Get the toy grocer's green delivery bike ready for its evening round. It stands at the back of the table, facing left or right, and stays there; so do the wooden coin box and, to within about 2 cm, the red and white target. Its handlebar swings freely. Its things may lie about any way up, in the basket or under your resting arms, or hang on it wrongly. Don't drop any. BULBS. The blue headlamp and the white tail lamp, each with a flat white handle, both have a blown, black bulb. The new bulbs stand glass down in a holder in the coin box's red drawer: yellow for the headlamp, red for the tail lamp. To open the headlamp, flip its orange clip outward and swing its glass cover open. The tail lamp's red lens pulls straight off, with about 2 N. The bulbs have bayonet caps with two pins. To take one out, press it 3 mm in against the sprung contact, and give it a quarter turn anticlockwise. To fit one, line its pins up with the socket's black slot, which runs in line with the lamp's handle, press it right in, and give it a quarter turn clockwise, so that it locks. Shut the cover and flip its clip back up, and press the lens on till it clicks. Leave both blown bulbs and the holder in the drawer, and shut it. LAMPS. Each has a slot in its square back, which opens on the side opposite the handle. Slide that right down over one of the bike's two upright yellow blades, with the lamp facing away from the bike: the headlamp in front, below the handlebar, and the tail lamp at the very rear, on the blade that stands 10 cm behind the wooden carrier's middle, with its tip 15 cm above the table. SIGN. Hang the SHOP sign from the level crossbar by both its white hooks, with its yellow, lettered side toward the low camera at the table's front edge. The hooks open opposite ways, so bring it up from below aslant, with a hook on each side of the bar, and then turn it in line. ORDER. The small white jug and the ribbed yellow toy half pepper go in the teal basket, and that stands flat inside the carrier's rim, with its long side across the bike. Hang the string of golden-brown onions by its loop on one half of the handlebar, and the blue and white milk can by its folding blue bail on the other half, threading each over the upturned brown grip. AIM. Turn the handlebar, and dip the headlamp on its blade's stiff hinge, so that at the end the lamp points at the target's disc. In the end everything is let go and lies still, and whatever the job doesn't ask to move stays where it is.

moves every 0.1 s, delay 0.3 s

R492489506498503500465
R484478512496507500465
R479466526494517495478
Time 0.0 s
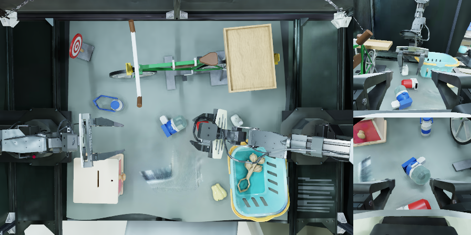C593 R519749233426567505486492401061 L471717232600508502497510599061

R480461536495525490500
R482461541500530488500
R484461540505533489500
R486464536509534493500
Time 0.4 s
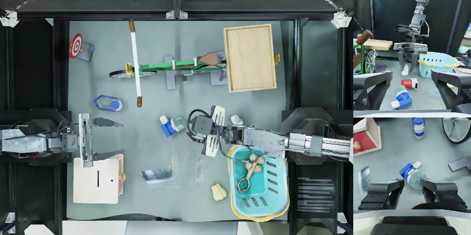C593 R516744238431572510471486405027 L471717232600508502497510599061

R485464530512534497500
R486467528514534501500
R487469528516534504500
R488473527518532507500
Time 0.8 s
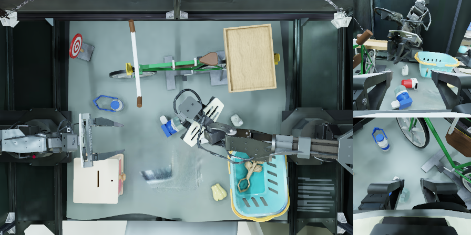C593 R512733252452579538433494426027 L471717232600508502497510599061

R489474527519531509500
R492482528518529509500
R494488529518527508500
R495496529513518506500
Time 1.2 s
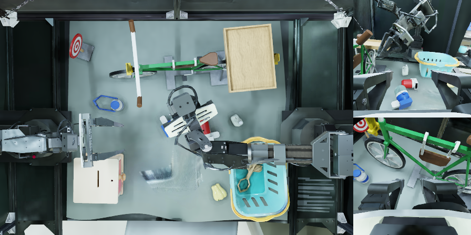C593 R509727262473569567408502461027 L471717232600508502497510599061

R495500527508510504500
R496499524504504503500
R497496521503503503500
R497492512502501503500
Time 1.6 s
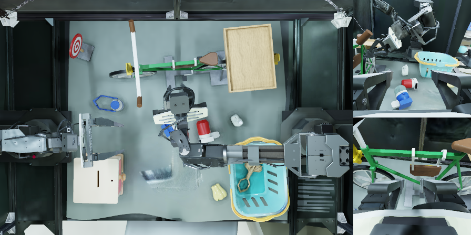C593 R507727271490555583401501487027 L471717232600508502497510599061

R498490506502501503500
R498488503502501503500
R498488503502501503500
R498489503501501503500
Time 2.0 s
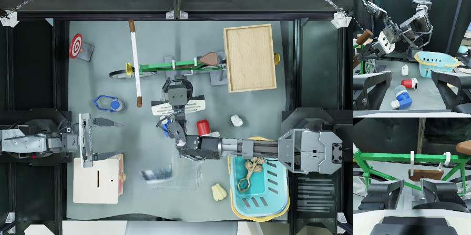C593 R507729276492553584401502489027 L471717232600508502497510599061

R498488503501500503500
R499490503501500503500
R500492502
R500493501
R500495501
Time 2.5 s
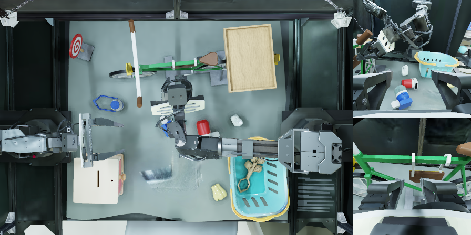C593 R507729277492552585401501489027 L471717232600508502497510599061

R500497500
R500497500
hold
hold
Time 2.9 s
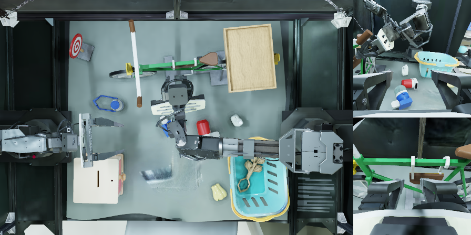C593 R507727277491552585401500490027 L471717232600508502497510599061

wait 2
R500503504
R500505509
R499509515
R499513518
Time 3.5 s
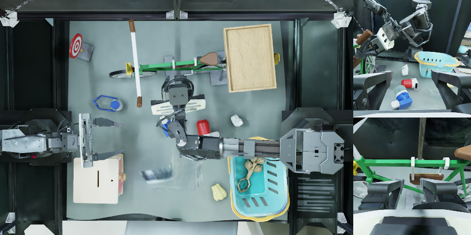C593 R507727277491552585401499490027 L471717232600508502497510599061

R500514515
R500515510500501498500
R500513504
R500512501
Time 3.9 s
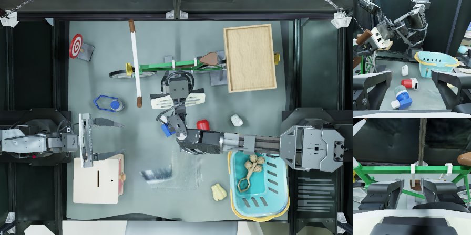C593 R506727282490551585401497490027 L471717232600508502497510599061

R500511499
R500510499
R500509499
R500509499
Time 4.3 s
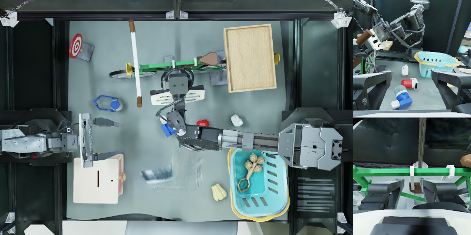C593 R506728284490551585401497490027 L471717232600508502497510599061

R500508499
R500505499
R500503499
R500502499
hold
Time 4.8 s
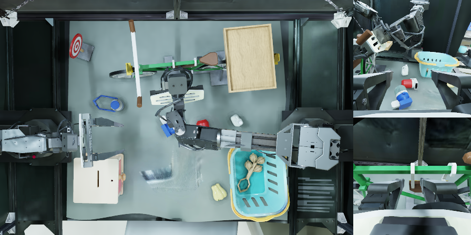C593 R506730284491551585400498490027 L471717232600508502497510599061

hold
R500500500500500500474
R500500500500500500474
R500500500500500500487
hold
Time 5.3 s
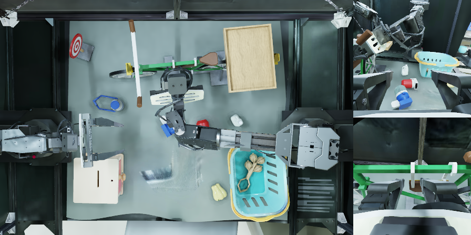C593 R506730284491551585400499490020 L471717232600508502497510599061

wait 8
R500498500
R499495500
R500491500501500500496
R500487500501501499496
R500486500
R499486500
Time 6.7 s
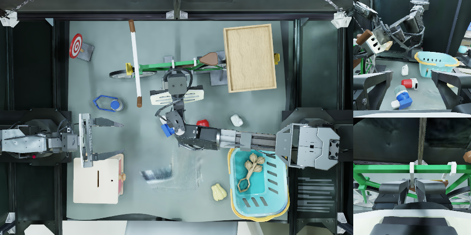C593 R506730284491551585400499491005 L471717232600508502497510599061

R498490499
R498491499
R498493499
R499493499
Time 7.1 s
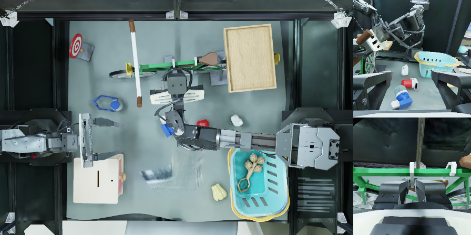C593 R507728284493551586400501492005 L471717232600508502497510599061

R499493499
R499493499
R499494499
R499496499
R500496499
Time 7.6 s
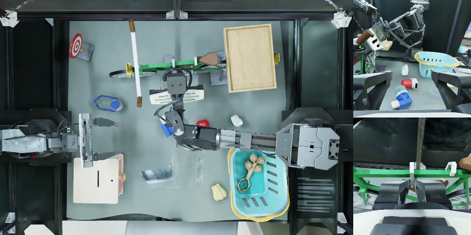C593 R506727284493551586400501492005 L471717232600508502497510599061

R499496500
R499496500
R500497501
R500498501
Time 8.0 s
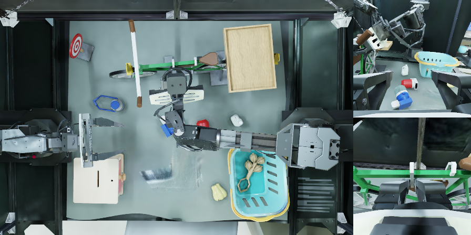C593 R506727284493551586400500492005 L471717232600508502497510599061

R500498501
R500498501
R500498501
R500498501
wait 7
R502501501501499500496
R504502501502499499496
R505504500502495499496
R507508498500492498496
R507514496499486497496
R506516494498481497496
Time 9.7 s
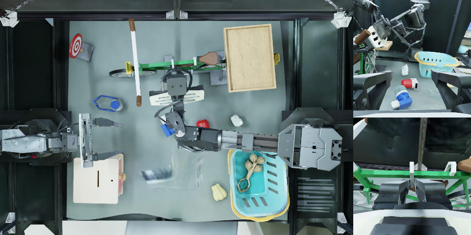C593 R506725284490549586401500489005 L471717232600508502497510599061

R506515494498479497496
R505515494498479497496
R504516494497479496496
R503516494497478495496
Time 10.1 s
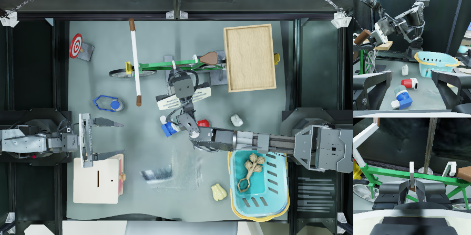C593 R507723283473548584404499471005 L471717232600508502497510599061

R502516494496478495496
R502515493496479495496
R501515493495480494496
R501514493495480494496
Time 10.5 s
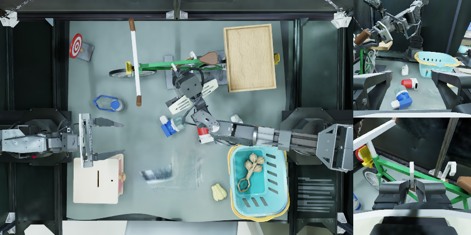C593 R507722281453549573416500446005 L471717232600508502497510599061

R500514494495485496496
R500513495495490498496
R500514495495495498496
R501514496496498498496
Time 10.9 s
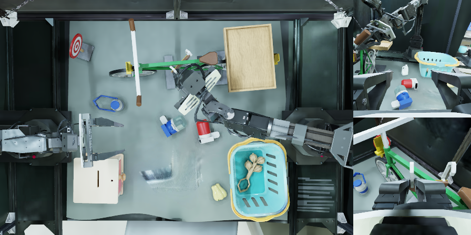C593 R506722279439553559432503426005 L471717232600508502497510599061

R501514495496499498496
R501514496497500498496
R500514496497500499496
R500514496497500499496
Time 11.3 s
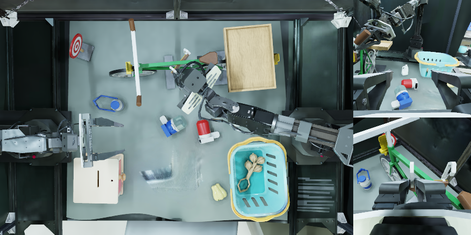C593 R506722279435554554437502422005 L471717232600508502497510599061

R501513497497500498496
R501512498497501498496
R501511499
R501509499
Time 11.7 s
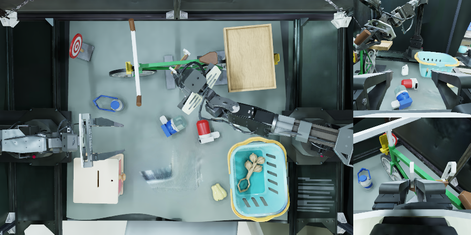C593 R506723279435554553438502422005 L471717232600508502497510599061

R500507499
R500503500
R500502499
R499500499
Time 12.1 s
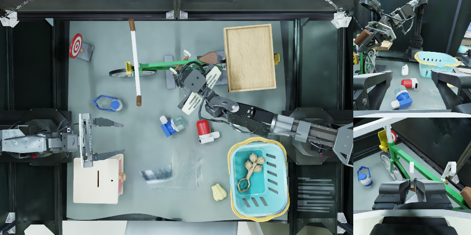C593 R507725278435556552438501422005 L471717232600508502497510599061

hold
hold
hold
hold
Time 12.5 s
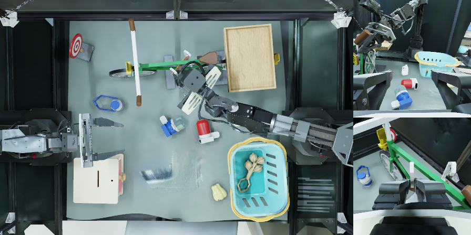C593 R507726278436556552437501422005 L471717232600508502497510599061

R495503499499499498496
R491507499498499496496
R488515498497499493496
R488521497495500491496
R490521497495500491496
R492517497496500493496
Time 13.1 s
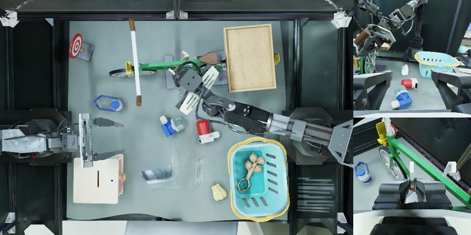C593 R506729278438560551438503422005 L471717232600508502497510599061

R495508498497500497496
R497501499
R498496495
R499495490
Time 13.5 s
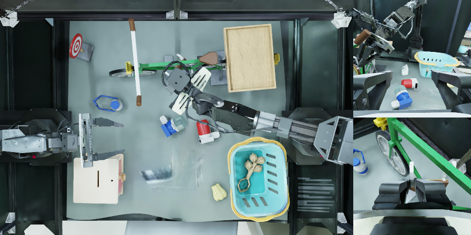C593 R503737277446570547439505421005 L471717232600508502497510599061

R499495481
R501495476
R503495473
R503493472
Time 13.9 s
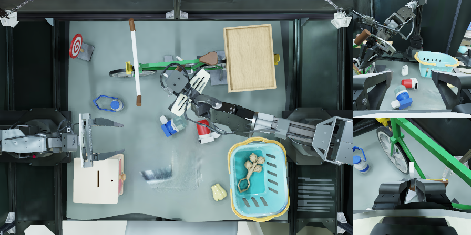C593 R503738275446571546439505421005 L471717232600508502497510599061

R504493472
R503492471
R503493478
R502493485
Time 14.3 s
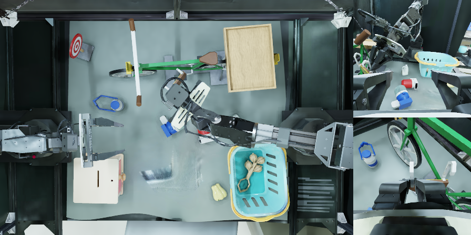C593 R503739265446571546439505421005 L471717232600508502497510599061

R503494494
R502494499
R502495500
R501494500
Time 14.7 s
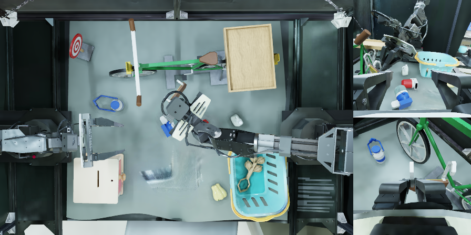C593 R503738258446570546439505421005 L471717232600508502497510599061

R501494500
R501494500
R501496500
hold
hold
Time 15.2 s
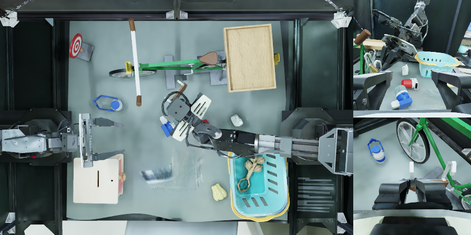C593 R503737258446570546439505421005 L471717232600508502497510599061

hold
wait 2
R503500493500497499496 L503498498505502501465
R506500486499493497496 L506496497511503502465
R508497466498483495496 L512496495522506506478
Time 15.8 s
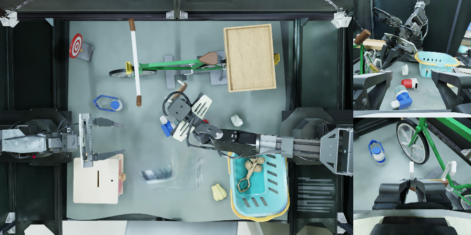C593 R504737258445570547439505421005 L471717232600508502497510599061

R510493450497476495496 L516498493530508509495
R512490436496471494496 L517499492535511510500
R513488429495468494496 L517501490536512510500
R514490427494467493496 L517500490537513510500
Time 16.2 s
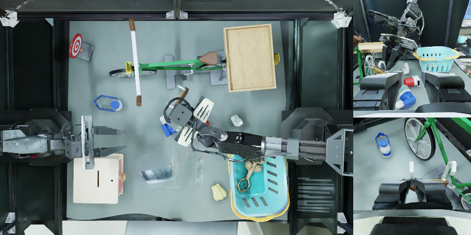C593 R506736251443573539450507414005 L473718230599514498503492600026

R515490428493467492496 L517500490537513509500
R515492432493470492496 L516500490537514509500
R514491435493472493496 L516500490536514508500
R510490445494476495496 L516499490536514507500
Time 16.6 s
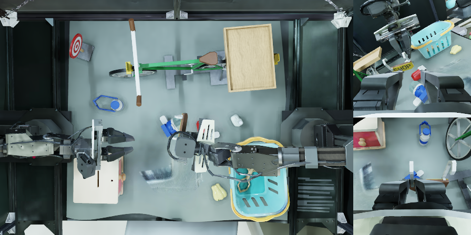C593 R511732227440579512489506401005 L478720226595529493522450584026

R508491454495480496496 L516499491536514507500
R504493469496487497496 L516499491536515507500
R501496479497492498496 L516499491536515506500
R498498488498496499496 L516498491535514506500
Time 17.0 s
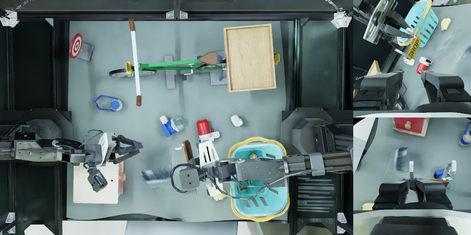C593 R516730206448585488523500403005 L483722223590543492542422546026

R496499494 L516498491535514505500
R495499496 L516497491536515504500
R495500496 L516497492536515504500
R495500497 L516497492536514504500
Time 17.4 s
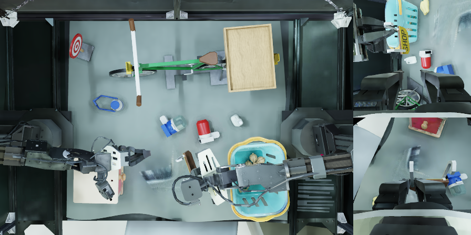C593 R518729200451585481532497405005 L487724219584554497553416497026

R495500497 L516497492536514504500
R497500497 L515497492536513503500
R498500498 L516497493536513503500
L516496493537513503500
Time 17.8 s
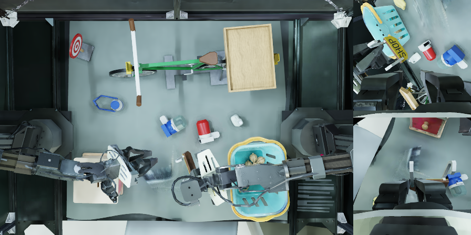C593 R518729199452585481533497406005 L492725216581559506553432449026

L515496493537513502500
L513496494533511502500
L512495494529509501500
L510493497520506500500
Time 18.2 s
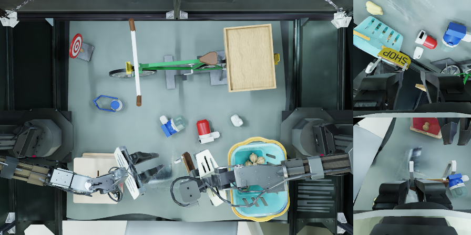C593 R517729199452585480533497406005 L497727213580558518543467416026

L507493498513504499500
L505492501506501498500
L503492501503500498500
L502491501
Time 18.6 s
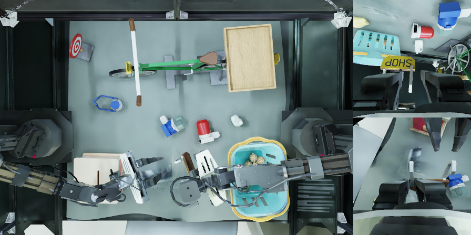C593 R517729199452585480533497406005 L500729211581553526532498405026

L502491501
L502491501
L502491501
L502492501
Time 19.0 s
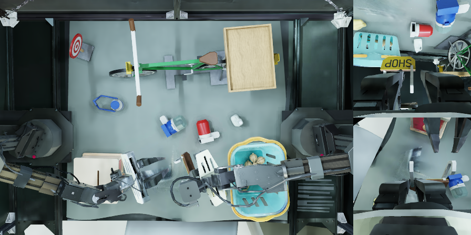C593 R517729199452585480533497406005 L500729211581552527531502405026

L501494500
L500495501
L500496501
L500497501
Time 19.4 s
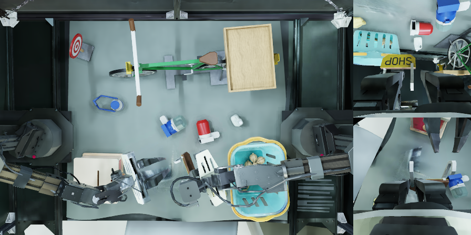C593 R517729199452585480533497406005 L501728211581551528532502405026

hold
hold
hold
hold
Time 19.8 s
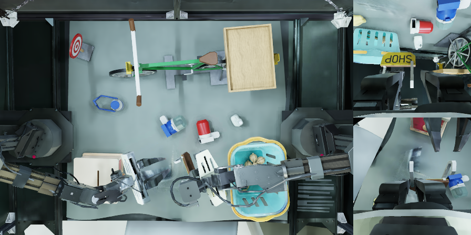C593 R517729199452585480533497406005 L501726211582551528532501405026

L507503502
L514506504
L521513508
L525518512
L521518512
L516515511
L510510507
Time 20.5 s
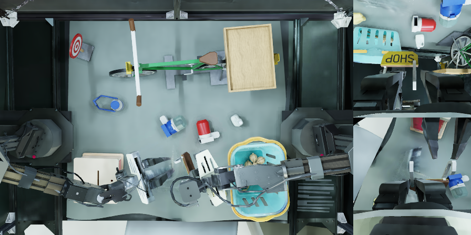C593 R517729199452585480533497406005 L505728211582550527531501405026

L505506505
L502505504
L501504504
L501504504
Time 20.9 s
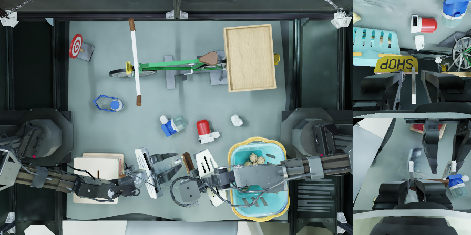C593 R517729199452585480533497406005 L510731213582550527531501405026

L501504504
L501504503
L501502502
hold
hold
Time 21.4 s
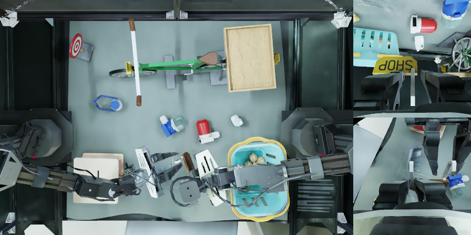C593 R517729199452585480533497406005 L510732214582551528531501405026

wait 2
L500500499500500500474
L500500499500500500474
L500500499500500500487
hold
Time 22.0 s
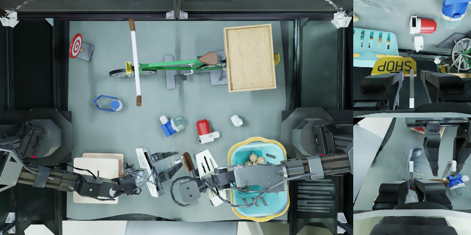C593 R517729199452585480533497406005 L511732214582551528532501405019

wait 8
R500500500500500500520
R500499500500500500520
R500500501500500500515
hold
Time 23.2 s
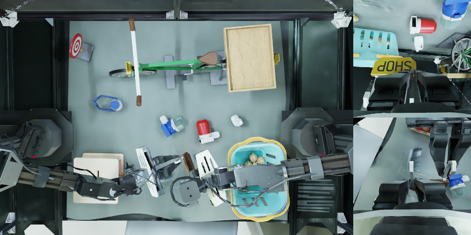C593 R517729199452585480533497406007 L511732214582551528532501405004

hold
hold
hold
hold
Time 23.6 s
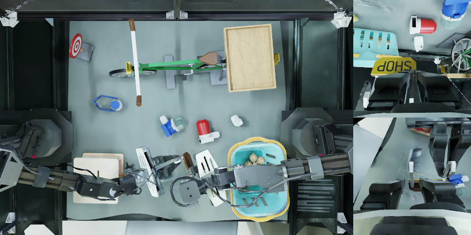C593 R517729199451585480533497406024 L511733214581551528532501405004

hold
R504492501
R508484503
R520471508500501500500
R529464513500502499500
R542466522501506498500 L500499503497496499496
R552472528501511498500 L500497507493491498496
R562482533502514498500 L499499515487481498496
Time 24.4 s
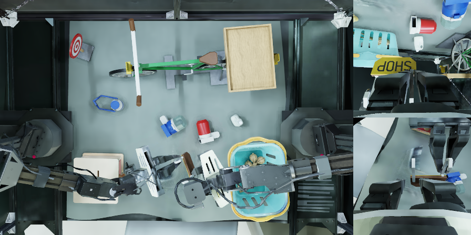C593 R521723199452586480534497406024 L511733214581551528532501405004

R567488536502516498500 L497501521482473498496
R567492537502516498500 L496503525479469499496
R564495536503516498500 L495504527478467499497
R554499531502514497500 L494505530478466499497
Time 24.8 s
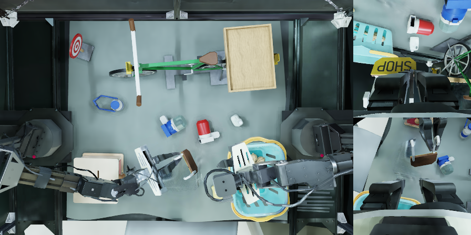C593 R539712208450586486522497403024 L510732217578553534546490411004

R545500525502511497500 L494505532478465499497
R531503519501508497500 L494504532478465499497
R521505513501506496500 L494504532477465498497
R510507508501504496500 L494504531477465498497
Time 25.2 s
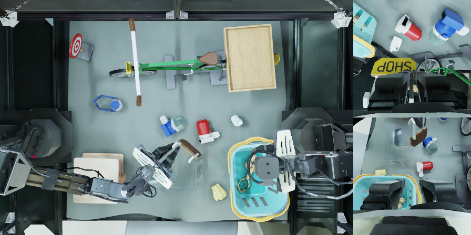C593 R560706218448585496506499400024 L509733225562563547575470441003

R505509504501503496500 L494504531477465498498
R501509503501502497500 L494505530478465499498
R500508502500501497500 L493504530478465498498
R500509502500501497500 L493504529477465498498
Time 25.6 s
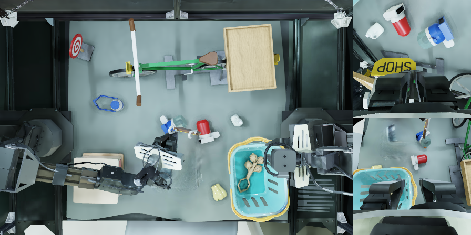C593 R567705222448585500501500400024 L507735235542576550590459486002

R500509502500501497500 L494503529477466498499
R500507501 L494503529478466498499
R499505501 L493504529478466498499
R499503500 L493504525480470499499
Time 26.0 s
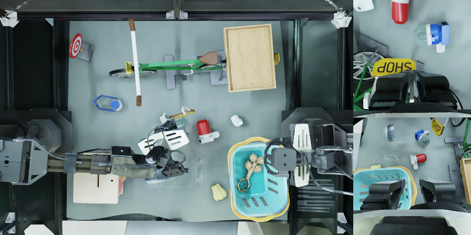C593 R568706222448586500500500400024 L505737244523588541586462534002

L494503522483474499499
L496501515488481499499
L498501510492487499499
L499498506495493498499
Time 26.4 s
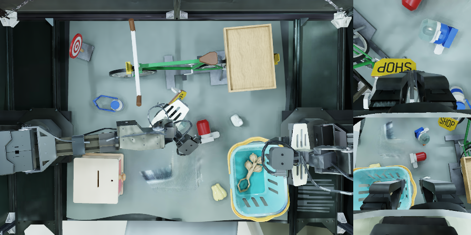C593 R568707223450586500499500400024 L502740252510596525565475572002

L500498504498496498499
L501497504
L501497504
L500496504
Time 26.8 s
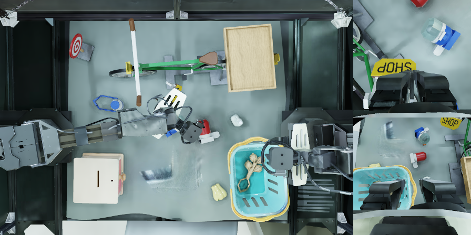C593 R567707223450586500499500400024 L501741255507598517554482582002

L500496504
L501497503
L500497502
L500497501
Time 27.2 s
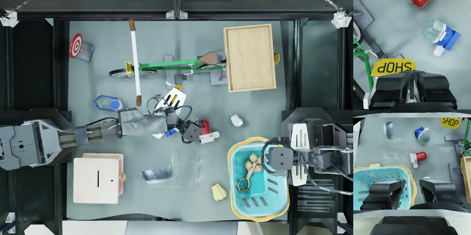C593 R567707223450587500499500400024 L501741255507598517554482582002

L500497500
L500497500
L500497500
L500498500
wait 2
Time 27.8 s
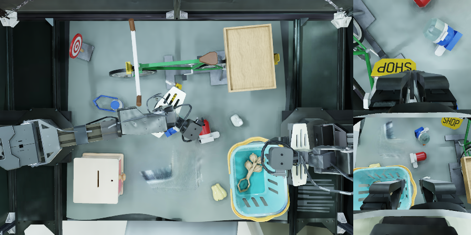C593 R567707223450587500499500400024 L501740256508598517553482583002

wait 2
L501499508499500499499
L502497518498499498499
L502497528498498498499
L501499534498498499499
L499502535
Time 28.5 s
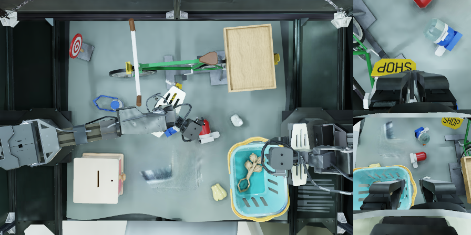C593 R567707223450587500499500400024 L502740257509598516552482583002

L497507533
L497508527
L497508523
L501505513500500501499
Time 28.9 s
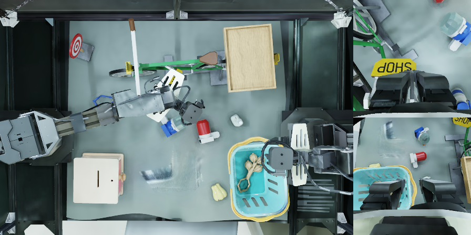C593 R567707223450587500499500400024 L502737268511598515550482585002

L506501505500500500499
L509495503502501503499
L510491503503502507499
L511488502504503514499
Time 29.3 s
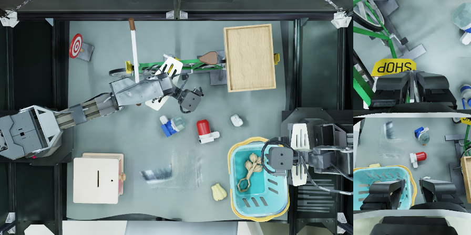C593 R567707223450587500499500400024 L502737275512598515549481585002

L511487499505504520499
L507491497505504524499
L502496496504504525499
L499502496503503522499
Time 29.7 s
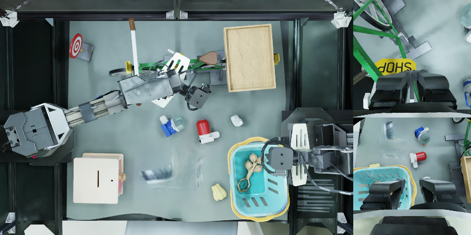C593 R567707223450587500499500400024 L505731278503598520551482584002

L497506496502502518499
L498507497502506513499
L499507498502511510499
L500506499503517509499
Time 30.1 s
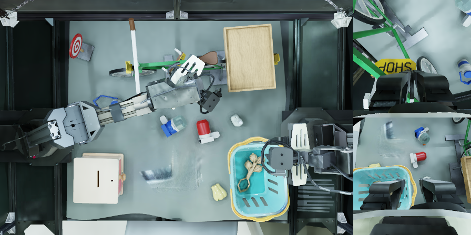C593 R567707223450587500499500400024 L506728278479595525557491582002

L501506499503521509499
L499506499503523511499
L498502500504523510499
L497501502504523508499
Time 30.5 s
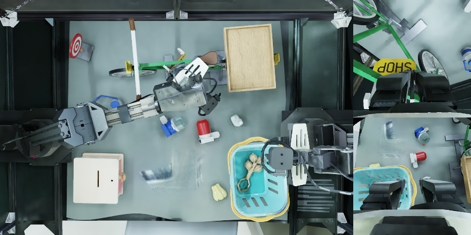C593 R567707223450587500499500400024 L505730279472591531568496573001

L495500504503523507499
L494498506502524504499
L494497506502525502499
L494495507502524500498
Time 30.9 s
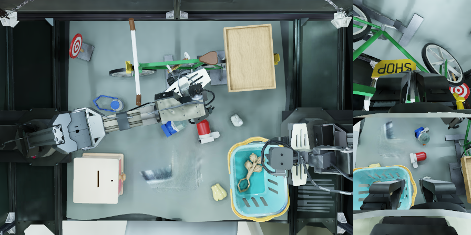C593 R567707223450587500499500400024 L505732279474587541586502551002

L495493507502523499498
L496492507502518500498
L497492507502513500498
L496497506502507500498
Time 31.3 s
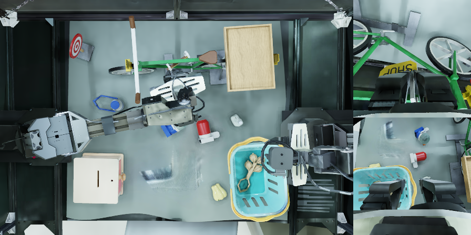C593 R567707223450587500499500400024 L505732280486587548597502524002

L494505504500503502498
L496509501
L496511501500500502498
L496512501
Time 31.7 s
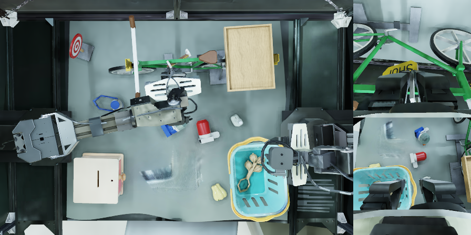C593 R567707223450587500499500400024 L505729282495586550599499510002

L496511501
L496509501
L496508501
L496508500
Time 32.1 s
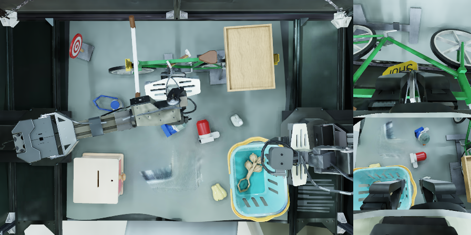C593 R567707223450587500499500400024 L505731282496586550600499509002

L496508500
L496508500
L496507500
L497507500
L497507500
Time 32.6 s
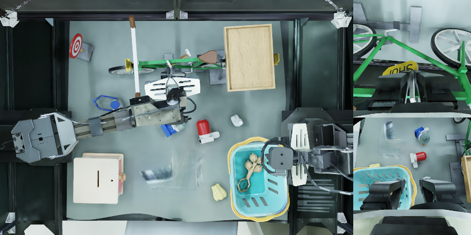C593 R567707223450587500499500400024 L505731282496586551600499509002

L497506500
L498504499
L499500500499500501498
L499498500
L499498499
L500498499
L499499499500505501498
L499500499500509501498
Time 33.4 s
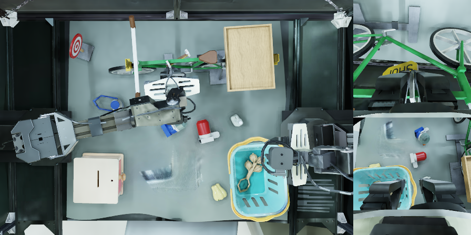C593 R567707223450587500499500400024 L504731282495586551600500509002

L499499499500516501498
L499498499499520502498
L499497500499521501498
L501495499500521501498
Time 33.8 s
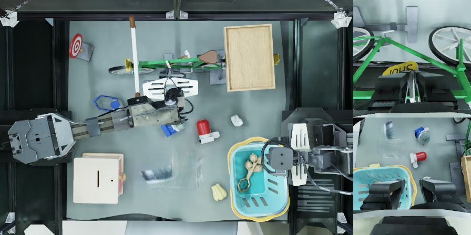C593 R567707223450587500499500400024 L504731282498586551600501502002

L501495498500517500498
L502495499500512500498
L501497500500506499498
L500500499501503500498
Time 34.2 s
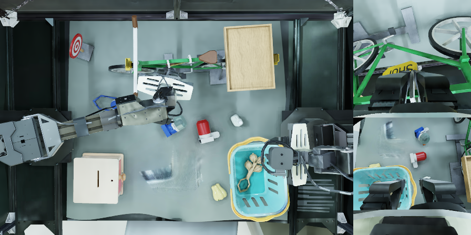C593 R567707223450587500499500400024 L503731282508587549597504478002

L501503498
L502505498
L502506497
L502508497
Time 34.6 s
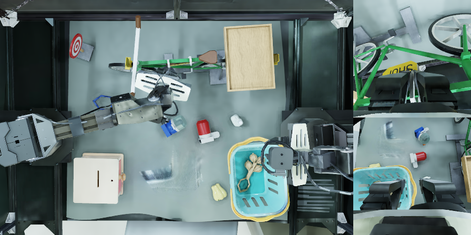C593 R567707223450587500499500400024 L503731283512587548596503471002

L502508496
L501507496
L501507496
L501507496
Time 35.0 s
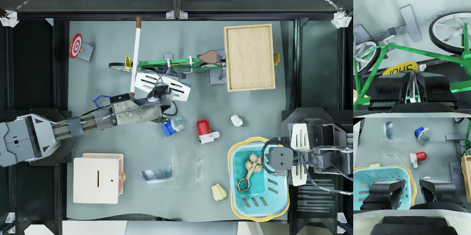C593 R567707223450587500499500400024 L503731283513586549596503471002

L501507496
L501507496
L501507496
L501507496
L501507496
L501507496
L501507496499501501540
L501507496499501501540
L502505497499501501540
L502503498500501501528
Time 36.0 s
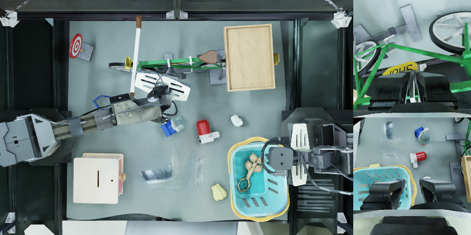C593 R567707223450587500499500400024 L503731283513586549596503471007

L502501498500501500515
L502500498500501500506
hold
hold
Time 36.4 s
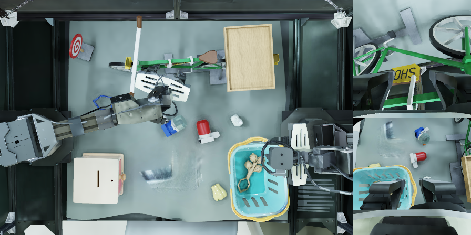C593 R567707223450587500499500400024 L503733282512587548596503471057

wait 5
L503488499501500498500
L505478497501499497500
L506466490
L505458484501499499500
L503454478500498496500
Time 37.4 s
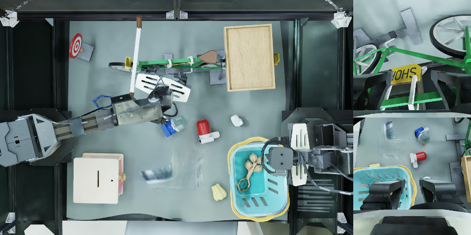C593 R567707223450587500499500400024 L504732282513587548595503470060

L501453476499497492500
L494448475493491482500
L486444474489485475500
L479449476484479473500
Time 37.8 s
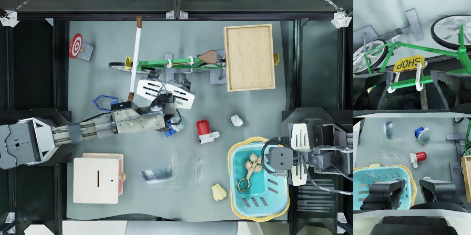C593 R567707223450587500499500400024 L505721276513586549596502471060

L474461477481477474500
L471475480478475477500
L469482483476473479500
L467488489475471481500
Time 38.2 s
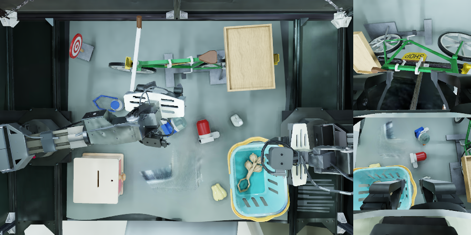C593 R567707223450587500499500400024 L501704267528587540596473493060

L467492491475471483500
L468498491475470485500
L469501492474470487500
L470504493473469488500
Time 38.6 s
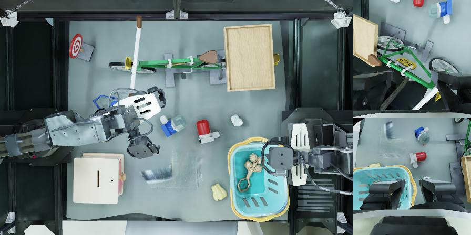C593 R567707223450587500499500400024 L491698260539588525582454534060

L470507494473469489500
L471510495473468491500
L472512496473468492500
L473514496473468493500
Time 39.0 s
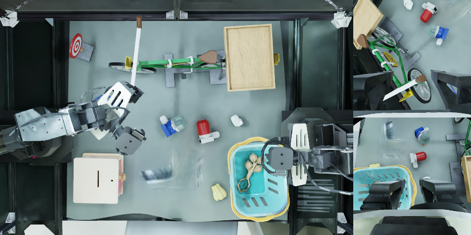C593 R567707223450587500499500400024 L480697257546588513555460574060

L473516497473467493500
L474517498473467494500
L475518499473467495500
L476520499474467495500
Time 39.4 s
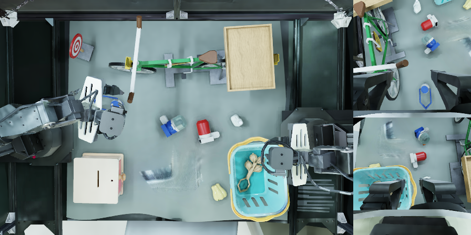C593 R567707223450587500499500400024 L470700255551586504517485597060

L476522499474467496500
L477523500474467496500
L478524501473466496500
L479524502474466495500
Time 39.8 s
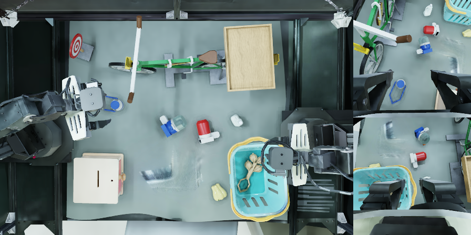C593 R567707223450587500499500400024 L461705253556583499477517596060

L480525502474466495500
L480526503474466495500
L481528503474466496500
L481529504474466495500
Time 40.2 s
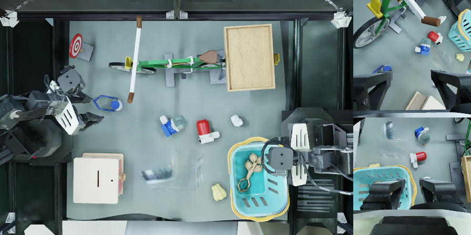C593 R567707223450587500499500400024 L453712253561579498444546569060

L482530504474466495500
L483531505474466495500
L484531505475466494500
L485532506474466494500
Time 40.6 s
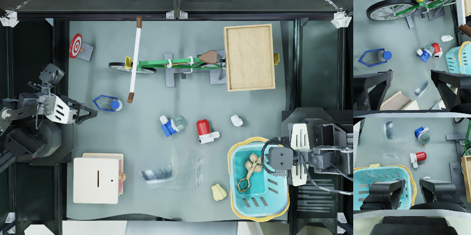C593 R567707223450587500499500400024 L446720253566575501427564525060

L486533507473466494500
L487533508472467494500
L488534508472468494500
L490534508470470495500
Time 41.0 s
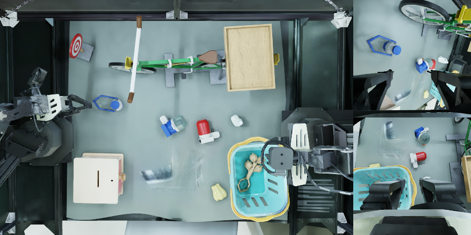C593 R567707223450587500499500400024 L440729255570571507432569475060

L491534508467472496500
L493535508464475497500
L494536508462478498500
L497537505461483499500
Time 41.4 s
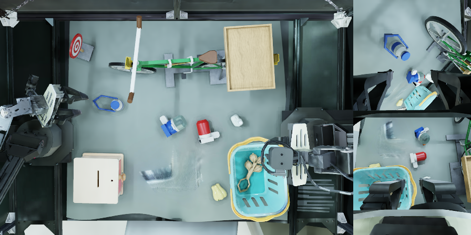C593 R567707223450587500499500400024 L437739258571570511454557432060

L499536503461486500500
L506532500471490500500
L511526501482494500500
L513519500491497500500
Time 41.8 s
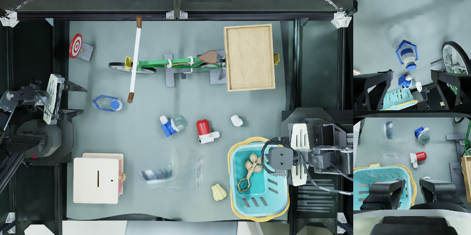C593 R567707223450587500499500400024 L435751260570572496473521406060

L513515498495499500500
L508509498497499500500
L504506497
L501503496497499499500
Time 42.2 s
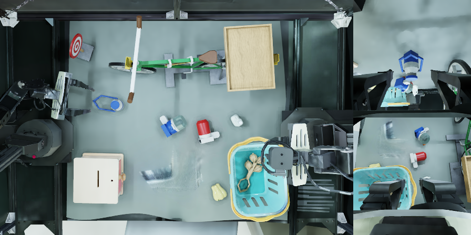C593 R567707223450587500499500400024 L438759261570571487480503402060

L500503496
L500503495497499500500
L500503495497499500500
L500503496
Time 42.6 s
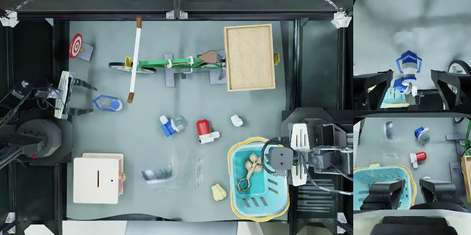C593 R567707223450587500499500400024 L440760261570571488480503402060

L499502496
L500501497
L500501499
hold
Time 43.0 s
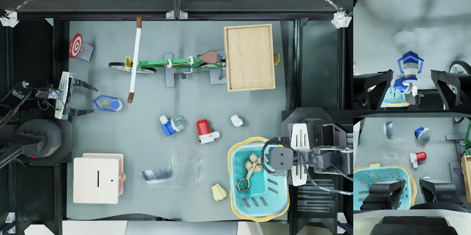C593 R567707223450587500499500400024 L440760260570570487480501402060

hold
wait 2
R493498504504497498476
R484495509507494496476
R471499517515486489489
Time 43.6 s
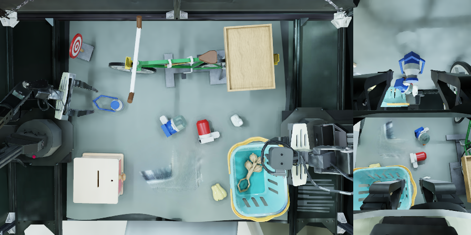C593 R567707223450587500499500400024 L440760260570570486480500402060

R461504525520482483500
R456510528523479479500
R454511529525478479500
R455510529525478479500
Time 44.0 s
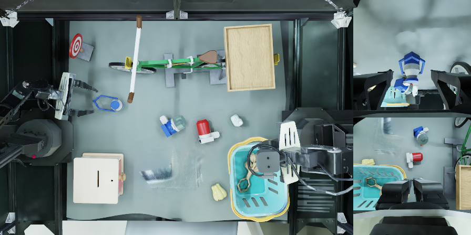C593 R561708226458591505512512401000 L440760260570570486480500402060

R454508528525477479500
R455507527525476479500
R456507526525476479500
R456505526525476479500
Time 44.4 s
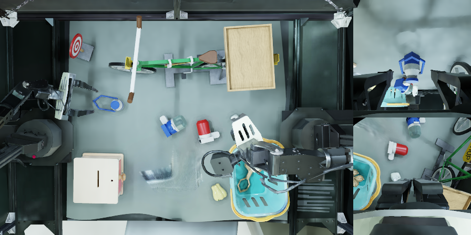C593 R545714237482595525545530416000 L440760260570570486480500402060

R456504527526477479500
R457503528526477479500
R457503529526476479500
R458502530526476479500
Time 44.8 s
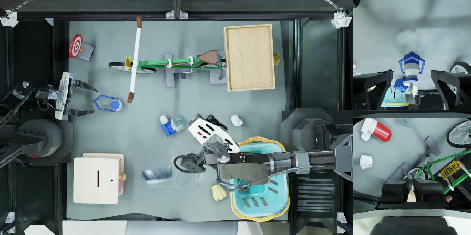C593 R529719247498587549577533445000 L440760260570570486480500402060

R459501532526476479500
R463497534523477482500
R468494537521479484500
R480488540515487492500
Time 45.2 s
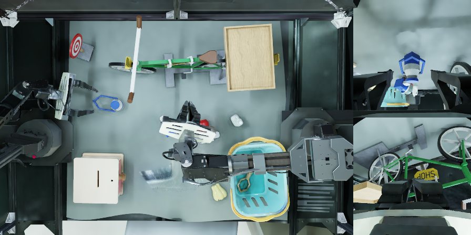C593 R514725258504568573597516480000 L440760260570570486480500402060

R490486543509494497500
R497484535504499501500
R500486526
R501484513
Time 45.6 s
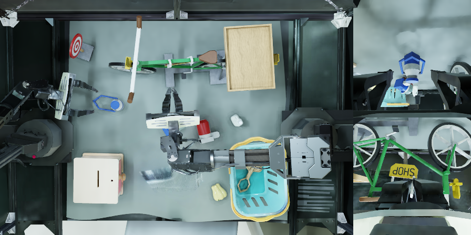C593 R504728269497552585600499505000 L440760260570570486480500402060

R500484506
R501484503
R501484503
R501483503
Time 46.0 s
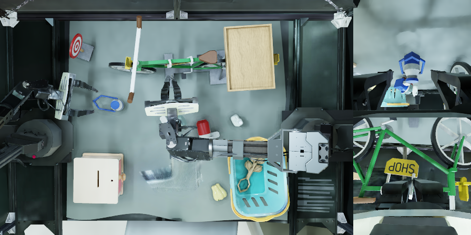C593 R504728277497551586600498505000 L440760260570570486480500402060

R501483503
R502486503
R502487502
R502491501
R501495501
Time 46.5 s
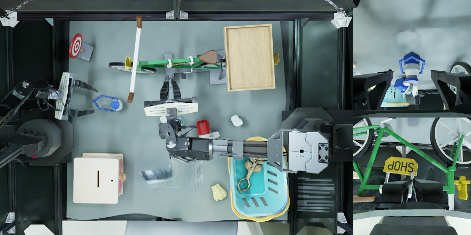C593 R503727277496550586600498505000 L440760260570570486480500402060

R501498501
hold
hold
hold
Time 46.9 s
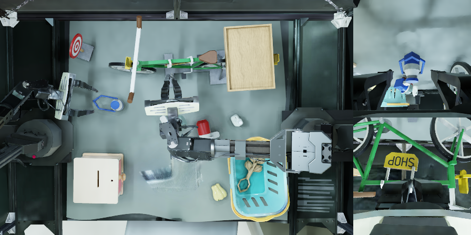C593 R504724278496550587600499505000 L440760260570570486480500402060

hold
R500500503
R500502508
R500502512501499499500
R499501513
R499501509
R500503507
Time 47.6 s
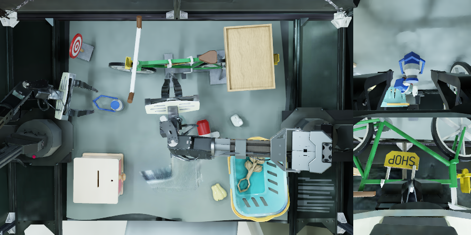C593 R504724279496550587600500505000 L440760260570570486480500402060

R499502503
R499503501
R500503500
R499503499
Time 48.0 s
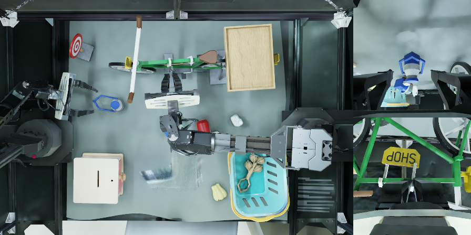C593 R504724283496549587600499505000 L440760260570570486480500402060

R500503499
R499503499
R499503499
R500503499
R500503499
R500503499
R500503499
R500502499
R500502499
R500502499
R500502500
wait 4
L505505499
L509510498
L515516496
L519519495
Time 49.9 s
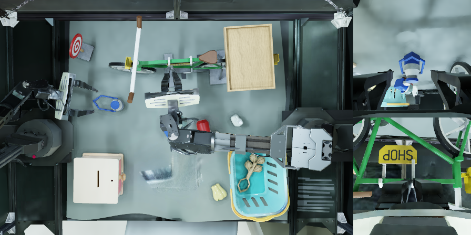C593 R504724283496549587600499506000 L440761260570570486480501402060

L517516496
L513513496
L506507498
L502504498
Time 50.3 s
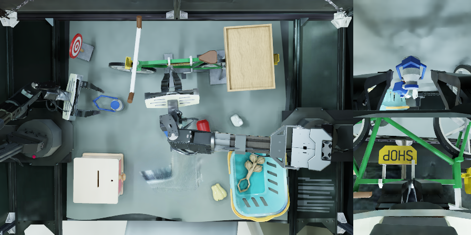C593 R504724283496549587600499506000 L445766259570570486480501402060

hold
hold
hold
hold
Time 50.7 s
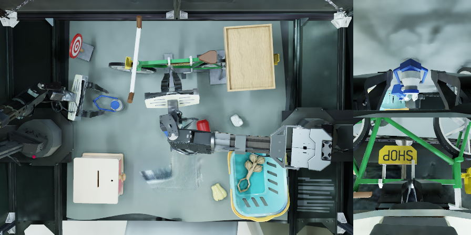C593 R504724283496549587600499506000 L448768259570570487480501402060

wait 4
R501500491500500500532 L500499501500500500460
R501500481500500501532 L500499501500500500460
R503499466499501501523 L500500500501500500460
R505498452498501501505 L500500499500500500460
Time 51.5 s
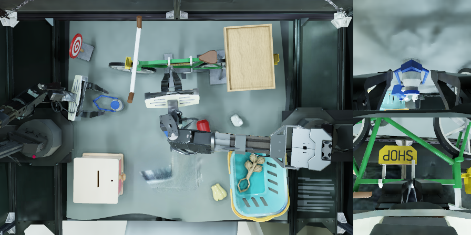C593 R504724283496549587600499506005 L447768258570570487480501402053

R521497444491506503500 L501489502501500499460
R535495440484511506500 L501479503
R549495440479515509500 L501466503
R556499439477517510500 L502457504
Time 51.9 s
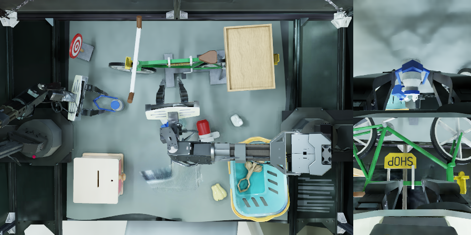C593 R505725272497551586600499504032 L447768258570570487480501402047

R560506439475517509500 L500457507504501500490
R560510439475516509500 L498460510505502500490
R561514441475517510500 L481461521507504502490
R561517441475517510500 L465460532510505504490
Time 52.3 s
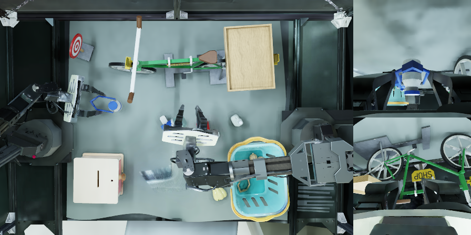C593 R520725251505570571598510484032 L447757258570570486481499402047

R561520441475517509500 L454458544514506508490
R560523442475516509500 L453456548517508511490
R560527442475516509500 L461456552521513514490
R559530444475517509500 L469456554523515516490
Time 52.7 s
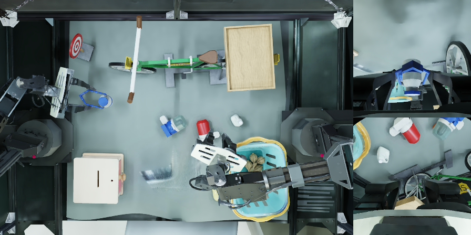C593 R541729231506588547590515460032 L440745264567573487475506404047

R556534445475517509500 L483457557526518519490
R554536445475516510500 L495458558528520520490
R545539449477515510500 L512460556530522521490
R537541453478513509500 L522461554531522521490
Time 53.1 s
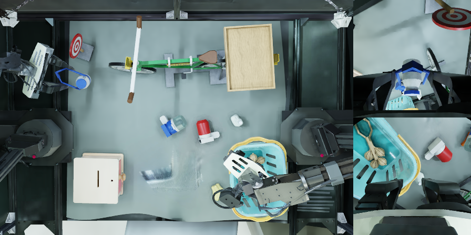C593 R560738211500598519577512438032 L428731280552585496457522412047

R521541467484509506500 L534463551532522520490
R508540478490506503500 L542464550532522520490
R502533488495504500500 L552465547532522520490
R501526494498502499500 L558465544533522519490
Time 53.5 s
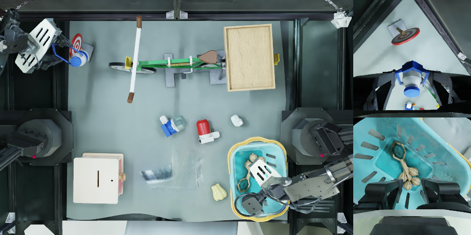C593 R573750195486599493564504424032 L431720297530594515429533438047

R502516496 L566467540533522519490
R503511498 L571467537532521518490
R505508499500501497500 L573470530529520517490
R505506499 L571472526528519515490
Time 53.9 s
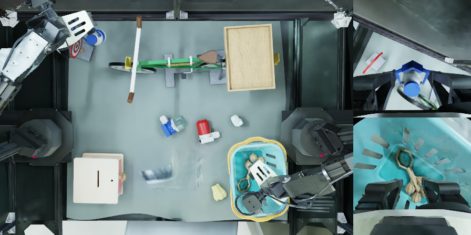C593 R573758191482597487562501421032 L449713311515590541408528472047

R504506499 L560475521524515513490
R505506499 L550476518520513510490
R504505499 L533479514515509506490
R502503499 L522481510511506503490
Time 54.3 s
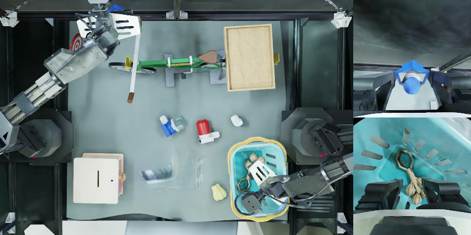C593 R573759190482597487562501421032 L474708319509576564401510503047

L512481508508503500490
L506481506505502499490
L503481505504501498490
L502482504504501498490
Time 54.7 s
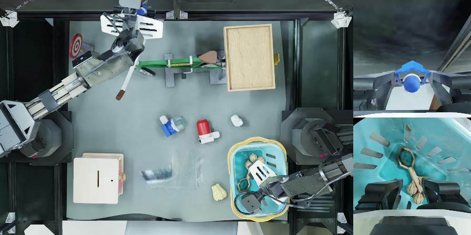C593 R574760190484598487561500421032 L485708322509569572401499513047

L502482503504501497490
L502482503504501497490
L501484502503500498490
L500487501503500498490
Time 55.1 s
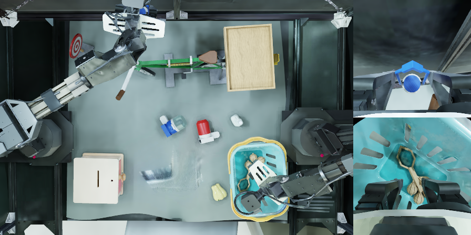C593 R574761190484598487561500421032 L486707323509568573401498514047

L499491500
L499494500
L499496499
L500499500
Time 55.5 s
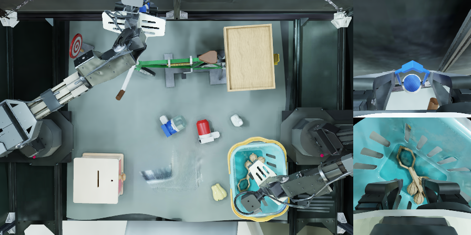C593 R574761190484598487561500421032 L486704324510566575401499514047

hold
hold
hold
L505506495500506501490
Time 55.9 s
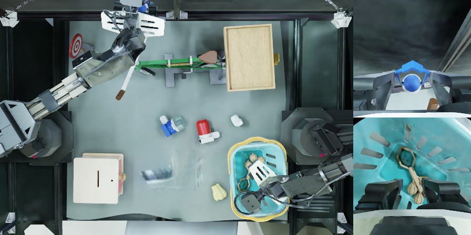C593 R574761190484598487561500421032 L486703323511565575401499515047

L510511489501511502490
L509516481501511502490
L505519476500509502490
L500521474500505502490
L495521474
L493520474
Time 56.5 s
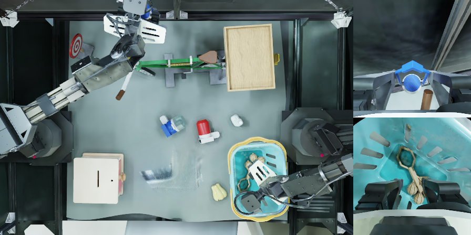C593 R574761190484598487561500421032 L489705319518564575403499524047

L492517474
L493516479500501501490
L495518483
L496518490
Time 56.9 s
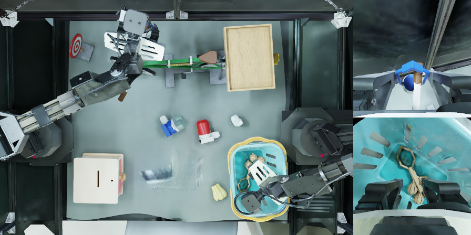C593 R574761190484598487561500421032 L488710310520563575404499527047

L497518496
L497514499
L498510500
L497509500
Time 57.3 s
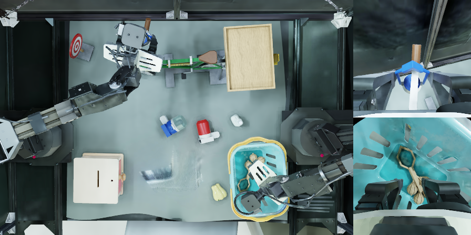C593 R574761190484598487561500421032 L487713305522563575404500528047

L497509500
L497509500
L498508500
L498507501
L499506501
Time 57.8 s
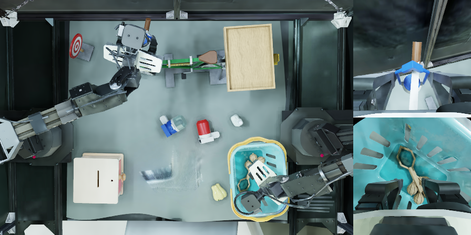C593 R574761190484598487561500421032 L487714305522563575404500528047

L500505500
L500504500
L500503500
L500502500
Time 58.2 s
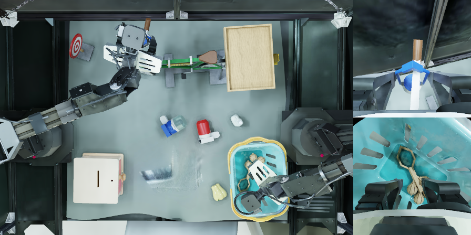C593 R574761190484598487561500421032 L486715305521563575404499528047

hold
hold
hold
R500507500
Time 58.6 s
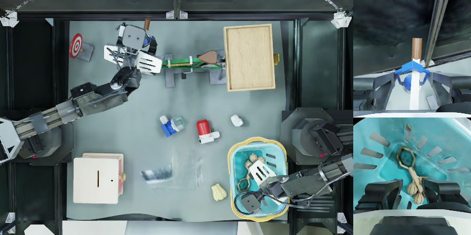C593 R574761190484598487561500421032 L486716305521564574404498528047

R500514500
R498521498
R497525497500501500500
R496526497
R496526496
R497521497
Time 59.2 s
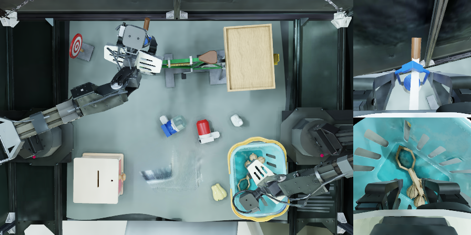C593 R573766189484598487561500421032 L486716305521564574404498528047

R498516498
R500509499
R501504500
R502502500
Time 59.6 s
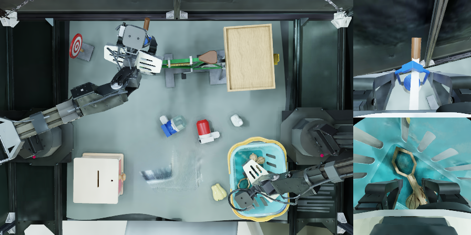C593 R572774188484598487561500420032 L486716305521564574404498528047

R502501500
hold
hold
hold
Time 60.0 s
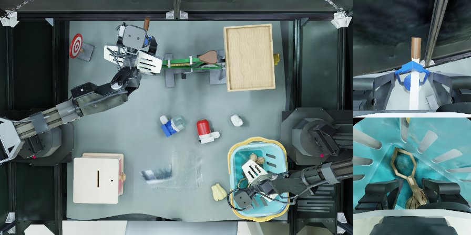C593 R572775188484598487561500420032 L486716305521564574404498528047

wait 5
R500500500500501500469 L500500500500500499515
R500500500500501500469 L500500500500500499515
R500500500500500500482 L500500500500500500513
R500500500500500500488
R500500501500500500488
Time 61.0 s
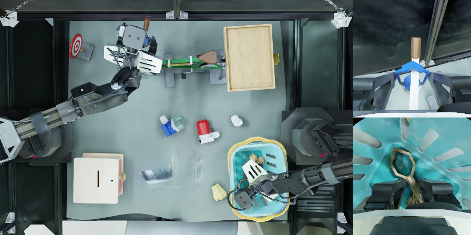C593 R572775188484598487560500420016 L486716305521564574404499528053

R500500501500500500488
hold
hold
hold
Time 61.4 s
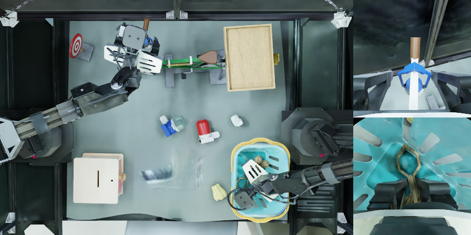C593 R572775188484598487560500420013 L486716305521564574404499528060

R500500500500495500490 L498495494
R499499500500489501490 L497489488
R497495499500487501490 L494477473
R496491499500487501490 L493467461
R495474499499492500490 L497465446499507500500
R494458497498497501490 L501468437498511502500
R494449497 L507475429498516504500
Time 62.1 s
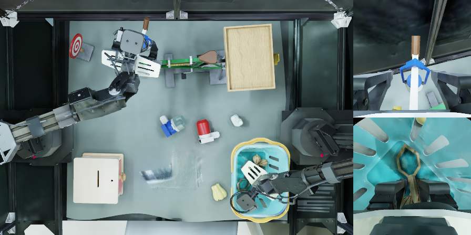C593 R573775188486598486571500430013 L484712299520564575404498527060

R494447497 L511483425497519505500
R494445498 L516490424496523506500
R494444498 L519497425496525506500
R495443499 L521504426496527507500
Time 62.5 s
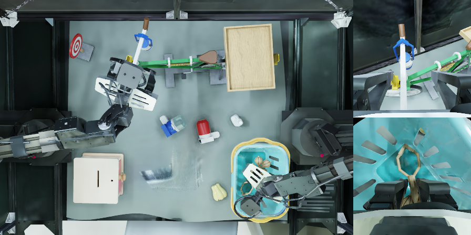C593 R573763188487598484575500434013 L484704277527566570409493541060

R495443499499502502490 L523509427495528508500
R491442503497504505490 L525517429495530509500
R485440506496506509490 L527524430494532509500
R474447512495510513490 L528529435494532509500
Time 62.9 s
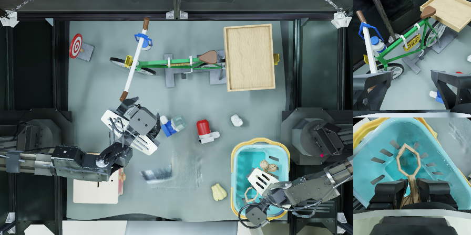C593 R572745188486598485575500434013 L490705251540572556427487568060

R465455515493512517490 L528531439494531509500
R451470521491515522490 L524528450495527508500
R441480524489517526490 L521524458495523506500
R433495528488518529490 L515516471496515504500
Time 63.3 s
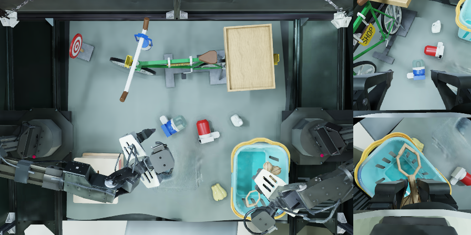C593 R567727190475595482570505429013 L497714227547581535461483591060

R430506530488518530490 L511510479496510502500
R429516530488518531490 L508503488497505500500
R429522529488518531490 L506499493498502499500
R434526526489517529490 L505496496
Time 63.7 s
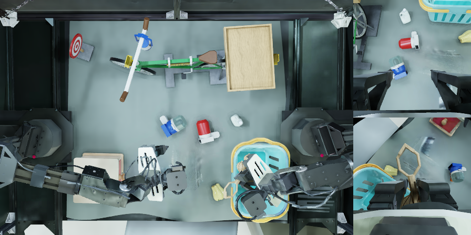C593 R547722199443579479552515416013 L502723215546586520487484598060

R440528526489517527490 L504496496
R452526521491512522490 L504496496
R461522518494509519490 L504496496
R473516513496506513490 L503497497
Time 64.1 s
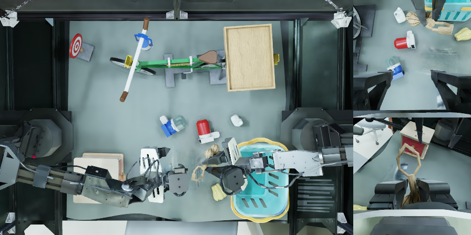C593 R524730208415551485527517405013 L503724214546587518490485598060

R482510509496505509490 L502498499
R490504507497503505490 L502499499
R495500505498502502490
R497498504
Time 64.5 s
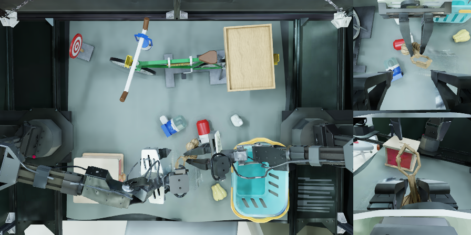C593 R512738213406532491515515402013 L504723213547587517490486599060

R497498503
R497498503
R497497503
R497497502
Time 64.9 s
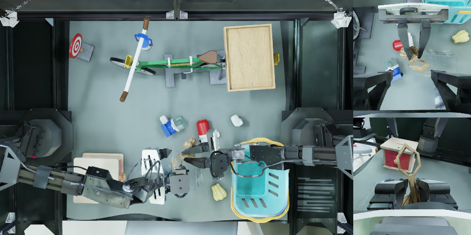C593 R511739214405530492513514402013 L504723213547587516490487599060

R497497502
R498498501
R498498500
R499498500
hold
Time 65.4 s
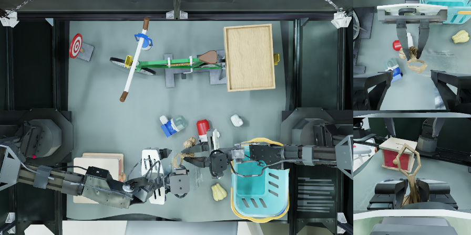C593 R511739214405530492512513402013 L504723213547587516490487599060

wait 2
L501504499504499500500
L503508497508498499500
L506514494511497498500
L508519495513496498500
L509521501510498499500
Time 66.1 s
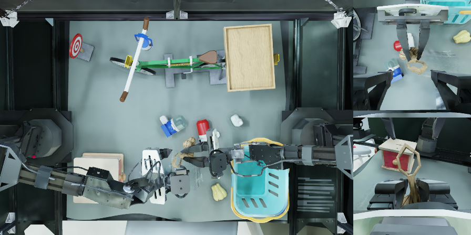C593 R510739215405530492512513402013 L504724213547586519489484598060

L510521507505499500500
L509517510
L506515511
L502509511
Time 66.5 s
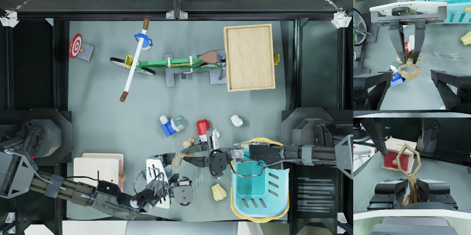C593 R510739215405530492512513402013 L508730210549582530487473595060

L499506508
L498504508
L497504507
L497504507
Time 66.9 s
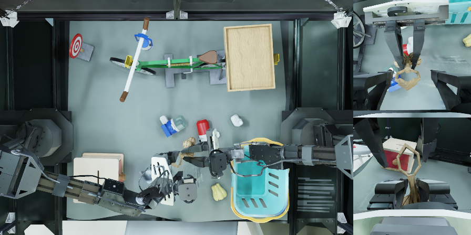C593 R510739215405530492512513402013 L510733211549582530487473595060

L497504507
L498503506
L498502504
L499501502
hold
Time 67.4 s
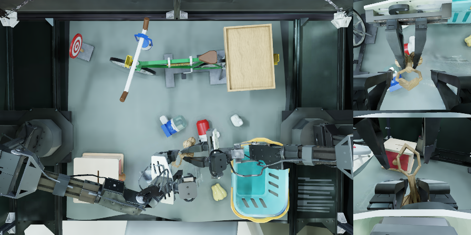C593 R510739215405530492512513402013 L510734212549582531486472595060

hold
hold
L500499500500500499460
L500499500500500499460
L500498500500500500460
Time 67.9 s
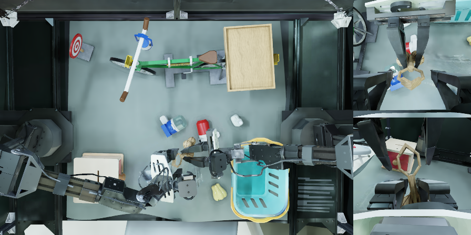C593 R510739215405530492512513402013 L510734213548582531486472595060

L500498499500500500460
L500498499500500500461
L500498499500500500461
L500498499
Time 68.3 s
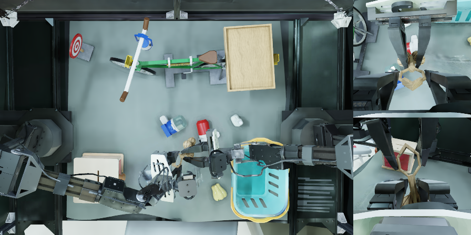C593 R510739214405530492513514402013 L510734213548582532485472595040

L500498499
L500498499
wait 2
R500500499500500500540 L495494504498496501490
R500500500500500500540 L490489509495492501490
R501501500500500500540 L477478523489481502490
R501501500500500500520 L468468535484472503490
R511501501500500499507 L460463544482465505490
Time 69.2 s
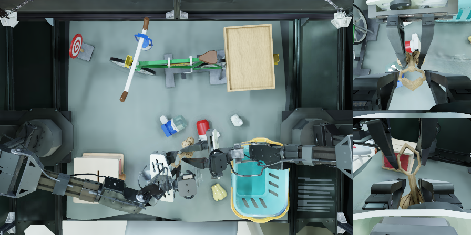C593 R510739215405530492512513402031 L508734213546583532484472595040

R521502502 L458462546481463506490
R531496502 L456462544480464507490
R535490502 L455463543480464507490
R532491494492501493500 L455465542480464506490
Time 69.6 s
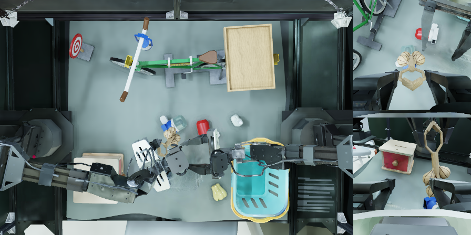C593 R512738215405529492512513402060 L496724225530591530454487588040

R528498486484501486500 L456467541481465507490
R523508475477502477500 L462473535484470506490
R519514469476502471500 L467478530486474506490
R513515465476504468500 L478486519490483504490
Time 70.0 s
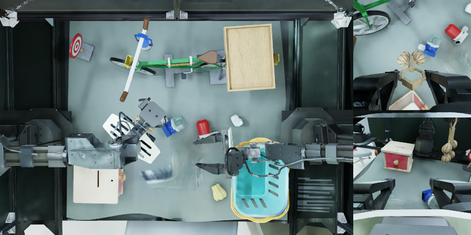C593 R521733215405531493510507401060 L481711240510598516420499560040

R510515465478505467500 L486491513493489503490
R509516466481507465500 L494496506496494501490
R509518467484507464500 L499499503498497500490
R508519468487507463500 L502501502
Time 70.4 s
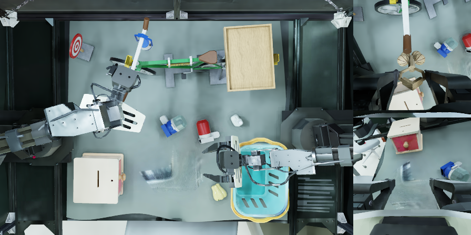C593 R527737206419557484500474404060 L470703250501600503407500536040

R508520468488508462500 L502501502
R508520468490509462500 L502502502
R509519469492509462500 L502502502
R510520469495508461500 L502502502
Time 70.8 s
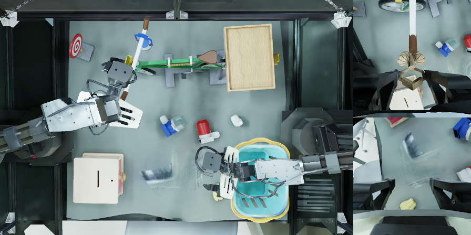C593 R530743196447582477473459413060 L469702250500600500406500533040

R510520469497507460500 L502501501
R512522470500507459500
R515524471502506459500
R521528475505505460500 L501502500
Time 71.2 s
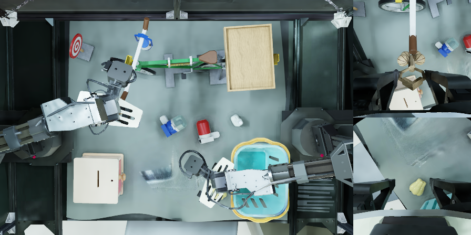C593 R532750187486595472444469423060 L469702251500600500405500532040

R526530478507503460500
R525528482505500471500
R523526486503499482500
R516519489502499492500
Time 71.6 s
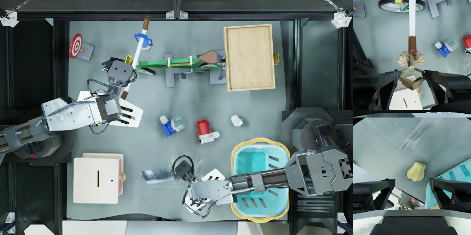C593 R537759179530592474428503430060 L469702251500600500405500532040

R512513492501499497500
R509507495
R508504497
R508502498
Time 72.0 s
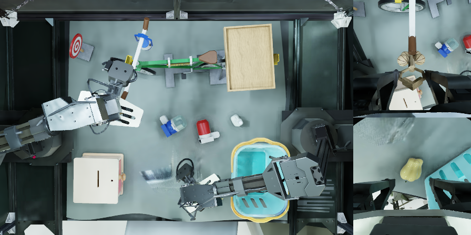C593 R542767174547585476430519431060 L469703251500600500405500532040

R508502498
R508501498
R508501498
R506501498
R504500499
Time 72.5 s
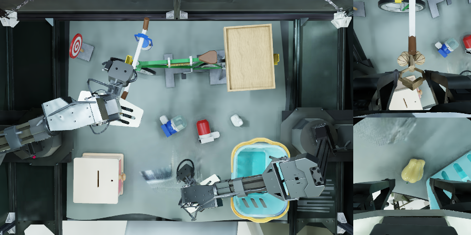C593 R543768174546585476430519432060 L469703251500600500405500532040

R502500500
hold
hold
hold
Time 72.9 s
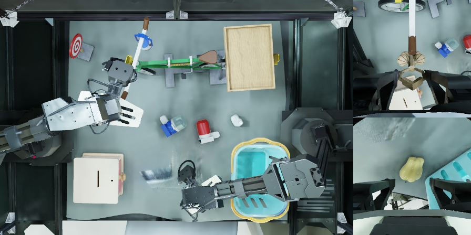C593 R544769173548585477431520431060 L469703251500600500405500532040

hold
L502504505499501499490
L503507511499501497490
L505512518
L505516521
L506518522
L506518522
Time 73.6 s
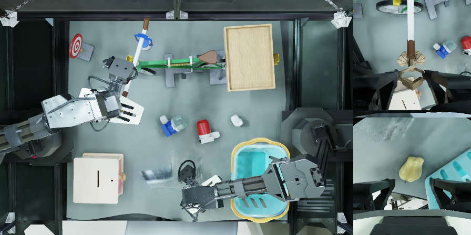C593 R544768173548585477431521431060 L470703253503600499405503532040

L505517522
L505515522
L504514520
L504513518
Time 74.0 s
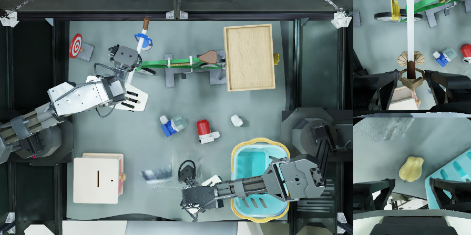C593 R544768173548585477431521431060 L473709261504600499405504532040

L503510512
L503509507
L501506502
L499505500
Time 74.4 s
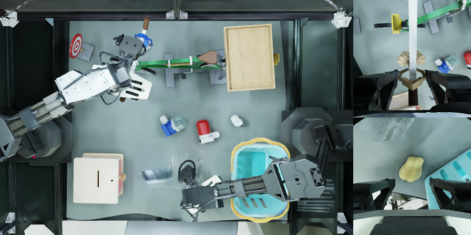C593 R544768173548584477431521431060 L475714267503600499405503532040

L498503500
L498502500
L498501500
L498501500
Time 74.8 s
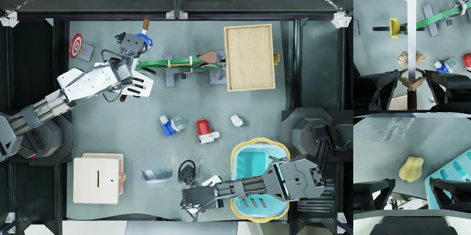C593 R544768173548584477431521431060 L475715268503600499405503532040

hold
hold
hold
hold
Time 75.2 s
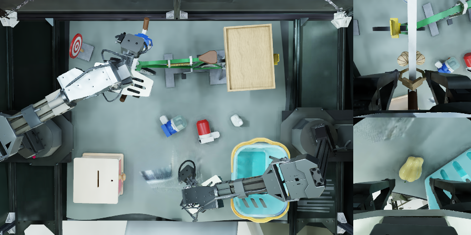C593 R544768173548584477431521431060 L475715268503600499405503532040

hold
R499497499498495501484 L500500500500500500517
R499493497495489503484 L500499499500500500517
R500486495491478505490 L500500500500500500515
R501481493487469506500
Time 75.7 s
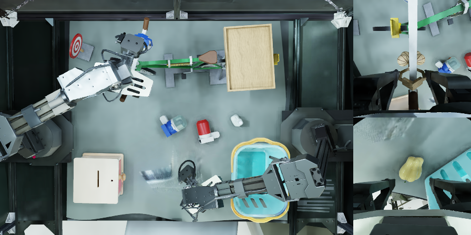C593 R544768173548584477431521430058 L475716268503600499405503532040

R501476492486465507500 L502487501501500498500
R500474494485464508500 L505474502501500497500
R500472496485463508500 L503458503501500497500
R499470498484463508500 L501450503
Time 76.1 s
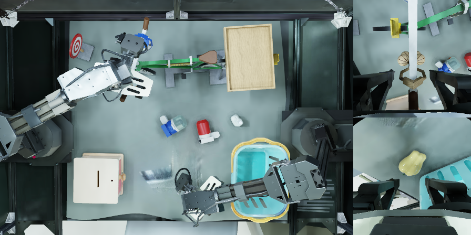C593 R546765172551584481453509412045 L475715268503600499405503533056

R499468500484463509500 L497458504499502502500
R499468502484463509500 L495467504498504504500
R499468504484463509500 L492485493497508506500
R500468505484463509500 L491498480496512507500
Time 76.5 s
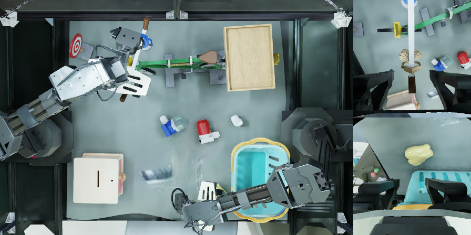C593 R547758171553584490497489401045 L475702269505600499406505533056

R500469508483463508500 L492516462496518507500
R500470511484463508500 L492528447496524506500
R502472515484464508500 L493535439496528505500
R503474517484464508500 L494540438496529505500
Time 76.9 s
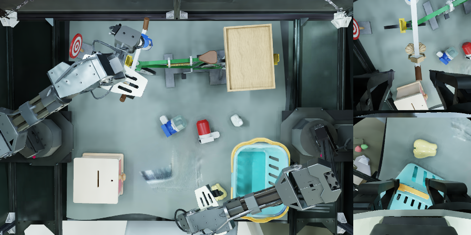C593 R548750173550587497543472414045 L472698267497600496409499542056

R505479523484464507500 L494544439496528506500
R505482527484464506500 L495546440496529506500
R505489532486468506500 L495546440496529506500
R504495535487472506500 L495547441496528506500
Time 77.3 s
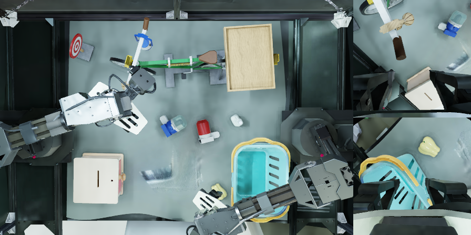C593 R549742178543590501578463450045 L469710247488599493428496569056

R504506527491483505500 L496548441496528506500
R505515518495492504500 L497550441496528507500
R504516508498497503500 L497551440496527507500
R503513503498498502500 L497551440496526506500
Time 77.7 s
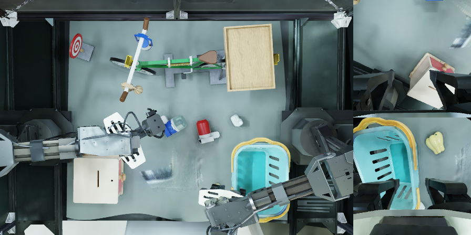C593 R552739188537593501592463491045 L466726227479598495456495590056

R501506502 L496549443497523506500
R500502501 L495547447497520506500
L493541459498514506500
R499498501 L491537469499510505500
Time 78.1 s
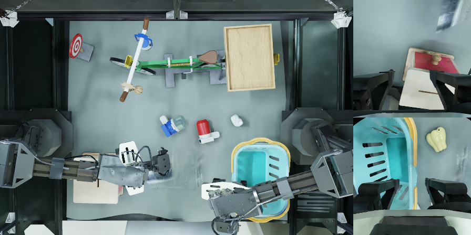C593 R553744191535594501594465497045 L465743208471596498488498599056

R499498501 L490534482500505503500
L489533490
L491526495
L493519496499501500500
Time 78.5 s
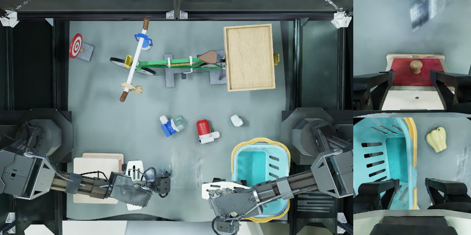C593 R553745191535594500594466497045 L464756195466594502504500600056

L494511497
L495506497
L496503497
L496502497
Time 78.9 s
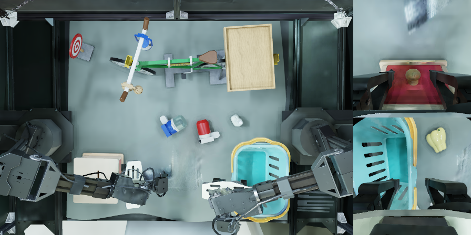C593 R553744191534594500594466498045 L462764194467594501505500600056

L496502497
L497502498
L498502498
hold
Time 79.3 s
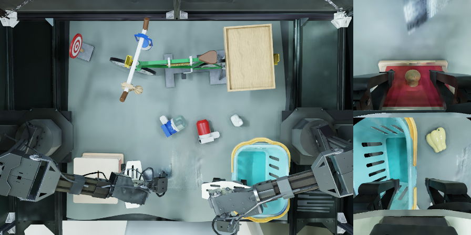C593 R553744191534594500594466498045 L461765194467594501505500600056

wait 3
R504507501
R508515502501501499500
R508520501
R508523500
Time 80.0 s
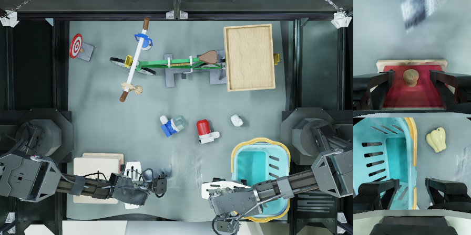C593 R553745191534594500594466498045 L461765193466594501505500600056

R506519498
R505515498500500500500
R504510497
R503507497
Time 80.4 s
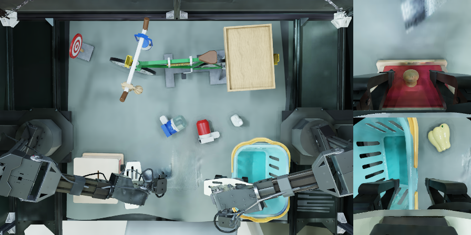C593 R556751192534594500594466497045 L461765193466594501505500600056

R503504497
R503504498
R503504497
R503503497
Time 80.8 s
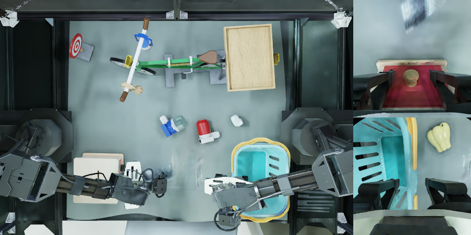C593 R556753192533594499594467496045 L461765193466594501505501600056

R502503498
R501502499
hold
hold
hold
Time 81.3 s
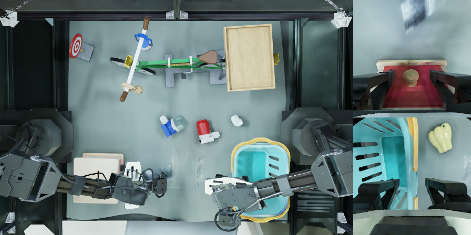C593 R557754191534594499594466497045 L461765193466594501505501600056

hold
R500500500500500500460
R500500500500500500460
R500500500500500500470
R500499500500500500485
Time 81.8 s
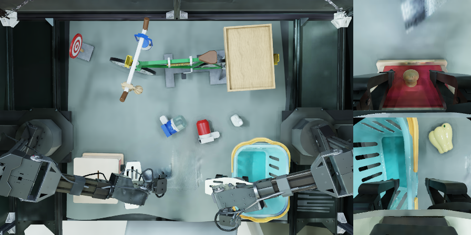C593 R557754191534594500594466497038 L461765193466594501505501600056

R500499500500500500485
R500499500500500500485
hold
hold
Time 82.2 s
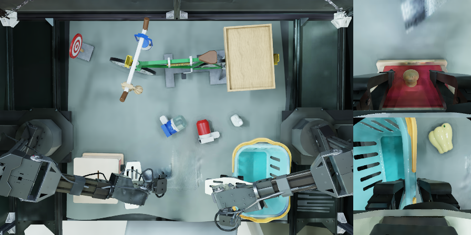C593 R557754191534594500594466497016 L461765193466594501505501600056

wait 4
R499490499
R498481499
R497473498
R496468499
R497471498499502503490
R498475497499504503490
R499476497499508502490
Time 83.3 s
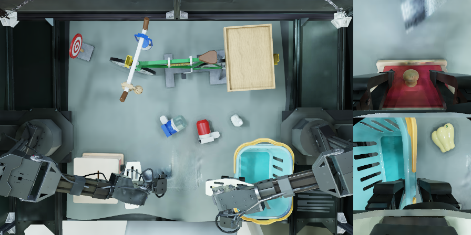C593 R557749192536593500593464497016 L461765193466594501505501600056

R500474497499512501490
R502469504499519501490
R503464510499524502490
R503463517499527502490
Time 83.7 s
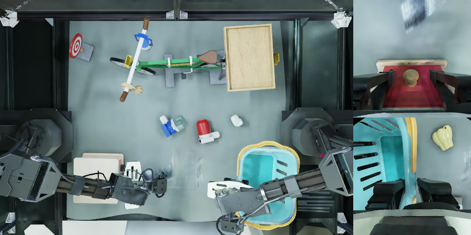C593 R558742191536593499593464491016 L461765193466594501505501600056

R503465521499528502490
R504468523499529502490
R505470525499529502490
R506473527499528501490
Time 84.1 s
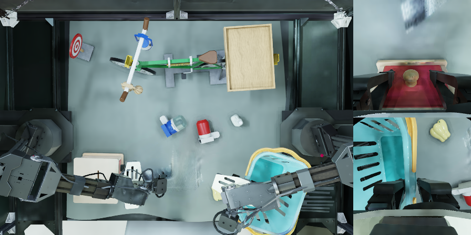C593 R560731194534594489587465465016 L461765193466594501505501600056

R507475528499528501490
R507476529499528501490
R507476529499528501490
R507478531499528501490
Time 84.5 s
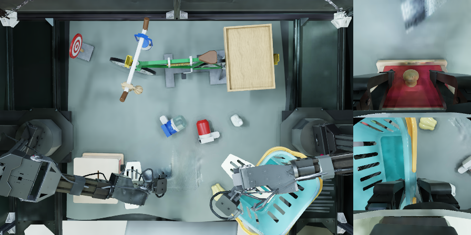C593 R563721202526594479570466437016 L461765193466594501505501600056

R507479532499529500490
R507480533499529500490
R507481533499529500490
R506480533499528501490
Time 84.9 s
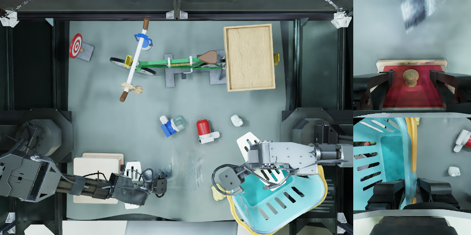C593 R566713212517594471546467417016 L461765193466594501505501600056

R505480534500528502490
R504480536500528502490
R504480536500529502490
R505481537500529502490
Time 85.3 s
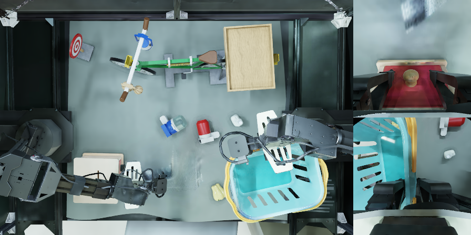C593 R569707223507594467515466407016 L461765193466594501505501600056

R505481538500529502490
R505482539500529502490
R505483540500528502490
R505484540501528502490
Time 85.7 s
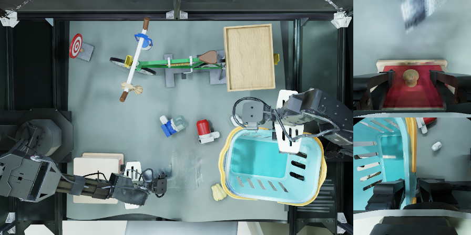C593 R573701235495594466482466408016 L461765193466594501505501600056

R505485541501528502490
R505487542500529501490
R506488543500529501490
R506489545500529501490
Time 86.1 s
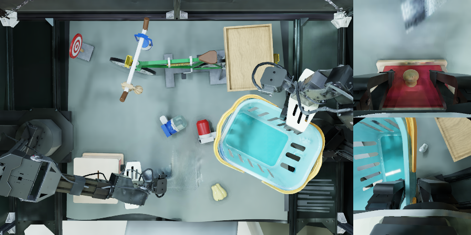C593 R576695247484594470453466419016 L461765193466594501505501600056

R506490545500529501490
R506493546501529501490
R506494546501528502490
R507498548501528501490
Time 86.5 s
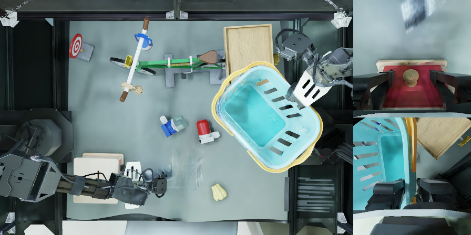C593 R579692261475594477428466440016 L461765193466594501505501600056

R507500549501529501490
R507508549501528500490
R507515548500527500490
R505521537501519501490
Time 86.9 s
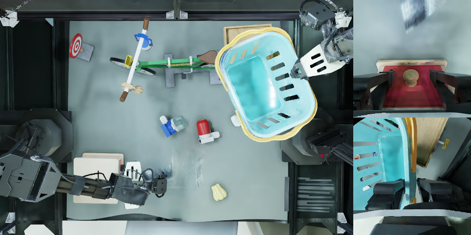C593 R582691274469594486412466468016 L461765193466594501505501600056

R504526526502512501490
R502523515502506500490
R501517510502504500490
R501508507
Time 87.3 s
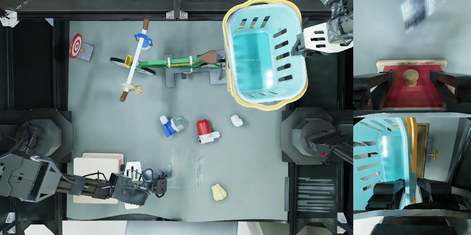C593 R584696287466594495406466492016 L461765193466594501505501600056

R501503506
R501500504
R501500504
R501499504
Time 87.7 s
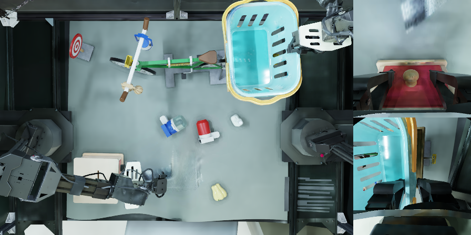C593 R584702289466594496406466495016 L461765193466594501505501600056

R502499504
R502499504
R501499503
R501499502
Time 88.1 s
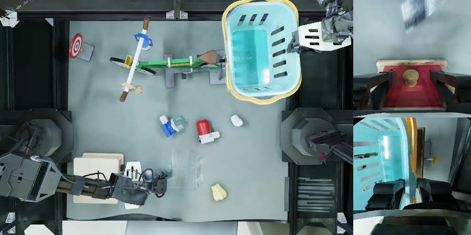C593 R584702289466594497406466495016 L461765193466594501505501600056

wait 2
R501503500
R501506499499500500490
R501509499
R501511499500499500490
R500510499
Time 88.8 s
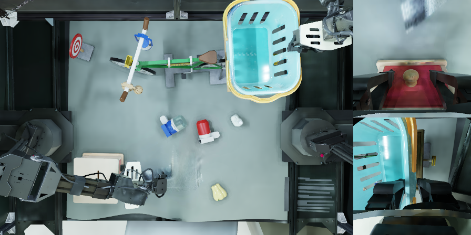C593 R584702290466594498406466496016 L461765193466594501505501600056

R501508499
R501505499
R500504499
R500502500
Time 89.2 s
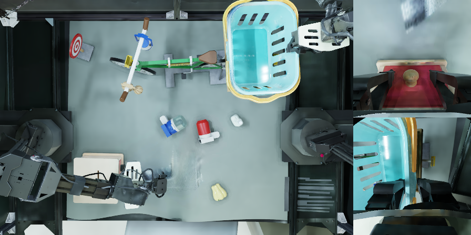C593 R585705290466594498406466496016 L461765193466594501505501600056

hold
hold
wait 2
R500505499
R500510499
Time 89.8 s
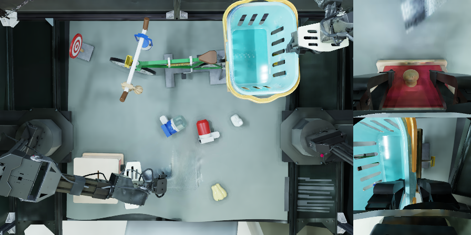C593 R585706290466594498406466496016 L461765193466594501505501600056

R500511500
R500509500
R500506500
R500505500
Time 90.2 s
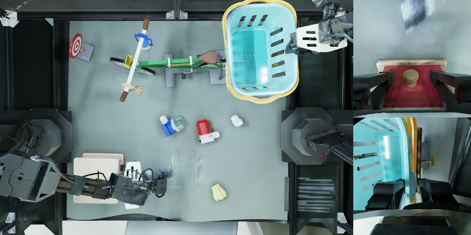C593 R585708290466594498406466496016 L461765193466594501505501600056

R500503500
hold
hold
hold
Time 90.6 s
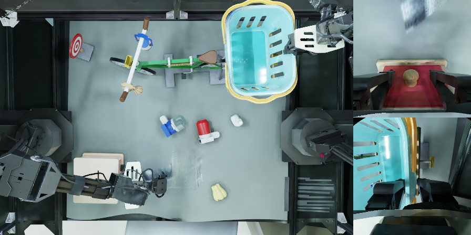C593 R585710290466594498406466496016 L461765193466594501505501600056

R500499499500500500540
R500500500500500500540
R500500500500500500538
R500501500500500500518
R500501500500500500505
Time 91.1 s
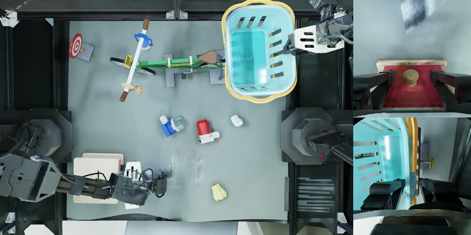C593 R585710290466594498406466496033 L461765193466594501505501600056

hold
hold
hold
hold
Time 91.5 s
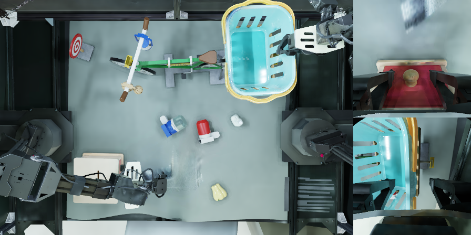C593 R585711290466594498406466496060 L461765193466594501505501600056

hold
R502489502501500501500
R504477504502500501500
R509464503
R513457500501499500500
R508461487499498498500
R502468476498497497500
R490479457499495495500
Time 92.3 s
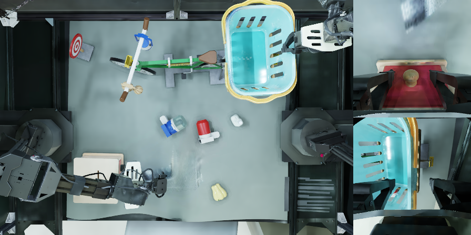C593 R587703290465594499406465495060 L461765193466594501505501600056

R482486441501493495500
R477498432502492494500
R477509429501492494500
R476517431501492494500
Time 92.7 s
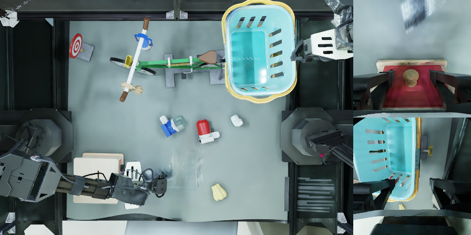C593 R587693280469595496405469493060 L461765193466594501505501600056

R477521432502493494500
R477526434502493494500
R477528435502492494500
R477532437502492494500
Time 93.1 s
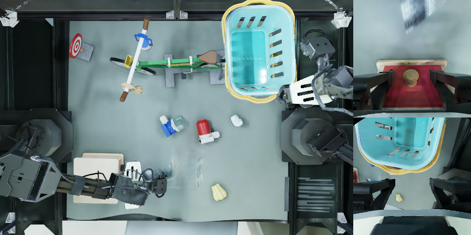C593 R578696256475597496404475484060 L461765193466594501505501600056

R477533438502493494500
R477535438502493494500
R477538439503493494500
R477541440503494494500
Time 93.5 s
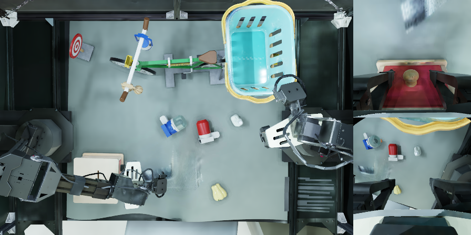C593 R570705232481598496405480476060 L461765193466594501505501600056

R477543441503494495500
R477545442503494495500
R478546443502494495500
R480549445502494495500
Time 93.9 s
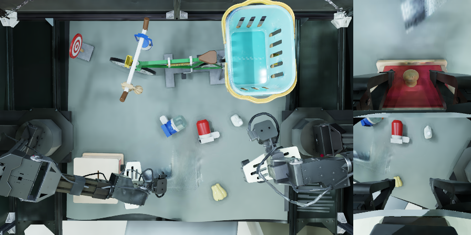C593 R561717211487599496406486469060 L461765193466594501505501600056

R480550446502495496500
R481553448502495497500
R481554450502495497500
R484557459502495497500
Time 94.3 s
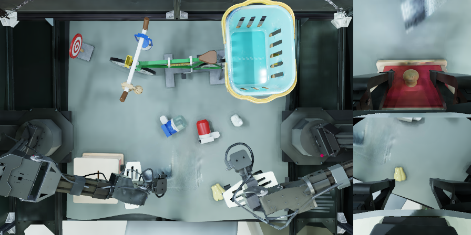C593 R554734192494600497408493463060 L461765193466594501505501600056

R488558466502496497500
R492550478
R495542486
R497528492
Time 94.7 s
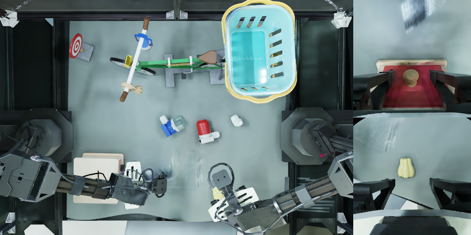C593 R548754177500600499410499457060 L461765193466594501505501600056

R500520496
R502511498
R502505498
R503502499
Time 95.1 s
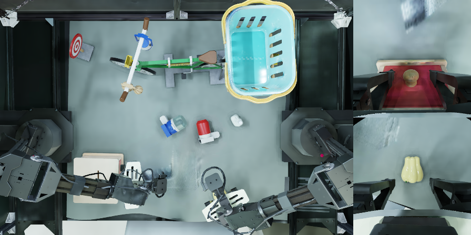C593 R546767173500600499410499456060 L461765193466594501505501600056

R503501499
R503501499
R503501499
R502501499
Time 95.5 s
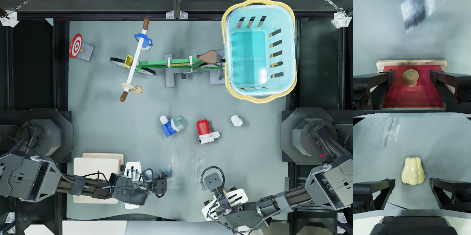C593 R546769172500600499410499456060 L461765193466594501505501600056

hold
hold
hold
hold
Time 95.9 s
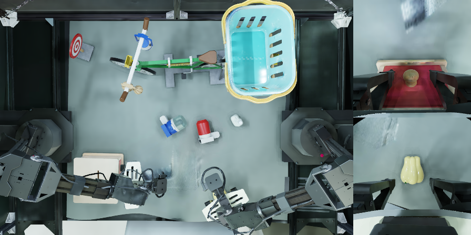C593 R546769172500600499410500456060 L461765193466594501505501600056

R500505500
R501510500
R500515499
R500518500
R499515500
R499510500
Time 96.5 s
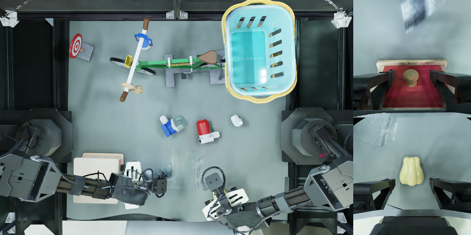C593 R547771172500600500410500456060 L461765193466594501505501600056

R499505499
R500503500
hold
hold
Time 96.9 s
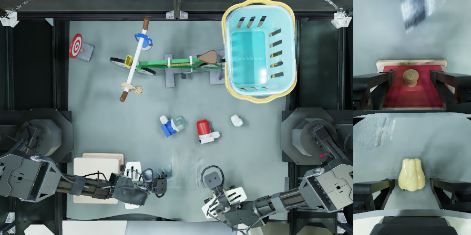C593 R547776172500600500410500456060 L461765193466594501505501600056

hold
hold
R500500500500499500460
R500500500500499500460
R500500500500500500460
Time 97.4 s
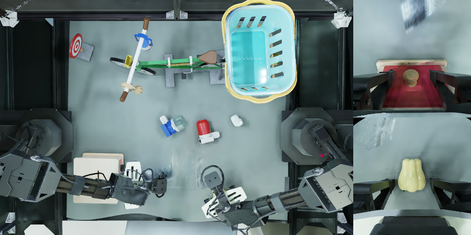C593 R547777172500600499410500456060 L461765193466594501505501600056

R500500500500500500460
R500500500500499500460
R500500500500499500460
hold
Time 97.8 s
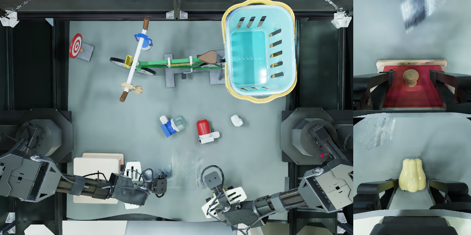C593 R547777172500600499410500456047 L461765193466594501505501600056

hold
R499491499
R498482499499500501490
R498471499
R496462497
R496461499499502502490
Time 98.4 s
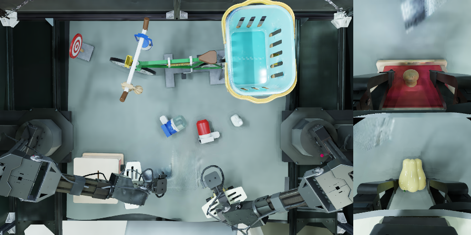C593 R547776172501600500410501455047 L461765193466594501505501600056

R496464500499504502490
R497457509499509502490
R498448516498513502490
R498437530498518502490
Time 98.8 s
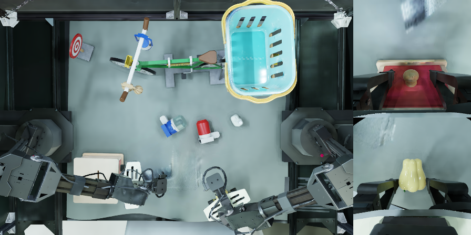C593 R548767173501600500410501456047 L461765193466594501505501600056

R499433540498523502490
R500432548499525502490
R502434551499526502490
R503438554499527502490
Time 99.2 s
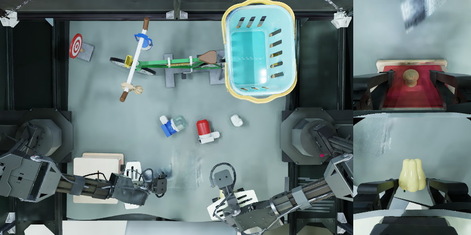C593 R549751179501600500405501470047 L461765193466594501505501600056

R504440557499528502490
R505443559499528502490
R506445561499529502490
R507447563499530502490
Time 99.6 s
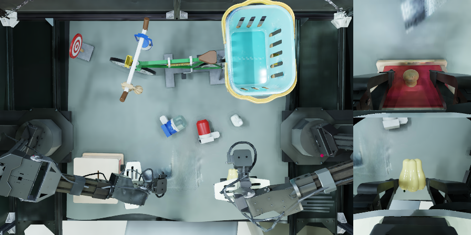C593 R552730197500600500400500500047 L461765193466594501505501600056

R508449564499530502490
R509452565499531501490
R509454567500531501490
R510457568500532501490
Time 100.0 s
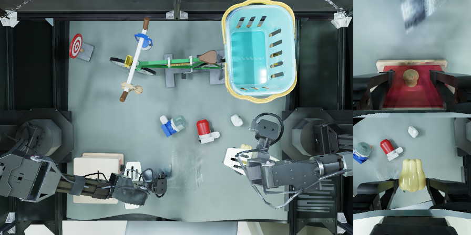C593 R555712218499600500406499533047 L461765193466594501505501600056

R510460570500532501490
R511465572500533501490
R512468572500534501490
R513477574499535500490
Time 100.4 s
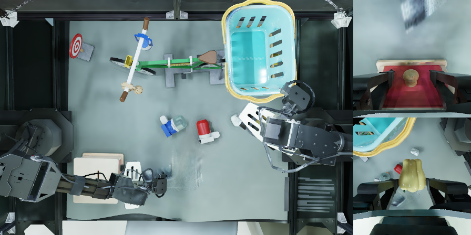C593 R559697241498600500424498565047 L461765193466594501505501600056

R514485574498536499490
R514500568498534498490
R513512561498532497490
R509524543498524498490
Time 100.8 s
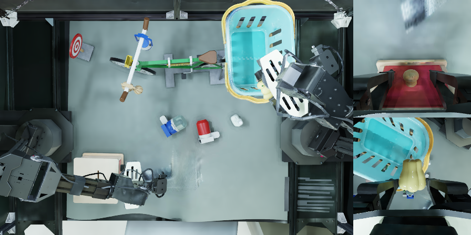C593 R564688266498600501456498590047 L461765193466594501505501600056

R506531529499519499490
R503537515500511500490
R502540507500505500490
R503539503
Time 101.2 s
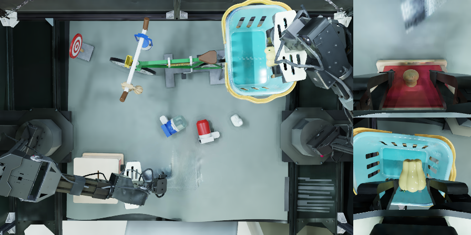C593 R568693284501600498489502599047 L461765193466594501505501600056

R504536502
R502534503
R502532503502502501490
R502526503502502501490
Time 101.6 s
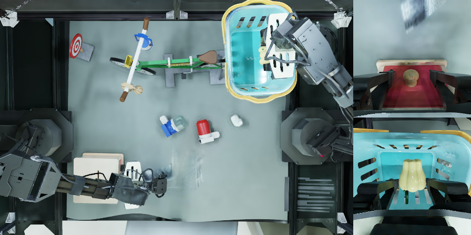C593 R568707286501600498494502600047 L461765193466594501505501600056

R502521503
R502518502
R502517502
R502517502
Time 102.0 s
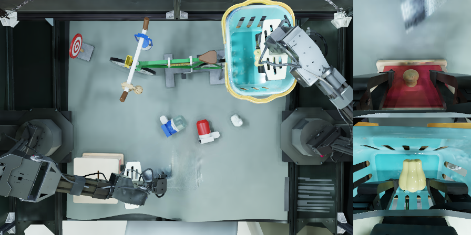C593 R568719287501600499494501600047 L461765193466594501505501600056

R502516502
R501513502
R501510503500502501490
R501506503
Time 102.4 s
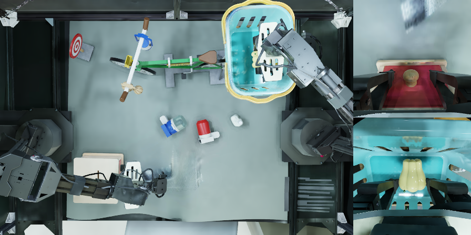C593 R568725287500600499494501600047 L461765193466594501505501600056

R502503502
R502501502
R502500502
R502500503
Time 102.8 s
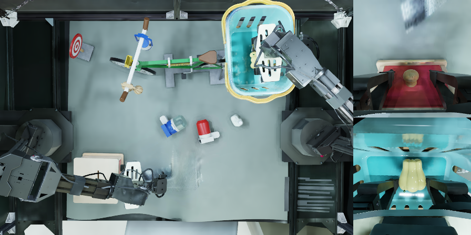C593 R568728287500600500494500600047 L461765193466594501505501600056

R502500503
R502500502
hold
hold
hold
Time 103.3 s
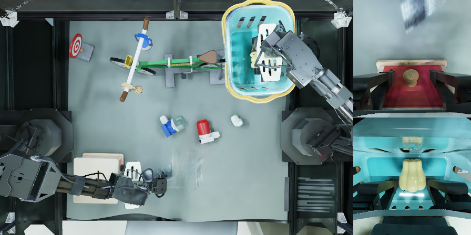C593 R568728287500600500495500600047 L461765193466594501505501600056

hold
R500500500500500500516
R500500500500500500516
R500500500500500500513
hold
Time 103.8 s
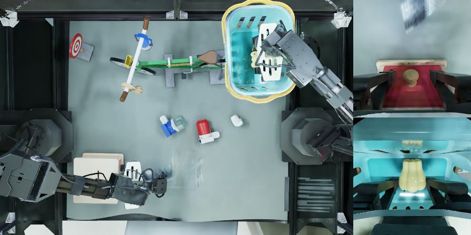C593 R568728287499600500496500600047 L461765193466594501505501600056

hold
hold
hold
hold
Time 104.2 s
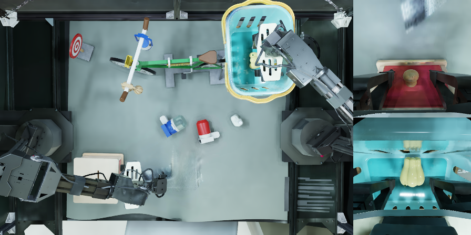C593 R568728287499600500496500600060 L461765193466594501505501600056

hold
R497487502502500501500
R495473505503500502500
R495452505503500502500
R497438502
R500436498501499501500
R503439495499499499500
R503451482
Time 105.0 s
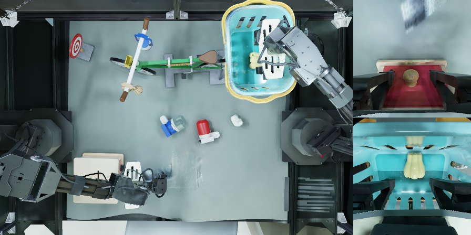C593 R567718288498600501496499600060 L461765193466594501505501600056

R502458470499498499500
R499469454499495499500
R497474442500492499500
R496487434500490500500
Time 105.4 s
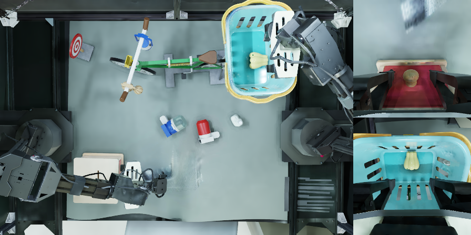C593 R569700285500600500497500600060 L461765193466594501505501600056

R498499431500489499500
R498513431500488499500
R498523432500487499500
R498536438500486499500
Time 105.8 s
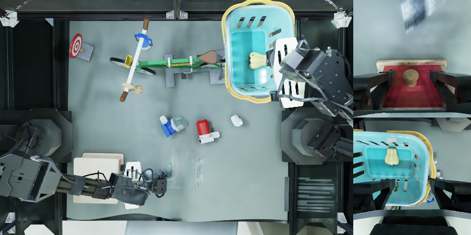C593 R567693266501600499490501600060 L461765193466594501505501600056

R498544444500485499500
R497555454500485499500
R497561460500485500500
R496565472500486500500
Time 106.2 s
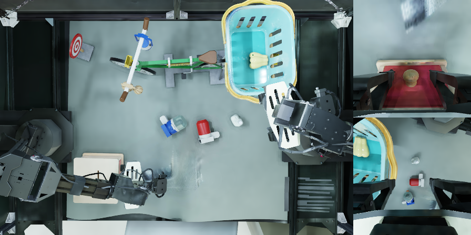C593 R566701244502600499476501597060 L461765193466594501505501600056

R496567480501486501500
R496566494501488501500
R496565503501488500500
R496561516500491500500
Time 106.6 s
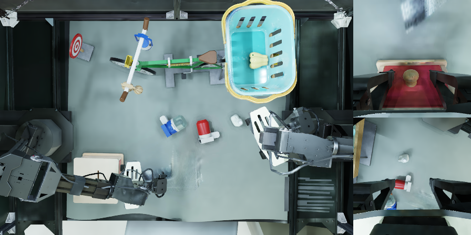C593 R565722232501600499460501592060 L461765193466594501505501600056

R497556527500493500500
R498547526500496500500
R499540519
R499529508
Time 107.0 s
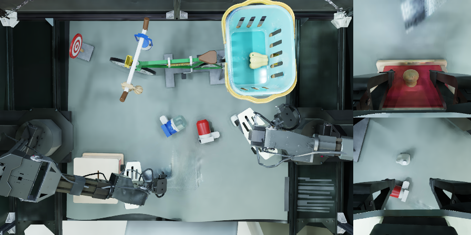C593 R563743234499600500448499586060 L461765193466594501505501600056

R500522503
R501513500
R501507499
R502504499
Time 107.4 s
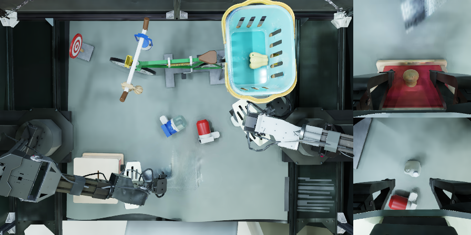C593 R562756240499600500447499585060 L461765193466594501505501600056

R502503499
R503503499
R502502499
R501502499
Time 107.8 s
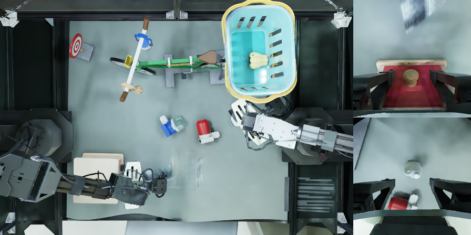C593 R562758240499600500447499585060 L461765193466594501505501600056

R501502500
R500501500
hold
hold
R501509500
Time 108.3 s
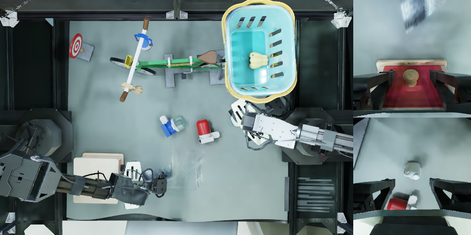C593 R562758240500600500446500584060 L461765193466594501505501600056

R502517500
R502524500
R500528500
R499524501
R498518501
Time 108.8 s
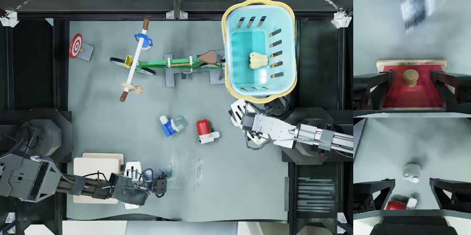C593 R563762240500600500446500584060 L461765193466594501505501600056

R499510500
R500504500
hold
hold
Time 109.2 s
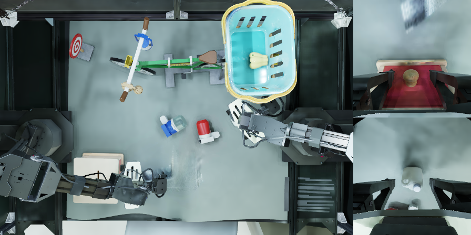C593 R562769240499600500446500584060 L461765193466594501505501600056

hold
R501501500501500500460
R501501500501500500460
R500500500500500501460
R500500499500500500463
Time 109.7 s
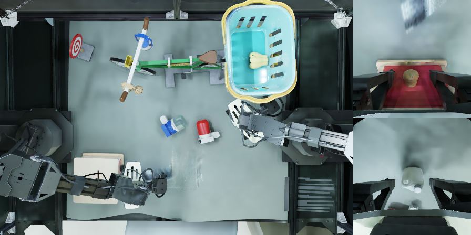C593 R562770240499600500446500584054 L461765193466594501505501600056

R499499500500501500463
R500499499500500500463
hold
hold
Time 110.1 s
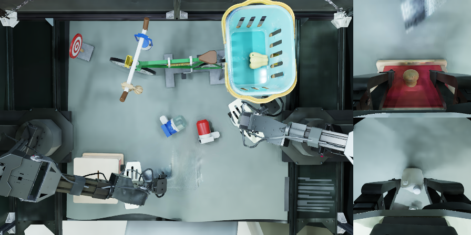C593 R562770240499600500446500584039 L461765193466594501505501600056

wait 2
R498491500
R497482500
R496473500
R496470499
R495470496500500502490
R494471493500501503490
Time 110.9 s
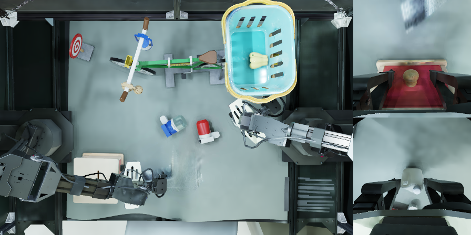C593 R563767240500600500446500584039 L461765193466594501505501600056

R492460485500502503490
R491449478500502503490
R492435477500503502490
R494427479500505502490
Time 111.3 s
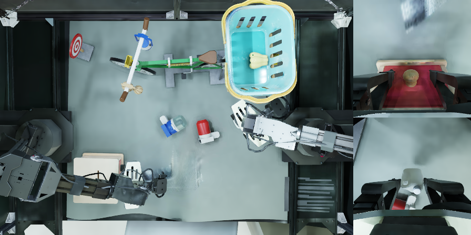C593 R562757238499600500447499585039 L461765193466594501505501600056

R495422489500507502490
R496421496500508501490
R496422508500510501490
R497423516500511501490
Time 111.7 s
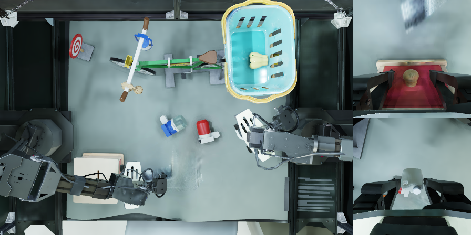C593 R560736231497600500452498588039 L461765193466594501505501600056

R497427528500512501490
R497431536500513500490
R497440546500513500490
R498447552500513500490
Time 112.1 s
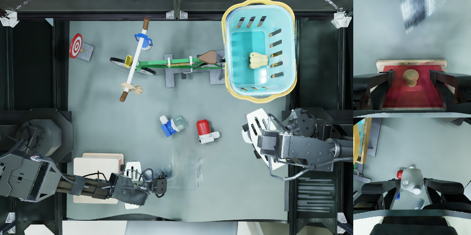C593 R559709233495600501462498593039 L461765193466594501505501600056

R498460559500513499490
R498470562500512499490
R498485565499510498490
R499496566499509498490
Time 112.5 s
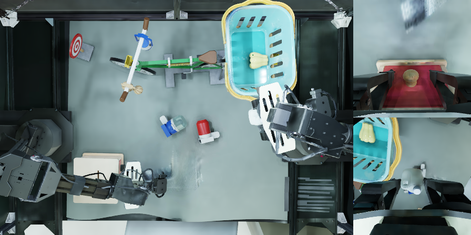C593 R558689248496600501478498598039 L461765193466594501505501600056

R500510563499508498490
R501519560499507499490
R501527548499505499490
R501530537499503499490
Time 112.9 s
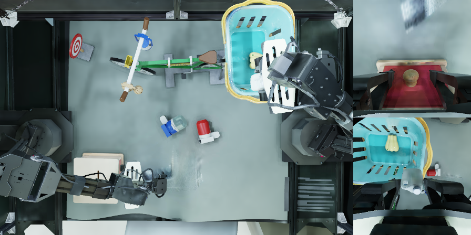C593 R558684270499600500490500600039 L461765193466594501505501600056

R501535520
R502538510500501500490
R502538505
R503535503
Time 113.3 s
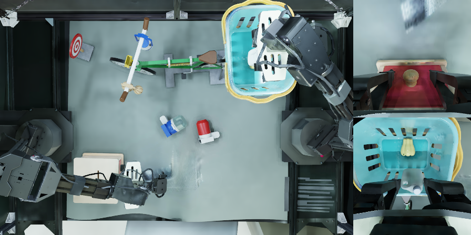C593 R559694284501600498496502600039 L461765193466594501505501600056

R503532504502500502490
R503530504
R503524504
R503519504
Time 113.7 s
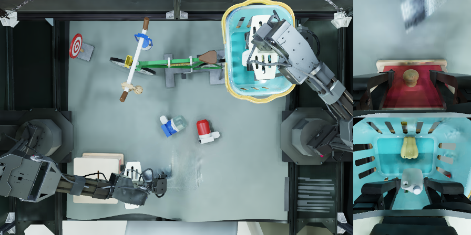C593 R558708285501600498496502600039 L461765193466594501505501600056

R503516504
R503516503
R503515503
R503514504
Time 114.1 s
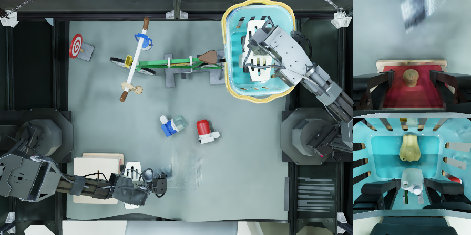C593 R558718286501600498496502600039 L461765193466594501505501600056

R502510504502500502490
R502508505
R502503504
R503499504
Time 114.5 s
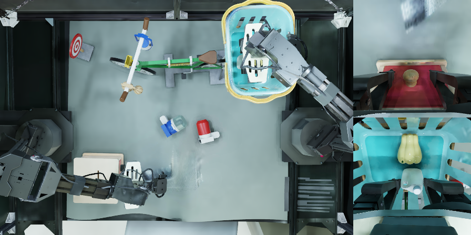C593 R558724286500600498496502600039 L461765193466594501505501600056

R503497504
R503497503
R503497503
R503497503
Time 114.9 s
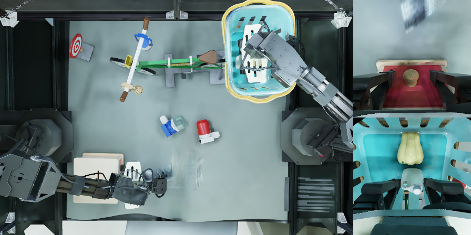C593 R558726286499600499496501600039 L461765193466594501505501600056

R503497503
R502499502
hold
hold
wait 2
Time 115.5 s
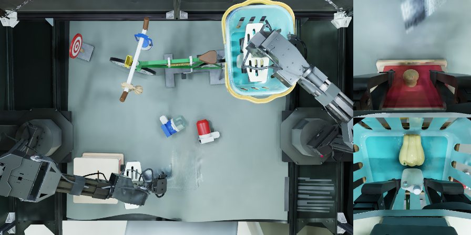C593 R558726287499600500496500600039 L461765193466594501505501600056

L500500500500500500495
L499500501500500500495
L500500500500500500490
L500500501500500500490
L499500500500500500490
L499500500500500500490
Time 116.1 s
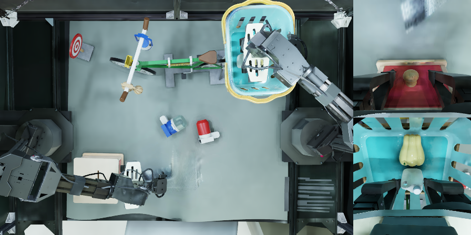C593 R559726287499600500496500600039 L461765193466594501505501600050

L499500500500500500490
L500500501500500500490
L499500500500500500490
L499500500501500500490
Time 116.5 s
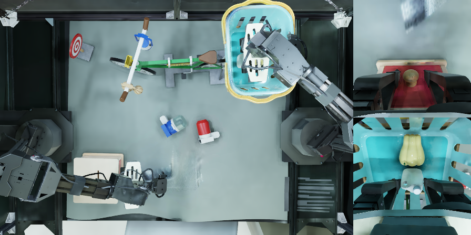C593 R558726287499600500496500600039 L461765193466594501505501600035

L500500500500500500490
L500499499500500500490
L500499499500500500490
L500499499500500500495
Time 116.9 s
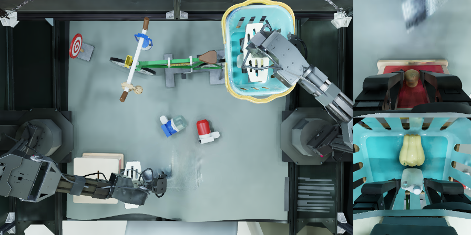C593 R559726287499600500496500600039 L461765193466594502506500600022

L500499498500500500495
L500500499500500500495
L500500499500500500505
hold
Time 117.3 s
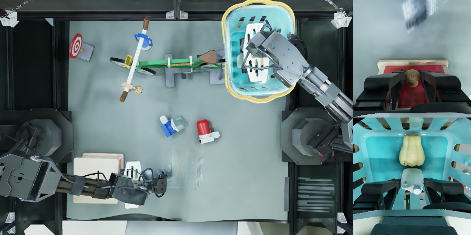C593 R559726287499600500496500600039 L461765193466594502506500600021

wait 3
L512498497499500499500
L524496496
L535496497499499498500
L540497499
L542498503
L543498505
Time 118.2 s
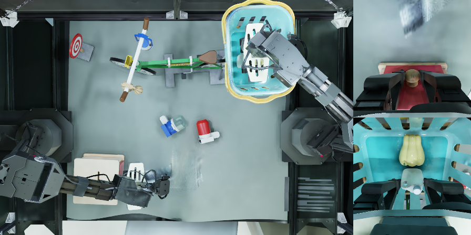C593 R559726287499600500496500600039 L464765192466594502507500600021

L541499506
L539500507500499500500
L531500509
L523500510
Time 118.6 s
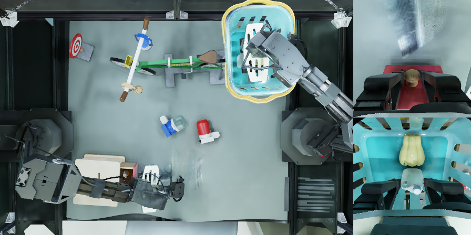C593 R559726287499600500496500600039 L476765190466594502507501600021

L514500510
L510499510
L508500510
L507500511
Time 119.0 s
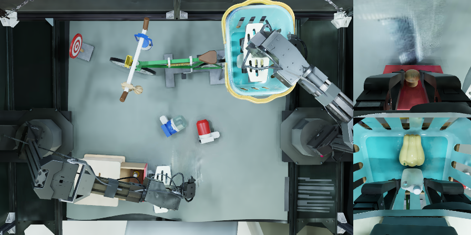C593 R559726287499600500496500600039 L484765189465594501506501600021

L507500511
L507500510
L507500510
L505500509
L502500506
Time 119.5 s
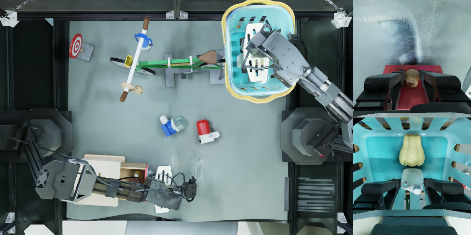C593 R559726287499600500496500600039 L485765189466594501506501600021

L501499503
hold
hold
hold
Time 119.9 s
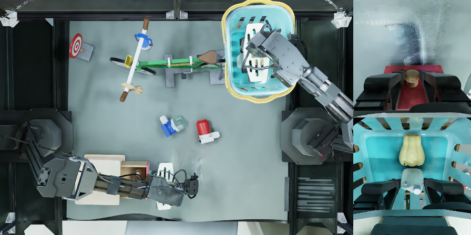C593 R559726287499600500496500600039 L486765191466594501505501600021

hold
R500500500500500500523 L500499499501500501519
R500500500500500500523 L500499499501500500519
R500500500500500500520 L499501498500500501513
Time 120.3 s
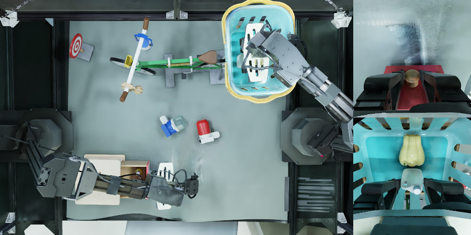C593 R559726287499600500496500600039 L486765192466594501506501600021

L498502496
L498501496
L499501497
L499500497
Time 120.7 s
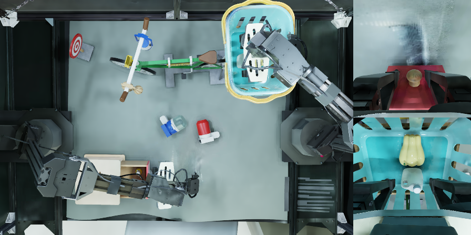C593 R559726287499600500496500600060 L487765192466594502506500600039

L499500498
L499500498
R498486503501500501500 L503492497500500499500
R495472505502500502500 L508483497
R496452504503500502500 L504475501
R498439502 L497472505501500501500
R501440498500500500500 L485461514501500493500
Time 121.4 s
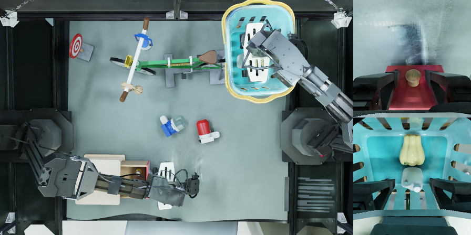C593 R558723287499600500496500600060 L487764192466594502505500600039

R503446496498500499500 L479449521500499484500
R502461485498498498500 L469444529500499477500
R501472475498496498500 L462446534500499474500
R496483456499488499500 L458450537500498473500
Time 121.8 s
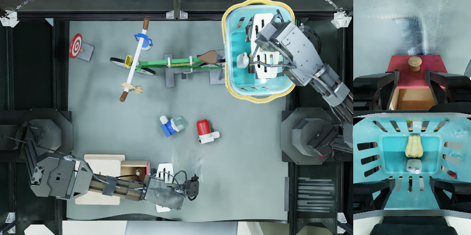C593 R558704287498600502496498600060 L485754194469595503506499600039

R492489441500482500500 L457453538499498473500
R489501429501474502500 L455456539500498474500
R487512426501470502500 L456456539500498474500
R484525428502465503500 L458458536500498475500
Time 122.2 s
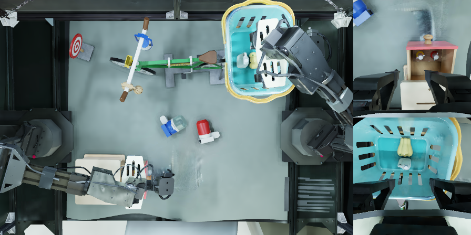C593 R558695278500600500488500599060 L473735204500600501505499600039

R483534430502462503500 L460461535501499477500
R481543436502460503500 L467469529501499482500
R481549441502459503500 L473477524501499486500
R480556451502459503500 L483488517501499492500
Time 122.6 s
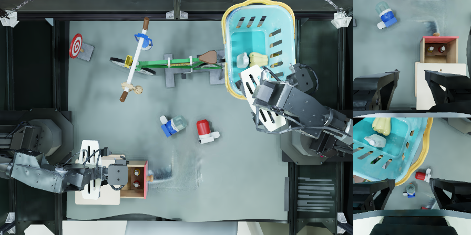C593 R553700253497600501452498588060 L458717216533595498503501600039

R479559457502458504500 L489495512501499496500
R479564468502459504500 L496502507
R478568474502460503500 L500506504
R479568489502465503500 L502509503
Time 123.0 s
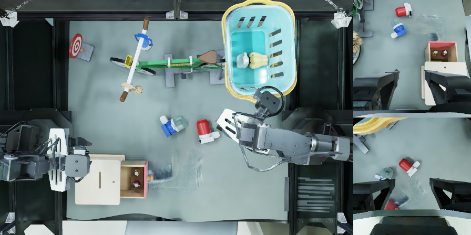C593 R546717234492600501415493552060 L449706223550586498503501600039

R480567499502468503500 L502509502
R484561513501475502500 L502509502
R487555524501481502500 L503509502
R491547525500489501500 L503506502
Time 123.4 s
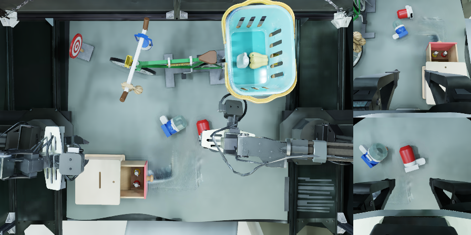C593 R539740227487599498401488505060 L447705224552585498502501600039

R493540518500495501500 L502504502
R496530507 L501502500
R497522502
R498513500
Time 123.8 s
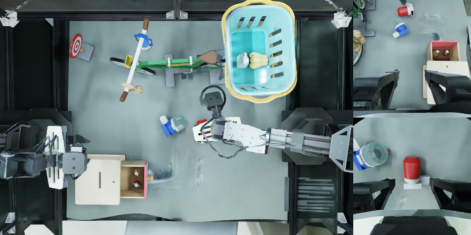C593 R534757234486599497403485481060 L448707225550587499502500600039

R499507499
R500504500
R501503500
R501503500
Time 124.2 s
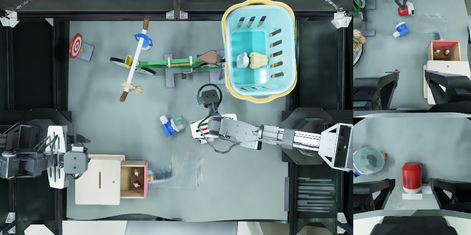C593 R533764235485599497403485480060 L448707225550587499502500600039

R500502499
R500502499
hold
hold
hold
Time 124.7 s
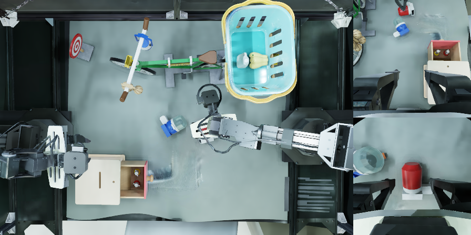C593 R533764235485599496403485480060 L448707225550587499502500600039

hold
R500506500
R499513499
R497520499
R496524499
R496520499
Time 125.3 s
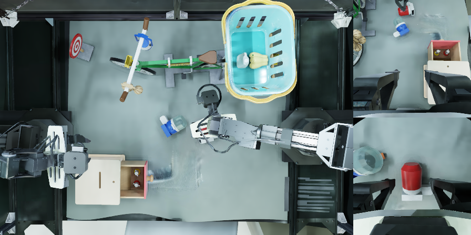C593 R533766235485599496403485480060 L448707225550587499502500600039

R497515498
R498508498
R499504498
R500501498
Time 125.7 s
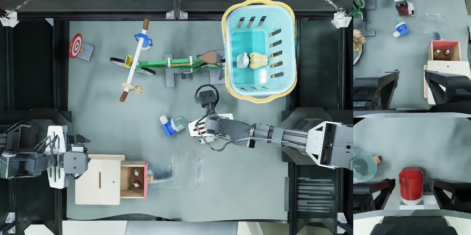C593 R532773236486599496403485481060 L448707225550587499502500600039

hold
hold
hold
R499499499
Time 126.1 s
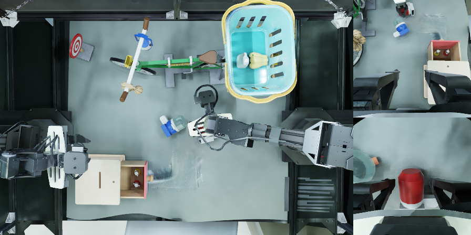C593 R532775235485599496403485481060 L448707225550587499502500600039

R499499499
R499499499
R499499499
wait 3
R500499499500499500460
R500499500500499500460
R500499500500500500460
R500500500500500500460
R500500500500500500460
R500500500500500500460
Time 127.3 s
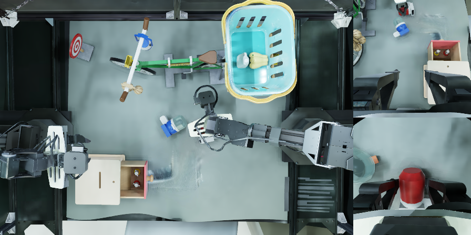C593 R532775235486599496403485480043 L448707225550587499502500600039

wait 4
R499490500
R498480501
R497468500502500501490
R495460500503500503490
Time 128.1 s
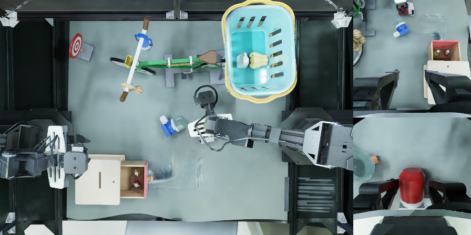C593 R532775235486599496403485480043 L448707225550587499502500600039

R490460493514500506490
R485462487525499509490
R479467479534496511490
R476472476538495512490
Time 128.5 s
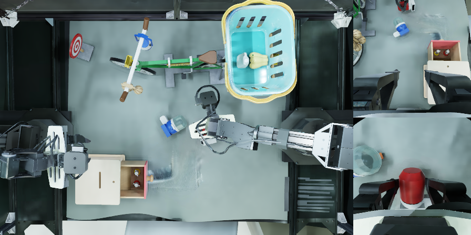C593 R533766235487599499403487480043 L448707225550587499502500600039

R475476477540496512490
R475481478541496512490
R475484478542497511490
R475486477542498511490
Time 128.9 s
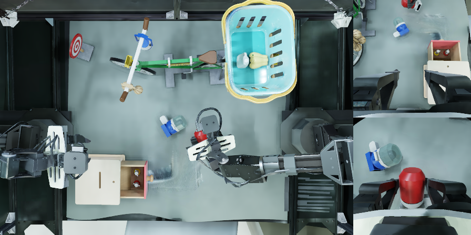C593 R527756228476590536405485474043 L448707225550587499502500600039

R477489477542498511490
R478491477542498512490
R481496479540498511490
R483500480538499511490
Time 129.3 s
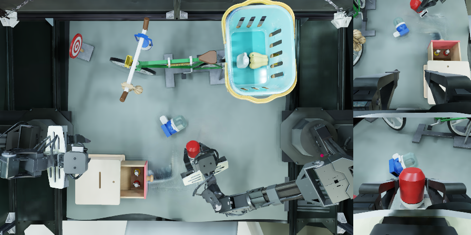C593 R519752220466559573407490465043 L448707225550587499502500600039

R488510487530499509490
R492517491522499507490
R495520496512500505490
R497520498506500504490
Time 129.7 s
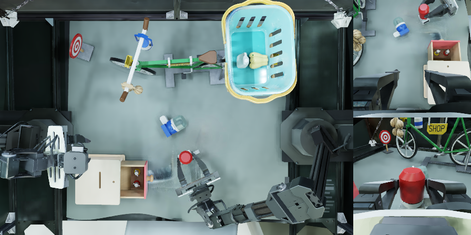C593 R513753213460517590408499460043 L448707225550587499502500600039

R498515498502500503490
R498510498
R498503498
R499502499
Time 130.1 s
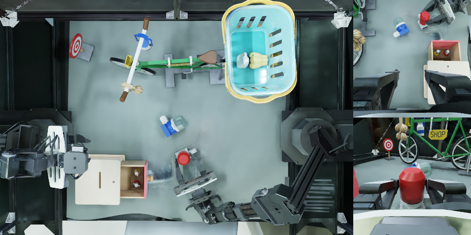C593 R512761212460502592408502460043 L448707225550587499502500600039

hold
hold
R499501500501499501518
R499501499501499501518
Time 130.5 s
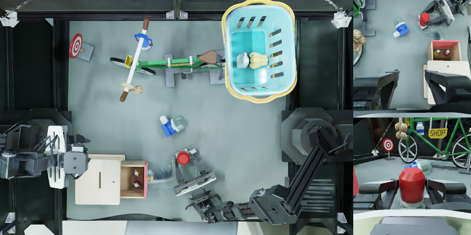C593 R512762211460501592408501460043 L448707225550587499502500600039

R499501500500500501516
R499497500
R499497499
R500497500
R500497499
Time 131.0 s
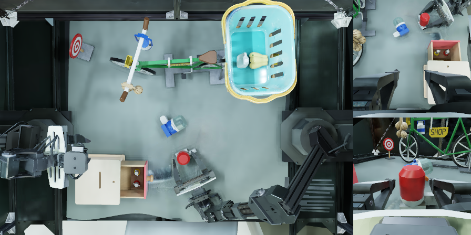C593 R512763211460501591409501460060 L448707225550587499502500600039

R500498500
hold
R503499492
R506499483
R514501476500499498500
R520503472501498495500
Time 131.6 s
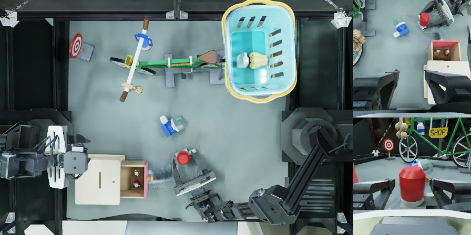C593 R512763211460500592408500460060 L448707225550587499502500600039

R518500479497493485500
R514494488493489477500
R509490497487485472500
R508490501483482470500
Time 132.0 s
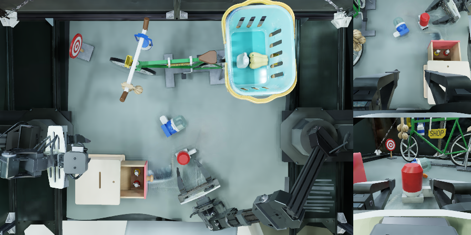C593 R516763203458502590410502457060 L448707225550587499502500600039

R508494504481479470500
R509497507480478471500
R509501511480477474500
R510502513479475476500
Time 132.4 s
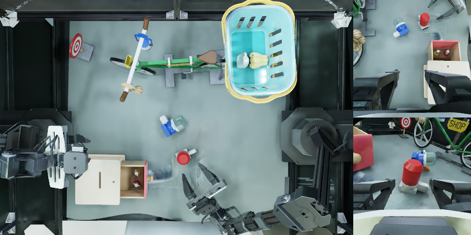C593 R519760200446532578425523438060 L448707225550587499502500600039

R511505514479472480500
R511505514478470484500
R512508514479468491500
R512510514479467496500
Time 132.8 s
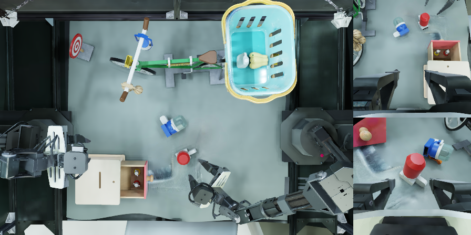C593 R522760202442566548456524413060 L448707225550587499502500600039

R512511515480466504500
R513512513481469508500
R511510510488478508500
R507509512488483518500
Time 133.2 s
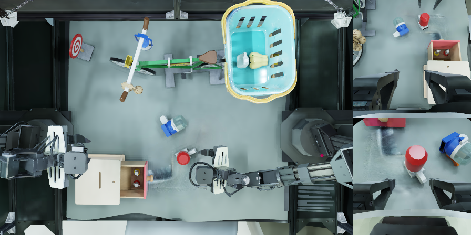C593 R525761206438578505497505400060 L448707225550587499502500600039

R506511515487483526500
R505514522488489529500
R506515523491495529500
R507512516495499522500
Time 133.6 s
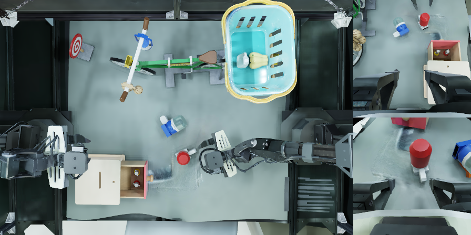C593 R528764209431567473532495405060 L448707225550587499502500600039

R506509510497502515500
R505506506498503507500
R505505504498502502500
R505505504
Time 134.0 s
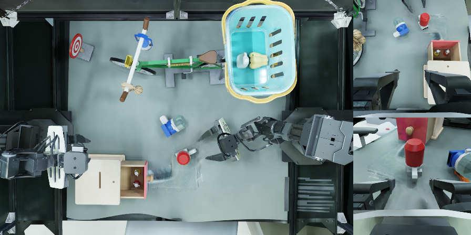C593 R529767214417540461542500409060 L448707225550587499502500600039

R505504504
R505504503
R505504503
R504504502
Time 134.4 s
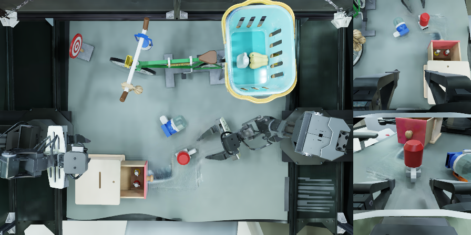C593 R529768215415536461542501409060 L448707225550587499502500600039

R502502502
hold
hold
hold
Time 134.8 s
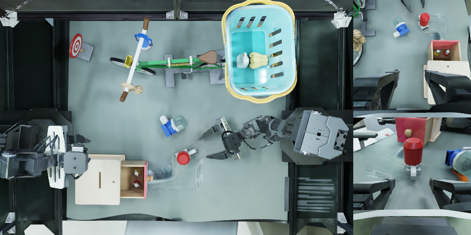C593 R530769215415536461541500409060 L448707225550587499502500600039

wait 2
R492502497501500500474
R483503495501500501474
R476507490501499501485
R473509486
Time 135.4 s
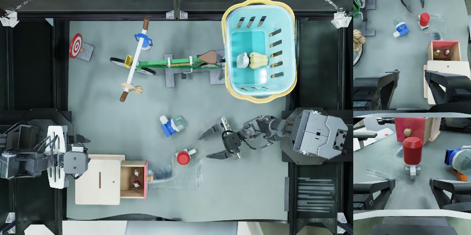C593 R530769216415536462540500409055 L448707225550587499502500600039

R478508486
R483506488
R488502493
R492499496
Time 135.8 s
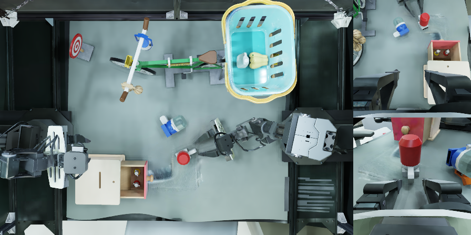C593 R524772214415536463540500408035 L448707225550587499502500600039

R495498496
R496498497
R496498496
R497498497
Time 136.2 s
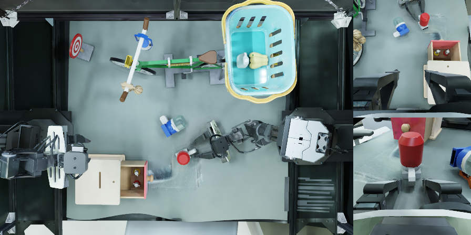C593 R521774212415537463540500408035 L448707225550587499502500600039

R498498498
R498499499
hold
hold
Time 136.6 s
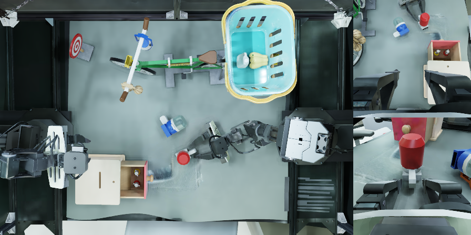C593 R520774212415536462541501409035 L448707225550587499502500600039

hold
hold
R500499500500500499466
R500499500500500499466
R500499500500500500480
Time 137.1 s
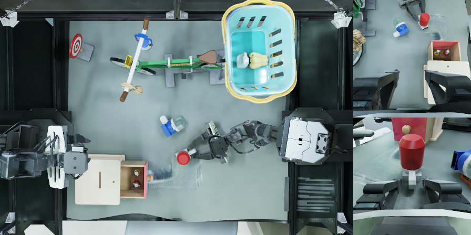C593 R520773211415536462541501409035 L448707225550587499502500600039

R499498500499500500490
R499498500499500500490
R500498500499500500490
hold
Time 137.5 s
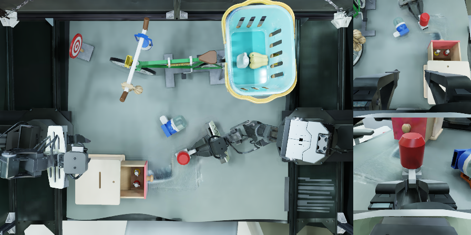C593 R520774212415537462541501409012 L448707225550587499502500600039

hold
hold
hold
hold
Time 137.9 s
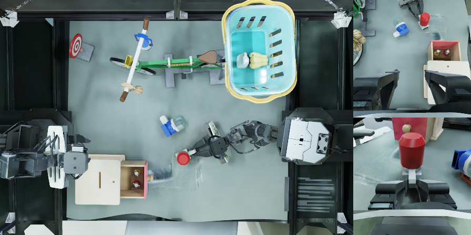C593 R520774211415537462541501409012 L448707225550587499502500600039

hold
R500502500
R500504500
R500503500
R501504500
R501504501
R501504500
R501504500
R501503500
R500502500
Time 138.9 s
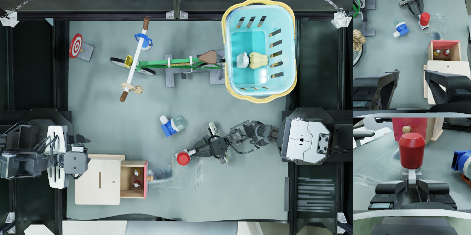C593 R520773211415536462541500409012 L448707225550587499502500600039

hold
hold
hold
hold
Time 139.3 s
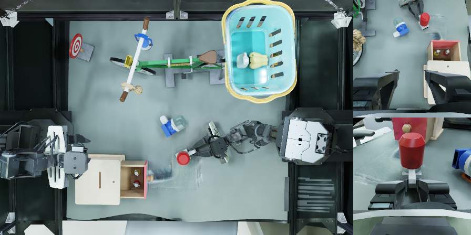C593 R520774211415536462541500409012 L448707225550587499502500600039

L508502499500501501521
L516506497501502502521
L536513492501505505512
L553518489501507507500
L565524487502508510500
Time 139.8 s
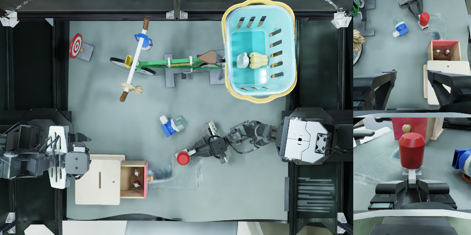C593 R520774211415536462541500409012 L449708224549587499503500600054

L570526488502507511500
L572527487502507511500
L573526488501508511500
L572527488501508511500
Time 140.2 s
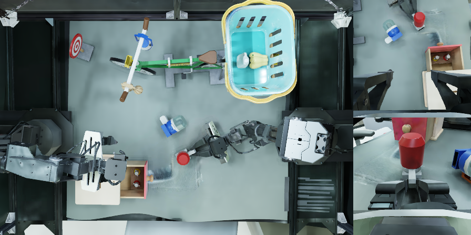C593 R520774211415536462541500409012 L467717220538593497512498599060

L570527488501508511500
L564533489502507512500
L558538490502507513500
L542541493501507513500
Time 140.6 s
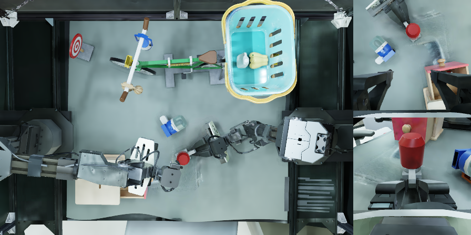C593 R520774211415536462541500409012 L492729214521598497524498597060

L528542494501506512500
L515535497500503506500
L508527499
L506520499
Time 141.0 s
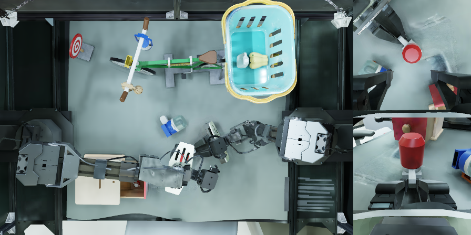C593 R520774211415536462541500409012 L510747210502600499533500594060

L503522500
L501516500
L501509500
hold
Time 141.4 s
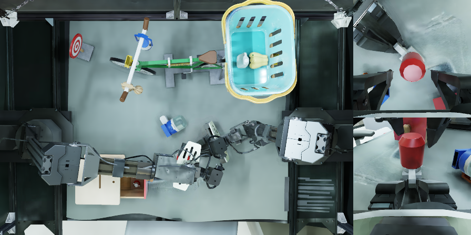C593 R520774211415536462541500409012 L513760209498600500534501594060

L500494500
L500491500
L500490500
L500490500
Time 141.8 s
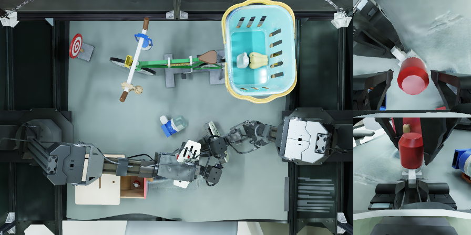C593 R520774211415536462541500409012 L513766209498600500534501594060

L500490500
L500490500
L501490501
L501491501
L501493501
L501497501
hold
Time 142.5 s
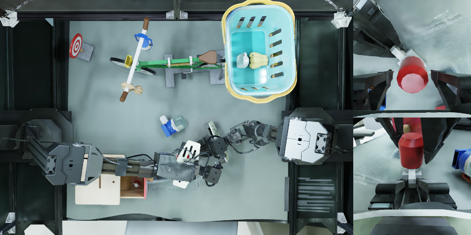C593 R520774211415536462541500409012 L513765209498600499535501594060

hold
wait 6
L500500500500500499460
L500500501500500499460
L500500500500500500460
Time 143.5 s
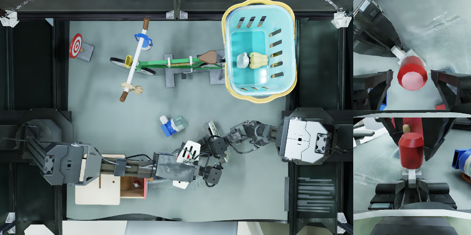C593 R520774211415536462541500409012 L513764209499600499535501594060

L500500501500500500460
L500500501501500500460
L501500500500500500460
hold
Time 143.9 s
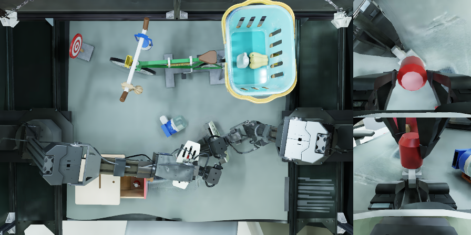C593 R520774211415536462541500409012 L513764209500600499535501594045

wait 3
L501497500
L502494500
L503487500500500499490
L504481500
L502472500
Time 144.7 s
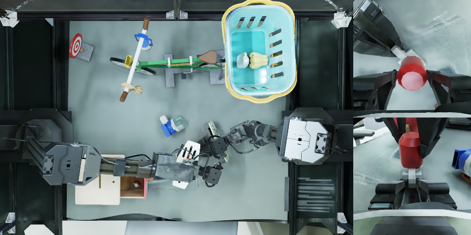C593 R520774211415536462541500409012 L513764209499600499535501594045

L502464500
L503466498
L504472498
L509477493500500497490
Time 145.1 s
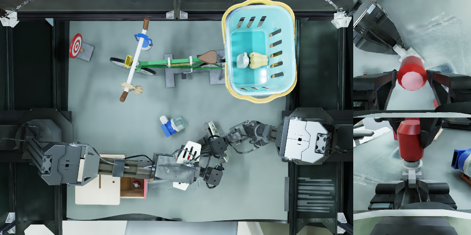C593 R520774211415536462541500409012 L513758209498600499535501594045

L512479489499500496490
L518493472499500497490
L522509458
L519532449500502503490
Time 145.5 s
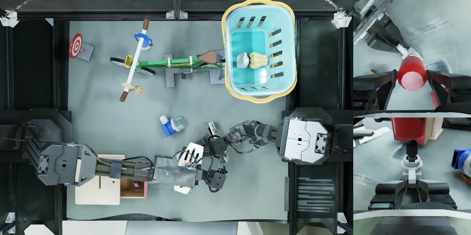C593 R520774211415536462541500409012 L515749209500600499535501594045

L515545449500502505490
L510550464500501504490
L506548477
L504538488
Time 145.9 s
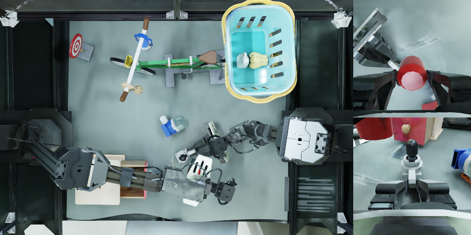C593 R520774211415536462541500409012 L522752197501600499534501594045

L502532492
L499526494
L497522494
L497515494
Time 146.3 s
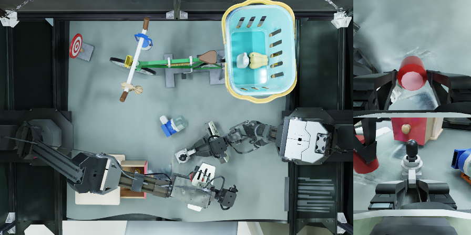C593 R520774211415536462541500409012 L525765191500600499534501594045

L496511495
L496509495
L496508495
L496508495
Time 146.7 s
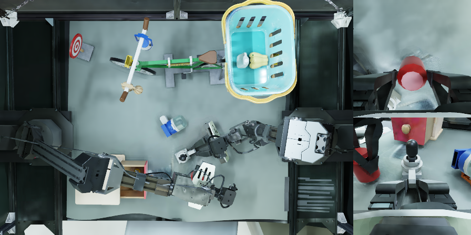C593 R520774211415536462541500409012 L525769190500600498534501594045

L496508495
L496507495
L497505496
L499502498
hold
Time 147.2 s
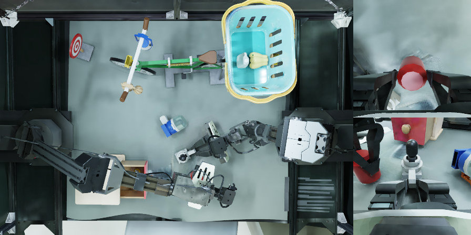C593 R520774211415536462541500409012 L525771190499600499534501594045

hold
hold
L500500500500500499517
L500500500500500499517
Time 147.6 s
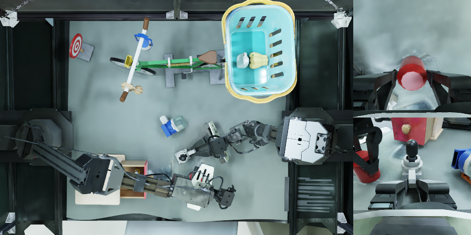C593 R520774211415536462541500409012 L524771189499600499535501594045

L500500501500500500514
L501497500
L501497500
L502497500
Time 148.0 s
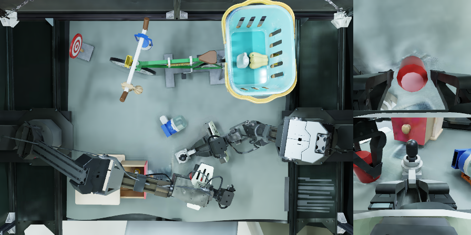C593 R520774211415536462541500409012 L524772189499600499535501594059

L503497500
L502497500
hold
L502489500
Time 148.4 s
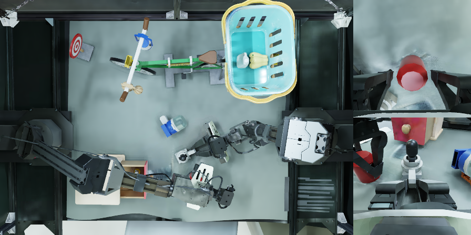C593 R520774211415536462541500409012 L524772189498600499535502594060

L503480500500500499500
L499473502500498500500
L496469504500496501500
L493467510500484500500
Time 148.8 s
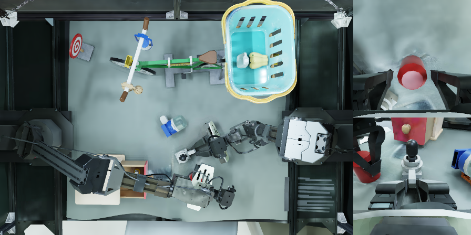C593 R520774211415536462541500409012 L524770189499600499535501594060

L492466515500473499500
L490470522501466499500
L488476527501463500500
L486481528501461500500
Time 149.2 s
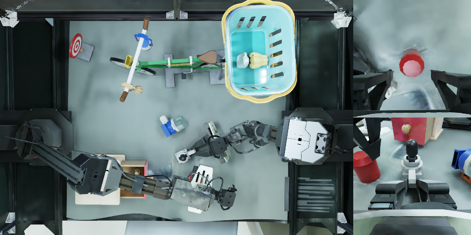C593 R520774211415536462541500409012 L522763190497600499523501597060

L486485529501461500500
L487487528501461499500
L486490529501461500500
L487494526500463499500
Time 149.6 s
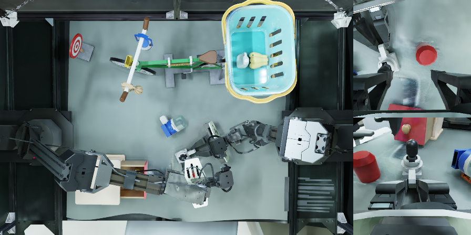C593 R520774211415536462541500409012 L519755196498600499476500597060

L487498525501464500500
L491506520501473499500
L493515514500481500500
L496524509500490500500
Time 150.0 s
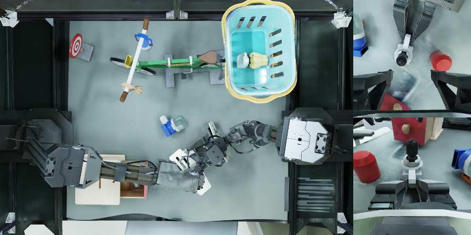C593 R520774211415536462541500409012 L515753204498600499433500575060

L498527506500495500500
L498525505
L497523505
L496519504
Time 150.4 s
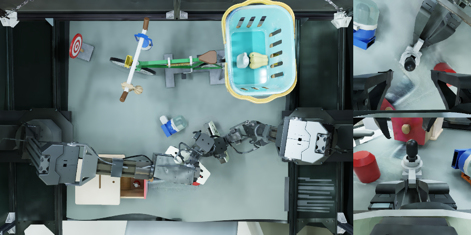C593 R520774211415536462541500409012 L514757207500600499419501559060

L495514505
L495510505
L495510505
L495510505
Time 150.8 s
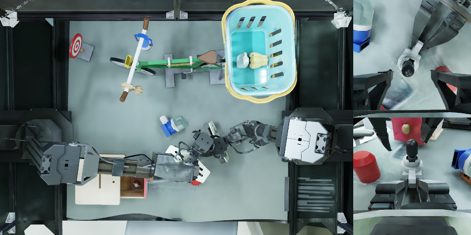C593 R520774211415536462541500409012 L514761207502600499419502558060

L495510505
L496508504
L498504503
L499502502
hold
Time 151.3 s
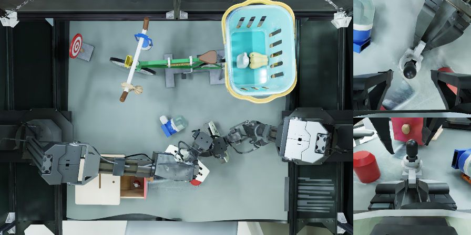C593 R520774211415536462541500409012 L514763208500600499418501558060

hold
hold
hold
hold
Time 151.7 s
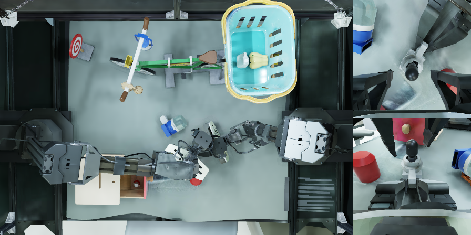C593 R520774211415536462541500409012 L513764209499600499418500558060

hold
L500500499500501499460
L500500499500501500460
L500500499500501500460
L501499499500500499473
L501499499500500499480
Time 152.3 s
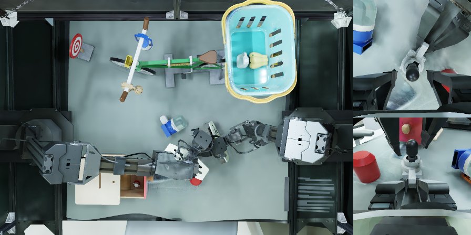C593 R520774211415536462541500409012 L513764209499600499418500558037

L501499499500500500480
L500499499500501500480
L501498500
hold
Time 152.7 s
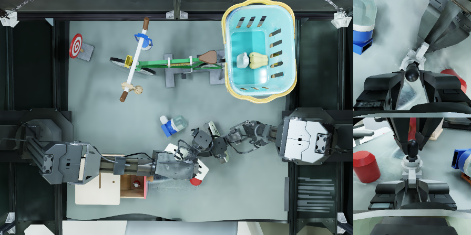C593 R520774211415536462541500409012 L513764209499600499418500558021

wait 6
L501501499
L501501500
L500503500
L501504500
L501504500500493500490
L500505499500488500490
L499504500500473500490
L499504500500462501490
L498503501500455501490
L498503500500453500490
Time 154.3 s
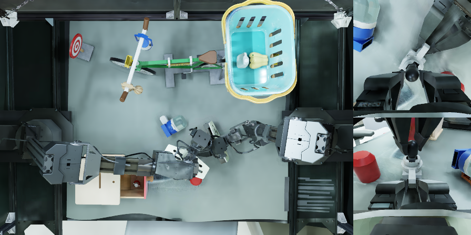C593 R520774211415536462541500409012 L513764209499600499412500548021

L498503501500452500490
L498501500500452500490
L498500500499453500490
L498501501499454500490
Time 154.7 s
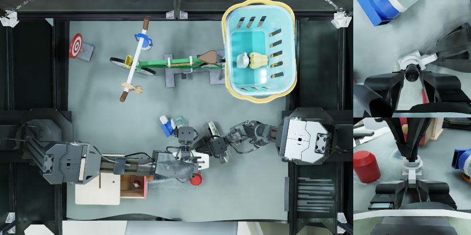C593 R520774211415536462541500409012 L514765208499600500400499493021

L498500500499460500490
L498501500500467500490
L497501500500477500490
L497500501500485500490
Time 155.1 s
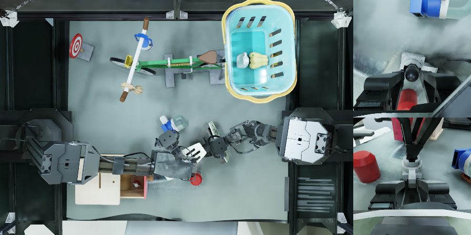C593 R520774211415536462541500409012 L514765208499600499421499438021

L497501500500493500490
L498500501500497500490
L499496501
L498492501
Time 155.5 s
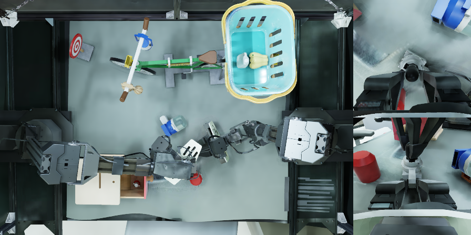C593 R520774211415536462541500409012 L514765209499600499441499420021

L499485501
L500478500
L499473500
L499468500
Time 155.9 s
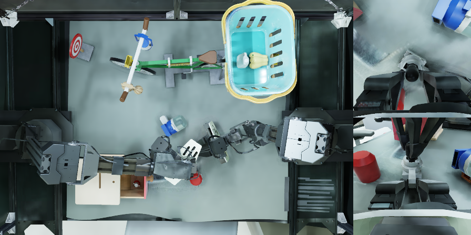C593 R520774211415536462541500409012 L514764209499600500441499419021

L498471500
L498477501
L498486501
L499490500
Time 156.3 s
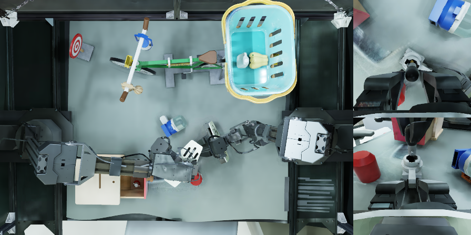C593 R520774211415536462541500409012 L514757209499600500441499419021

L500493500
L500494500
L499494500
L499494500
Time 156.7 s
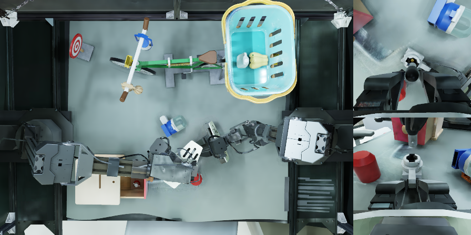C593 R520774211415536462541500409012 L514754209499600500441499419021

L499495500
hold
hold
hold
hold
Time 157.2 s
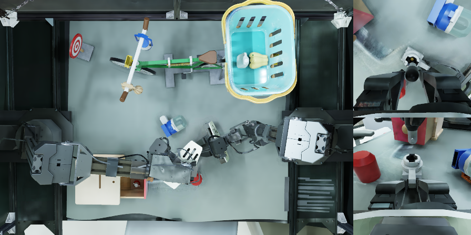C593 R520774211415536462541500409012 L514753209500600500442500419021

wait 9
L496499498500506502490
L492498496500512503490
L484495491500524505490
L478491487500534507490
L473489482500540508490
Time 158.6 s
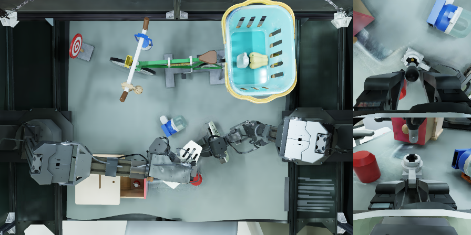C593 R520774211415536462541500409012 L513753209499600500439499421021

L471489479500541509490
L470489479500541509490
L471488480500541509490
L471488482500541509490
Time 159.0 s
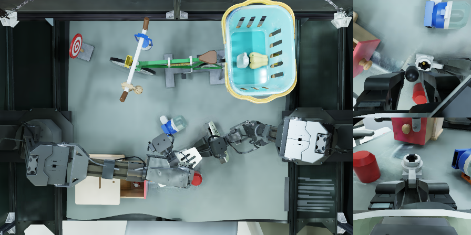C593 R520774211415536462541500409012 L506750207491600501413492451021

L470489482501542509490
L470488482501542509490
L471488481501542509490
L471489483501541509490
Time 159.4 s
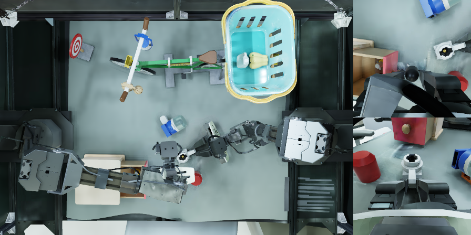C593 R520774211415536462541500409012 L496745201482598507402482500021

L471489483501541509490
L471491485501541509490
L471491485501542509490
L472494486501542509490
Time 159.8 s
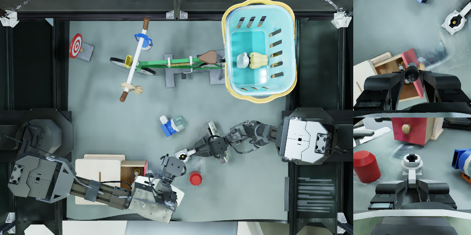C593 R520774211415536462541500409012 L486741196478596517417472548021

L472494486501541508490
L474499489501540508490
L475502491501539508490
L481513497501531506490
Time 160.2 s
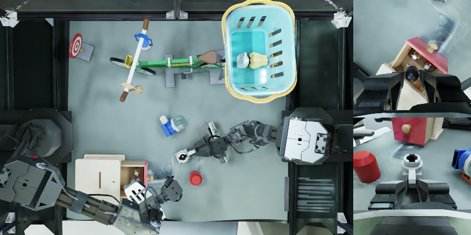C593 R520774211415536462541500409012 L476738192479594528455465582021

L486521503501523504490
L492530508501512502490
L495534509501506500490
L497532509
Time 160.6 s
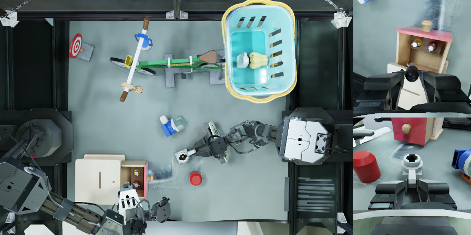C593 R520774211415536462541500409012 L467739190484592535496464593021

L498528509
L498524509
L498522509
L498522508
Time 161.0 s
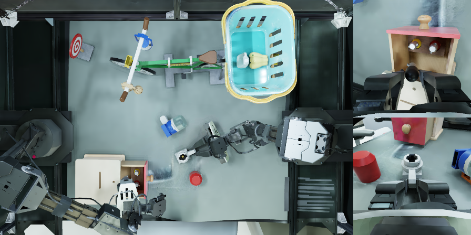C593 R520774211415536462541500409012 L465749193486592536504464593021

L499522508
L499520506
L499518506501500501490
L500514504
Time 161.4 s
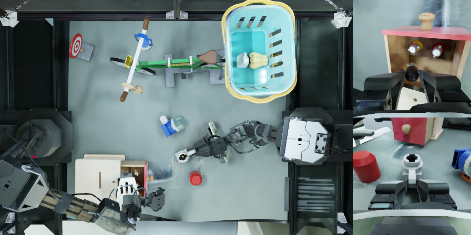C593 R520774211415536462541500409012 L465755196487593536504464593021

L500510503
L499509502
L499508502
L499508502
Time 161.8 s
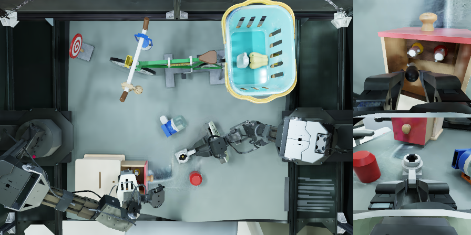C593 R520774211415536462541500409012 L465758197488593535503465594021

L499507502
L499505501
L500503501
hold
hold
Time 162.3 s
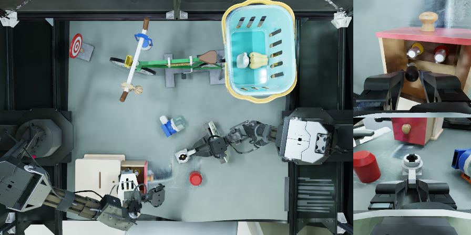C593 R520774211415536462541500409012 L464760197487593536504464593021

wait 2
R500500500500500500528 L500500500500500500514
R500500500500500500528 L500500500500500500511
R500499500500500501521 L500500500500500500508
hold
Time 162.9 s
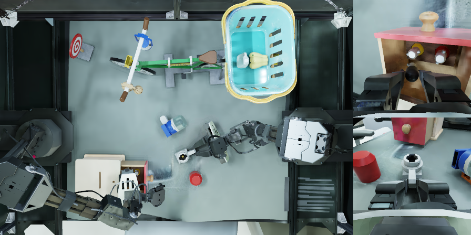C593 R520774211415536462541500409014 L464760197487592536504464593021

hold
hold
hold
hold
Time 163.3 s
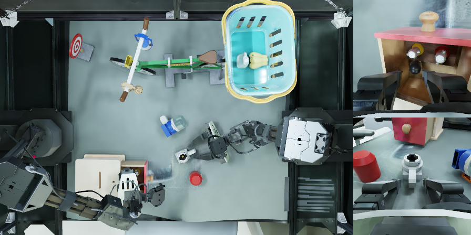C593 R520774211415536462541500409038 L464760197487592536504464593031

hold
R510499502500500499500 L504490495499500499500
R519498505500500498500 L508480490499500498500
R530491512 L509465484
R535483518501502501500 L507455481499501499500
R532473516505505508500 L501459483
R525467511508507513500 L496468487497502500500
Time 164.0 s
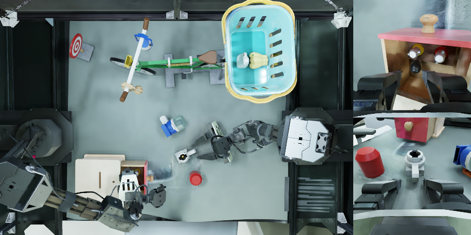C593 R524774212416538461542500409038 L466757197486592537503463593031

R515455501512511521500 L499483491486505494500
R507446495515514527500 L503493492475507488500
R505442488517515530500 L508500494467508483500
R504442488517516530500 L511503497464507481500
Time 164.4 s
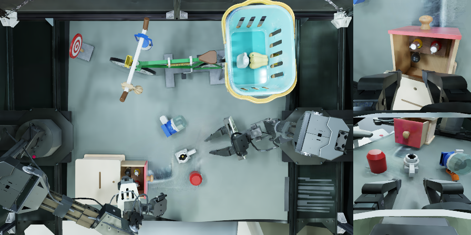C593 R534765217410531470534511407038 L466747193486593535504465594031

R505450492514515526500 L513505495469506482500
R506458495512514522500 L512506493475504484500
R505471500508511515500 L510517491485502490500
R504481500505507510500 L509525489492501495500
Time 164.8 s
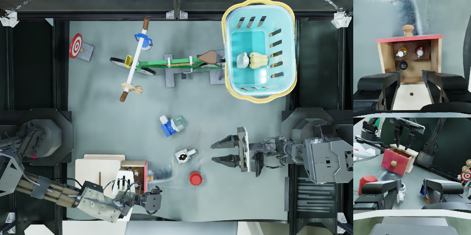C593 R535745213401501490510540409038 L468748191504600499511500599031

R501491500502504505500 L506524491497501498500
R499496500 L505519493
R498499498 L502511495
R498500498 L501505495
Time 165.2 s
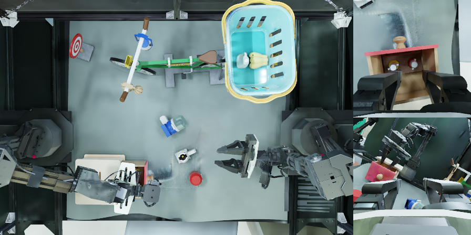C593 R537736213401484501492550414038 L471755189515597482514516598031

R498500498 L500502496
R498500497 L499501496
R499501498 L499501496
L500500495
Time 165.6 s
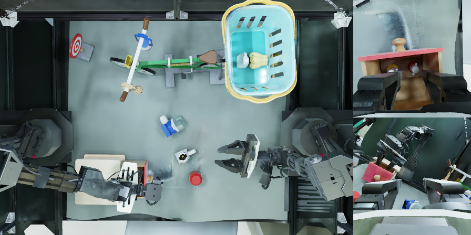C593 R537735213401483502490550414038 L472758188515597482514516598031

L499501497
L499501498
L500500498
hold
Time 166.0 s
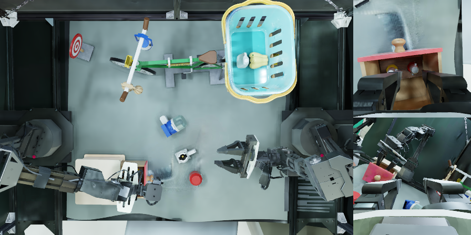C593 R537735213401483502490550414038 L472758188515597481514516598031

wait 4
L500501500
L501501500
L501504499
L502507499
L501505499
L501505499
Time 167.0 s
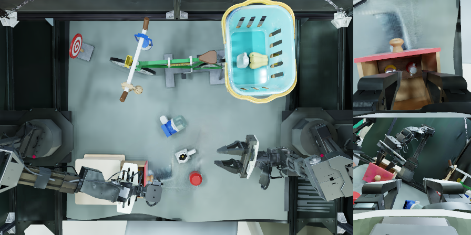C593 R537735213401483502490550414038 L472759187515597481515517597031

L500507498
L501506499
L501506499
L501507499
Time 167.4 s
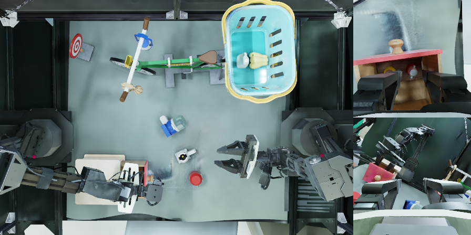C593 R537735213401483502490550414038 L472761187515597481515517597031

L500506499
L500504499
L500503500
hold
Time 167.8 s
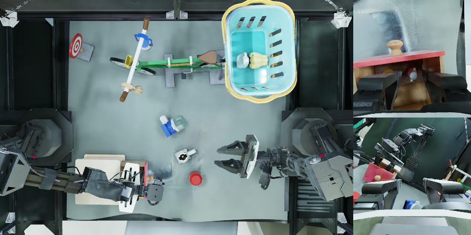C593 R537735213401483502490550414038 L473763187515597481515517597031

hold
hold
hold
R491497499 L499501500500500500469
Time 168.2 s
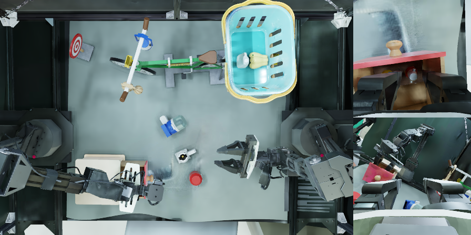C593 R537735213401483502490550414038 L473764186515597481515517597031

R481493498499500502500 L500500500500500500469
R467490499 L501500500500500500483
R457488502 L500499499500500500488
R458491503501500500500 L500499499500500500488
R462491503 L500499500500500500488
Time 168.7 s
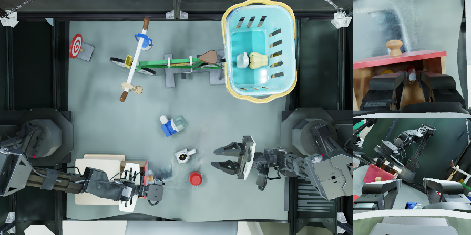C593 R533734212401483501491549413038 L473764186515597481515517597013

R473493502 L501493500
R482494501 L502487499
R491495501 L504478499
R495497501 L506470498499499497490
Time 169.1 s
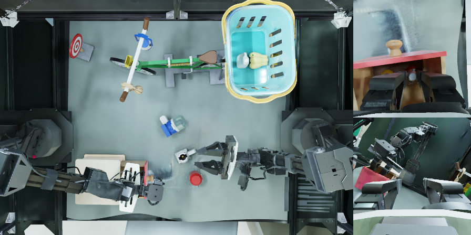C593 R520733212401483501491549413038 L473764186515597481515517597013

R497498501 L506462498499499497490
R497498502 L503459498
R498498502 L500458501499500496490
R498498502 L498458502498501494490
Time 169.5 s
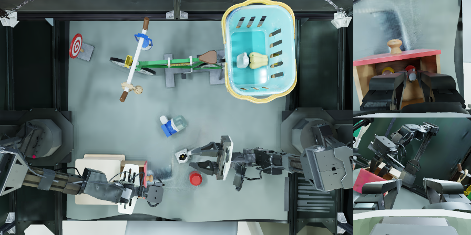C593 R517732212401483500491549413038 L472759187513597482515516598013

R498498502 L505455505497504481490
R499499502 L512452508496506470490
L518458514497508462490
L521466518500508461490
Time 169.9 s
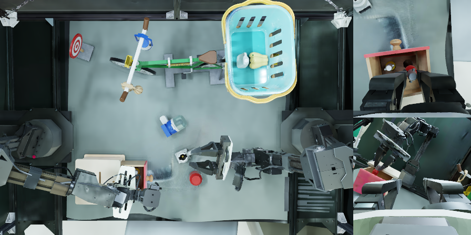C593 R517732212402483501491549413038 L471747187518597481517516597013

L526474523503508460490
L529479527506507460490
L532484530509507460490
L533487531512507461490
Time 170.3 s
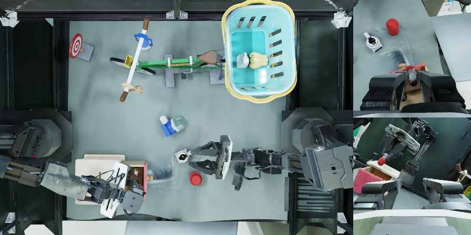C593 R516732213402483501491549414038 L477734191554580474533508594013

L535492534515506462490
L537496535516505463490
L534501533515504468490
L529504530513503473490
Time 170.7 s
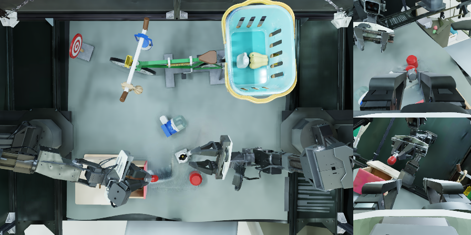C593 R516732213402482501490549414038 L488729200583549474541479589013

L520505523509502481490
L512504516505501487490
L506503509502500494490
L502502506
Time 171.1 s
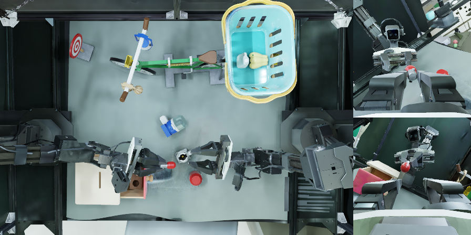C593 R516732213402482501490549414038 L500729210594520474533449580013

L501501505
L500501505
L500501505
L500501505
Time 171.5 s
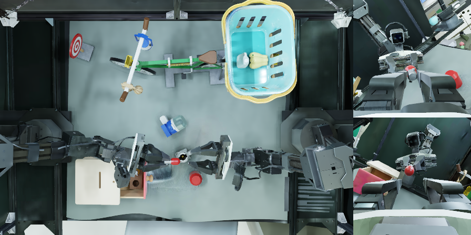C593 R516732213402482501490549414038 L502729212595513473530444577013

L500502504
L500501503
hold
hold
hold
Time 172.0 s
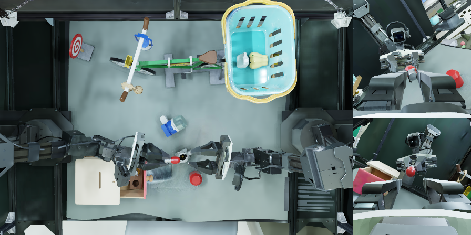C593 R516732213402482501490549414038 L502729213596513474529444578013

hold
R491498498499502505500
R482498496498504510500
R476496496498503509500
R474495496498501505500
R477495498
R482497500
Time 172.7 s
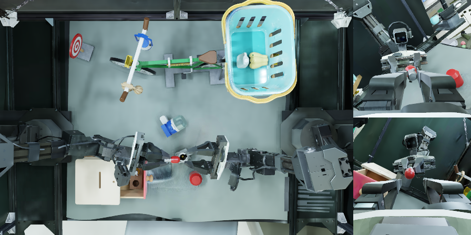C593 R512731213403476504484548414038 L502730213596513474529444578013

R490498501
R495499501
R498499501
hold
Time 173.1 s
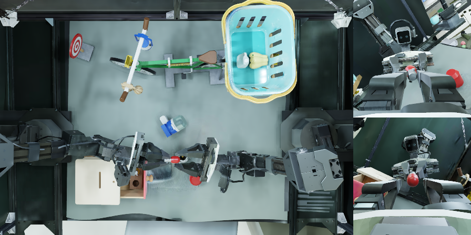C593 R505730212404473505483546413038 L502730213596513474529444578013

hold
hold
R499498501
hold
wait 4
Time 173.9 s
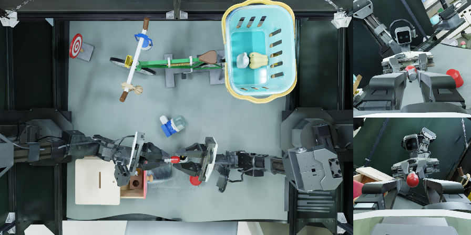C593 R505730212404473505483546413038 L502730213596513474529444578013

hold
R500499500500500500462
R500499500500500500462
R500499500500500500476
R500498499500500500480
R500498499500500500480
R500499499500500500480
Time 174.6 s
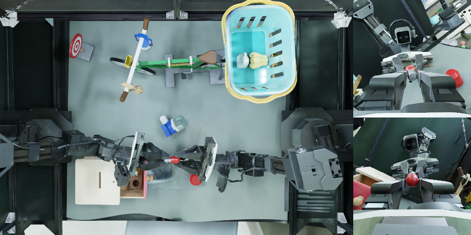C593 R504730213404474505483546413021 L502730213596513474529444578013

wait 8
L501500501500500500516
L501500501500500500516
L501499500500500500513
hold
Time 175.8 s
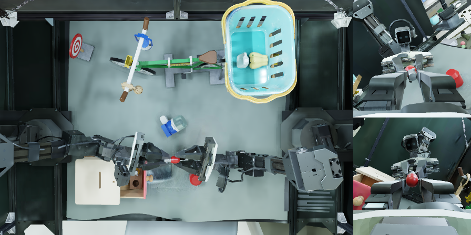C593 R504730213404474505483546413021 L502730213596513474529444578014

hold
hold
hold
hold
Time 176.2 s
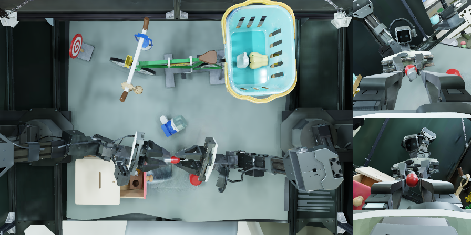C593 R504730213404474505483547413021 L502730213596513474529444578027

hold
L490502502
L479505503500500501500
L466499507
L459493511499499501500
R501502500498499495490 L453482514496493509500
R502505499496497490490 L450477513492489517500
R503507498490494480490 L451477509490486524500
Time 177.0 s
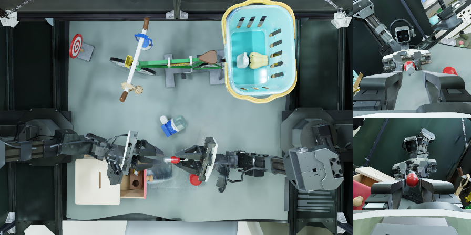C593 R504730213404474505483547413021 L496729214596513474529445578027

R504508499492496483490 L465489503493491519500
R503508500490495479490 L467485502492490521500
R503509501493497485490 L477489502494492515500
R503509501491496478490 L470484502492490520500
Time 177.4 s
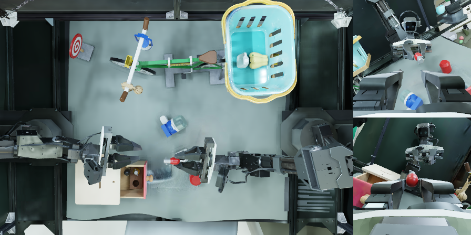C593 R504730211401486503492542410021 L480720220595529485526458587027

R503511499488495471490 L464481503490487526500
R503510499487495465490 L456480504487484532500
R502507499488497464490 L453483504487484534500
R503508498491499462490 L456488505489486531500
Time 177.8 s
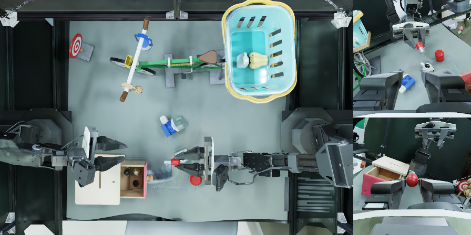C593 R505732210400509497505532405021 L470715222587549494522473594027

R504509498492499461490 L461492505491488528500
R504509497494501461490 L473497505494491521500
R505509499497502461490 L483499504496494515500
R505513501502503460490 L493500502499497508500
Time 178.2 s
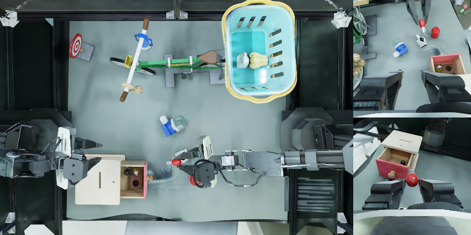C593 R506736209414551490519512402021 L454708223564577498509494599027

R506516502503503459490 L498501501500499504500
R509519502505505459490
R512522502506505459490 L502501500
R514526501507504464490 L502501500
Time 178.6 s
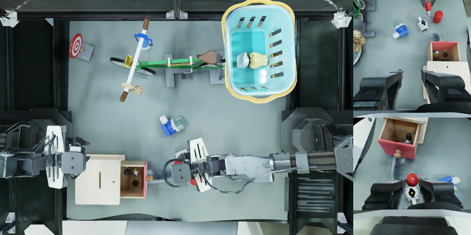C593 R508739208447584489518498402021 L448707225551586499502500600027

R515529500506503469490 L503501501
R509530498504501482490 L502502500
R503531498502500492490
R499524498
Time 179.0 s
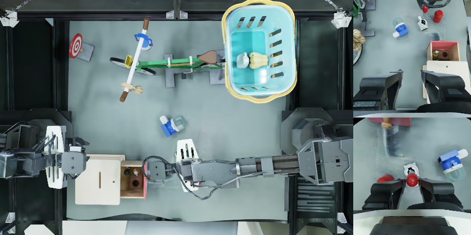C593 R513747209490599496509497400021 L448707225551586498502501600027

R499520498
R502513498
R503509498
R503506498
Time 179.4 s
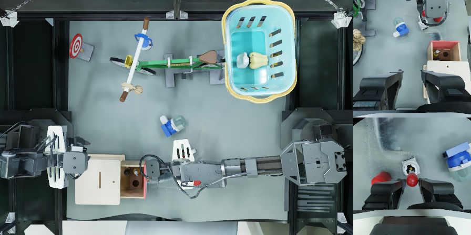C593 R513755209499600498508498400021 L448708225550587499502500600027

R504505498
R504504499
R504504499
R503504499
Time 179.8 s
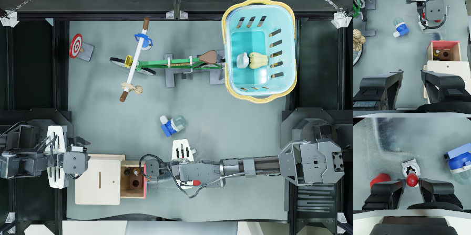C593 R513757209499600498508498400021 L448708225550587499502500600027

R502502500
R502502500
hold
hold
hold
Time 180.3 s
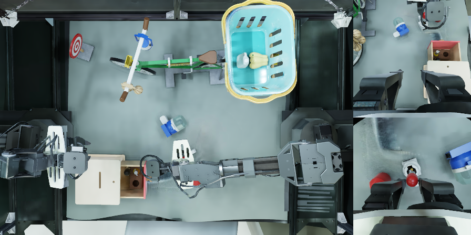C593 R514758209500600498509498400021 L448708225550587499502500600027

hold
R499501501500501501490
R499503502
R498504502
R498504501500502500490
R498503502
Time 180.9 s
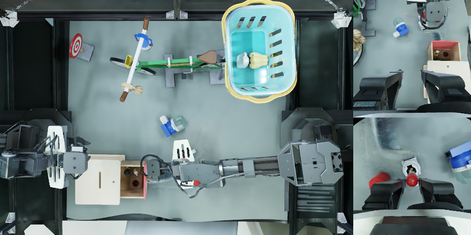C593 R514758209501600499508499400021 L448708225550587499502500600027

R499501502
R498500502
R498498502
R498499502
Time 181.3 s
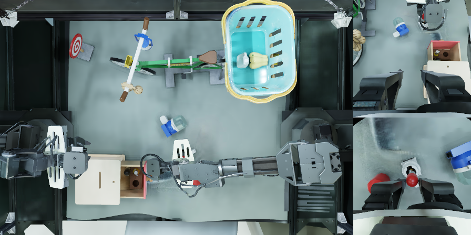C593 R514760209501600499507499400021 L448708225550587499502500600027

R498498502
R498499501
R498499501
R498499501
R498499501
R498499501
R498499501
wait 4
R501503500
R501506500
R501508500
R503510500
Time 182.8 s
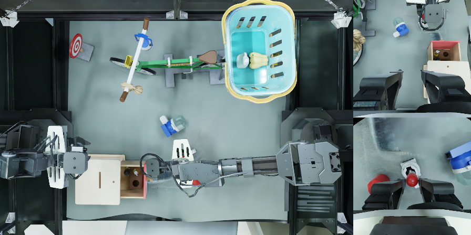C593 R513759209500600499507499400021 L448708225550587499502500600027

R504510500
R505511500
R505512501
R505510501
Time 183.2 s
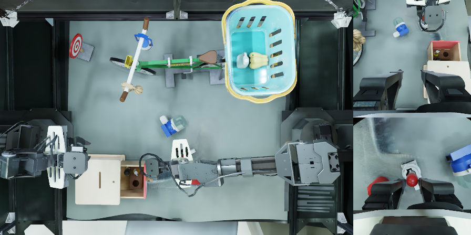C593 R512761209499600499507499400021 L448708225550587499502500600027

R505510501
R505511501
R505511501
R505510501
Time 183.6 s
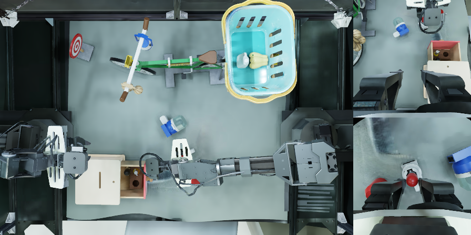C593 R512763209499600499507499400021 L448708225550587499502500600027

R505507501
R506507501
R506506501
R506506501
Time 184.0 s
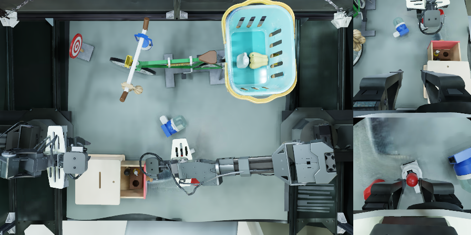C593 R512764209499600498507499400021 L448708225550587499502500600027

R505505501
R500500500500500500490
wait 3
R503501501
R506503501500499498490
R505503501
R505503501
R506503501500508498490
R505503501500516498490
R506503501500526498490
R506503501500533498490
R506503501500538498490
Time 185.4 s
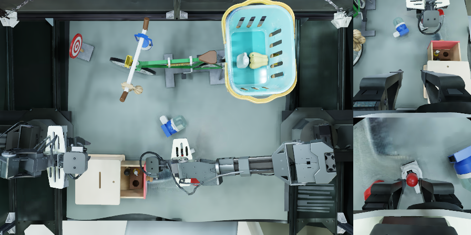C593 R512765209499600498501498400021 L448708225550587499502500600027

R505502500500541498490
R506502501500542498490
R505503501500542499490
R505502501500539499490
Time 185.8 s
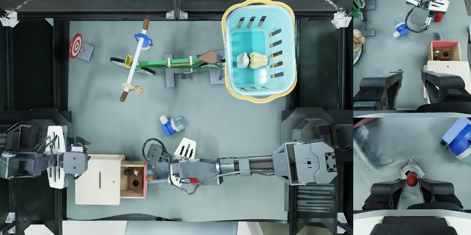C593 R512765209498600498458498409021 L448708225550587499502500600027

R505502501500537498490
R505502501500531498490
R506503501501527498490
R505502501501521498490
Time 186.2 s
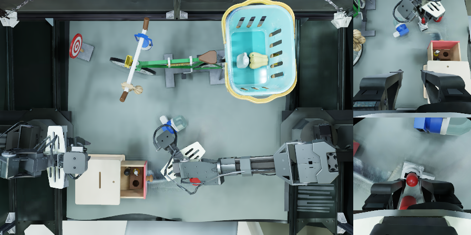C593 R512765209497600498417497444021 L448708225550587499502500600027

R506502501501517498490
R506502501501513498490
R506502501501511498490
R506502500501510499490
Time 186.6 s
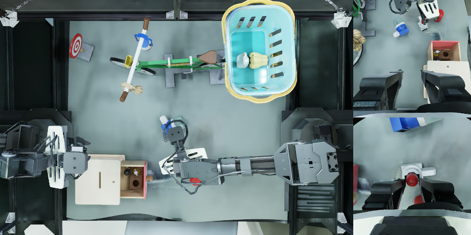C593 R512765209497600499403497476021 L448708225550587499502500600027

R506503500501510498490
R505502500501509499490
R506503501501509498490
R506503500501509498490
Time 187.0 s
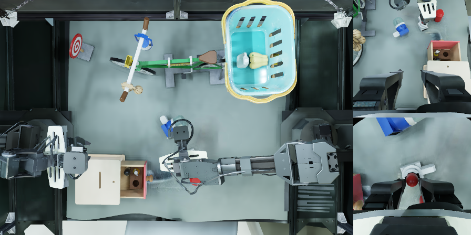C593 R512765209497600499400497492021 L448708225550587499502500600027

R506502500501510498490
R506503500501506498490
R506503500
R506502499
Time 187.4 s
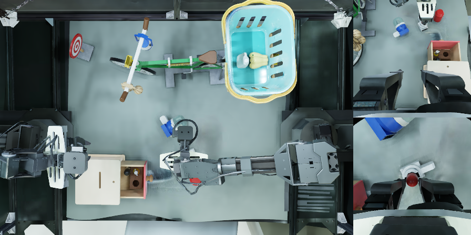C593 R512765209497600499400497505021 L448708225550587499502500600027

R506502499
R506502500
R505502500
R505502500
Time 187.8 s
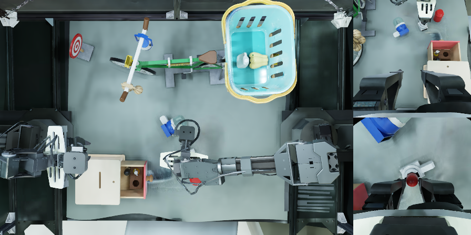C593 R512765209497600499401497510021 L448708225550587499502500600027

R504502500
R504502500
R504502500501499499517
R503502499500499499517
R502501499500499499513
R499499498
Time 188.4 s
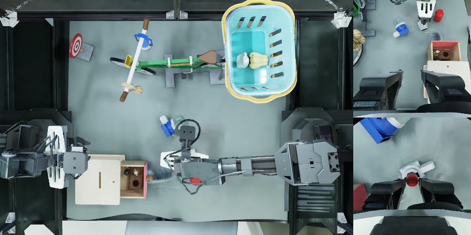C593 R513765209497600500400497510022 L448708225550587499502500600027

R499499498
R498499498
R498499498
R498499499
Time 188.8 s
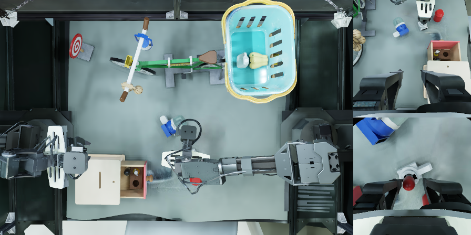C593 R514766210499600500400499509036 L448708225550587499502500600027

hold
R498490499
R497481499
R503474500
R509469501501498500500
R510473503502489508500
R511480504503481515500
R511490506505474521500
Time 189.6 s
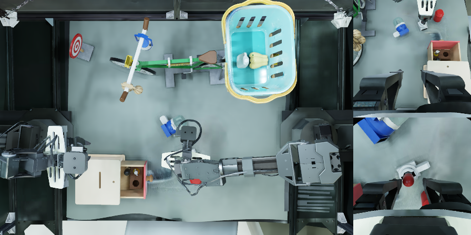C593 R515761209501600500400501509036 L448708225550587499502500600027

R513495507507470523500
R513498508509468523500
R514501508510468523500
R514503508511468522500
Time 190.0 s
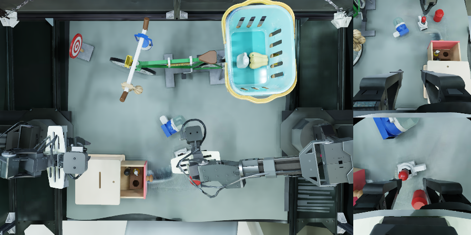C593 R519756211483599502403484483036 L448708225550587499502500600027

R515504508512467522500
R515506508513468522500
R515507509513469522500
R515508511514470522500
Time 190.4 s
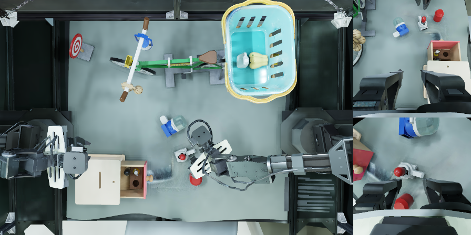C593 R523756212456590502426465443036 L448708225550587499502500600027

R516509512515471522500
R516510512516472522500
R517511511516472522500
R516513511516474524500
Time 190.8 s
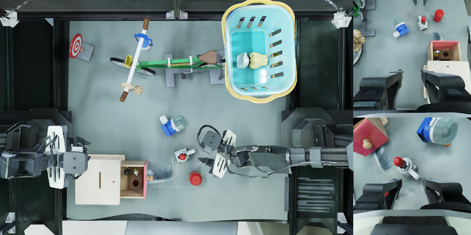C593 R528758214435576493466464413036 L448708225550587499502500600027

R516515511516474525500
R511517510513478525500
R507518509510482525500
R498518502504489517500
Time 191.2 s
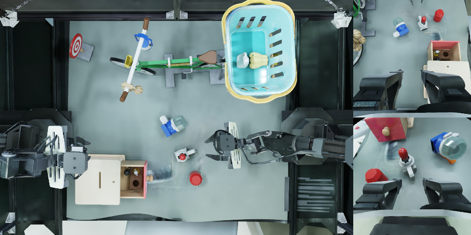C593 R532761216420557481510482402036 L448708225550587499502500600027

R491517496500494509500
R488514492499497503500
R490510492
R495506494
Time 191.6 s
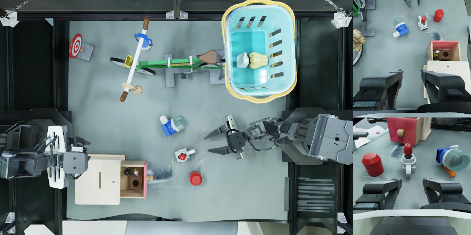C593 R532766218413538469533501406036 L448708225550587499502500600027

R499503498
R501502500
R502501501
R502501501
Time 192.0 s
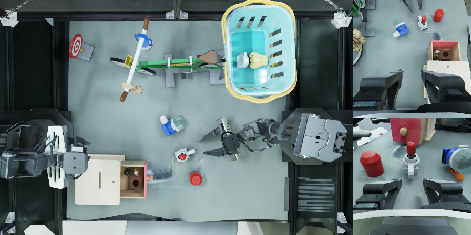C593 R529769216413537467536501407036 L448708225550587499502500600027

R502501501
R502502501
R502502501
R502501500
hold
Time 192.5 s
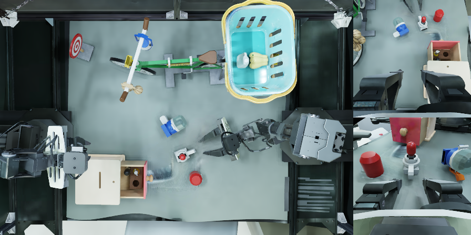C593 R529769216413536467536501407036 L448708225550587499502500600027

hold
R493502498
R485504495499501500500
R479506491
R476508487
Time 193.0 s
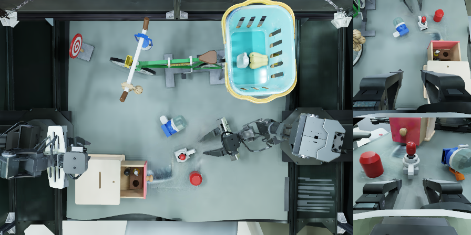C593 R528769216413536467535501406036 L448708225550587499502500600027

R480508488
R484507491498500499500
R490503495
R494500498
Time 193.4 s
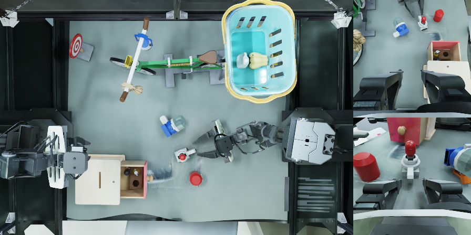C593 R523772214413536468535501406036 L448708225550587499502500600027

R496499498
R497499498
R497499498
R496498498
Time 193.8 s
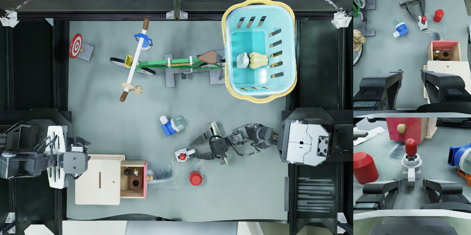C593 R520774212413537468534499406036 L448708225550587499502500600027

R497499499
R498499499
hold
hold
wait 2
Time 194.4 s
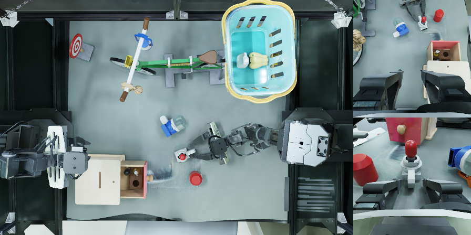C593 R520774212413537467535499406036 L448708225550587499502500600027

R500500500501500500464
R500500500500500500464
R500499500500500500478
R500499500500500501490
R500499501500500501490
R500500500500500500490
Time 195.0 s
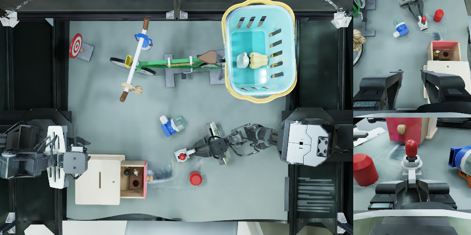C593 R520774212413537467535499406012 L448708225550587499502500600027

hold
hold
hold
hold
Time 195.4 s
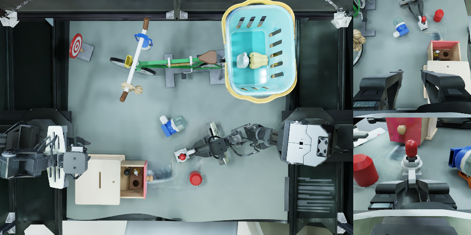C593 R520774212413537467535499406012 L448708225550587499502500600027

L508502497500501501533
L515506494501502502533
L534513486502506504520
L549519479502509506500
L560525474503511508500
L565526472503512509500
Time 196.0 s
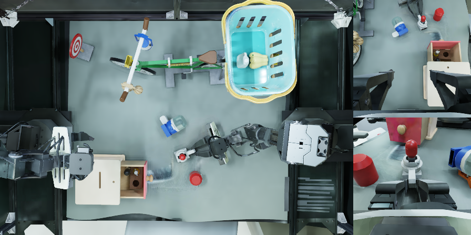C593 R520774212413537467535499406012 L451710223548588499504499600058

L567526471503512509500
L567525471502512508500
L567525471502512508500
L567524470502512508500
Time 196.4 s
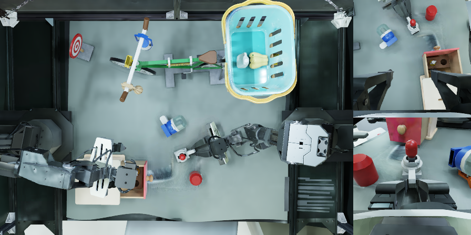C593 R520774212413537467535499406012 L472719215537593497517496598060

L566523470502511508500
L565522470502511507500
L562524472502512508500
L560526473503512508500
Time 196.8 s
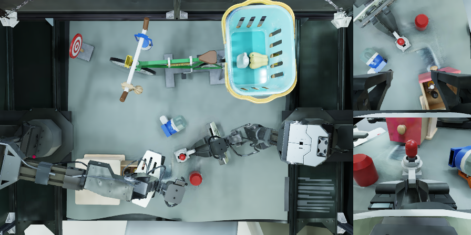C593 R520774212413537467535499406012 L496731204524597496533496594060

L545536478503511511500
L532543482503510513500
L517538489502507510500
L509530493501504505500
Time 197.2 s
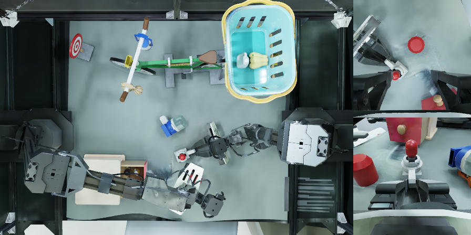C593 R520774212413537467535499406012 L518745194511599498547497588060

L506512496
L506502497499501497500
L505490498499500496500
L503487499499500496500
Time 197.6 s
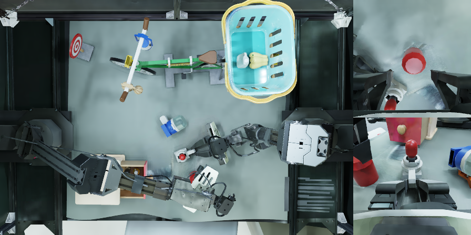C593 R520774212413537467535499406012 L523764191496600501554501584060

L501486499499500497500
L501485499
L500483499
L500483499
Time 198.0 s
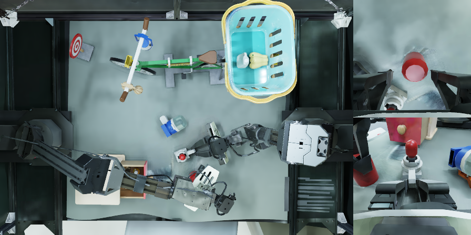C593 R520774212413537467535499406012 L524767190498600501554500584060

L501483499
L501484499
L501489500
L500494500
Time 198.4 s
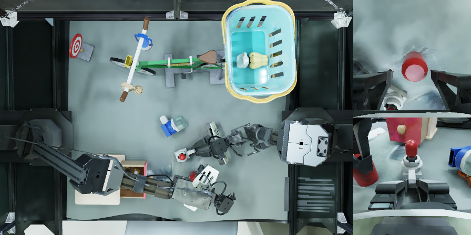C593 R520774212413537467535499406012 L524766190498600501554500584060

hold
hold
hold
L499507500
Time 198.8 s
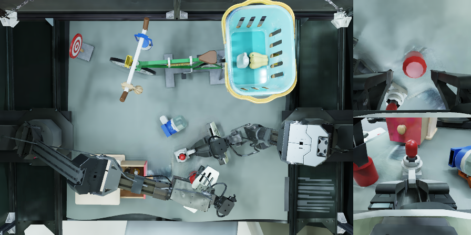C593 R520774212413537467535499406012 L524763190500600500554500584060

L499514500500501501500
L500519499
L501525501
L501525500
L500525500
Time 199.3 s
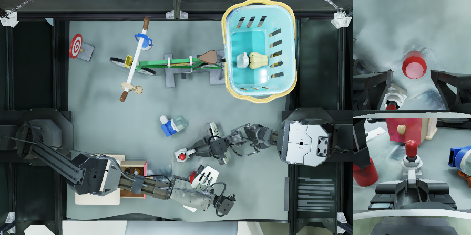C593 R520774212413537467535499406012 L524764190500600500554500584060

L499520500
L498516501
L497515501
L498513501
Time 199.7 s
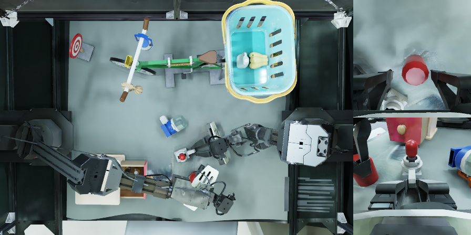C593 R520774212413537467535499406012 L525768190501600500554499584060

L498512500
L498512500
L499509500
L499507500
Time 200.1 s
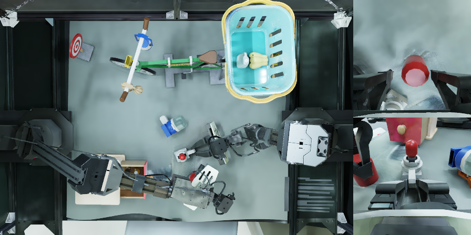C593 R520774212413537467535499406012 L525769190501600500554500584060

L500503500
hold
hold
L500500499500500499460
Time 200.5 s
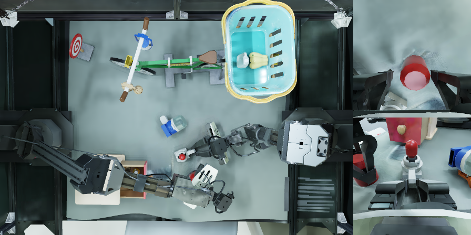C593 R520774212413537467535499406012 L524772190499600500555500584060

L500500500500500499460
L500499500500500499460
L500499501500500500460
L500499501500500500460
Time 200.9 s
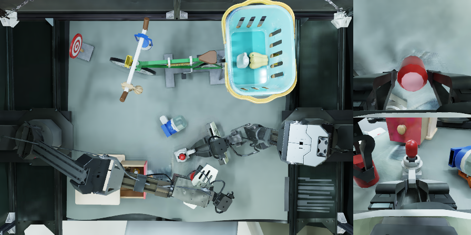C593 R520774212413537467535499406012 L525772190499600500555500584045

L499499500500500500460
hold
hold
hold
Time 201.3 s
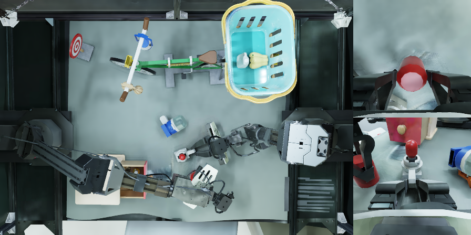C593 R520774212413537467535499406012 L525772190500600500555500584044

hold
L501490500
L502481500500500499490
L502472499
L503465499
L502462502499500498490
L501464504
L496469510500499499490
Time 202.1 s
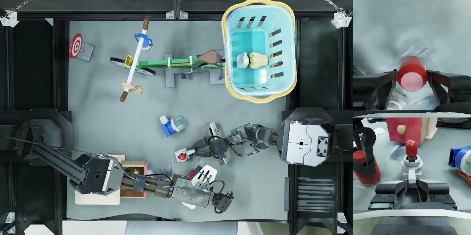C593 R520774212413537467535499406012 L523770191497600501555501584044

L492471515500499499490
L485466529500498499490
L481462542499497499490
L482466547499496498490
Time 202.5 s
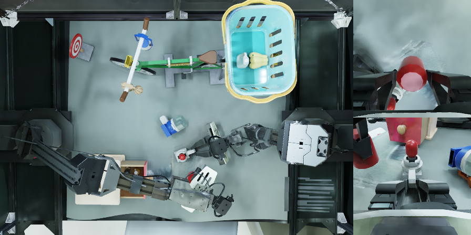C593 R520774212413537467535499406012 L521761191496600501555501583044

L483474545499496497490
L488493532499497498490
L493508520499498498490
L498520511
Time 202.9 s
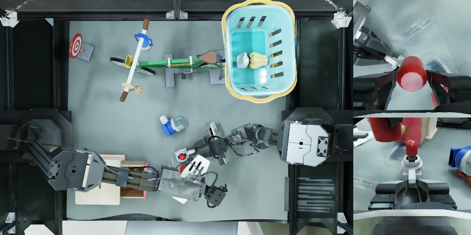C593 R520774212413537467535499406012 L514751203496600501554502584044

L502525506
L503519505
L503516504
L502512504
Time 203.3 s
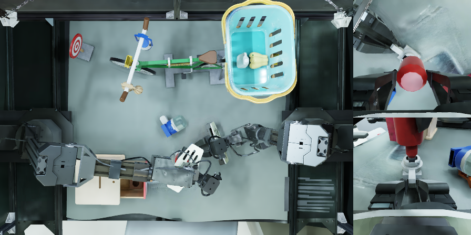C593 R520774212413537467535499406012 L511755209497600500553501585044

L502509504
L501507504
L501507505
L501506505
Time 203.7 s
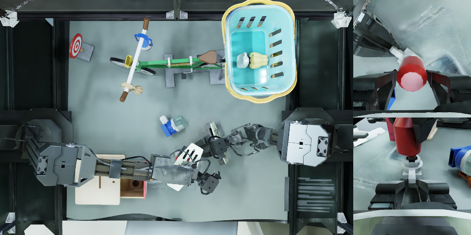C593 R520774212413537467535499406012 L512758209499600500553501585044

L501505505
L501504504
L501502503
hold
hold
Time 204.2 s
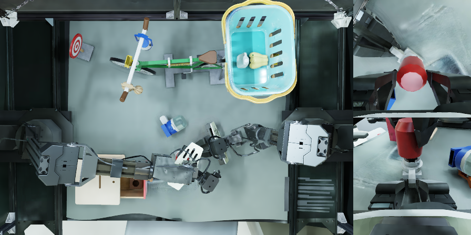C593 R520774212413537467535499406012 L512760209498600500552501585044

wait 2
L502501500
L503503501500500499490
L503502501
L502501501
hold
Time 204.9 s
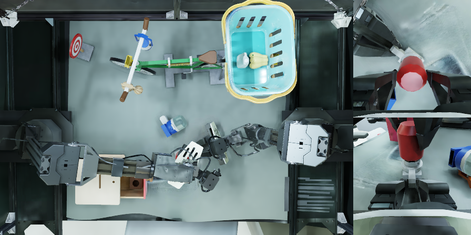C593 R520774212413537467535499406012 L512761210498600500552501585044

hold
hold
L500503500
L500506500
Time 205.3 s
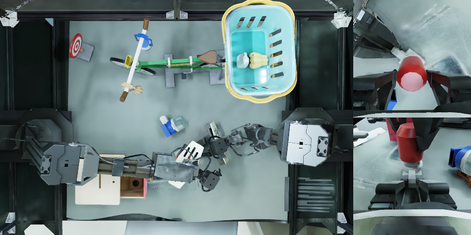C593 R520774212413537467535499406012 L513761210498600500552501585044

L499508500
L498510500
L497511500
L497511500
L496511501
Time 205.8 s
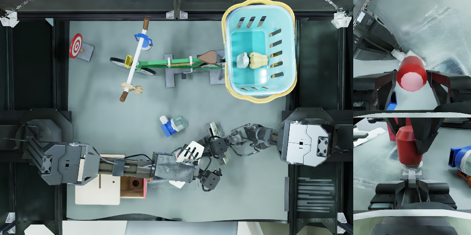C593 R520774212413537467535499406012 L513762210499600499552501585044

L496511501
L496509501
L497507501
L497506501
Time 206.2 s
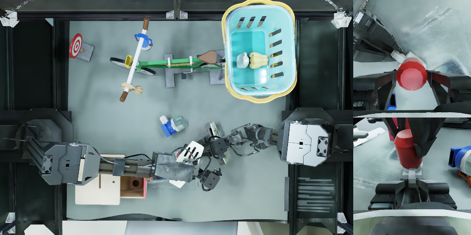C593 R520774212413537467535499406012 L513764210500600499552501585044

L497506501
L497506501
L497506501
L497506501
L497506501
L495508502
L492510502500500500490
L493510502499500497490
L493510502497500495490
L494510502497499494490
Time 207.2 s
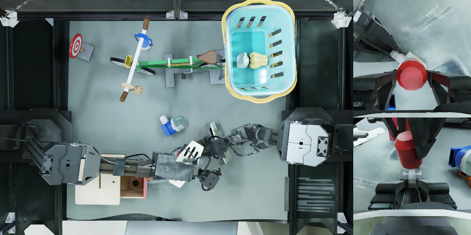C593 R520774212413537467535499406012 L513764210500600499552501585044

L495509503496499494490
L497507502496499493490
L498506501496500492490
L499505501497500494490
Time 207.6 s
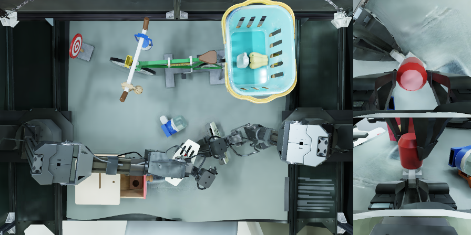C593 R520774212413537467535499406012 L512765210509600496552499585044

L499505501498499496490
L498505501
L498506501
L498506501
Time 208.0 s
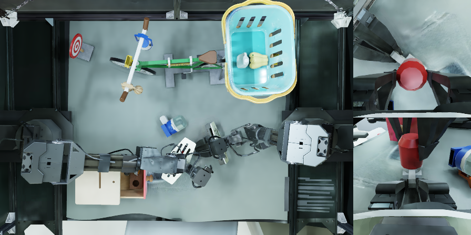C593 R520774212413537467535499406012 L513765210518598491552498585044

L498505502
L498505502
L498506502
L498506502
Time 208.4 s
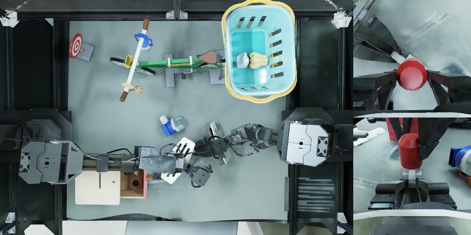C593 R520774212413537467535499406012 L513765210519598491552498586044

L498506502
L498506502500500501518
L498506502500500501518
L498506502500500501516
L499502501
L499501499
L499500499
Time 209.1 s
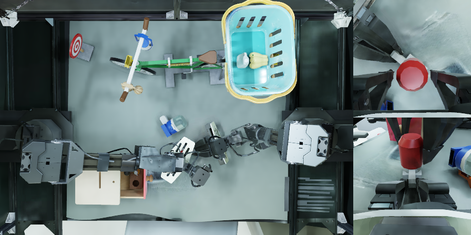C593 R520774212413537467535499406012 L512766210519598491552498585059

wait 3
L499490500
L498481501500500499500
R503492500 L492466502500499499500
R505485500500500499490 L487452504
R510461498500501501490 L472445507499495496500
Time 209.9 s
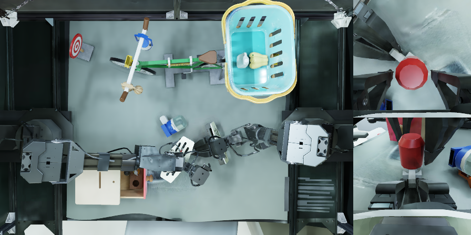C593 R520774212413537467535499406012 L511767211517598491552499586060

R515444496499501504490 L461444510499490494500
R522432496498503507490 L451444512498487492500
R527428498497505509490 L445446513498486490500
R531428503495507509490 L441448514498485489500
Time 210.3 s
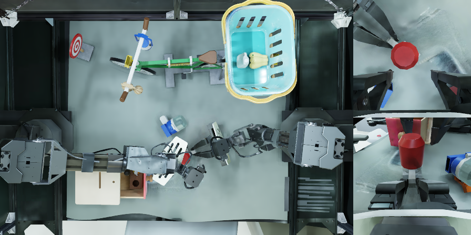C593 R521766212412536468534499406012 L504753212518598491549499587060

R533428507493509510490 L440451514498485489500
R535431513490512510490 L439454513498485490500
R536433516487513511490 L438456514498486490500
R538435521482514511490 L439457513498486491500
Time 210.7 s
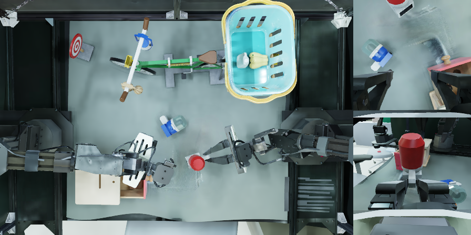C593 R530739212407524473528499404012 L485734216531595492532498595060

R539437525479515511490 L441459511498487491500
R541439530475516511490 L450467509498490493500
R543442534472516510490 L458474507499492495500
R543447537468517508490 L473484505500494498500
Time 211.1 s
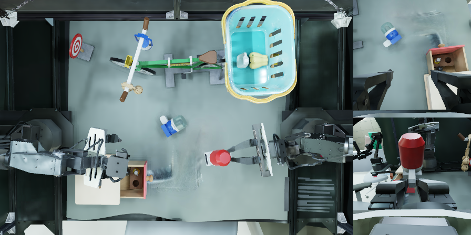C593 R543714218401505486513485402012 L463717222544590496513498599060

R542447541466518507490 L483491502500497500500
R540453543465520504490 L494497500
R538460543465521502490
R535469542467523500490 L503500499
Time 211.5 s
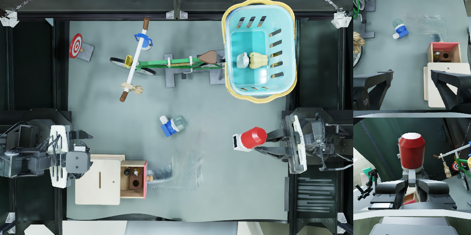C593 R559694229401491507498452412012 L449708225551586499503500600060

R532475540468525498490 L504500499
R528482539469526497490 L503500499
R524487538469526496490 L503500499
R519494539468526495490 L502499499
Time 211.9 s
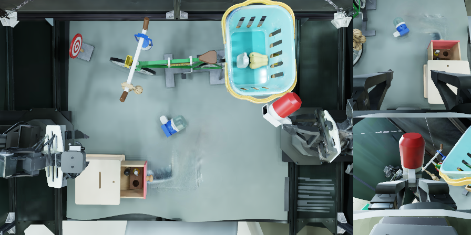C593 R573682244407496536481420444012 L447708225550586499502500600060

R517498539467526495490
R516503539467525495490
R515506539467525496490
R513512539466523497490
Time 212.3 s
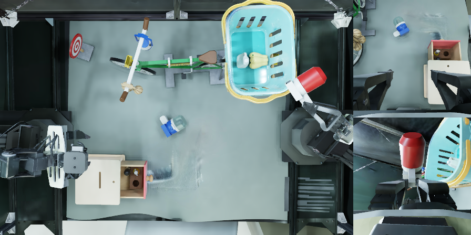C593 R583678257423517561469406488012 L448708225550587499502500600060

R512515539465522498490
R512520540463522499490
R508523537462519499490
R506530535461516499490
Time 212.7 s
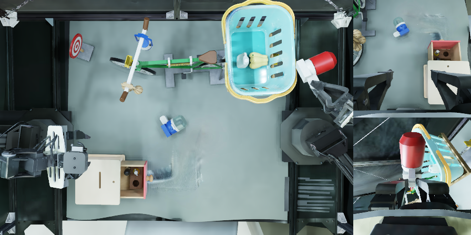C593 R589681268443546569471411535012 L448707225550587499502500600060

R505534535460514500490
R502542533459512499490
R500547531458510499490
R495553524460506498490
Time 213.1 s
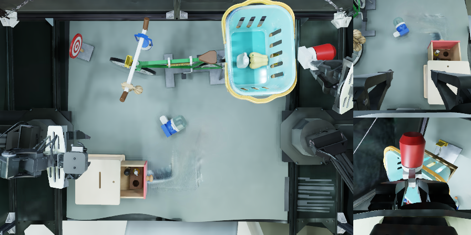C593 R592691279457574552485437576012 L448707225550587499502500600060

R494555519463504498490
R495546512475502498490
R498538509486501499490
R500525506494501500490
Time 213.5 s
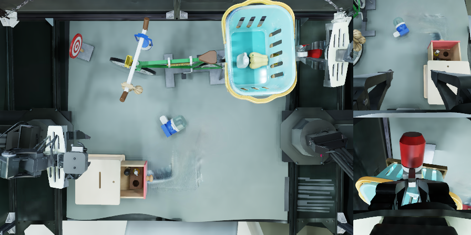C593 R592709288462591514494482598012 L448707225550587499502500600060

R501520503
R501511502
R501506501
R502503501
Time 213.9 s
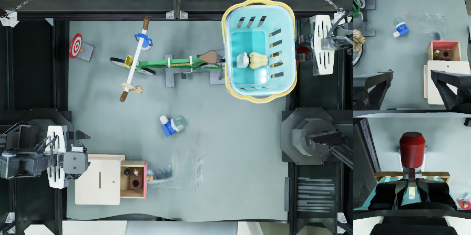C593 R590720290463593499495499600012 L448707225550587499502500600060

R502502500
R502502500
R502502500
R502502500
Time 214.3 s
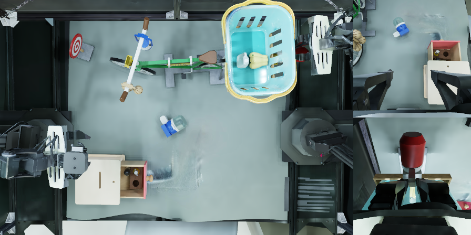C593 R590722290463593499495499600012 L448707225550587499502500600060

hold
hold
hold
hold
R500501500
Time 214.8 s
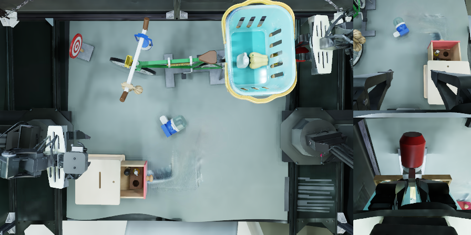C593 R591723291463593498495500600012 L448707225550587499502500600060

R500502500
R500505501
R500508500
R499507501
R500507500
R500508500
R499508500
R500508501
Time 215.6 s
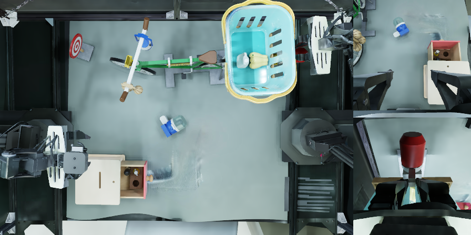C593 R591725290463593498495500600012 L448707225550587499502500600060

R500508501
R500508500
R500509500
R501509500
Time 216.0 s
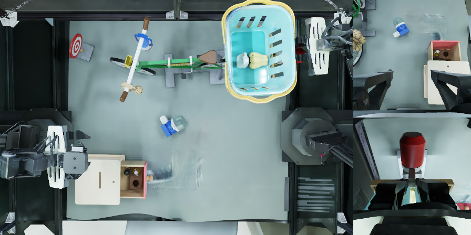C593 R591727290462593498495500600012 L448707225550587499502500600060

R500508501
R501508500
R500509500
R501509500
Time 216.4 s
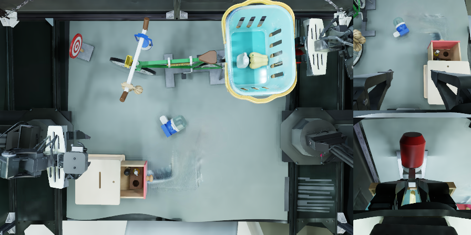C593 R590730290462593498496500600012 L448707225550587499502500600060

R500508500
R500509500
R501507501
R501506500
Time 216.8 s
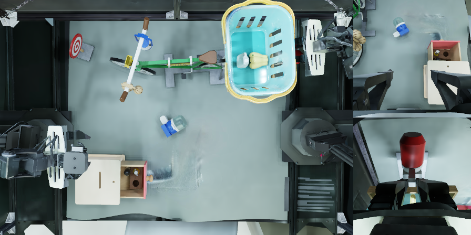C593 R590732291462593498496500600012 L448707225550587499502500600060

R501505500
R500500500
hold
hold
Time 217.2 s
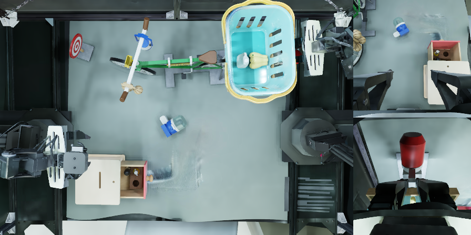C593 R590734291462592498495500600012 L448707225550587499502500600060

hold
R500501500500500500540
R500501501500500500540
R500500500500500500540
R499500500500500500522
R499500500500500500508
hold
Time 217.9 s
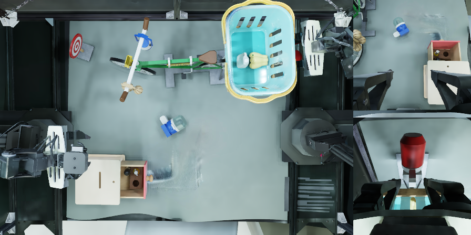C593 R591734291462593498495500600046 L448707225550587499502500600060

hold
hold
hold
hold
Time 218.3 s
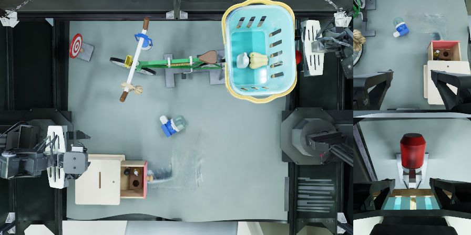C593 R591734291463593498495500600060 L448707225550587499502500600060

hold
R503491501
R506482502501500500500
R512471497503500500500
R518465493505500500500
R518458482516497500500
R516455474525494500500
R510456466532489499500
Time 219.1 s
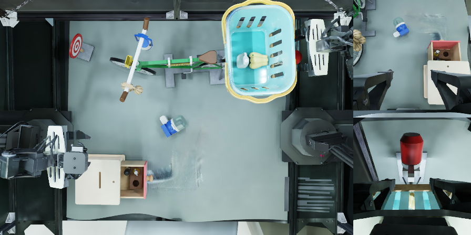C593 R592728290462593499495499600060 L448707225550587499502500600060

R506462463533485497500
R501470463533480496500
R496475463532476494500
R491481466529474494500
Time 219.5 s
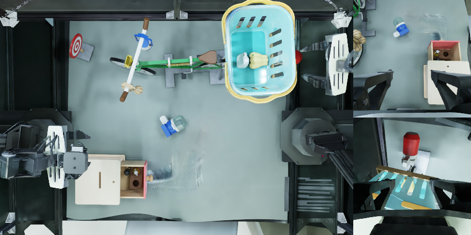C593 R597712281462589524486469594060 L448707225550587499502500600060

R488484468527472493500
R486488470525470493500
R484491471524467492500
R483494473522467492500
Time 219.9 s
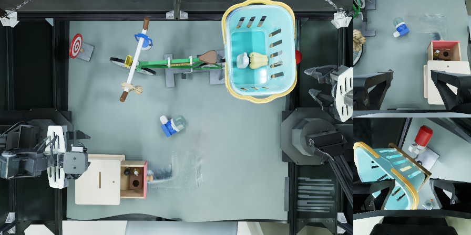C593 R595702268458578546459439568060 L448707225550587499502500600060

R481496474521466493500
R479498475520465493500
R479500476519465492500
R476503476517464492500
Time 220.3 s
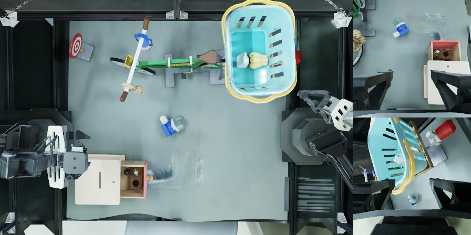C593 R590698257445568548434429526060 L448707225550587499502500600060

R474504476517463491500
R474506479517465491500
R471509479517464490500
R469513480518464489500
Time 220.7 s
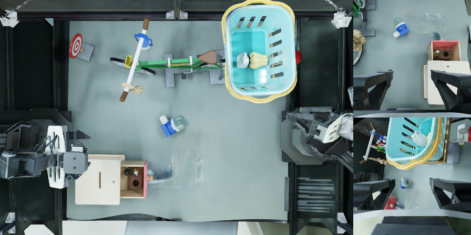C593 R582696248432564537427435478060 L448707225550587499502500600060

R467515481518465489500
R465516481519466489500
R463518481519467489500
R460519482520467489500
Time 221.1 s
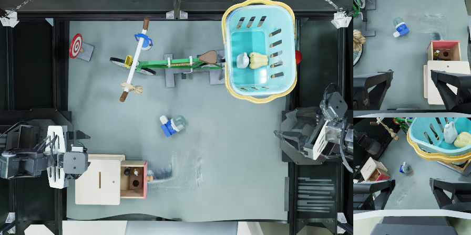C593 R573698240427565519440453435060 L448707225550587499502500600060

R458520483521467490500
R454523485521467490500
R452526486522468490500
R449532489521469489500
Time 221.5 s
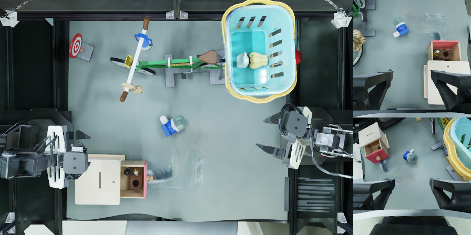C593 R561705234432573506469478407060 L448707225550587499502500600060

R446536491522469489500
R445542497520471489500
R445546501519473489500
R448548507516478489500
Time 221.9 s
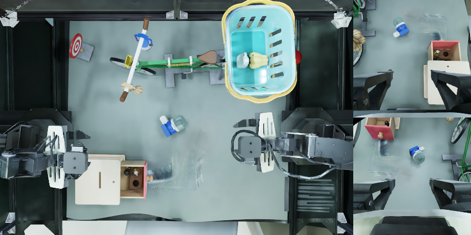C593 R545715229442582501508506400060 L448707225550587499502500600060

R450549511514481490500
R457551516510486490500
R463554522508490490500
R472546521505495493500
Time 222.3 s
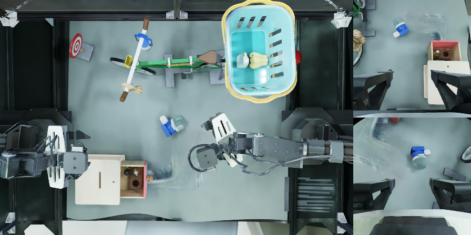C593 R528733231457590503541523412060 L448707225550587499502500600060

R478539518503498496500
R485524511
R489514506
R492503504
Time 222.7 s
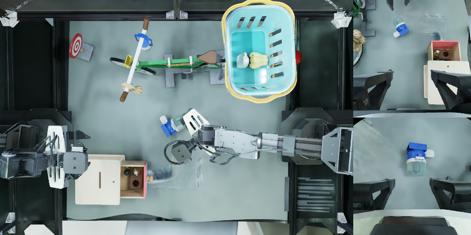C593 R517753237468595506554523419060 L448707225550587499502500600060

R494498503
R496496503
R496494503
R496494503
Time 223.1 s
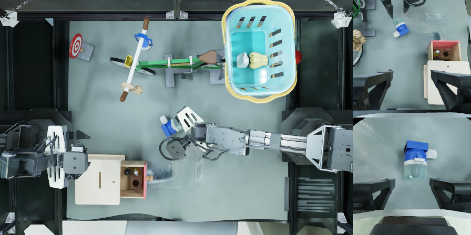C593 R515759238470595507555523420060 L448707225550587499502500600060

R496495503
R497495503
R498496502
R499497501
R499497500
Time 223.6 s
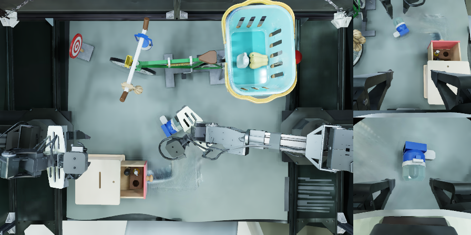C593 R514759239469595507555524420060 L448707225550587499502500600060

R500498500
R500498500
R500498500
hold
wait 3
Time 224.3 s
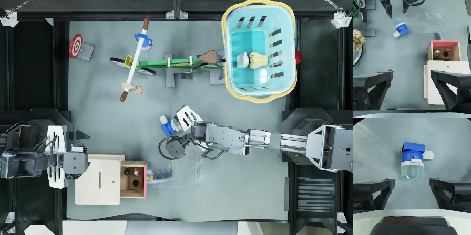C593 R513758239468595507555524420060 L448707225550587499502500600060

R498506500
R495513500
R493522501
R492529501
R492525501
R494520501
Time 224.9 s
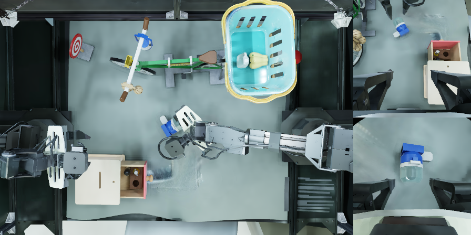C593 R512759239467594507555525420060 L448707225550587499502500600060

R497514501
R498509500
R500506500
R500505500
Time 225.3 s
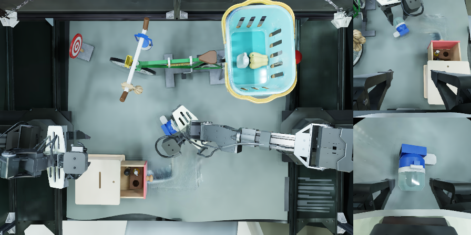C593 R510766239468594507555525420060 L448707225550587499502500600060

R500505500
R500505500
R500503500
hold
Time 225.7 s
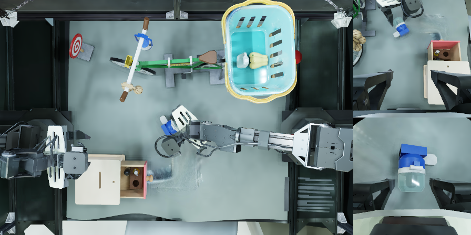C593 R510767239468594507555525420060 L448707225550587499502500600060

hold
hold
hold
hold
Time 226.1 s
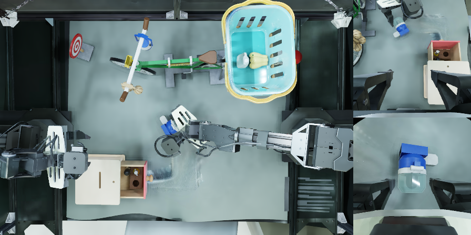C593 R510768239468595507555524420060 L448707225550587499502500600060

R500500500500501501460
R500500500500501501460
R501501500500500500460
R502501499500500499460
R502501499500500499460
hold
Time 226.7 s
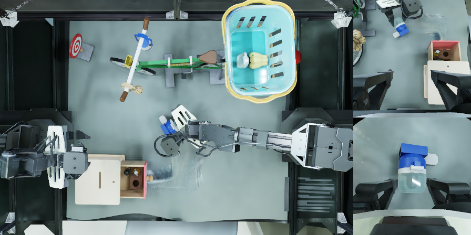C593 R509767240467594507554525420050 L448707225550587499502500600060

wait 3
R499490499499500501490
R497479499
R493462499499502502490
R488447500499503503490
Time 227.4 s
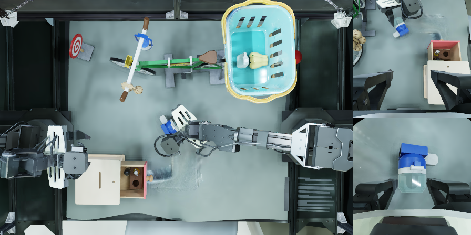C593 R510768239468595507554524420050 L448707225550587499502500600060

R490450493496512495490
R495459486492520487490
R499472478490524480490
R502482472488525477490
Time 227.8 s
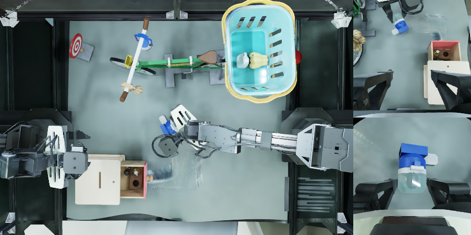C593 R509758239471595507551521417050 L448707225550587499502500600060

R504489470487527475490
R504490470487527475490
R504492470487527474490
R505493469487527474490
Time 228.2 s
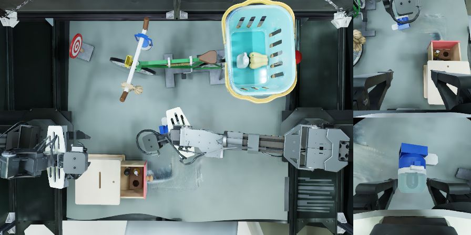C593 R510750233496600500523501403050 L448707225550587499502500600060

R506495470487527474490
R506495471487527474490
R506496473487528474490
R505497475487528474490
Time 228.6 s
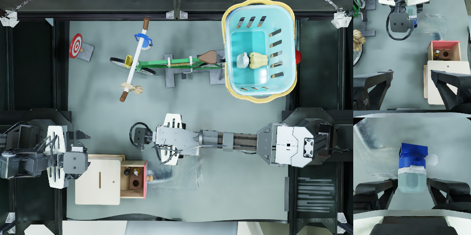C593 R512750223525595480483484403050 L448707225550587499502500600060

R504498476487529475490
R504499475486529475490
R501501475486528477490
R501504477486528477490
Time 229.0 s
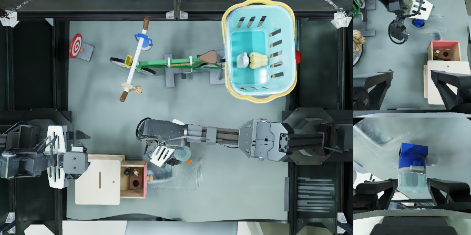C593 R514751212543578455443485419050 L448707225550587499502500600060

R499511483489522483490
R498516489491517488490
R499520495495509494490
R499521498497504497490
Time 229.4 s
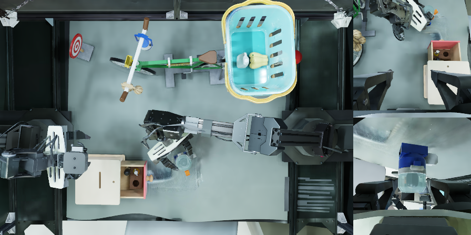C593 R515754203542558430416496446050 L448707225550587499502500600060

R500515500
R500510500
R500504501
R501503501
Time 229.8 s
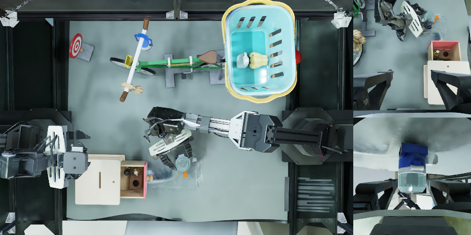C593 R514762201538551423410501456050 L448707225550587499502500600060

R502503500
R501503500
R501503500
R501502500
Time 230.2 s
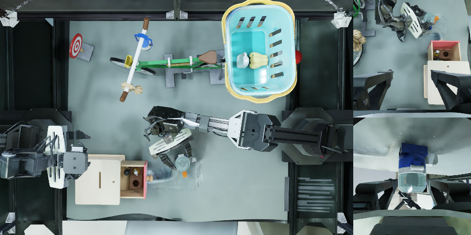C593 R514763201538550422410500457050 L448707225550587499502500600060

R502502500
R502502500
R501503500500500501514
R502502500500499501512
R501502500500499501510
R501498500
R501498499
R501498500
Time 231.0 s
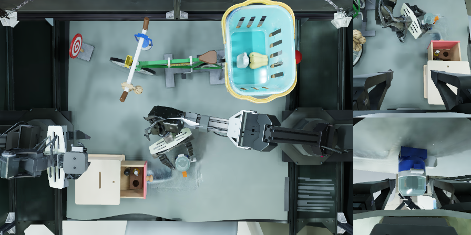C593 R514764202537551422410500457060 L448707225550587499502500600060

R501498500
R500498500
hold
R495493507
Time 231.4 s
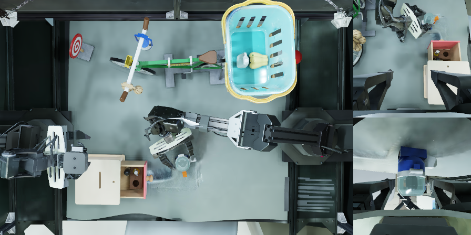C593 R514764202537551422410500456060 L448707225550587499502500600060

R489487514500501502500
R488486520500501501500
R489488524
R493491520501502499500
R495493514
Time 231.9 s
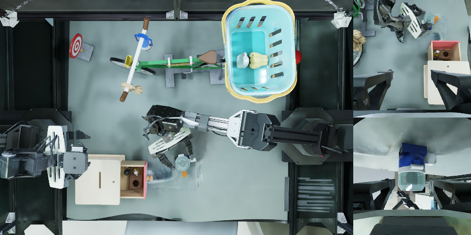C593 R513761203538551423411499455060 L448707225550587499502500600060

R500492506502503501500
R504491502504504502500
R505482501509508511500
R505473502514511519500
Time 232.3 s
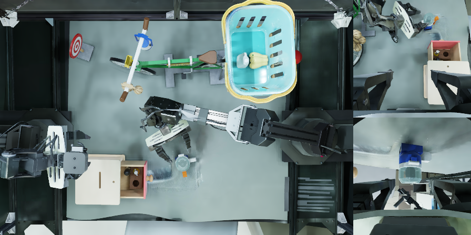C593 R512759209538550422410500456060 L448707225550587499502500600060

R505473503520511529500
R506476503523510533500
R506483502525507535500
R508488499526503536500
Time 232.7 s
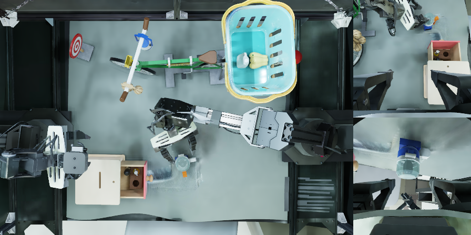C593 R514754209523563426407492464060 L448707225550587499502500600060

R508494498527499536500
R509497500527496535500
R508502501526494534500
R508504501527492534500
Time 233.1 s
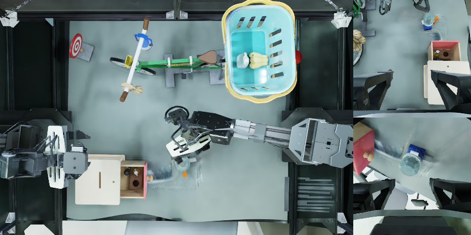C593 R517749210487584448414465464060 L448707225550587499502500600060

R509507500527489533500
R508507499527487532500
R509511500527485531500
R509512499527484531500
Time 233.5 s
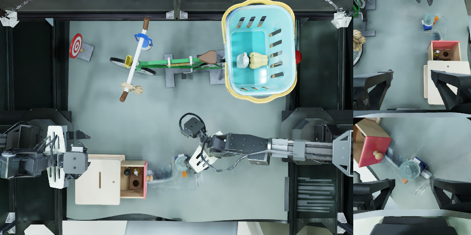C593 R520749210455585473436448443060 L448707225550587499502500600060

R510516498528483530500
R510518497528482529500
R511524496528480527500
R511529494528479526500
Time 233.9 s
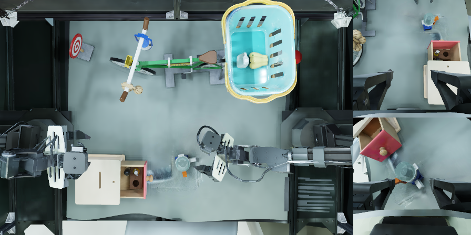C593 R524752210429570489468454417060 L448707225550587499502500600060

R512532493524480523500
R513534491520481519500
R511528492514486514500
R510521495508491509500
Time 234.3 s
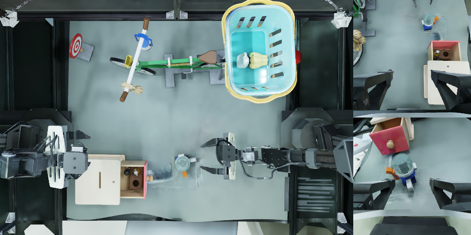C593 R527760209412547490500481402060 L448707225550587499502500600060

R507513498503495504500
R505508500
R503505501
R504505501
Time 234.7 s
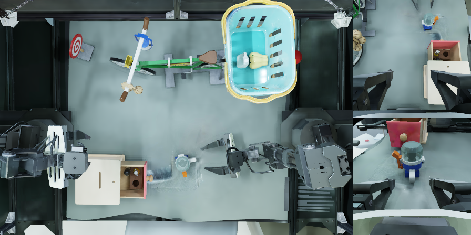C593 R530767206408534483518499402060 L448707225550587499502500600060

R504505501
R504505501
R502504500
R501502500
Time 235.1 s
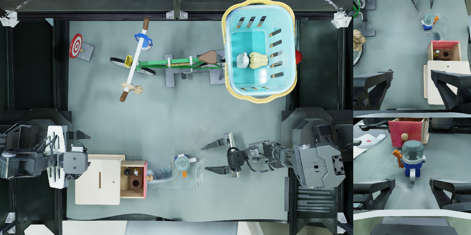C593 R530768206407533482519499402060 L448707225550587499502500600060

hold
hold
hold
hold
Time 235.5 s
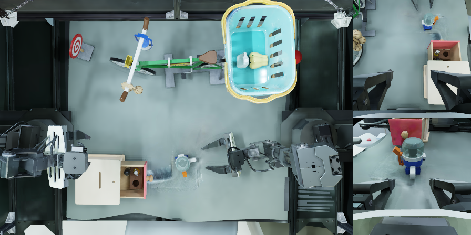C593 R531769206408534481520499402060 L448707225550587499502500600060

hold
R491501498500500501474
R480502496500501502474
R473506495499501502485
R471509493
R476508494500500500500
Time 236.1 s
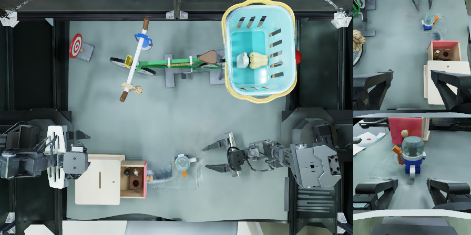C593 R530769206408534481519499402044 L448707225550587499502500600060

R481506495
R488502496
R492499497
R495498497
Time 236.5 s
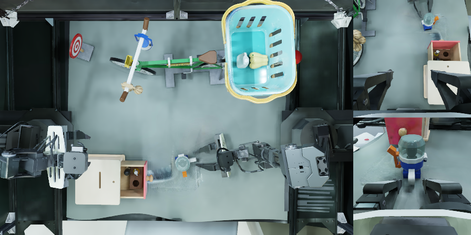C593 R522773205408534482519499402035 L448707225550587499502500600060

R495497497
R496497497
R496497497
R497497498
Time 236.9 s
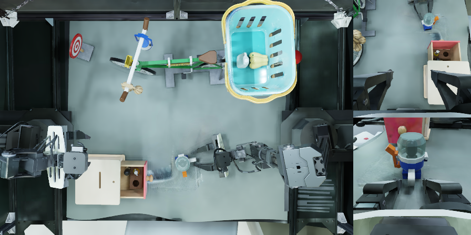C593 R521774205408535482519499402035 L448707225550587499502500600060

R498498498
R498498498
R499499498
hold
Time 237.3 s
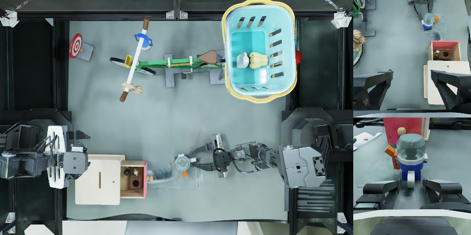C593 R520774205408534482518499402035 L448707225550587499502500600060

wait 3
R500499500500500500465
R500499500500500500465
R500499500500500500480
R500499500500500500490
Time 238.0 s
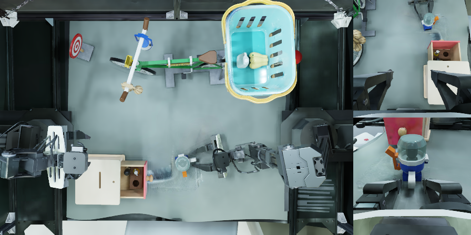C593 R520774205408534482519499402028 L448707225550587499502500600060

R500499500500500500490
R500499500500500500490
hold
hold
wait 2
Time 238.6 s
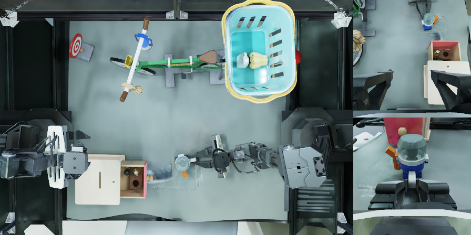C593 R520774205408534482519499402012 L448707225550587499502500600060

L507504497501503501470
L513508495502507501470
L531517487504516503482
L546524481505524505500
L558529476506529506500
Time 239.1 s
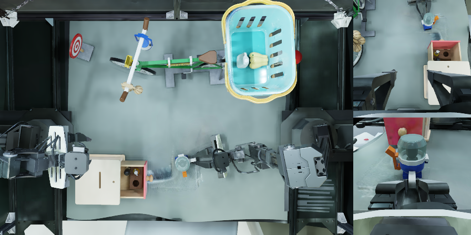C593 R520773205408534482519499402012 L449708224550587499504499600041

L563529476506530506500
L566528476506530506500
L566529475506530506500
L566529474506531506500
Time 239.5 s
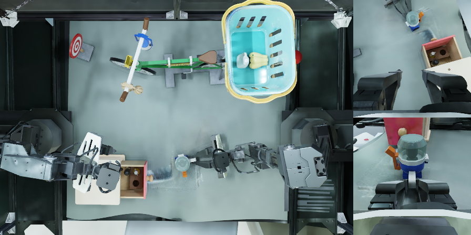C593 R520773205408534482519499402012 L465718217541591491536493593031

L565528473506531506500
L563530472506532506500
L560531472506532506500
L552536475506531508500
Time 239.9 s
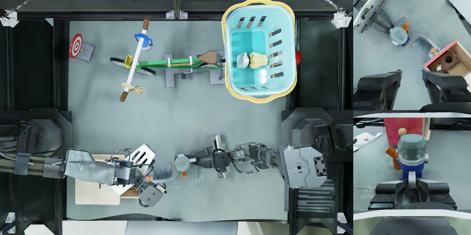C593 R520773205408534482519499402012 L488730209527595486570490570031

L544541477506529509500
L529540482505523508500
L518535487503517505500
L510526491501509501500
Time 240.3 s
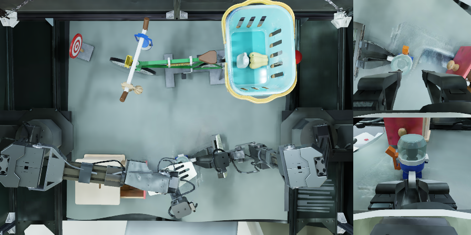C593 R520773205408534482519499402012 L508746200510599487593495536031

L507521494500504499500
L506511496499501497500
L503506497
L501498497
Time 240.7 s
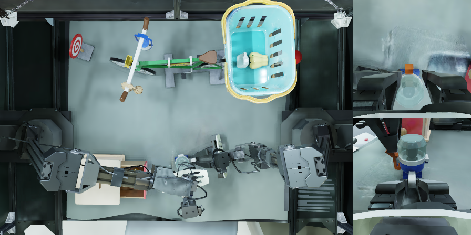C593 R520773205408534482519499402012 L513763195499600491598502518031

L500493498
L499490498
L499490499
L500489499
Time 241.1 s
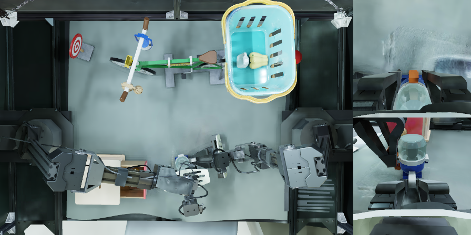C593 R520773205408534482519499402012 L515768195501600491598501517031

L499489498
L499490499
L500489499
L501491500
L500494500
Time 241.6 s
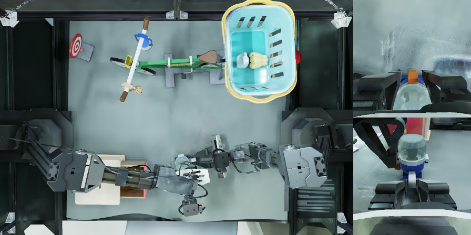C593 R520773205408534482519499402012 L514768195500600491599501517031

L500497499
hold
hold
hold
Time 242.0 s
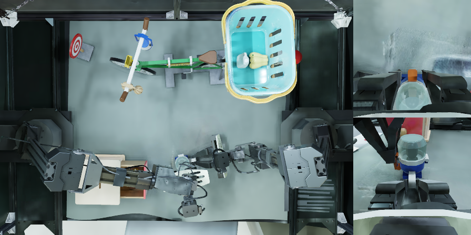C593 R520773205408534482519499402012 L514766195502600490599500517031

L500500500500500500495
L500500500500500500495
L500500500500500500492
L500500500500500500492
L500500500500500500492
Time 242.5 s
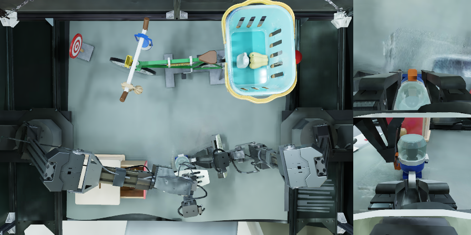C593 R520773205408534482519499402012 L514766195502600490599500517028

L500500500500500500492
L500500500500500500492
L500500500500500500493
L501499500500500500495
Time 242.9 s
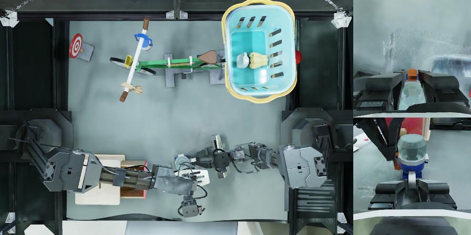C593 R520773205408534482519499402012 L514766195502600490599500517016

L501499500500500500495
L501500500500500500495
L501500499500500500506
hold
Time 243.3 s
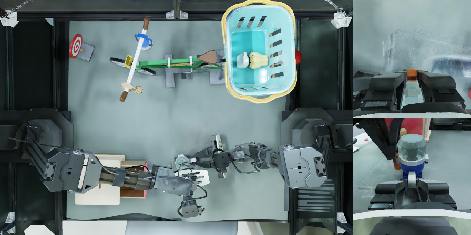C593 R520773204408534482519499402012 L514766194502600490599500517012

hold
hold
hold
hold
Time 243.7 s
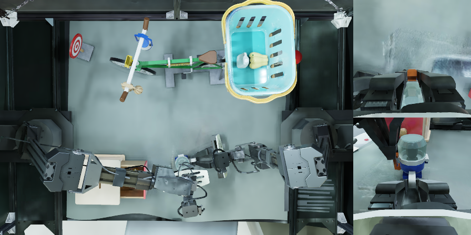C593 R520773204408534482519499402012 L514766194502600490599500517012

L506497497504500499500
L511494494508500498500
L510499492519500500500
R500502503 L507504491527500503500
R499502505 L503509494529500505500
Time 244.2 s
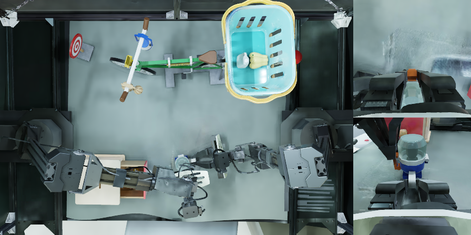C593 R520773204408533481519499402012 L514765194501600493599500517012

R499502506 L500513496527501505500
R499501506 L499512499520500504500
R499500506 L498512501514500504500
R499500504 L498508501507500502500
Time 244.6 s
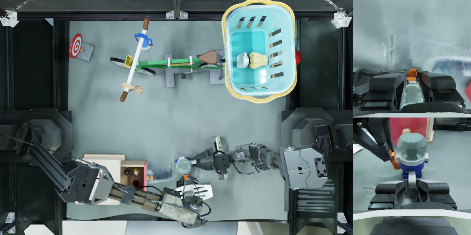C593 R520773203408534480521499402012 L516766191497597522599499517012

L498506501503500501500
L499505499
L499505499
L499505499
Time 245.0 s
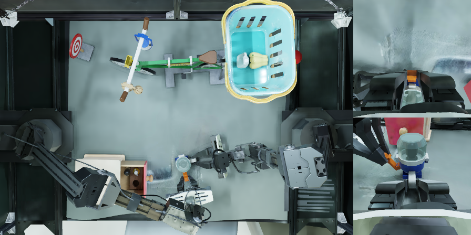C593 R520773204408534482519499402012 L516768191494593536599500517012

L499505499
L499504499
L499503499
L499502499
R500499498 L499502499
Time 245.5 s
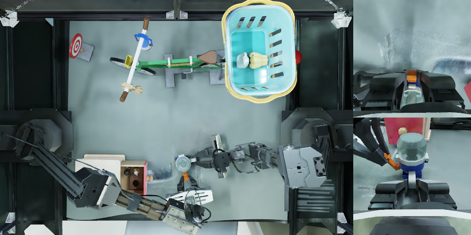C593 R520773204408534482519499402012 L516769191494593537599500517012

L499502500
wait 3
L499500500500500500540
L499500500500500500540
R500500498 L499500502501500501537
L500499504501500501517
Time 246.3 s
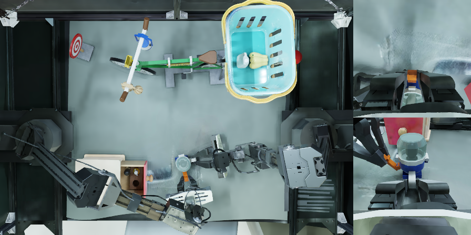C593 R520773205408534482519499402012 L516769191494593537599500517017

L500499504501499500506
L502498503
L502498503
L502499503
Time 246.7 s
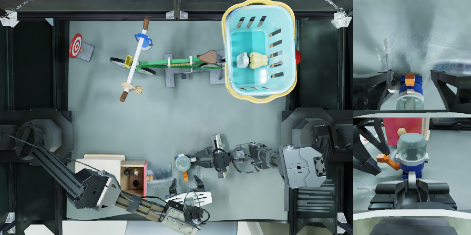C593 R520773205408534483518499402012 L515770190494593537599500516060

L502490503
L503481502499500499500
L504469502
L504457502
L499460511507499500500
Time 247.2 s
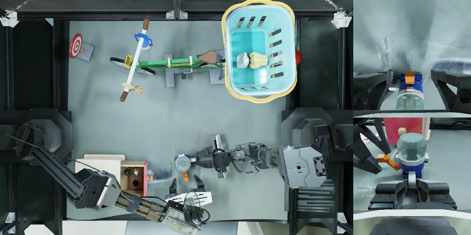C593 R520773205408534482519499402012 L515769190493592538599500516060

L495467519515500502500
L493484524517500503500
L492500521516501504500
L494515518510501503500
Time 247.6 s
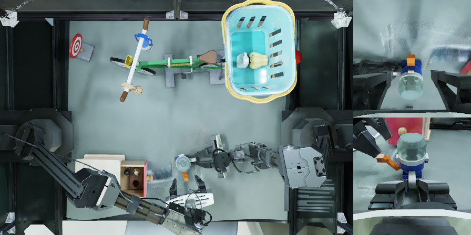C593 R520773205408534482519499402012 L515759193491590543599501517060

L496522516505501501500
L498518511
L500510509
L501500507
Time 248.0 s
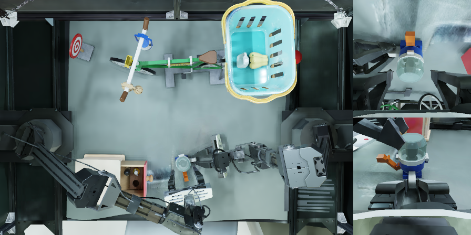C593 R520773205408534482519499402012 L513759201489582556599502517060

L501495505
L501494503
L501493502
L500492502
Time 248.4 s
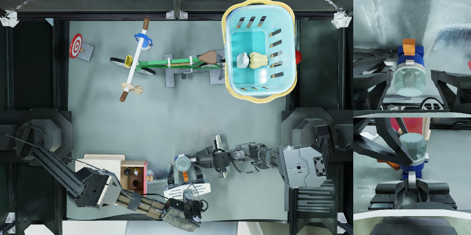C593 R520773205408534482519499402012 L513765203489581557599502516060

L501492502
L501494501
L500497501
L500498501
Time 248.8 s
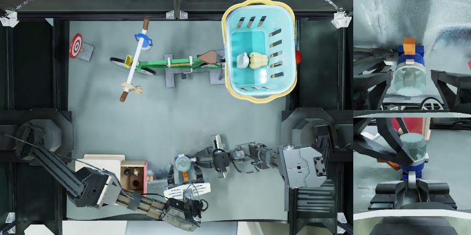C593 R520773205408534482519499402012 L513764204489581557599502516060

hold
hold
hold
L500500500500500500495
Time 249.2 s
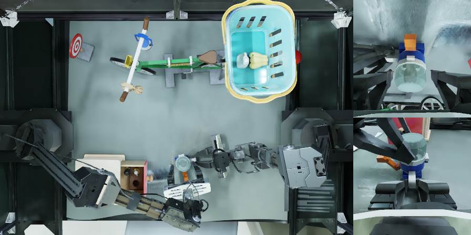C593 R520773205408534482519499402012 L513763204490581557599501517060

L500500500500500500495
L500500500500500500494
L500500500500500500494
L500500500500500500494
L500500500500500500494
L500500500500500500494
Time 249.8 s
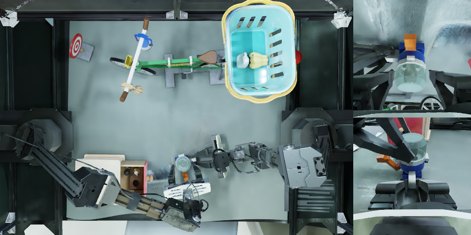C593 R520773205408534482519499402012 L513763204490581557599501517053

L499500500499500500494
L499500500499500500495
L500500499500500500495
L500500500500500500507
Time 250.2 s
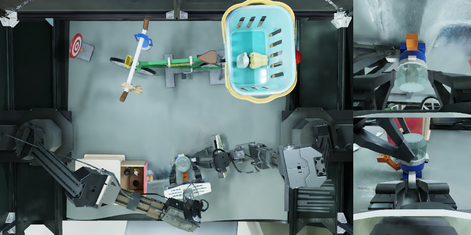C593 R520773205408534482519499402012 L513763204490582557599500517049

L499501500
hold
hold
hold
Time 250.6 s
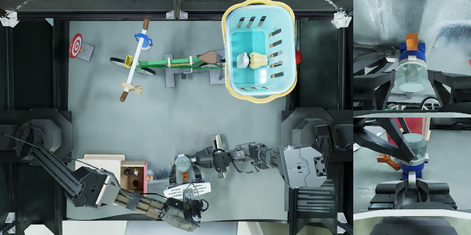C593 R520773205408534482519499402012 L513763204490582557599500516049

hold
L495501503496500501500
L491503507491500502500
L492498511478500499500
R502501499 L493494514469499496500
R503502497 L494494518462498494500
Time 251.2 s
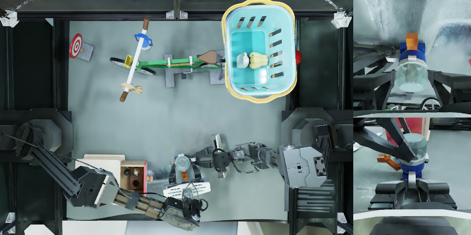C593 R519773205407534483518499402012 L513763205491583555599500516049

R504502496 L495495521461498493500
R504503495 L496501523460498493500
R504503495 L498504523461497493500
R502502495 L499508520465497494500
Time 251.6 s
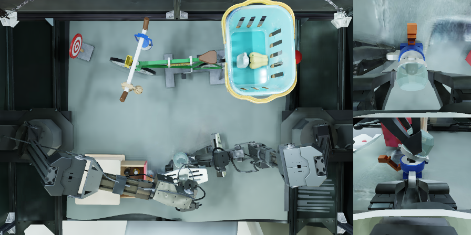C593 R519773206407533484517499401012 L511760208497598520599500514049

R502501495 L500512518470497495500
R502501496 L501511512479497496500
R501501497 L502510507485497497500
L502507504492498499500
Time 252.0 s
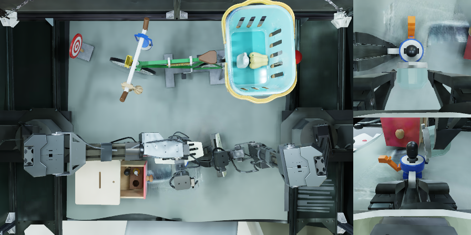C593 R519773206407533483518499402012 L510759215504597475599500514049

L502507504496498500500
L502507504
L503507504
L503506504
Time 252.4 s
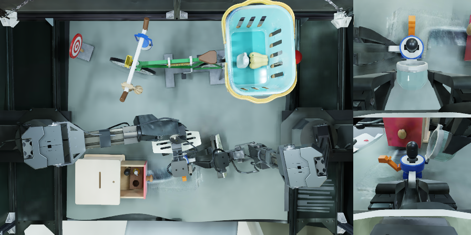C593 R519773205407533482519499402012 L510760216507591460599499516049

L503507505
L502507505
R500501502 L502505504
L502504503
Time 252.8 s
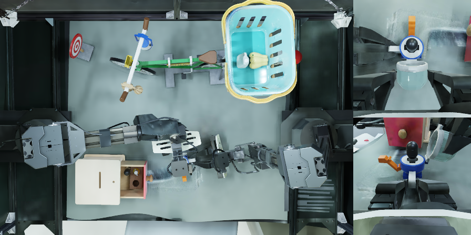C593 R519773204407533482519499402012 L510761216507591459599499516049

L502503502
L501503502
L501503502501501500514
L501503502501501500512
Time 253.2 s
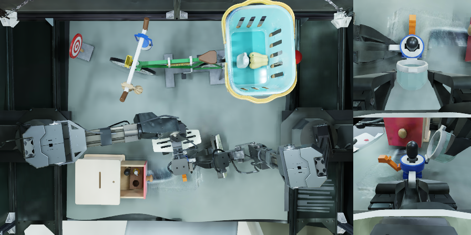C593 R519773204408534482519499402012 L510761217507590458599500517049

L501501499501501500508
L501499494
L501498493
L500499493
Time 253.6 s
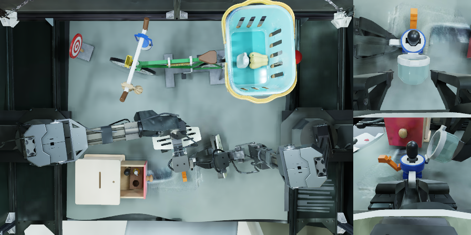C593 R520773204408534482519499402012 L510762219507591459598500518060

L500499494
L499500496
L500492501
L500484506
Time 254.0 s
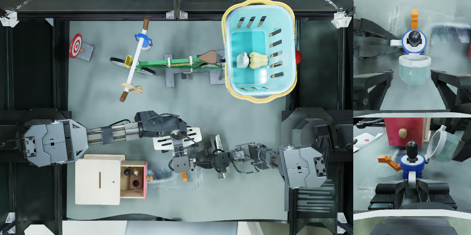C593 R520773204408534482519499402012 L511762219508591459598500517060

L499475511
L498467516
L499469517500498498500
L500475515500498498500
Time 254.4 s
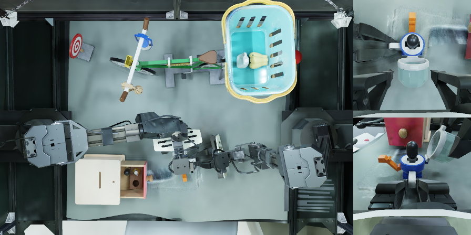C593 R520773204408534482519499402012 L510760218505591459599501515060

L500483510
L500489507
L501491506500498498500
L501491506
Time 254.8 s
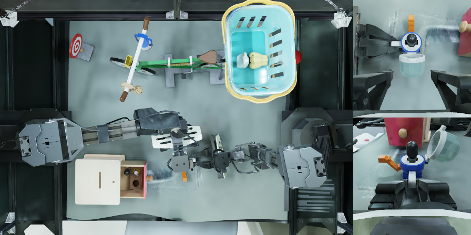C593 R520773204408534482519499402012 L509754221505591459599501515060

L501491506
L501491506
L501494505
L500497502
hold
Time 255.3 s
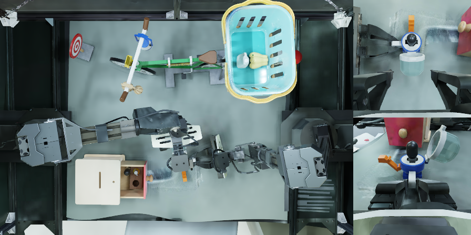C593 R520773204408534482519499402012 L509752222506591459599501516060

hold
hold
hold
hold
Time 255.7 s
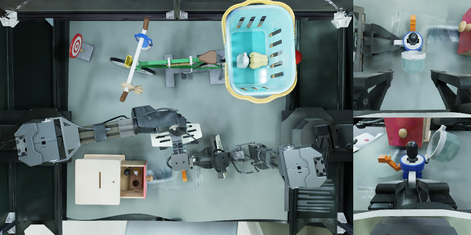C593 R520773204408534482519499402012 L510751223507591459599500517060

L502499496503504499495
L505497492506509498495
L507497481512520496494
L507499468516530496494
L505502461519535497494
L504506462521536499494
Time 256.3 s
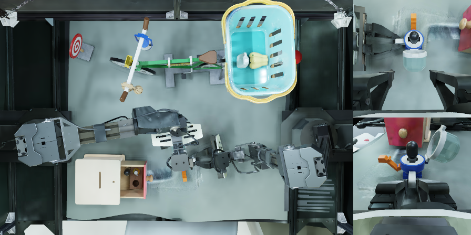C593 R520773204408534482519499402012 L511750223507592463599497512055

L503511467521534499494
L502514471520533500494
L501522479515525500494
L501528486512519500494
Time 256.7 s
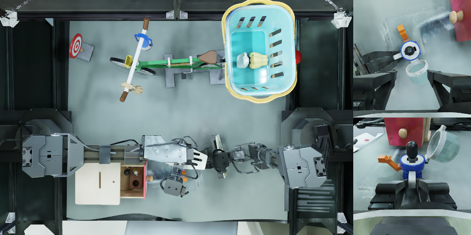C593 R520773204408534482519499402012 L512748211501598482595494471047

L502534493507510500494
L499539496504505502495
L498535498502503502500
L498529498502502502500
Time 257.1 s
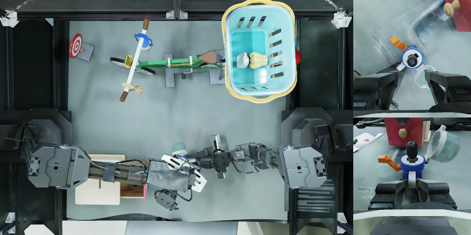C593 R520773204408534482519499402012 L513753205501600498584498445038

L497520498501502502500
L496516498501502502500
L496512497501502502500
L495511498501502503500
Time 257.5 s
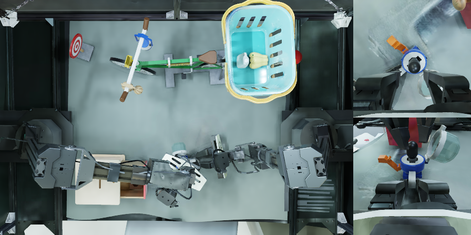C593 R520773204408534482519499402012 L514760205502600499583498444035

L496510497501502503500
L495511497502502503500
L497508498
L498505498
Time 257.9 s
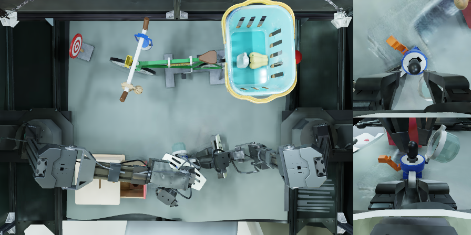C593 R520773204408534482519499402012 L514761205502600499583498444035

L498503498
hold
hold
hold
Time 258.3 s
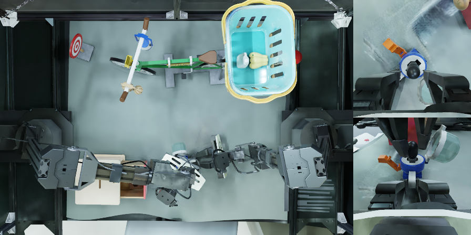C593 R520773204408534482519499402012 L513763204500600500582500443035

hold
L500500500500500500465
L500500501500500500465
L500500500500500500480
L500500500500500500480
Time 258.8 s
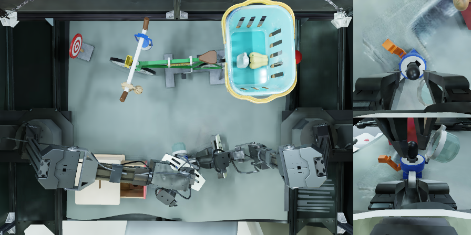C593 R520773204408534482519499402012 L513764204500600501582501442028

L500500500500500500480
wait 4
L500501500
L500503500
L500504500
L500504500
L500504500500494500490
L500503500500488500490
L500502500499474499490
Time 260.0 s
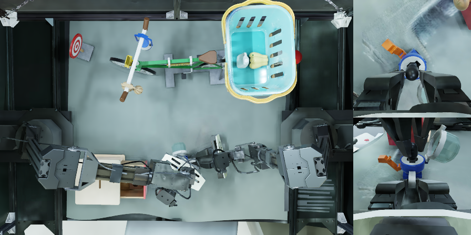C593 R520773204408534482519499402012 L513764204500600501582501442021

L501502501499462499490
L501501500499455499490
L501500499499453499490
L502500500499452499490
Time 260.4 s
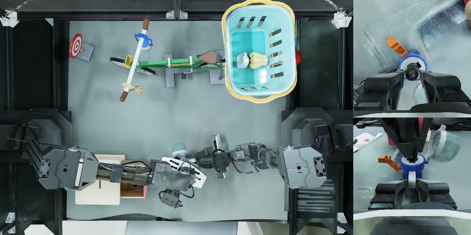C593 R520773204408534482519499402012 L513765204500600501593500463021

L502501499499452499490
L502502499500453500490
L503501499500455500490
L503501500500462499490
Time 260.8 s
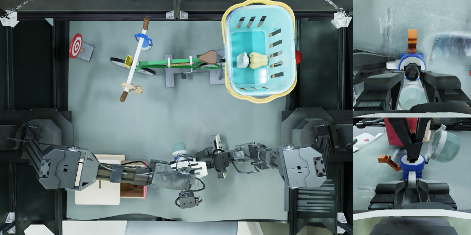C593 R520773204408534482519499402012 L512765205500600501597499523021

L503502500500468499490
L503501500500478499490
L504501500500486499490
L504501500500493499490
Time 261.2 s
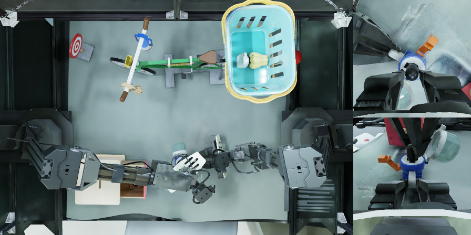C593 R520773204408534482519499402012 L512764204500600501571499570021

L504501500499497499490
L504497500
L505493499
L506486499
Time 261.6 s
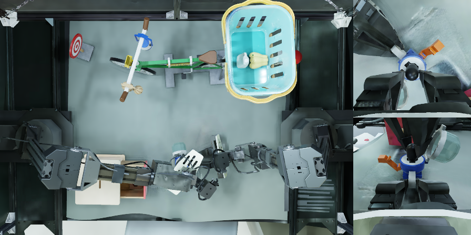C593 R520773204408534482519499402012 L512765204500600501559499581021

L506480499
L505473499
L504467500
L504468500499499497490
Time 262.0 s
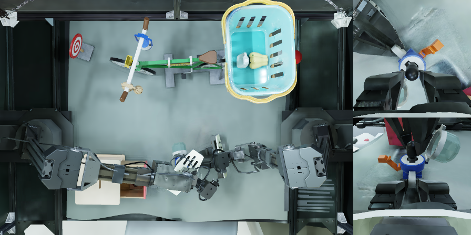C593 R520773204408534482519499402012 L512763204499600502558500581021

L506470500499499496490
L507475500499500495490
L508479500499500495490
L508482500499500495490
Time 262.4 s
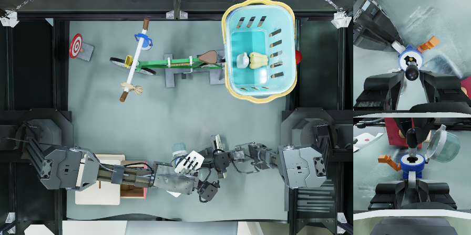C593 R520773204408534482519499402012 L511758204496600502558501581021

L507483500499499495490
L507484500499499495490
L508484500499500495490
L506488500500500496490
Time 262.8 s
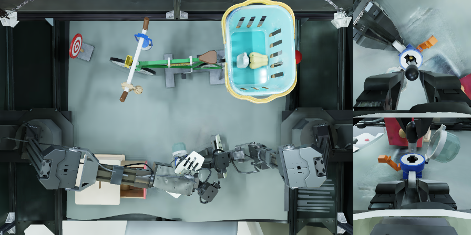C593 R520773204408534482519499402012 L511756204496600502558501581021

L504492501
L502496501
hold
hold
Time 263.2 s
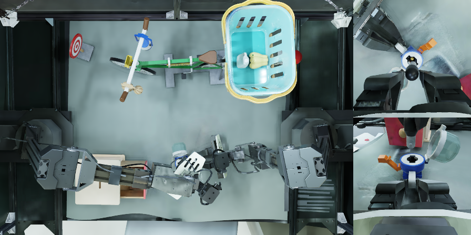C593 R520773204408534482519499402012 L512753204499600501558500581021

hold
L489501499499497503490
L478502499498494505490
L458495496494488508490
L444487493491483510490
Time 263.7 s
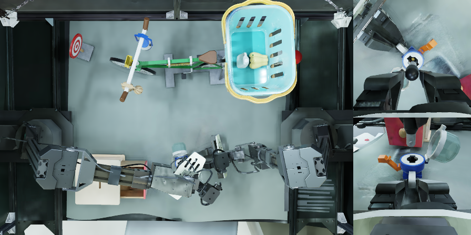C593 R520773204408534482519499402012 L513752204500600501558499582021

L435478492489480511490
L431475492488478511490
L432477492488478511490
L434481491488478512490
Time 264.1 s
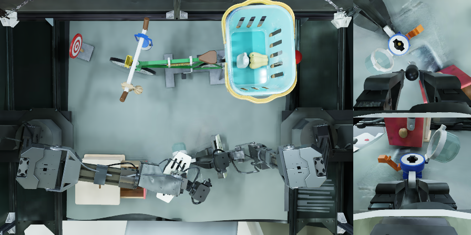C593 R520773204408534482519499402012 L499748201494600493544509589021

L444493490490481511490
L454503490492484509490
L469521489494490507490
L479534488496494506490
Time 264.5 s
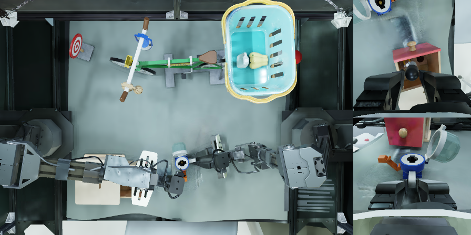C593 R520773204408534482519499402012 L478737198488597477517525595021

L487540487498497505490
L489542486500500504490
L490539487500501504490
L490536490500501505490
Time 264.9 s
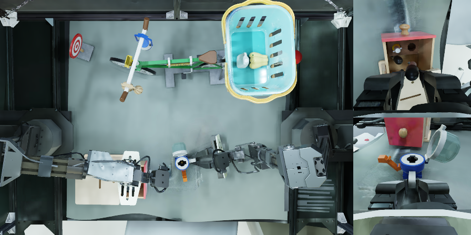C593 R520773204408534482519499402012 L469741195488594468504532595021

L490533492501501505490
L489532493501501505490
L489532492501501505490
L489531492500501505490
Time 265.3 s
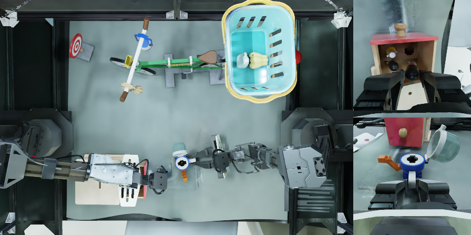C593 R520773204408534482519499402012 L468749191490594468504533594021

L490528494500501505490
L490525496501501505490
L490520497501501505490
L490517498501502505490
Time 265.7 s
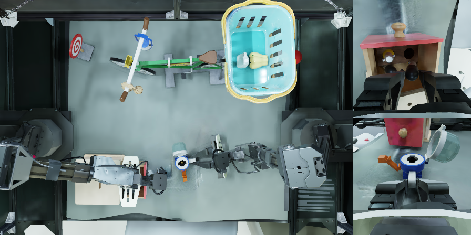C593 R520773204408534482519499402012 L467755189490594468503533594021

L490515500501501506490
L490515500501502506490
L490514500501502505490
L491514500501501505490
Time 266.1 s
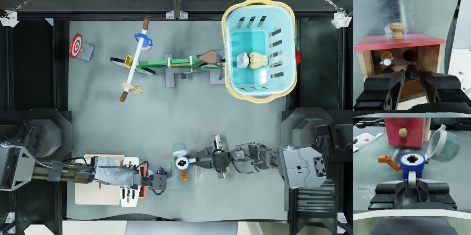C593 R520773204408534482519499402012 L467757188490594467503533594021

L493510500500501504490
L495506500
L495506499
L496506500
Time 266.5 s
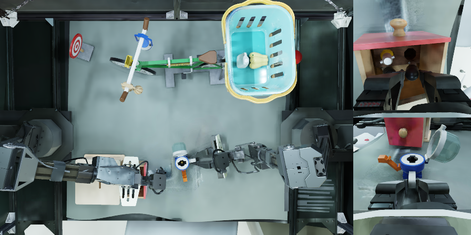C593 R520773204408534482519499402012 L466759188488594468503533595021

L496506500
R500491501 L496505500501500502514
R500483500 L496505500501500502511
R497474500505497501490 L496505500501500502508
R494469500511495501490 L497504501
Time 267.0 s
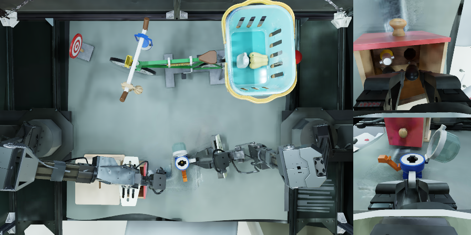C593 R520773204408534482519499402012 L466759188487594468503533594021

R491471501522490500490 L502492503
R489474501531487499490 L506481505500500499500
R485477502534485499490 L510464510
R483477502534484499490 L513450516499499497500
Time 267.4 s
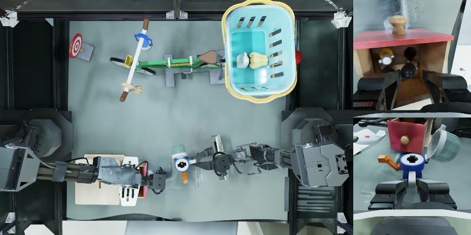C593 R519766205409537481523509403012 L465760188485594468503532595031

R483479502534482498490 L509451518501498497500
R483479502534482497490 L504458516503498498500
R483480503533481497490 L492472498510498494500
R482480502532481496490 L484482483516498490500
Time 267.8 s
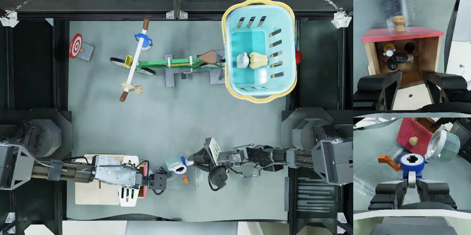C593 R517761205415549482543546422012 L465750191483594469504532595031

R482481503532480495490 L477490469519501488500
R482481502532479495490 L473496466519502489500
R483481503531478494490 L480499476515502491500
R483481502531477494490 L488498485511501493500
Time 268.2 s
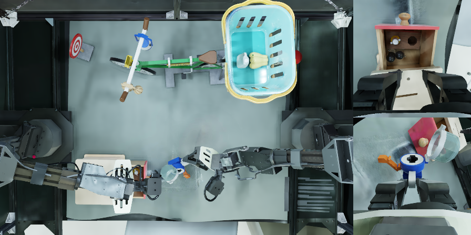C593 R513758206423562484563568461012 L462743190490598482501518598031

R484482498528478492490 L497497496505500495500
R484484497527478491490 L500497500502500497500
R485488496527476489490 L502497502
R486489497527475487490 L502496501
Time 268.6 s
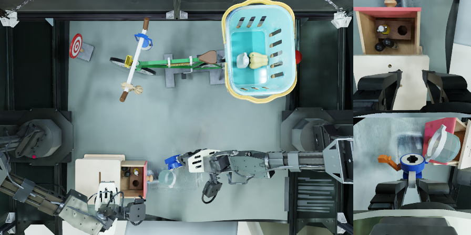C593 R509754210434575493574567510012 L454743182498600499504501600031

R487492498526475486490 L501496501
R487493498526475485490 L502496501
R491498498524475483490 L501497500
R494503499523476481490 L501498500
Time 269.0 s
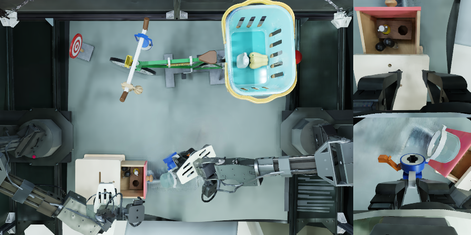C593 R506752211448585502574544551012 L454743182499600500504500600031

R497510498517482485490
R498515498512487489490
R497516496506493495490
R496517495502496498490
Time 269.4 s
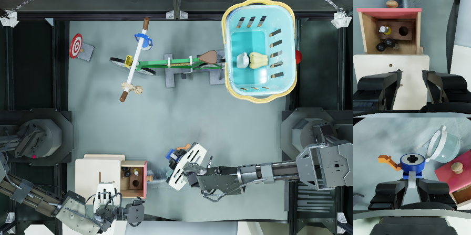C593 R504755212466593515560509580012 L455742182500600500503500600031

R495512495
R495508495
R497503496
R498500497
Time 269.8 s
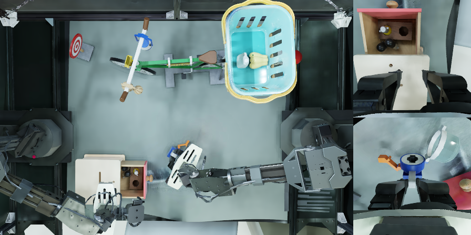C593 R504762212473594519554499584012 L455742182500600500503500600031

R499500497
R499500497
R500500497
R500500497
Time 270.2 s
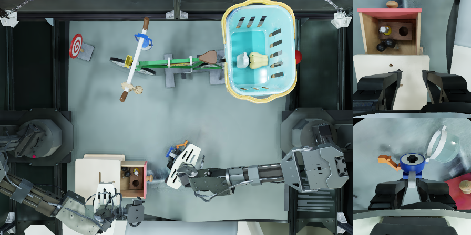C593 R503763212472594518553500585012 L455742182500600500503500600031

R499500497
R499500497
R499500498
R500500498
R500500498
R500499498500500501528 L501501502500495500491
R500499498500500501528 L503502504499490500491
R500500498500500500521 L507503508498478499495
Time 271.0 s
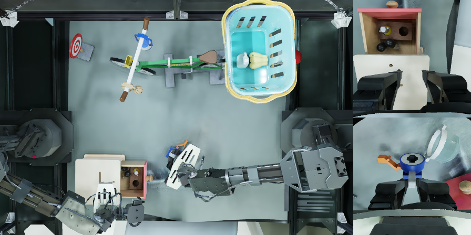C593 R503763212472594519553499585012 L455742182500600500503500600031

L511503513497468498500
R505492502 L514503517497463497500
R509486501501501499500 L514503517497463497500
R516479500498501502500 L514502518497462497500
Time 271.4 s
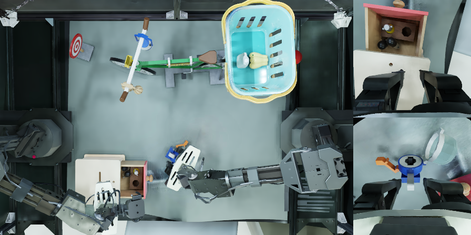C593 R503764211472594518552499585038 L456742183502600499486501599022

R521475498495502505500 L514502518497462497500
R521474497485506515500 L514502518497462497500
R519475497478509523500 L514503518497462497500
R517477500474513528500 L513504518497462498500
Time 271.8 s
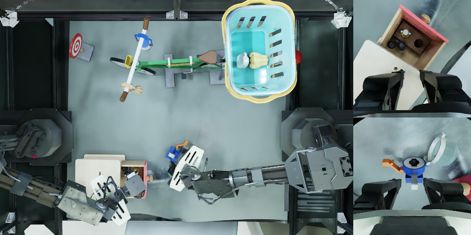C593 R507760211472594518553499585038 L461743187507600497442507581022

R516480506472516529500 L513505518497462498500
R517484507472516528500 L512508518498463498500
R517485507472517528500 L512511518498464498500
R518485508472518529500 L510518514498472498500
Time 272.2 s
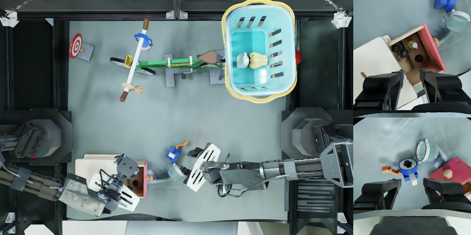C593 R514753208449586499557535575038 L466743192513599497411513544022

R520486509472519529500 L508524512499479499500
R522486509474517530500 L507532508500489501500
R523485510474517530500 L507537506501495501500
R526483508476516532500 L505532505
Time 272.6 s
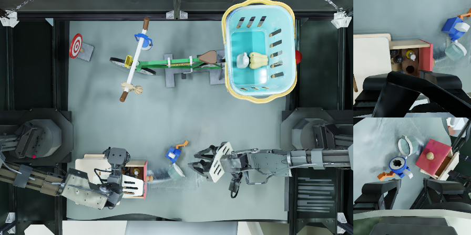C593 R520747208421560487549575545038 L470746196518598499402518504022

R527484507479514532500 L503525505
R520489506487509523500 L501515505
R521490506493507521500 L500510505
R524491508495507523500 L499507506
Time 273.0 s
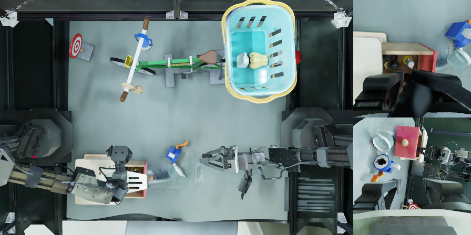C593 R527741210403522492521597511038 L472755196519598499402519498022

R522491504497505521500 L498506506
R517493502499503515500 L498506506
R511498503500502507500 L498506505
R507501503 L498505504
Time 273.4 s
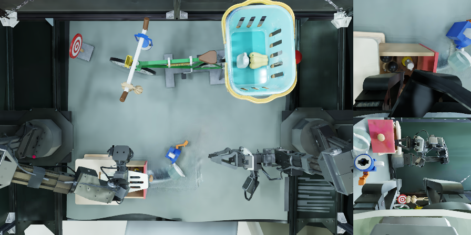C593 R533736212400492500492600500038 L473756196519598499402519498022

R504502503 L499503502
R504503502 L500502501
R504503502
R504503502
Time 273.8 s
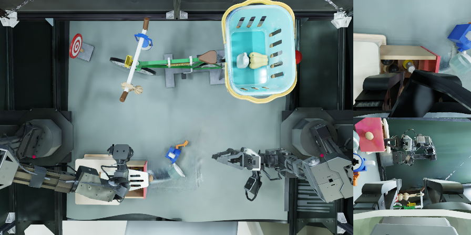C593 R536734212402482502482598500038 L473758197518598500402518497022

R502502501
hold
hold
hold
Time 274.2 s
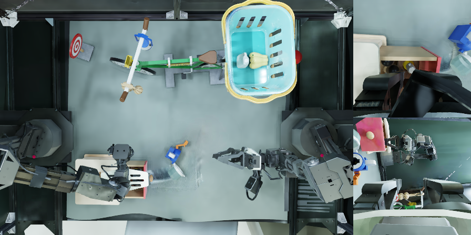C593 R536735212402482502482598500038 L473758197517598501402517497022

hold
L500501500
L500502500
L501504500
L501507500
L501505500
L501506500
L501507500
L501506500
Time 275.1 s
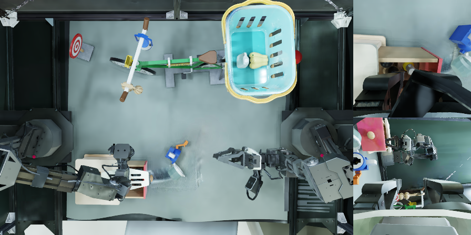C593 R537735212402482502482598500038 L473759197517599501402517497022

L500500500
L500500500
hold
hold
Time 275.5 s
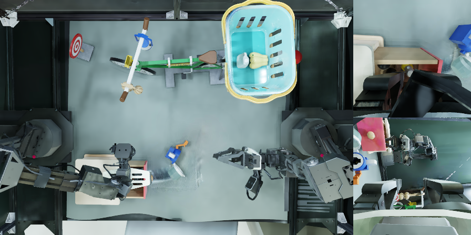C593 R537735212402482502482598500038 L474761197518598500402518497022

hold
L500497500500500500505
L499494499500500500505
L497492499
L497489498
L498490497
L500492496
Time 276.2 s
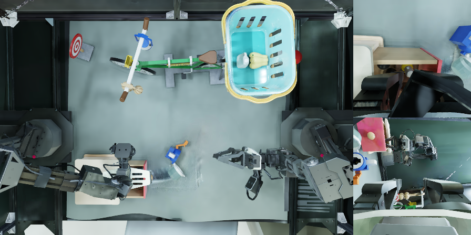C593 R537735212402482502482598500038 L473761198517599501401517497025

L501494496
L501494496
L501494496
L501495496
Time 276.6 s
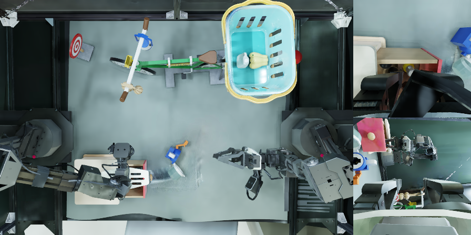C593 R537735212402482502482598500038 L472760198516599502401516497026

L502497497
L502498497
L502499498
hold
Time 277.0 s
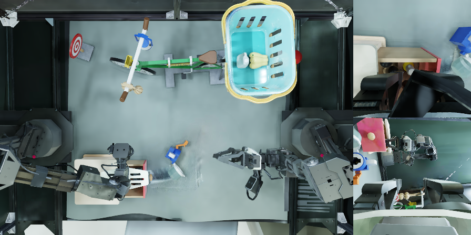C593 R537735212402482502482598500038 L472759198517599501401517497026

hold
hold
hold
L500502500
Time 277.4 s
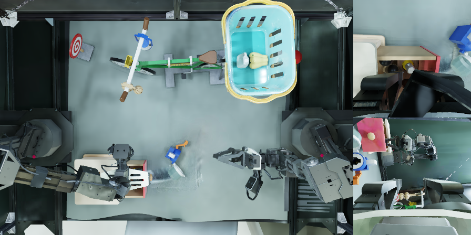C593 R537735212402482502482598500038 L473758197517599501402517497026

L501503501
L500506501
L500509501
L500511501
L499513502
L498513502
L497514503
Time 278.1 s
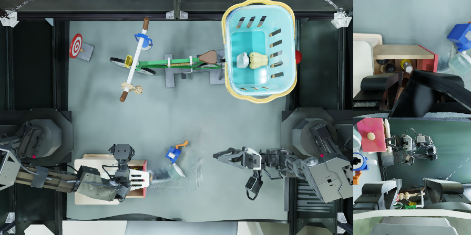C593 R537735212402482502482598500038 L474759197519598500402519497026

L496513504
L496512504
L496510504
L495509504
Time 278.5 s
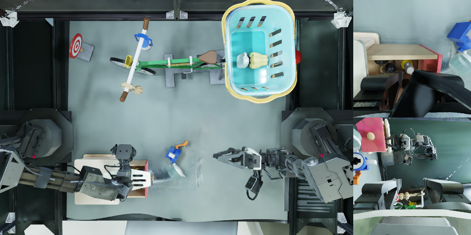C593 R537735212402482502482598500038 L475761196519598500402519497026

L495507504
L495508505
L495508505
L495507504
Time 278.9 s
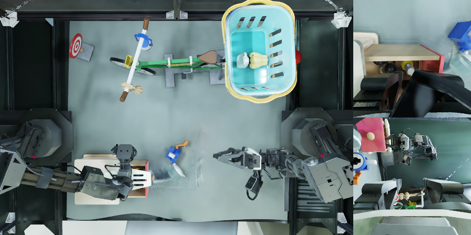C593 R537735212402482502482598500038 L475762196519598500402519498026

L496505504
L498503503
L498503503
L498502502
L500500500500500500500
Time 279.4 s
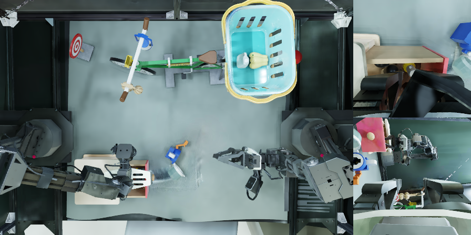C593 R537735212402482502482598500038 L474763197518598500402518498026

L500500500
hold
hold
hold
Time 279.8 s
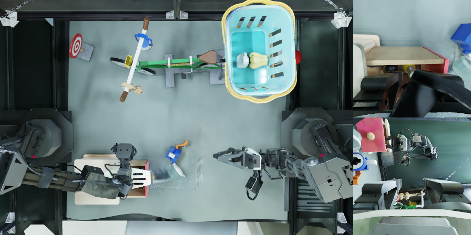C593 R537735212402482502482598500038 L474763197518598500402518498026

hold
R491497500500500501500 L500499499500500500473
R482493499499500502500 L500499499500500500473
R466490500 L501499499500500500486
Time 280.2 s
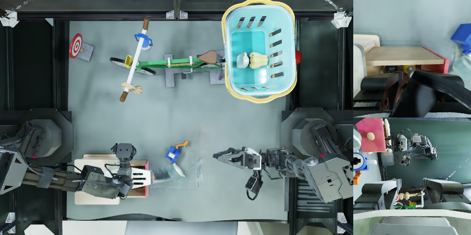C593 R537735212402482502482598500038 L474764197518598500402518498026

R455488501500500502500 L501499499500500500486
R456488502 L501493499500500500486
R461489503 L502487499
R472491501501500501500 L503479498
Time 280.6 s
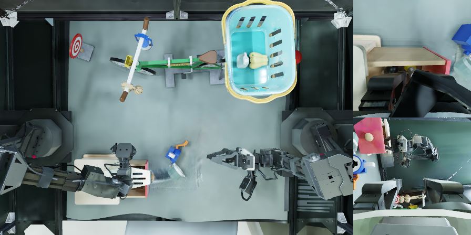C593 R530734212402483502483599499038 L474764197518598501402518498015

R481492500 L505472497
R489493500 L505466498499501497490
R493492500 L505462498
R496492500 L501461499
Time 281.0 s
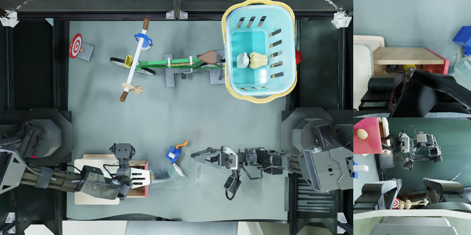C593 R518734213401484501484599500038 L473761197515599502401516497015

R497493500 L497464501499501499490
R497492501 L502467503496505489490
R497492501 L510469504492509478490
R498494501 L518474508492512469490
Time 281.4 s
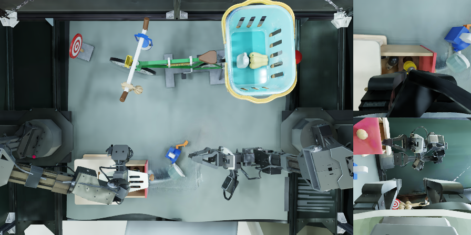C593 R517734213401484501484599500038 L472751198516599501401516497015

R498495500 L522480511493513465490
R499498500 L526483512497513463490
L528483513500512462490
L529484514505511461490
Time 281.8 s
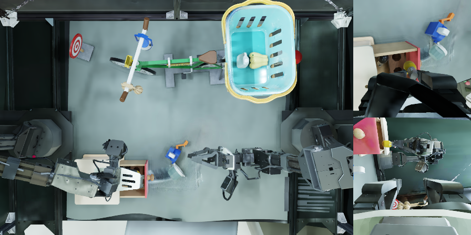C593 R516732213401483501483599500038 L475742199539591490409540507015

L530484516508510461490
L531483515512510462490
L531485516516508463490
L532486518518502463490
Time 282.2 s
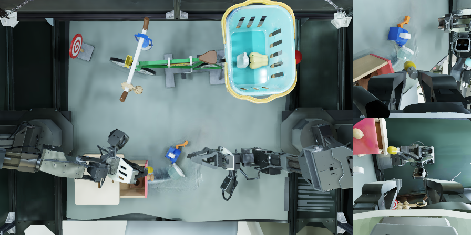C593 R516732213402482501482598500038 L484737204573566482437576519015

L531486520518499464490
L525487517517498470490
L519489515516497475490
L512492511512497483490
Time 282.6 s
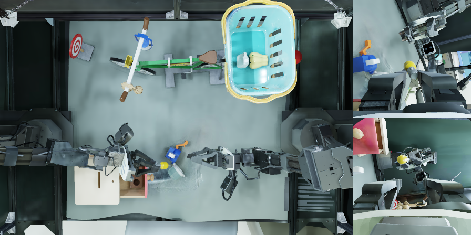C593 R516732213402482501482598500038 L495732208593531482478589540015

L508494507508498488490
L504496505504499494490
L503496504502499496490
L502497503
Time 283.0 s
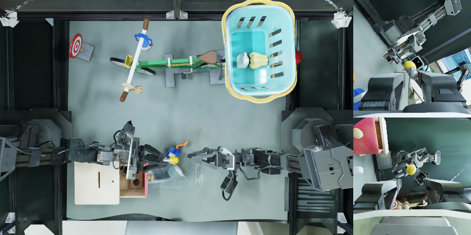C593 R516732213402482502482598500038 L501730212599507487501584554015

L502497501
L501497501
L501497502
L501497501
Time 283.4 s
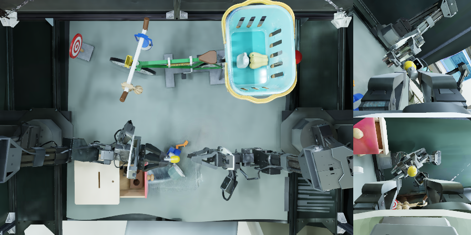C593 R516732213402482502482598500038 L502730213599505488503583556015

L501498501
hold
hold
hold
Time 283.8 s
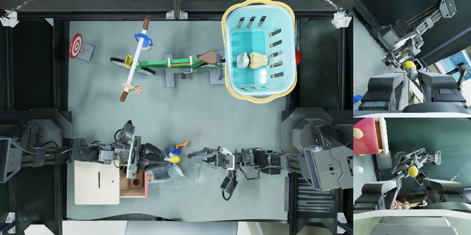C593 R516732213402482502482598500038 L502729213599504488504582556014

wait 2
R492495500499499498500
R483491498499498497500
R476490499500498497500
R473493500
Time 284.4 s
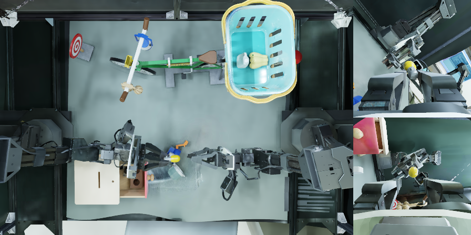C593 R516732213402483501483599500038 L502729213599503489504582557014

R477496501
R482499500
R490502499
R495502499
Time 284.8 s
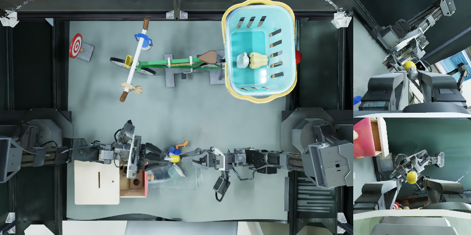C593 R508729213401485500485599499038 L502729213599503489504582557014

R498502499
R498503500
R499502500
R499502500
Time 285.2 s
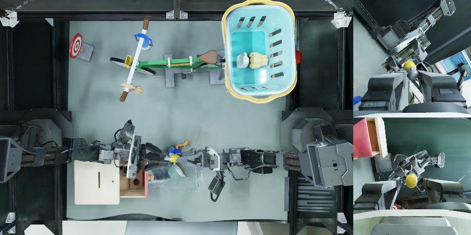C593 R505729213401485500485599500038 L502729213599503489504582557014

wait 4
R500500500500500499462
R500500500500500499462
R500499500500500500477
R500500500500500500480
R500499500500500500480
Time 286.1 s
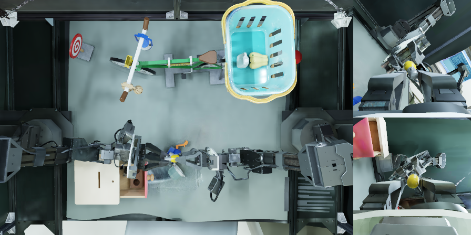C593 R505729213401486499486599500023 L502729213599503489504582557014

R500500500500500500480
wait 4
L500499500500500500520
L500499500500500500520
L500499499500500500516
hold
hold
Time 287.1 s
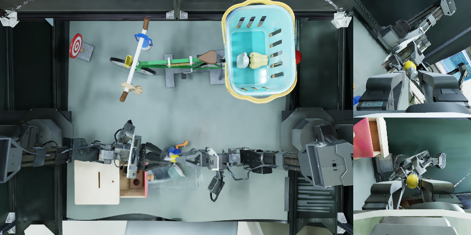C593 R505729213401486499486599500021 L502729213599504488504582557024

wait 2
R510503501500500499490
R519507501500500498490
R531507502503500497490 L489503500
R538504501505499496490 L478506501500500502500
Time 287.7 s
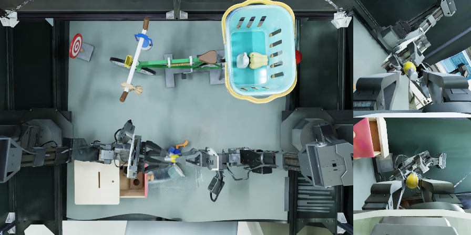C593 R505730213401486499486599500021 L502729214599504489503582557033

R541493502515497493490 L468502502501500501500
R541485505523496489490 L465497502
R537478509529496486490 L476498499509503506500
R533477514531496484490 L489501497517504513500
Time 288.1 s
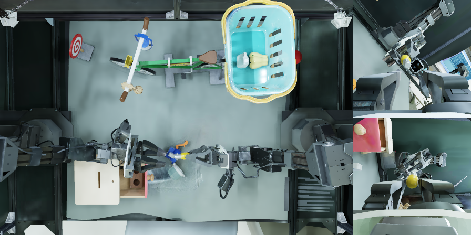C593 R514731214400490499490599506021 L498729214599503489503582557033

R531477514533496483490 L500508495524507521500
R531479515534496482490 L509508496527508525500
R531482514533496481490 L514510497528510527500
R529481515533497482490 L515511498528511528500
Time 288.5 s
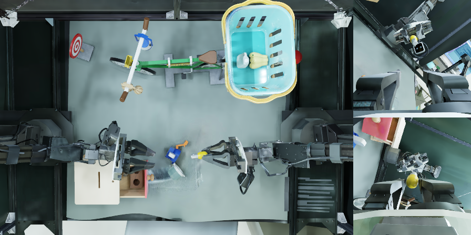C593 R526721217400506493503591541021 L492727214598513487499573568033

R526484514529497484490 L516511499527513528500
R523489512525498486490 L516513499527514529500
R516494508517498489490 L516514497523514530500
R510497505511498492490 L516514497522515531500
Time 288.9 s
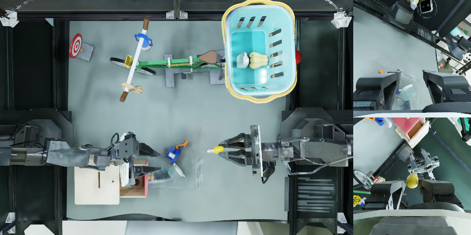C593 R537714222404529496517565574021 L496729212587547485493542590033

R504499501505499495490 L515514496521518531500
L515514494520519532500
R498501499 L515514494518519532500
R497502499 L514515494517519532500
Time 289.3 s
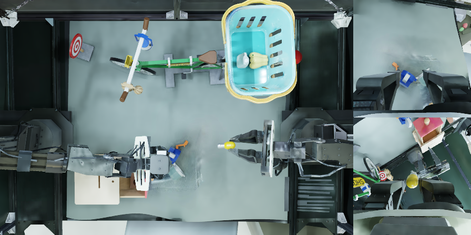C593 R543711225409540502522546586021 L501734212561578490502511599033

R497501498 L512515495515519533500
R498502499 L510517495514519534500
R499503499 L502525498512517536500
R499502499 L494532500511516537500
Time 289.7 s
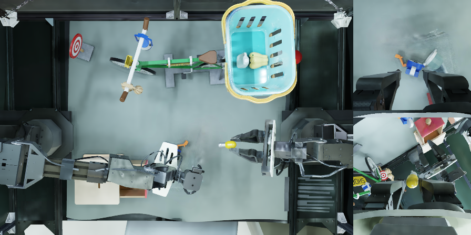C593 R544711225409541502523546586021 L507738210525597500527493596033

L490532502508511528500
L490529503505506517500
L494520502502502507500
L497513501
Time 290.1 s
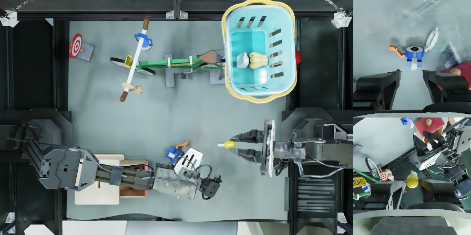C593 R543711225409542502523546586021 L507749210484598514551496586033

L498507500
L497504501
L497502501
L496501501
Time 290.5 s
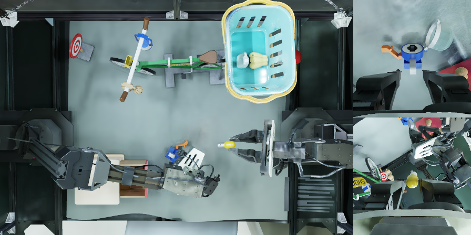C593 R543711225409542502523545586021 L506755211476596517555499584033

L496501501
L496501501
L498499500
L499498500
L500498500
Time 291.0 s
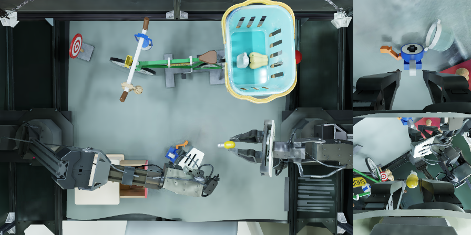C593 R543711225409542502523545586021 L506756211475595517555499584033

L500498500
L500498500
L500498500
hold
L497504501
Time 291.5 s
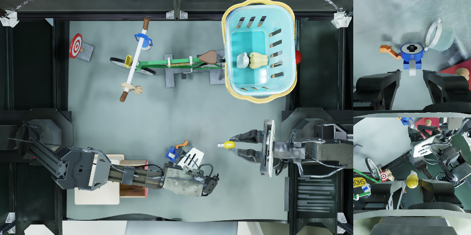C593 R543711225409542502523545586021 L505756211475595517555499584033

L495510502
L495513502
L497513503
L498510503
L500505502
L501500502
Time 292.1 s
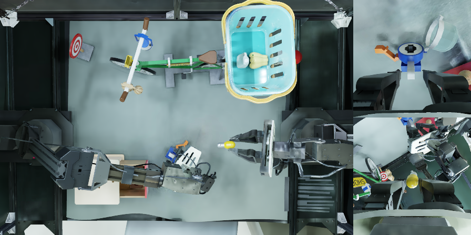C593 R543711225409542502523545586021 L503761211473595517554500584033

L501498502
L501498502
L501497502
L501497502
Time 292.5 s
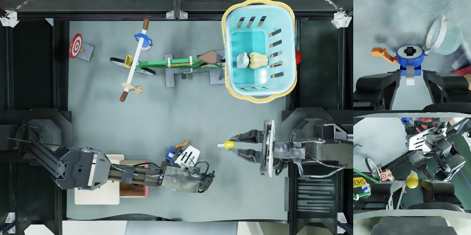C593 R543711225409542502523545586021 L503764212474595517555500584033

L501497502
L501497502
L500498502
hold
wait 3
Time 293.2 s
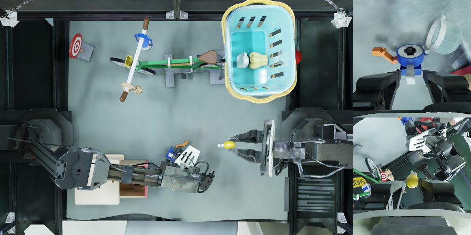C593 R543711225409542502523545586021 L503763212475595517555499584033

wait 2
L500500500500500500466
L500501500500500500466
L500500500500500500480
L501500500500500500489
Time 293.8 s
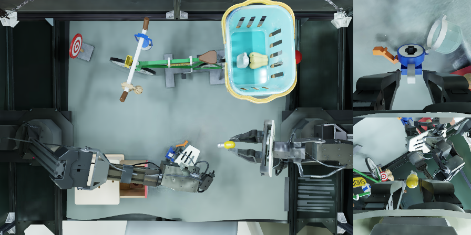C593 R543711225409542502523545586021 L503763212475595517554499584027

L501500500500500500489
L500501500500500500489
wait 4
L501492500
L502482500500500499490
L496477502501500501490
L491474504502500502490
L490481516502498493490
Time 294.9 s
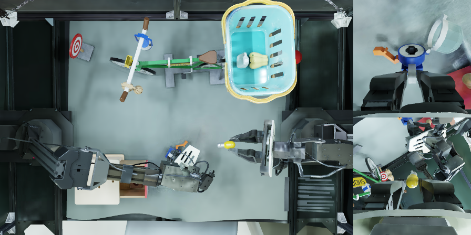C593 R543711225409542502523545586021 L503763212474595517554499584012

L492489527502496483490
L495496533501496471490
L497500534500498464490
L499503527498500461490
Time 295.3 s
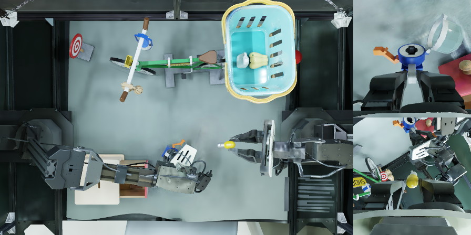C593 R543711225409542502523545586021 L500756215477596519553496585012

L500507521496502460490
R492497498500500497490 L501509515493504460490
R483495497499501494490 L500509511491504461490
R469508493497502483490 L501509506487504462490
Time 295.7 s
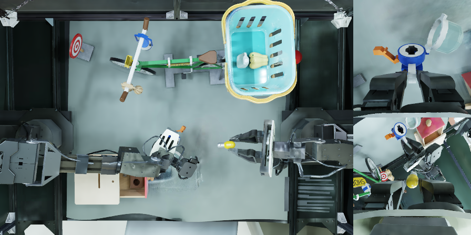C593 R543711225409542502523545586021 L499756226519597516544477587012

R459522491497503473490 L502509503484505463490
R453532489496504465490 L502510497479505465490
R451534488496504463490 L501512492475506468490
R453537488495504462490 L500518482473508475490
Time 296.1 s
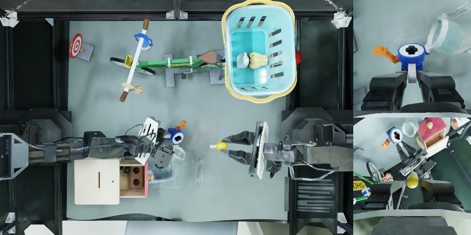C593 R536713224416554503531543585021 L500758230563578503533470589012

R455537488495504462490 L498521476472509480490
R464545490496504461490 L496526475479508488490
R472552492497504461490 L495529478485506494490
R485551495497503468490 L495533486492504499490
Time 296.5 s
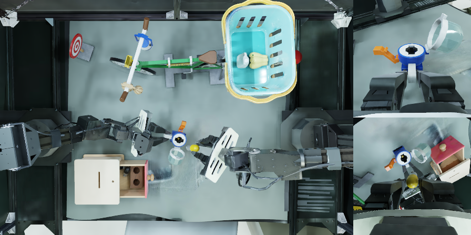C593 R518727221449586503552528580021 L502760228587545480530486594012

R495546499498503475490 L494535492497502501490
R498534501498502487490 L495529496
R500526503499501496490 L497523497
R499514502 L499516497
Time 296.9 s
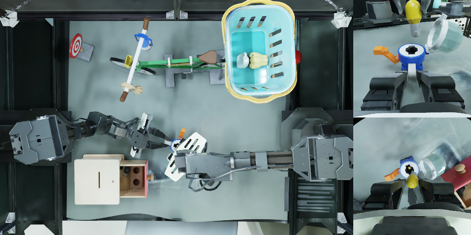C593 R509747218492600500563505578021 L501767222589533468535499594012

R500508503 L499511497
R502501503 L499507497
R504498504 L500505497
R505497504 L500505497
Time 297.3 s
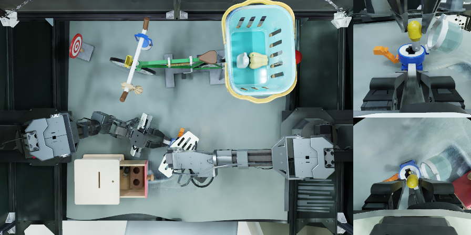C593 R508758217499600499564501577021 L501772222589533468535499594012

R505496504 L500505497
R505496504 L500504497
R504495503 L500503498
R504495503 L499503498
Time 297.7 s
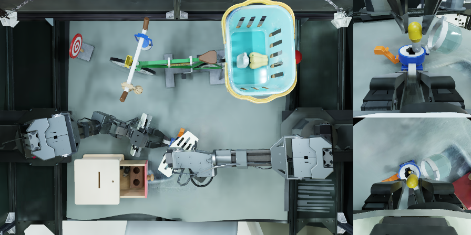C593 R507759217499600499564502577021 L500773222588533468535499594012

R503495503 L499503498
R503496503 L499502498
R501496502 L498503499
R500495501 L498502499
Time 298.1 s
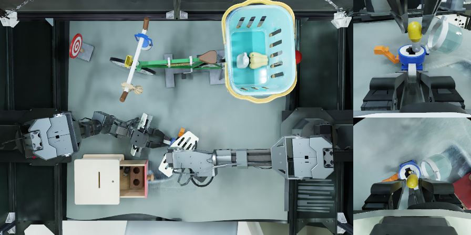C593 R508759217499600499564501577021 L501773222589533468535499594012

R499495499 L498502499
R499495499 L498502499
R499497499 L498502499
L498502499
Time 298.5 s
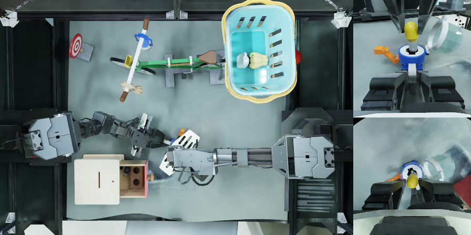C593 R509759218500600499565501576021 L501773222589533468535499594012

L498502499
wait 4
R500502500
R500505501500498501490
R500504501
R501503501
R501502501
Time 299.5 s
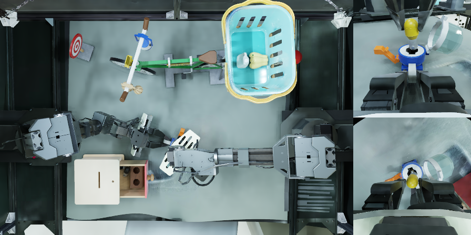C593 R509759218499600499564501577021 L501773222589533468535499594012

R502502501
R502502501
R501502501
hold
hold
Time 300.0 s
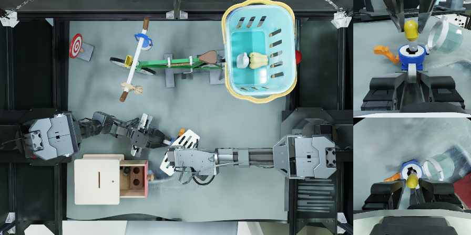C593 R508759218498600499563502578021 L501773222589533467535499594012

R501503501
R501506500
R500508500
R500510501
R500509500
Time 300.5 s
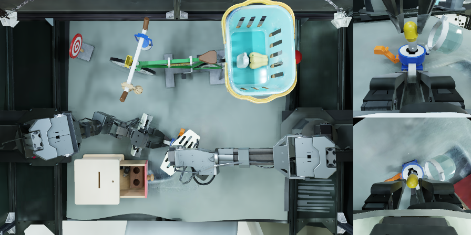C593 R509760218498600499563502578021 L501773222589533467535499594012

R500511500
R500512500
R500513500
R501514500
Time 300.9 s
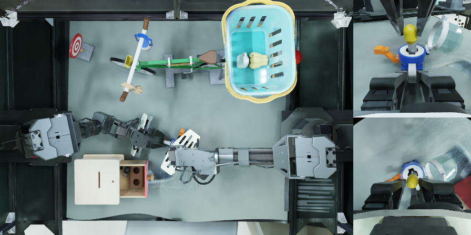C593 R509761218498600499563503578021 L501773221588533467535499594012

R501515500
R501513500
R501512500
R501511500
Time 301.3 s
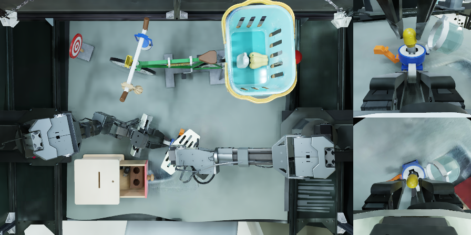C593 R509763218497600499563503578021 L501774221588533467535499594012

R501510500
R501509500
R501509500
R500500500500500500490
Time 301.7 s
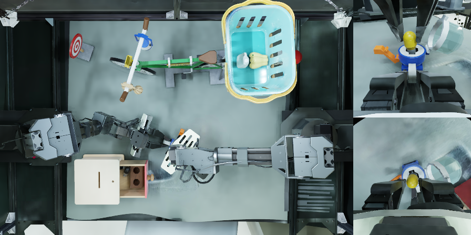C593 R509764218497600499563503578021 L501774221588533467535499594012

R500500500
hold
hold
R500501500500500499490
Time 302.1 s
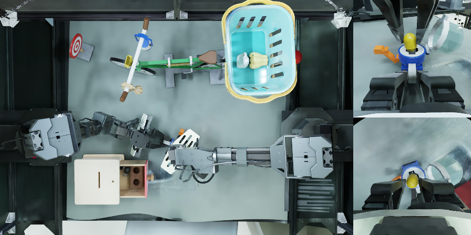C593 R509765218497600498563503578021 L500774221588533467535499594011

R501503500
R501503501
R500503500
R501502500500508499490
R502503500500516498490
R501503500500527498490
R501502500499534499490
R500502500499539499490
R501502500499542499490
R500502500499544499490
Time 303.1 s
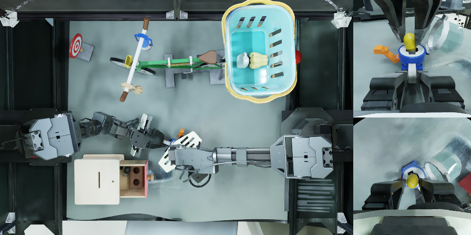C593 R509765218497600498579503561021 L501774221588533467535499594011

R501502500499543499490
R500502500500541499490
R500502501500539499490
R500502500500533500490
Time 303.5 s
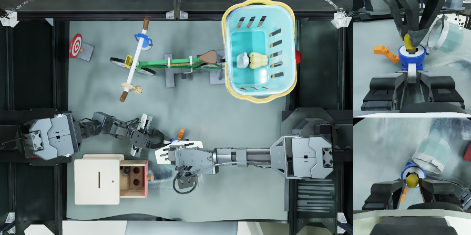C593 R509765218497600498599503512021 L501774221588533467535499594011

R500502501500528500490
R500502501500522499490
R500502501500519499490
R500502501500515499490
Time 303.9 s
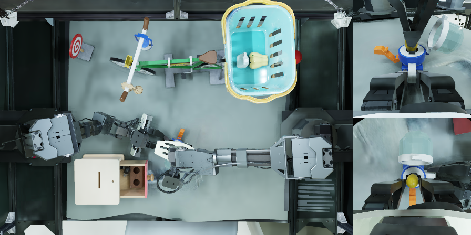C593 R508765218496600499594503465021 L501774221588533467535499594011

R500502501500513499490
R500502501500512500490
R500502501500512500490
R501502501501512499490
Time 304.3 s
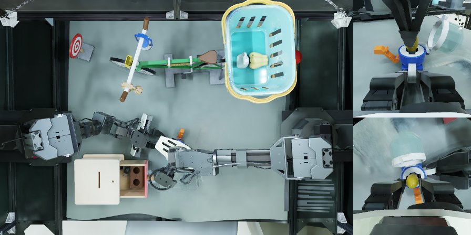C593 R508765218496600500584503446021 L501774221588533467535499594011

R501502501500512499490
R500502501500512499490
R500502502500512499490
R500500500500500500490
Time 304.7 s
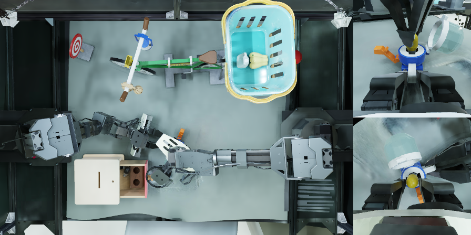C593 R508765217496600500575503434021 L501774221588533467535499594011

R500500500500500500490
hold
hold
hold
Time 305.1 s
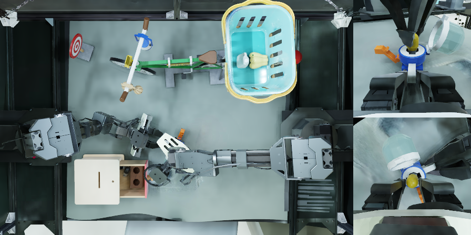C593 R508765217496600500571503430021 L501774222588533467535499594012

R500500500500501500516
R500500500500501500516
R500500500500501500514
hold
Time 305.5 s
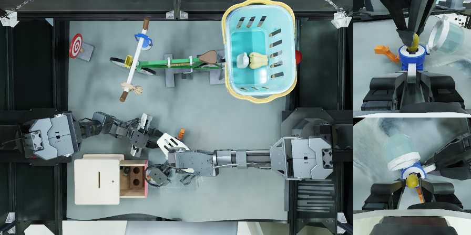C593 R508765217496600500571503430022 L501774222588533467535499594012

hold
hold
hold
hold
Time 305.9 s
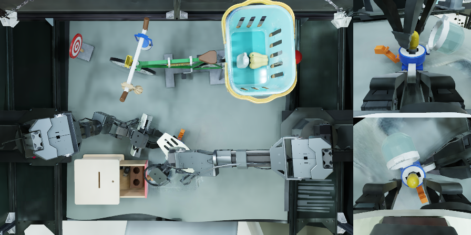C593 R508765218496600501570503429036 L501774221588533467535499594012

hold
R499491500
R499482500
R499469499
R498458500
R497460499
R497469499
R497480499
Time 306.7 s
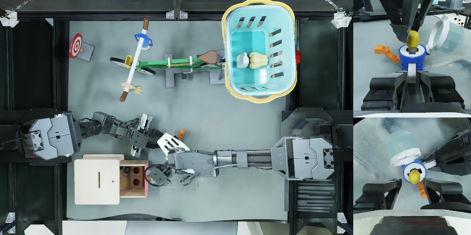C593 R510761218499600501570502429036 L501774221588533467535499594012

R496486500
R496488499
R495489499
R495489499
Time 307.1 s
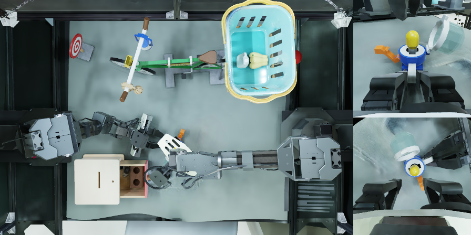C593 R510754218499600501570502429036 L500774221588533467535499594012

R495489499
R497492499
R498495499
R499498499
hold
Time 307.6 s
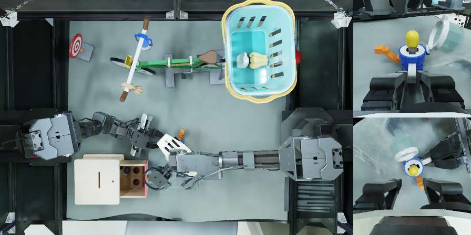C593 R510752218497600501570503429036 L501774221588533467535499594011

hold
hold
R500500500500500500464
R500500499500500500464
R500500499500500500478
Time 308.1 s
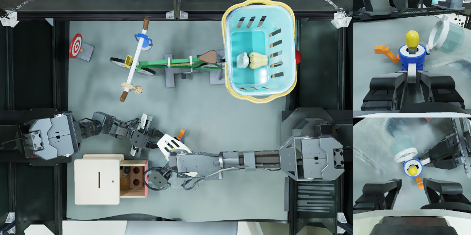C593 R509752218496600501570503429036 L501774221588533467535499594011

hold
hold
hold
hold
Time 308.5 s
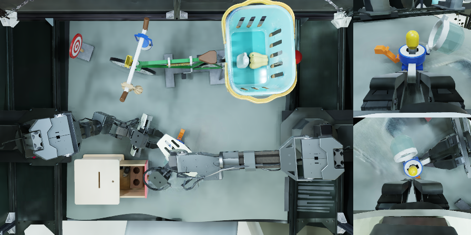C593 R509752218496600501570503429000 L501774221588533467535499594011

R493490493500497501500
R485480487500494503500
R483475470500486501500
R484478456501479497500
R489494450502476494500
R492508451502477493500
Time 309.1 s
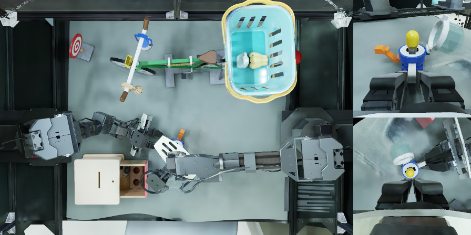C593 R505746216493600500572505431000 L501774221588533467535499594011

R494527463502481494500
R495540472502485494500
R496547484501490496500
R497549492501493498500
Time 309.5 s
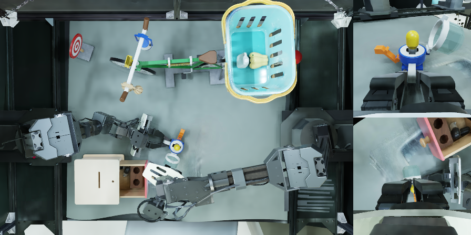C593 R501742200497600500588503452000 L501774221588533467535499594011

R500549497501496499500
R503550500501497498500
R507533506501498498500
R509516513
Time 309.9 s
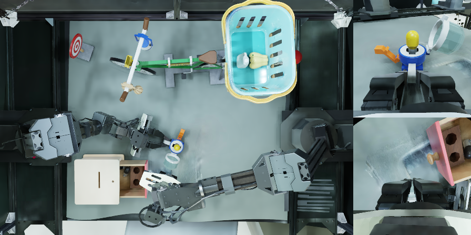C593 R498755195499600501592501461000 L501774221588533467535499594011

R510499519
R510486523
R510480526
R512482529
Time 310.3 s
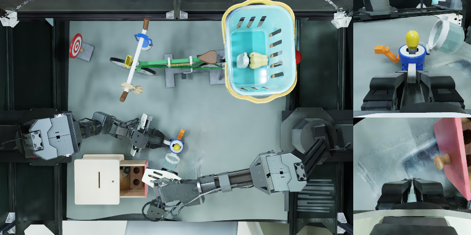C593 R500764196500600501593500463000 L501774221588533467535499594011

R513487532
R513492534
R512499533
R511504530
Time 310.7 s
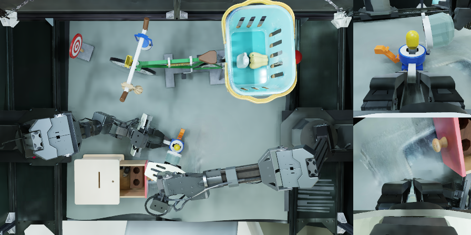C593 R502757203499600501593501464000 L501774221588533467535499594011

R509507523
R507508517
R506509510
R504510507
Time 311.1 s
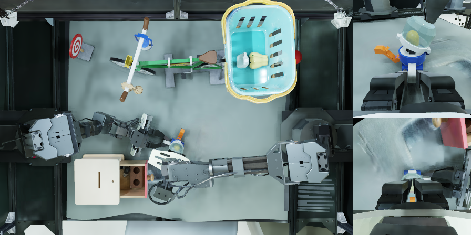C593 R506756212500600501593501463000 L501774221588533467535499594011

R504508504
R504507503
R505507503
R505507503
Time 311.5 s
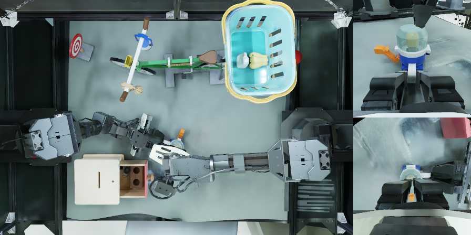C593 R506757215499600501593501463000 L501774221588533467535499594011

R504506503
R504506503
R504506503
R504506503
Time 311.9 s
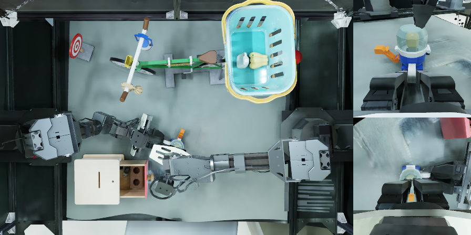C593 R506757215499600501593502463000 L501774221588533467535499594011

R503505503
R503505503
R503505503
R509503510498500499500
R514501517496500499500
R517500531491501501500
R517499542487501503500
R515502548485502505500
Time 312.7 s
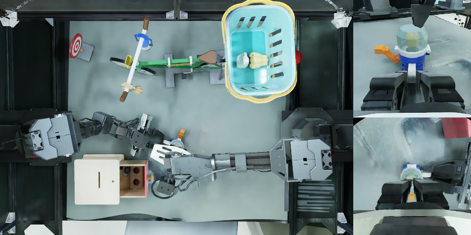C593 R507757216499600500593501465000 L501774221588533467535499594011

R514505549484503506500
R509512533487502506500
R505519520491502505500
R500529505494501503500
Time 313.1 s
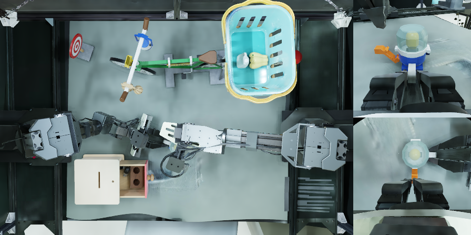C593 R514758230496599485594499465000 L500774221588533467535499594012

R498537498496500501500
R497536494497500500500
R497529494
R496516489
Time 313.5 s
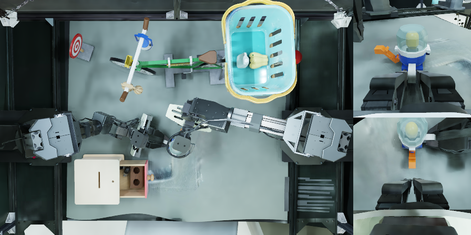C593 R515765238489596475593501464000 L500774221588533467535499594012

R496506484
R496496482
R496489483
R495484486
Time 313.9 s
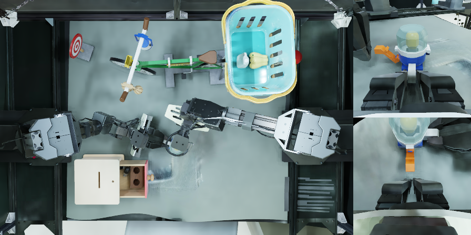C593 R514772237488596474593501463000 L500774221588533467535499594012

R495480489
R494480488
R494482488
R493486487
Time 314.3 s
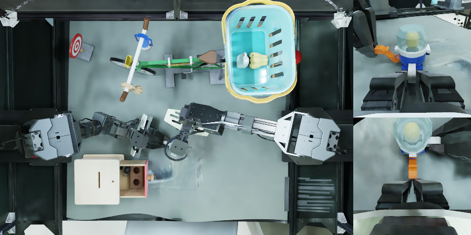C593 R514771233490596473593499463000 L500774221588533467536499593012

R493489487
R493491488
R494492490
R494493492
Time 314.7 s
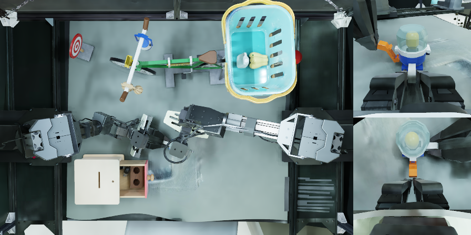C593 R514767232490596474593499463000 L500774221588533467536499593012

R495494491
R495494491
R495494491
R496494493
R497496496
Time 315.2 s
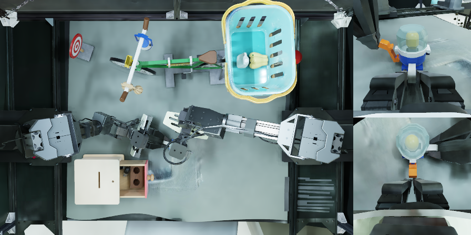C593 R513767231490596474593499463000 L500774221588533467536499593011

hold
hold
hold
L499492500
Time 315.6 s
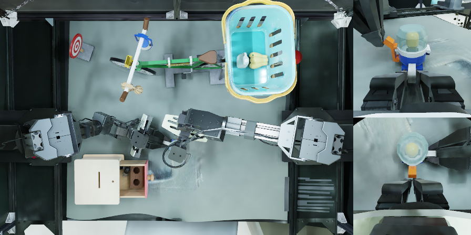C593 R512765229490596473593500464000 L500774221588533467536499593011

L499484500
L497478501500500501490
L496473500
R502501501 L491469503499497500490
R502502501 L488465504499496499490
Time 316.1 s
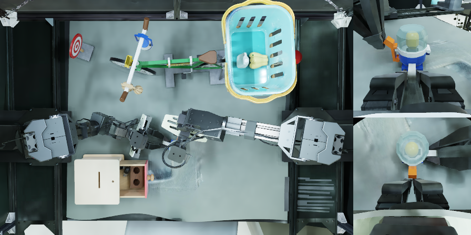C593 R512765229489596473593501464000 L500771221588534467536499593011

R501495506500500500500 L483452509498491498490
R502488510499500501500 L481439514496488496490
R502472509 L479429521493483495490
R503459507500500500500 L477428523491481495490
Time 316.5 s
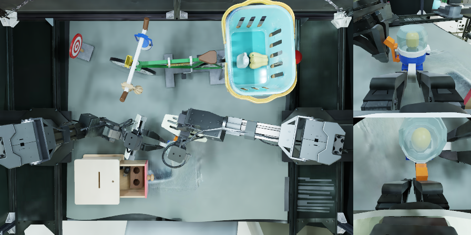C593 R512765229489596473593501463000 L496759222589533469532501595012

R501457501503499503500 L476429527486479495490
R500464493505497504500 L476428530481477494490
R492474468509493511500 L477429534476476494490
R484481446513488516500 L478430538472474495490
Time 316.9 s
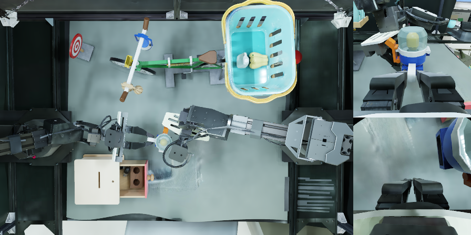C593 R513755231488595473593501463000 L489734229596525486512509599012

R477491425516485521500 L481435540470474496490
R475499428518487523500 L483440534469477497490
R474509437518489523500 L485446533467478498490
R475515442518489522500 L486449533467478499490
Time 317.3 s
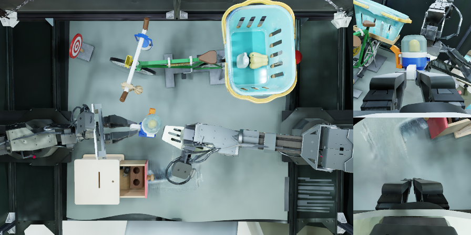C593 R508745221476595483594519471000 L480711241598519509484540590012

R478525456515490518500 L488455532467479501490
R481535468513492514500 L490459532468479502490
R483542485508495508500 L491464532468479503490
R485546495505497504500 L493469531468479504490
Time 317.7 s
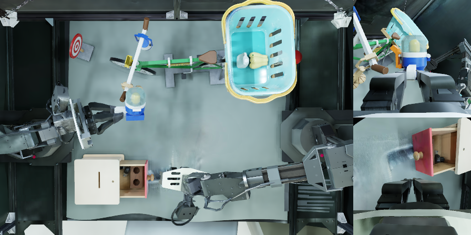C593 R499746197451587497587548489000 L473693252593525527464573557012

R482539501502498502500 L495474531467479504490
R479530503 L496477531467479504490
R473517504 L497480531467479505490
R467507506 L498483531467479506490
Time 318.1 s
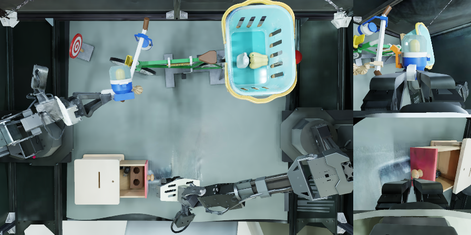C593 R493757190442582500582558497000 L468681262583541537452587510012

R466504507 L500488530467479507490
R466503507 L501493530467479507490
R467503508 L503501530467480509490
R467504509 L504506530466481511490
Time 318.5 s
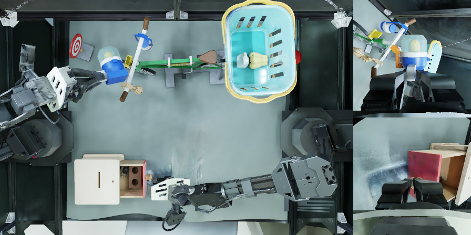C593 R484762189442581500581558499000 L466675272570562536452578460012

R471506509 L507519527465483514490
R475508510501501499500 L509528525465485515490
R481508510 L512543518466489518490
R485506510 L514554512468493520490
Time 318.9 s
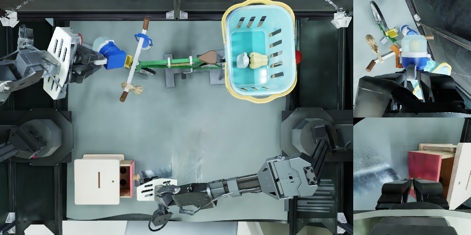C593 R474762189442581500581558499000 L466676282554581522461547421012

R487505510 L512549507479497514490
R488505511 L509541504488500508490
R491505510 L505526502496500503490
R492503510 L503521502
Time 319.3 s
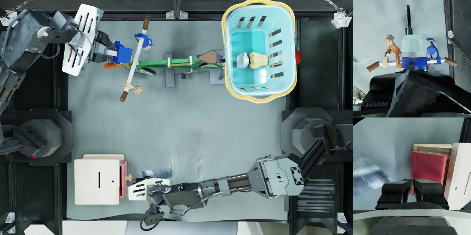C593 R468764189443582500582557499000 L470691288534594493468505406012

R495505511502501499500 L502512502
R499507511 L502509500
R505503511 L503508499
R510499510 L503508498
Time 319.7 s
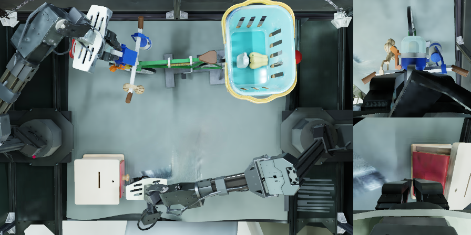C593 R467765189443582500582557499000 L471699289531594488469498405012

R517481510501501500500 L504507498
R521464509500502500500 L504507499
R532459513497507499500 L504507499
R542463515493513499500 L503507499
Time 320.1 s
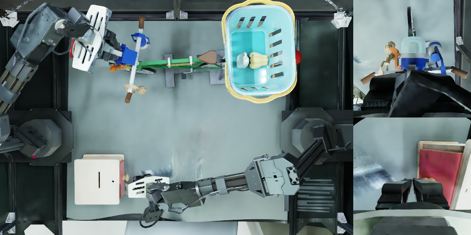C593 R470767190445584501584555500000 L471699289531594489469499405012

R551464518489519500500 L503507499
R557465521487522500500 L504506498
R560465523486523500500 L504506498
R561466523486524500500 L504506498
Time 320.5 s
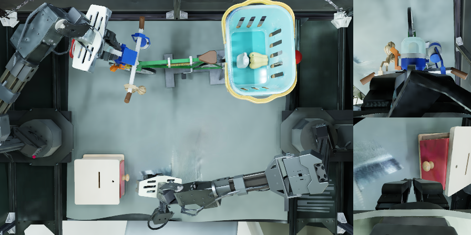C593 R482754194447585502584553486000 L471699289531594489469499405012

R561469525486524499500 L503506498
R561470526486524499500 L503506498
R562472526485525499500 L503506498
R562473527485525498500 L504506498
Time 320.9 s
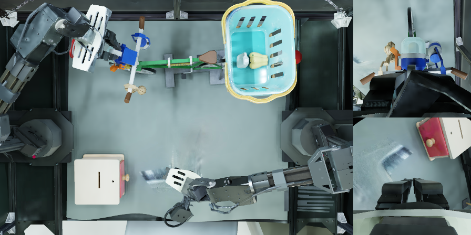C593 R502741200447585502574548453000 L471699289531594489469499405012

R561474528486525498500 L504506498
R561474528486526497500 L503506498
R561475527485526497500 L503506498
R561476526485525497500 L504506498
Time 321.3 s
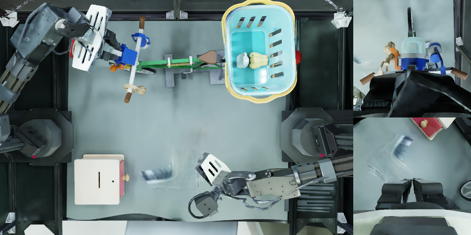C593 R525728207447585501555535424000 L471699289531594489469499405012

R560477526485525497500 L503506498
R558478526486524496500 L504506498
R550484523488521496500 L504506498
R541488520491518496500 L504506498
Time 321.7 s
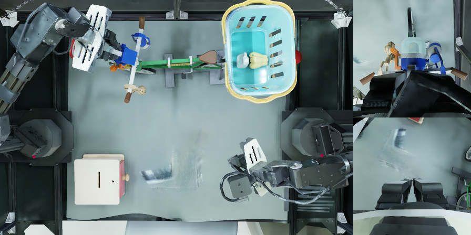C593 R547716214447585500528517406000 L471699289531594489469499405012

R527496514494513496500 L504506498
R517501510496509496500 L504506498
R506504507499505496500 L504506498
R500506506500503496500 L504506498
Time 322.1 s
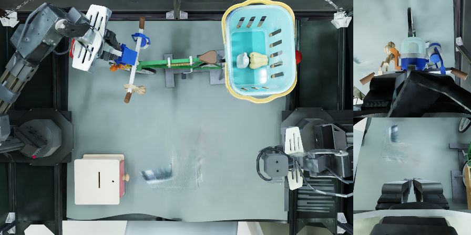C593 R565707220447585499505502400000 L471699289531594489469499405012

R496507504501502497500 L504506498
R495506504501502498500 L504506498
R495506504502501498500 L504506498
R494507504502501497500 L504506498
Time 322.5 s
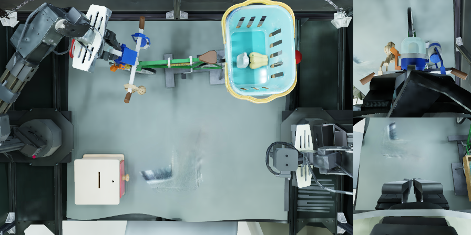C593 R569706221448586498500498400000 L471699289531594489469499405012

R495507503501501497500 L504506498
R497504502 L504506498
R498502502 L504506498
L504506498
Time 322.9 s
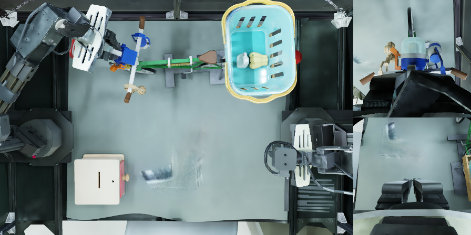C593 R568707222449586499500498400000 L471699289531594489469499405012

L504506498
L504506498
L504506498
L504506498
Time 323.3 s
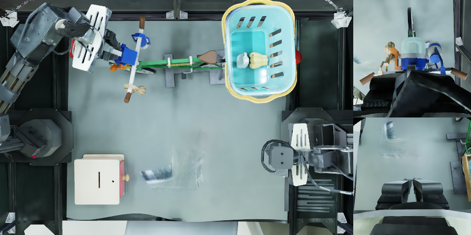C593 R568707222450587500499499400000 L471699289531595489469499405012

L501502499
L499498500500501501490
L496493501500500501490
L493487502501499501490
L491489502502497506490
L491494502502495512490
L493498500502495516490
L496500496501496517490
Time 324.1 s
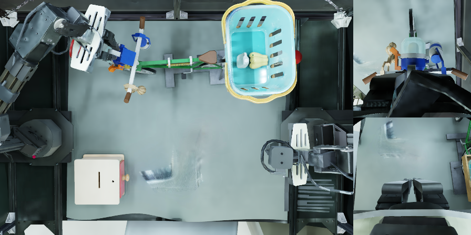C593 R568707222450587500499499400000 L469698289529595489470498405012

L500502496502498518490
L503505497503498518490
L505507497504499519490
L507509496504500519490
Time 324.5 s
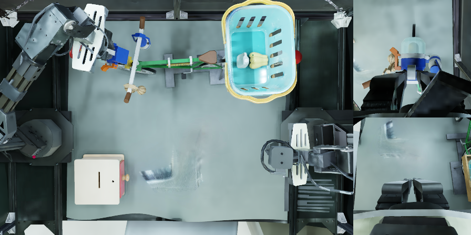C593 R568707222450587500499499400000 L466698289512599492477495403012

L505507497503501515490
L504505498502500512490
L502500499502500507490
L500498500502500504490
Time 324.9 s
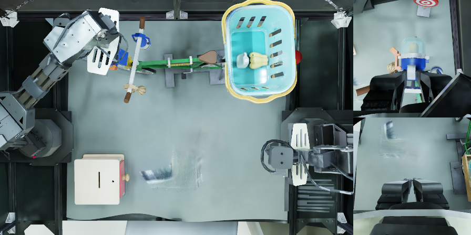C593 R568707222450587500499499400000 L468702288491599495479493402012

L500496499
L500496499
L501496499
L501496499
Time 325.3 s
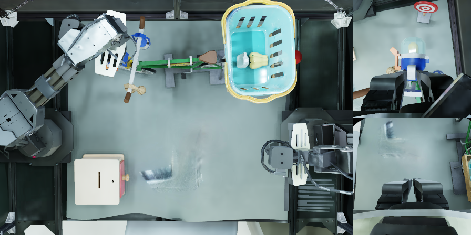C593 R568707222450587500499499400000 L468703288483598496480493402012

L501497499
L500498499
hold
hold
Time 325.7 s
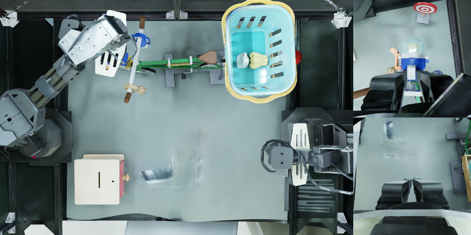C593 R568707222450587500499499400000 L469703288483598497479493402012

hold
L500502500
L501504500
L502506499501499501490
L502509499
L501509498500500502490
L500510498500500503490
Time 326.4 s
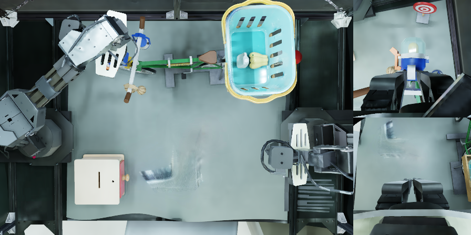C593 R568707222450587500499499400000 L469703288483598498480494402012

L500510499500500504490
L500510499500500504490
L500510499500500504490
L501511498500500505490
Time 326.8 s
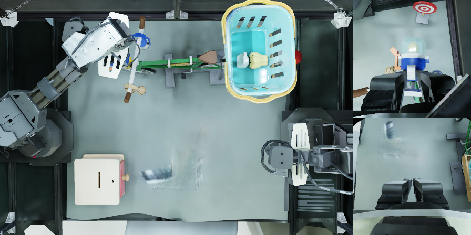C593 R568707222450587500499499400000 L470705288481598499480495402012

L501509499500500505490
L500510499500500505490
L501510499500500505490
L501509499501500504490
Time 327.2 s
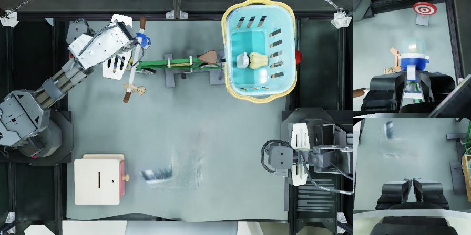C593 R568707222450587500499499400000 L470707288477597500481495402012

L501509499501500505490
L501510500500500505490
L501510500500500504490
L501509500500500503490
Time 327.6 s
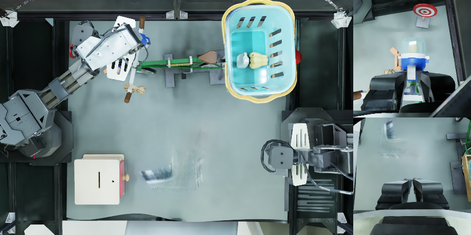C593 R568707222450587500499499400000 L471709288473596501481495402012

L500509500501500503490
L500509500
L500510500
L499509500
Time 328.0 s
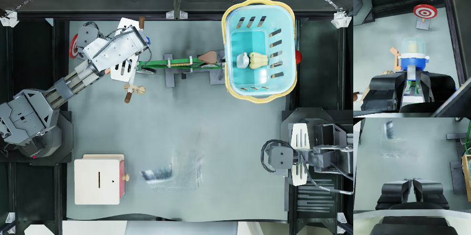C593 R568707222450587500499499400000 L471711288469595501481495402012

L499507500
L500500500
hold
hold
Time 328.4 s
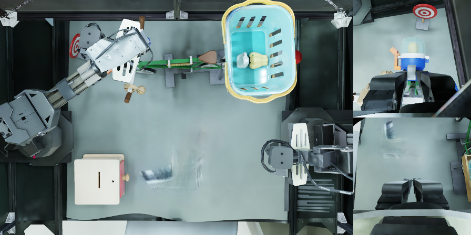C593 R568707222450587500499499400000 L471713288468595502481495402012

hold
hold
L497505500499501497490
L494509500497502494490
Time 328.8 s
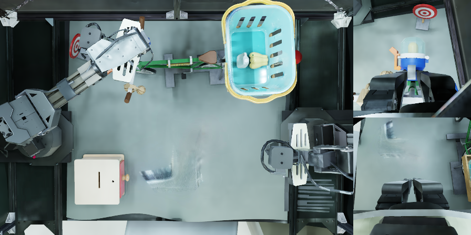C593 R568707222450587500499499400000 L471713288467595502481495402012

L491509501496504489490
L490510502495505486490
L490510503495504484490
L490510504494504484490
L491510504494504484490
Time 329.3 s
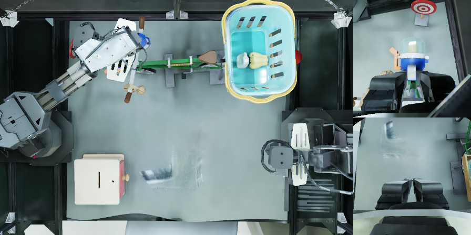C593 R568707222450587500499499400000 L470713288477597501477496403012

L492510504494504484490
L493510504494504484490
L493509505494504484490
L495508504495503487490
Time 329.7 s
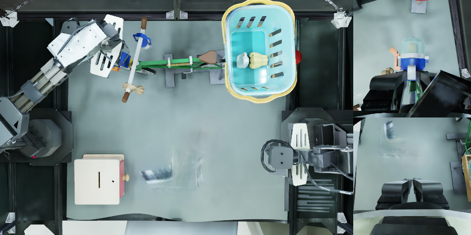C593 R568707222450587500499499400000 L467715290497600497471496404012

L497507503495502489490
L499505501497501493490
L500504500498500496490
L500503499
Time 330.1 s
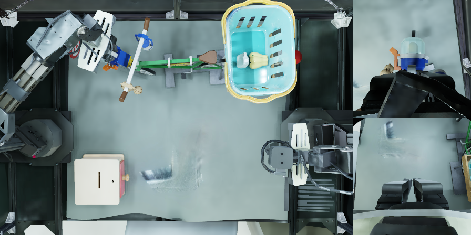C593 R568707222450587500499499400000 L465716291514599490465496406012

L501503499
L501503498
L500503499
L501503499
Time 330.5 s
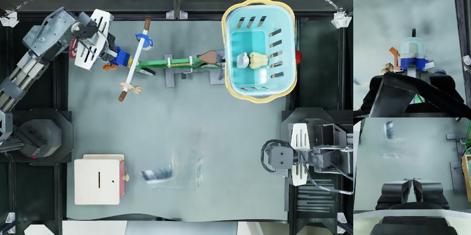C593 R568707222450587500499499400000 L464717292517598489464495407012

L500502499
L501502499
L501502499500500500519
L501502499500500500519
L500502499500500500515
hold
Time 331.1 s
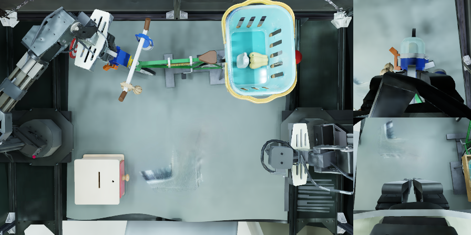C593 R568707222450587500499499400000 L464717292518598489464496407013

hold
hold
hold
hold
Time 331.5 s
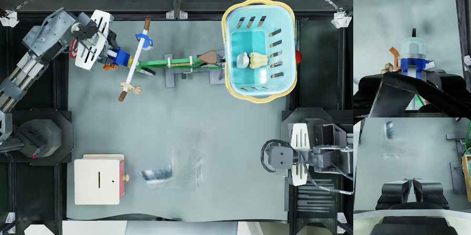C593 R568707222450587500499499400000 L464718292518598488465495407029

hold
L500490502
L500481504501500499500
L497473505
L495471505
L494477505500499500500
L494483506
L496491505
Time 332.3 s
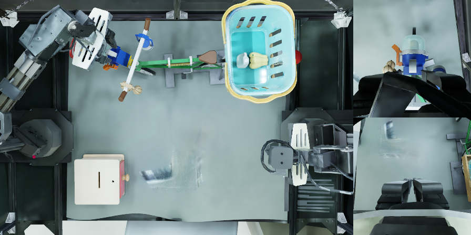C593 R568707222450587500499499400000 L464712291518598488463496407029

L498495505
L498497505
L499498506
L499498506
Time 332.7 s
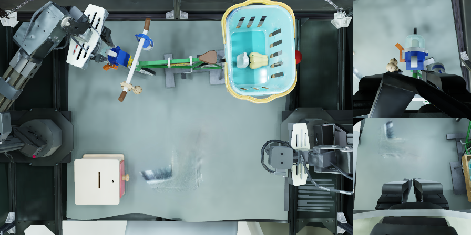C593 R568707222450587500499499400000 L463707292518598488463495407029

L499498506
L499498504
L499500502
hold
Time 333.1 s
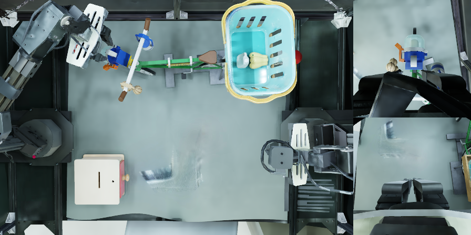C593 R568707222450587500499499400000 L463707292518598488463496407029

hold
hold
L497502492498506501470
L495503484498512501470
L491502467497524501484
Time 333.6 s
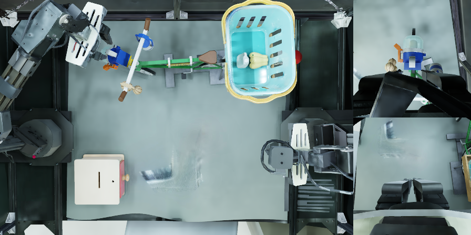C593 R568707222450587500499499400000 L462707293518598489464496407029

L489500453497533500500
L489498443497539500500
L490498440497541500500
L491501439497541500500
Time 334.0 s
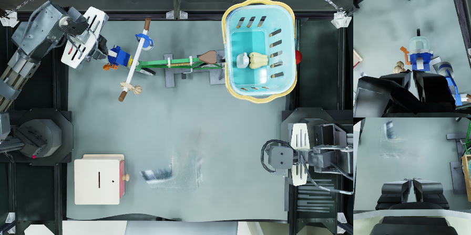C593 R568707222450587500499499400000 L460707288515597483448493415000

L491503439497541500500
L493505440496541500500
L494507441497542501500
L497511441497542501500
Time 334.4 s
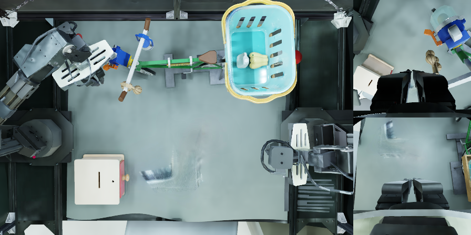C593 R568707222450587500499499400000 L457707268506597475414492450000

L498512441497542500500
L500515442497541500500
L501517443498541500500
L504520444498542500500
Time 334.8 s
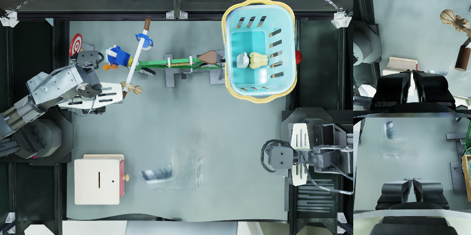C593 R568707222450587500499499400000 L455709249492596472400492499000

L506523444498542501500
L510528445498541501500
L511532445498541501500
L515538446498542501500
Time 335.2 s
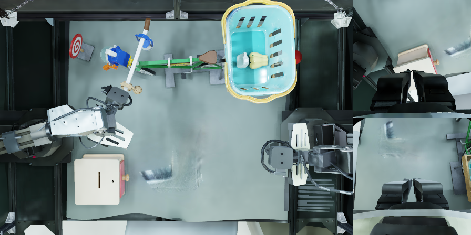C593 R568707222450587500499499400000 L456714229480595476412494548000

L517541447498542500500
L522547450498540500500
L526551452498539499500
L526555462498533500500
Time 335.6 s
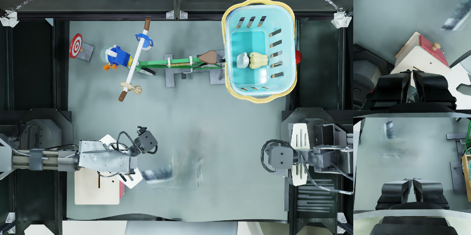C593 R568707222450587500499499400000 L461725211470594485447496584000

L524557471499528500500
L516552484500518501500
L508547491500512500500
L500542495500506499500
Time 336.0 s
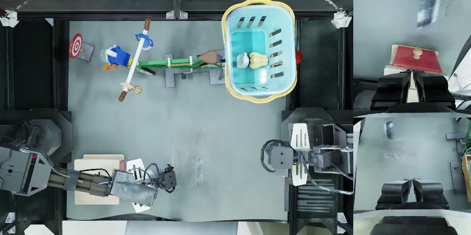C593 R568707222450587500499499400000 L469743196465594497488499599000

L492541497500504499500
L486527498
L482514497
L483504497
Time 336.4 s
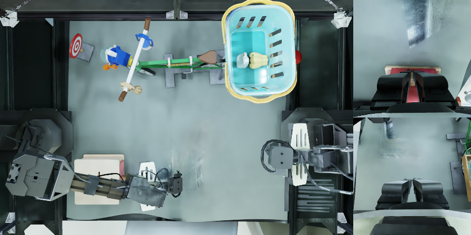C593 R568707222450587500499499400000 L473760193465594501500499600000

L485499497
L487495497
L488494497
L490495497
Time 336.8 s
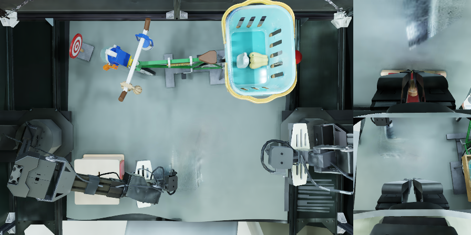C593 R568707222450587500499499400000 L469766193464593502501499600000

L491495497
L493495497
L494496497
L495496497
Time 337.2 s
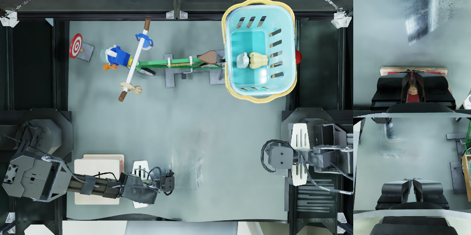C593 R568707222450587500499499400000 L466766193464593502501499600000

L495496497
L495496498
L496498498
L497499499
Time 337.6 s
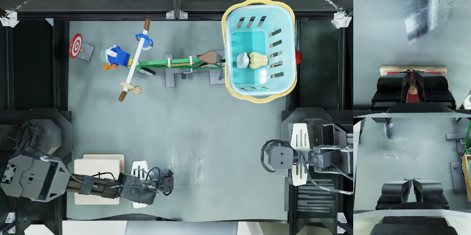C593 R568707222450587500499499400000 L466766193465594501502499600000

hold
hold
hold
L505499499499500499500
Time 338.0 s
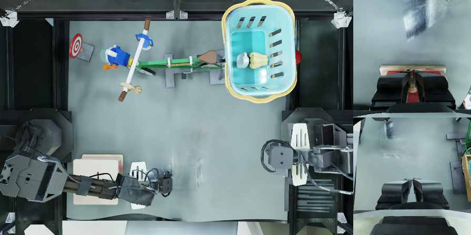C593 R568707222450587500499499400000 L465765193466594502502499600000

L510499499
L514496499
L517495500
L515490501
L515484502
L513480504
L512477505
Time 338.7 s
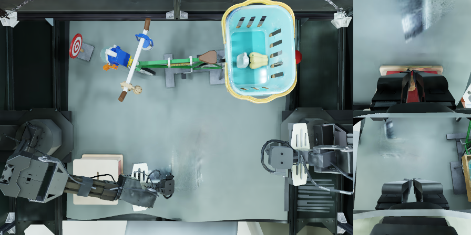C593 R568707222450587500499499400000 L467762192466594501503500600000

L507476508501499497500
L504475512501498495500
L498464522500498486500
L491455531500498479500
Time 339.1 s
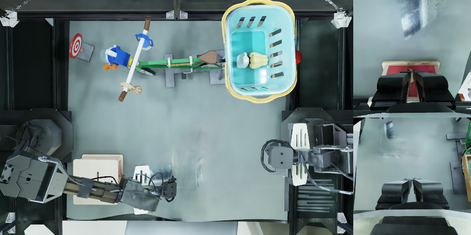C593 R568707222450587500499499400000 L468756191464593502504499600000

L485448539500498472500
L481448542500498469500
L478449545500498468500
L477449545500498468500
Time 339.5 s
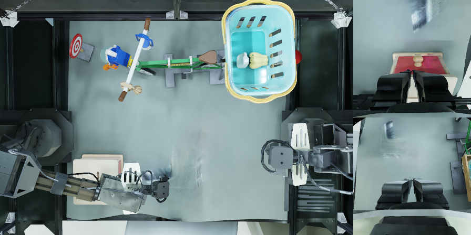C593 R568707222450587500499499400000 L464743198480598502504499600000

L478452543501498470500
L480454541501498472500
L485463535501499477500
L489470530501498481500
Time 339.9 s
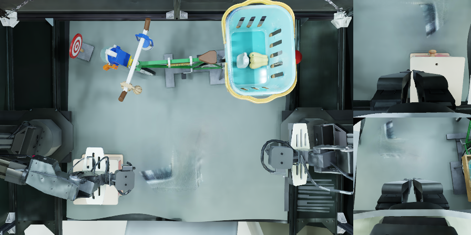C593 R568707222450587500499499400000 L455723211519598499503500600000

L495481522502498488500
L500488515502498493500
L505496509502499497500
L507500506
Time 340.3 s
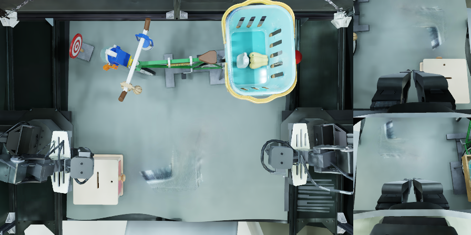C593 R568707222450587500499499400000 L447709222546589498503501600000

L508502505
L509503504
L509503504
L509503504
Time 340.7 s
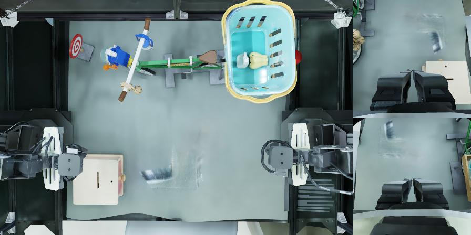C593 R568707222450587500499499400000 L446707224551586498503500600000

L507502504
L504501502
L503500501
L501498500
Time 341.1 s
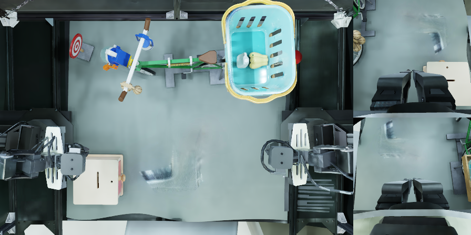C593 R568707222450587500499499400000 L447707224550586499503499600000

L501498500
L500498500
hold
L501498500
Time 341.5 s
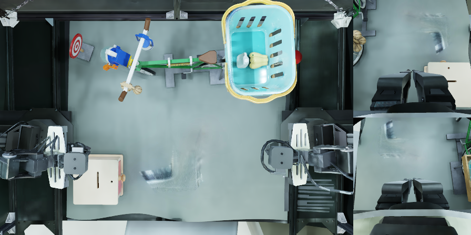C593 R568707222450587500499499400000 L448708225550587500502499600000

hold
hold
hold
hold
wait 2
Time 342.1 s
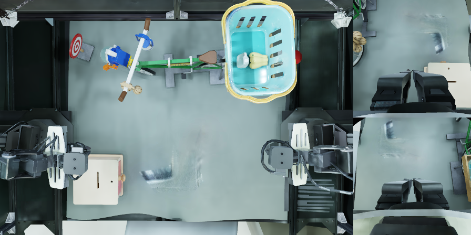C593 R568707222450587500499499400000 L448707225550586500502499600000

hold
hold
hold
hold
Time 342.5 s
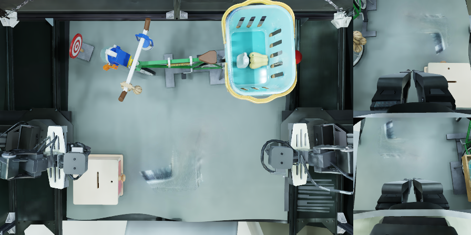C593 R568707222450587500499499400000 L448707225550586500502499600000

hold
hold
hold
hold
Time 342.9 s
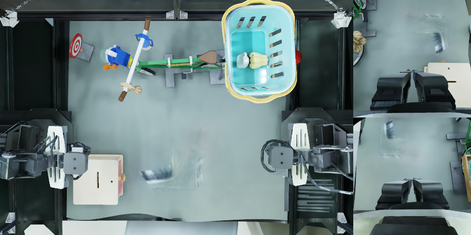C593 R568707222450587500499499400000 L448708225550586500502499600000

done
